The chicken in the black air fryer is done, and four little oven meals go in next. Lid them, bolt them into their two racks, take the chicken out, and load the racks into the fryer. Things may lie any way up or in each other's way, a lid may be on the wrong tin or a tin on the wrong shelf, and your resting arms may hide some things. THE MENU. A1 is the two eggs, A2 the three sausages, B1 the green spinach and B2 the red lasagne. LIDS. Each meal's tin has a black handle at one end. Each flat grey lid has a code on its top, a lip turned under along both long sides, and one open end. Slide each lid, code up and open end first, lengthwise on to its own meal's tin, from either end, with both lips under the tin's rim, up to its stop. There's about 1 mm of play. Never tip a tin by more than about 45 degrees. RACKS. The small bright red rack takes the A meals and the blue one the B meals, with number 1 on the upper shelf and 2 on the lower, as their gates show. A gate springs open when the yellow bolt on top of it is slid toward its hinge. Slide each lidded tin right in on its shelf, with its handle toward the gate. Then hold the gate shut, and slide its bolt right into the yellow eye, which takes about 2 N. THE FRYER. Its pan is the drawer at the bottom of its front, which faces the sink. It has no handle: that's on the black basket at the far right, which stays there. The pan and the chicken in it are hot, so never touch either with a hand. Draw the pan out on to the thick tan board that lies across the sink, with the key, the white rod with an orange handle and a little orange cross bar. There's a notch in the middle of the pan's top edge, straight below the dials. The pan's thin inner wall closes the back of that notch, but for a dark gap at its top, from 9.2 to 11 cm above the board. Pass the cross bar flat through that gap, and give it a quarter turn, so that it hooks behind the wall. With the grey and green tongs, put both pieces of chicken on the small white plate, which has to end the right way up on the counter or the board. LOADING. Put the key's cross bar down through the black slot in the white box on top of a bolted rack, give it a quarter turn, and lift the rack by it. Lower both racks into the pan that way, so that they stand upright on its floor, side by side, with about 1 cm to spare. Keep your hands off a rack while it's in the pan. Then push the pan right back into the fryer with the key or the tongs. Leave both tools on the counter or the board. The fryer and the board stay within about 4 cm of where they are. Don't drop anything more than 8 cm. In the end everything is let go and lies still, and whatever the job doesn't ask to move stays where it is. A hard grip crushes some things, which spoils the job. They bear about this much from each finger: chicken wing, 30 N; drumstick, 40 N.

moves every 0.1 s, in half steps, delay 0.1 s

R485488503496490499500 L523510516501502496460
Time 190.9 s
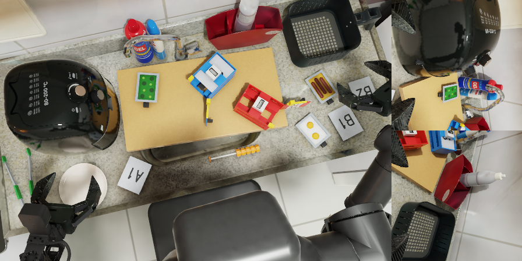C580 R597717334452556567581498559095e592711225 L420718266506555584600499493095e455683139

R472474504493480496500 L548520532501502494460
R469466509493476494500e581466524 L562524542502504490460e468500503
R463462509491472494500e595454533 L558520539504504491460e459492500
R460462505486468488500 L551524529501504494467
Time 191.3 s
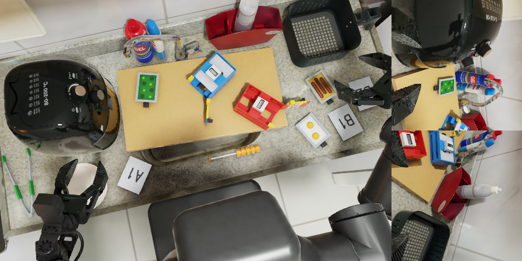C580 R590711335442560555570501572095e603706231 L429722273509552585600495492050e451685140

R454464503488464489500 L552524525500504492478
R452466501492462492500 L548518530502504492489e467506510
R456478495495462495500e560446533 L544518531503502495500e460504511
R454486493497464495500e556446524 L549520528501504494500
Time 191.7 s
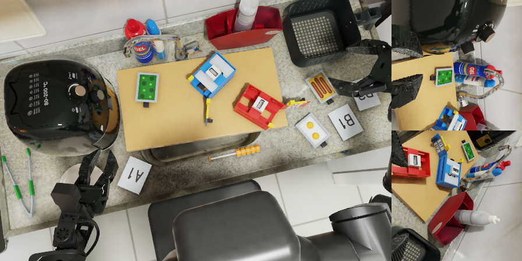C580 R579705334433566534548504588095e615697239 L438726279512551585599491491028e446686142

R461502484496464493500 L549520528502504492500
R457506481497462495500 L546518532502504492500
R463506483499468498500 L551520535502502492500e477524527
R468506486500474498500e529466509 L556522540504502493500e476526531
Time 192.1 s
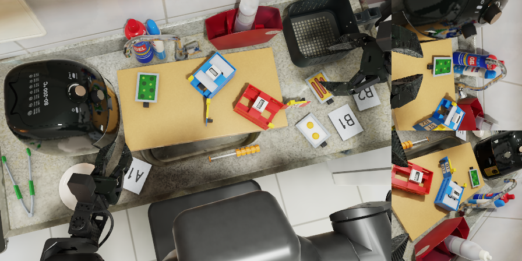C580 R571705330429569515525505597095e622690243 L447730285516550585599486490028e442690146

R469506484500476498500e533458508 L564524540504506491500
R478514480499476496500 L562526540502504490500
R474516481500474498500 L560522541504504493500
R471512483500474500500e519470515 L562522542504504493500
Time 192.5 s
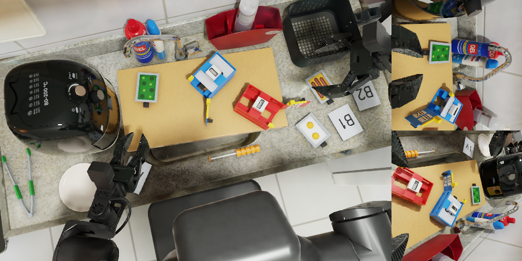C580 R565707327428569502507504600095e626684246 L459736293521547586597481487028e441697153

R471510483500474500500e523460516 L561524544504504493500
R478516482501476496500 L559522545504506493500
R473516483500476498500 L559522545503508495500e495532548
R469512482502474499500e509474523 L557522547503512497500e485530554
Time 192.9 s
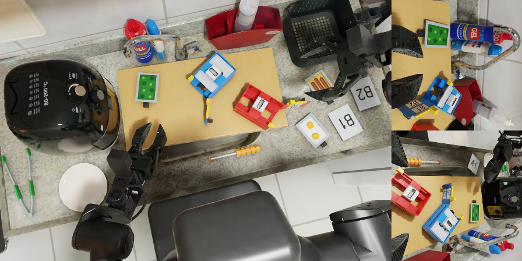C580 R560710323428569491491503600095e628680249 L469740300525544586596477484028e442703161

R469512482502474499500e510468525 L557524547504516501500
R476514482500476498500 L552522548503518503500
R468514480500472500500 L552524550505524505500
R462516478502468500500e489490538 L547524553505530512500
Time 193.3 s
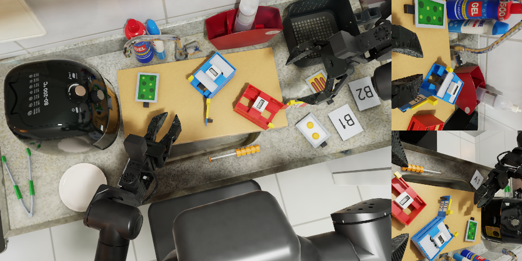C580 R554713319431569478472503596095e629677254 L480746309535543583593478472028e440708172

R470510487502478500500e497480530 L530516538504520509500
R475510486502476499500 L522512536503522511500
R464514479504466499500 L528520538503530515500
R454516477502466500500 L521516542504530517500
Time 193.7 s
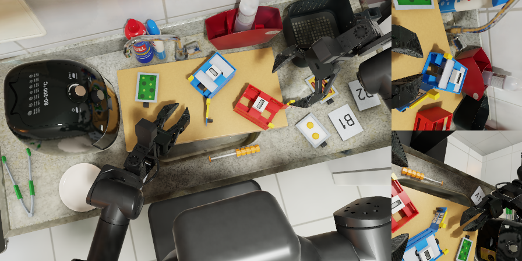C580 R547716314439570463450502587095e625676261 L488751317549545575587487452028e434711186

R459510482501472502500e478494540 L518512535505524514500
R468508488501476502500e488482534 L514510528503520511500
R489506495502486499500 L508506516501512506500
R488502497502490499500 L504502515502508507500
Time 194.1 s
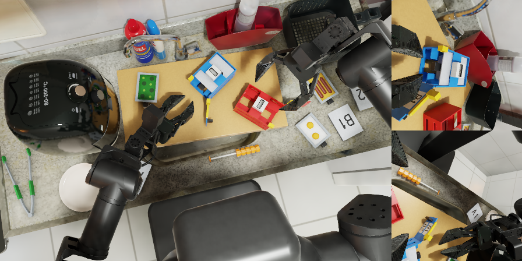C580 R541719311445570455437501578095e621677267 L491753322555547569580493440028e429711197

R485504492502488500500 L507508512501510506500
R483504492502488500500e495482519 L509506513501510506500
R487504495500490500500e502474519 L505504514503508505500
R497502497500492498500 L504504509501508504500
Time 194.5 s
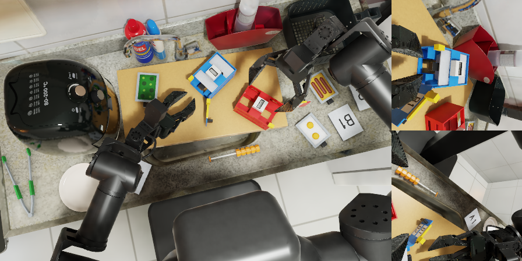C580 R538720309449570450431500572095e619676270 L493754324558548565576497435028e428710202

R494502499502494500500 L502506509501506504500
R493502496502494500500 L504502509501506504500
R491504496500494500500e499484514 L504504507501506504500
R491502496500494500500e500478516 L502502507
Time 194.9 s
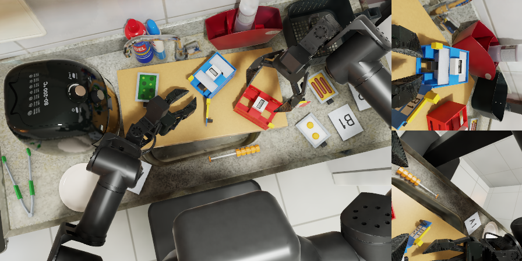C580 R536720308450570448428500569095e619674272 L494755326560550563573499431028e427710205

L501502504
hold
hold
hold
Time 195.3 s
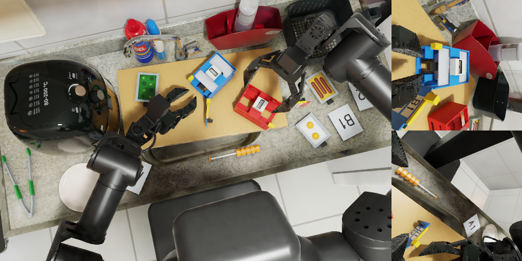C580 R536720308452571448427500568095e619672273 L494755326560550563573500431028e428710207

hold
L512510511
L521518517502502500500
L521516515
L515510514
L513506513
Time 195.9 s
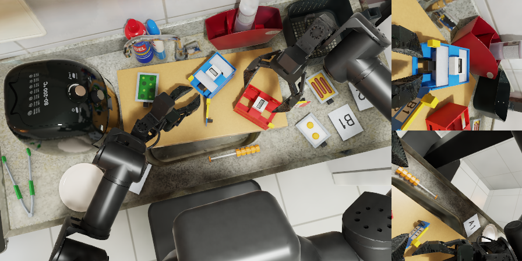C580 R536720308452571448427500568095e619672273 L497758329560550563572500431028e430711209

L511504513
L510504511
L508502510
L508502510
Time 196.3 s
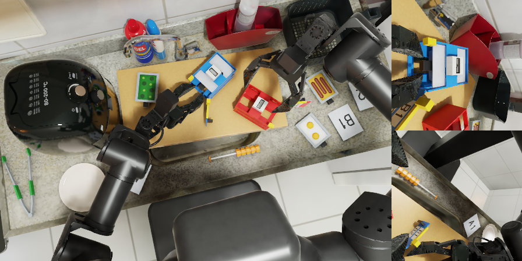C580 R536720308452571448427500568095e619672273 L500759331560550562572500430028e432711212

L508502510
L508504508
L505502505
hold
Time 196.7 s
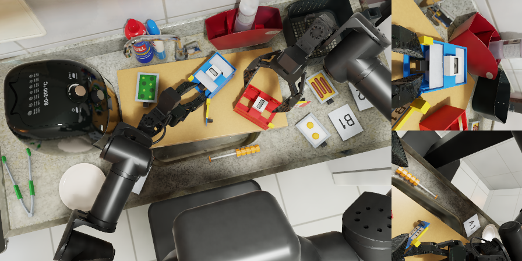C580 R536720308452571448427500568095e619672273 L501759333560550563572500430028e433711213

hold
hold
hold
L500500500500500500472
L500500500500500500472
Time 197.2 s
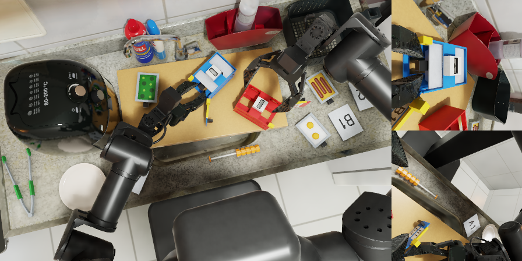C580 R536720308452571448427500568095e619672273 L501759333560550563572501431024e433711213

L500500500500500500481
L500500500500500500483
L500500500500500500483
L500500500500500500483
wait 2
L491498494
L485498486
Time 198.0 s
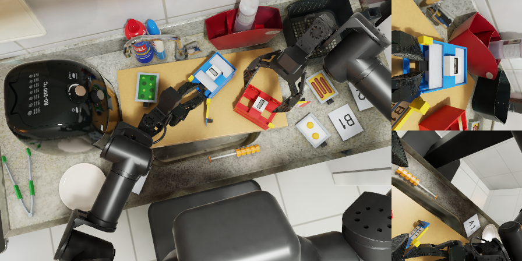C580 R536720308452571448427500568095e619672273 L501759333560550563572501430018e433711213

L472498473
L467498465
L469498468
L484498482
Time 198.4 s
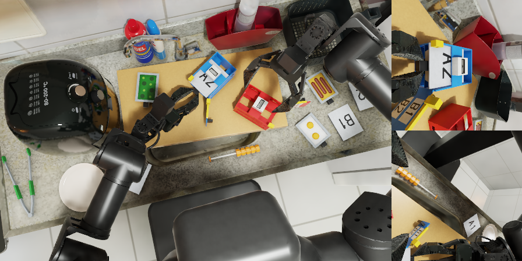C580 R536720308452571448427500568095e619672273 L496759328560550563572501430018e429710208

L487498485
L486498482
L483498484
L487498487
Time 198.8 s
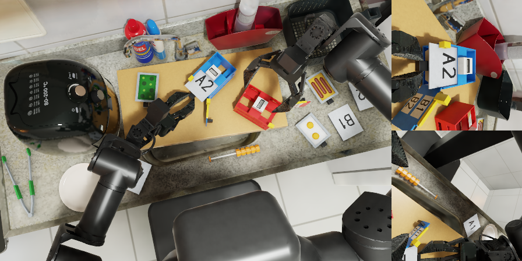C580 R536720308452571448427500568095e619672273 L493759325560550563572501430018e427710205

L488498489
L490498489
L492498490
L492498490
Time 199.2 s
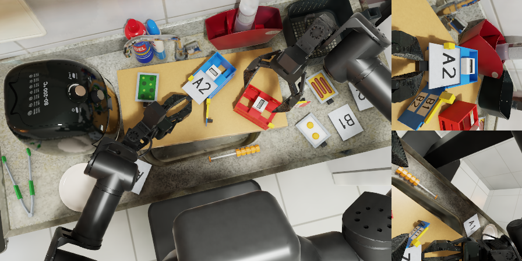C580 R536720308452571448427500568095e619672273 L491759322560550563572501431018e425709202

L492498490
L493498494
L497498497
hold
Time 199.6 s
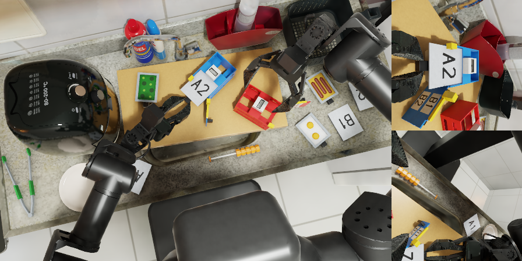C580 R536720308452571448427500568095e618672274 L490759321560550563572501431018e424708200

hold
R472512504500498500500 L478498478
R445522505 L457498457
R427524503500496502500 L445504446
R452514503 L468502463
R452514503500496500500e469500525 L477502474
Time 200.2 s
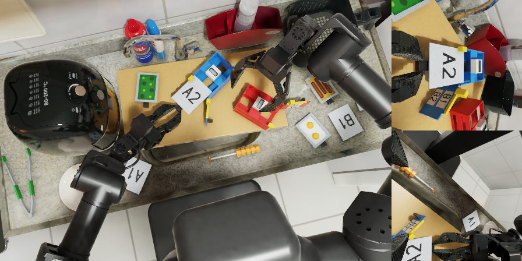C580 R527724309453571448426500567095e612676277 L482759314560550563572501431018e419705193

R441522506e459500531 L479498476
R429524505 L474500473
R454514503500496500500 L484498482
R452514503 L484500482
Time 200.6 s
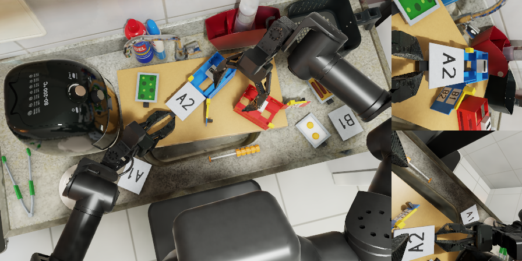C580 R515729310454571447424500565095e603677282 L477760309560550563572501431018e416702188

R441522506 L480496479
R427524503500496502500e440506527 L474500473
R452514501e462496522 L484500482
R454514503 L486488480500496500490
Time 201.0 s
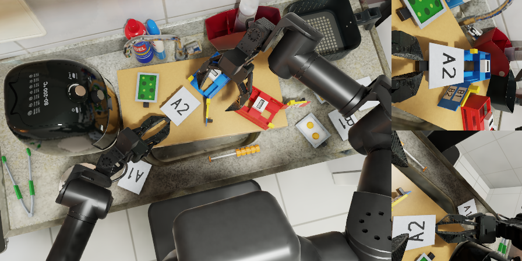C580 R505733311454571446424500564095e595679286 L474760305560550563572501431018e414700184

R441520506500496500500 L488474474502494499490
R432524502 L484474471500492500490
R451514500 L491484477498494500490
R461512501 L492484482500496500490
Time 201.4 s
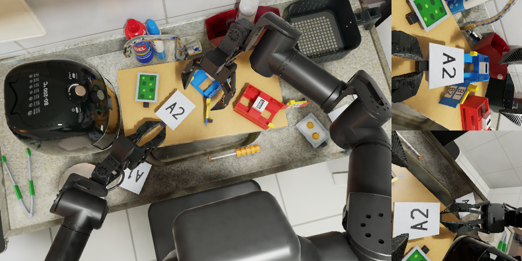C580 R493737312455570445422500563095e584680289 L471755300557550566575501434018e412696178

R462512503500498500500 L490486483500496500490
R463512501e460492513 L491486486500496500490
R469508501e469490511 L495490488500496500490
R479506503 L497492489
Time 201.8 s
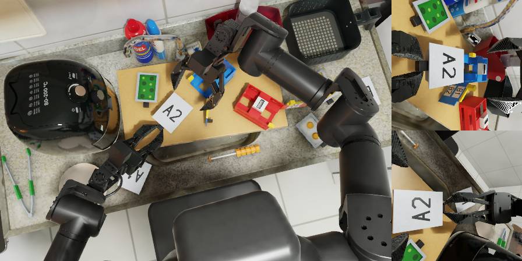C580 R487740312456570445422500562095e577680290 L469753298555549567577501436018e411693175

R481504502500498500500 L496492491498498500490
R484506500 L495494495e505498489
R488504499 L497494495e507500489
R490504498 L497494495500496500490
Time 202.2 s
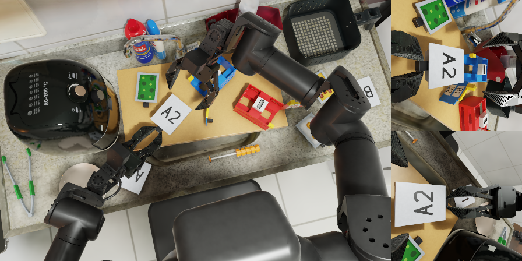C580 R484741313456570444422500562095e574679291 L468752296555550567578500437018e411693173

R490504500 L499494496
R488504499e488488507 L499496496
R488502499500498500500e487488509 L499496498
L498496500
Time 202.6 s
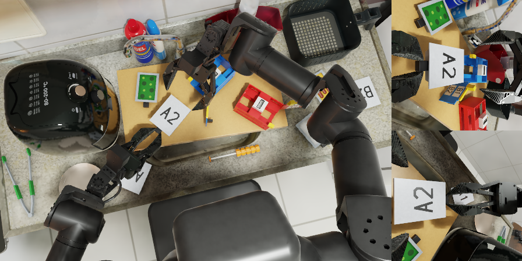C580 R482741313456570444421500562095e572679292 L468751295553550568579500438018e411692172

hold
hold
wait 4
R497514495
R494526492
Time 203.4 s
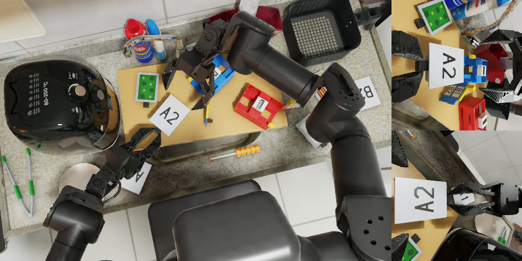C580 R481742313456570444421500561095e571678292 L468751295553550568579500438018e411692171

R492530490500502498500
R494526490
R496520491
R498518493
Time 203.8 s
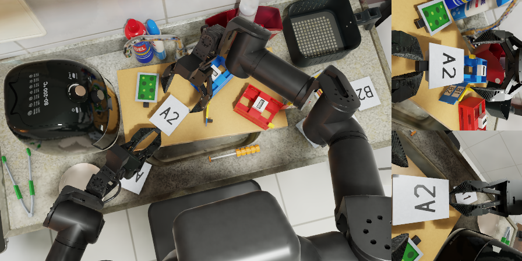C580 R480746311456571445421500562095e569680291 L468751295553550568579500438018e411692171

R497516495
R497514495
R497512495
R499512496
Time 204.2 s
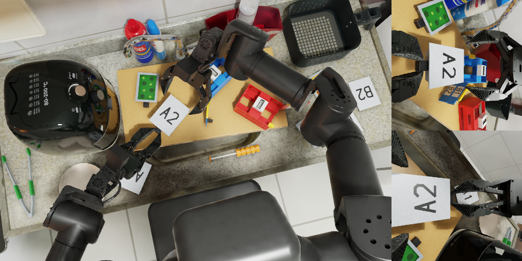C580 R480749311456571445421500562095e568680291 L468751295553550568579500438018e411692171

R497512495
R499510496
R499506496
R500504498
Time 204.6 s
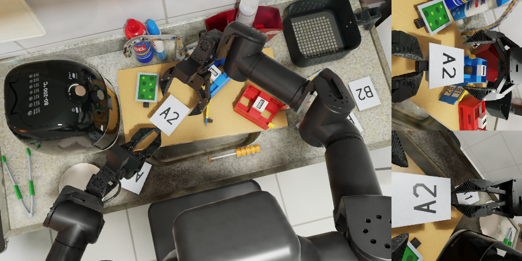C580 R479750310456571444421500562095e568681290 L468751295553550568579500438018e411692171

hold
hold
hold
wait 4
R500500500502500500465
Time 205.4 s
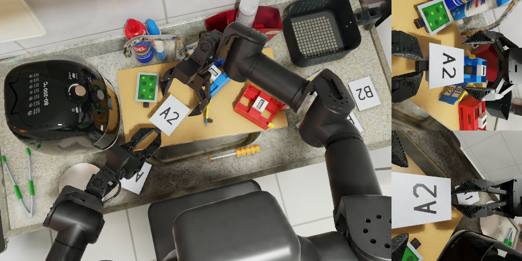C580 R479750310456571444421500562095e568681290 L468751295553550568579500438018e411692171

R500500500502500500465
R502500500500500500470
R502500500500500500483
R500500500500500500482
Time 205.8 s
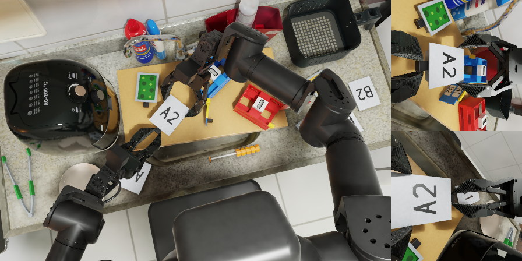C580 R479750310456571445421500562079e568681290 L468751295553550568579500438018e411691170

R500500500500500500482
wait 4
L481500475
L464500452
L463502450
L461504447
L459504447
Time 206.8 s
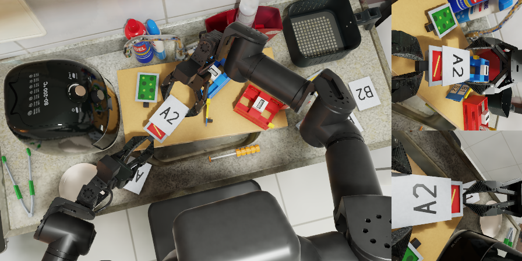C580 R479750310456571445421500562079e568681290 L462750288554549568579501438018e409685165

L461508449
L477508468
L480508472
L480506472
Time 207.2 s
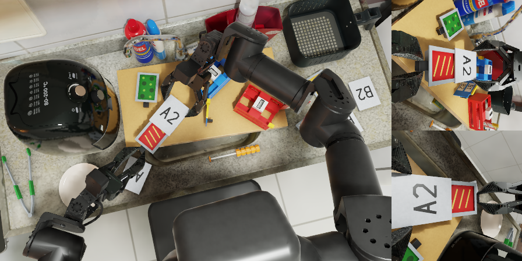C580 R479750310456571445421500562079e568681290 L456750280554549568578501438018e408678158

L477508474
L483508477
L486508482
L487506485
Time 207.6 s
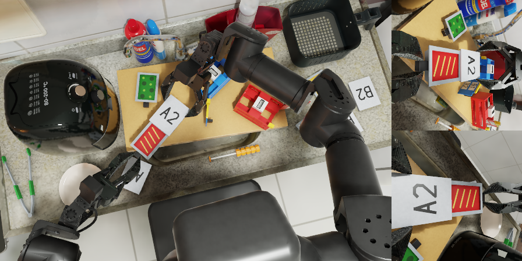C580 R479750310456571445421500562079e568681290 L453750276554549568578501438018e409676156

L489504487
L490504489
L492506490
Re502490507 L490506489
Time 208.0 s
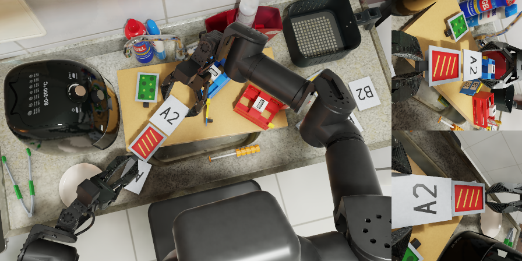C580 R479750310456571445421500562079e568681290 L451750274554550568578500438018e409674155

Re502490507 L490506489
R503500503 L494506492
L497504495
L497504497
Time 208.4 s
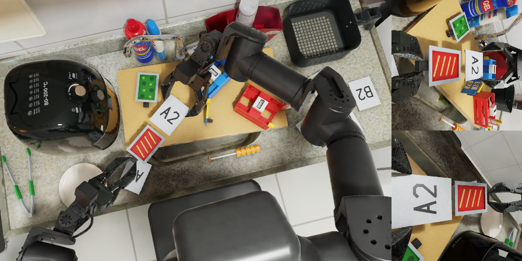C580 R479750310456571445422500562079e568680291 L450750273554550568578500438018e409674154

L499504498
L499504498
L499504498
L499504498
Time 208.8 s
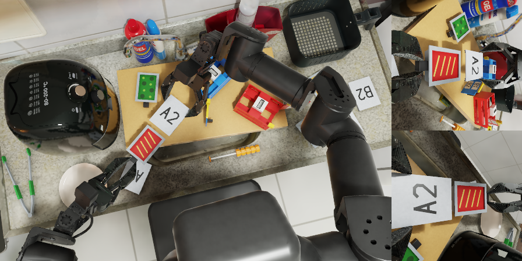C580 R479750310456571445422500562079e568680291 L450750272554550568579500438018e409673154

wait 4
L489480510
L479460520
R489508493500516500490 L473446526
R479518485500530498490 L475448527
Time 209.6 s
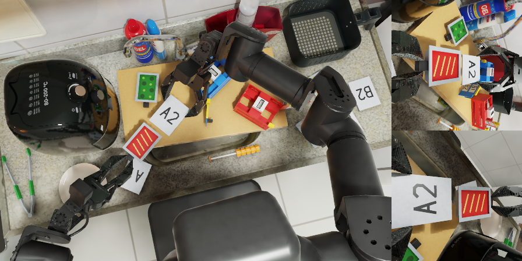C580 R478750310455571446423499564079e569680291 L447746274553550568579500438018e408672154

R482524473499532498490 L486468517
R480524472498532500490 L494486507
R477522474498534500490
R477522474498534500490
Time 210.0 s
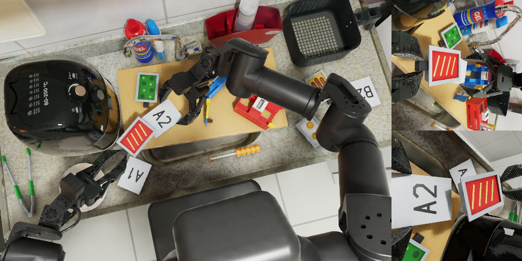C580 R473754308444572460441500581079e578684287 L445741277553550568579500438018e407671155

R478522472498534500490
R478522472498534500490
R478522470498532500490
R476522472498532500490e503546453
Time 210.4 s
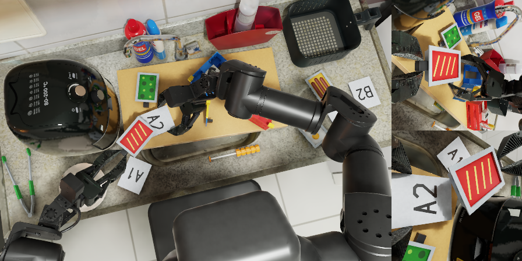C580 R468759304435573478467499594079e583691281 L445741277553550568579500438018e407670155

R476522472498534500490e496550448
R471520466498534501490
R472522464496534501490
R471522468496534501490
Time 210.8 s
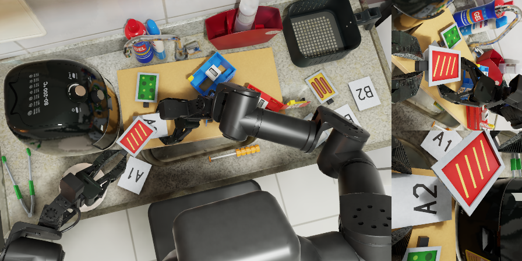C580 R463764300432573496492498600079e582699271 L445741277553550568579500438018e407670155

R473520469498532501490
R476516470498528501490
R482514473496520501490
R490516483496510501490
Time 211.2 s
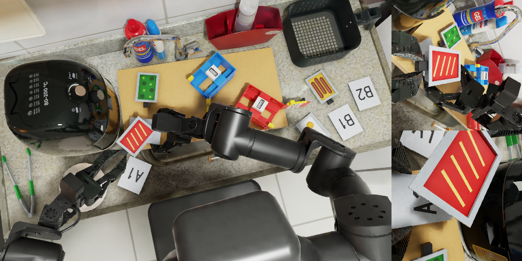C580 R459767297432573509511498599079e578705263 L445741277553550568579500438018e407670155

R496516493
R502516500
R500514500
R500514498
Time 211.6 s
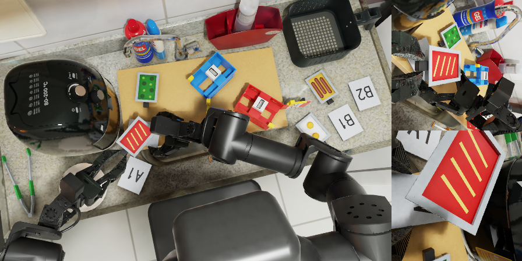C580 R458769296432573510514500599079e577707260 L445741277553550568579500438018e407670155

R501514496
R501514496
R501512496
R501508494
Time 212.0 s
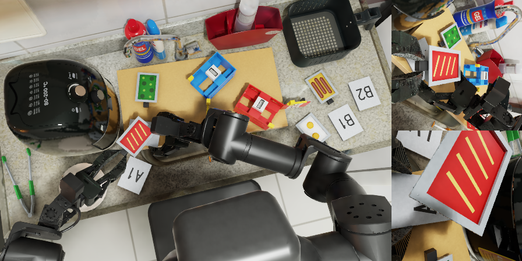C580 R458771296432573510514500599079e577707260 L445741277553550568579500438018e407670155

R499506496e502496507
R499504496e502496507
R503504503
R503504503
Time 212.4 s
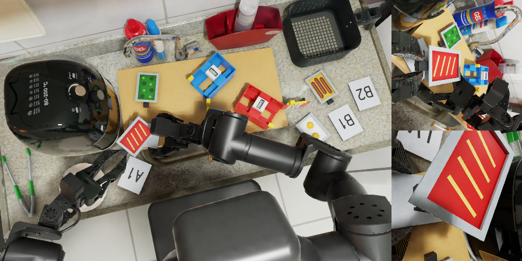C580 R458771295432573509514500599079e577707261 L445741277553550568579500438018e407670155

R502504500
hold
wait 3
R502502500500500500517
R502502500500500500517
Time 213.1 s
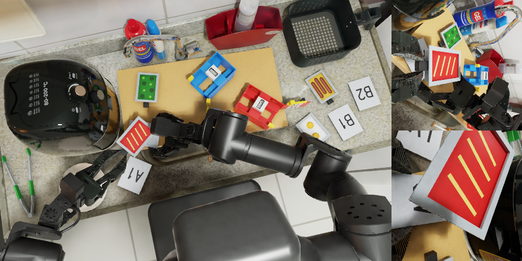C580 R458772296432573510514500599080e577707261 L445741277553550568579500438018e407670155

R502502499500500500514
R499498498500500500507
hold
hold
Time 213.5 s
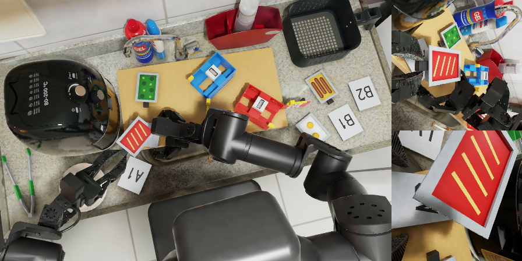C580 R458772296432573510514500599095e577707261 L445741277553550568579500438018e407670155

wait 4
R523460499
R544420496498498500500
R569410511499496498500
R586424519497494495500
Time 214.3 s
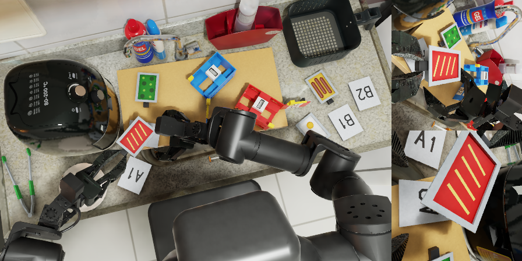C580 R466760293433574506512503599095e584704263 L445741277553550568579500438018e407670155

R594432527499492496500
R597434525499492496500
R599436524498494493500e569458515
R599434526498494493500e565454514
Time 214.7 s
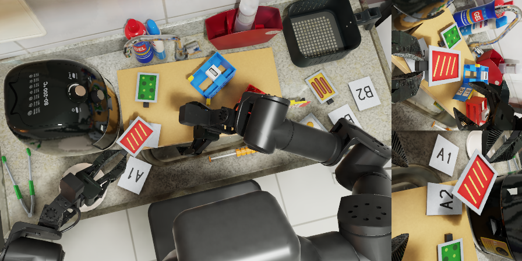C580 R485747295436576498505507600095e598696267 L445741277553550568579500438018e407670155

R595432525498494493500
R599434526498494493500
R597432525498494493500
R599434526498494493500
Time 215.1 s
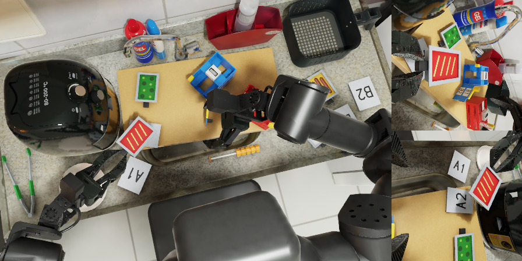C580 R504734297439579491500512599095e611685269 L445741277553550568579500438018e407670155

R599434526498494493500
R601436526498494493500
R589450524499498494500
R579464523499502494500
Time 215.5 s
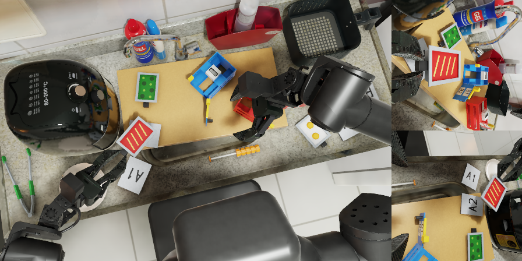C580 R520724299442580485495515599095e623672268 L445741277553550568579500438018e407670155

R572470515498500493500
R548484514
R550494516499506494500
R563496513498508493500
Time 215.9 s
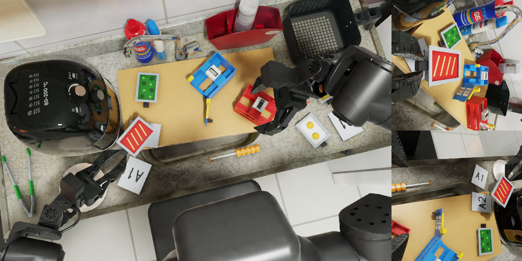C580 R533719302446582484497517598095e631661264 L445741277553550568579500438018e407670155

R578496519498512493500e533458465
R551500510497508495500e520476476
R550514508498510493500
R559518512498514491500
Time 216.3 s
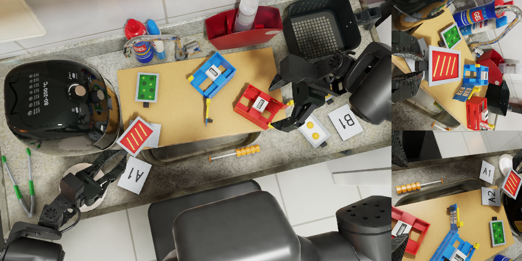C580 R544719304447584486503519598095e635654259 L445741277553550568579500438018e407670155

R578522519497518489500
R551514510498512493500
R551522512498514491500
R556528514498518491500e507446489
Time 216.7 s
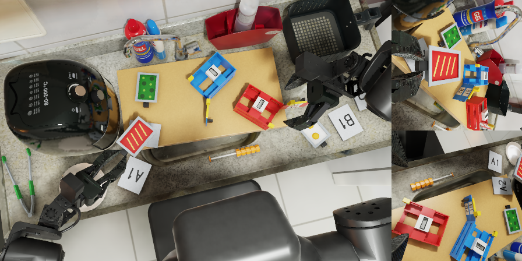C580 R554722306450586489513520597095e638646255 L445741277553550568579500438018e407670155

R570534517497520489500
R552518517500514492500
R545518517499514494500e499452498
R556528516498518491500e498450500
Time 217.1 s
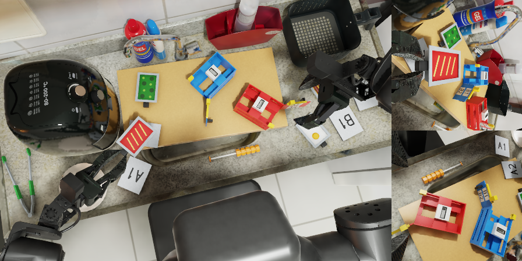C580 R564727309453588494526520595095e639637253 L445741277553550568579500438018e407670155

R576544510495520486500
R547528503496512493500
R547522509498514493500
R556528514500518492500
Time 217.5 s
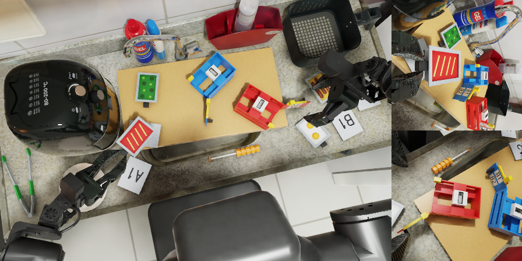C580 R575733312458591498539520590095e639631253 L445741277553550568579500438018e407670155

R570534517498522489500
R542520512499514494500
R542520512499514494500
R554526515498518491500
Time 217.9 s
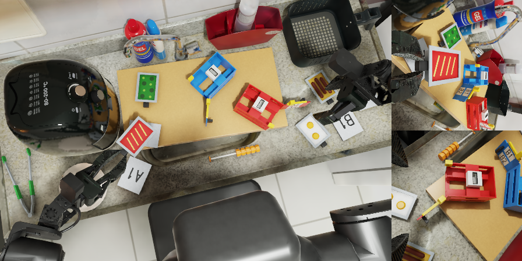C580 R584738314463593501549518585095e639630253 L445741277553550568579500438018e407670155

R568534518498520489500
R541522510499512496500
R541522508497514495500
R554528513498518493500
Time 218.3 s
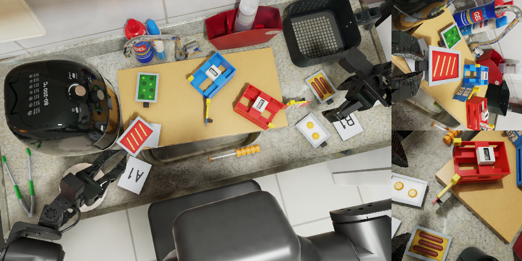C580 R596744316469595504560516578095e639632253 L445741277553550568579500438018e407670155

R564534517498522491500
R541522510498514493500
R539522509499514496500
R551526519499518494500
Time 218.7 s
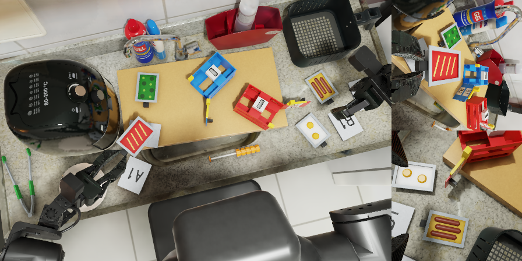C580 R605749318474596506569514571095e639636253 L445741277553550568579500438018e407670155

R566536516498522489500
R536522513499514496500
R536520511499512496500
R551526519499518494500
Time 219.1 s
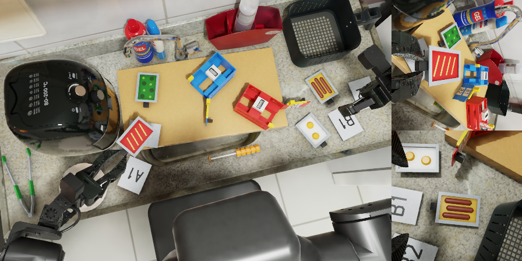C580 R615755321480598507578511562095e639642253 L445741277553550568579500438018e407670155

R563532521500522492500
R535518517501514496500
R535518517501514496500
R553524521500518492500
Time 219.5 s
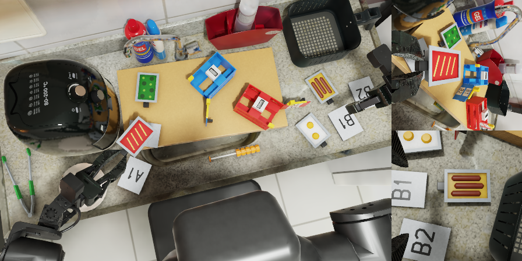C580 R625761323486599508585508552095e638649253 L445741277553550568579500438018e407670155

R555528519498520493500
R529520517500514498500
R525516516500512498500
R530514513501512496500
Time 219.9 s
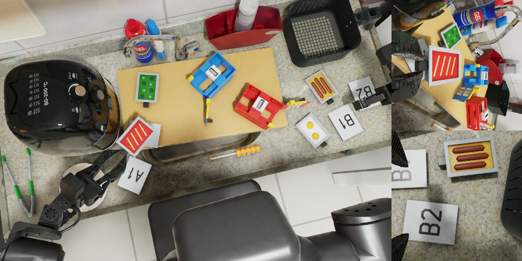C580 R635766325492599508590504543095e637657254 L445741277553550568579500438018e407670155

R526514512501510496500
R522510510501508496500
R518508509500508498500
R517506508500506498500
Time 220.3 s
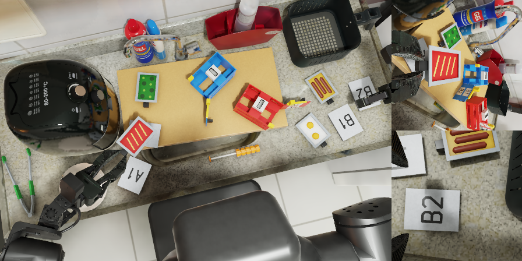C580 R640768327495600508593501537095e635661256 L445741277553550568579500438018e407670155

R511504507
R509504506500504500500
R509504506
R507502506500504498500
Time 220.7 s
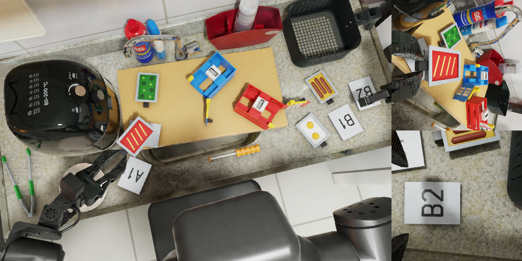C580 R643770327496600508594501534095e634663257 L445741277553550568579500438018e407670155

R509502506
R509502506
R505500505
R501498504
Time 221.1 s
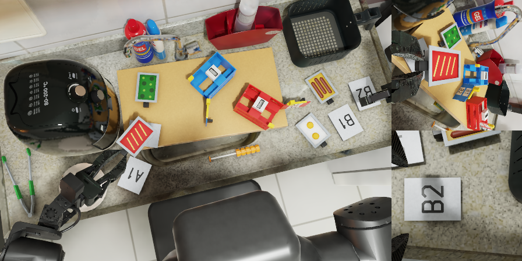C580 R644771328497600508595500532095e633664257 L445741277553550568579500438018e407670155

R501498504
R501498504
R501498504
hold
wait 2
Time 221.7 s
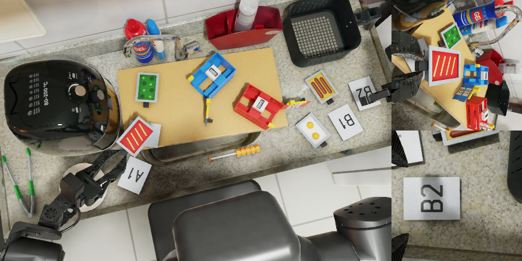C580 R644770328497600508595500532095e633664258 L445741277553550568579500438018e407670155

hold
R498518500
R498532501500502500500
R494534499
R496526501
R498520501
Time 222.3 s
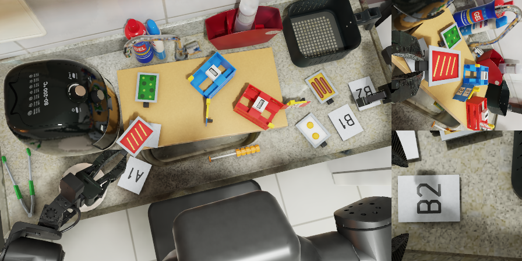C580 R644776328497600509595500532095e631668258 L445741277553550568579500438018e407670155

R498518500
R498514501
R498510500
R498510501
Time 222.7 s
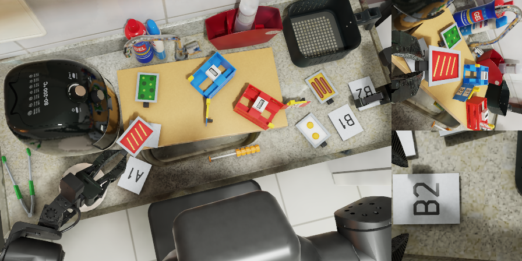C580 R644779328497600508595500532095e630670259 L445741277553550568579500438018e407670155

R500510500
R498510500
R498508500
R498504500
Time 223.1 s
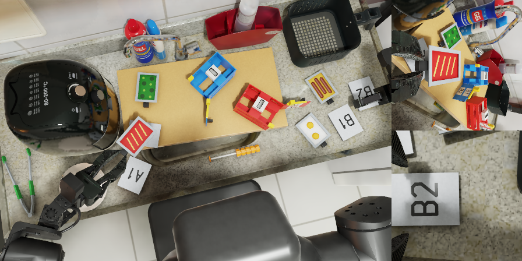C580 R644781328497600508595500532095e629671259 L445741277553550568579500438018e407670155

hold
hold
hold
R502500500500500500465 L522484510500504500490
R502500500500500500465 L545466517500510500490
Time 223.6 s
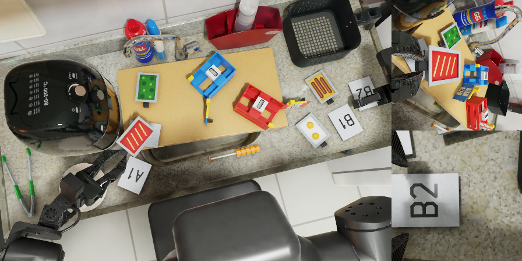C580 R644781328497600508595500532093e629671260 L445741277554550568579500438018e406670155

R500500500498500500470 L556452524502514499490
R498500500500500500483 L554454525504514499490
R498500500500500500482 L555454528504512499490
R500500498500500500482 L555456526502512499490
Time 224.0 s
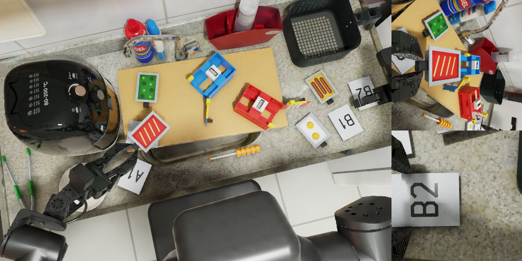C580 R644781328497600508595500532079e629671260 L457732282560550563572500431018e401670161

L552464523502512500490
L546474521502512500490
R494472501500496500490 L543480519502510499490
R486442499500492500490 L535482517502508499490
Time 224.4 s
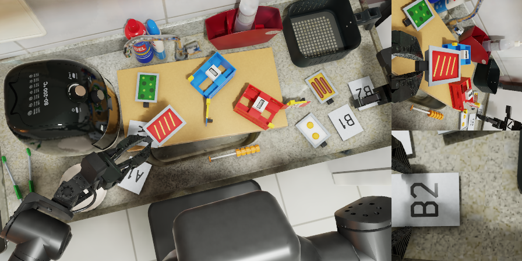C580 R642780328497600508595501532079e630669259 L466727286565549558567500426018e397671169

R487430503500490500490 L532484514502508500490
R471442499500480500490 L529492515502508500490
R451454498502472500490 L529500515502508499490
R458470496502476500490 L520502511
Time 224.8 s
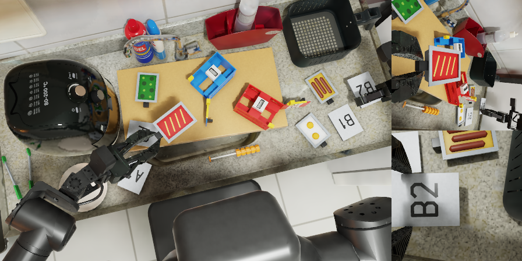C580 R637769328495600508591501542079e634662257 L472725288568548555563500423018e394672175

R460470496500476500490 L518502512500504500490
R448464496500470500490 L523504514500506500490
R457472498502476500490 L519502513
R459470498502476500490 L519500513502504500490
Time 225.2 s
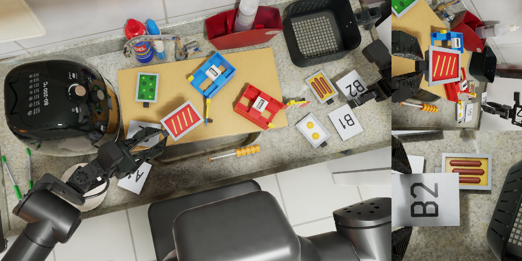C580 R627762328493599508580501560079e636656256 L477726290570548552560499420018e394675180

R448466494500472500490 L523504514502506500490
R453472497500476500490 L520500511
R457470500502476500490 L519502513500504498490
R447464497501472502490 L523506514
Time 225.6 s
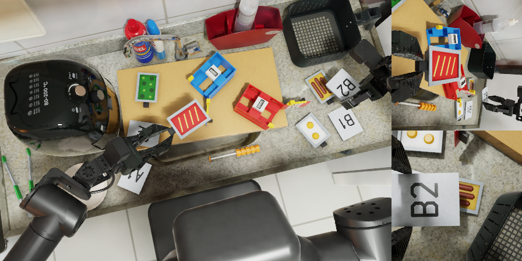C580 R618756326492599506569501573079e637652255 L481727291572548550557500418018e396679184

R454468501501476502490 L518504512502504500490
R454470501502476500490 L520504511
R445464499502470500490 L523508514502504499490
R453470499501476502490 L520504511500504498490
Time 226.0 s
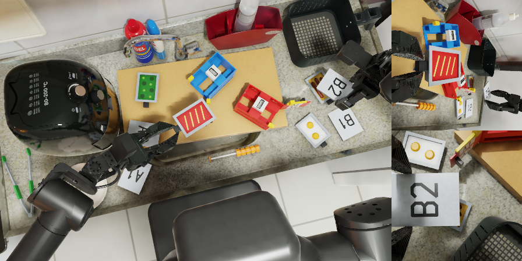C580 R609751326490599505555502583079e638650256 L484729293573548548555500417018e398683187

R454470501501478502490 L519504513500506498490
R447464499502472500490 L525506514502506500490
R452472501501476502490 L520504511
R449474498501474502490 L522502511500504498490
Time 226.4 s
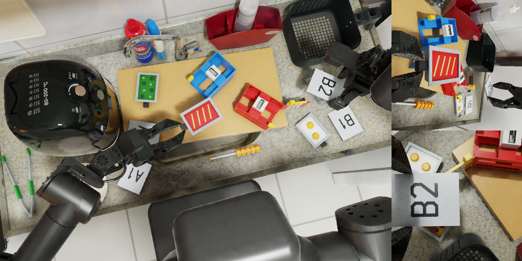C580 R600744326488599503540502592079e637650256 L489730295575548546552500415018e400688190

R441472498502468500490 L525508514500506498490
R451478500501478502490e494520507 L520506511
R451482500501478502490 L520504511502504500490
R441484496500468500490 L526508512502506500490
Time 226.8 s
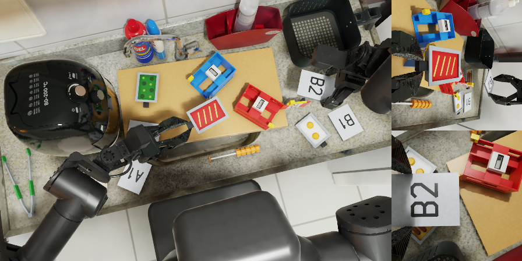C580 R590739326488599502521501598079e636653258 L493732297577548543549500413018e403692194

R425484494500462500490 L534508514500508498490
R424486500502462500490 L533510516500508498490
R426490501502462500490 L531508518500506500490
R428494499502462499490 L531508516500506500490
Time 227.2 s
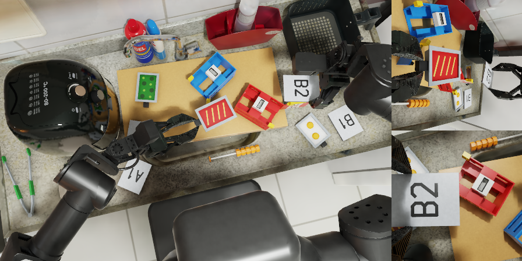C580 R576737324489599498494501600079e632659262 L499734299579547539545500410018e406696200

R428496499502462499490 L533508516502508499490
R433498498502466499490 L531508516502508499490
R455498499502478500490 L520504511
R464500497500488500490 L514500510
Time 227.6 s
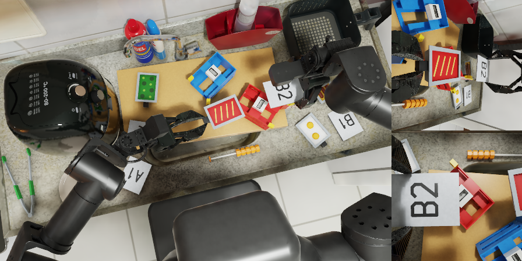C580 R565737324491600497473500596079e628663266 L504736301581547536541500409018e409698204

R468500496500492500490 L513502507500502500490
R466502494500492500490 L513502505
R474500496502492500490 L509500506
R477500494 L507500504502502500490
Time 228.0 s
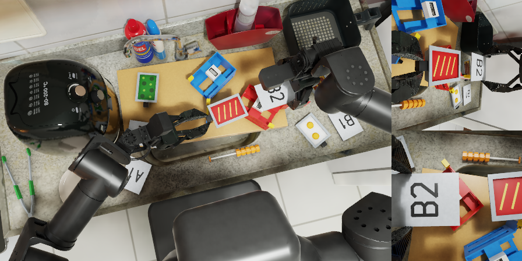C580 R560737323492600497467500594079e626666269 L506736302581547535540500408018e411699206

R482500498500496500490 L507500506
R484500496 L507500504e512508503
R486500499500496500490 L505500503
R488500499 L503500503
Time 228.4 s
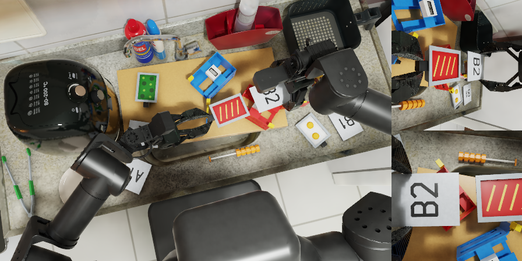C580 R557737322492600496464500593079e624667270 L508737302581547534539501408018e412700207

R488500499 L503500503500502500490
R488500497502498500490e498490508 L503500503
R492500498e500488508 L503500505
R500496502 L503500503
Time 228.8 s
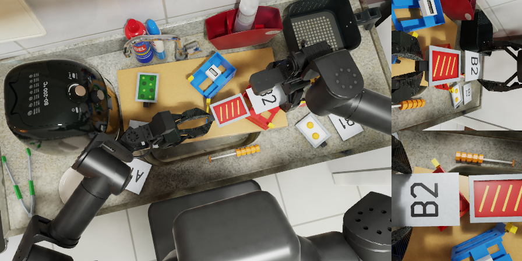C580 R554738321492600497463500593079e623667271 L508737303582547534538500408018e412701207

R499496504 L503498503
L501498502
L501498502
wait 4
R496500499
R493500496
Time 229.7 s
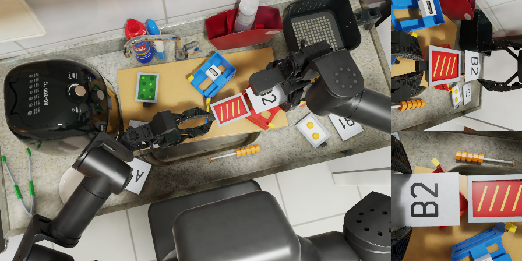C580 R554737322492600497463500593079e623666272 L508737303582547534538500407018e412701207

R491500496
R491500496
R490500498
R490498498
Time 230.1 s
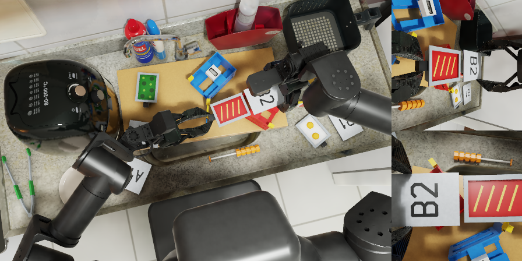C580 R553737321492600497463500593079e622667272 L508737303582547534538501407018e412701207

R490498498
R491500496
R491504496e499492506
R493506496e501490506
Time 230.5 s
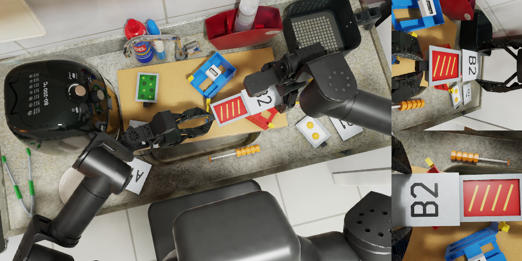C580 R550738320492600497463500593079e621667273 L508737303582547534538501407018e412701207

R498504501
hold
R496502499
R493502496
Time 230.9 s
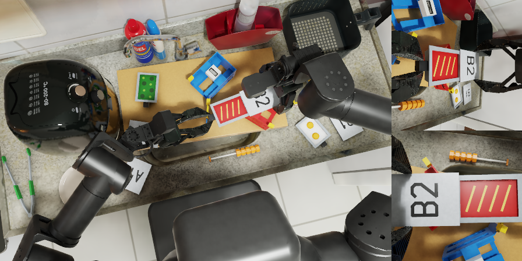C580 R550738320492600497463500593079e621667274 L508737303582547534538500407018e412701207

R491500496
R491500496
R491500496
R491500496
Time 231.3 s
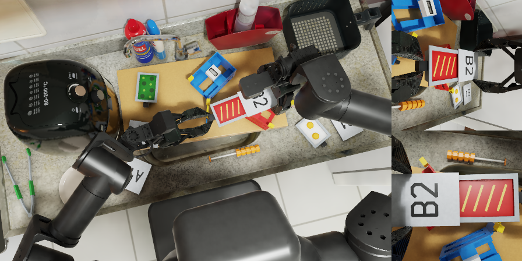C580 R548738320492600497463500593079e620667275 L508737303582547534538501407018e412701207

R491500496
R493498496
R497498497e501492502
Re503490503
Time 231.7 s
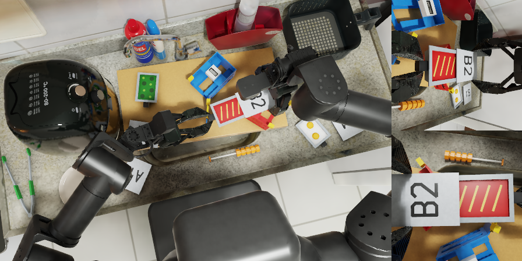C580 R547738319492600497463500593079e619668275 L508737303582547534538501407018e412701207

hold
hold
hold
hold
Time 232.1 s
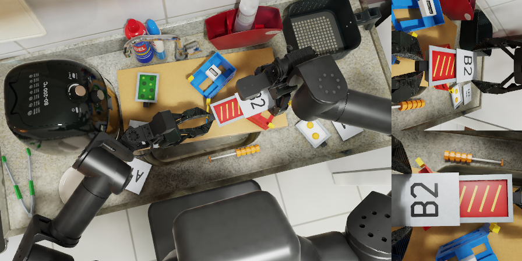C580 R547738319492600497463500593079e618667277 L508737303582547534538501407018e412701207

R472500489
R446500479500500502490
R432500473
R459500484
R466500486
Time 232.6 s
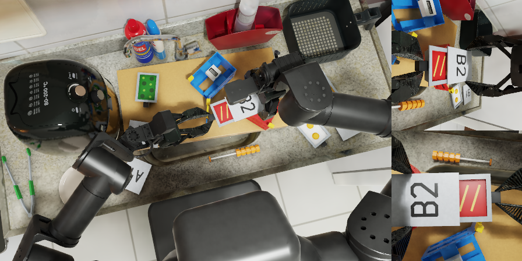C580 R537738315491600497463500593079e613670280 L508737303582547534538501407018e412701207

R468500488
R466498486
R474498490e484492517
R479500493e488488516
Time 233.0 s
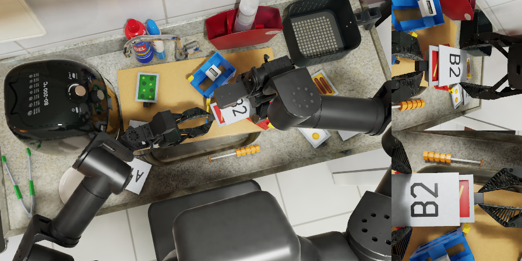C580 R533738313491600497463500593079e609671282 L508737303582547534538501407018e412701207

R483498496
R485498494
R487498495
R489500495
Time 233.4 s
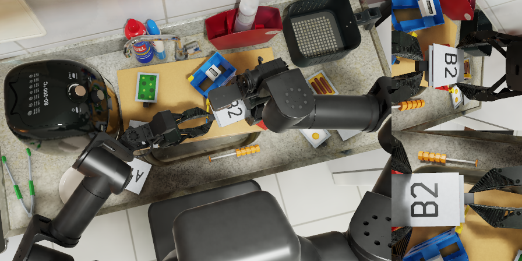C580 R529738312491600497463499593079e607670284 L508737303582547534538501407018e412701207

R489500495
R489500495
R492500498
R496500499
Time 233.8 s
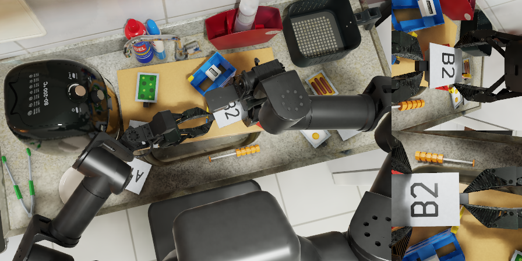C580 R528738311491600497463499593079e605670285 L508737303582547534538501407018e412701207

Re501490504
Re501490504
hold
hold
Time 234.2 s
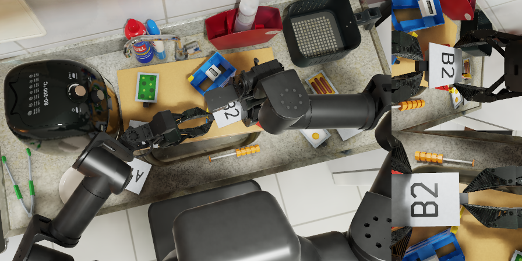C580 R528738311491600497463499593079e605670286 L508737303582547534538501407018e412701207

hold
hold
R498500500501500502517
R498500500501500502517
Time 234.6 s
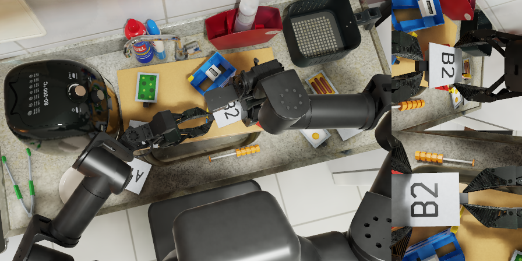C580 R527738311491600497463499593079e605670286 L508737303582547534538501407018e412701207

R500500498500500500514
R502502500500500500507
R502500500
hold
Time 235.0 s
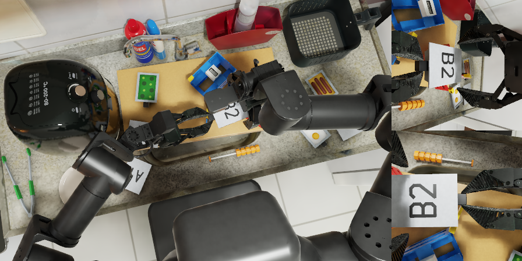C580 R527738311490600497462499593095e605670285 L508737303582547534538501407018e412701207

hold
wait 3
R512474503500504500500
R526446504500506502500
R526438510503504503500
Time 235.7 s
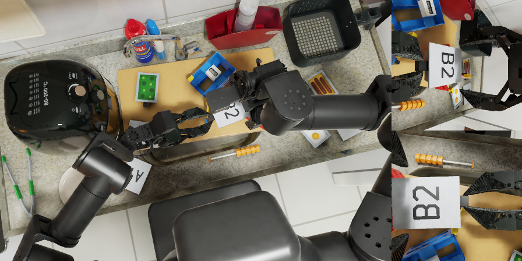C580 R529734310490599497464500593095e609668284 L508737303582547534538501407018e412701207

R542474512505510505500 L492500500500496500490
R560508508504514509500 L482502500500494498490
R575526504502518509500 L472506497500492500490
R552520498499512504500 L478508499498494501490
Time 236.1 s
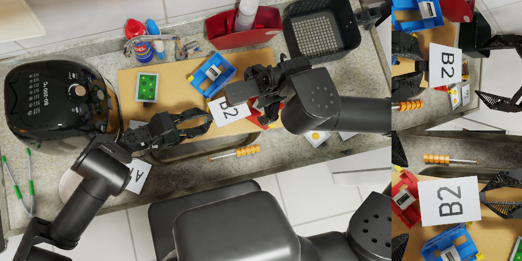C580 R538731313484599501471494596095e617666279 L506737303581546536540501408018e412700205

R550520498499510504500 L480506497498494500490
R557522503502512509500 L475504500500492500490
R577528504502518507500 L469508499500490502490
R554520499499512504500 L480504497
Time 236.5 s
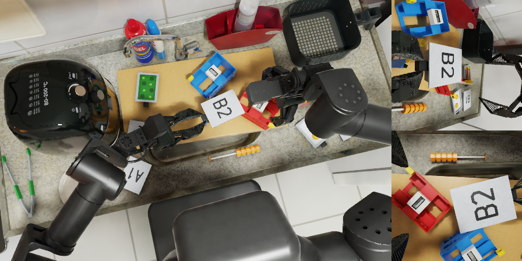C580 R548735314479598504480491598095e627664268 L502737303579546540545500411018e410699202

R552520496499510504500 L480504497500494500490
R561524504502514507500 L475504500500492500490
R581528505501518506500 L469508499500492500490
R560520500500512502500 L480504497
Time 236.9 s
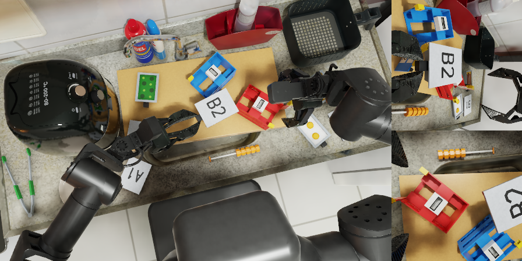C580 R560739315472596508491489599095e635654258 L498738303577545544549501413018e409698198

R561522502500514502500 L480506497500494502490
R559524502502516509500 L475506500500492502490
R584528508502520507500 L471506499498492500490
R562522501500512502500 L480504499
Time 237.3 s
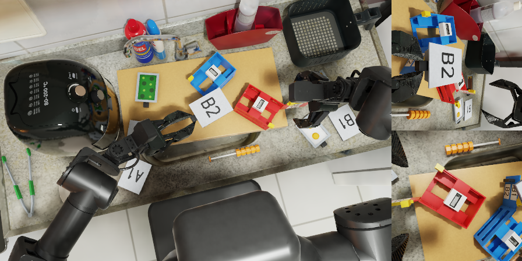C580 R568742316468594512501487599095e639643253 L495738302576546547552500415018e408697196

R562526499501516504500 L476506498500492502490
R559528504505522514500 L467508498500490502490
R569528502501520506500 L472506497500492500490
R564530501502522511500 L467506498500490500490e500496473
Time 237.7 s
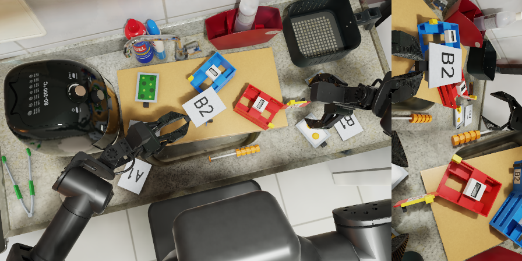C580 R580747317464591519514485598095e640632250 L490739302573545551557500418018e407696192

R558530506506528518500e499478498 L462508497500488500490
R572538499504532517500e499488498 L453518497500484500490
R565540495504532517500 L449526498500482502490
R559540496504532519500 L445534497498480501490
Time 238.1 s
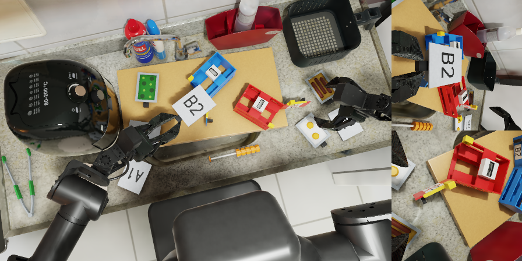C580 R590752320456584531535484592095e640629249 L483740302568545558564501423018e407694187

R550536498505530520500 L445534497498480500490
R548536497505530520500 L463546499498484500490
R546536497505530520500 L483558504498488501490
R546536499505530520500 L497562505498492500490
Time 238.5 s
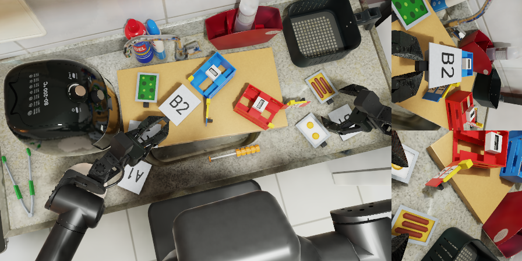C580 R601758321453574548560487579095e641636248 L474749303560545566574501433018e409695181

R544536496505530520500 L499560506500492500490
R526526494502518511500 L495536505
R522526493502514511500 L504530507e524520502
R526518504505518514500 L509530513500498500490e527524507
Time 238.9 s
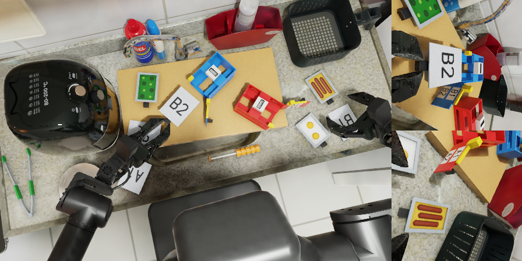C580 R607761323453566559573491568095e641644247 L475757304558545568576501435018e414699182

R527526492501518513500 L509532513
R512516493500510508500 L504520507
R512514495501508506500 L503516505
R513510499502510507500 L502516507500498502490
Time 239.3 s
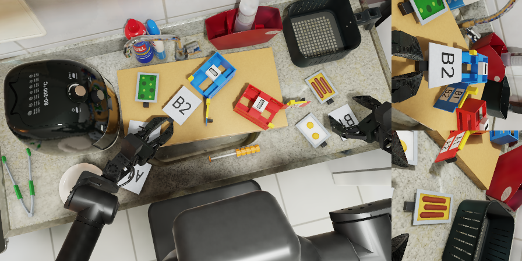C580 R611765322455562564579495561095e641649247 L476761306558544569577500436018e417702183

R511514497502508507500 L505518505
R509512496501506504500 L503514505
R509510496501506504500 L501514504
R507508498501506504500 L501510504
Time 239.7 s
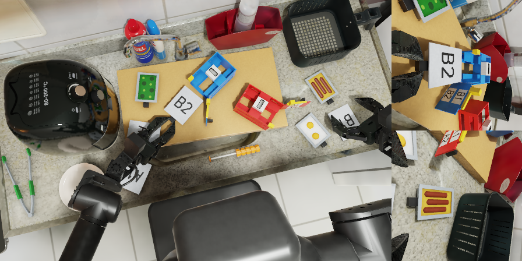C580 R613766323456559567583498556095e640653246 L478764307557545569577500436018e419703184

R505510497499506504500 L501512502
R505508497501504504500 L501510504
R505506497501504502500 L501510504500498500490
R503506495 L500506502
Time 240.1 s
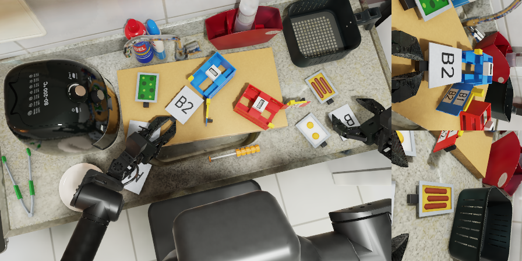C580 R614767323457557570585499553095e640655245 L478766307557545569577500437018e420704185

L498504500
L498504500
L498504500
L498504500
L498504500
hold
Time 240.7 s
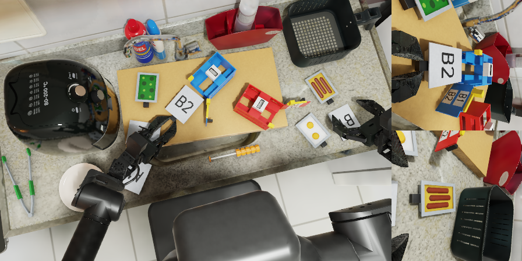C580 R615768323458558570585500552095e640655245 L478766308556545570578500437018e421704185

hold
hold
hold
R497512505500500500460 L507502504
R493522511500498500460 L514506510
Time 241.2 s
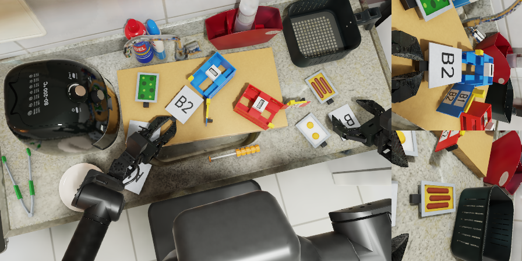C580 R615768322458558570585500552091e640657245 L479767308556545570578500437018e421705185

R488528516500498502460 L518504512
R489524520502500500467 L513500513
R489526518502500500483 L511498507
R490524516502500500492 L510498500
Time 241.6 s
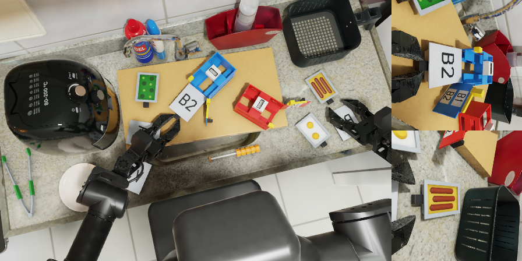C580 R613774324457558569585500553045e638662245 L482767310556545570578500437018e423706187

R493514513 L507500498
R494504509 L508496502
R499500506 L507496506500502500490
R499498506 L503494513502508499490
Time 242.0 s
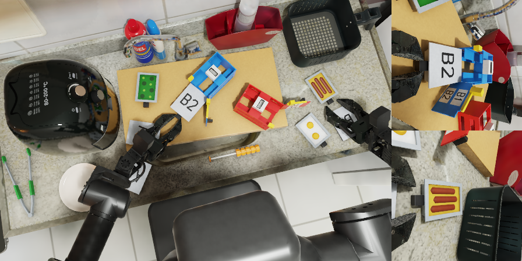C580 R612776325457557570585500552043e637665245 L483767310556545569578500437018e423706187

R499498506 L498496516502510499490
R499498506 L492498515500508500490
L495496511500506500490
L498498510
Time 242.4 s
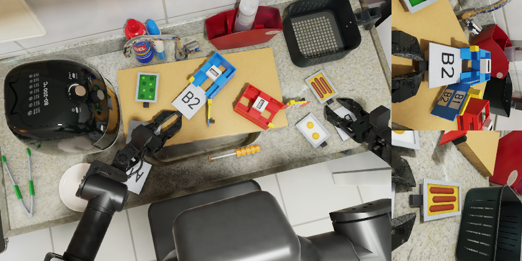C580 R612776326457557570585500553043e637665245 L483767312561544566574500432018e422707191

L502500509500504500490
L504500509
L503496511
L502498507
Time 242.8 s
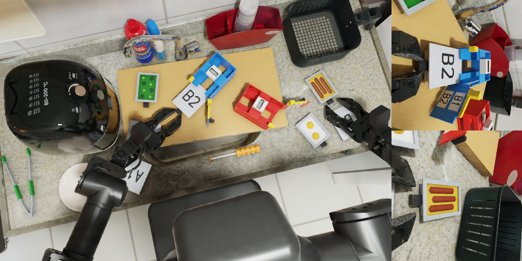C580 R612776326457557570585500553043e637665245 L483767314562544565572500431018e422707193

hold
hold
hold
hold
R500500500500500500460 L507498504
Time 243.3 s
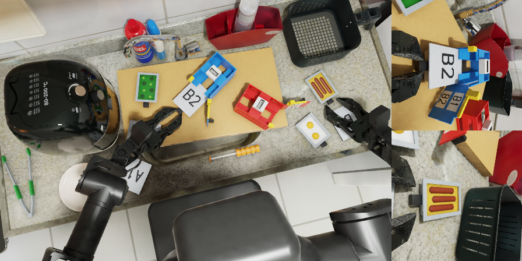C580 R612776326457557570585500553043e637665245 L483767314562544565572500431018e423707194

R500500500500500500460 L517498508500496502490
R500500500500500500467 L534498529
R500500500500500500483 L549496545
R500500500500500500483 L534496537
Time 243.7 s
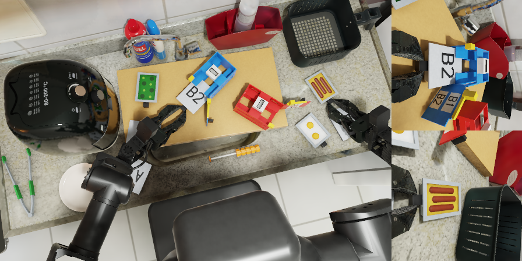C580 R612776326457557570585500553018e637665245 L489767319560545566573500432018e426709197

R500500500500500500483 L532498537
L534502539
L538498540
R500486500 L525498531
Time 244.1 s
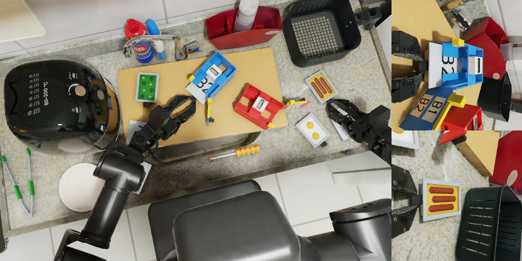C580 R612776326457557570585500553018e637664245 L496767327561545566573500432018e431711204

R500474500 L521500524
R502472499 L516500518
R503478497 L513500515
R502482499 L509500513
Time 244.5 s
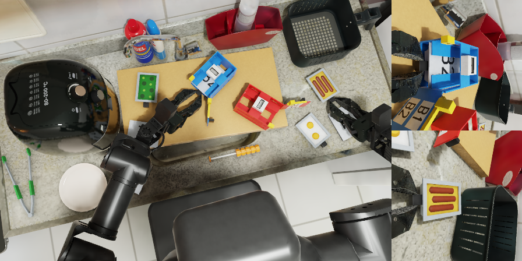C580 R612772326457557570585500553018e639661246 L499767330561545566573500432018e434712209

R502484499 L508500510
R502486499 L508500508
R500488498 L506500508
R500488498 L506500508
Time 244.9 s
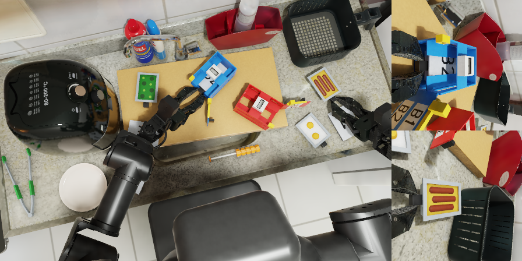C580 R612769326457557570585500553018e639658246 L501766332561545566573500432018e435712211

R500488498 L506502508
R500490500 L505500505
R500494500
hold
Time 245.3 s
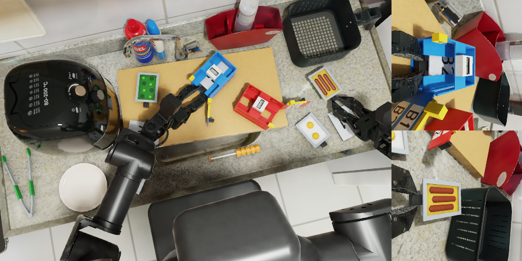C580 R612767326457557570585500553018e640656246 L502767333561545566573500432018e436713212

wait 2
L500500500500500500514
L500500500500500500509
L500500500500500500507
hold
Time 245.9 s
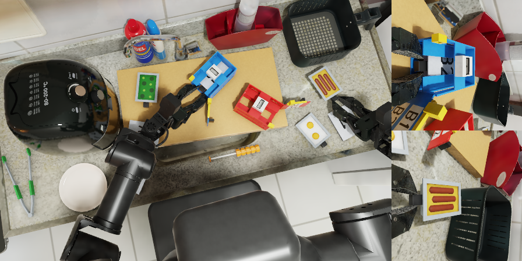C580 R612767326457557570585500553018e640656246 L502766333561545566573500432025e436713212

hold
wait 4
L482488479
L464476460
L448476450
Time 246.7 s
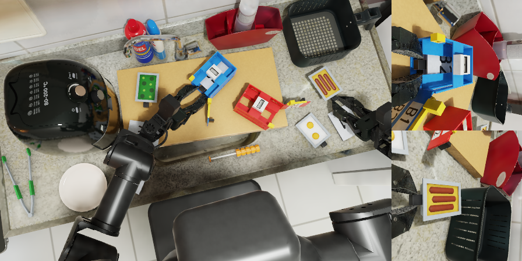C580 R612767326457557570585500553018e640656246 L500764331561544566573501432026e434712210

L467486467
L469484466496494493500
L465472457493492486500
L453472447491490487500
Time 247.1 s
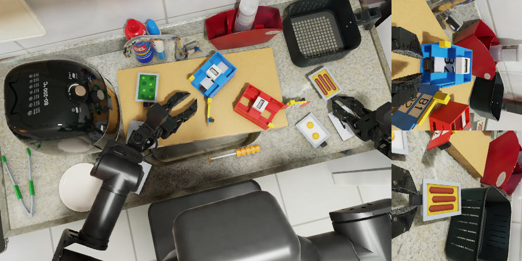C580 R612767326457557570585500553018e640656246 L494759324561543566575497433026e428710201

L467482465496494493500
L468486463494492490500
L460482451490488483500
L450482443488486481500
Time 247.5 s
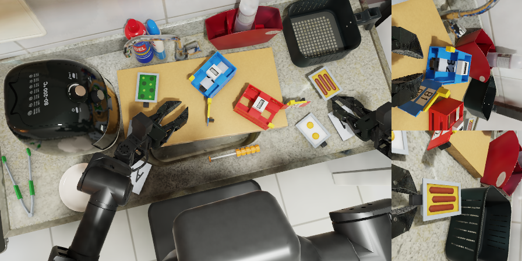C580 R612767326457557570585500553018e640656246 L486753314561540568578485439026e424707190

L468492463492492490500
L468492463490490489500
L460480453485484484500
L458488453485486486500
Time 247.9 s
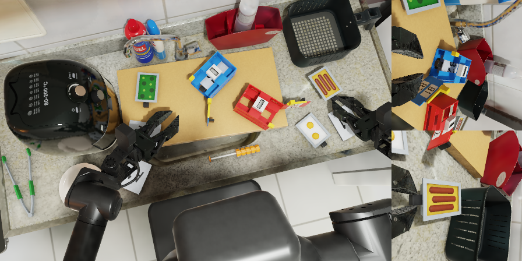C580 R612767326457557570585500553018e640656246 L479749306559539571581471448026e423704179

L465488459482484489500e514486450
L463488458474478490500e522490452
L469484466472474489500
L473488475471476493500
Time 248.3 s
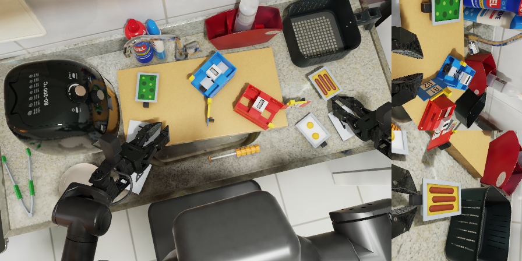C580 R612767326457557570585500553018e640656246 L473747299553545571584459464026e425702172

L481490483470478495500
L484488490471478499500
L488486499471478501500
L490486506471478499500
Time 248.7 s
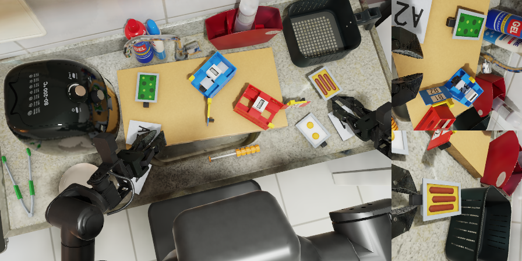C580 R612767326457557570585500553018e640656246 L470747294543561566587451489026e433706173

L491486512473478500500
L491490512473478502500e533528576
L493490513471478501500e484508558
L495504503465480502500
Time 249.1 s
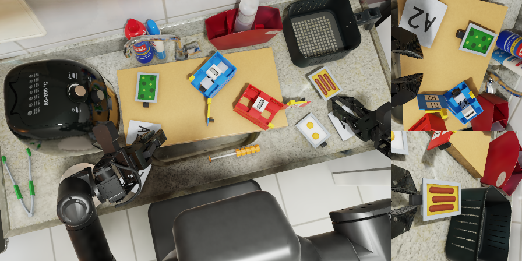C580 R612767326457557570585500553018e640656246 L468745294531577557587453517026e444714188

L502504500465480500500
L503502503469482501500e453492540
L501502502468480503500e422480535
L498506500468480505500
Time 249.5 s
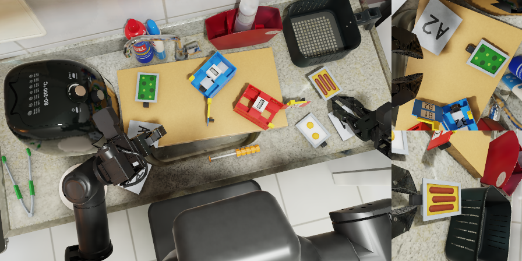C580 R612767326457557570585500553018e640656246 L468746294524588542582459539026e436713196

L500506500472478506500
L494508499473476508500
L494510499477476509500
L492512500479474511500
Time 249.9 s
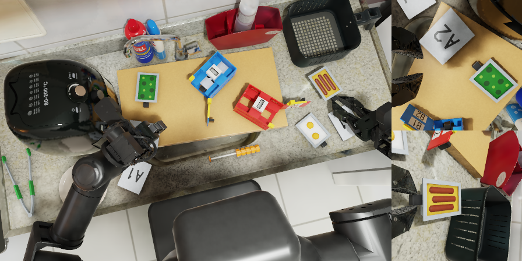C580 R612767326457557570585500553018e640656246 L467748294514596524572473565026e413700209

L494514501481472512500e440428584
L488514505485470513500
L488518505490470514500
L486522505492468517500
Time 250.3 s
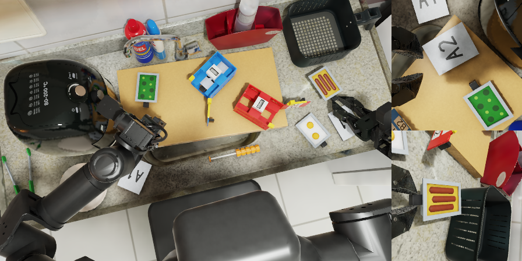C580 R612767326457557570585500553018e640656246 L466751294502599514555487582026e405688225

L485526504493468519500e504448587
L486526507497468520500
L488524507500472518500
L490520506499476514500
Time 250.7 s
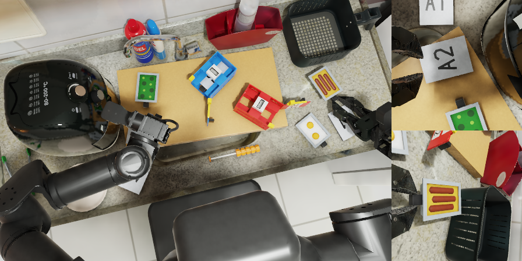C580 R612767326457557570585500553018e640656246 L464757294487599509535496594026e407681239

L490516506499480512500
L492508506500490508500
L495506503501492506500
L493510502499488506500e519482531
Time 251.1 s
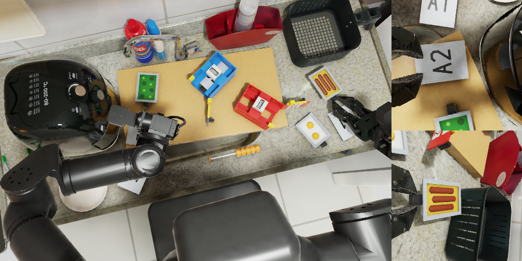C580 R612767326457557570585500553018e640656246 L462760295481598507524498597026e412678248

L495512503498488508500e523482534
L492506508502488509500
L493510502501486506500
L495508503499490504500
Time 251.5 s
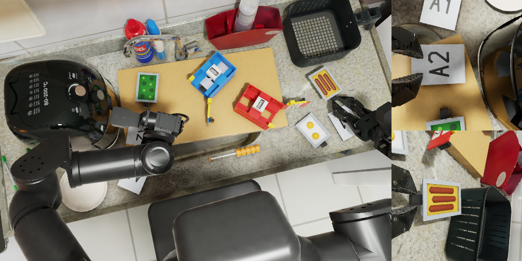C580 R612767326457557570585500553018e640656246 L461762295476597504515499599026e416676253

L498504501e510484519
Le504482515
L499496506
hold
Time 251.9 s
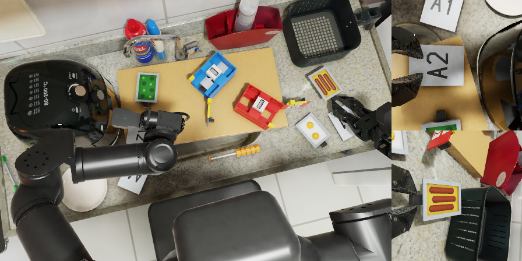C580 R612767326457557570585500553018e640656246 L461762295475597503513500599026e417675255

hold
hold
L500500500500500500540
L500500500500500500540
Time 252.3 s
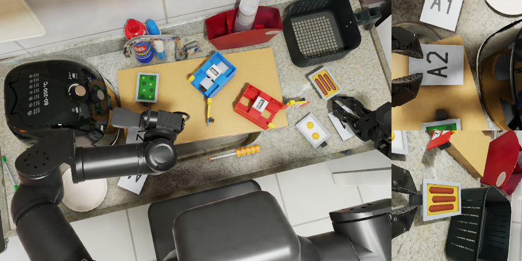C580 R612767326457557570585500553018e640656246 L461762295475597503513500599030e417675255

L500500502500500500540
L500500502500500502540
L500498502500500502530
L498498500500500500519
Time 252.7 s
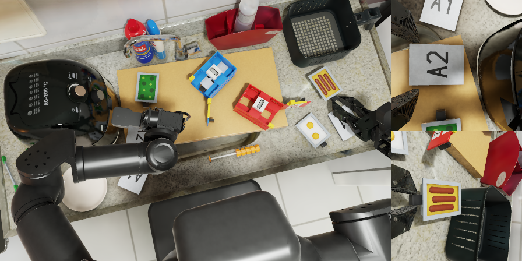C580 R612767326457557570585500553018e640656246 L461762295474597503514500599081e418675255

L498500500500500500508
hold
hold
hold
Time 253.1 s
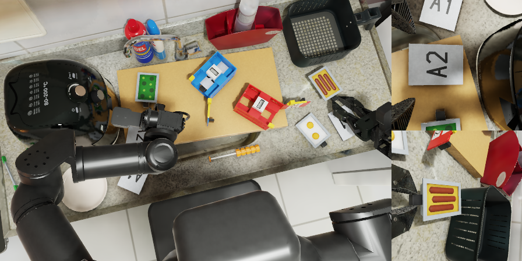C580 R612767326457557570585500553018e640656246 L461762295474597503514500599095e418675255

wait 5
L496518499
L494530499
L493534494
L495528497e503498503
L495522497e504492509
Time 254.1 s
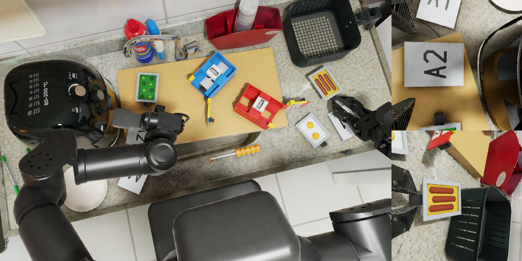C580 R612767326457557570585500553018e640656246 L460768295475597503514500599095e418677254

L495512503
L495510503
L496512499
L499514498
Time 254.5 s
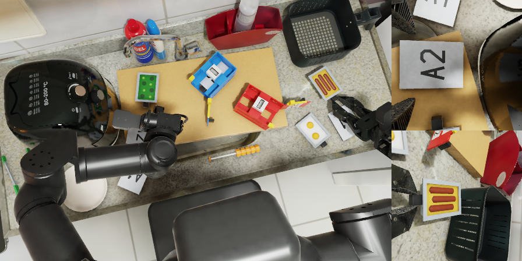C580 R612767326457557570585500553018e640656246 L460770295474597504514500599095e419676255

L499514498
L499512498e502494507
L500506498e502492507
L499498504
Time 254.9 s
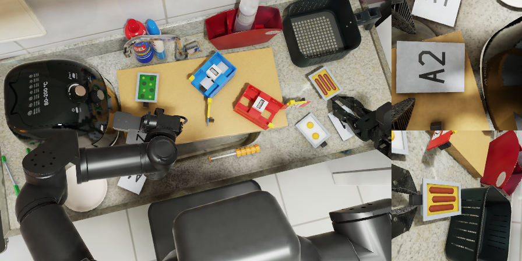C580 R612767326457557570585500553018e640656246 L459773294475597503514501599095e419677255

hold
hold
hold
R485474501500496500490 L500498502502500500465
R471448499500494500490 L500498502502500500465
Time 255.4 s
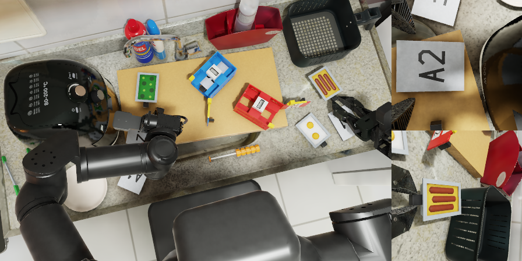C580 R611766326456557569585500553018e640653246 L459773295474597503513500599091e419676255

R467434502500492500490 L500500500500500500470
R478456505 L500500500500500500483
R476456506500494500490 L500500500500500500482
R465448502500492500490 L500500500500500500482
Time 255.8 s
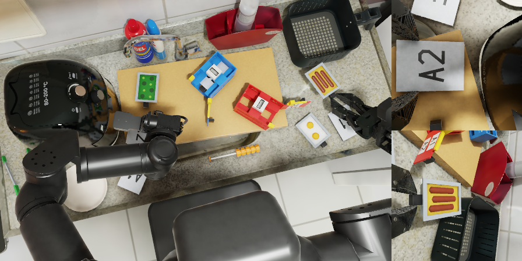C580 R605757325453558567582501557018e641644247 L459773295474597504514500599079e419676255

R457432506502488499490
R474458506502492499490
R467466502502486500490
R448466494500478500490
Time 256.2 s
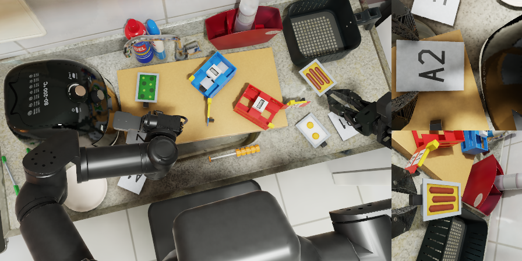C580 R598748325448558563577500563018e641636248 L459773295474597504514500599079e419676255

R445460497502478500490
R457470500502482500490 L503470497500506500490
R466484498500484500490 L505440495500514500490
R475490500502488500490 L503440503502512500490
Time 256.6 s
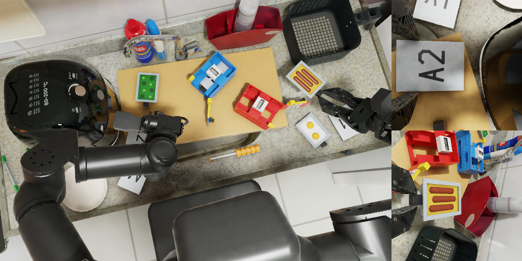C580 R589742323440558555568501574018e641632248 L460768294475597504518501598079e418673256

R473488500502486500490 L508464500502522500490
R466488496500482500490 L514480491502534500490
R462488497502482500490 L516484485500538500490e486456509
R462490495502482500490 L515484487500538500490e489454512
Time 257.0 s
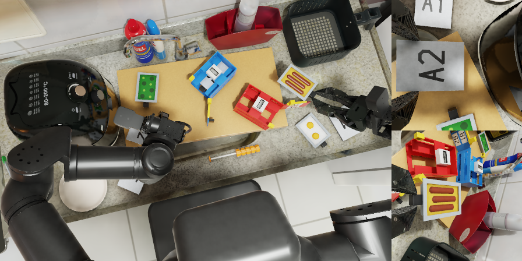C580 R583740322434558548559500581018e641633248 L463763292476597509538500592079e415666257

R462494495502480500490 L514480491502538500490
R462492497502480500490 L513484489502538500490
R466494498502482500490 L515486487500538500490
R468496496502482500490 L515484487500538502490
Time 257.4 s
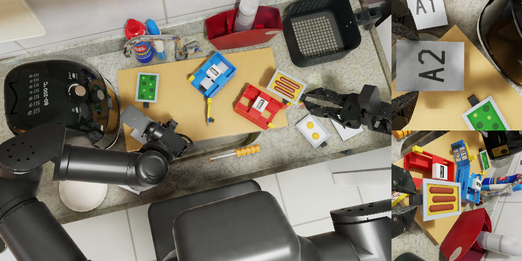C580 R575740319428558538547500589018e641634249 L467760289480597516562500578079e412659258

R468498496500482500490 L515484487500538500490
R467496498500482500490 L515484487500538500490
R467494500501482502490 L513484489502536500490
R467496500501482502490 L517484490502536500490
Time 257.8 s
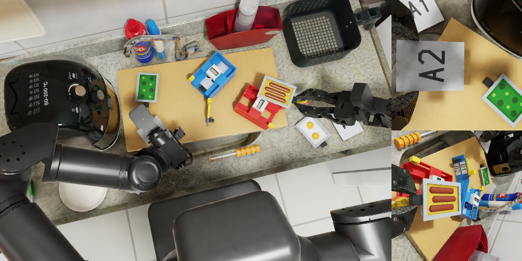C580 R570740318424558529536501593018e640637249 L471757287485597520580500561079e411653258

R467500498502482500490 L515486487500538500490
R467496498502482500490 L517484490500538500490
R469496499502482500490 L515484489501536502490
R471496501502482500490 L517484490502538500490
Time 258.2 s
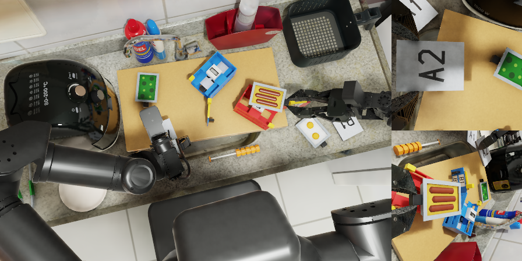C580 R563740315420558516521501598018e640642250 L475754284491597524594500534079e409646258

R471498501502482500490 L517484488500538500490e491476494
R471498501502482500490 L515484489502536500490e491478494
R471496501501482502490 L517484490502536500490
R470496503501482502490 L517484488500538500490
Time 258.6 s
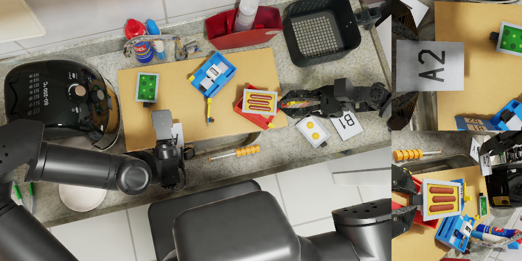C580 R558740314418558505507501600018e639648252 L479751281499597525600500506079e409641258

R472498504502482500490 L519484490502538500490
R471496501502482500490 L516484492502538500490
R463498499501476502490 L517484488500538500490e500480498
R455500497501468502490 L516484492502538500490e500482498
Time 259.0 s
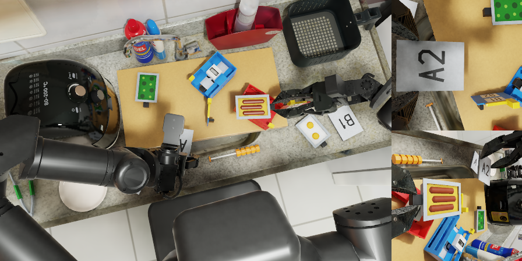C580 R553741312419558494493501600018e637655254 L483749278505597525598499481079e410635259

R450500502501464502490 L520484495502536500490
R452496505503464503490e456578528 L518482494502536500490
R453496507503466503490e451574533 L520482495502538500490
R454498503501466504490 L520484495502538500490
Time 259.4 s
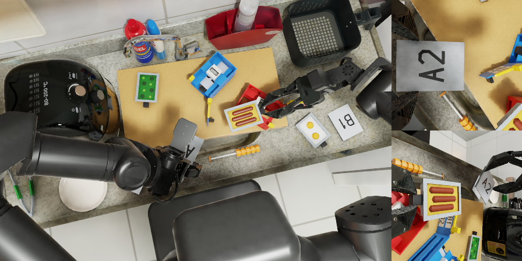C580 R546742310424558472466501594018e630668259 L487746274512597522589499455079e411631259

R454502501501464502490 L522482495502538499490e511482505
R454500503501466502490 L519484496502536500490e507486504
R466496506501480502490 L512488501502520500490
R476496506501488502490 L516494510502512499490
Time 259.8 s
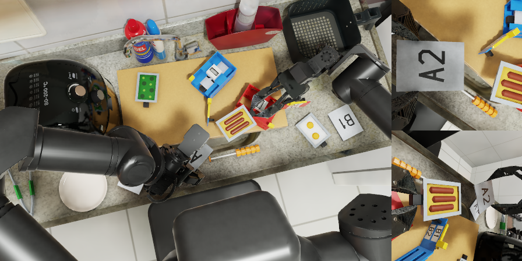C580 R538743308432558455445501583018e620678267 L491744272517597518575499434079e414627261

R487500503500488502490 L518498512502510499490
R485500503500488502490 L517498514502508500490
R485500503502492500490 L516498510502506500490
R487498501502494500490 L514498510502506500490
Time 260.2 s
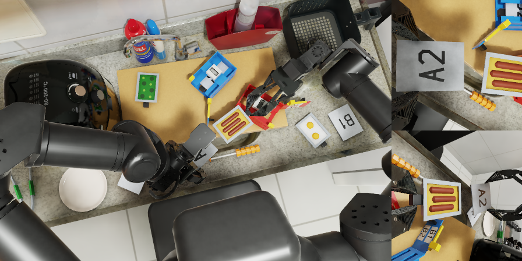C580 R536743309436557449438500579018e615681270 L494743274518597518571499430079e417626262

R492498500500494500490 L511498507
R492500500500494500490 L511498507500504500490
R491500502500494500490 L511500507500504500490
R492500500500494500490 L510500509500504498490
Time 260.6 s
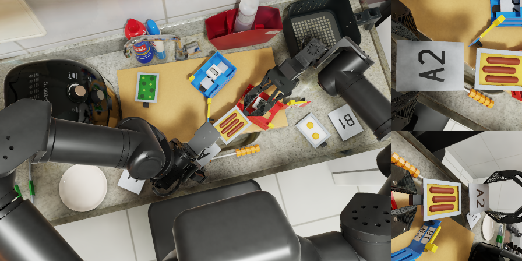C580 R534743308438558446434500575018e612682272 L496743275519597517568500427079e419626264

R493498502e494490517 L507498506
R496498501e499488514 L503498505
R503500505
R501498504
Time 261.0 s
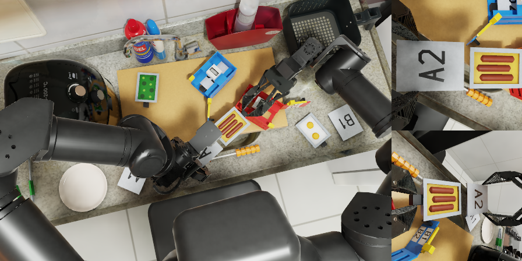C580 R533744308439557445433500574018e611681273 L496743275520597517568499426079e420625264

hold
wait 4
L503502503
L507502504
L511502505
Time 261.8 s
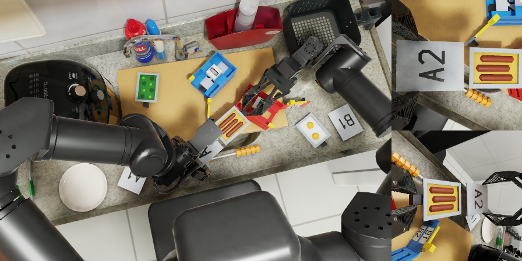C580 R534743309439558446433500574018e611681274 L497743276520597517568499426079e420626264

L509502504
L507502504
L507502504
L509502504
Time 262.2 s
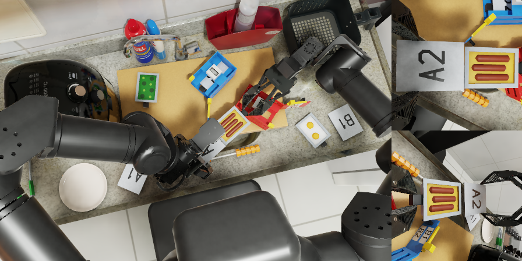C580 R534743308439558445433500574018e611681274 L499743278520596517568499426079e422626266

L507502504
L506504501
L504508501
L504508501
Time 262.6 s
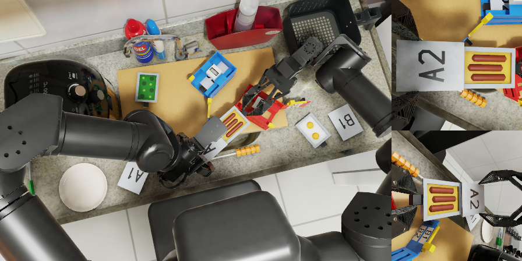C580 R533743308439558445433500574018e611681274 L500744279520597517568499426079e423627266

L504506501e498516501
L505504503e498516501
L509502504
L509500506
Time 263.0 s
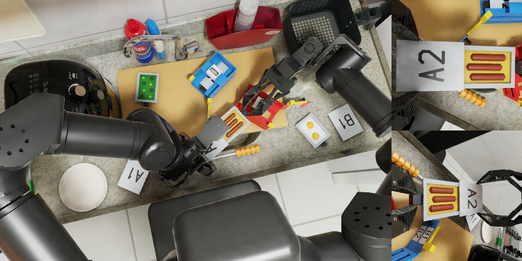C580 R534743308439558445433500574018e611681274 L501745279520597517567499426079e423628267

L505500503
L505500503
L507500506
L509500506
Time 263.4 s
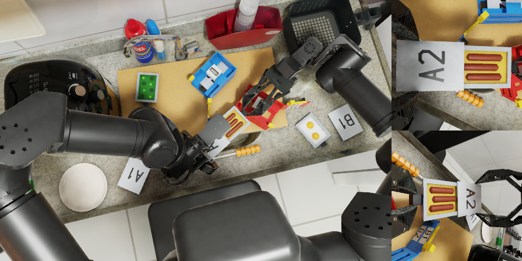C580 R533743308439558445433500574018e611681274 L502745281520597517568499426079e424629267

L505500503e498514501
Le494514501
hold
hold
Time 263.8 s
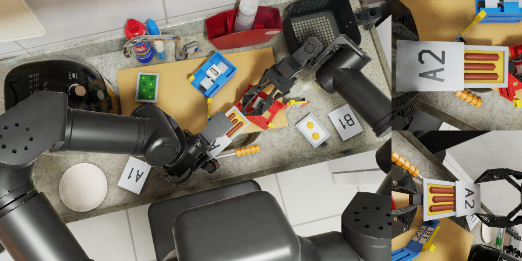C580 R533743308439558445433500574018e611681274 L503745281520597517567499426079e425630268

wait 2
L522500522
L542500539
L549498543502502500490
L531498526e520524511
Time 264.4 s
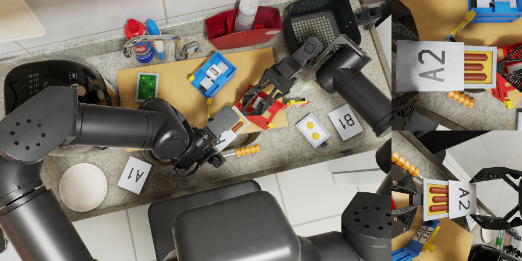C580 R533743309439558445433500575018e611681274 L509745287519597517567500426079e430631270

L526498521e510530509
L530500522
L528500521
L521500515
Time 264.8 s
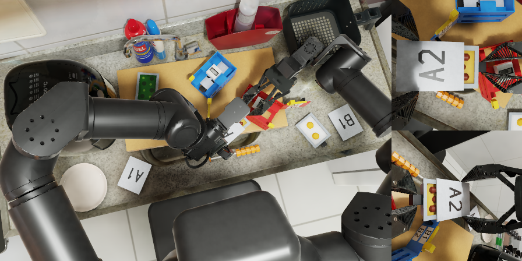C580 R533743309439558445433500575018e611681274 L514744291519597518567500426079e433635272

L516498512e507524504
L514498510e501530502
L516500510
L512500509
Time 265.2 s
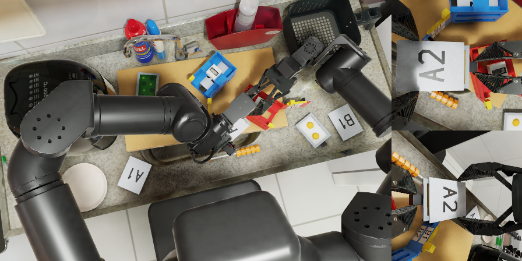C580 R533743308439558445433500574018e611681274 L516744293519597517567500426079e435637273

L510498509
L510498509e504522501
L509498506e500526500
L509500504
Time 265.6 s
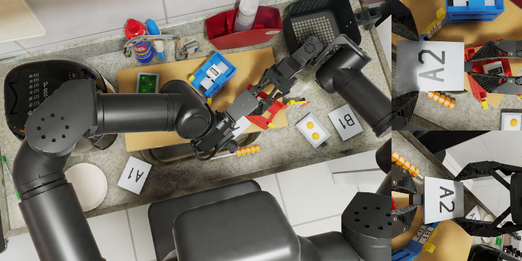C580 R533743309439558445433500575018e611681274 L518744295519597517567500426079e436639273

L504500501
hold
hold
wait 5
L502498500500500500517
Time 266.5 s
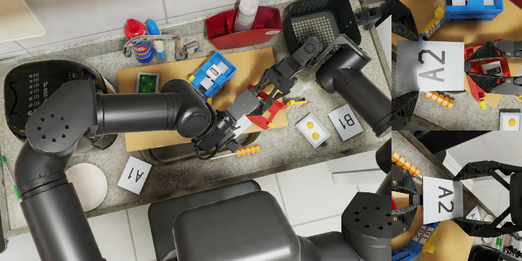C580 R534743308439558445433500574018e611681274 L518745295519597517567500426079e436641273

L502498500500500500517
L502500500500500500514
L499502498500500502508
L497502497
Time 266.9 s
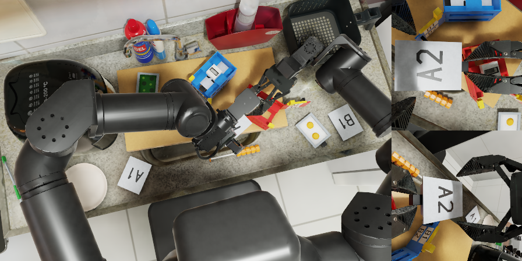C580 R534743308439557445433500574018e611681274 L519744295519596518567500426095e436641273

L497502497
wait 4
L487474493
L477446484500498498500
L478440490
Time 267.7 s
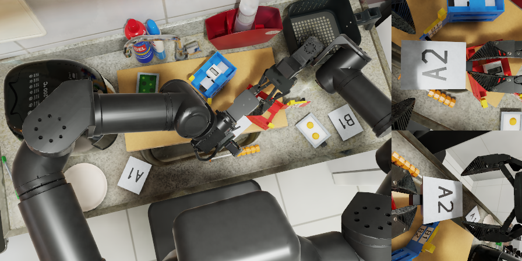C580 R534743308439558445433500574018e612680273 L516740293519597517568500426095e433640272

R526500486500498500490 L469478484503496497500e449510480
R553500470 L454510477502492499500e439536473
R571500464498498500490 L447528463500490498500
R549500477 L469518476501494496500
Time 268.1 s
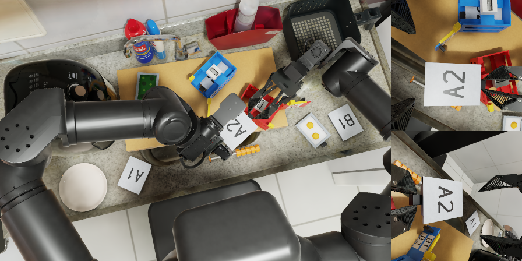C580 R539743305440557445432499573018e615679271 L508738290519596520571501429095e424640269

R546502478e532474485 L476516480499496498500
R555500470500502500490e541468477 L479514487500496498500
R574504466501504496490 L473516483500496498500
R549504477 L482510488
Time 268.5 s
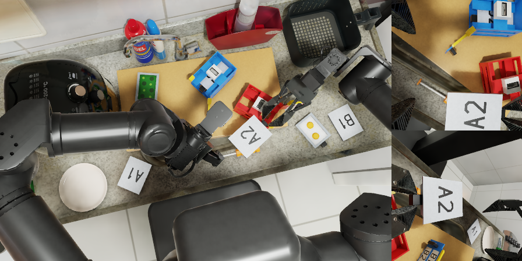C580 R550743299439557445432499574018e622674267 L503741287520596522573501432095e417643264

R549506477499510498490 L482510488500496500500
R556506474500516500490 L479514487502494499500
R576512467499518498490 L472518481
R551508475499512498490 L481512485
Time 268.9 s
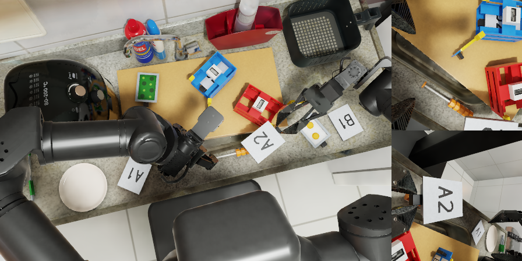C580 R561744294434557451440498580018e630667260 L498743284520595523575501434095e411646260

R551510477497516497490 L470516480500494498500
R555510476498522500490 L451526472502490499500e451534449
R572518468497524497490 L441534463500490498500e445538439
R574522468497530497490 L453530466501492496500
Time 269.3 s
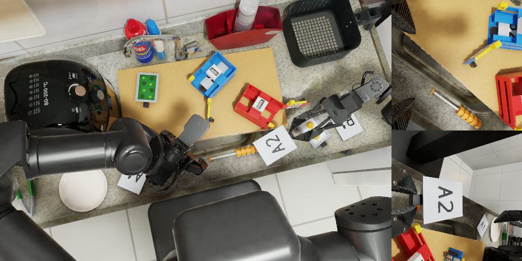C580 R571745290427557461452498588018e635660254 L489747281519594527578502438095e404649253

R575524469497536497490 L458524469500492498500
R554518474497522495490 L477516478
R544520478497522495490 L476516482500494498500
R540518489500532500490 L466518479502492499500
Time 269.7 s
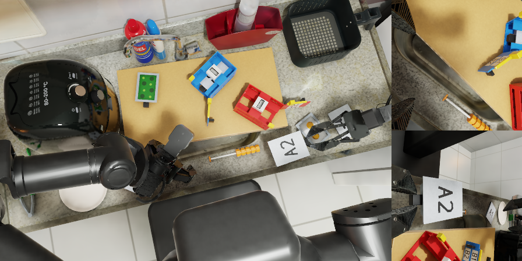C580 R580749288421557478471498596018e639654250 L483751277519594529581502441095e397652243

R545524482497532497490 L451528465500490498500
R534524486495526497490 L445530464501490496500
R525518492496524499490 L442532461500490498500
R520518495498526500490 L443532464500490498500e469516414
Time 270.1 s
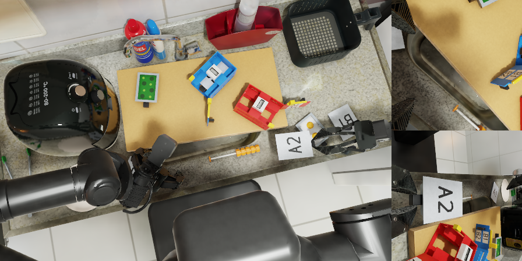C580 R586752287418557493490499600018e640651248 L473755272518593532584502446095e391654232

R517520496499526498490 L443532462501490496500e473514409
R514518495498524500490 L443532464500488498500
R510520500498528500490 L451528465500490498500
R509526504498534500490 L456524469500492498500
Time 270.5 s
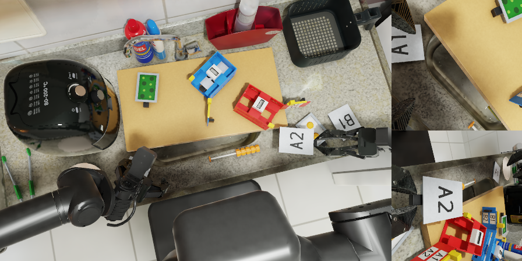C580 R589756289419557512513498599018e641650247 L460762266518592535588501452095e386655214

R508528502498536500490 L456524471500490498500
R508530502496536499490 L458524471500490498500
R500526502496526501490 L460524472500492498500
R493520502498514501490 L464520477500494498500
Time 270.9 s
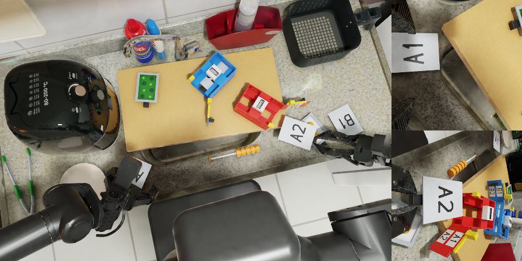C580 R591762291424557531537499593018e641650245 L452766261517591538590501457095e384654204

R492516506500508500490 L470516480500494500500
R494512507500506500490 L475514486
R495510505500506500490 L481512487500496500500
R495508505 L482510489
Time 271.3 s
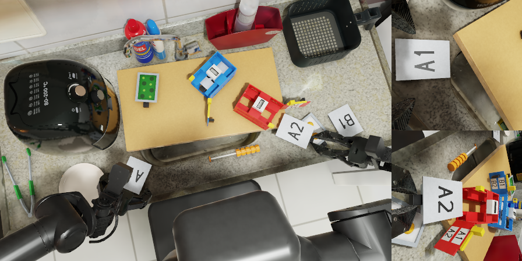C580 R589764292426557535542499591018e641652245 L448768259516591539592501460095e384653198

R495506503500504500490 L486510488
R497504503 L487508493
R498504501 L489506493500498500500
R498504501500502500490 L489506493
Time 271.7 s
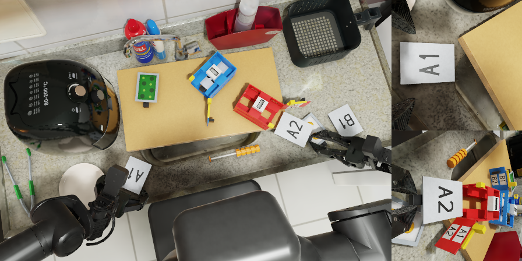C580 R589766293427557536544499590018e641653245 L445769258516591539592501461095e384652196

R499504504 L490506491500498500500
R499504504500502500490 L491506494
L495504495
L497504497
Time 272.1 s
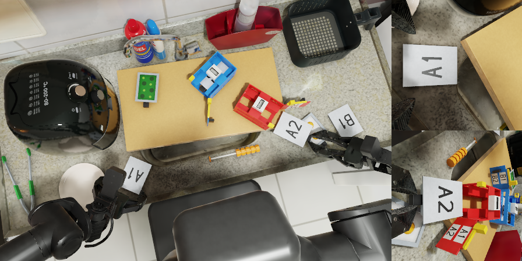C580 R588766293427557537545499589018e640654245 L444770257516590540592500462095e384652195

L497502497
L497502497
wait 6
R492502506 L501510502
R485504511500500502490 L501522502
R479500511 L503526503
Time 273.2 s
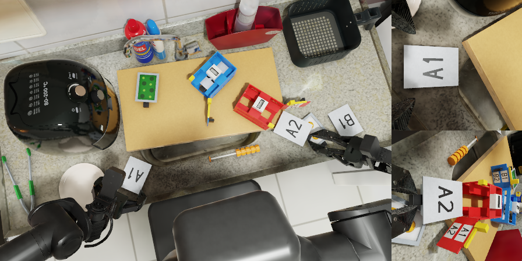C580 R588767294427558537545499589018e640654245 L444771257516590540593501462095e384653195

R479500509 L504526501
R487498509 L503526503
R495496511 L504528501
R494496507 L503528503
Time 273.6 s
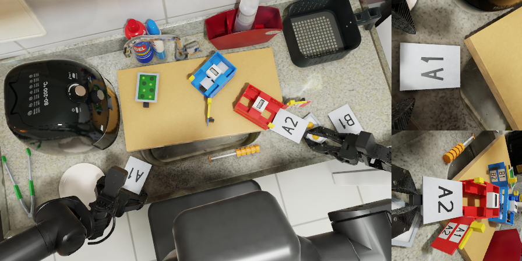C580 R585767296427557537545500589018e640655245 L444777258516590540593501462095e384655200

R490498506502502500490 L504524501498500500500
R489498502 L502516500
R489498495500506502490 L502506500
R487498493500508502490
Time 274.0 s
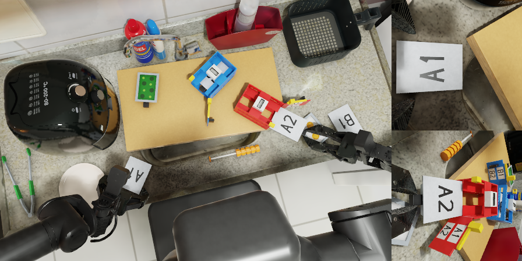C580 R584766298427556539547499588018e640655245 L444781258516591539593500462095e385657203

R487500485498508500490
R489500485
R490500489498502501490
R491500494
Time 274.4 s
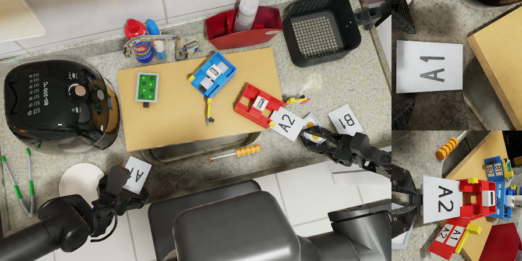C580 R582766297429556543551499586018e640654245 L444781258516591539593500462095e385657203

R489502495498504500490
R489502495
R491500494
R497500495
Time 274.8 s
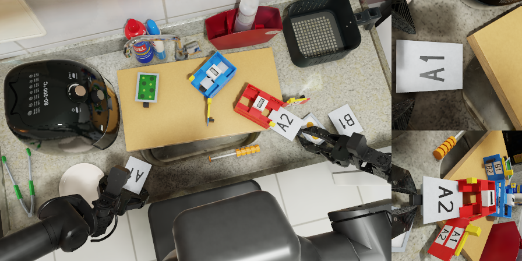C580 R581766297431557544553499585018e640653245 L445781258516591539593500462095e385657203

R499500496
R499500496
R499500496
R499500496
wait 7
R496500507500496502490 L500500500500500500465
R490500516500490502490 L500500500500500500465
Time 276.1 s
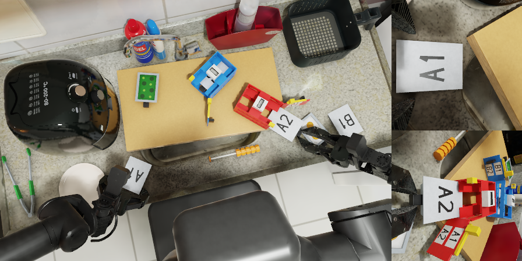C580 R580766296429557542551501586018e640654245 L445781258516591539593500462091e385657203

R468498538 L500500500500500500470
R447498547 L500500500500500500482
R454496536 L500500500500500500482
R455496534 L500500500500500500482
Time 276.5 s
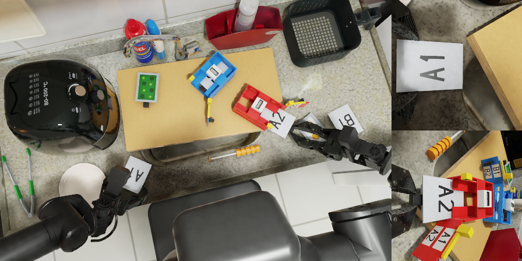C580 R574767301428557540549501587018e640655246 L445781258516591539593500462079e385657203

R454498536
R450494535
R460496529 L500486500
R469496525 L500476500
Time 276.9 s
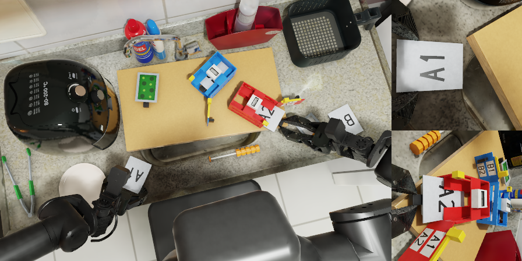C580 R565767306428557540549501587018e639658247 L445780257516591539592500462079e385657203

R474496523 L498472501
R479496520 L497476505
R484496517 L499480504
R487496513 L499484504
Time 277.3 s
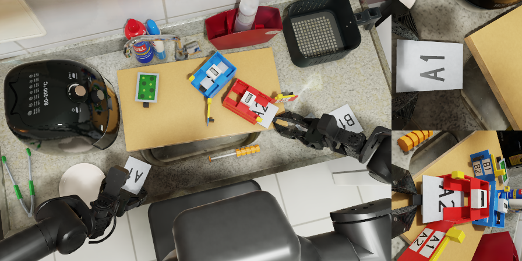C580 R561767308428557540549501587018e638659248 L445776257516591538592500462079e384655200

R488496514 L497486503
R488496514 L497488503
R488496514 L499488504
R489496512 L497488503
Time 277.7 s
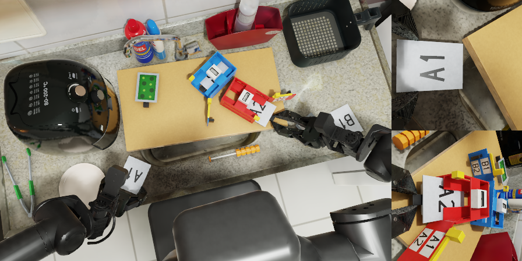C580 R559767310428557540549501587018e638660248 L445773257516591538592500462079e384654198

R491496512 L497490503
R493496511 L497494503
R496496509 L498498501
R498496508
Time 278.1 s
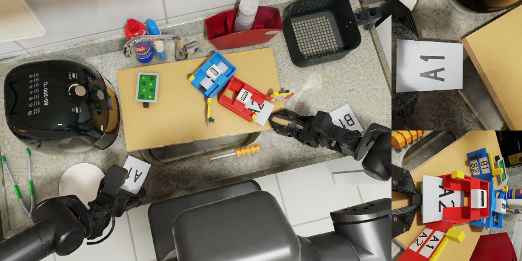C580 R558767310428557540549501587018e638661248 L445772258516591539593500462079e384653197

R498496508
R498496508
R498498508
R499498504
hold
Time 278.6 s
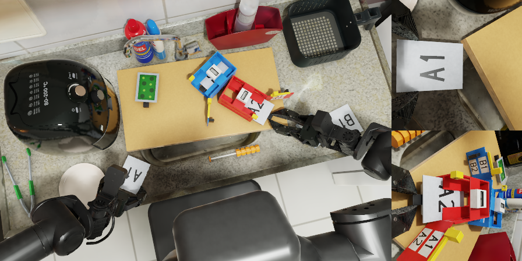C580 R558767311428556540549500587018e638661248 L445772258516591539593500462079e384653197

hold
hold
R481500512502502500490
R464500520
R454496520501502504490
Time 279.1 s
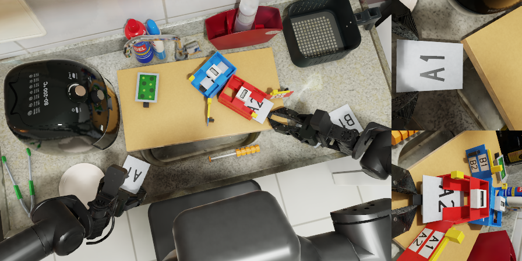C580 R555767313429556542550500586018e637662249 L445772258516591539593500462079e384653197

R470496511
R477496509
R477498511
R475498510
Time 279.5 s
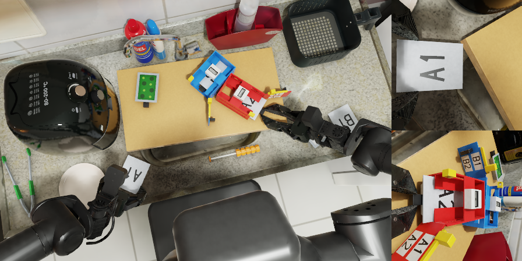C580 R550767315428556542551500586018e636665249 L445772258516591539593500462079e384653197

R479498509
R484498506
R486498505501502502490
R487498503
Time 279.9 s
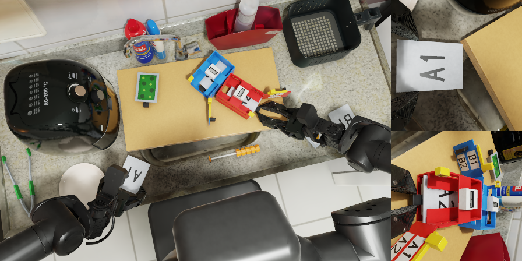C580 R548767317428555543551500586018e635666250 L445772258516591539593500462079e384653197

R487500501
R487500501
R487500503
R491498502
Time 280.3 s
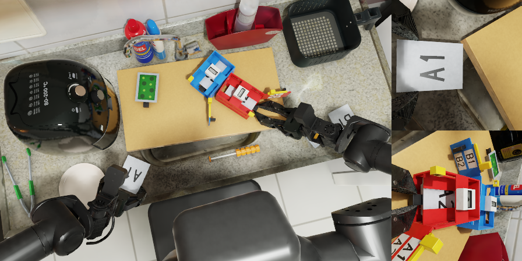C580 R546767318428555544552500586018e635668250 L445772258516591539593500462079e384653197

R496498499
R496500499
hold
R494500501
R491500502500502500490
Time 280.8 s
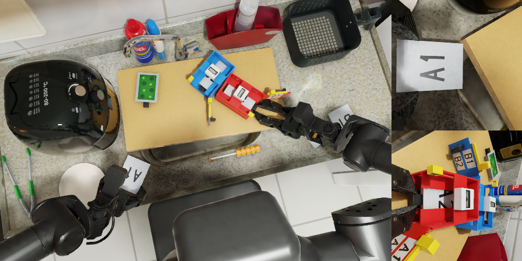C580 R545766318428554543552500586018e634668250 L445772258516591539593500462079e384653197

R489500503
R487500503500502502490
R488500505500504502490
R488500505
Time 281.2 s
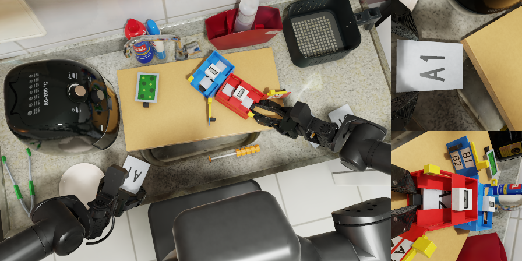C580 R543767319429554545554500584018e634669250 L445772258516591539593500462079e384653197

R493500502
hold
hold
hold
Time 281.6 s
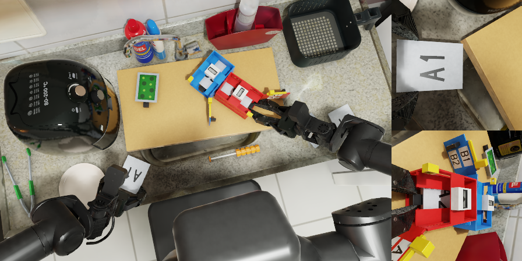C580 R542767319429554545554500584018e634670251 L445772258516591539593500462079e384653197

R498500500500500500514
R498500500500500500509
R500500500500500500507
R503502497
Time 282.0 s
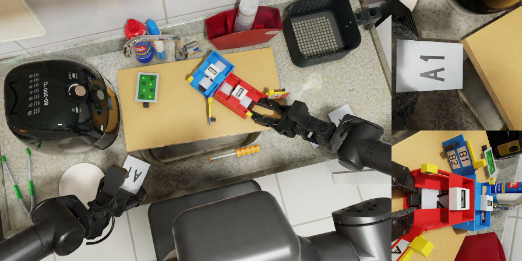C580 R542766320429554545554500584025e634670251 L445772258516591539593500462079e384653197

R503502497
R502504499
R500504498
R500502498
hold
R523490481
R547478466
R559476461
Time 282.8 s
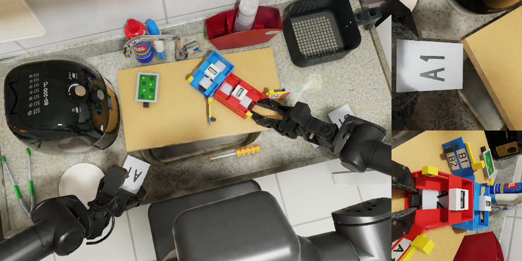C580 R546763317429553546554500584026e636664250 L445772258516591539593500462079e384653197

R565458460499504498500
R572438458499508498500
R576458459499508498500
R574488458497510497500
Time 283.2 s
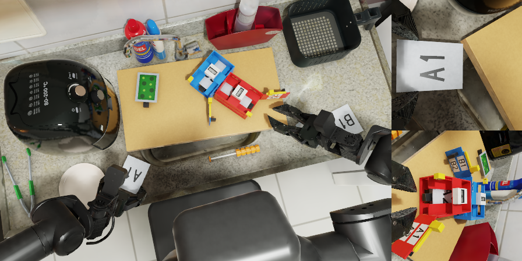C580 R559753310431553549558500582026e640651248 L445772258516591539593500462079e384653197

R571504460497512497500
R569514463497510497500
R569526463497510497500
R568528465497510497500
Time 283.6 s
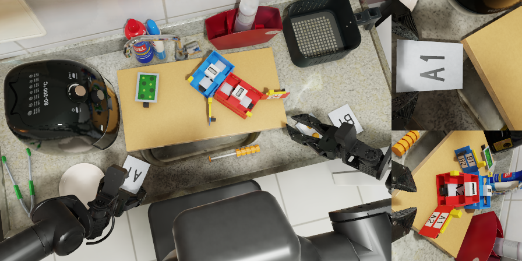C580 R572754303435554554564500577026e641645247 L445772258516591539593500462079e384653197

R543520475497506497500
R543520477499506498500
R554518474500508500500
R565530462497510497500
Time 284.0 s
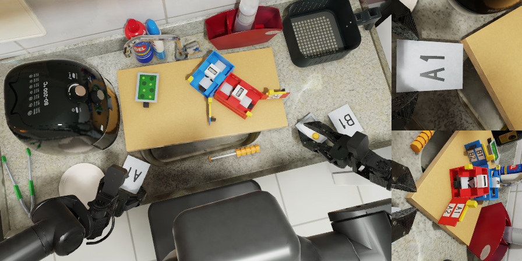C580 R582758299439555557568500573026e641646246 L445772258516591539593500462079e384653197

R541520475499508498500
R539518474498506500500
R552520473498508500500
R562528466497510497500
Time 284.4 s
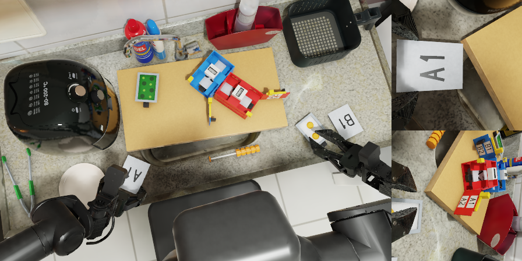C580 R592762294443556560572500569026e641649244 L445772258516591539593500462079e384653197

R539520474499506498500
R532516479498504500500
R530512485500506500500
R531514481
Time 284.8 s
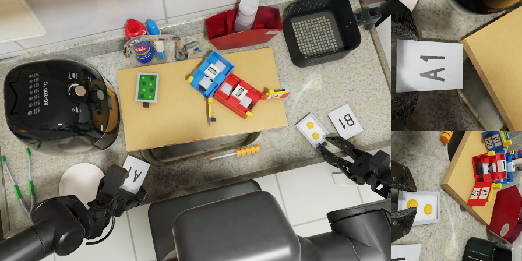C580 R600765290446557562575500566026e641652242 L445772258516591539593500462079e384653197

R523512483498504500500
R519510488
R513508491
R512506493500502500500
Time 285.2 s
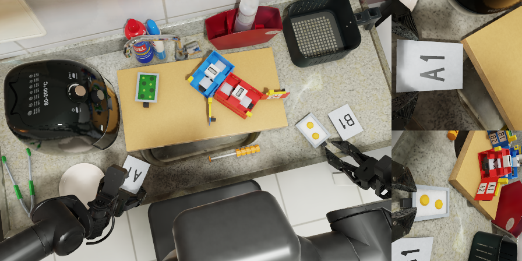C580 R604766288447557563576500565026e641654241 L445772258516591539593500462079e384653197

R510504492
R510504494
R510504494500502500500
R508504494
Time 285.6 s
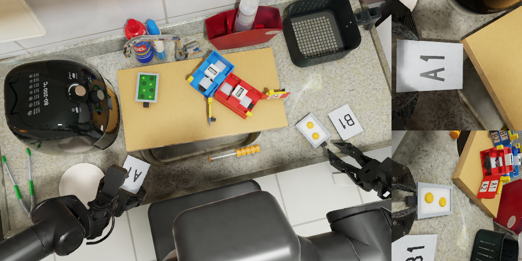C580 R606767287448557563577500564026e641655240 L445772258516591539593500462079e384653197

R508504494
R505502497
hold
hold
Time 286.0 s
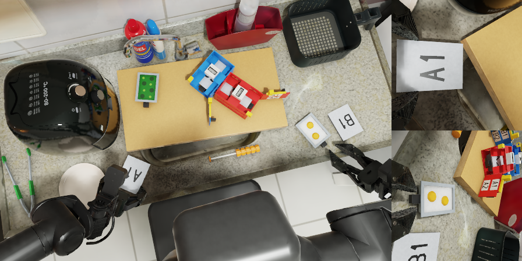C580 R607767286448557564577500563026e641655240 L445772258516591539593500462079e384653197

hold
R495514505500502500516
R492524508500502500516
R488526514500500500512
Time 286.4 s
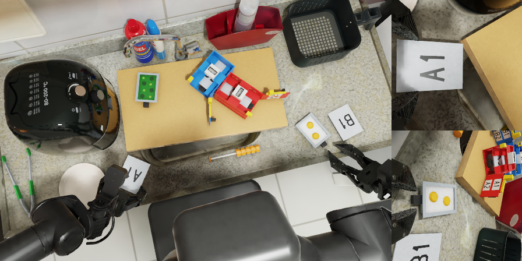C580 R606770286449558564578500563037e641657240 L445772258516591539593500462079e384653197

R492520517500500500505
R492514515
R493510511
R496508509
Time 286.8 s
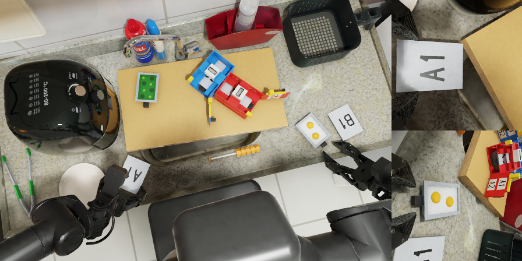C580 R605774287449558563578500563041e640660239 L445772258516591539593500462079e384653197

R496508509
R496508509
R495508511
R495508511
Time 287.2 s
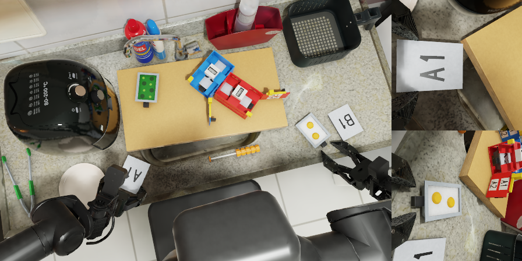C580 R604775288449558563578500563041e640662239 L445772258516591539593500462079e384653197

R498504508
R499500506
R501498506
R499498506
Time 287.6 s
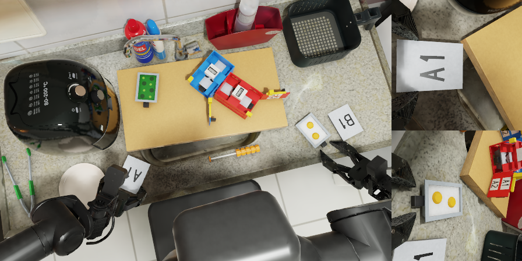C580 R604776288449558563578500563041e639662239 L445772258516591539593500462079e384653197

R499498506
R499498506
R499498504
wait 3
R500500500500500500460 L521484517500508498490
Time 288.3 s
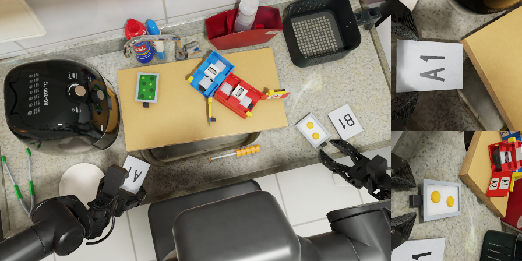C580 R604776289449558564578500563041e639662239 L445772258516591539593500462079e384653198

R500500500500500500460 L539468534499518496490
R500500500500500500468 L549456551501524494490
R500500500500500500483 L545456554503524497490
R500500500500500500483 L547456553501522496490
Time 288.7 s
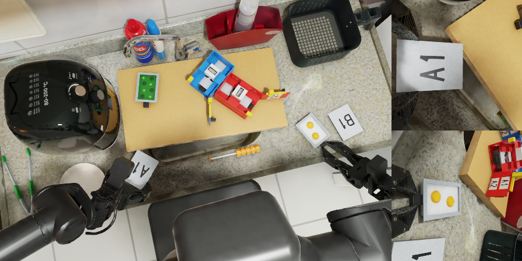C580 R604776289449558564578500563018e639662239 L453766264524591534586497449079e384653204

R500500500500500500483 L547458551501522494490
L545458552503524497490
L542460549503522497490
L543458552503522497490e510498552
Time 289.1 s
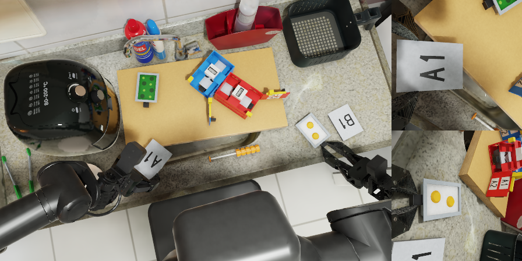C580 R604776289449558564578500563018e640661239 L463758272533590529576493436079e385652214

R493472502500498500490 L531468541500518498490
R485442504500494500490 L529476532500514498490
R486430507500492500490 L522482522500512500490
R470442513500486500490 L521480524502512499490
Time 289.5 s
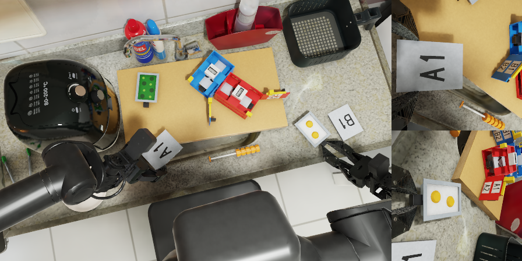C580 R601767290447558562576500565018e641654242 L469753277537590525568492427079e387651223

R451454517500480500490 L521480526502510499490
R441452525502478500490 L521482526502510500490
R442452527504476501490 L523482524502512500490
R442452527504476501490 L522484520502512500490
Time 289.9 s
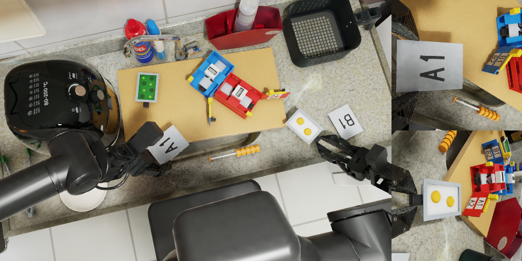C580 R591759292438558552564500577018e642644245 L474750281540589522562491422079e389650228

R442454527502478500490 L520486519502512500490
R441454525501476502490 L518486521502512500490
R439454524502476500490 L518486521502512500490e511504523
R441456525502476500490 L520486521502512500490e511504521
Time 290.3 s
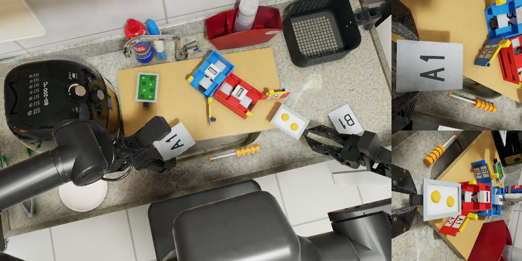C580 R580752296431558542552501585018e641638247 L477747283541589519556492417079e391649233

R436454526501472502490 L525488516502512500490
R436460526502470500490 L523490514503514503490
R452468521504478501490 L518492512503512503490
R453474517503476503490 L519490515504512501490
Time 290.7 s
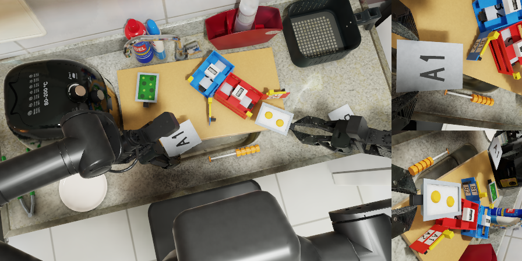C580 R567744300423558527533500594018e641635249 L482745286542589516547493412079e394649239

R446482512501468502490 L523490516504516501490
R440484518503464503490 L536486521505524505490
R448490518504468501490 L544486523506530508490
R467492517503482503490 L535488519505520503490
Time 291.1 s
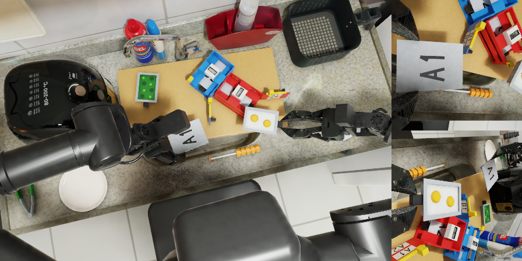C580 R559743300419558509512501599018e640639250 L488744288542590512535496406079e397648245

R470496511501482502490 L526494512503510503490
R472504504500476500490 L526498512503508503490
R467498508501478502490 L528498511502508500490e520510521
R479496509501488502490 L514498510e510512509
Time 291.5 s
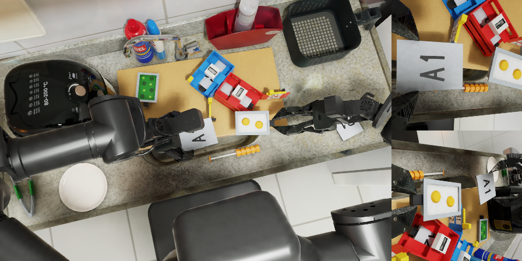C580 R553743301419559496495501600018e640647251 L494743290541591510526498404079e402647251

R484498508501492502490 L513500505500502500490
R485502504501490502490 L515500506502504500490
R483500504501490502490 L515500506
R486498505500490502490 L511500505
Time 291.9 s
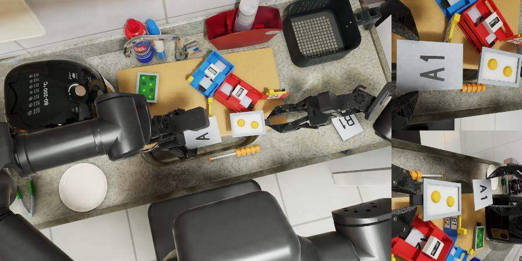C580 R550743301419558489487500599018e638653252 L497743291541591509524499403079e404649254

R488498505500492500490 L511500505500502500490
R486500505502494500490 L512500503
R487498501501492502490e494526499 L511500505501504502490
R489500502500492502490e494528499 L509500504
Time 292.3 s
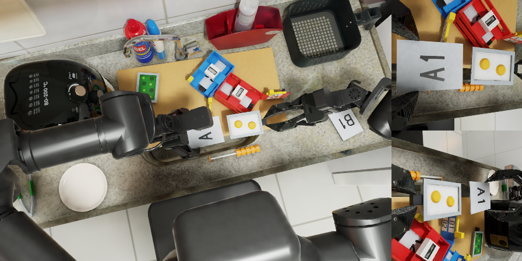C580 R548743302420558484480499598018e637657253 L499743291541591509522499402079e406649255

R494504501 L505498503
R497502497 L501498504
L501498504
L501498504
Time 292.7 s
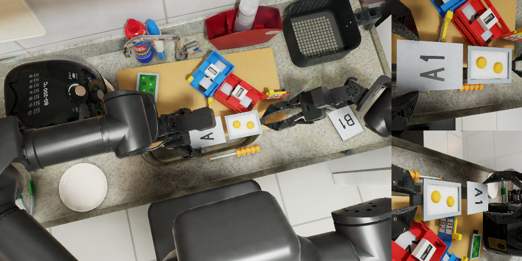C580 R547743302420558483479500598018e637659253 L499743291541591509521500402079e407649256

L501498504
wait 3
L504500501
L510502502
L512502503
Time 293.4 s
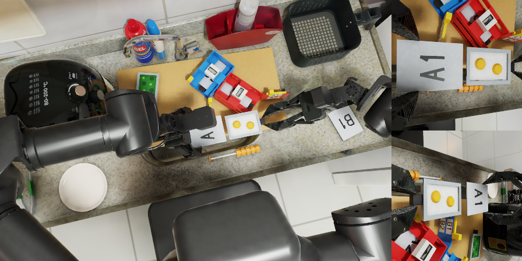C580 R547743302420558483479500598018e637659253 L500743292541591509521500402079e408649257

L508502500
L508504500499500498490
L510504500
L512504501
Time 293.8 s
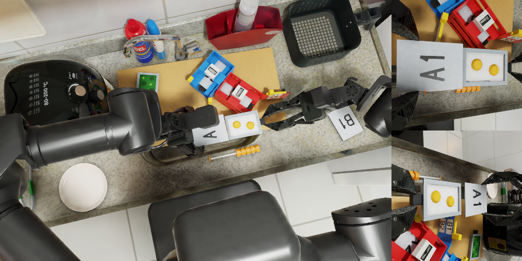C580 R547743302420558483479500598018e637659253 L502743293541591509522500402079e409649258

L508504500
L506506499
L506508499
L507508498
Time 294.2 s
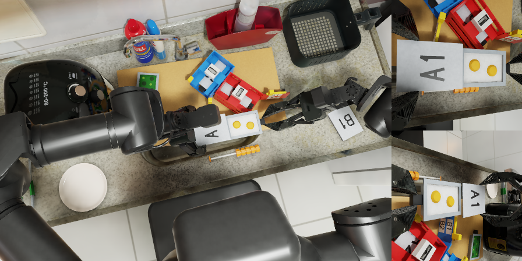C580 R547743302420557483479500598018e637659253 L503744293541591509521500402079e410650258

L504508499
L508506500
L510504500
L512502501
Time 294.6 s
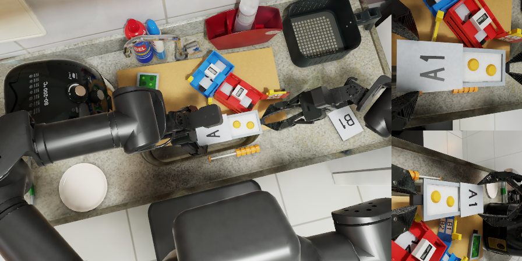C580 R547743302420558483479500598018e637659253 L504744293541591509521500402079e411651259

L508502500
L508500502
L510502502
L514500503
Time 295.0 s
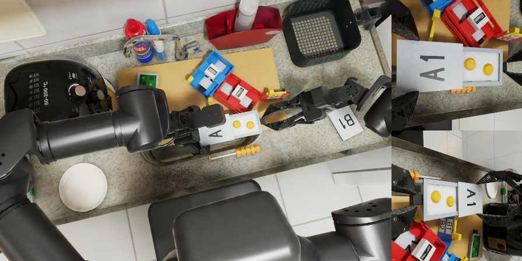C580 R547743302420557483479500598018e637659253 L506744294542591509521500402079e412651260

L508502502
hold
hold
hold
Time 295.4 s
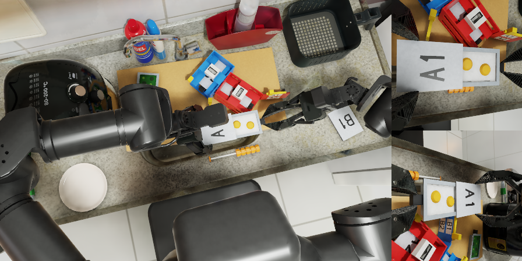C580 R547743302420558483479500598018e637659253 L507745294542591509521499402079e415652262

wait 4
L530500505
L557498512
L563496511
L537498507
L532500506
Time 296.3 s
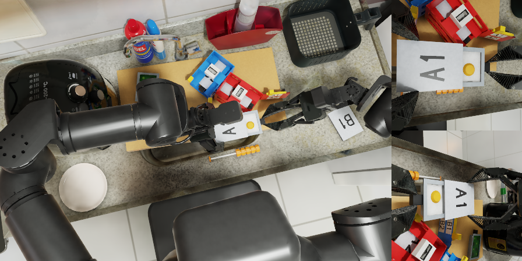C580 R547743302420557483479500598018e637659253 L516744296542590509521500402079e421653266

L532500506
L532498506
L524498504e523516508
L520498503e519518505
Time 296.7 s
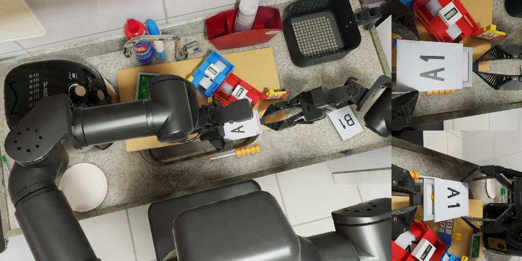C580 R547743302420557483479500598018e637659253 L522744297541591509521500402079e426654268

L520500503
L516500502
L512500501
L510498500
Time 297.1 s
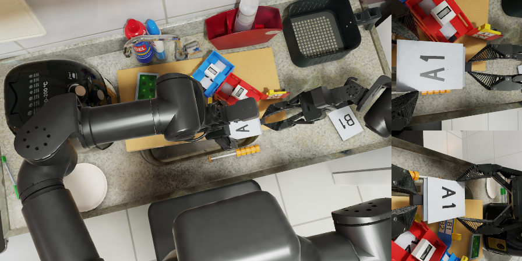C580 R547743302420557483479500598018e637659253 L526744298542590509521500402079e429656269

L512498501
L510500502
L506500501
hold
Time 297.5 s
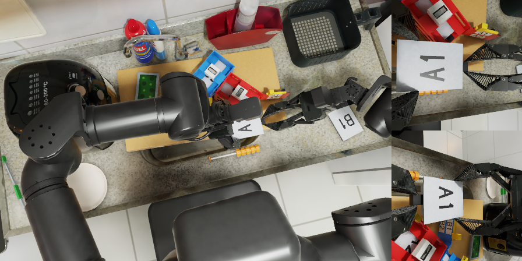C580 R547743302420558483479500598018e637659253 L527744298541591509521500402079e431656270

hold
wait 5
L502498499500502500517
L502498499500502500517
L500498500500500500514
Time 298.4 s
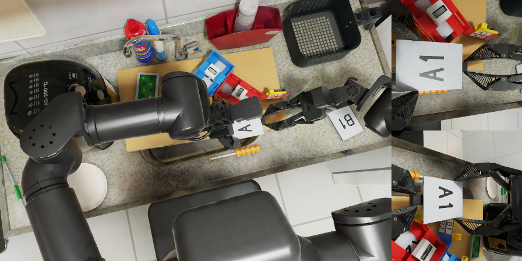C580 R547743302420557483479500598018e637659253 L528744298542590508521500402087e431656270

L498500500500500502508
hold
hold
hold
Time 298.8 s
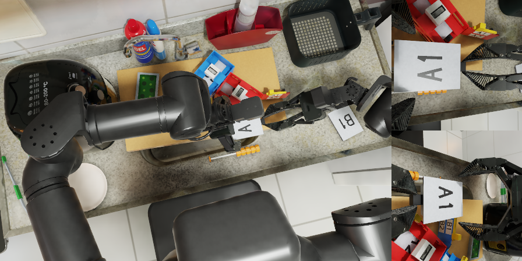C580 R547743302420557483479500598018e637659253 L528744298541591509521500402095e431656270

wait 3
L491472504500498498500
L482444508501496496500
L482444514503496495500
R526500486500508500490 L494476525506490491500
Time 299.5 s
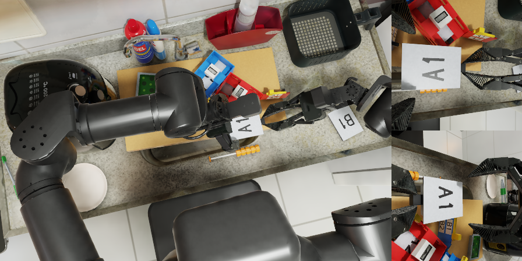C580 R547743302420557483479500598018e637657252 L525737299543590510523499403095e428654269

R552500471500516500490 L502502535505486487500
R570508459499516496490 L504512534503484486500
R571516462497522495490 L502512533505486489500e486542482
R573520470497532497490 L505512530505488489500e488540483
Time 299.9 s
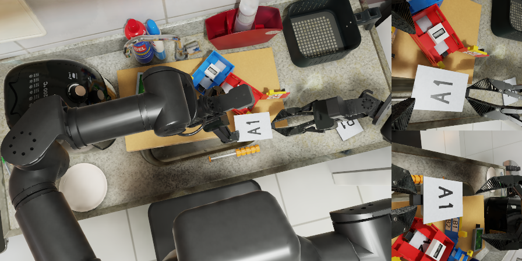C580 R557743298418556495493498600018e640647251 L526737307549585518532502405095e424657267

R549518477497520497490 L503510513500492492500
R540520481497518497490 L502510517502492492500
R538518497500530498490 L504508528504490491500
R543530494497534497490 L501514529504488491500
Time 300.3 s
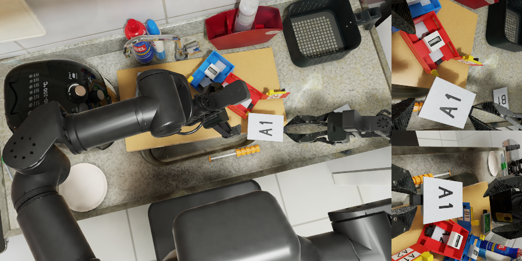C580 R565745296418557509510499599018e640641250 L526738310552582522537501407095e423662265

R532532493498534500490 L503512530505486489500
R525532500498534500490 L503514530503486488500
R518532500498532500490 L502514527502488490500
R506520499498520500490 L500510518501492494500
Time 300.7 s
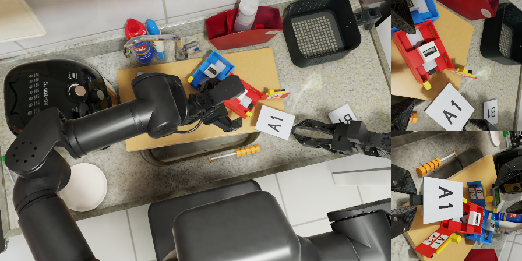C580 R572752297424558529535499594018e641640249 L527740317556578530545501411095e421666262

R496516499498510501490 L500508516501494494500
R496516509500508500490 L501506521504492493500
R496516509500508500490 L500510518504492493500e497526485
R496512509500506500490 L501510513501494494500e499524487
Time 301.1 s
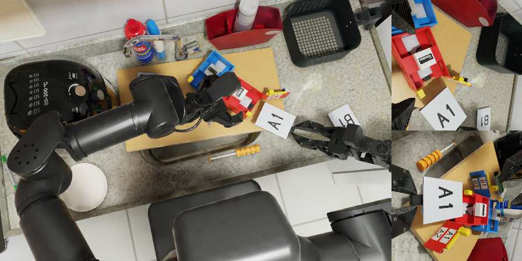C580 R572756298427558536544500590018e641643248 L528742321558574535550501414095e421669261

R498510510502506500490 L502508511499494494500
R498508510 L502504511501494496500
R496506507500504500490 L500504510501496496500
R496506507 L500504508501496496500
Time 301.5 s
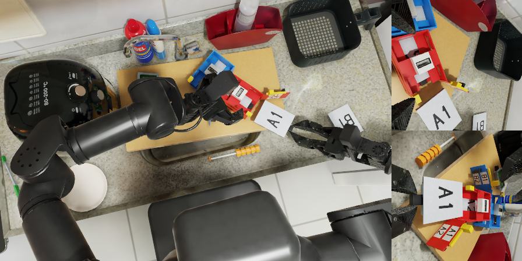C580 R572758299428558539547500588018e641646247 L528743323559572537553500415095e421672259

R496504509502504500490 L500506510503496497500
R496504509 L501504506
R499502504 L498504501
hold
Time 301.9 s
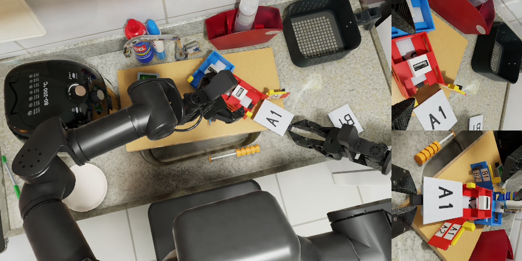C580 R571759300429558540549500587018e641647247 L528743325559571538554500416095e421673259

R499498504
R499498504
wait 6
R495502505 L503510503500498500461
R487502511501502502490 L507520504500498500461
R481500512 L510526502498500500466
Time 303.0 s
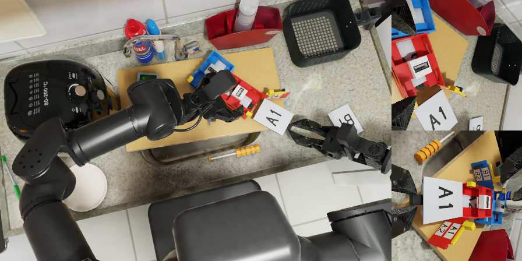C580 R570759302429557541549499587018e641647247 L528745325559570540555500417076e422674258

R483500510 L510526502498502500480
R491498512 L509524504500500500495
R497496514 L510524502
R494498509 L510526502
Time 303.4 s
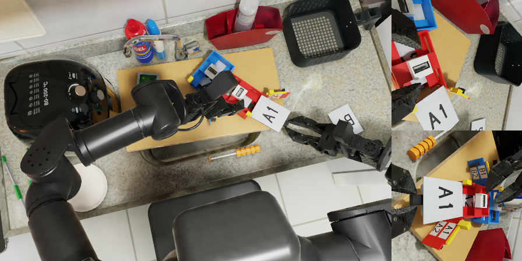C580 R569759303429557541550499587018e641649247 L530749326559570539555500417057e424676259

R490498506 L509524504
R491496502 L508516502
R488496497500506502490 L504506499
R487498495500510502490
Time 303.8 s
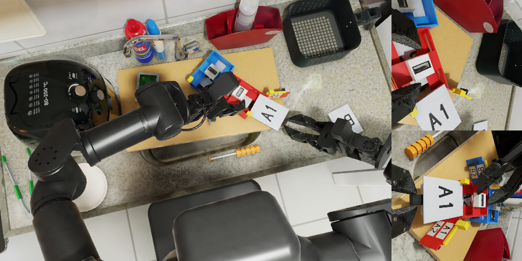C580 R567759305429556542550499586018e641649247 L531753327559570539555500417057e426678259

R488500489498510501490
R491500487498506500490
R490502491
R489502495498502501490
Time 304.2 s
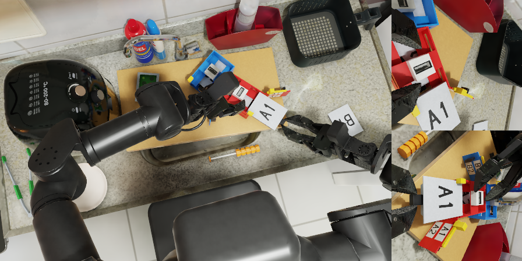C580 R565758304432557546555499583018e641649247 L531753327559571539555500417057e426678259

R488502497
R488500499
R492498500
R496498499
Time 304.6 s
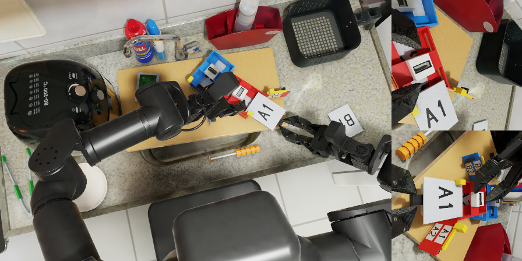C580 R564759304432557546556500583018e641649247 L531753327559571539555500417057e426678259

hold
hold
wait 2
R492500506 L500500500500500500460
R488500514500498502490 L500500500500500500460
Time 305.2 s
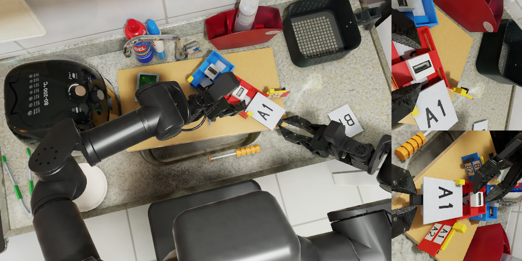C580 R564759304432557546556500583018e640650247 L531753327559570539555500417053e426678259

R464500528 L500500500500500500467
R447500539 L498500500500500500474
R456496530 L498500500500500500474
R458496529 L500500500500500500474
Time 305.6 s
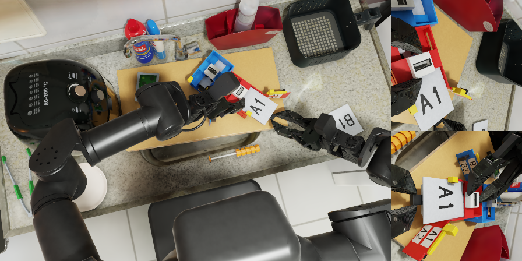C580 R556759310431556546555500583018e640654247 L531753327559570539555500417042e426678259

R454498530
R454496530
R471496518
R476498513
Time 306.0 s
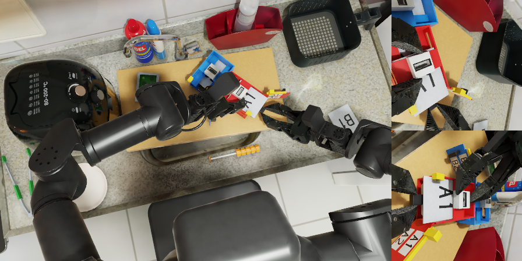C580 R550759315431556546556500583018e638658248 L531753327559570539555500417042e426678259

R476498515
R476498515
R479498511
R482498508
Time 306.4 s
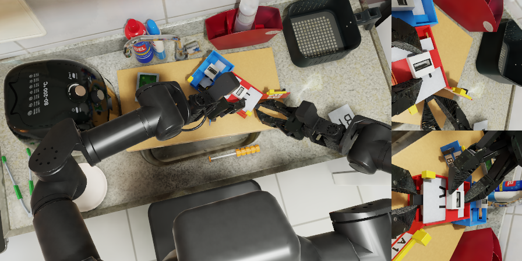C580 R545759318431556546556500583018e637662249 L531753327559570539555500417042e426678259

R486498507
R486498505
R487500503
R487500503
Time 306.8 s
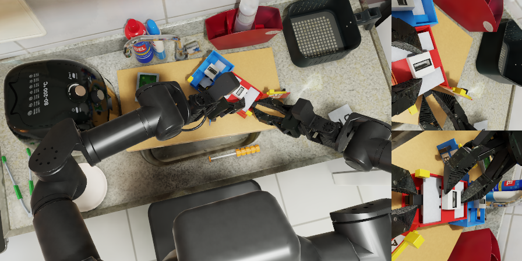C580 R544759319431556546556500583018e637663249 L531753327559570539555500417042e426678259

R489498503
R491498502
R494500501
R494500499
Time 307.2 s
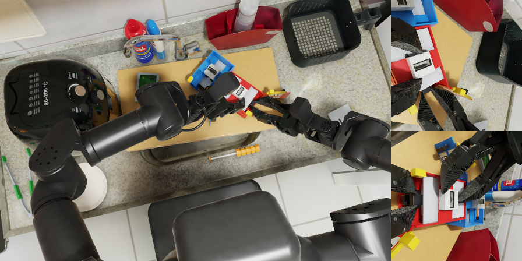C580 R542759320431556546556500583018e636664249 L531753327559570539555500417042e426678259

R496500499
R496500499
R496500499
R496500499
R497500497
R497500497
R497500497500500500514
R497500497500500500509
R498500500500500500507
hold
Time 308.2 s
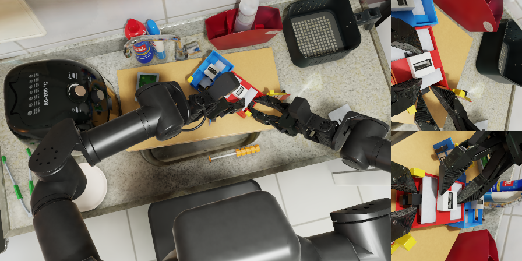C580 R542759320431556546556500583025e636664249 L531753327559570539555500417041e426678259

hold
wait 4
R523488483
R545476468
R558478463
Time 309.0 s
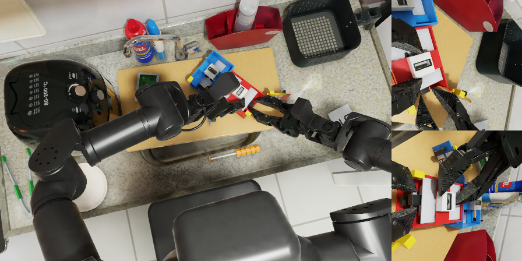C580 R544755317430555546555500583026e638659249 L531753327559570539555500417041e426678259

R547472476488504491500
R532458487479508485500
R512454509480510481500
R501466521478510478500
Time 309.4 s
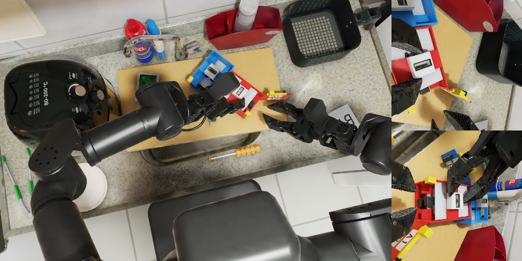C580 R552750312438568541560507580026e640647250 L531753327559570539555500417041e426678259

R491466527478510480500
R488462532479510483500
R486464532481512483500
R484466533482512481500
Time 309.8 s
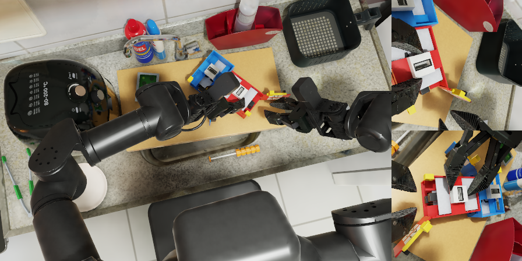C580 R552747314451582531567512574026e639647253 L531753327559570539555500417041e426678259

R483468537480512481500
R481466543481512483500
R479468544483512484500
R481474543482512481500
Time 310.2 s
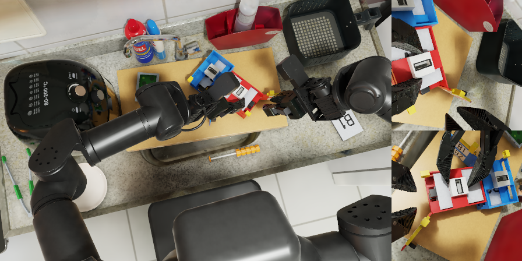C580 R551743318470594517576512564026e629663265 L531753327559570539555500417041e426678259

R486482540480512479500
R490486541482512479500
R495490538485512478500
R498492533487510478500
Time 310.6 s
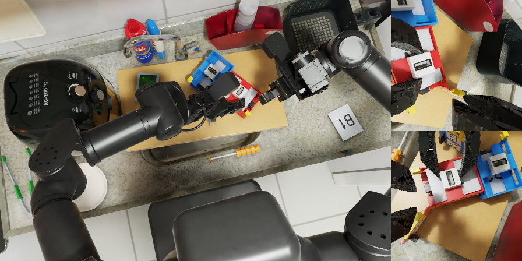C580 R550742322485599506582510557026e617667278 L531753327559570539555500417041e426678259

R500494527490508483500
R501496521496504491500
R503498515498504491500e484468525
R503498513494504490500e481462526
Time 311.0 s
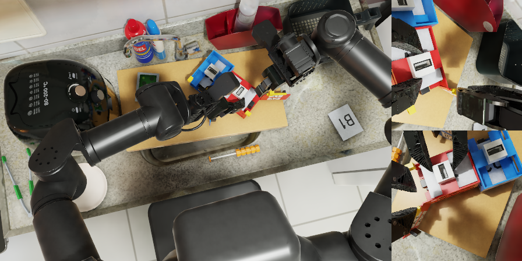C580 R549741325494600499585505553026e608664286 L531753327559570539555500417041e426678259

R508494518495504488500
R505494520495506488500
R503498515495506488500
R503498513496504491500e476470521
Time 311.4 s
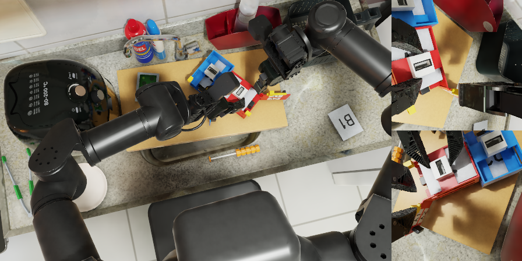C580 R549741328502600493587501549026e603659291 L531753327559570539555500417041e426678259

R502498509e488474514
R507494512
R505498505
R505500503
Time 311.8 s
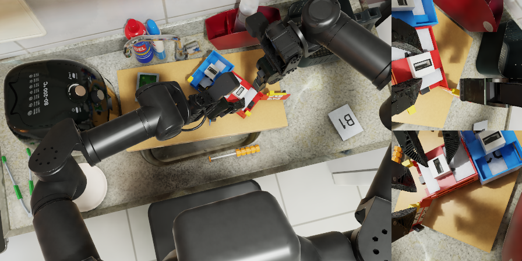C580 R549741328504600492587500549026e601656293 L531753327559570539555500417041e426678259

R503500503
R503500503
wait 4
R503520497500504500500
R505540495500510500500
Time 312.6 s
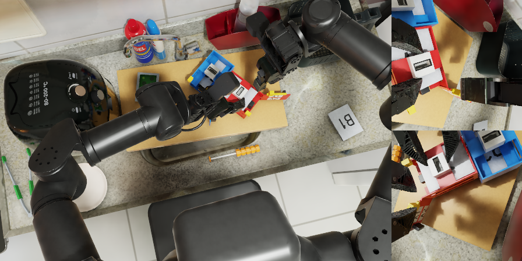C580 R550741329504600493588500548026e601657293 L531753327559570539555500417041e426678259

R502546490500506500500
R500544490
R498524491498512501500
R500510490498524501500e519496490
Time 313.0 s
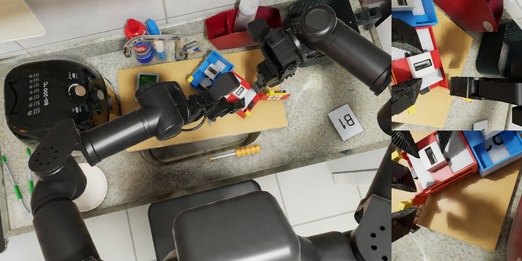C580 R551749329504600493590499543026e602660291 L531753327559570539555500417041e426678259

R506504491500526500500
R508500492500526500500
R506500491500526500500
R507504487498526500500
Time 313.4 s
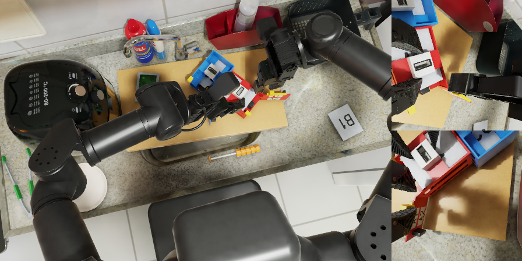C580 R551749328502600493597499525026e607659289 L531753327559570539555500417041e426678259

R503502486498526501500
R501502488498526501500
R499502487498526500500
R497502487500526500500
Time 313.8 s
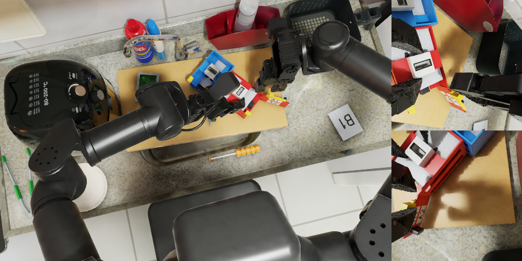C580 R552750327501600492600499502026e612659285 L531753327559570539555500417041e426678259

R497502485500526502500e522490487
R496502483498526501500e519490488
R495500486500524500500
R492500490500524500500
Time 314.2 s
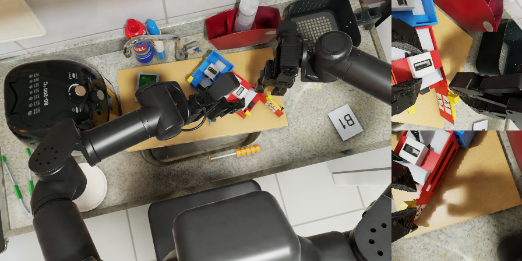C580 R552750325499600493598499482026e616658283 L531753327559570539555500417041e426678259

R493502488498524501500
R491502487498526501500
R491502487500526502500
R488502489500524502500
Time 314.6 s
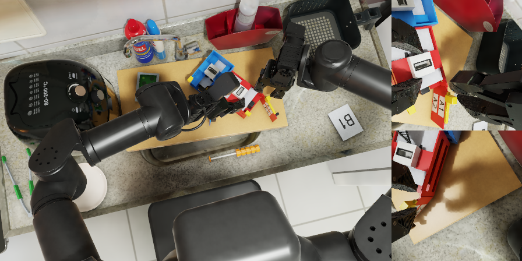C580 R551750324498600493594499465026e618659281 L531753327559570539555500417041e426678259

R486502488500524502500
R486500490500526502500
R486500490498524501500
R486500490500520502500
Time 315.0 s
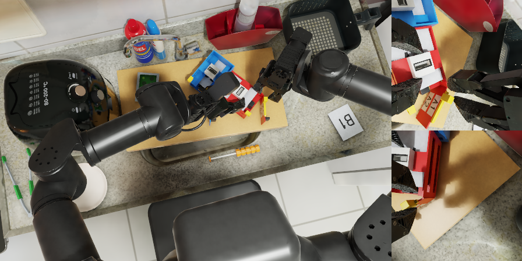C580 R550750324496600493585500447026e619659280 L531753327559570539555500417041e426678259

R484500490500518502500
R486500490500512502500
R489500493
R491500496
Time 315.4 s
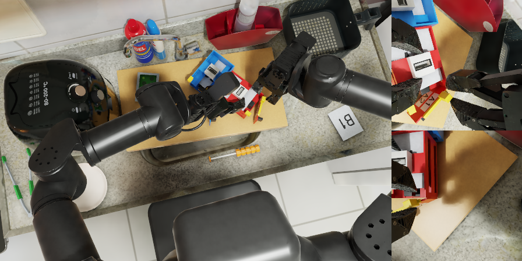C580 R548750323495600494578500437026e619660279 L531753327559570539555500417041e426678259

R493500496
R495500497
R495500497
R496500499
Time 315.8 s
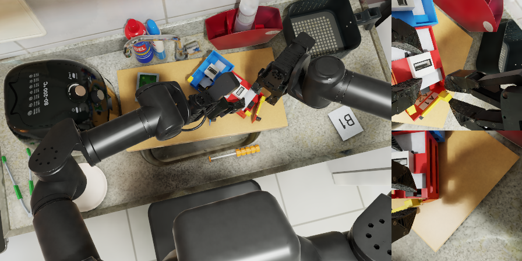C580 R548750322495600494578500437026e619660279 L531753327559570539555500417041e426678259

hold
hold
hold
hold
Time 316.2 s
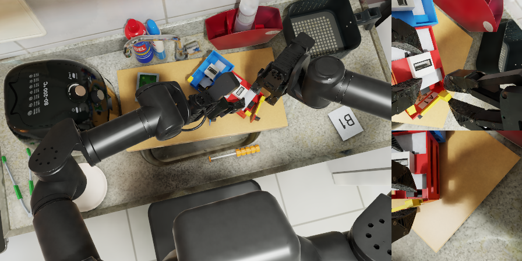C580 R547750322495600494578500437026e619660279 L531753327559570539555500417041e426678259

R500500500500500500474
R500500500500500500474
R500500500500500500482
R500500500500500500489
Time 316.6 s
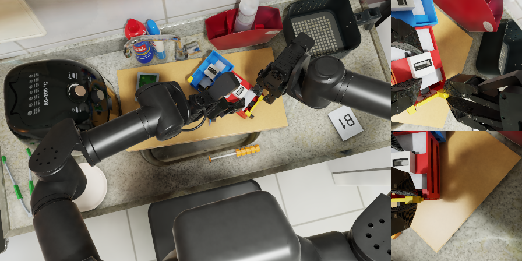C580 R547750322495600493578500438012e619660279 L531753327559570539555500417041e426678259

R500500500500500500489
R500500500500500500489
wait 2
R495500495
R492500490
R492500490
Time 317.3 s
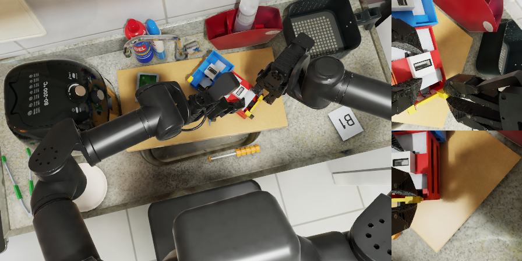C580 R547750321495600494578500437012e619660279 L531753327559570539555500417041e426678259

R492500490
R490500489
R490500489
R492500492
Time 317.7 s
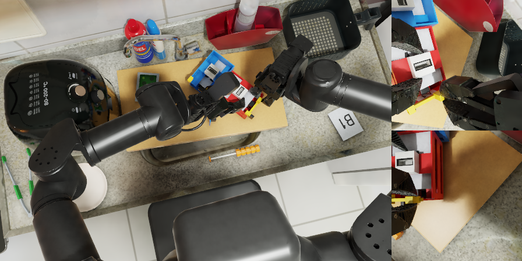C580 R546750320495600494578500437012e619661279 L531753327559570539555500417041e426678259

R492500492
R492500490
R490500489
R492502490
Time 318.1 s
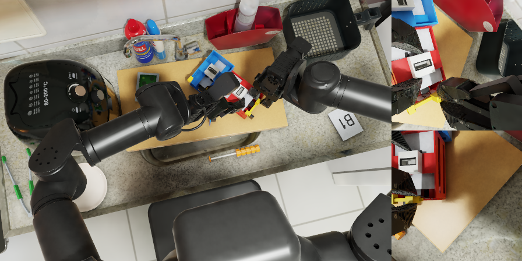C580 R545750319495600494578500437012e619661279 L531753327559570539555500417041e426678259

R492502492
R492500492
R492500492
R492500492
R492500492
R492500492
R492500492
R492500492
R492500492498498501515 L500500500500500500516
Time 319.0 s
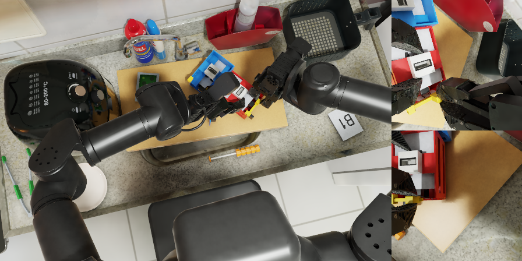C580 R545750319495600494577500437012e619661279 L531753327559570539555500417041e426678259

R492500492498498501515 L500500500500500500516
R493500494500498502512 L500500500500500500514
R504502501500500500505 L500500500500500500506
R506502499
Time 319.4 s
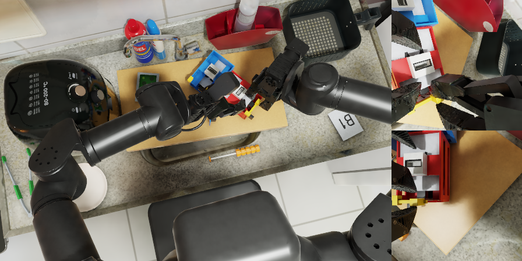C580 R543750318494600493578501438024e618661279 L531753327559570539555500417055e426678259

R504502499
hold
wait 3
R512462501502496499500 L480462491500498500500
R522424501504490499500 L461422482500496500500
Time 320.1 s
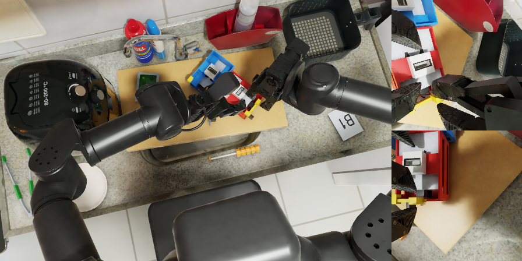C580 R545748317496600492579499439025e620660278 L530752325559571538555499417055e424677258

R534444506510482500500 L446418495507488498500
R544488505512478501500 L440440500509480498500
R549512493511478498500 L441466490503480497500e454510454
R551518492509478498500 L439486487503478497500e457522446
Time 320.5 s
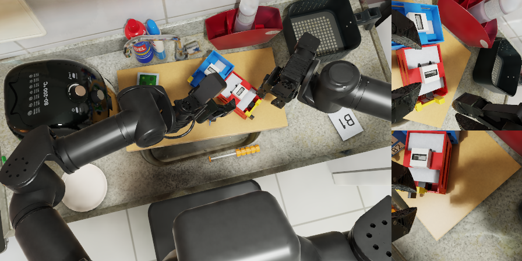C580 R553742317496600500587503451025e626655273 L518739324555569547565501424055e414674252

R550520489509476498500 L432506490503474497500
R551520492509478498500 L437514487503478497500
R557522487509474498500 L445514489503480497500
R565526487511470497500 L450516492503482497500
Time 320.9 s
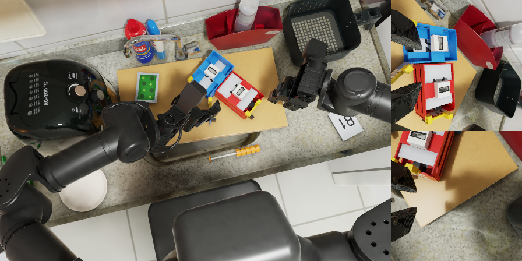C580 R561746316496600505594505466025e631652268 L507741322548567557575502434055e407677243

R549518491507482498500 L470510495500490498500
R547518491507482498500 L470510495502490499500
R556522491513472499500 L462510497504486499500e487516462
R550518488507480498500 L466514494500488500500e490514467
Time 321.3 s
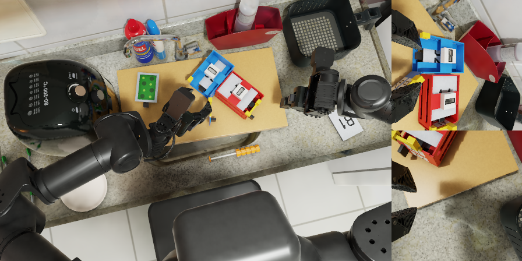C580 R573751314496599513599506488025e635648261 L498744321542565563582502443055e403679235

R548516487505484497500 L461514493500484498500
R547518493508478500500 L442518492505478497500
R561522488507478498500 L431528487503476497500
R565524487507480498500 L448522487500482498500
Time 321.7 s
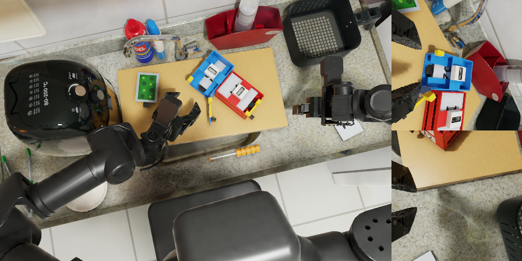C580 R581754312494598517600505501025e638645255 L489747320535563569588502453055e401681229

R568524483507478498500 L461514493502486499500
R573526481505478497500 L466508496504488499500
R572526482503480497500 L465512493502488499500
R572524482503482497500 L466512494502488499500
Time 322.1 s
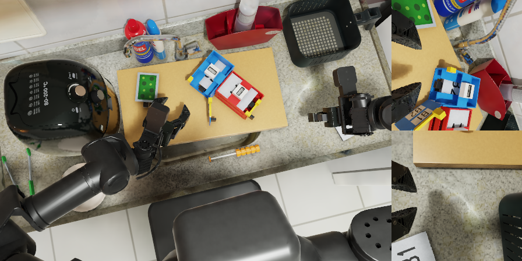C580 R594759310492597521598504518025e641641249 L481750319528562573593502463055e398682222

R570524482502482499500 L466512496502488500500e496510472
R549516485500490498500 L476508496500494500500e499508479
R548516487500492498500 L462514495500488498500
R554520488502486499500 L442518494504480499500
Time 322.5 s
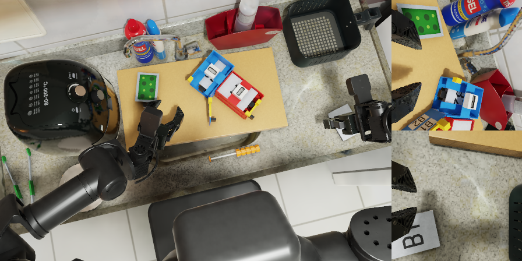C580 R606763307490597523595503531025e642638244 L475752318523560576595501470055e397683217

R570524482501486496500e502482492 L434526490502478499500
R547518485500490498500e500484498 L455520491500484498500
R541516483499492498500 L462514495502486500500
R536516486498492500500 L464510497502488500500
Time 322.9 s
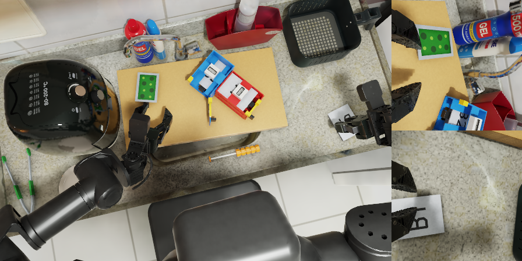C580 R616766305490597523592501538025e642636243 L466756316515559579598500482055e397683212

R536512494502494499500 L464512497502488500500
R529510493500494498500 L469508499502490499500
R523508491 L476508496502492499500
R517506496500496500500 L478506499502494500500
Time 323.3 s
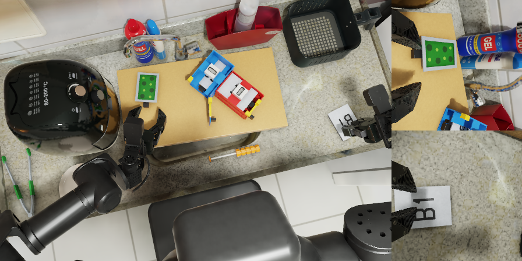C580 R623769304489597523590500543025e642636243 L459758316509558581599500489055e396683210

R514506495 L482504500500494500500
R514506495 L485500503
R511504497500498500500 L487500503502496500500
R509504498 L485500501e503506488
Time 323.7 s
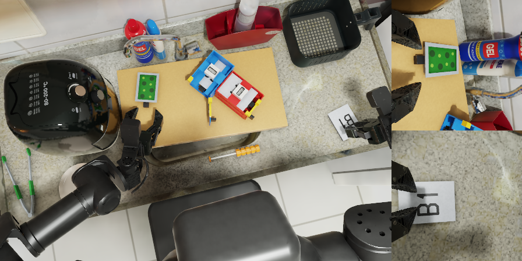C580 R625770303489597523590500544025e642636242 L457759315507558581600500492055e396684209

R509504498500496500500 L486502499500496500500
R509502498 L488502499
R504502499 L494500501
L495500503
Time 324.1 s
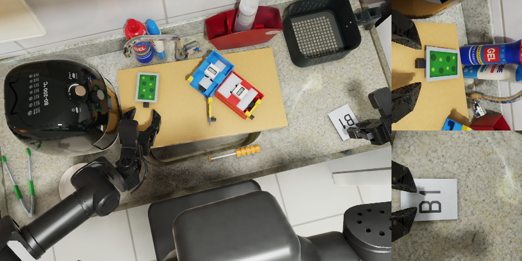C580 R627770303488597523589500546025e642636242 L456760315506558581600499494055e397684207

L495498503
L495498503
hold
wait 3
R500500500500500500540 L499510506502498500487
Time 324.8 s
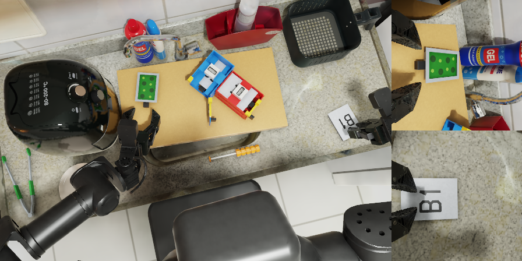C580 R627770303488597523589500546025e642636242 L455760315505558582600500494055e397685208

R500500500500500500540 L500522510502498500487
R500500500500500500540 L503530511500500500490
R500500500500500500540 L503530511
R500500500500500500531 L503530511
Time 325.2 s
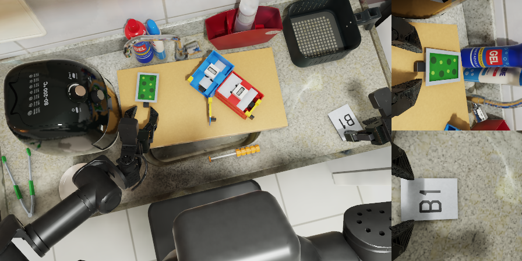C580 R627770303488597523589500546069e642636242 L454764318504557582600500495044e399687208

R500500500500500500520 L505528512
R500516502500500500509 L504518507
R499530504 L504506501
R496534501
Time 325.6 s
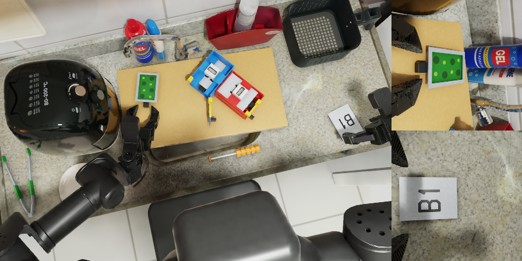C580 R627773303488597523589500546095e642637244 L454768319504557582600500495043e401689210

R498528500
R498522500
R500516500
R498514501
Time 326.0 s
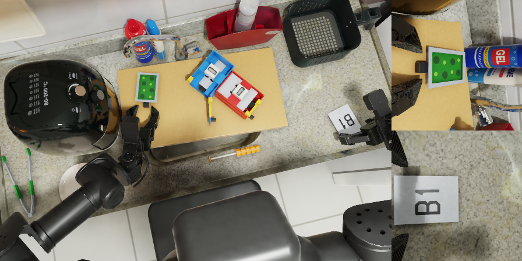C580 R626777303488597523589500546095e642641246 L455768319504557582600500495043e401689210

R500512502
R500510502
R500510500
R500510500
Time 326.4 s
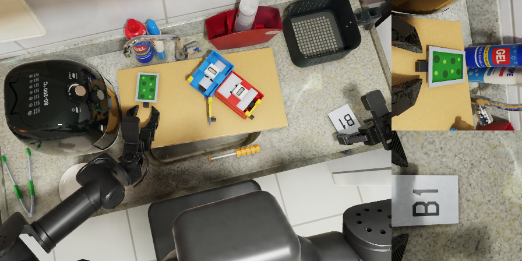C580 R626780304488597523589500546095e641642247 L455768319504557582600500495043e401689210

R500508500
R501504502
hold
hold
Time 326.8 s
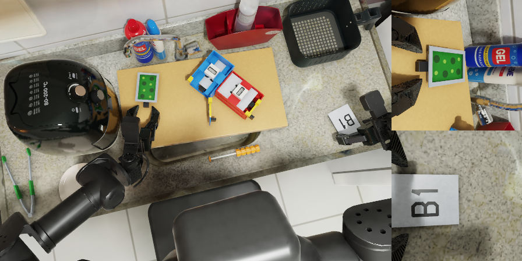C580 R626781304488597523589500546095e641643247 L455768319504557582600500495043e401689210

hold
hold
R500500500502500500465 L500500500500500500460
R500500500502500500465 L500500500500500500460
R501500496500500500469 L500500502500500500467
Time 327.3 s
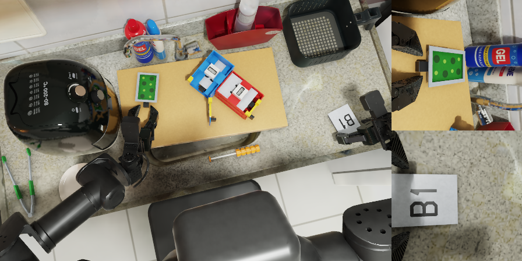C580 R626781304488596523589500546085e641643247 L455768319504557582600500495026e401689210

R500500498500500500483 L500500502500500500483
R500500500500500500482 L498500500500500500483
R500500500500500500482 L498500500500500500483
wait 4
R490458500500494500490 L509458496
R481416502500488500490 L520416493500504500490
R461410517501478502490 L555404487502514499490
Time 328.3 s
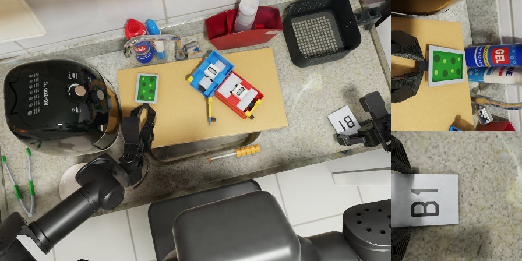C580 R625776302488597521587501549079e642641246 L456764318505558581600500494018e399688210

R444426519501470502490 L576418477502518500490
R430438516500466502490 L590434468500524500490
R430438516499464504490 L592436469502530499490e498496500
R432442518501466504490 L576448477502532499490e496494499
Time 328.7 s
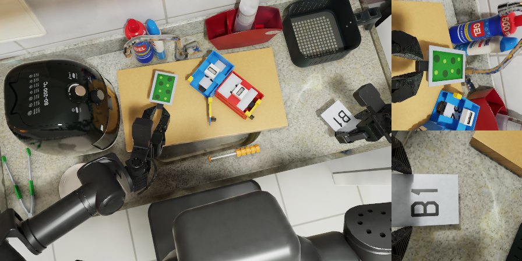C580 R612761304481597515572503569079e642634242 L474747312519558579597500477018e396683211

R439448516501468502490 L561462484500532498490
R456464512501478502490 L535476492502522500490
R455464514501478502490 L529478499502522500490
R448460512500470500490 L537484492500530502490
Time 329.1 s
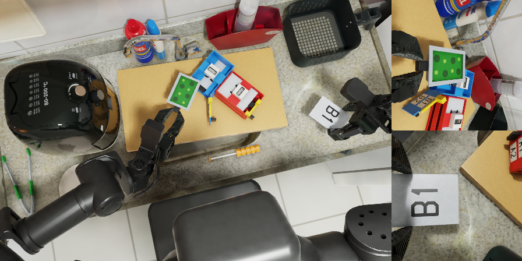C580 R603754305478597512559504580079e642633243 L483742309533557575592499460018e395681211

R453468515501478502490 L523486497501522502490
R453468515501478502490 L520488501502522500490
R448462512501470502490 L530492495500530500490
R453468515503478503490 L516494502501520502490
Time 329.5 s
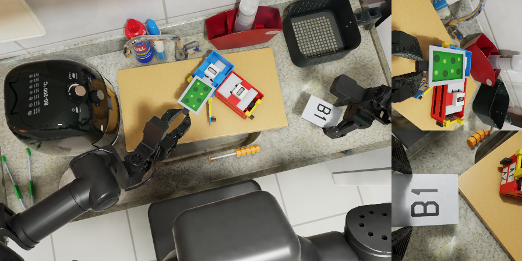C580 R595747306476597506543505590079e642634244 L490740308547557567582499443018e394679214

R457472514501478502490 L514496503501522502490
R447464514500470502490 L525498498500532500490
R455472514501478502490 L516496504502520500490e504504507
R453472515503478503490 L516494504502520500490e506506510
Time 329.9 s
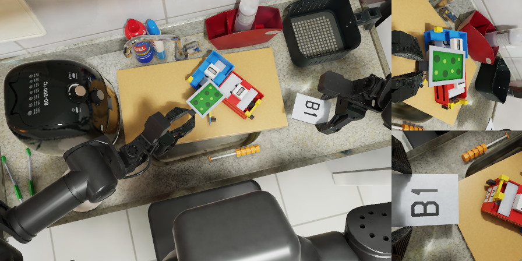C580 R586742308474596502526505596079e641636248 L494739307559557557570499429018e394677217

R445466513502470500490 L528496496500530500490
R455474514503478503490 L516496504502518500490
R455476516503478503490 L517494504502520500490
R449472516502470500490 L530496497500532500490
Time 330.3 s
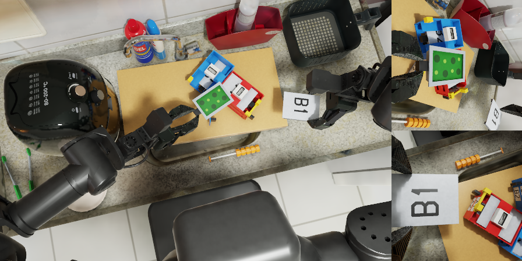C580 R577736310474596497507505600079e639640253 L498739306569557545555499416018e395678220

R430476526504464501490 L532492504502536500490
R432486525506468501490 L528492505502532500490
R451494517503480503490 L517494506500520500490
R462502511501488502490 L513496505500514500490
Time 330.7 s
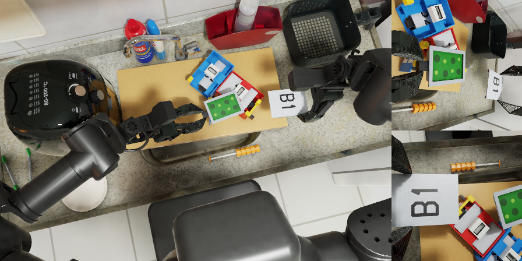C580 R567733314474597494488502599079e637646259 L503738305576557530536500407018e397678226

R467508508502492500490 L512498501500512500490
R468510503502494500490e486532515 L512496501502510500490
R475508502e489530512 L510498502502510500490
R476510496500496500490 L508498502500508498490e509510506
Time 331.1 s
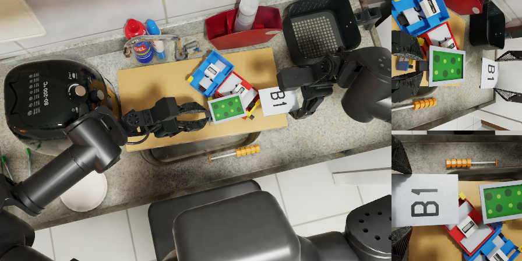C580 R560735316475597495482500598079e634651263 L506737305579557522527500404018e399678229

R482508498 L506498501500506500490e507510504
R484504498 L506498501
R488502499 L506498501500504500490
R489502502500496500490 L504500501
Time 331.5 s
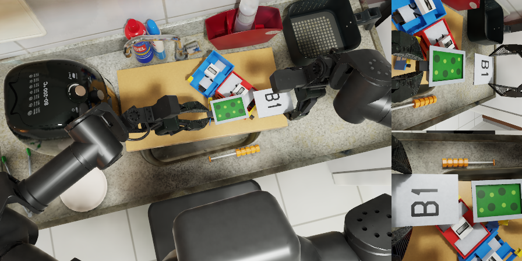C580 R558736315475597495481500598079e633654264 L506737305579557520524500403018e400679230

R489502503 L505498503500504498490
R489502503 L506498499
R491500502 L504498501
L504498501
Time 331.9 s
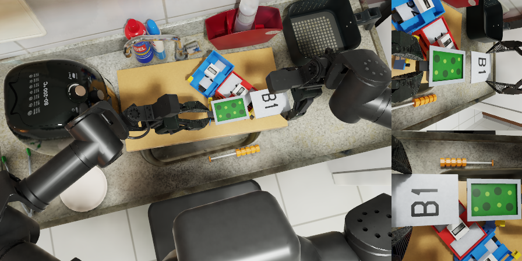C580 R555737316475597494479500598079e631655265 L507737305580557518522500402018e400679231

L504498501
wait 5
R496500499
R492500498
R488500497
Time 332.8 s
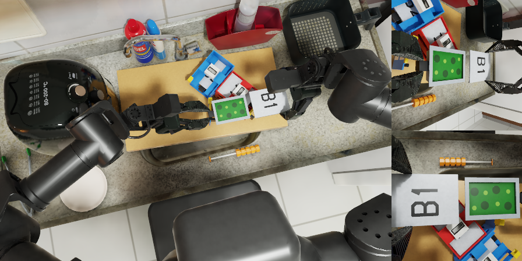C580 R555737316475597494480500598079e631656266 L507737306580557518522500402018e400679231

R488498497
R488498497501500502490
R488498497
R490498498
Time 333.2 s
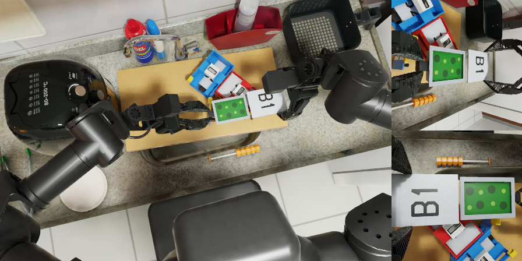C580 R553737316475597495480500598079e630656267 L507737306580557518522500402018e400679231

R490498498
R490502498
R492506498
R494506499
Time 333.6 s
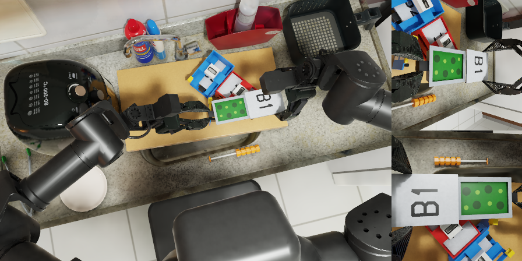C580 R552737315474597495480500598079e630657267 L507737306580557518522500402018e400679231

R497506497
R495504497
R491502496
R489502495
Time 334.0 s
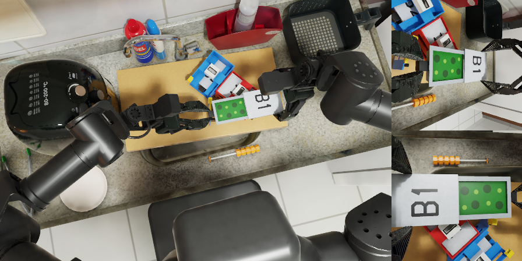C580 R550738315475597495480500598079e629658268 L507737306580557518522500402018e400679231

R488500497
R490498498
R488498497
R488498497
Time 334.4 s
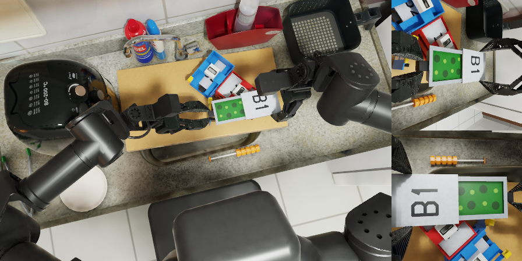C580 R549738315474597495480500598079e628659269 L507737306580557518522500402018e400679231

R488500497
R492500498
R497498497
hold
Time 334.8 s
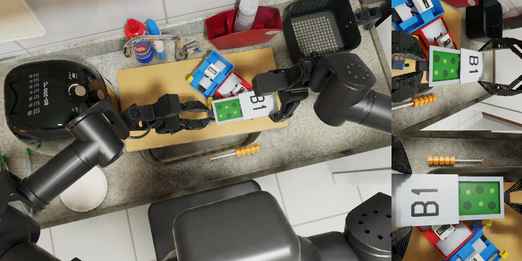C580 R547738314474597495480500598079e627660270 L507737306580557518522500402018e400679231

hold
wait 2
R470500495
R445500489
R430498485
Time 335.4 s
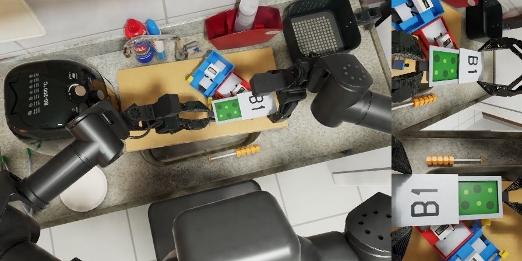C580 R543738313475597495481500598079e625662272 L507737306580557518522500402018e400679231

R453498489
R463498491
R466500494
R463500491
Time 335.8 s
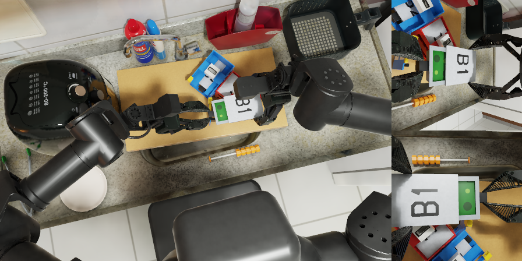C580 R535738312475597495480500598079e619666276 L507737306580557518522500402018e400679231

R471500493
R477498494
R481498495
R484500496
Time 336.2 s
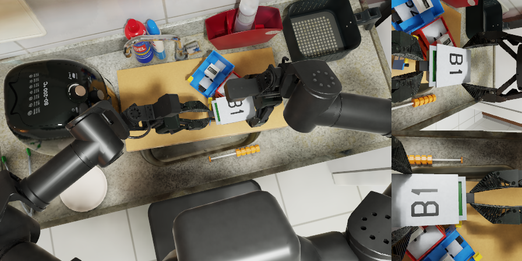C580 R530737311474597495480500598079e616668279 L507737306580557518522500402018e400679231

R486500497
R488500497
R488500497
R488500497
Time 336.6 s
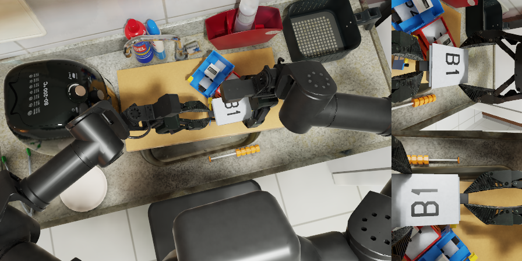C580 R528737310474597495480500598079e614668280 L507737306580557518522500402018e400679231

R490500498
R494500499
hold
hold
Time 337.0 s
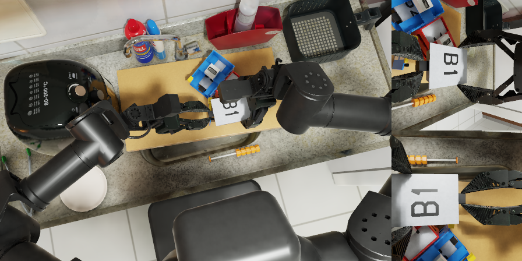C580 R527737310475597495480500598079e613669281 L507737306580557518522500402018e400679231

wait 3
R498500500500500500517
R498500500500500500517
R498500501500500500514
R502500500500500498507
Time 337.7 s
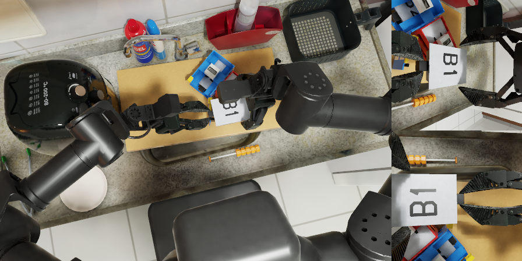C580 R527737310474597495480500598093e613669281 L507737305580557518522500402018e400679231

hold
hold
hold
hold
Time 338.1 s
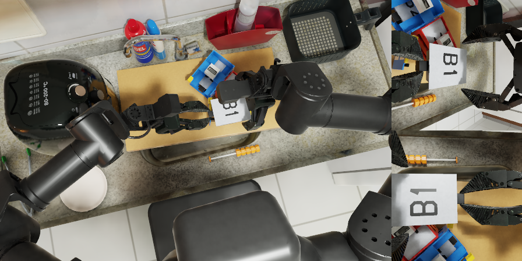C580 R527737310475597495480500598095e612668281 L507737305580557518522500402018e400679231

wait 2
R502472507498500501500
R504442515496498501500
R504440526
R494470532498498501500 L479480495500488500490
R486498532493498502500 L455462491500476500490
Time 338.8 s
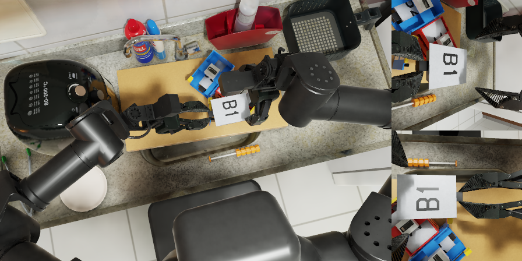C580 R527729313475596491478503597095e612665283 L507735305580556520525499403018e399678229

R485508529493498502500 L449462490500478502490
R482510531491496504500 L455478489500474502490
R480510538487496503500 L457486492500466502490
R479514544491492504500 L460502488498464501490
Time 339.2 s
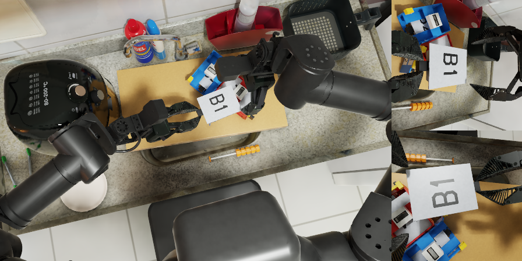C580 R524730318473595485475508597095e609665286 L498729305575557535542500409018e393674221

R477516544494488507500 L465506490500464500490
R482518541494488507500 L468516488498464500490
R484516541494490507500 L470518489498464500490
R485516537498488508500 L471522491498464500490e503516464
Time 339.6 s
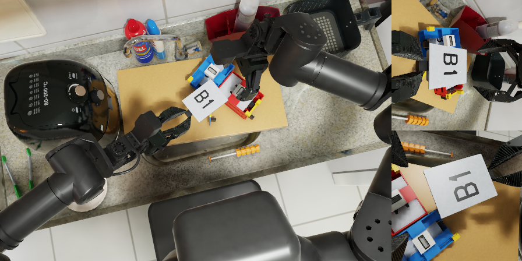C580 R520733326470593478466512593095e603666289 L490730304562557554566500425018e391672212

R487516536500488508500 L473524491498464500490e506522466
R488516532500488508500 L471534491498464500490
R488516532500488508500 L471540491498464500490
R488516534500484508500 L476558490496480499490
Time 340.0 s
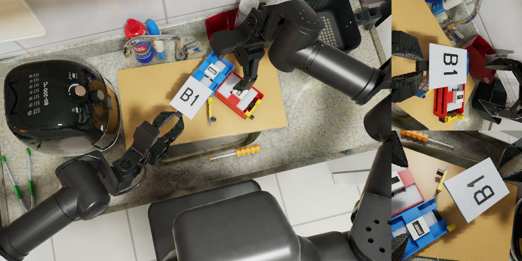C580 R517736333467591475457509590095e598667291 L483735304544557569584501446018e391675206

R487518536502484511500 L484570490
R488518534502486511500e466516506 L476572496
R492512523501492506500 L483550496
R492510517501492506500 L496540501
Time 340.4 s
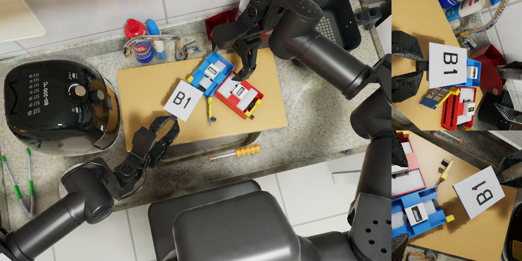C580 R515739340464589472446505584095e592669292 L479746304541557571587499450018e393679204

R492510517501490506500 L502536507500504502490e515526497
R493510519501494504500 L505536505500506502490
R494506517501494504500 L499530506
R495504513501494504500 L499522506500502500490
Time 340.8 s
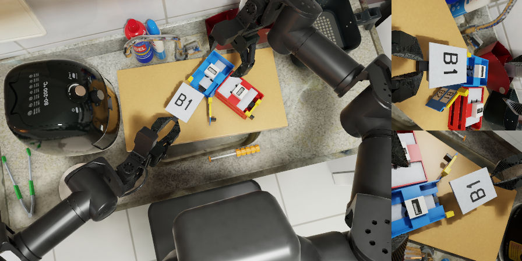C580 R513741343462588470440502580095e587670294 L480753305543557570585500448018e396683204

R497502512 L501518502
R496502507501498502500 L500518502498502501490
R498502508 L502516500
R498502508500498502500 L500514502500502500490
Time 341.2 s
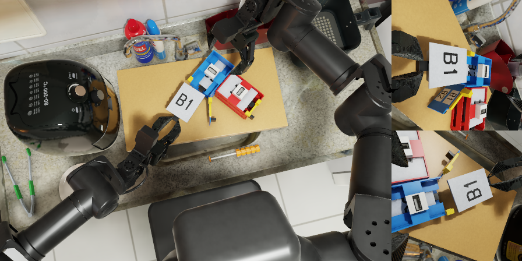C580 R512742345462587469439501579095e584670294 L481756306544558569584499446018e397684204

R498502508500496502500 L500512502
R496502507 L498512501500502502490
R497500505 L500512500
L500508502
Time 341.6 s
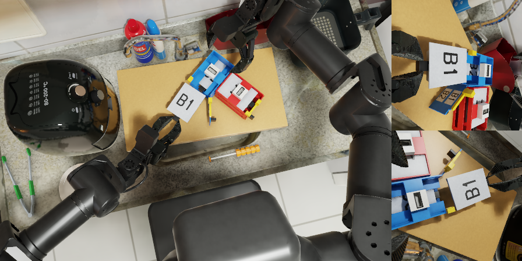C580 R512742346461587469437500578095e582670295 L481758306545558568584499445018e397685205

L498504501
hold
hold
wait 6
R497514497500498502461 L506506501502500499490
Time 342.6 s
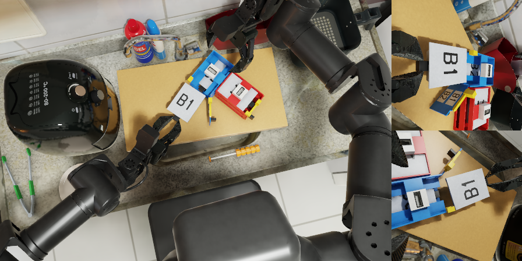C580 R512742346461587469437500578095e581670295 L481758306545558568584500445018e398686205

R495526495500498502461 L514510503504500499490
R494536492500500500466 L519508505
R492536490500500500481 L518504509
R492536490498500500495 L513500507
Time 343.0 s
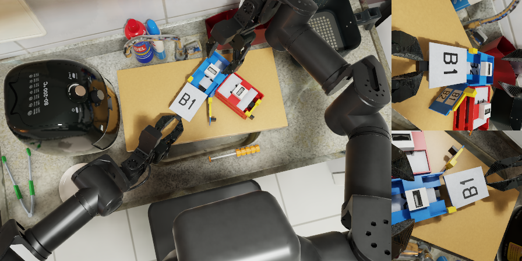C580 R511747345461587469437499577059e579671295 L483760307545557569583500445018e399687205

R492534492 L512496501
R494524492 L509498498
R497510495 L510494502
R500504498 L510494509500502498490
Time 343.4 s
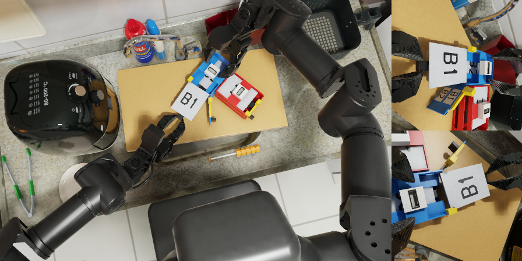C580 R510752344461587468437500577056e577673294 L484760308545557569584501445018e400688206

L505494514500508498490
L499496514500510498490
L494496515502508500490
L495496513
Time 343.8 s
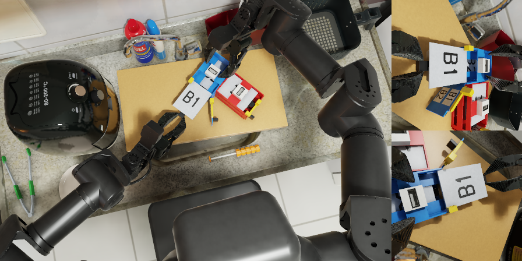C580 R510752344461587468437500577056e577673294 L485759310550556566580500440018e400688208

L497496512502502500490
L502498511500504500490
L505498512
L505496512
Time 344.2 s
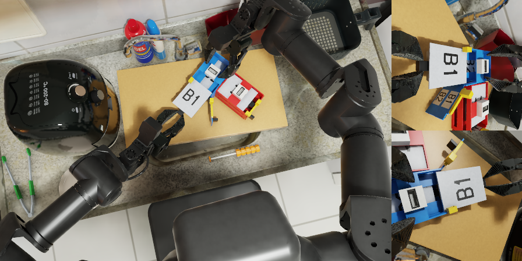C580 R510752344461587468437500577056e577673294 L484759311551556565579501438018e400688209

L504498507
L501498502
hold
hold
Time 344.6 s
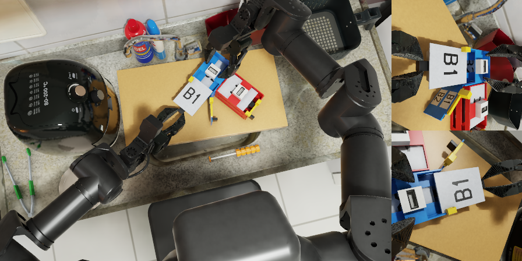C580 R510752344461587468437500577056e577673294 L485759312551556565579501438018e400688210

R500500500500500500460 L509498506500498498490
R500500500500500500460 L516498510500496498490
R500500500500500500468 L530500530
R500500500500500500476 L542500549
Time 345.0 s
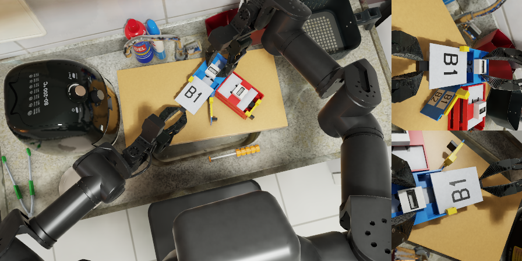C580 R510752344461587468437500577040e577673294 L488759315550556566580500440018e402690212

R500500500500500500476 L533496543
R500500500500500500476 L529496542
L531500542
L535498541
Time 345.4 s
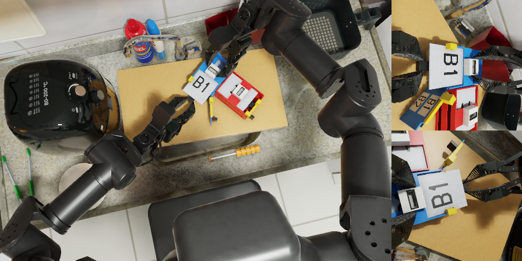C580 R510752344461587468437500577040e577673294 L493759323550556566580500440018e408694218

L519500525e523516514
L514500520e520514509
L516500520
L518500519
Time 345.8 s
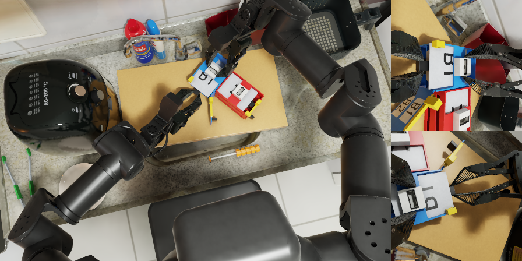C580 R510752344461587468437500577040e577673294 L498759328550556566580500440018e413697223

L512498519
L508498516
L509498513
L508500510
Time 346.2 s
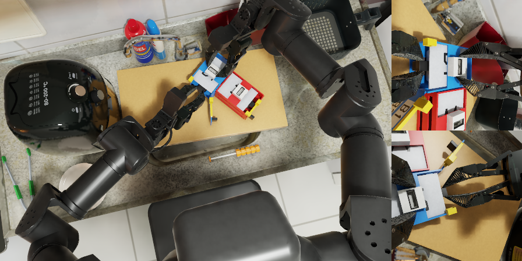C580 R510752344461587468437500577040e577673294 L500759332550556566580500440018e415698225

L508500508
L508500508
L508500508
L507500506
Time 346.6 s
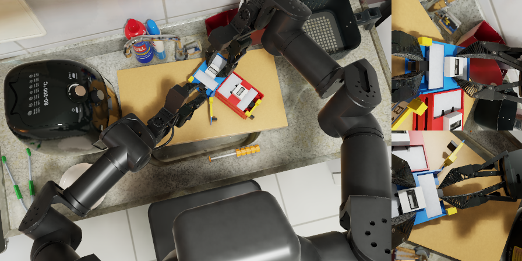C580 R510752344461587468437500577040e577673294 L501759333550556566580500440018e417699227

L503500503
hold
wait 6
L502498500502500500514
L502498500502500500509
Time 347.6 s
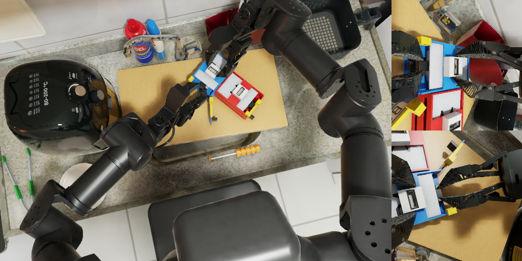C580 R510752344461587468437500577040e577673294 L502759334550556566580500440018e417699227

L502498500500500500507
hold
hold
hold
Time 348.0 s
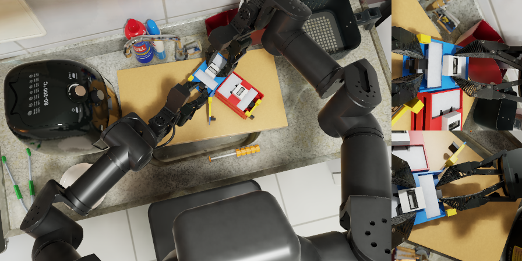C580 R510752344461586468437500577039e577673294 L502759334550556566580500440025e416698226

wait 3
L482488479
L467476457
L459476447
L481456460497510505500
L496436474493520511500
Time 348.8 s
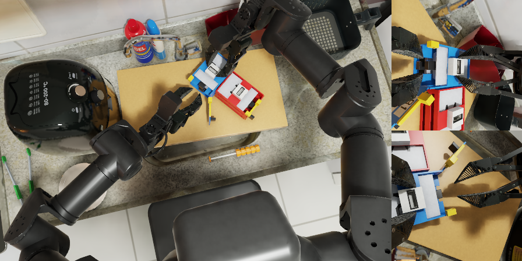C580 R510752344461586468437500577039e577673294 L496754326550557565579500439026e410695223

L510432500494524517500
L516454510493526521500e509474566
L528468511493528521500e523478574
L528476511493526521500
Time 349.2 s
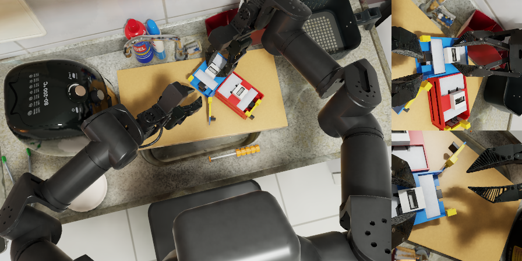C580 R510752344461586468437500577039e577673294 L499744324553569549565505424026e409688234

L524484510490526522500
L523486508488526524500
L522486510490526524500
L524488510490526524500
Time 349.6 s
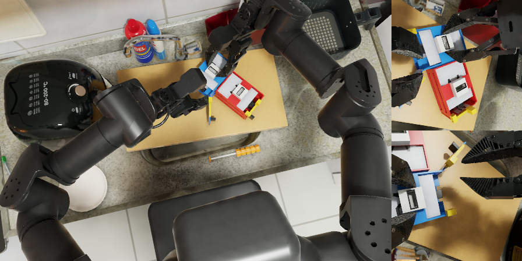C580 R510752344461586468437500577039e577673294 L504742324549581533548507413026e416680250

L523494508490526526500
L520496509490526526500
L518498509490522524500
L512500509491518520500
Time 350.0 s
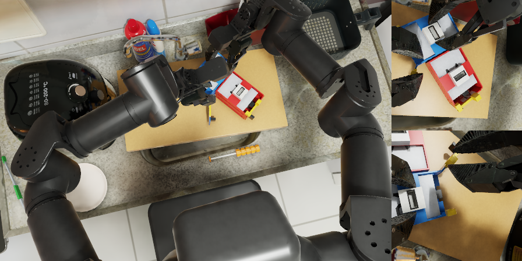C580 R510752344461586468437500577039e577673294 L510741325539590517530505405026e426669263

L511502507492514517500
L502502507498508510500
L503502505498508510500
L503506503495510511500
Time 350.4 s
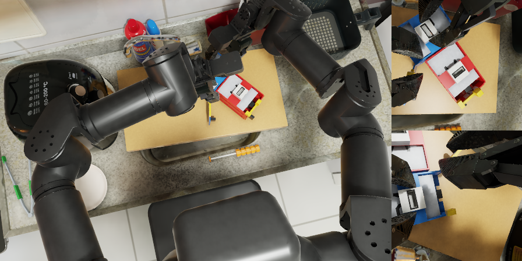C580 R510752344461586468437500577039e577673294 L511741325533594511523503403026e433662269

L511502505495512511500
L507502504495510513500
L505502503496508509500
L501502502499504504500
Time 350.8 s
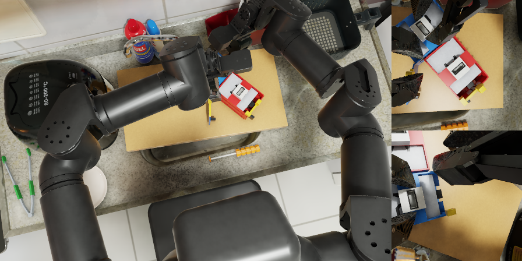C580 R510752344461586468437500577039e577673294 L513741325527596505515501401026e439658272

L495504505
L498504501
L498504501
L498502500
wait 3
L498520501500504502500
L495538503500508502500
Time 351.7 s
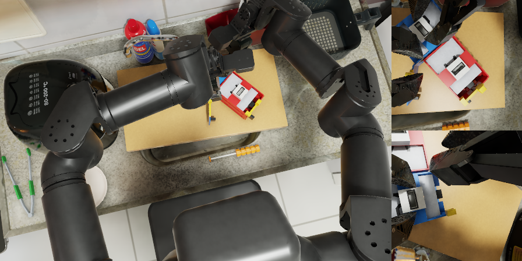C580 R510752344461586468437500577039e577673294 L513742326525597504514501401026e441657273

L494546499
L497546495
L498528493498508500500
L494512490498516500500
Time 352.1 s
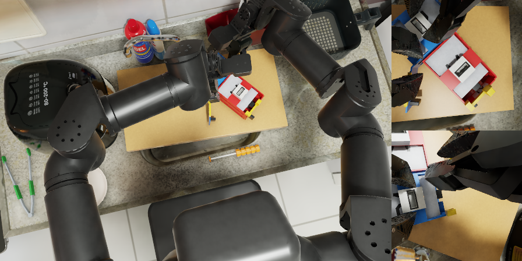C580 R510752344461586468437500577039e577673294 L513750326525597502508500400026e441659273

L487502493500518500500
L489500493500518500500
L487500493500528500500
L483500494502536500500e483496496
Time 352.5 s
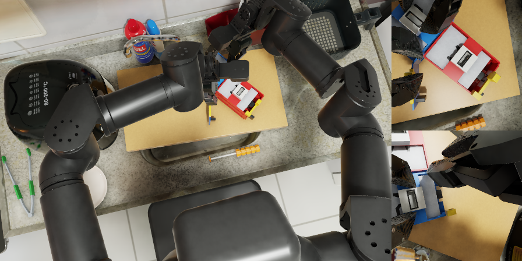C580 R510752344461586468437500577039e577673294 L512750323526596498491500400026e439658272

L475500500501536502500e483500496
L475504500500536502500
L476506506500536502500
L474502514500534502500
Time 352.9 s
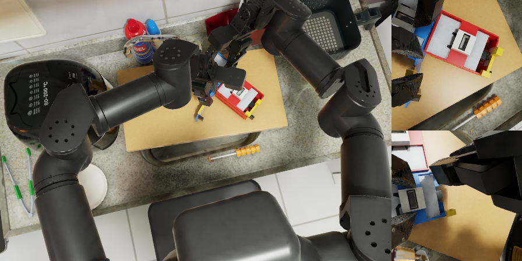C580 R510752344461586468437500577039e577673294 L508750323524597491463500407026e437657272

L479502520500532502500
L485502521502530500500
L489500520502522500500e515516499
L490500516502512500500e513518499
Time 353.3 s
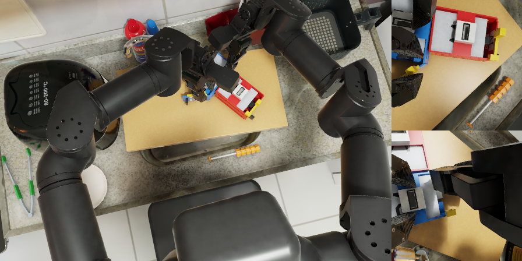C580 R510752344461586468437500577039e577673294 L504750326520597486443500418026e440657273

L500502510499510498500
L501502506498506500500
L498500510500506500500
L496500509500510500500
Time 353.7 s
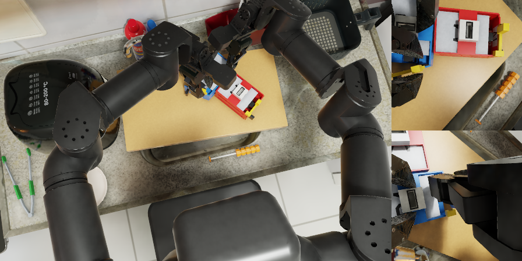C580 R510752344461586468437500577039e577673294 L504750328519597484438499421026e442659273

L498502508
L499504504
Le497510497
hold
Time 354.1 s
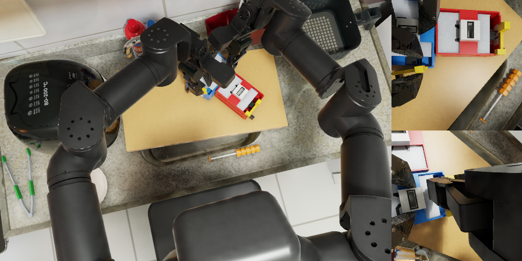C580 R510752344461586468437500577039e577673294 L503750329518597484436499423026e444659273

L504500499
hold
hold
hold
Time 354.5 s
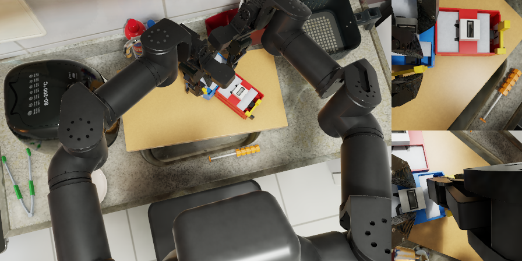C580 R510752344461586468437500577039e577673294 L504750328519597484436499423026e444660273

hold
L500500500500500498474
L500500500500500500474
L502500499500500500482
L504500499502500500489
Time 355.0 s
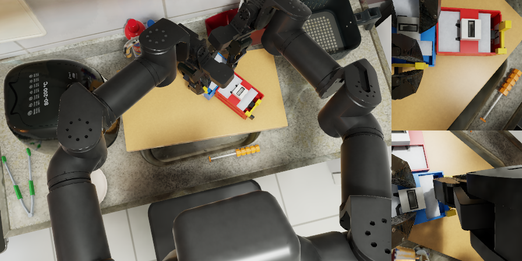C580 R510752344461587468437500577039e577673294 L503750329519597483436499423012e443660273

L504500499502500500489
L504500499500502498489
L504500499
hold
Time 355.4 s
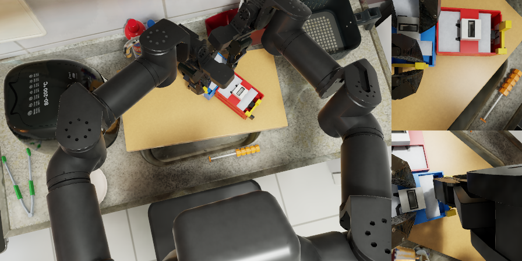C580 R510752344461587468437500577039e577673294 L503750329519597484436500423012e443660273

L499500504
L494500509
L489500512
L487500513
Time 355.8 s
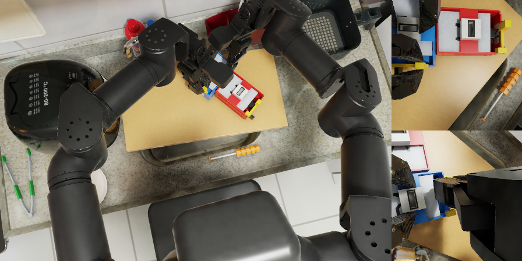C580 R510752344461587468437500577039e577673294 L503750329519597483436500423012e444660273

L489500512
L489500512
L489500512
L489500512
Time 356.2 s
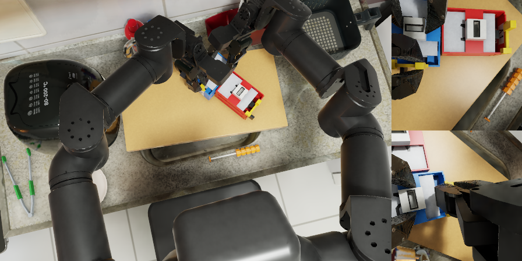C580 R510752344461587468437500577039e577673294 L501750331519597483436500423012e444661273

L492500508
L494500507e497510497
L494500507e495510497
L495500505
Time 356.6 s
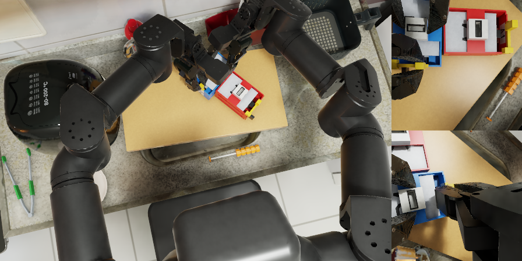C580 R510752344461587468437500577039e577673294 L501750331519597483435499424012e445661273

L495500505
L494500507
L494500507
L494500507
R498500500500500502518 L494500507502498500515
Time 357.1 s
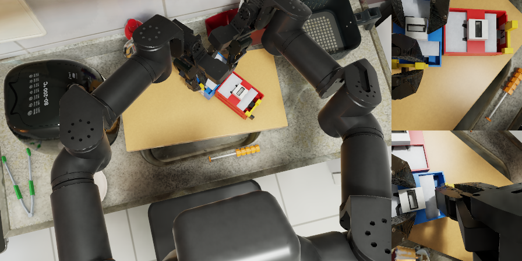C580 R510752344461587468437500577039e577673294 L501750331519597483435500424012e445662273

R498500500500500502518 L494500507502498500515
R498500500500500500515 L495500503502498500512
R498498501502500500507 L494498501500500500506
R500498502 L496498501
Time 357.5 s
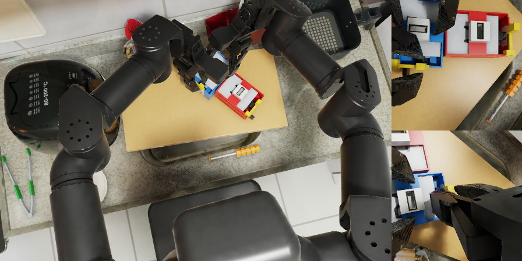C580 R509752344461586468436500577055e577673294 L500750332520597484436500423025e444662272

hold
hold
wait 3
R513454499498500501500 L493460496500494498500
R527410500 L483422494503490497500
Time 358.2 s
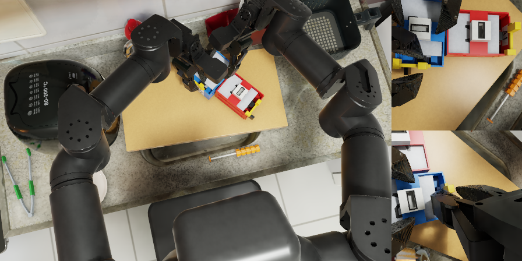C580 R510751344461586468437500577055e579673294 L500749331520597484437500422026e442661272

R531422499501504502500 L471442485506478491500
R526456488501506504500 L468484470507468487500
R525480473497506503500 L464510452505466489500
R525484473496506501500 L469514449505468487500
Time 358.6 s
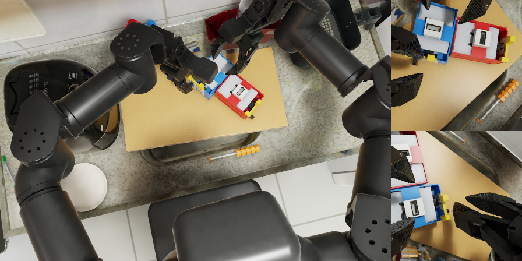C580 R515739342458585468439500579055e590670293 L494741328528596493453508412026e425658266

R523480475498504501500 L471516450505468487500e421536434
R521478474497504503500 L467518449505466487500e429540429
R527488465497508505500 L471516448506466485500
R533496457498512508500 L469516449503466486500
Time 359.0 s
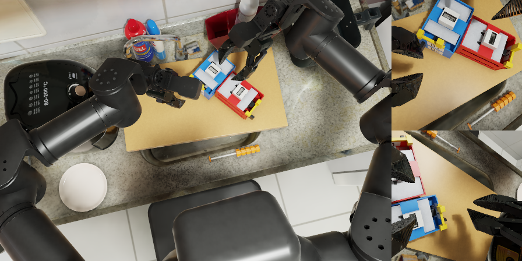C580 R519735336455583468442500581055e600669289 L488743320537593507477516404026e409663253

R537502449498512508500 L469516451503466486500
R539502448496512507500 L469518449505466487500
R532508454496510507500 L467518449505466487500
R528514461499510506500 L470518447503466486500
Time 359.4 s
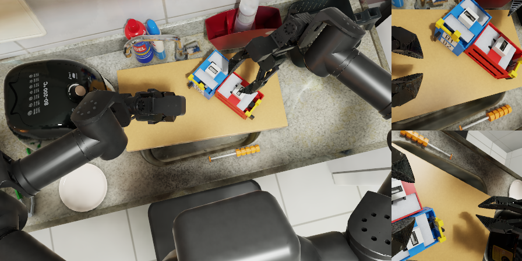C580 R526735326446579471450497587055e614668279 L480746311543587524507523403026e398668236

R523514462499508506500 L467518449503464486500
R523514464497508505500 L467518449505466487500
R521514466499510506500 L465520448505466487500
R521512464499510506500 L465520448503466486500e478504410
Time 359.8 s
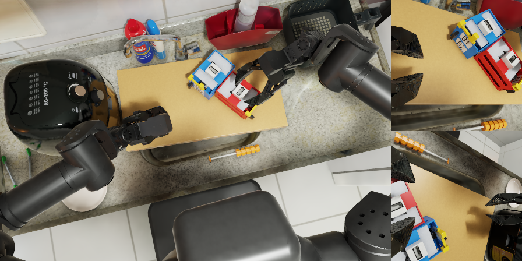C580 R529737320441577475456495590055e622667272 L474748302543581540534526410026e391669220

R523514462499508506500e532494460 L461520447503466486500e482496411
R521516464499508506500e530494462 L460522445503464486500
R520520462498508508500 L452524443503464486500
R522520462498508508500 L450524445503466486500
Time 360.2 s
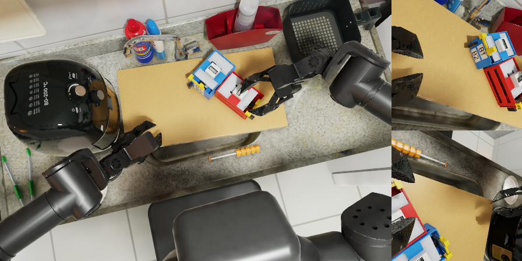C580 R532739314436574479461493592055e628665266 L466750295539575553556526421026e388667206

R523518466497510505500 L441526445502468490500
R519516465497508505500 L439526444502468490500
R512512474 L457522455499478494500
R512516476500504502500 L453524458499482496500
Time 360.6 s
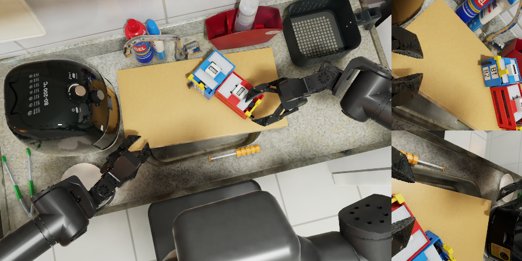C580 R536742308431570482467492594055e633661260 L455753286531569565575524438026e385658194

R510514478499506504500 L443518464504478493500
R513516472497504503500 L435526455499476494500
R510516476499504504500 L436526458499480494500
R510516476499504504500 L433522461501480494500
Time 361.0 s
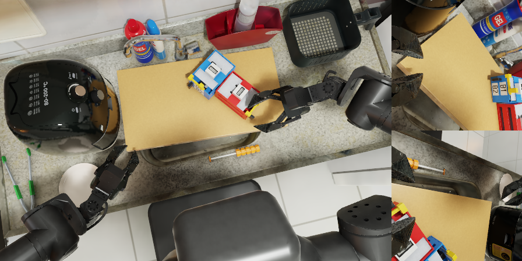C580 R537745304428568485471490595055e635659258 L444755281525565572585521452026e385652190

R510516474497504503500 L425524459501480496500
R508510483 L452518470499488498500
R508512483498504501500 L449518471498488500500
R509512482499504504500 L439514471503482497500
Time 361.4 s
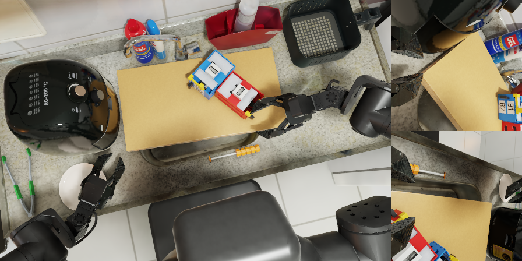C580 R539747301426566487474490596055e636658256 L433757276519562576590519461026e384649188

R510516474499504504500 L425522461501480496500
R508512483 L452518470499488498500
R508514483 L451516472500488498500
R504516484499502504500 L439512471503484497500
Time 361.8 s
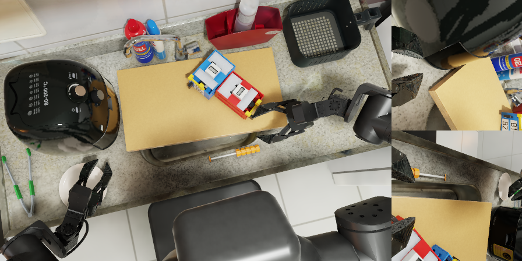C580 R540749298425565489476490597055e637657254 L422758272513559580594517472026e385648187

R507522481 L425522461501480496500
R508518485 L451516472499488498500
R503514486500502502500 L453516472499488498500
R503516486 L441512471503484497500
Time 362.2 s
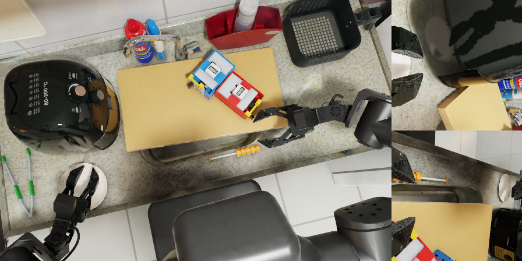C580 R541752296423563490478489597055e637657253 L411760268506558582597515483026e385648186

R507522479498502501500 L429520462503480497500
R503514486 L456516471500488498500
R503516486500502502500 L455516473499488498500
R504516484501502504500 L441514471501484494500
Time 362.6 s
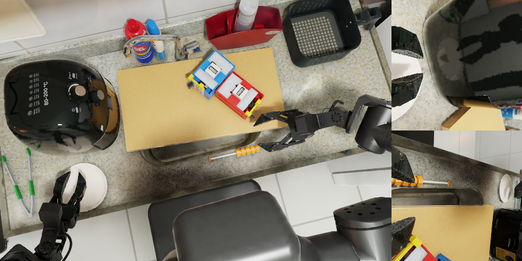C580 R542755293422562491480488597055e637658253 L400762263498556583599512494026e385650185

R507522479499502504500 L431518463503482497500
R505516487 L458514471500488498500
R503516486 L457514473501488496500
R501518488500502502500 L441512471503484495500
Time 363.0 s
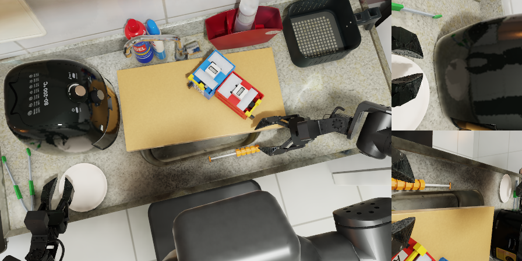C580 R543757291421561492481488597055e637659252 L390764259492554584599510503026e386653185

R502524484 L431518463501482496500
R501518488 L459514474499488498500
R501516488500500502500 L459512474500488498500
R501518486 L444512470503484495500
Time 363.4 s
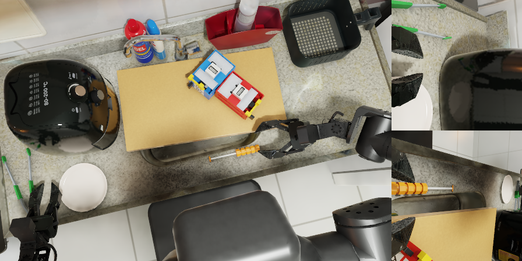C580 R543761289420560493481487597055e636662252 L378765255484552584599506516026e386656184

R504524483500500502500 L437516464501484496500
R501516488 L459512474500490498500
R500514490 L466510477500492498500
R500510492500502502500 L466510479500490498500
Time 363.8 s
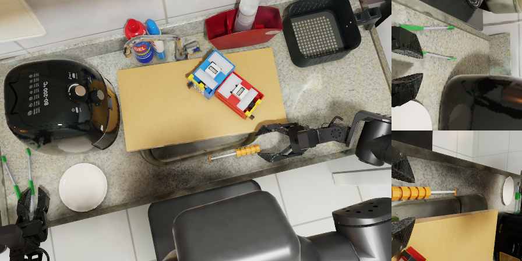C580 R544764286420559493482487597055e636664251 L368767250478551583597502525026e387659183

R500512492 L468508480500490498500e506510485
R502512492 L475508484500494498500e506508485
R499508494 L476508480500494500500
R499506494 L481508483
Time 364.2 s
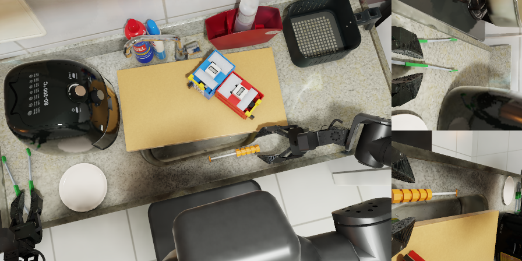C580 R544766285419559493483487598055e635665250 L362768248474550582595501530026e388661182

R499506494e498512491 L486504490500496500500
R501506496e498512491 L485502492
R501506496500500502500 L490502491500496498500
R501504496 L490502491
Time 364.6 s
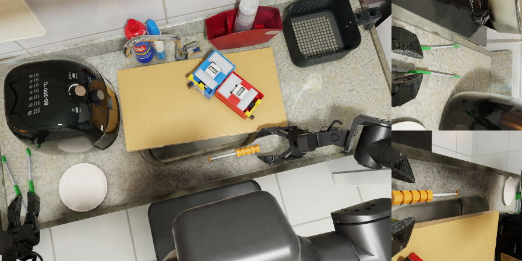C580 R544767285419558493482487598055e635666250 L360769246472550582595500532026e389662181

R500504498 L491502494
L489502493500498500500
L491502496
L497502497
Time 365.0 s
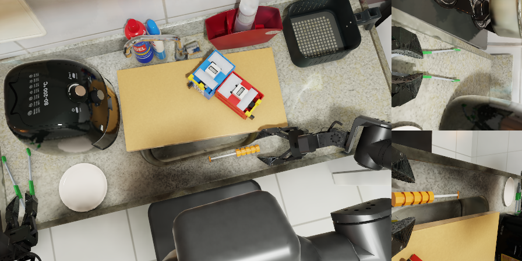C580 R544768284419558493482487598055e635667249 L359769246471550582594500533026e389662181

hold
L499500498
L499500496
L499502498
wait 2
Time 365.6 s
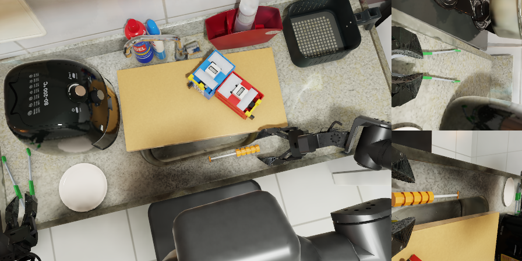C580 R544768284419558493482487598055e635667249 L358769245471550582594500533026e389662181

hold
R500500500500500500476 L500500500500500500540
R500500500500500500476 L500500500500500500540
R500500500500500500481 L500500500500500500535
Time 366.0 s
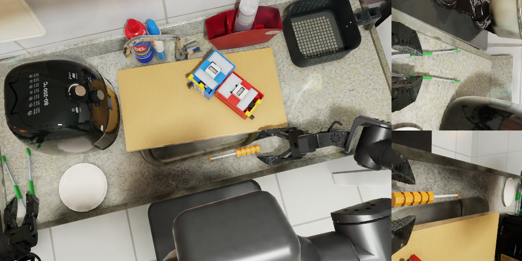C580 R544768284419558493482487598038e635667249 L358769245471550582594500533053e389662181

R500500500500500500492 L500500500500500500517
L500500500500500500507
hold
hold
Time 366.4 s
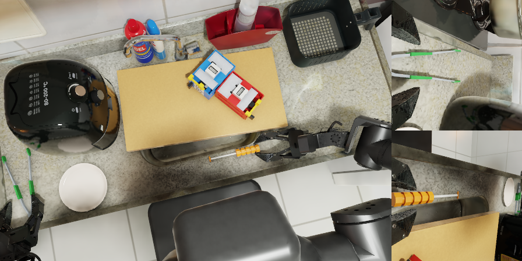C580 R544768284419558493482487598031e635668249 L358769245471550582594500533069e389662181

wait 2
R497510497490500506500
R491520496483500512500
R489526502482502514500 L496514507
R489522502485502513500 L495524513
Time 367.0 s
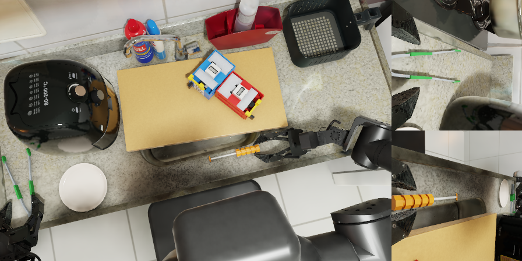C580 R544770283416552488482494598031e632673249 L358770245471550582594500533069e389663181

R491518502489502510500 L494520517
R489516502495500505500 L492514515
R489516502 L493512511
R489514502 L496510509
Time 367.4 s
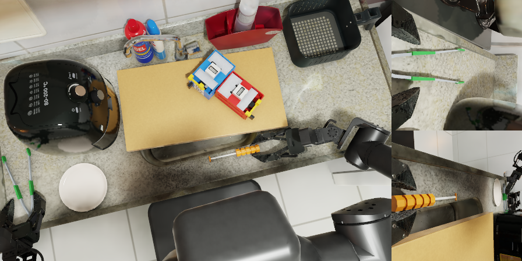C580 R542773283413547485483500599031e628680249 L358774248471550582594500533069e390667181

R492512500 L496508509
R492510500 L496506509
R494508501 L496506507
R493508502 L496506507
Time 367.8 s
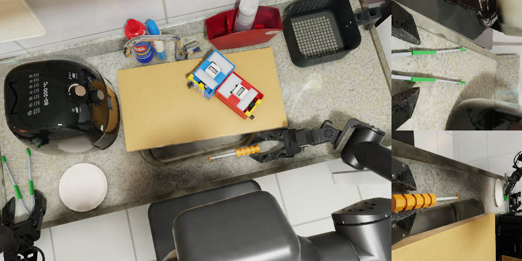C580 R540776283413547485483500599031e626683249 L357776249471550582594500533069e391669181

R493510502 L496506507500500502500
R496506501 L497502505
L499500504
hold
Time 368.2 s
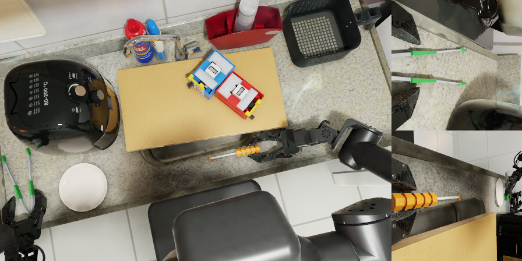C580 R539777283413547485483500599031e625684249 L357777249471550581594501533069e391670181

hold
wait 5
R500500500500500500469 L500500500500500500478
R500500500500500500469 L500500500500500500478
R500500500500502500477 L500500500500500500482
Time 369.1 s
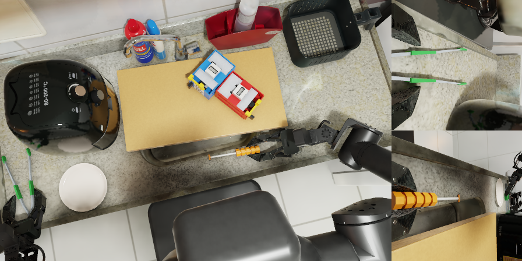C580 R539777283413547485483500599024e625684250 L357777250471550582594501533060e391670181

R500500500500502500477 L500500500500500500493
R500500498500500500477
hold
hold
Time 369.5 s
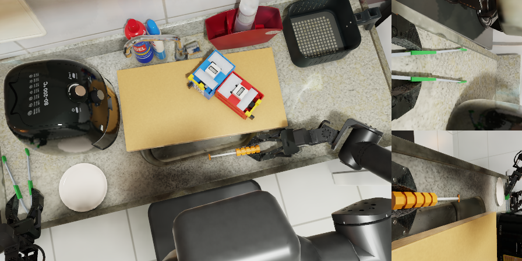C580 R539777283413547485483500599024e627682250 L357777250471550582594501533049e391670181

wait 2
R498470500
R496440501
R499428504
R473428510501504494490 L502452499500502500500
R444428517502508490490 L505406495
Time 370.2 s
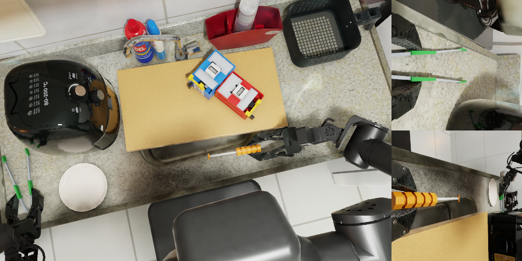C580 R538767283413548486484501599024e631675250 L357776250471550582594500533049e391667182

R419420520506508491490 L529398472494512499500
R416424523507508489490 L562420449487520495500
R412424522506508491490 L574434433483522496500
R411424526506508491490 L574434432483522496500
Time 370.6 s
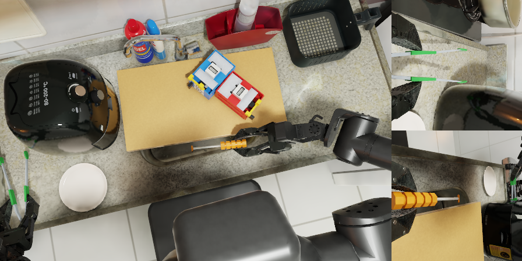C580 R523754287417556493492500600024e634667252 L365757244479554582597501524049e385648184

R420436526506506493490 L557456450486518497500
R425442527505504497490e476536515 L538474472490512500500
R434454527504504499490e471542516 L532480485494510499500
R433462531 L532480485494510499500
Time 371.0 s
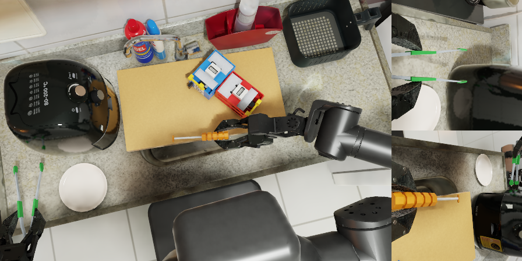C580 R508743292421562499497498600024e630671257 L376748236491561578599501511049e384635188

R433472537 L533482483494510499500
R435472546 L530482485494510499500
R438482551501498506490 L544480490490516500500
R441492556500494510490 L559478496487522501500
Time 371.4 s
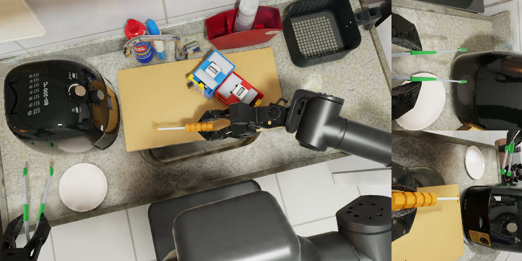C580 R497740298421561499497498600024e623679262 L382745234497565576600501504049e385630191

R445500557500494508490 L559478502489524502500
R447504557500494510490 L560484508492524500500
R447506557499494512490e437540522 L560488515489524502500
R453512559498494510490e436538519 L560488517489524502500
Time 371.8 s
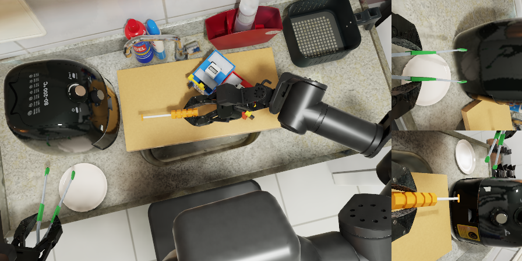C580 R487741308417556494492499600024e612686268 L394742234508571570599502486049e386621196

R449508558497494512490 L559488520492524500500
R451506558499494512490 L559492518492524500500
R457508549500494508490 L553492517494522501500
R469506536499496506490 L538492513496514501500
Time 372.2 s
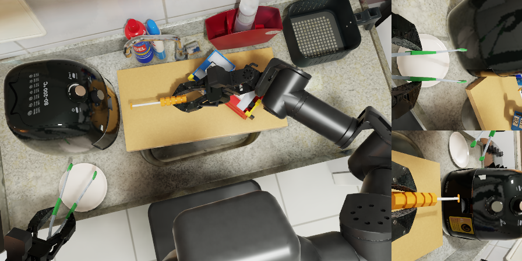C580 R479744318414550488487500599024e599692272 L406741237519575563595501470049e388614202

R472502522 L535494510496512501500e509484531
R474504512 L535496508494514501500e509486531
R478502505 L533498508494512499500
R483500504 L525496508496508499500
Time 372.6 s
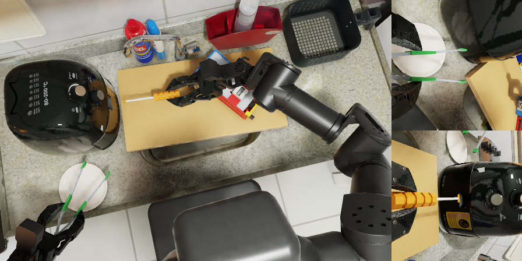C580 R474746322413548487485500599024e592693274 L412740239524578558592501461049e390610207

R486500505 L521496505498508500500
R486500505 L517496504498506500500
R488500505501498502490 L516498502498506500500
R491498504 L514498503
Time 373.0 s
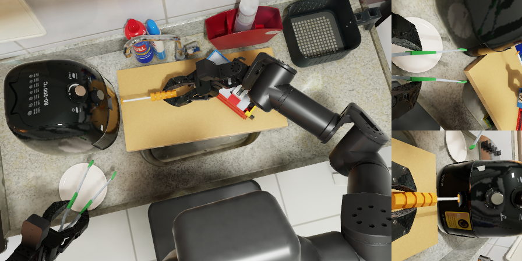C580 R471747322413548487485500599024e590694275 L416740240526579556590501457049e391609209

R493500504 L514498503498504500500
R491498504 L514498501498506500500
R491498504 L512498503
R493496502 L508498500
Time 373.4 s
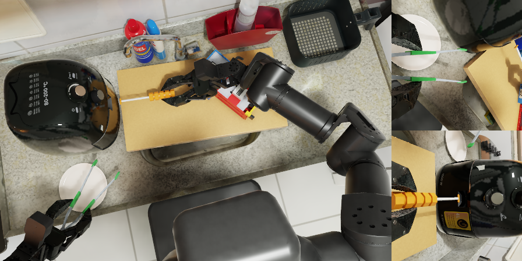C580 R470748323413547486485500599024e588694275 L418740241528580554589500454049e391608210

R497496503 L506498499
R499496504 L504500499
R497496503 L504500499
R498496501 L504500499
hold
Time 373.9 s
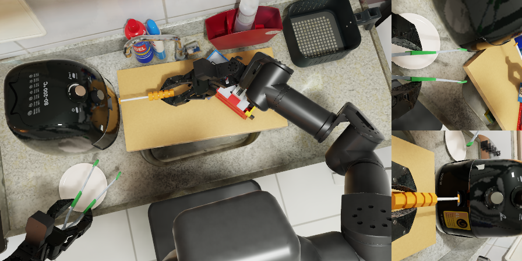C580 R469748323413547486485500599024e587694275 L418740241528580554589500454049e391608211

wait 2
R479498495500502502490
R458498488
R447498481500502500490
R450498486
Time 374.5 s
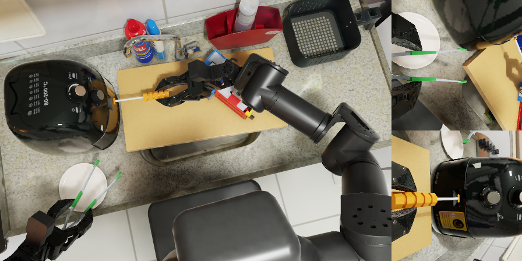C580 R463747321412547488486500599024e584695275 L418740241528580554589500454049e391608211

R455496489
R461500493
R464502495
R468500496
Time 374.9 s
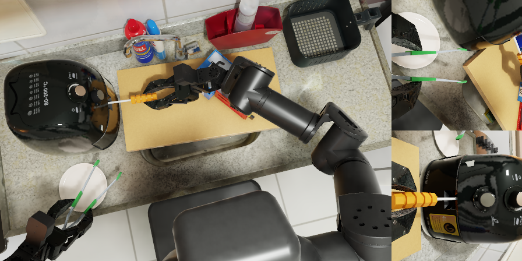C580 R455747320412547488486499599024e579696276 L418740241528580554589500454049e391608211

R476500496
R489500502514502501490
R497502503530502503490
R503504497534498502490
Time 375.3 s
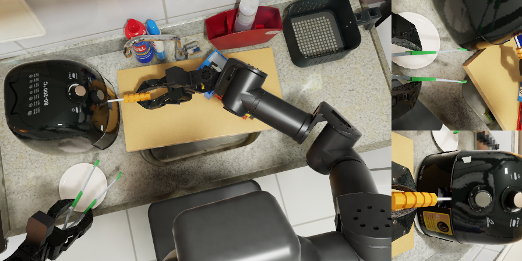C580 R451746321412546493487491599024e577696276 L418740241528580554589500454049e391608211

R504508493533498502490
R503504497533500502490e519512480
R503504495533500502490
R503502497534500504490
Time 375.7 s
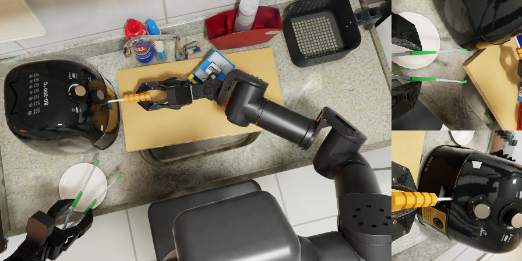C580 R451746321411545504487465593024e581698273 L418740241528580554589500454049e391608211

R503504497534498502490
R503506495533498502490
R501502496534498502490
R503504497534498502490
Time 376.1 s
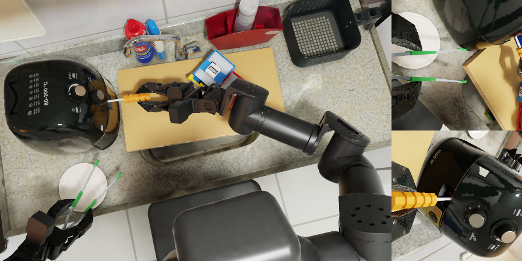C580 R451745321410541515487442580024e584699271 L418740241528580554589500454049e391608211

R503502497533498502490
R503504497533498502490e506510483
R501502496534498504490e504510483
R502504499532500504490
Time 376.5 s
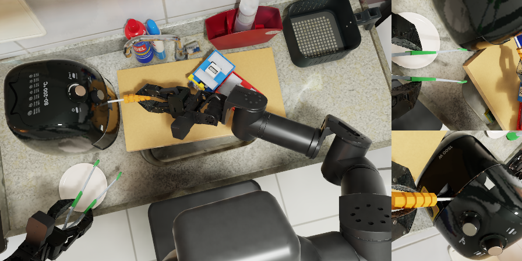C580 R451744322408532525488420559024e586700269 L418740241528580554589500454049e391608211

R502504499533500502490
R502504499534498502490
R502504499534498502490
R502504499533498502490
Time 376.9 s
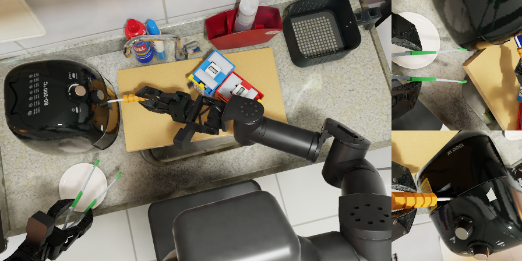C580 R451744321407523531489407536024e586700268 L418740241528580554589500454049e391608211

R502502500534498502490
R501502502534498502490
R501500502534498502490
R501504502522500501490
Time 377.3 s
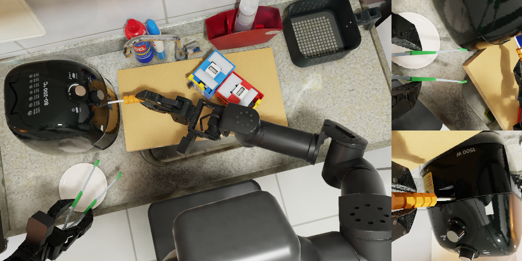C580 R451743321406512533491401511024e585701268 L418740241528580554589500454049e391608211

R503510503508500500490
R503510503506500499490
R503508503
R501508502
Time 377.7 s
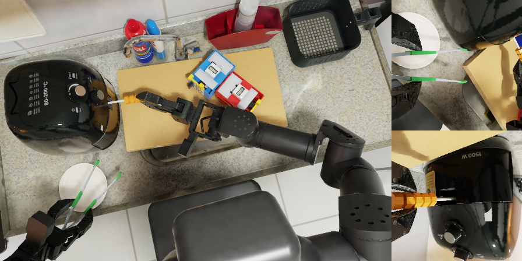C580 R452744321406510533491401505024e585701268 L418740241528580554589500454049e391608211

R501508502
R504508501
R504508501
R504506501
R504506501
R504506501
R504506501
R504506501
R504506501
R502506500
R506506501
R508506500498502500490
R524506502
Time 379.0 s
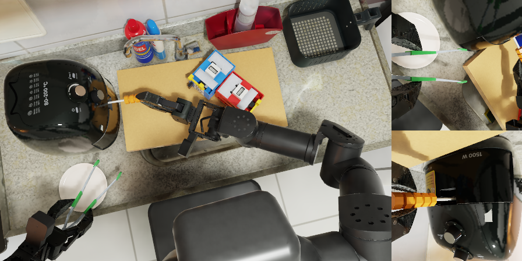C580 R452744322406510534491400505024e585701268 L418740241528580554589500454049e391608211

R538506505
R551502508499500494490
R558496508500500490490
R571492513502502484490
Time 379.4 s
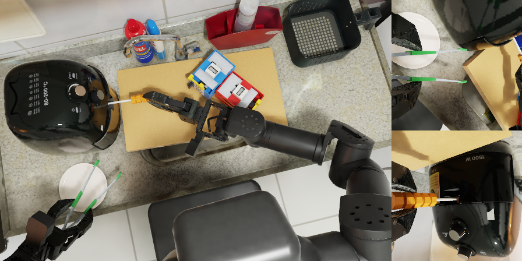C580 R458743322406511534490401505024e591699268 L418740241528580554589500454049e391608211

R578488517503502478490
R556490514502502484490
R552490515501502486490
R551488512502502484490
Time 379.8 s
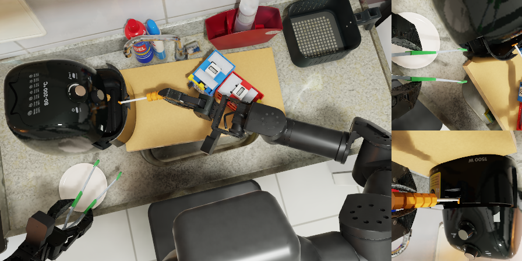C580 R471740323409522534478403505024e603693268 L418740241528580554589500454049e391608211

R552488513504502484490
R535494510502500492490
R528496511502500492490
R527494509502500492490e518490492
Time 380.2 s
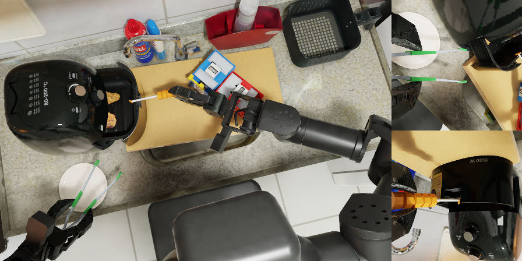C580 R478738324410528535471404503024e609688267 L418740241528580554589500454049e391608211

R527494509502500492490e519490490
R523496506501502494490
R517496504
R514498503499500496490
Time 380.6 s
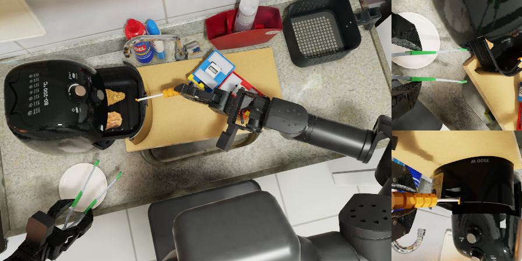C580 R482737325412531535467406502024e612687266 L418740241528580554589500454049e391608211

R514498503
R512496503501500496490
R512496503
R511496505501500496490
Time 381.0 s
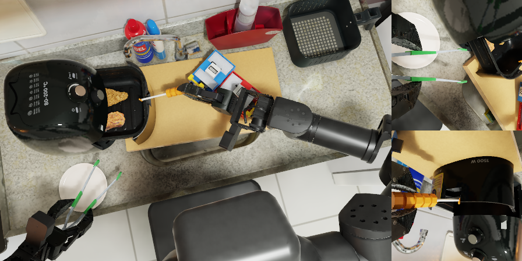C580 R484736326413533535465406502024e614685266 L418740241528580554589500454049e391608211

R509498504
R503498503
hold
hold
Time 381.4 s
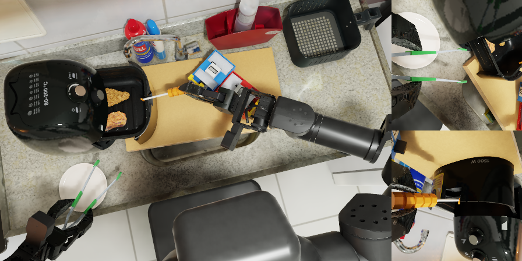C580 R485736326413534535464407502024e616684266 L418740241528580554589500454049e391608211

hold
R532494506501500494490
R561490511503500488490
R554490513502500490490
R547492511502500492490
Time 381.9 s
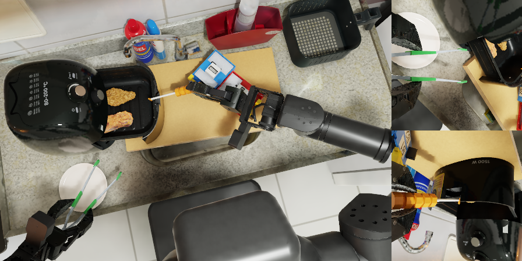C580 R493735327415538536460409502025e620680265 L418740241528580554589500454049e391608211

R544492506502500492490
R544492506502500492490
R532494506
R525496506501500496490
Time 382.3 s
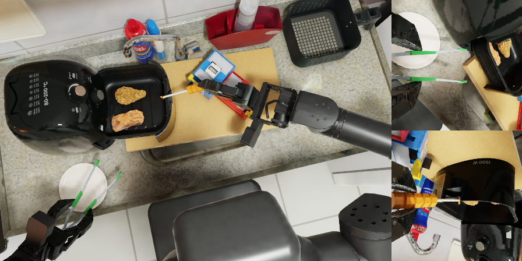C580 R501734328416542536456410501025e624674264 L418740241528580554589500454049e391608211

R521496505
R519496505
R518496502
R514496501500500498490
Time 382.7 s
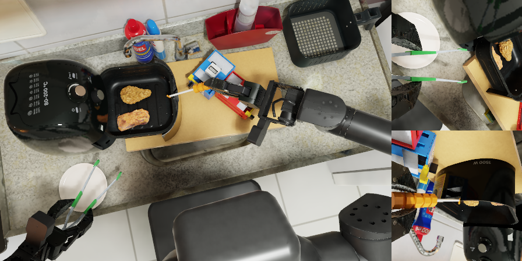C580 R504733329417543536454411501025e626672264 L418740241528580554589500454049e391608211

R510496502
R508498502
R508498502
R510496502500500498490
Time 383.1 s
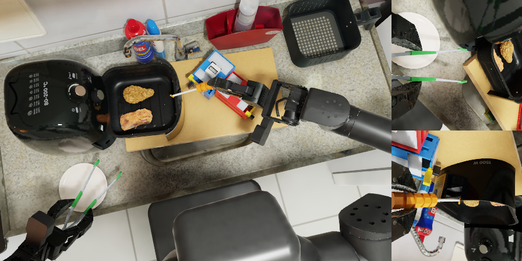C580 R506733329417544536454411501024e627670263 L418740241528580554589500454049e391608211

R508498502
hold
hold
hold
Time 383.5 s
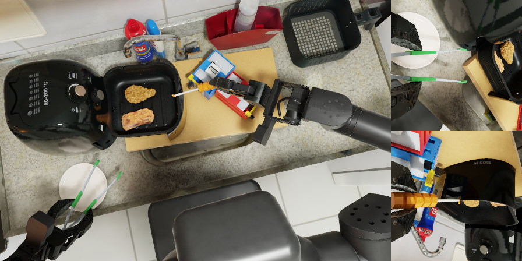C580 R508733329418544536453412501024e628669263 L418740241528580554589500454049e392607211

hold
R492490500 L513490505498514491500
R486482499 L527480509496526483500
R488454497488508499490 L523476516498530481500
R490428498473514500490 L525476514498530481500
R489436502485508503490 L512486511500516490500
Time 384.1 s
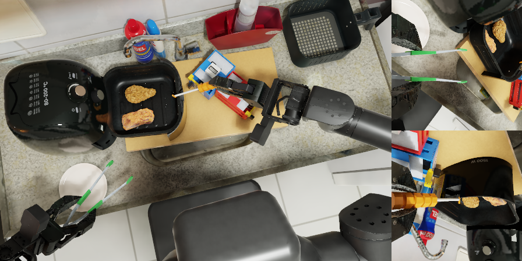C580 R508730328421550536450414511024e628668263 L425735242547576545578488439049e393606214

R493450504487508503490 L518480521500520492500
R500460498473514500490 L535468527497530489500
R505450503485502492490 L537460544498534493500
R509454504501486488490 L539458544497532497500
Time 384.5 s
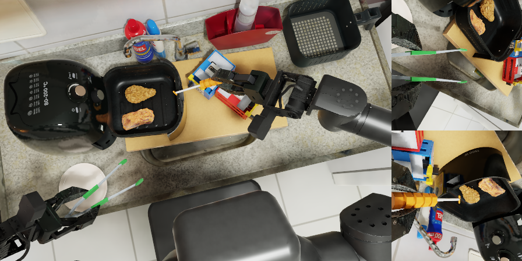C580 R509723328426559533449419529024e630664264 L430730246560573533564481426049e395604219

R508464510504488491490 L529470532499524498500
R507472512510488492490 L529470532498522500500
R503476503514480491490 L531464541496524501500
R505478505514482491490 L535462543497526503500
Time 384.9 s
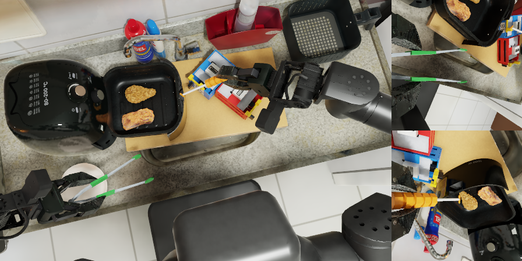C580 R513719329429565528439424521024e630661265 L436723253566572520550478416049e403598228

R504478509516482494490 L533464541497526503500e544466523
R505480505516480492490 L537460544497526503500e547466520
R506480508514482491490 L535458550501524504500
R503478505514480493490 L534460547499524506500
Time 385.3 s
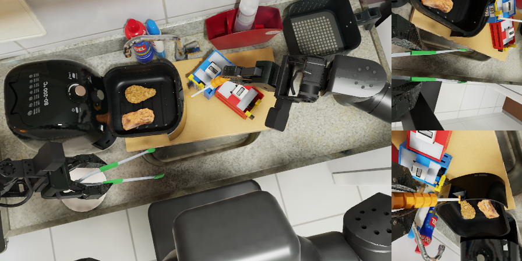C580 R516718330432569524429429504024e630659267 L445714262567574504532476408049e414590235

R503478505514478491490 L534460547499526506500
R503478505514480493490 L531462549501526506500e534478504
R502476507516480494490 L526464554502524511500e530478497
R503478505517478490490 L528460564503524513500
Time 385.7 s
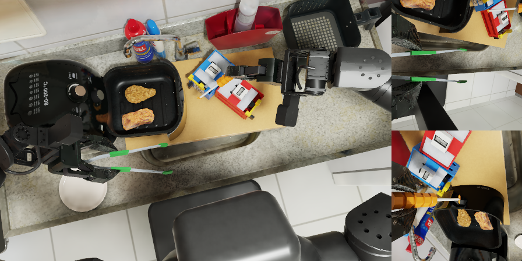C580 R520717330435573522424436487024e629657269 L451707271562578491517475405049e423585238

R499480504514480493490 L524466555503522513500
R501478504516478492490 L515476557505520520500e528484496
R507478504519474488490 L511478566507518529500e525482492
R499478504512482495490e489506512 L512478550508512516500
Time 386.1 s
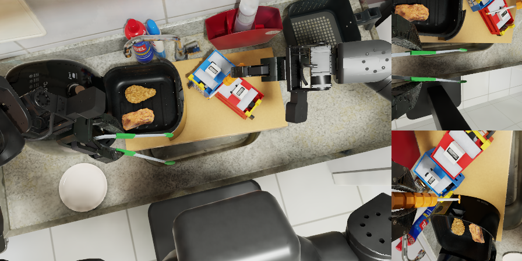C580 R523716331440577520421447468024e627656271 L454703282548586484507478403049e431582240

R499478504512482495490e488506514 L508486545510510519500
R504484499515474487490 L496494552509510529500
R508480500520470486490 L495494563514510534500e527488498
R505474505522470487490 L490500559516508535500e512492495
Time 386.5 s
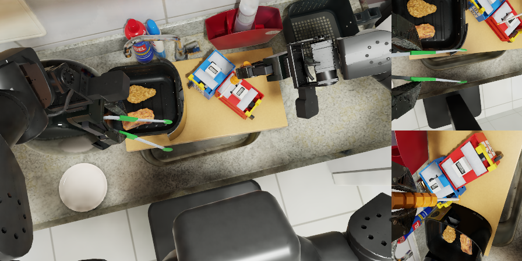C580 R526714331444581519422457454024e626656273 L453702290533593486504484401049e439580240

R507476504520470486490 L495498554517506531500
R505474503520470486490 L490502551516504535500
R508476502520470486490 L484506548516502535500e535498510
R506478499520468486490 L484508548514504534500e518504512
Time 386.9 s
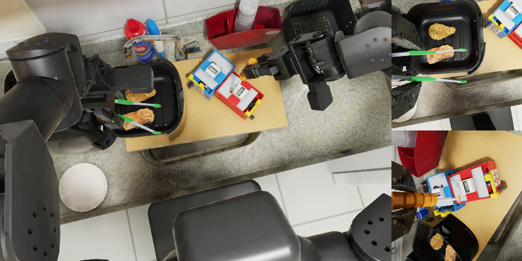C580 R532712333452585521431477432024e623654277 L449703303504600498504498400049e447578242

R499492498515476489490 L491510545515504532500
R491504494510484494490 L491510547515504532500
R492516490505486495490 L489510545515502532500e500524533
R495520488505486495490 L489512547515502532500e492534541
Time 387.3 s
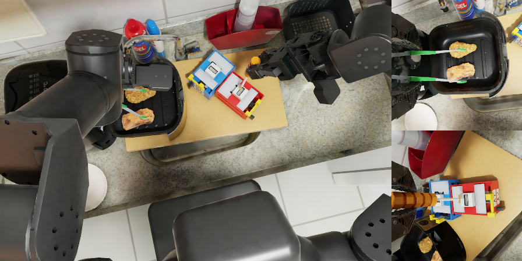C580 R533713334456587523437488423024e622654278 L445705311482598508502508400049e450581246

R493510488502490499490 L495522544513504530500
R491502487 L495530544513504530500
R492496492e504486499 L500522525508502518500e483548545
R492496492e504484499 L510530509e474542533
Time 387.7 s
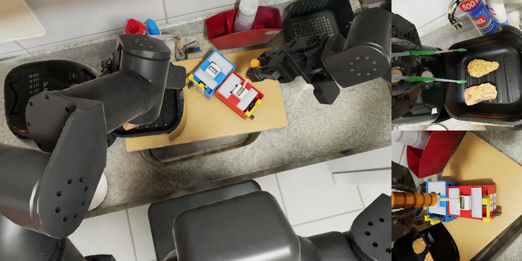C580 R533715333456587522440491420024e622654278 L442708320459589519496519402049e450589256

R493494494 L505534505500500500500
R491494494 L501536504500500502500
R493498494 L501528504e477538525
R495500495 L499522504501498502500e466540523
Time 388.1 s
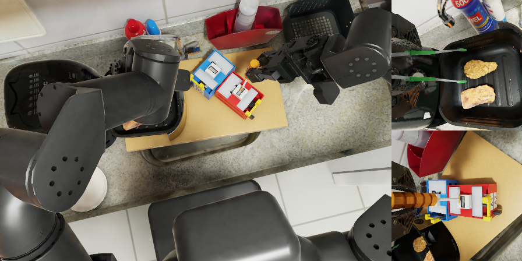C580 R533715333456587522441490420024e623653278 L442714322458588520495519402049e447596261

R497500497 L504522499
L504518501
L499510504
Re504488499 L499508504e470532511
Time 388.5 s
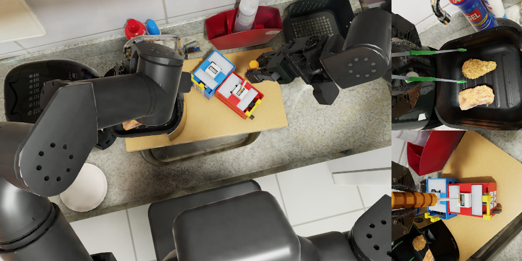C580 R532715333456587522441490420024e623652278 L443718321458589519496519402049e443602264

Re505486497 L497508503501500502500e464538512
R503498503 L505516497
L505514497
L500504502
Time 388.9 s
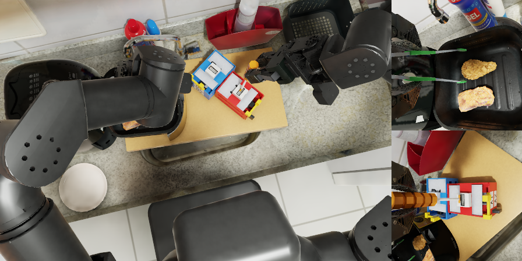C580 R532714333456587522441490420024e623651278 L443720322457588520495520402049e439606265

Le487512503
L499498504e487510501
hold
hold
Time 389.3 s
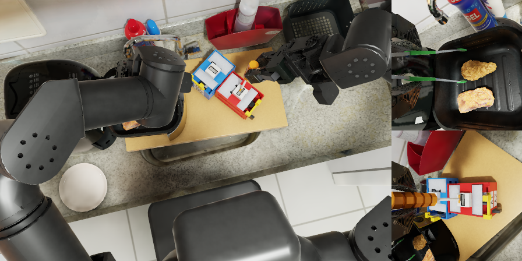C580 R532715333456587522441490420024e623651278 L443720322457588520495520402049e438607266

hold
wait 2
L505520495502486500500
L512538493504476501500
L516536494500484498500
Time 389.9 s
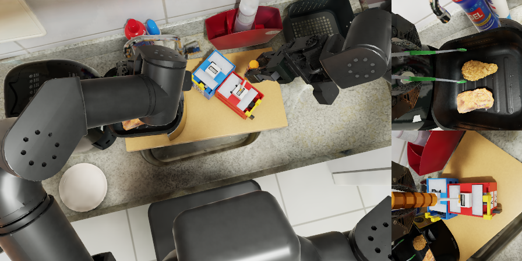C580 R532715333456587522441490420024e623651278 L443722322455588518502522402049e439610267

L511532498499494498500
L503530503e495536511
L502530499e495538511
L503520497
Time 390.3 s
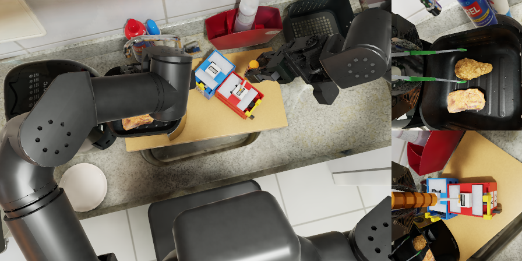C580 R532715333456587522441490420024e623651278 L445728322455588516507522403049e440617271

L500514502
L499514504
L500514502
L501512502
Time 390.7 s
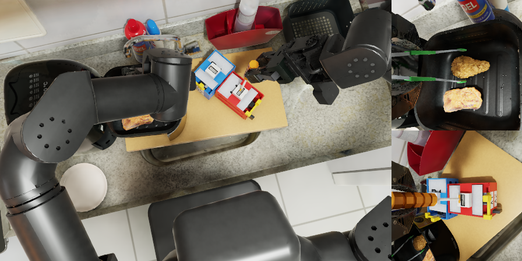C580 R532715333456587522441490420024e623651278 L445731321455588516507521403049e439621271

L501512502
L500514502
L500514502
L498508501
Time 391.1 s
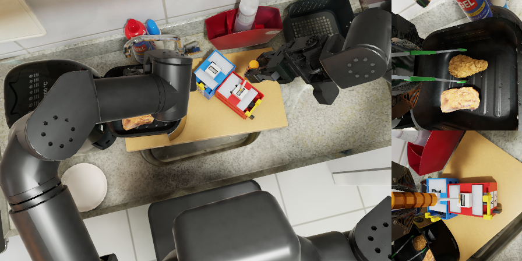C580 R532715333456587522441490420024e623651278 L445733322455588516507521403049e440622272

hold
hold
hold
L498500500500500500460
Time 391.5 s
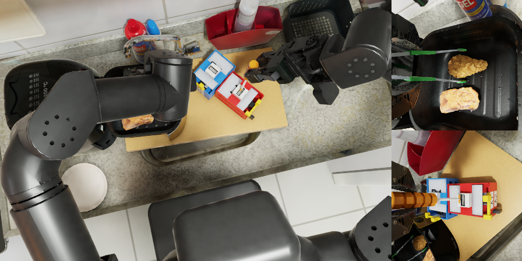C580 R532715333456587522441490420024e623651278 L445734322455588516507521403049e440623272

L500500500500500500460
L500500500500500500460
L500500500500500500462
L500500500500500500462
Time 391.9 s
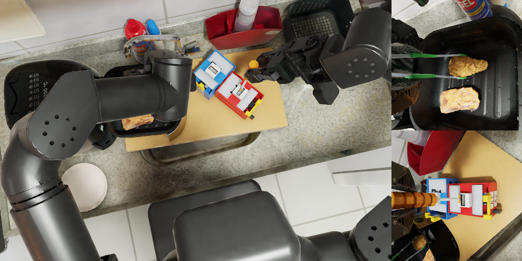C580 R532715333456587522441490420024e623651278 L445734322455588516507521403039e440623272

L500500500500500500462
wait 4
L499472498
L499444496
L498424501
L497420503
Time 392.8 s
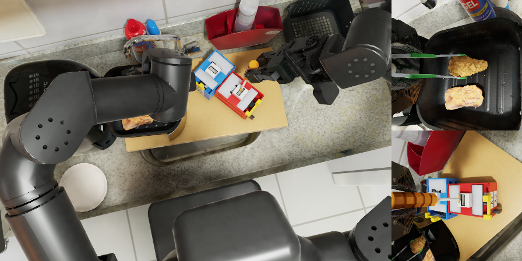C580 R532715333456587522441490420024e623651278 L445728320455588515507520402039e439618270

L498420501
L500422500
L500422502
L500422502
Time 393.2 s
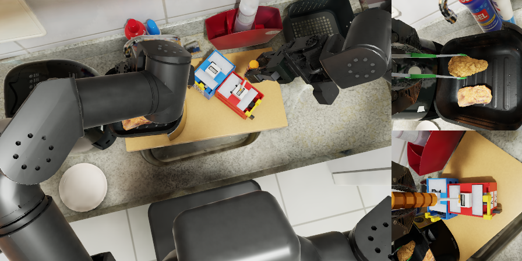C580 R532715333456587522441490420024e623651278 L444714319455588515508520402039e438607266

L497448503
L497478505
Le496506501
Le495506503
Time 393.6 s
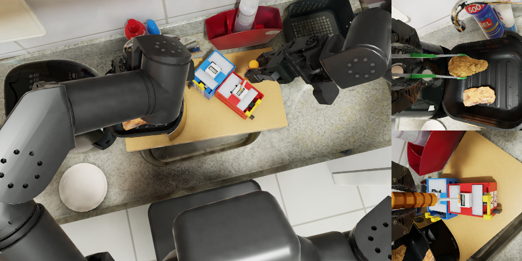C580 R532715333456587522441490420024e623651278 L444705320455588516507521403039e438601262

hold
hold
hold
hold
hold
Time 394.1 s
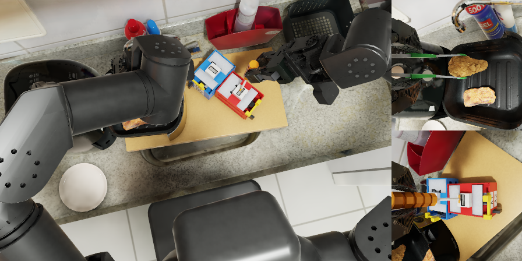C580 R532715333456587522441490420024e623651278 L444706320455588516507521403039e437601261

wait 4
L521476466491502494490
L543450432483506486490
L543442434487508487490
L530452445490506491490
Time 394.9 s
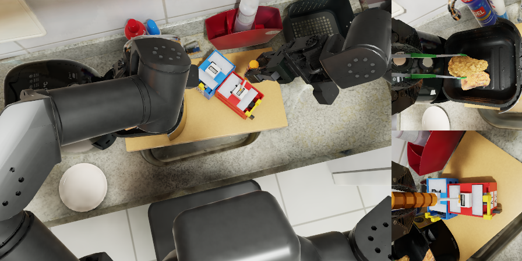C580 R532715333456587522441490420024e623651278 L450699309462592509506512401039e435596257

L526462443488506491490
L516476467493504494490e482486479
L501490463494500499490e481496487
L492502440492498500490
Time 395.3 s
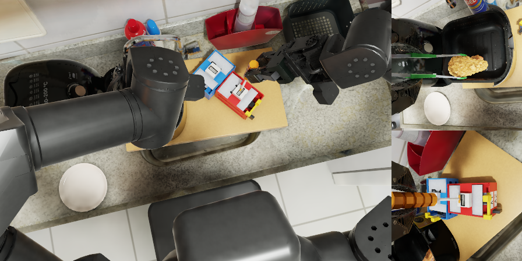C580 R532715333456587522441490420024e623651278 L453694300465594503504505400039e432591251

L489504425489498502490
L493500459
L484510463497498503490
L473520450497496505490
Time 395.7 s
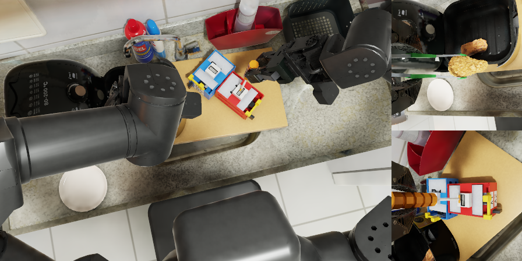C580 R532715333456587522441490420024e623651278 L450695289464593499506501400039e429591249

L468528437492496506490e499496496
L481518460495498505490e510486492
L473518469498498508490
L462528460498496508490
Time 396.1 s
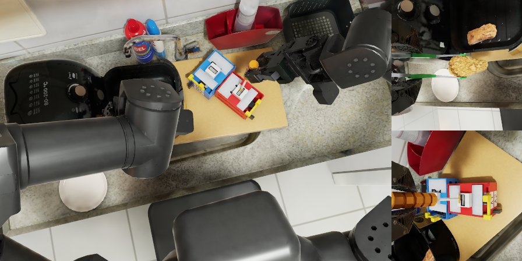C580 R532715333456587522441490420024e623651278 L445699281460592496508499400039e428591249

L456536444496494507490
L472524462497496503490e510488492
L471524466497498503490e515480489
L452526468504498507490
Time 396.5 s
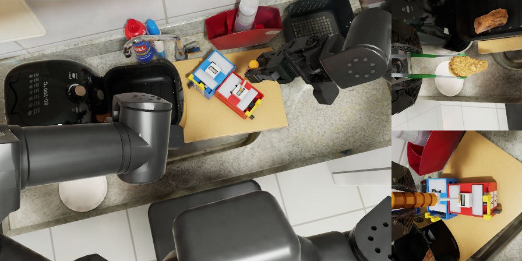C580 R532715333456587522441490420024e623651278 L439705273458590493510497401039e427591249

L447536454502498507490
L467524467
L466526471500500502490e496494491
L454534470506500501490e487496487
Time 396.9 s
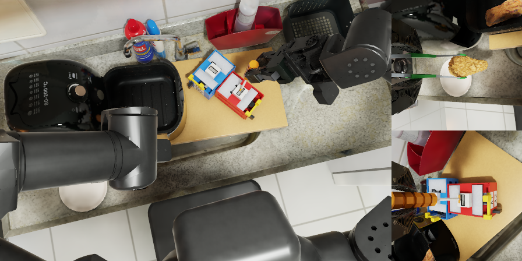C580 R532715333456587522441490420024e623651278 L431711267455589497509501400039e425592248

L440536459505500503490
L464524471
L465526475504500499490
L451536480511502498490
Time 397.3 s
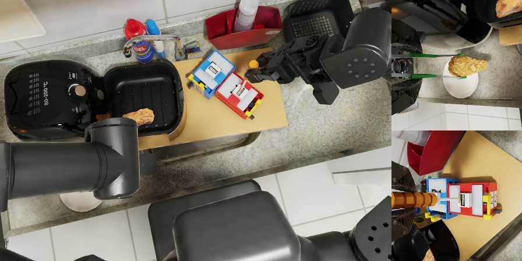C580 R532715333456587522441490420024e623651278 L422717263454589503508507401039e420593245

L443544465508502500490e452524478
L464530471e474512488
L463528473504500499490
L451536480511504498490
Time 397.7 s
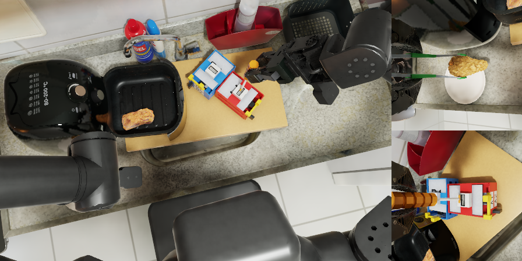C580 R532715333456587522441490420024e623651278 L412723260454588510505514401039e412598241

L443542465509502498490
L462528468
L475530475502500499490
L478534490
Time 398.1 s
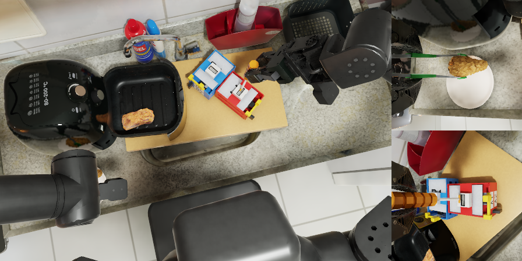C580 R532715333456587522441490420024e623651278 L404730257455588517502521402039e403604237

L480540479500498500490e488528507
L483534486502498500490
L489522487
L494518490
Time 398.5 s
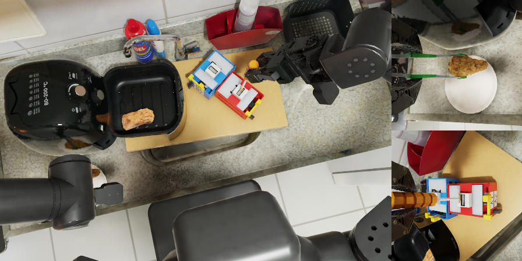C580 R532715333456587522441490420024e623651278 L401735255455588518503522402039e401608238

L497518497
L499518498
L500516498
L500514498
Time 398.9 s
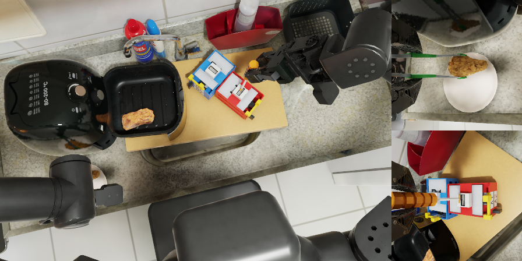C580 R532715333456587522441490420024e623651278 L401739254455588518503522402039e400611239

L500514498
L500514498
L500512498
L501506496
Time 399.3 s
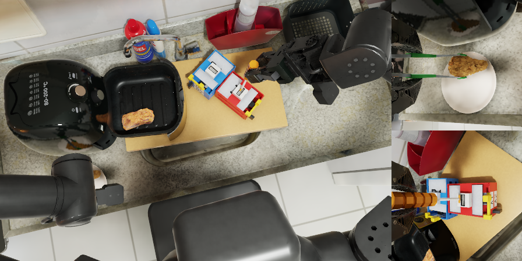C580 R532715333456587522441490420024e623651278 L401741254455588518503522402039e400613240

hold
hold
hold
L500502500500500498514
L500502500500500498509
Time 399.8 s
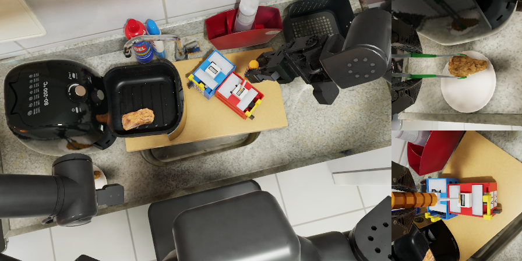C580 R532715333456587522441490420024e623651278 L401742254456588518503522402040e400614240

L499500498500500500506
hold
hold
hold
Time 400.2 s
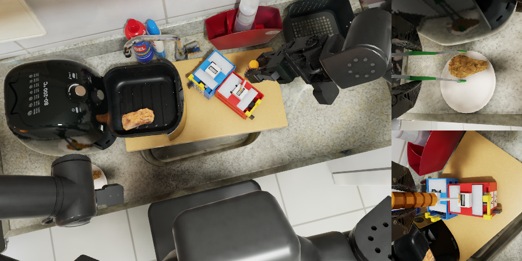C580 R532715333456587522441490420024e623651278 L401741254456588518503522402047e400614240

hold
hold
hold
L502452500
L504406501498498500500
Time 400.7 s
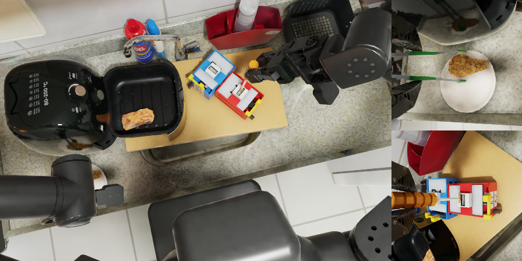C580 R532715333456587522441490420024e623651278 L401740253456588517503521402047e400612239

L512420511496486491500
L521456513494474484500
L526480512492470484500
L530492513490470483500
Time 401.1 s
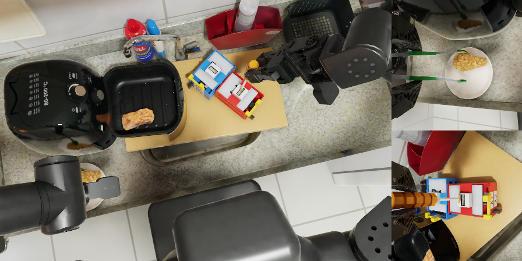C580 R532715333456587522441490420024e623651278 L405728251463593502520511403047e403598229

L546486523489470485500
L558474533489470487500
L540480532496484493500
L545468542499488498500
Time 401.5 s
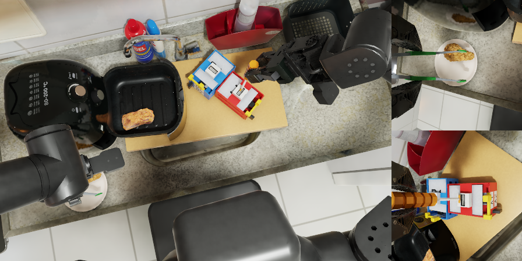C580 R532715333456587522441490420024e623651278 L414725254472595489538500408047e407595232

L572450544494484501500
L580438569499490506500
L578436568500494508500e585470549
L575438572500496508500e582478545
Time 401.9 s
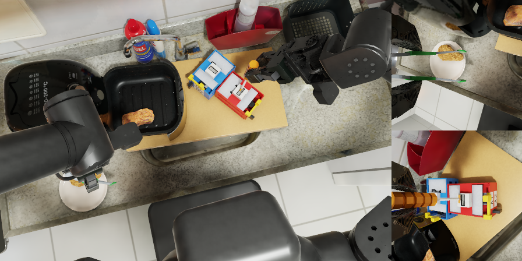C580 R532715333456587522441490420024e623651278 L429714263471594482548498413047e422590242

L578442577501498506500
L560460574501502506500
L545474570501506506500
L538482565501506506500e538520538
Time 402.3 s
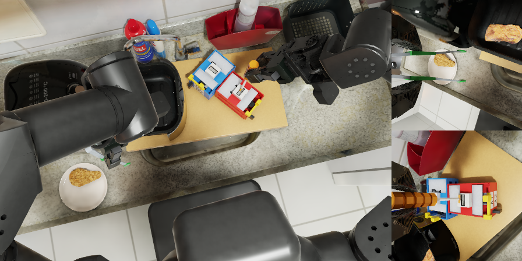C580 R532715333456587522441490420024e623651278 L440705277466592481548499412047e436588250

L527490542e516518527
L518504545500508500500
L510508562500514502500
L514512571500514502500
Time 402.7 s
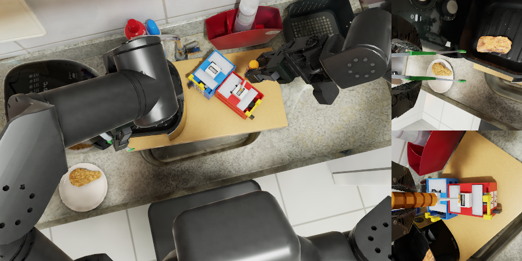C580 R532715333456587522441490420024e623651278 L443703289462591484542501409047e441592255

L512510544498508501500
L506518543500510502500e504530526
L500526558500514502500e499538529
L505532557498514500500
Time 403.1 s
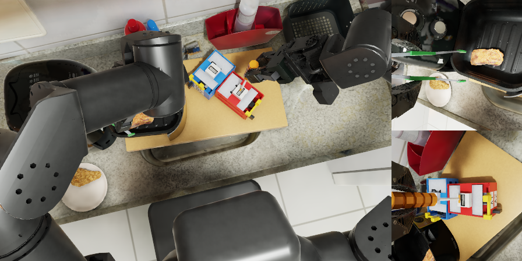C580 R532715333456587522441490420024e623651278 L444706300459590487534501406047e444596260

L505522538498510500500
L502528517
L502534511e484542523
L503538505e478546522
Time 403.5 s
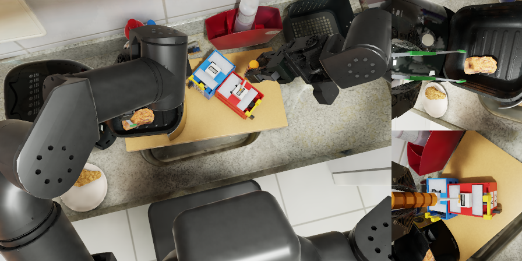C580 R532715333456587522441490420024e623651278 L444712306457590488529502404047e444602264

L508534500
L505524503500502498500
L503518505
L503514505
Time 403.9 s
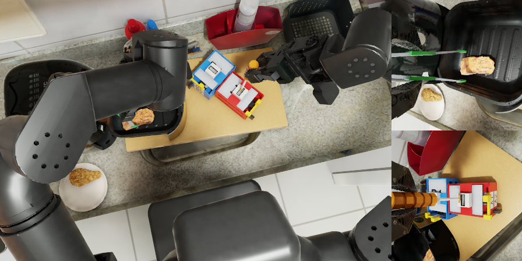C580 R532715333456587522441490420024e623651278 L444717306458590488529501404047e442607267

L503512503
L503512505e492520508
L503512503e492522508
L506514501
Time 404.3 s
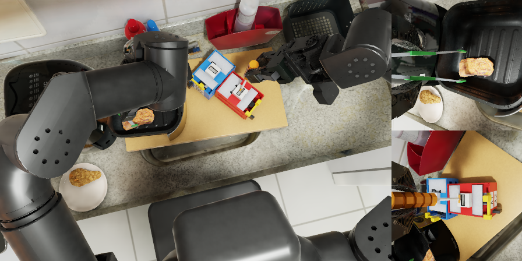C580 R532715333456587522441490420024e623651278 L444720306458590488529501404047e442610268

L503508503
L503504503
L503500503
hold
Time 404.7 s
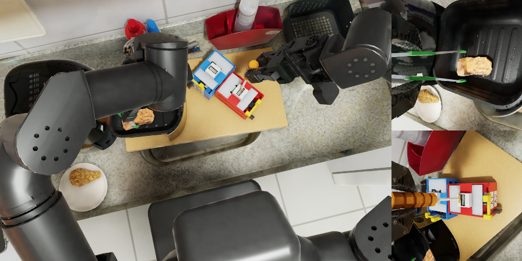C580 R532715333456587522441490420024e623651278 L445721306458590488529501404047e441612269

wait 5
L500524498500494500500
L500542498500488500500
L501544494496488499500
L503536497
L500530498
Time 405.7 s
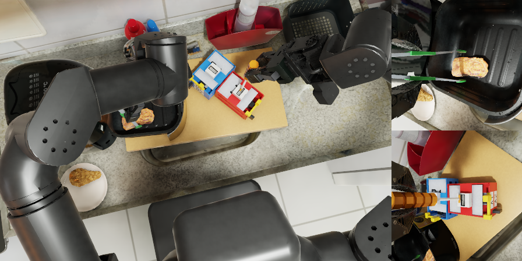C580 R532715333456587522441490420024e623651278 L445728307460590485535501406047e442618271

L499528496
L499516496
L499514496
L498514500
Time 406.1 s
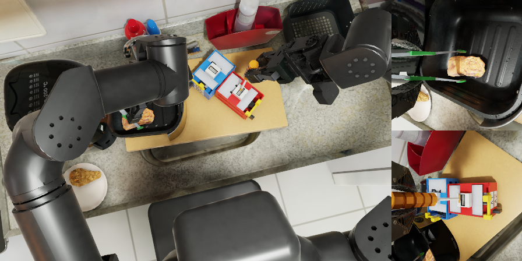C580 R532715333456587522441490420024e623651278 L445731307460590485535500406047e442621272

L499516498
L499514498
L499514498
L499514498
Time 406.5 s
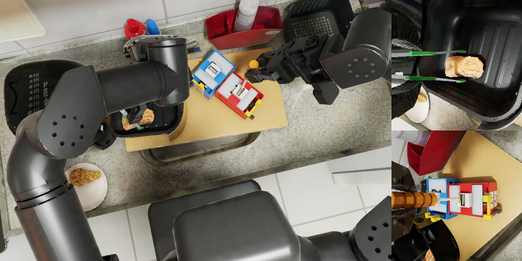C580 R532715333456587522441490420024e623651278 L446734307460590485535500406047e442623273

L499512498
L499506498
hold
hold
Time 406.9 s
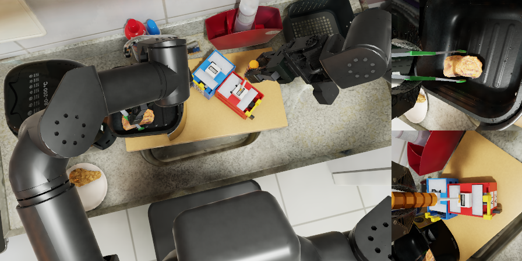C580 R532715333456587522441490420024e623651278 L445735306460590485535500406047e443624273

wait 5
L500502500500500500460
L500502500500500500460
L500500500500500500462
L500500500500500500463
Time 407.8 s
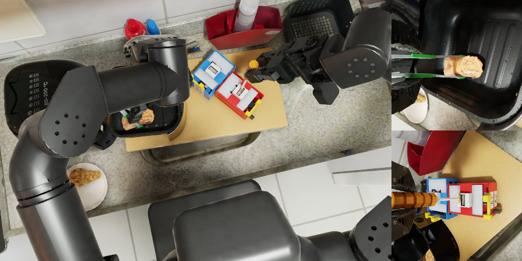C580 R532715333456587522441490420024e623651278 L445735306460590485535500406038e443624273

L500500500500500500463
L500500500500500500463
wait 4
L502472500
L506444499
L507424506
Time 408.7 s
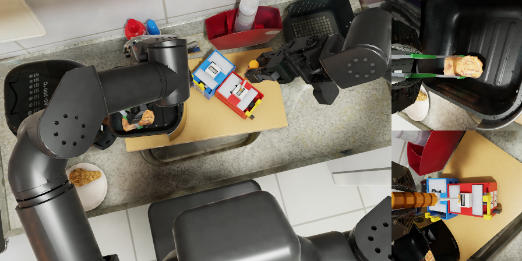C580 R532715333456587522441490420024e623651278 L446732306460590484536499407038e443622273

L506422508
L504422507
L504422507
L506422508
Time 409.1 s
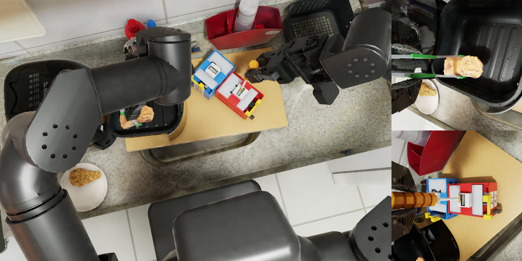C580 R532715333456587522441490420024e623651278 L447716305460590483536499407038e444611269

L506424508
L502452507
L498480508
L498496501
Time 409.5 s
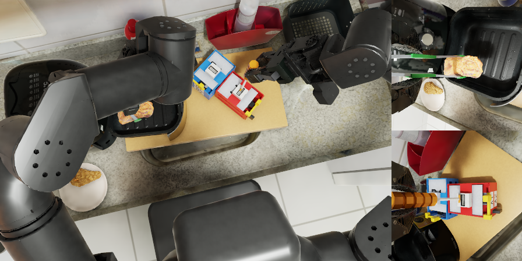C580 R532715333456587522441490420024e623651278 L448707306460590484536500407038e444603265

L498496501
L500496502
L499496504
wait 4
L501476463493512496490
L499452426483524492490
L493450420483526492490
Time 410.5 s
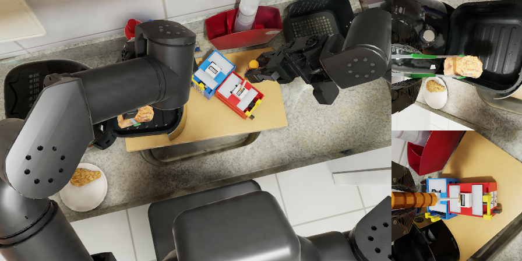C580 R532715333456587522441490420024e623651278 L449703299461590482527493404038e441599261

L486462431487522493490
L487472435489518493490e449474457
L476490439493514496490e443492464
L470510437497512497490
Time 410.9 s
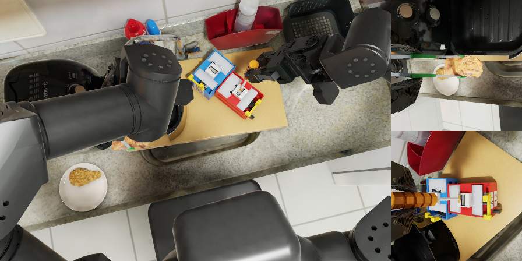C580 R532715333456587522441490420024e623651278 L446697287462591481515485402038e433591252

L464516436498510500490
L458524443500506500490
L455532450502504500490
L453538447502504500490
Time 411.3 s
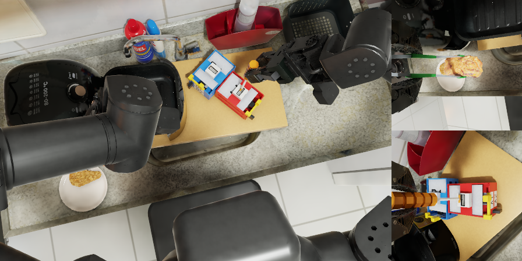C580 R532715333456587522441490420024e623651278 L437702276461591484508486401038e422592246

L474524465
L474526465
L461536464504500501490
L452544451503500503490e471514485
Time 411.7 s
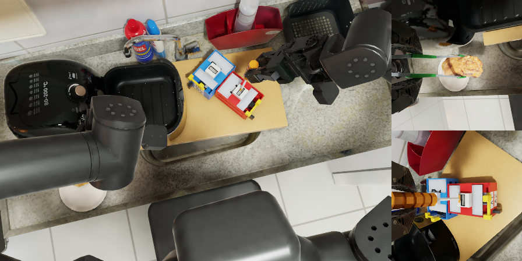C580 R532715333456587522441490420024e623651278 L430708270461591488507490401038e416595243

L474528465e492498490
L473524469500500500490
L461532466504502501490
L452542451503500503490
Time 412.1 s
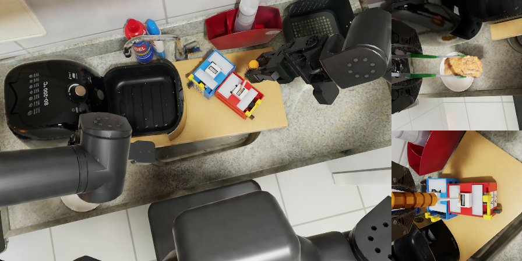C580 R532715333456587522441490420024e623651278 L423714263460591491506492400037e412597240

L473528467e492502492
L476528463498500500490e496498491
L459532465504502501490
L452542451504500501490
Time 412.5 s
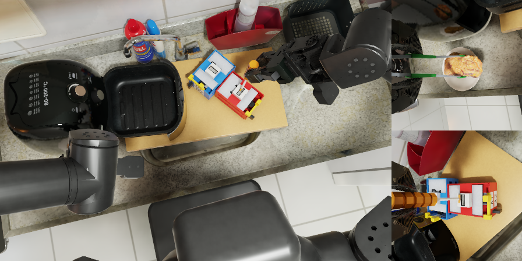C580 R532715333456587522441490420024e623651278 L417720258459591493505495400037e408598238

L472526464e491504494
L474528465500500502490e497502497
L461534466503502503490
L456542450501500502490
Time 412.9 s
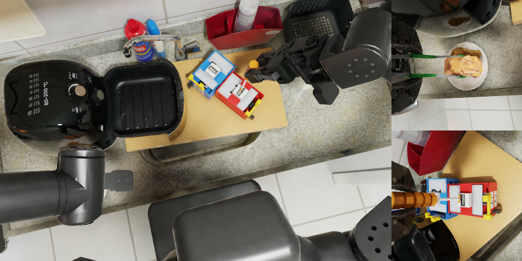C580 R532715333456587522441490420024e623651278 L408727252457590498504500400037e404602235

L473528458
L485530470e500510510
L488536483500502500490e504514519
L485536478
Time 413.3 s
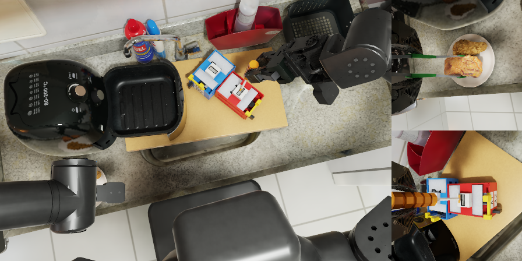C580 R532715333456587522441490420024e623651278 L404732248457590499504501400037e401605235

L489532479498498500490
L495522486
L498520489e506508518
L499518494e509508523
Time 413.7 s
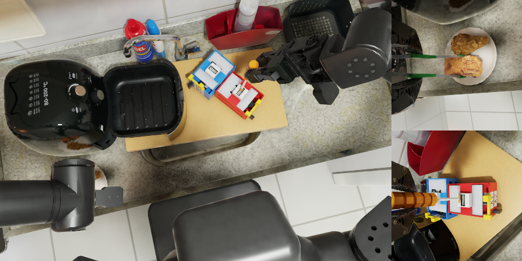C580 R532715333456587522441490420024e623651278 L402737245457590499504501400037e400609237

L498516493
L499516494
L501514494
L503514497
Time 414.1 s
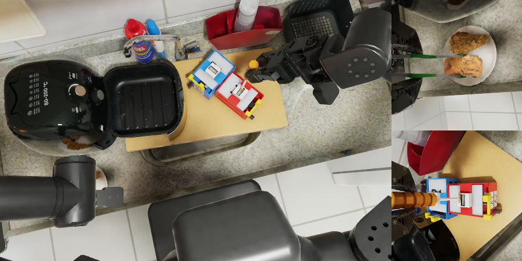C580 R532715333456587522441490420024e623651278 L402741245457590499504501400037e401611240

L503514497
L501510496e509504514
L501506494e508498510
L499502496
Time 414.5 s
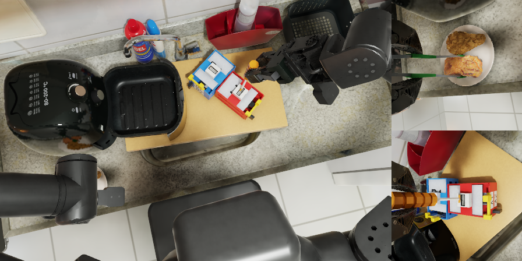C580 R532715333456587522441490420024e623651278 L402742245457590499504501400037e401612241

L501500496
L501502496
L501502496
hold
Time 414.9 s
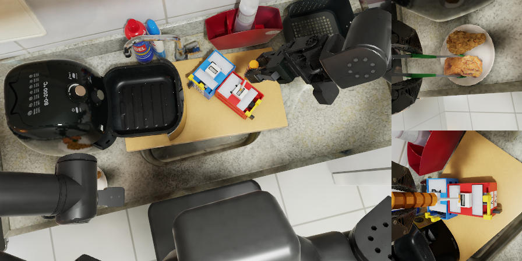C580 R532715333456587522441490420024e623651278 L402743245457590499504500400037e402612242

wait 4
R500504498500504502490
R500508498498506501490
R503512495496506501490
R501512496
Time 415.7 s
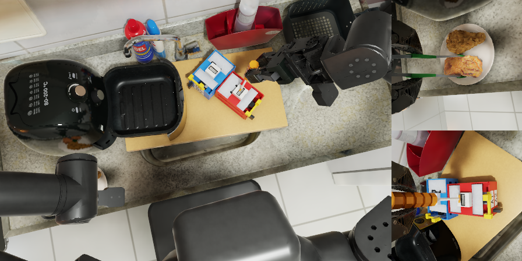C580 R532715333455587522439489422024e623651277 L402743245457590498504500400037e402612242

R501512496
R500512498
R499512496
R499514496
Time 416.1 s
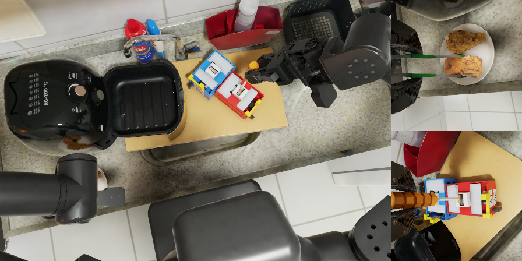C580 R533717333455587522438488422024e624651277 L402743245457590498504500400037e402612242

R499514496
R499514496
R499514496
R499512496
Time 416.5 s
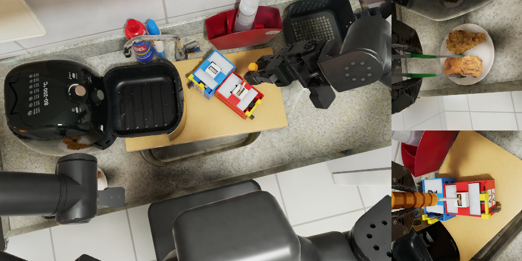C580 R532719332455587523438488422024e624652277 L402743245457590498504500400037e402612242

R499508496
R499508496
R499508496
R499510496
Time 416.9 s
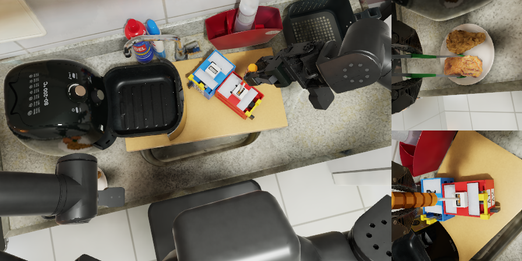C580 R532720332455587522438488422024e624653277 L402743245457590498504500400037e402612242

R499508498
R499506496
R499504498
R500500500
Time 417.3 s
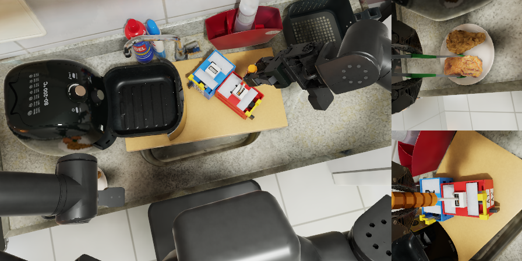C580 R532721332455587522438488422024e624653277 L402743245457590498504500400037e402612242

hold
hold
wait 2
R497500495502484500490 L500500500500502500514
R496498491504468501490 L500500500500502500506
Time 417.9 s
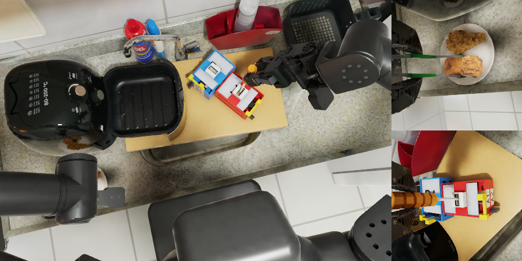C580 R532721332455587521440488421024e624653277 L402743245457590498504500400038e402612242

R494498490506462501490
R496498493506462501490
R497498495504470501490 L498470500502498500500
R497498495504474501490 L498440500
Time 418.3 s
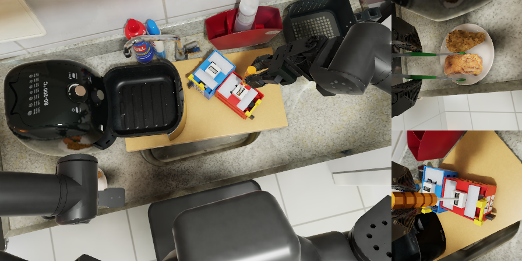C580 R532721330449586510465491407024e624652276 L402741244457590498504500400044e402609240

R497498495504476501490 L499424506
R499500496502486500490 L498448510
R497500497502478500490 L486464509511486497500
R497498495504466501490 L477468501516472492500
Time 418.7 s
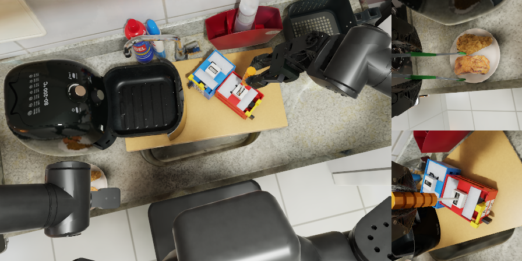C580 R531721330448585503481492402024e624651277 L401730244458591498508502400044e403599230

R497500495506464499490 L471472501522466493500
R497500495504464499490 L472480504522466493500e487482417
R497500495504462501490 L473484502521464491500e492486422
R497500497504462501490 L468482505520464493500
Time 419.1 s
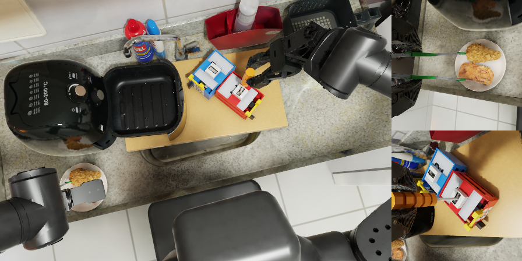C580 R531721328448585492509496400024e623651278 L396726244463593502532514406044e400595213

R499500498504464501490 L468486503520466493500
R497500497504464501490 L470488505522466493500
R497502495502462499490 L471488501523466491500
R497502497502462499490 L470490503521466491500
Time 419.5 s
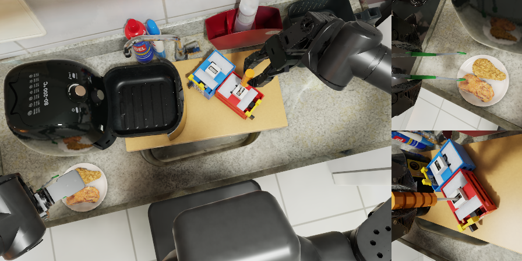C580 R530721327453586480536498407024e621651280 L390724243468594507554524419044e399594199

R497500497504462501490 L467492502520466493500
R499500498504462501490 L468496507520466493500
R499502498502464499490 L468500503521466491500
R497502497502464499490 L468500505523466491500
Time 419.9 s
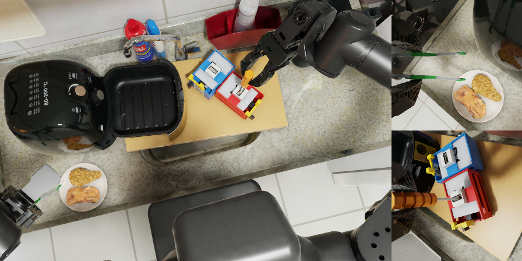C580 R531721326459586471558500418024e616652284 L385723243471595511571529436044e400595189

R497500497502462499490 L467504500521466491500
R497500497502462499490 L467508502521468491500
R496494499502476499490e476478521 L465512502521468491500
R496486499500490500490e488468514 L467514502521468489500
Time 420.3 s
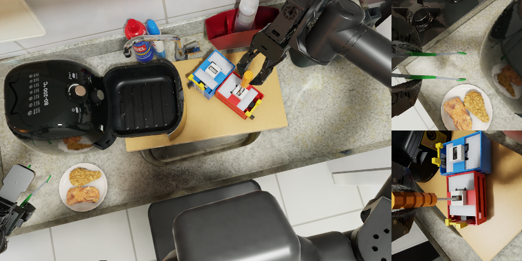C580 R530721325468587462577500436024e611653288 L378725243474595519585532459044e400597181

R504464501 L466516504523468491500
R504448499 L466520504525468492500
R500462500 L470524505527470492500
R497480503e501472502 L470524505528472494500
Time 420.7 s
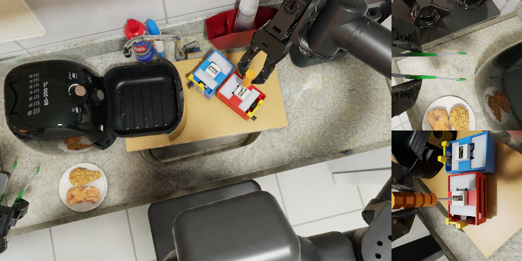C580 R531714325470587461579499438024e610647289 L371729245474592530594531488044e400602174

R498492501e499472504 L474526506530474497500
R501492504 L475528508530476497500
R499492504 L479532511531478499500
R498494501 L478534513533480502500
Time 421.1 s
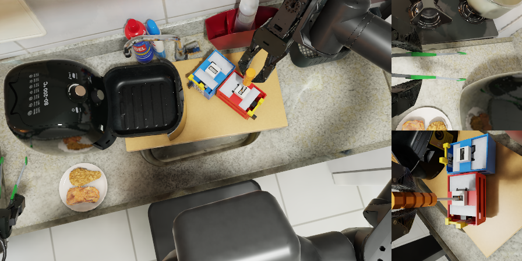C580 R531714325470587462578500438024e610644290 L365734247468583545595530511044e398609170

L485544511533482500500
Re497476503 L485550511535482500500
Re497472503 L488564507534486496500
R503498505 L490574506533488492500
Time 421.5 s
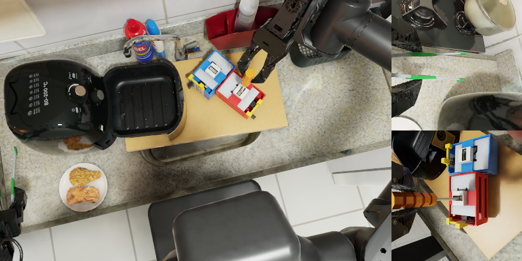C580 R531714325470587461579500438024e610643290 L362741250462571559592526528044e394620169

R498498501 L492550500517492496500
L498552501514498495500
L495558513523498491500
Re495476503 L497576503521498489500
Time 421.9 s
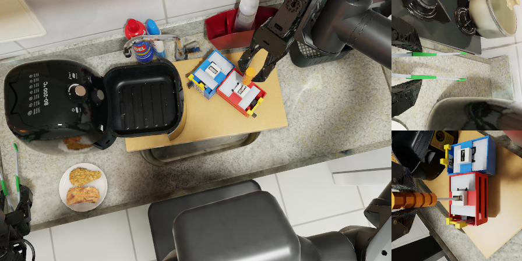C580 R531713325470587462578500438024e610641290 L360754252463561570592514537044e388638176

Re495474503 L498572501519500490500
R503498505 L500568498516500492500
L503560497512500493500
L505548497510502492500
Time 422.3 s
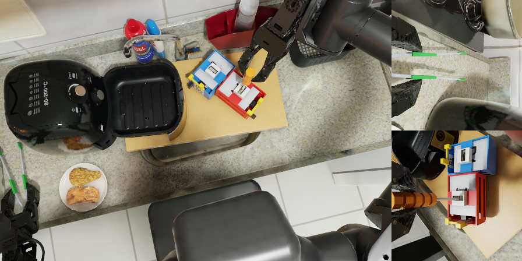C580 R531713325470587462579500438024e609639290 L359765253465554577592504539044e386653185

L500536498508502494500
Re495480503 L503522497
Re495478503 L502516499
R503498503 L500516502
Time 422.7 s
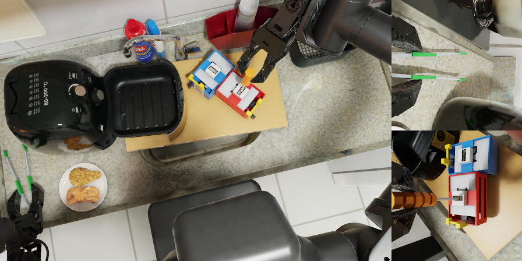C580 R531714325470587461579500438024e609637291 L360772253467552579592499539044e387663190

L501516502
L501512504
L499508504
L501508504
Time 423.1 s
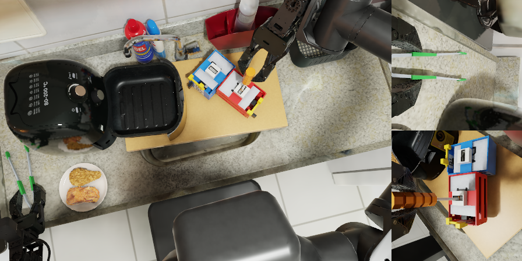C580 R531713325470587462579500438024e609636291 L360775253467552579592499539044e388666191

Re495480503 L501508502
Re493478502 L501508502
L499506504
L499502504
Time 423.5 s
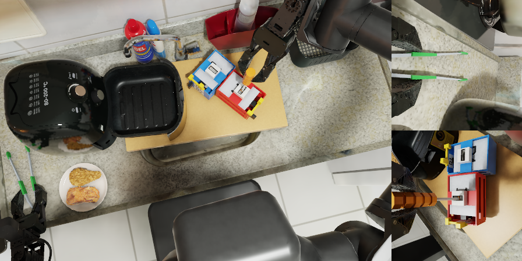C580 R531713325470587462579500438024e608634291 L360777253468552579592499539044e388668192

hold
hold
hold
hold
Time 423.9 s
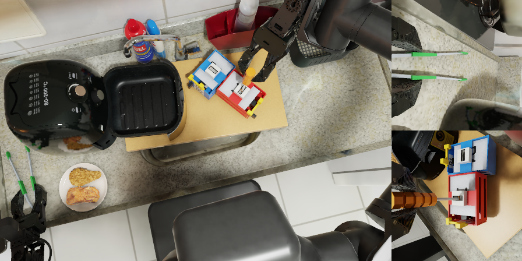C580 R531713325470587462579500438024e608634291 L360777253467552579592499539044e389668192

hold
hold
hold
hold
R498472491500504500490 L500500500502500500525
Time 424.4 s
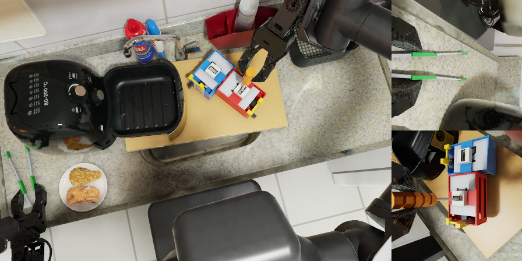C580 R531713325470587462579500438024e609632291 L360777253467552579592499539044e389668192

R497442485500506500490 L500500500502500500525
R498426483501506502490 L500500500500500500519
R487426487501512502490 L498498500500500500507
R481428485500514502490
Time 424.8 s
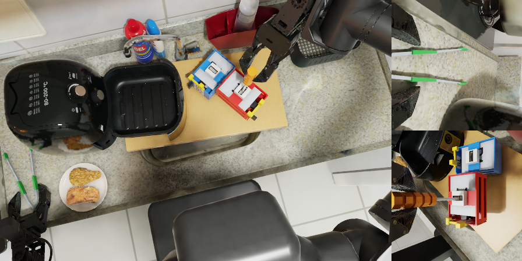C580 R530703322468587463575500434024e611629288 L360777253467551580592499539067e389669192

R477430486501512502490
R461444493501516502490 L507474487
R443456497501522504490 L512448474
R437462495499520504490 L508440465
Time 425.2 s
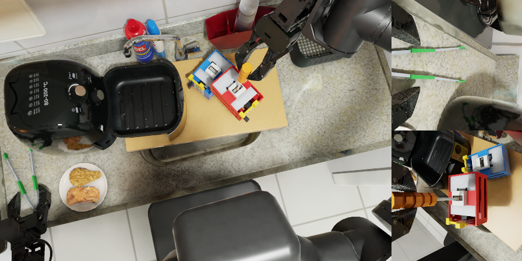C580 R522691320460586468564501423024e612623286 L361772251468551580592499538068e388664189

R435470497500520502490e473468510 L508440467
R430478500501520502490e468470513 L509438469
R433480498500518502490 L508438469
R431486498500518502490 L504464483
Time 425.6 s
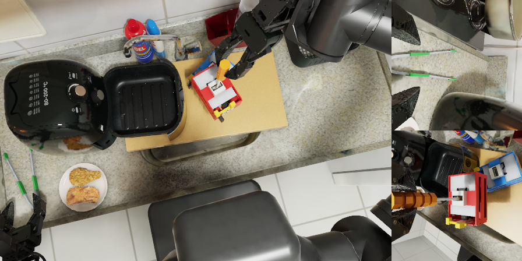C580 R508686320454584473551501414024e606618289 L364759245468551580592499538068e386654184

R426490501500516502490 L499490494
R428492499500514502490
R428498501500514502490
R427502503500514500490 L502502499
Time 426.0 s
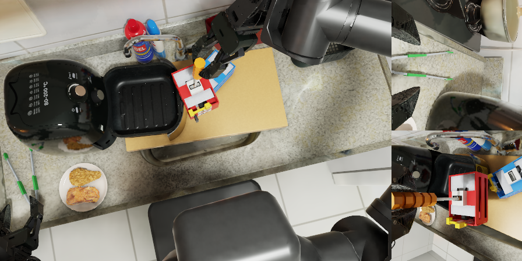C580 R495684320449583478541501409024e599616292 L363757244467551580592499539068e386650182

R428504501500514500490 L502502499
R428506501500512502490
R428508501498512501490e443514521
R428508501498512501490
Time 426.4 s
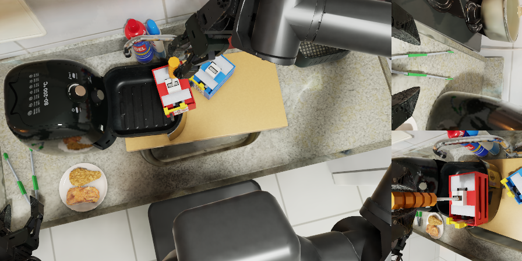C580 R479685322447583484530501405024e587615296 L364758244467551580592499538068e386650182

R424506498499510504490
R426508501500512502490
R427508503498512501490
R428516501498512501490
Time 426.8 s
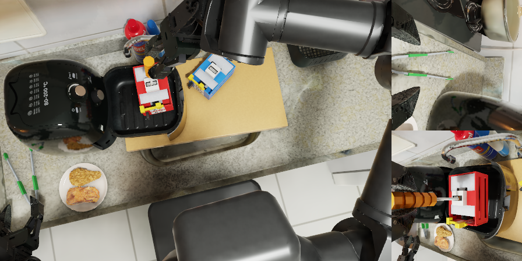C580 R464686322444582489521501402024e575617299 L364758244468551580592499538068e386650182

R430526501500512502490
R443526498500508502490
R466536496
R484542498
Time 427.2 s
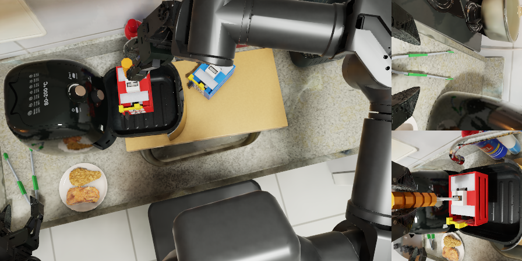C580 R454691323443581492515501401024e566620300 L364758244468551580592499538068e386650182

R494544501498502500490
R498528500
R498522500
R498520500
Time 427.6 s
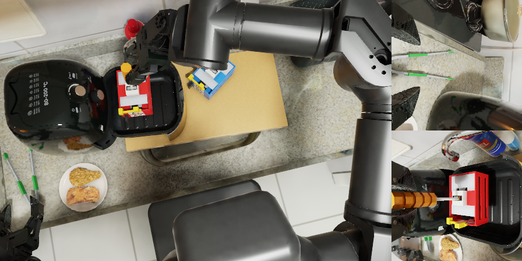C580 R452697323443582492513500401024e564624301 L364758244468551580592499538068e386650182

R500524500e501524504
R500520500e501524504
R499514498
R499510498
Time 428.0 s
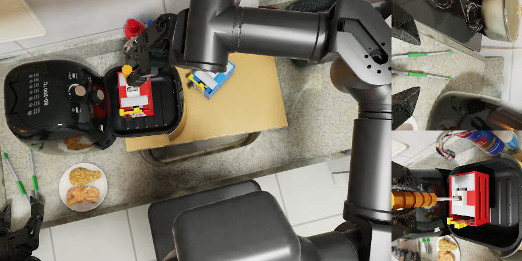C580 R452702323443582492513500401024e564627301 L364758244468551580592499538068e386650182

R498510500
R498510500
R498510500
R500510500
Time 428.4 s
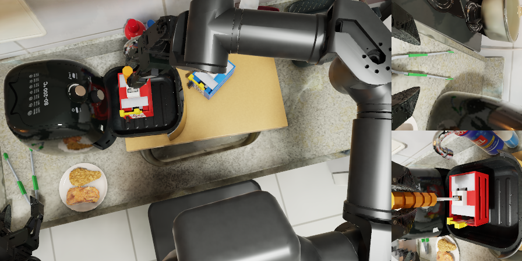C580 R452703323443582492513500401024e564629302 L364758244468551580592499538068e386650182

R500506500
hold
hold
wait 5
R501524494
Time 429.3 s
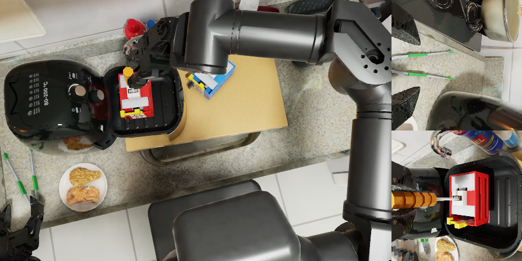C580 R452704323443582492514500401024e564630302 L364758244468551580592499538068e386650182

R501548488
R498562483
R494558484
R492534490
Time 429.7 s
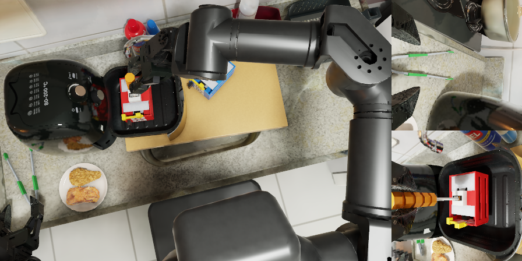C580 R451714321442581492514500401024e563634302 L364758244468551580592499538068e386650182

R483516494
R472508497
R475506494
R477506494
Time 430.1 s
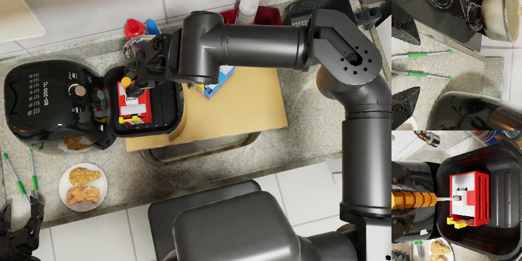C580 R448716320443582492514500401024e560636302 L364758244468551580592499538068e386650182

R480506497
R483506496
R486504497
R490502500e492514498
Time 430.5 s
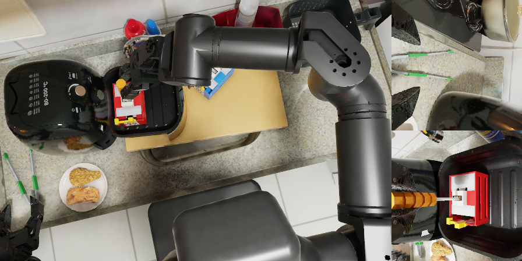C580 R445717319443582492514500401024e557637302 L364758244468551580592499538068e386650182

R494504499e496516499
R497510495
R499512496
R500510500
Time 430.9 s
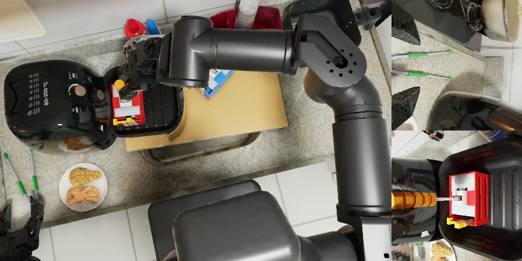C580 R444718319442581492514500401024e556639302 L364758244468551580592499538068e386650182

R500508500
R500508498
R502508499
R502506499
R502506499
R502506499
R502506499
R502506499
R502504500
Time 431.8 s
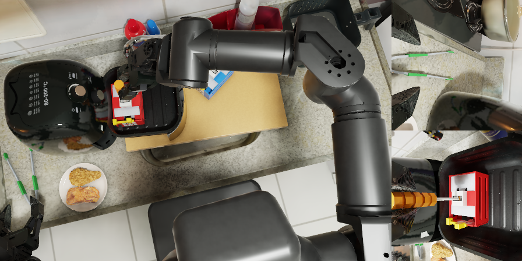C580 R443719319442581492514500401024e556640302 L364758244468551580592499538068e386650182

hold
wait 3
R503502503498518501490
R505504505495534503490
R504500501493536504490
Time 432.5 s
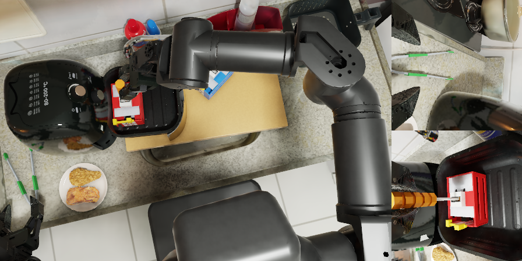C580 R444720320441581499501499400024e557642302 L364758244468551580592499538068e386650182

R504498501492536506490
R506498501492538506490
R506500501491538504490
R506500499491536504490
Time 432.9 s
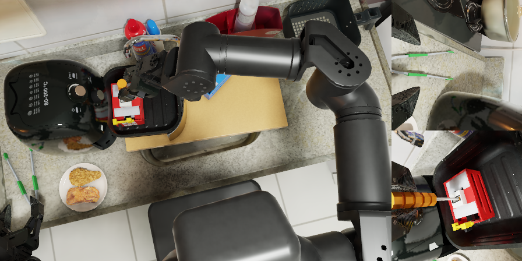C580 R445720321440579511473494404024e561649302 L364758244468551580592499538068e386650182

R506500499492536506490
R506500499490538506490
R506500499491538504490
R504500499491536504490
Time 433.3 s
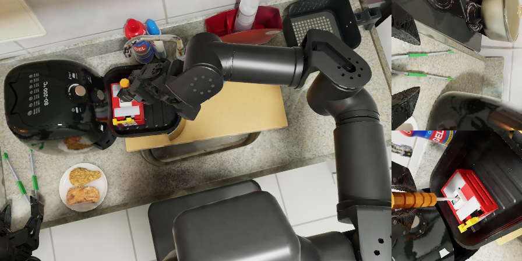C580 R447720322443579524448488415024e564656301 L364758244468551580592499538068e386650182

R504500499490536506490
R506502499490536506490
R506502499488536505490
R506502499488538505490
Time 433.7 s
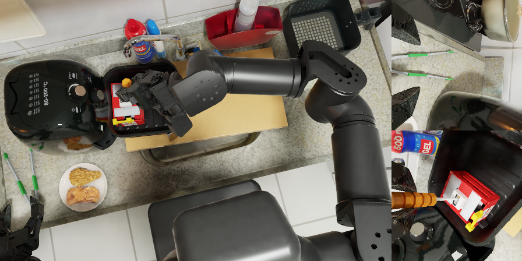C580 R448720322448579532430482431024e565662299 L364758244468551580592499538068e386650182

R505502497489538503490
R503502495489536503490
R503502495488534505490
R503502495486536505490
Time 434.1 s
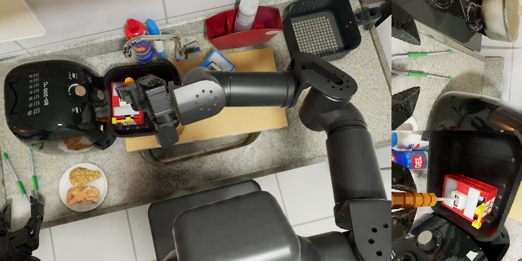C580 R450720323456580540414476454024e563669296 L364758244468551580592499538068e386650182

R505502495486536505490
R504502493486536505490
R504502493486536505490
R499502494491518502490
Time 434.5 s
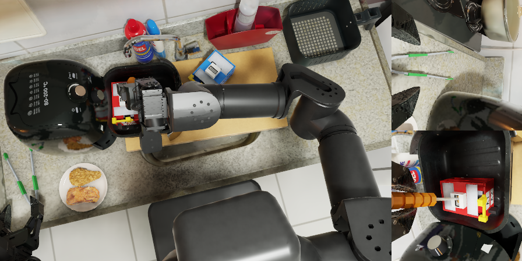C580 R451721324465583544406470482024e560675293 L364758244468551580592499538068e386650182

R496500493
R500500498
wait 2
R500498498500504502490
R500496500501508502490
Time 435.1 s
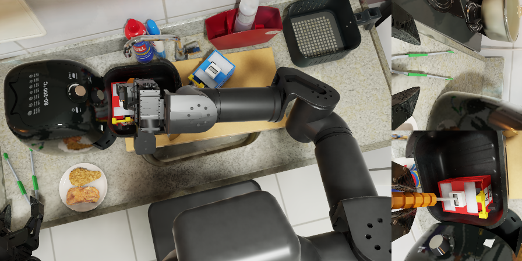C580 R451721323467584544406469488024e558677292 L364758244468551580592499538068e386650182

R502488500
R504482499
R506478501e507478514
R505476505e508474516
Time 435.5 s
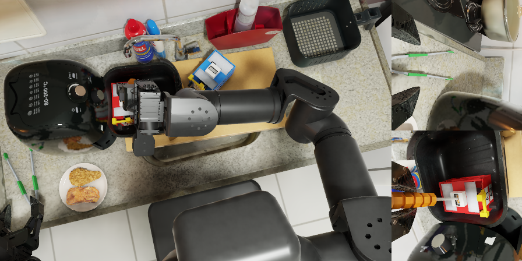C580 R452719322467584544406468491024e559676292 L364758244468551580592499538068e386650182

R502482507
R502492507
R503498505
R501496504
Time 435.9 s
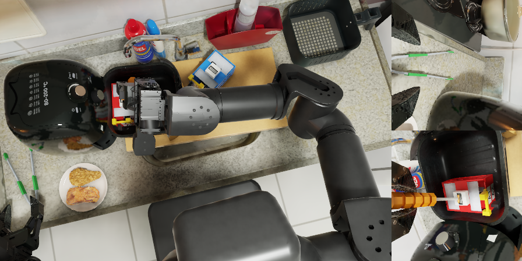C580 R452717322467583545406468490024e559674294 L364758244468551580592499538068e386650182

R501496502
R501496502
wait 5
R519456505498500500490
R537414509497500497490
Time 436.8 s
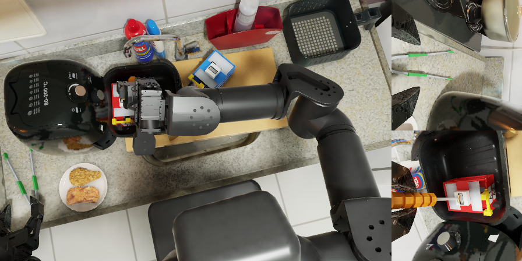C580 R454716322468584544405469490024e560673294 L364758244468551580592499538068e386650182

R559400529493500496490
R577416537486500490490
R579442546486506488490e545432525
R566458543490512489490e534434521
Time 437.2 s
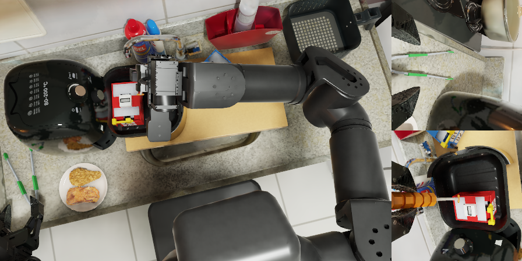C580 R466701326473589536404474493024e567664298 L364758244468551580592499538068e386650182

R567470539493512486490
R543480525496508491490
R543488525496514491490
R557496526495522486490e517456506
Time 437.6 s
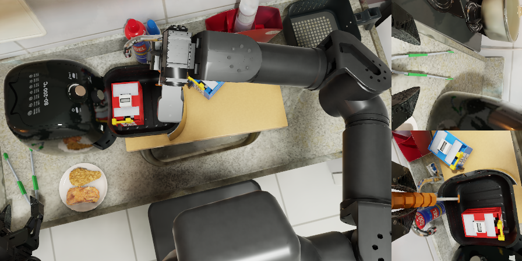C580 R479696332485593533401483503024e572654301 L364758244468551580592499538068e386650182

R553494527497522489490e519448507
R558498531501524486490
R565508530502532484490
R541510518500520490490
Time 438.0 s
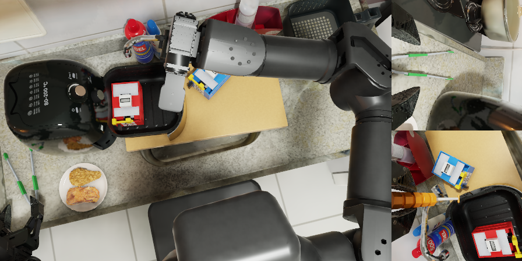C580 R492696338501594533403493523024e574648302 L364758244468551580592499538068e386650182

R535516517502520492490e508470502
R550522522505532489490e505464503
R559526529512536486490
R554530523511534488490
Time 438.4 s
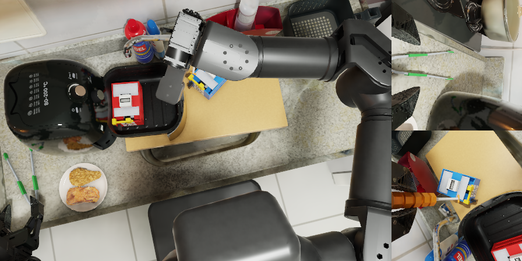C580 R501700343514592536410498543024e575645302 L364758244468551580592499538068e386650182

R546536515508530492490
R536536511508526494490e489482502
R531534509506522493490e487474503
R517510508505510495490
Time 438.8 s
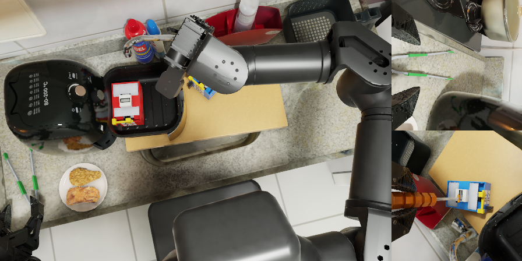C580 R509706345525590536419499559024e574645302 L364758244468551580592499538068e386650182

R505512505502506499490
R503518505e489482502
R506524501500504498490e489478502
R507512504
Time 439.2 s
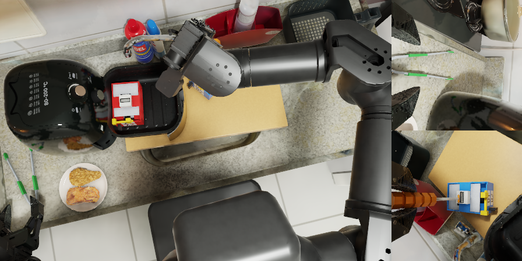C580 R511710346528589536422499563024e572642302 L364758244468551580592499538068e386650182

R501510502502502499490
R501510502e489480502
R502512500e487472501
R503504505502502499490
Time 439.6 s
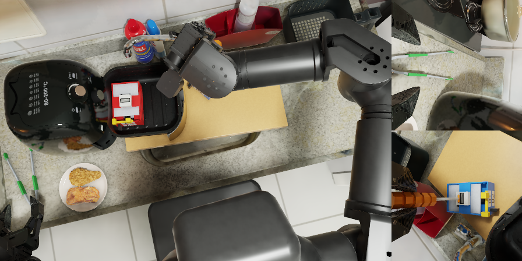C580 R512713346529589536423499564024e571639303 L364758244468551580592499538068e386650182

R501506502
R500508500
R500506500e490482500
R500506500e490482500
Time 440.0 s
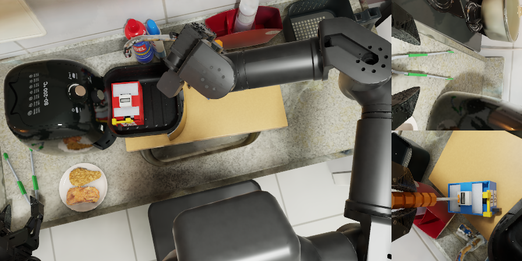C580 R512714346530588536424499565024e570637303 L364758244468551580592499538068e386650182

R499496504
hold
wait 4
R498504500500502500490
R499508498
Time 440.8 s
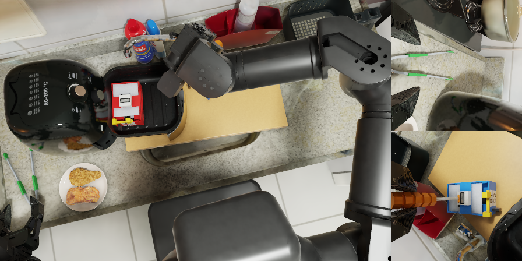C580 R512714347530588537424499565024e569635302 L364758244468551580592499538068e386650182

R499512496500502500490
R501514496498504500490e486488499
R499510498e486484499
R499502504
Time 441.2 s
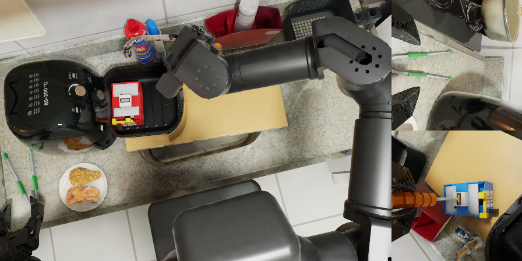C580 R512716346531588535425500566024e567635302 L364758244468551580592499538068e386650182

R500506502
R502512500
R500514498
R500512498e492494500
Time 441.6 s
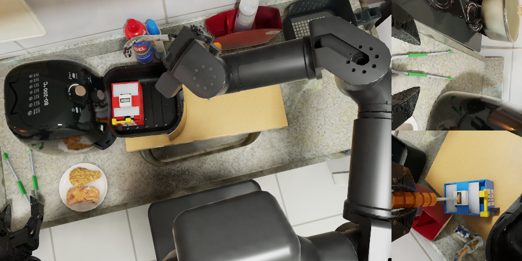C580 R512717346531588536425499566024e566634302 L364758244468551580592499538068e386650182

R500512498e492494500
R500508500
R500510500
R500510500
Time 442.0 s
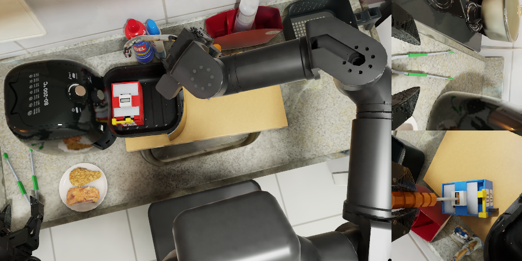C580 R512719346531588536425499566024e565634302 L364758244468551580592499538068e386650182

R500510500
R500510500
R500510498
R502506499
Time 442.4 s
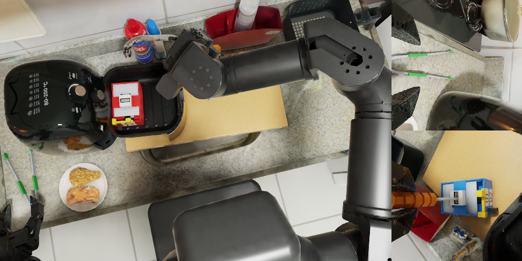C580 R512721346531588535425500566024e565635302 L364758244468551580592499538068e386650182

hold
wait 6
R498500500500484500490
R498498500500468498490
R500498498500462498490
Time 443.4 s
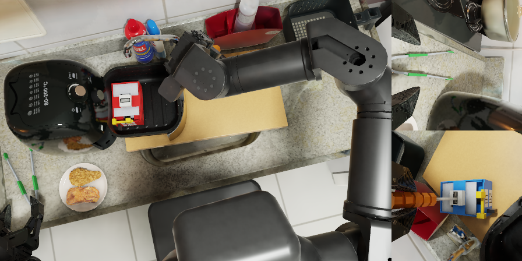C580 R511721346527588539418500557024e568634302 L364758244468551580592499538068e386650182

R502498500500462500490
R504498501500462500490
R504498501500462500490
R502498500500464500490
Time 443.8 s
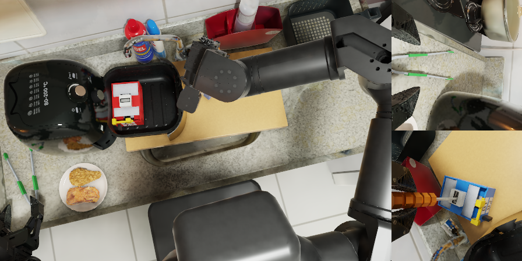C580 R510721347514588546405499532024e577631301 L364758244468551580592499538068e386650182

R502498500500464500490
R502498500500462500490e546496490
R502498500500462500490e544498490
R502498500500464500490
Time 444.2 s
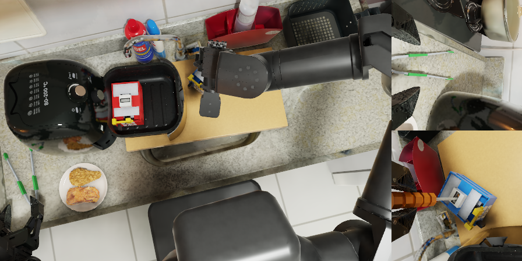C580 R510721347501588548400499504024e586629300 L364758244468551580592499538068e386650182

R502498500500464500490
R502498500500464500490
R502498500500464500490
R501498502500464498490
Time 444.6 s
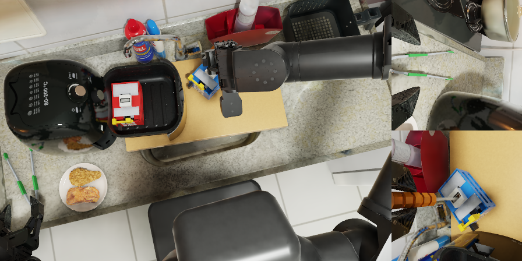C580 R509721346488588547403499476024e592626297 L364758244468551580592499538068e386650182

R501498502500464498490
R502498500500462500490e521498491
R504498501500464500490e520500493
R501498502500466500490
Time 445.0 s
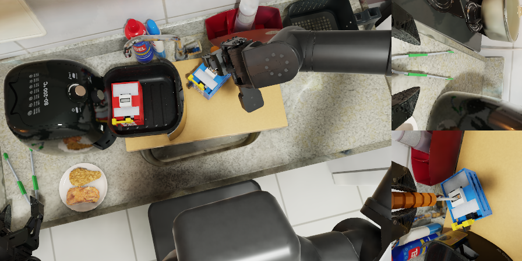C580 R509721346475588542413499450024e596624296 L364758244468551580592499538068e386650182

R501498502500464500490
R501498502500464500490
R502498500500464498490
R502490500500478498490
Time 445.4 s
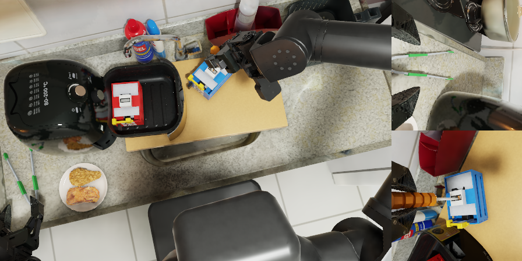C580 R508721346466587535428499431024e597623295 L364758244468551580592499538068e386650182

R503484503500490500490
R499462504
R501446504
R496456507e505492495
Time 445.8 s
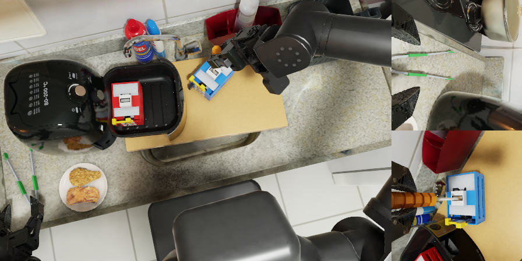C580 R510717344464588530434499425024e598621294 L364758244468551580592499538068e386650182

R493472513e504502499
R494488509
R497492505
R497490505
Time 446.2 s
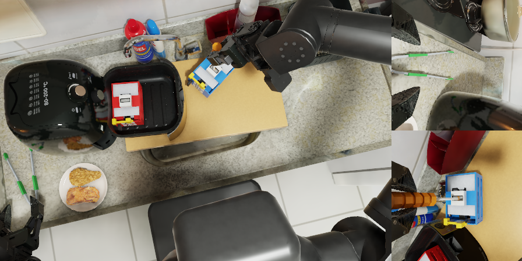C580 R509715345464588531434499425024e599620293 L364758244468551580592499538068e386650182

R497492505
R497494503
R497494503
R497496503
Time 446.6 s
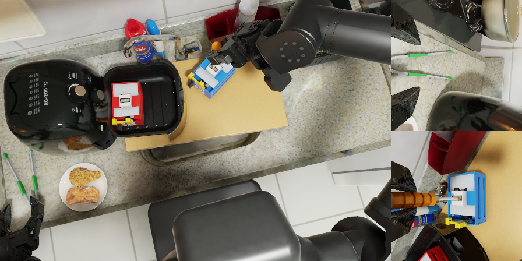C580 R509714346464588531434499425024e599620293 L364758244468551580592499538068e386650182

R500496502
hold
hold
hold
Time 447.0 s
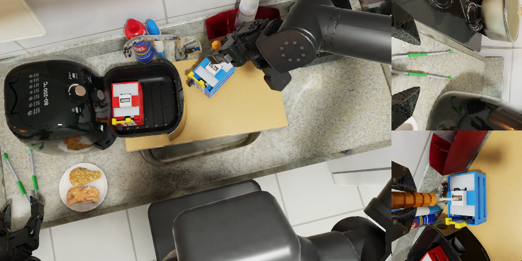C580 R509714346463588532434499425024e599620293 L364758244468551580592499538068e386650182

hold
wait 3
R504456491500502500490
R509412480
R497386477502494500490
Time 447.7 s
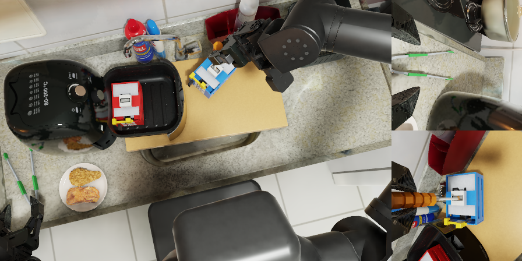C580 R510706343464588531433499426024e600617292 L364758244468551580592499538068e386650182

R492388475504488499490
R475416475504476501490e496476491
R462442478502466500490e485490503
R458470479500464500490
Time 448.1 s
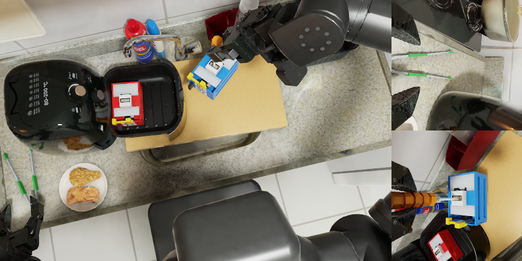C580 R507690338460588527444500417024e601610289 L364758244468551580592499538068e386650182

R458484479500462500490
R460494480500462500490
R460496480500464500490
R458500479499464498490
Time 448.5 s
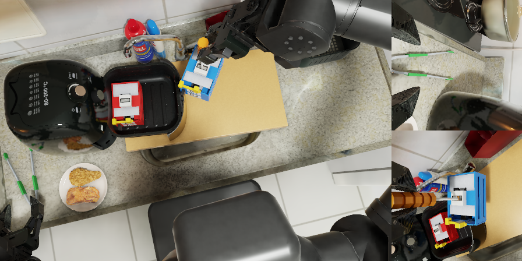C580 R498686334454587516469500405024e596610291 L364758244468551580592499538068e386650182

R456502479499464498490
R451504480500464500490
R447504479500462500490
R440504477498464500490
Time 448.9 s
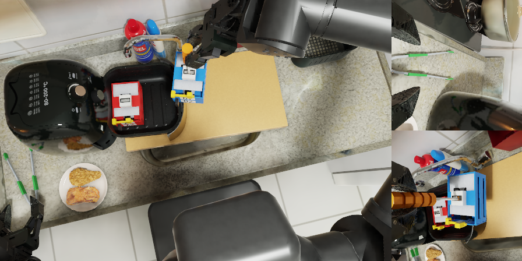C580 R488685329452588501499501400024e587609293 L364758244468551580592499538068e386650182

R434506474499466498490
R459510484499478498490e462512513
R458512488500494498490e462516513
R450512486
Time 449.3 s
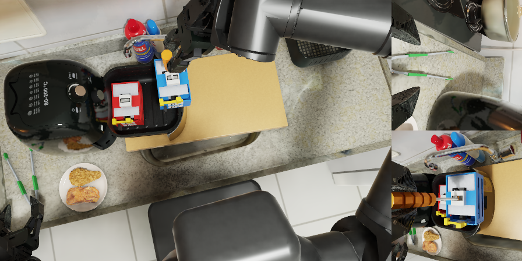C580 R478685326453588494514501401024e578610296 L364758244468551580592499538068e386650182

R446508479
R457508483
R471506493
R481514495
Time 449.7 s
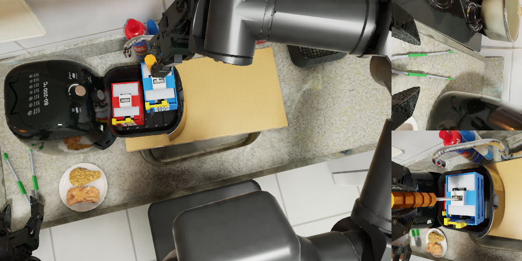C580 R469686323453588494515501401024e572611297 L364758244468551580592499538068e386650182

R486520497
R488522497498502500490
R491518496
R492514498498502500490
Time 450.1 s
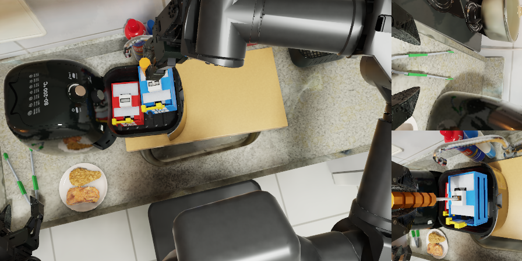C580 R466689323453588494514501401024e569612297 L364758244468551580592499538068e386650182

R492510498
R494510499
R494512499500502500490
R492512498
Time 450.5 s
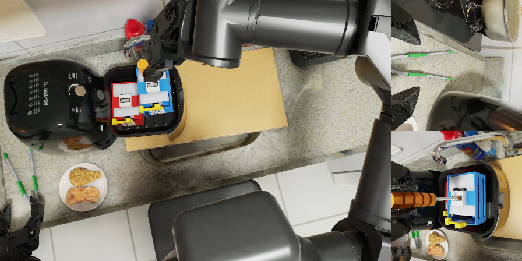C580 R465690323453588494513501401024e567613298 L364758244468551580592499538068e386650182

R495510497
R499506498
hold
hold
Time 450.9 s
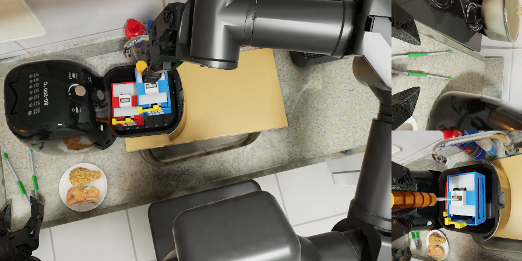C580 R464691322453588494513500401024e567614298 L364758244468551580592499538068e386650182

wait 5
R500518498500502500490
R503536497
R504554493
R503562495
R505568497
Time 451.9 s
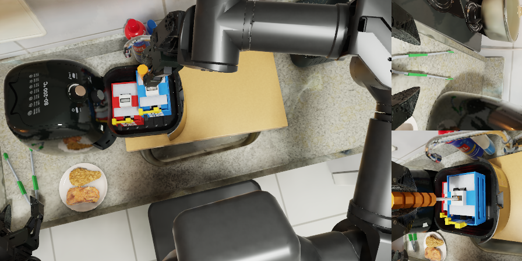C580 R464699322452588495512501401024e567617299 L364758244468551580592499538068e386650182

R503566497
R503542497
R503536497
R499534498
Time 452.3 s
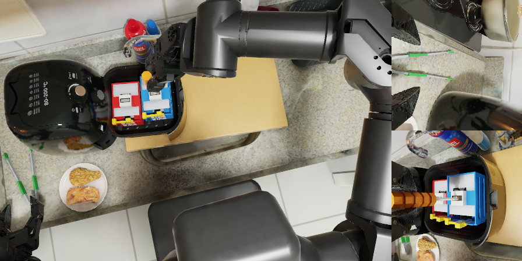C580 R464709322452588495512501401024e567624301 L364758244468551580592499538068e386650182

R503538497
R501528496e501526504
R500524498e501524504
R499518498
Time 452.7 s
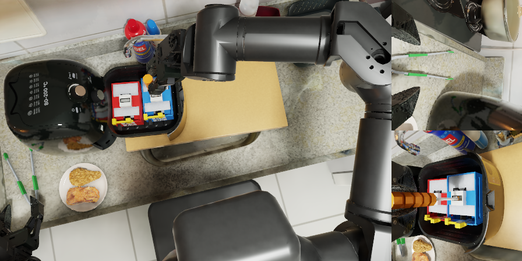C580 R464715322453588495512501401024e567627302 L364758244468551580592499538068e386650182

R500516498
R500512500
R500512500
R500512500
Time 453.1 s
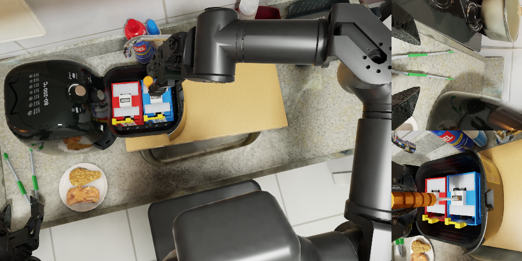C580 R464718322453588495512500401024e567629302 L364758244468551580592499538068e386650182

R500512500
R500512498
R500510498
R502510499
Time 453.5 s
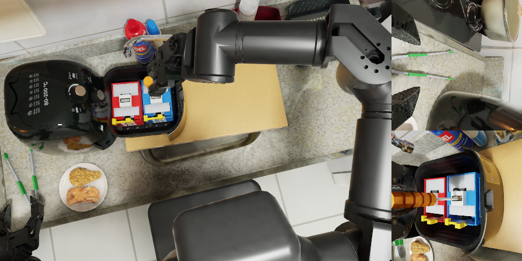C580 R464719322452588495512501401024e567630302 L364758244468551580592499538068e386650182

R503508497
R503508497
R505508497
R505506497
R502504499
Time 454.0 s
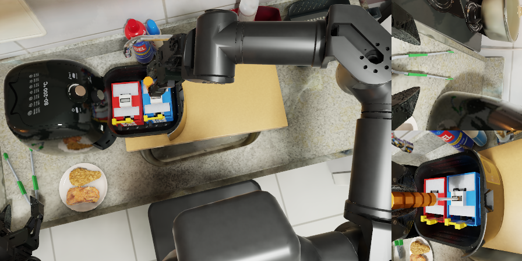C580 R464719322452588495512501401024e567630302 L364758244468551580592499538068e386650182

R502504499
hold
hold
hold
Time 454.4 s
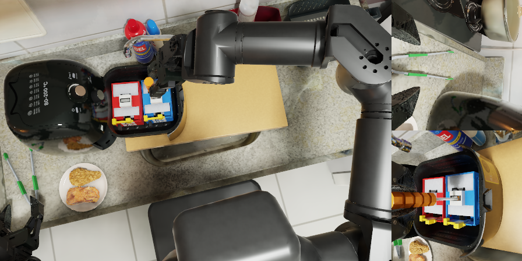C580 R464720322453588495512500401024e567631302 L364758244468551580592499538068e386650182

hold
R500500502500516502490
R499502506498534501490
R501500502498538501490
R501498502497538503490
R504500501497538503490
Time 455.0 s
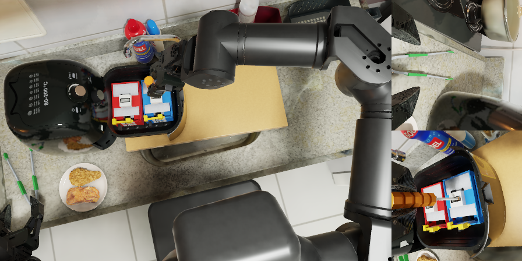C580 R464720323451587507485500401024e568634302 L364758244468551580592499538068e386650182

R504500501497538503490
R502500499497536503490
R504500501497536503490
R504500501497538503490
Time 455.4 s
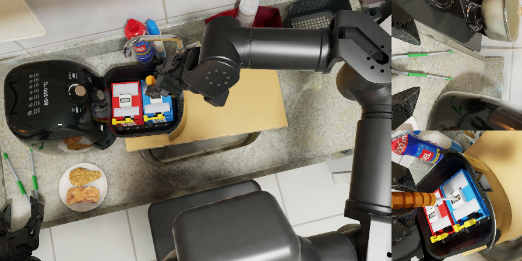C580 R465720324453586518461498408024e571638303 L364758244468551580592499538068e386650182

R504500499497538503490e513540499
R504500499497536503490e509542498
R502502499495538503490
R502502499495538503490
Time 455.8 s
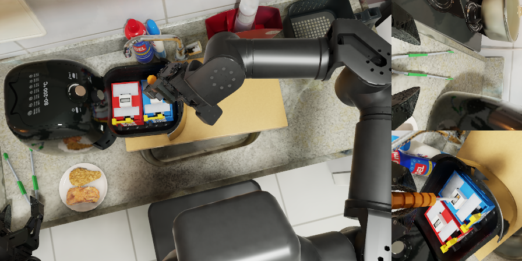C580 R467720324459586531434495425024e573646302 L364758244468551580592499538068e386650182

R502502499497536503490
R503500497497536503490
R503500497495538503490
R503500497495538503490
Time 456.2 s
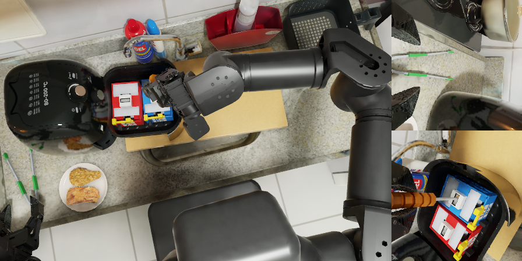C580 R468720325468586539416493447024e572651301 L364758244468551580592499538068e386650182

R501502496495536503490
R501502494495536503490
R501502494495536503490e480542491
R501500494495536505490e478540490
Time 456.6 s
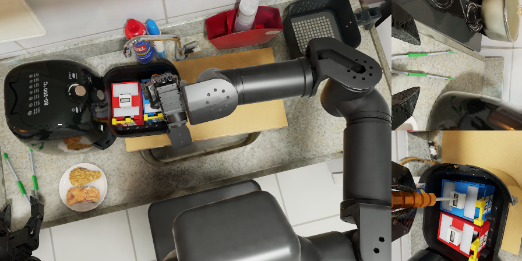C580 R469720325478587545404490472024e569657300 L364758244468551580592499538068e386650182

R499502494493538504490
R498502493496520501490
R493500494
hold
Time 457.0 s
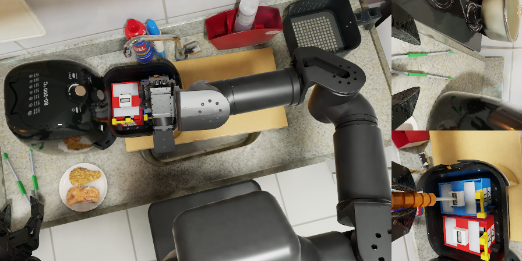C580 R469720325484587546401488488024e566662299 L364758244468551580592499538068e386650182

hold
R501496502
R503492505500500502490
R503486505
R503480505
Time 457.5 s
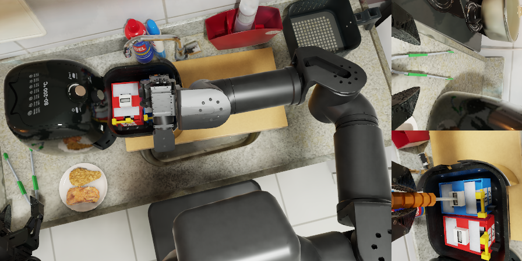C580 R470719325483588545401487489024e566661299 L364758244468551580592499538068e386650182

R501476502e502472507
R501474504e504470509
R501482504
R501492504
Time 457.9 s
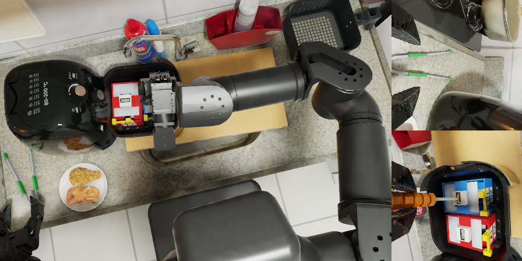C580 R470715325483588545402487488024e567658300 L364758244468551580592499538068e386650182

hold
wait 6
R512458501497502503490
R524416504495504505490
R530424513490512516490
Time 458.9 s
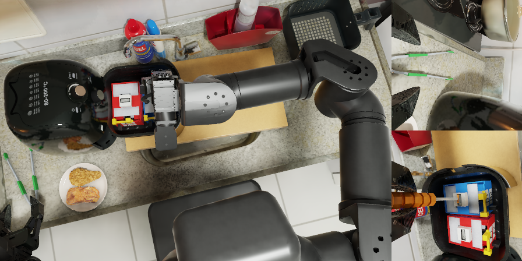C580 R472711325483589543401486490024e569657301 L364758244468551580592499538068e386650182

R536462513484520523490
R546494507480524524490
R544502505478522523490e572514484
R544508505478522523490e570514482
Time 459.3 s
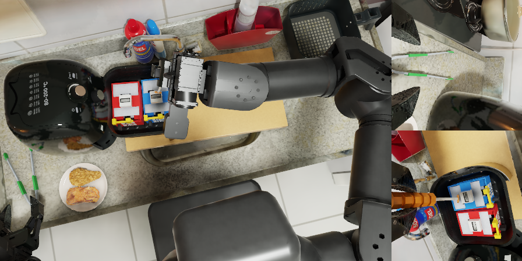C580 R479703326475590536404471505024e580656300 L364758244468551580592499538068e386650182

R547506509480522522490
R546514505476522521490
R546516505474522521490
R544520505474522521490
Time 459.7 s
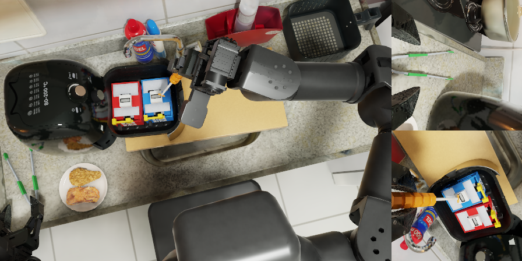C580 R488705327464590524414458528024e595660294 L364758244468551580592499538068e386650182

R546522505474524521490
R546526505475524519490
R546526505475522519490
R544528505473520518490
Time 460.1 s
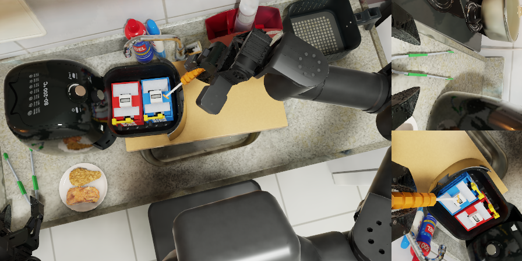C580 R497709327454587514426453549024e606664288 L364758244468551580592499538068e386650182

R548530505473522516490
R548532507473522516490e541522458
R548534505473522516490e537522458
R546536505471522518490
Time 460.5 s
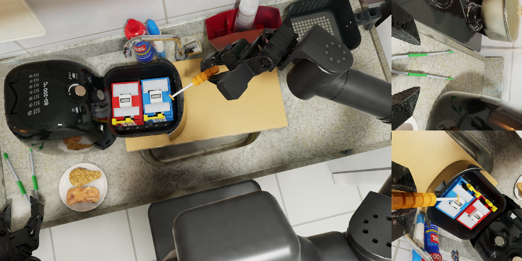C580 R504713328445583506439455565024e614666281 L364758244468551580592499538068e386650182

R547536503471522516490
R548538507471522516490
R546538505471522516490
R548544505472522514490
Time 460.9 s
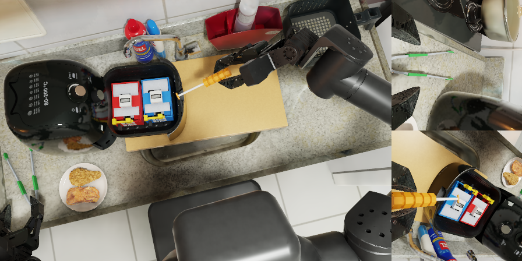C580 R513720329434575497457465584024e621668274 L364758244468551580592499538068e386650182

R547546503472522512490
R545554503469522509490
R543558502469522509490
R534556502473520508490
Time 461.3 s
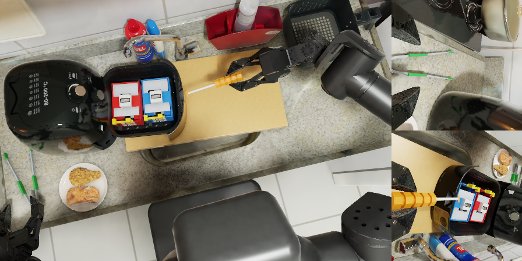C580 R521728329428569493471479594024e623669269 L364758244468551580592499538068e386650182

R529550501478516505490
R520540501481512502490
R513528499487508501490e494522492
R499522498491506502490e491522494
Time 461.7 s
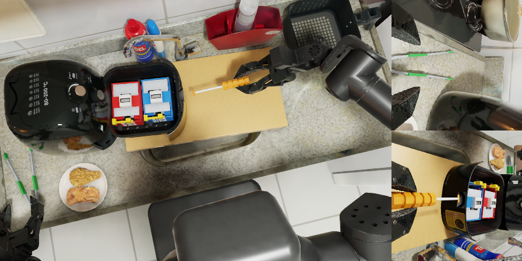C580 R527738329426566491482494598024e623673267 L364758244468551580592499538068e386650182

R490522498493504502490
R488518497495504503490
R490516498
R495514497496502501490
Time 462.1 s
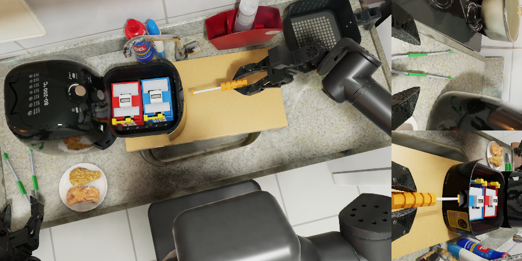C580 R525741329424565490485497599024e621675267 L364758244468551580592499538068e386650182

R495512497
R495512497
R494512499498502500490
R494512499496502499490
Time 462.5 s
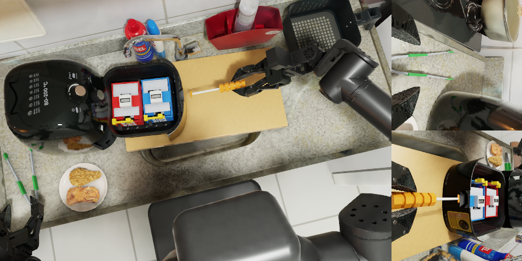C580 R524743329424565490485498599024e621676267 L364758244468551580592499538068e386650182

R496508499
hold
hold
hold
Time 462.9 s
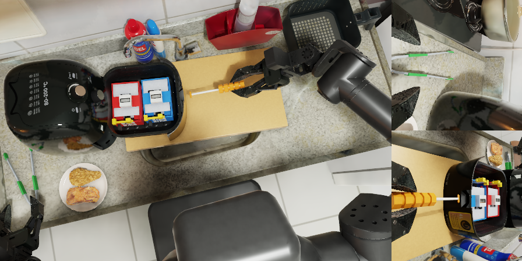C580 R523744329425565489486500599024e619678268 L364758244468551580592499538068e386650182

hold
R478502499
R458504496502500500490
R450502492
R457500492
R467496492
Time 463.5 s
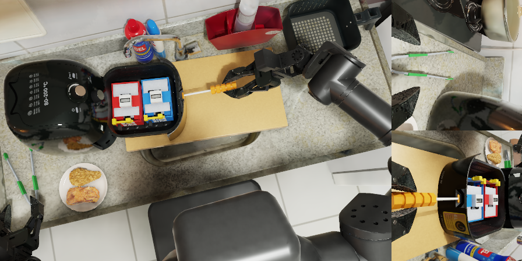C580 R516745328425565490486499599024e617680269 L364758244468551580592499538068e386650182

R471490491
R459492492
R441492490
R422490483
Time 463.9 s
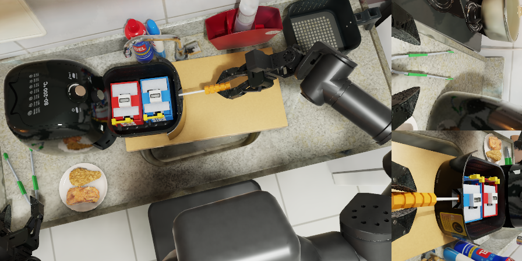C580 R510745328426566491488499599024e613682271 L364758244468551580592499538068e386650182

R416490482
R415488484e452532511
R415488484e451532509
R442490484
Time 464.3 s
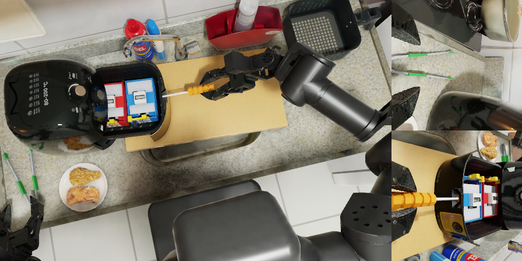C580 R499745326426567491487499599024e607685273 L364758244468551580592499538068e386650182

R448490485
R453494491
R446492487
R462492487
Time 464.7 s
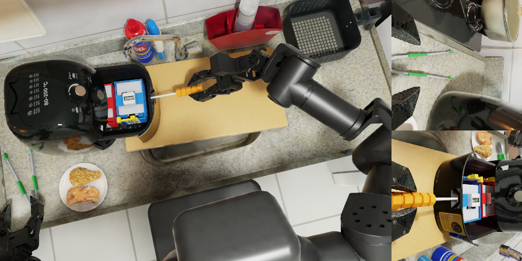C580 R489745325425566491487499599024e601688275 L364758244468551580592499538068e386650182

R468492488
R469494491
R465492490
R469492491
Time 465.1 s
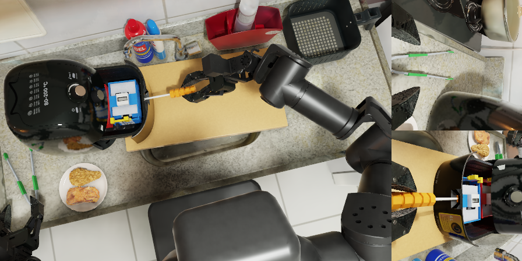C580 R486745325425566491487499599024e598689276 L364758244468551580592499538068e386650182

R475492492
R478494490
R478494490
R478494490
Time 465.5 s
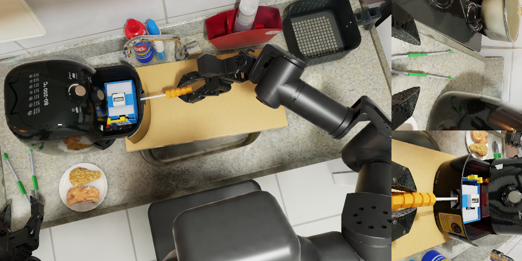C580 R483744324425566491487499599024e596690276 L364758244468551580592499538068e386650182

R480494491
R482494491
R485494492
R487494493
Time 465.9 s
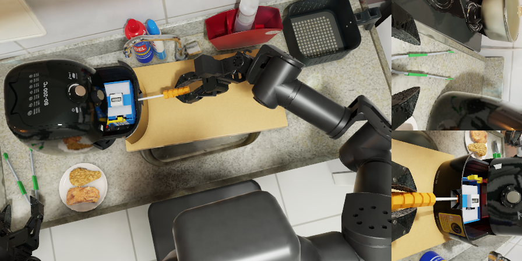C580 R481745324425566491487499599024e595690277 L364758244468551580592499538068e386650182

R487494493
R487494493
R489494493
R489494493
R489494493
R489494493
R468492488
R448492485
R500500500500500500490
R500500500
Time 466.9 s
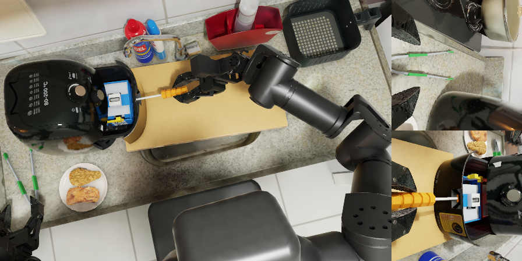C580 R479745324425566491487499599024e593690277 L364758244468551580592499538068e386650182

R507504504
R496502499
hold
hold
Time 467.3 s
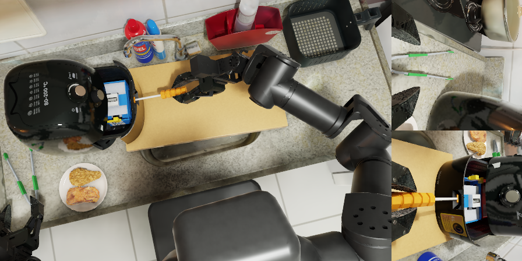C580 R479745324425566491487499599024e592690277 L364758244468551580592499538068e386650182

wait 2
R488500497
R477500494
R471498493
R469498492
R462496489
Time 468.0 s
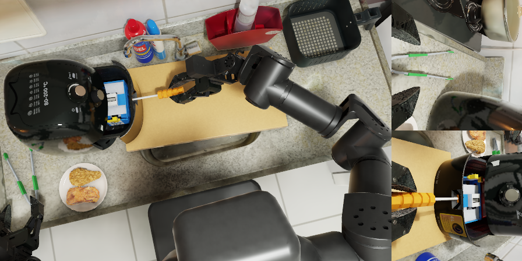C580 R476745324426567492488499599024e590691278 L364758244468551580592499538068e386650182

R458496486
R447494483
R437494481
R453492482
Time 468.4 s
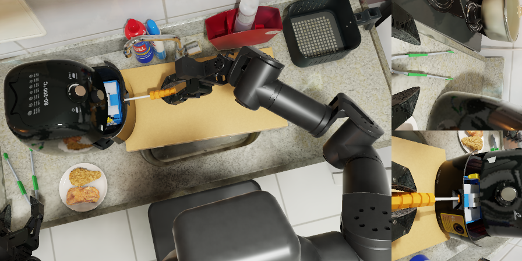C580 R470746323426567492488499599024e586692279 L364758244468551580592499538068e386650182

R500500500500500500490
R500500500500500500490
R506504508
R496500501
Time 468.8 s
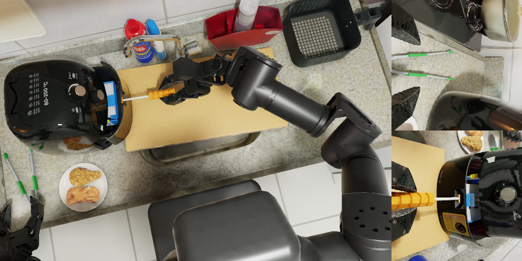C580 R469746323426567492489499599024e585692279 L364758244468551580592499538068e386650182

hold
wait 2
R491498494
R484496490
R475492484
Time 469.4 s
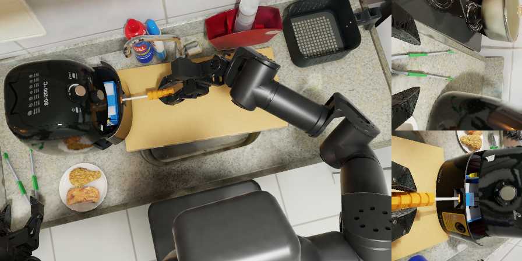C580 R468746322427567492489500599024e583692279 L364758244468551580592499538068e386650182

R475492484
R467492482
R464492479
R462492480
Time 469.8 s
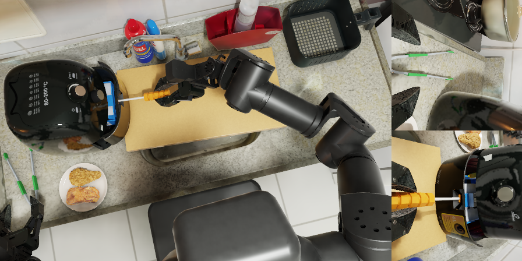C580 R464746322427568494491499600024e581693279 L364758244468551580592499538068e386650182

R461492482
R463492485
R464492485
R470490487
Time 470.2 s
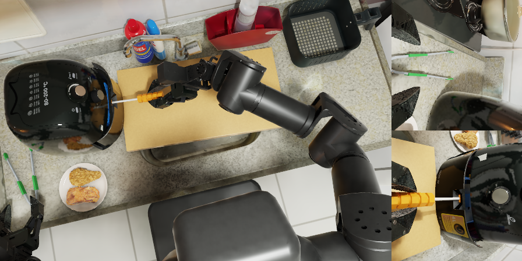C580 R460746320427568493490499600024e577693280 L364758244468551580592499538068e386650182

R478490489
R478490489
R476490488
R475490486
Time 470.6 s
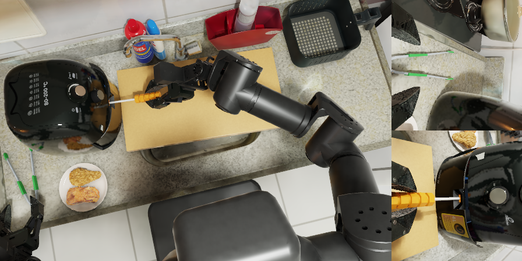C580 R458746320428569493491500600024e575693280 L364758244468551580592499538068e386650182

R475490486
R474490488
R477490486
R481490487
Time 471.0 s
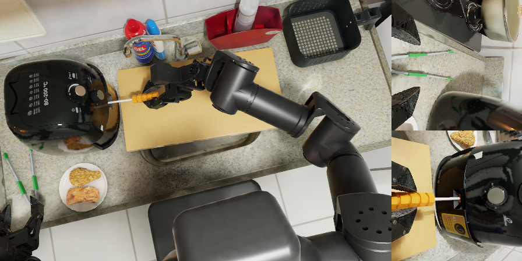C580 R457746320428569494491500600024e574693280 L364758244468551580592499538068e386650182

R482490488
R482490488
R483490486
R483488486
R483488486
R483490486
R482490488
R479488485
R476488480
R476488480
R475486477501496504490
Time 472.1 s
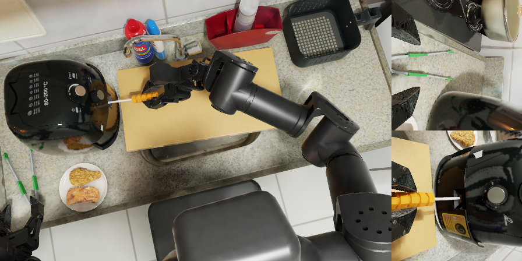C580 R456746320428569494491499600024e573693280 L364758244468551580592499538068e386650182

R473486475499496504490
R473486475499494506490
R475484475499494506490
R475484475501494506490
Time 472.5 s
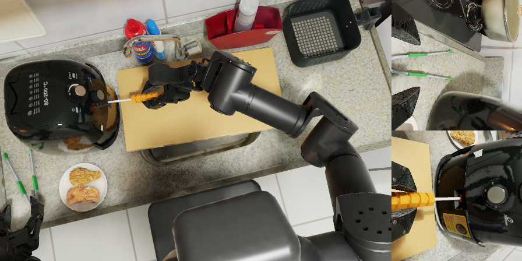C580 R456747320428570495492499600024e573693280 L364758244468551580592499538068e386650182

R475484475501494506490
R475484475499494506490
R475484475499494506490
R475484475499494506490
R475484475499494506490
R475484475499494506490
R501490486499496504490
R528494496500498502490
R552502506499504506490
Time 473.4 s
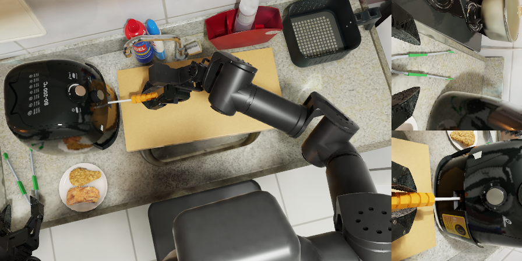C580 R457745319428569493490499600024e576693279 L364758244468551580592499538068e386650182

R571514523500510508490
R558518516499508506490
R553526511498510510490
R555528509499514520490
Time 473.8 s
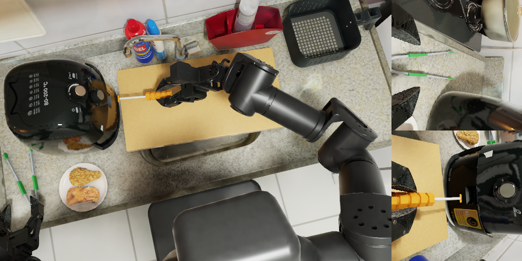C580 R468747323423563498496498600024e586695275 L364758244468551580592499538068e386650182

R566540510496516517490
R547558501496510507490
R521560499e497522470
R507556496498502501490e485522478
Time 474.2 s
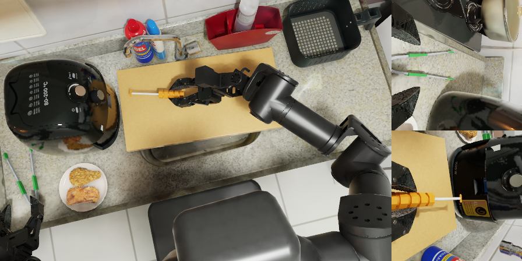C580 R476755325418557504503498600024e592698268 L364758244468551580592499538068e386650182

R501542494
R503534497
R503528497
R499524494
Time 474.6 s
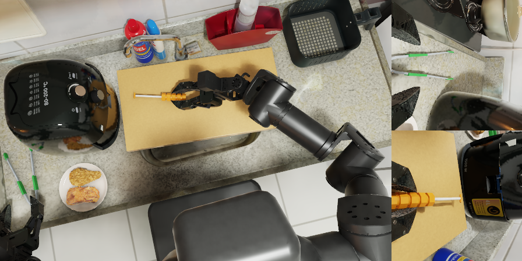C580 R477763325418556504504499600024e590701265 L364758244468551580592499538068e386650182

R499520496
R499514496
R499512496
R499510496
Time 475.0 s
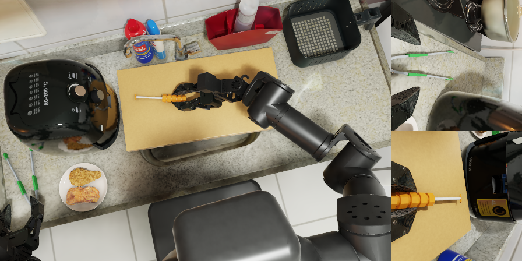C580 R477766325418557504504499600024e589702265 L364758244468551580592499538068e386650182

R499512496
R499512496
R499510496
R499506496
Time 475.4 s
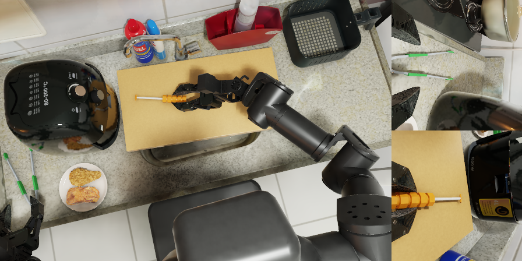C580 R477768325417556504504499600024e588702265 L364758244468551580592499538068e386650182

R499506494
R499504494
R499504494
R501506494
R501504494
R499504494
R501504496
R501504496500500500517
R501504496500500500517
R501502496500500502514
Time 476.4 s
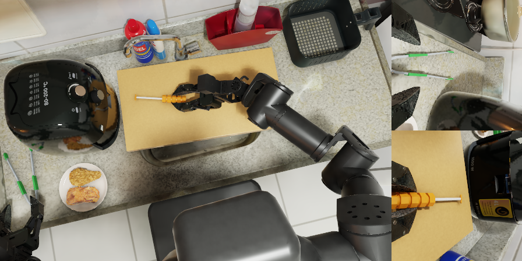C580 R477768325418556504504499600029e588702264 L364758244468551580592499538068e386650182

R499496506500500502507
R501496506
R501494506
R501496504
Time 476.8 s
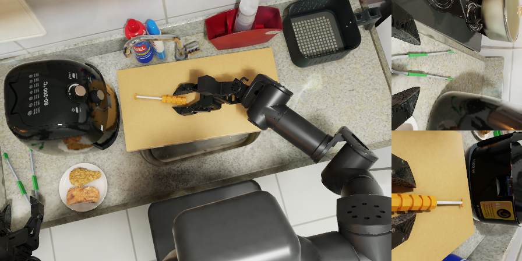C580 R477769324417556503504500600040e588702264 L364758244468551580592499538068e386650182

R499496504
hold
hold
R515470499
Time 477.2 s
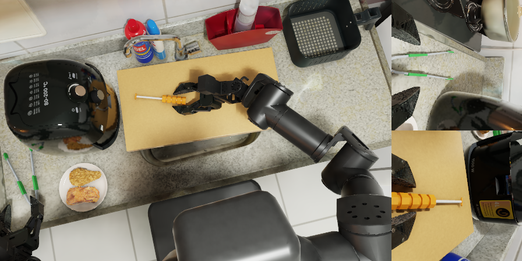C580 R477768324417556503504500600040e590702264 L364758244468551580592499538068e386650182

R529442499
R539428501
R539432499
R525460498
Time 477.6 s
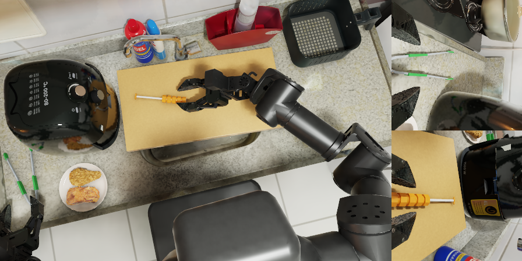C580 R483755325417556503504500600040e596699264 L364758244468551580592499538068e386650182

R509488498
R501504494
R499504494
R499504494
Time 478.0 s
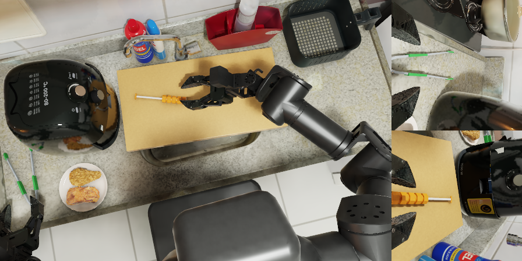C580 R484753325417556504504500600040e598698264 L364758244468551580592499538068e386650182

R499502496
R499502496
hold
hold
hold
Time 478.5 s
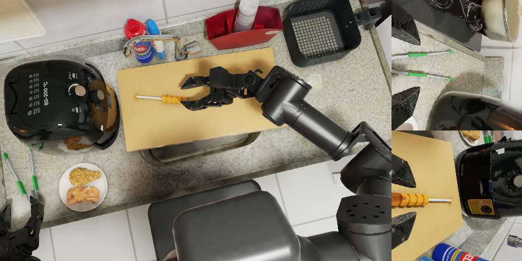C580 R484754325417556503504500600040e598698264 L364758244468551580592499538068e386650182

hold
hold
hold
hold
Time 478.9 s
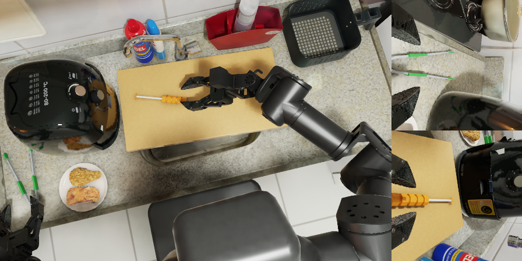C580 R484754324417556503504500600040e598698264 L364758244468551580592499538068e386650182

hold
hold
hold
hold
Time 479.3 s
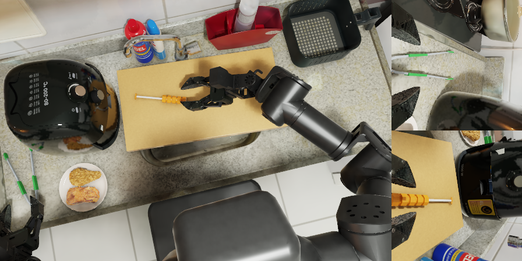C580 R484754324417556503504500600040e598698264 L364758244468551580592499538068e386650182

hold
hold
hold
hold
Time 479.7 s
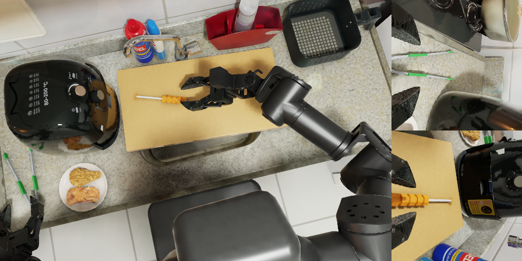C580 R484754324417556503504500600040e598698264 L364758244468551580592499538068e386650182

done
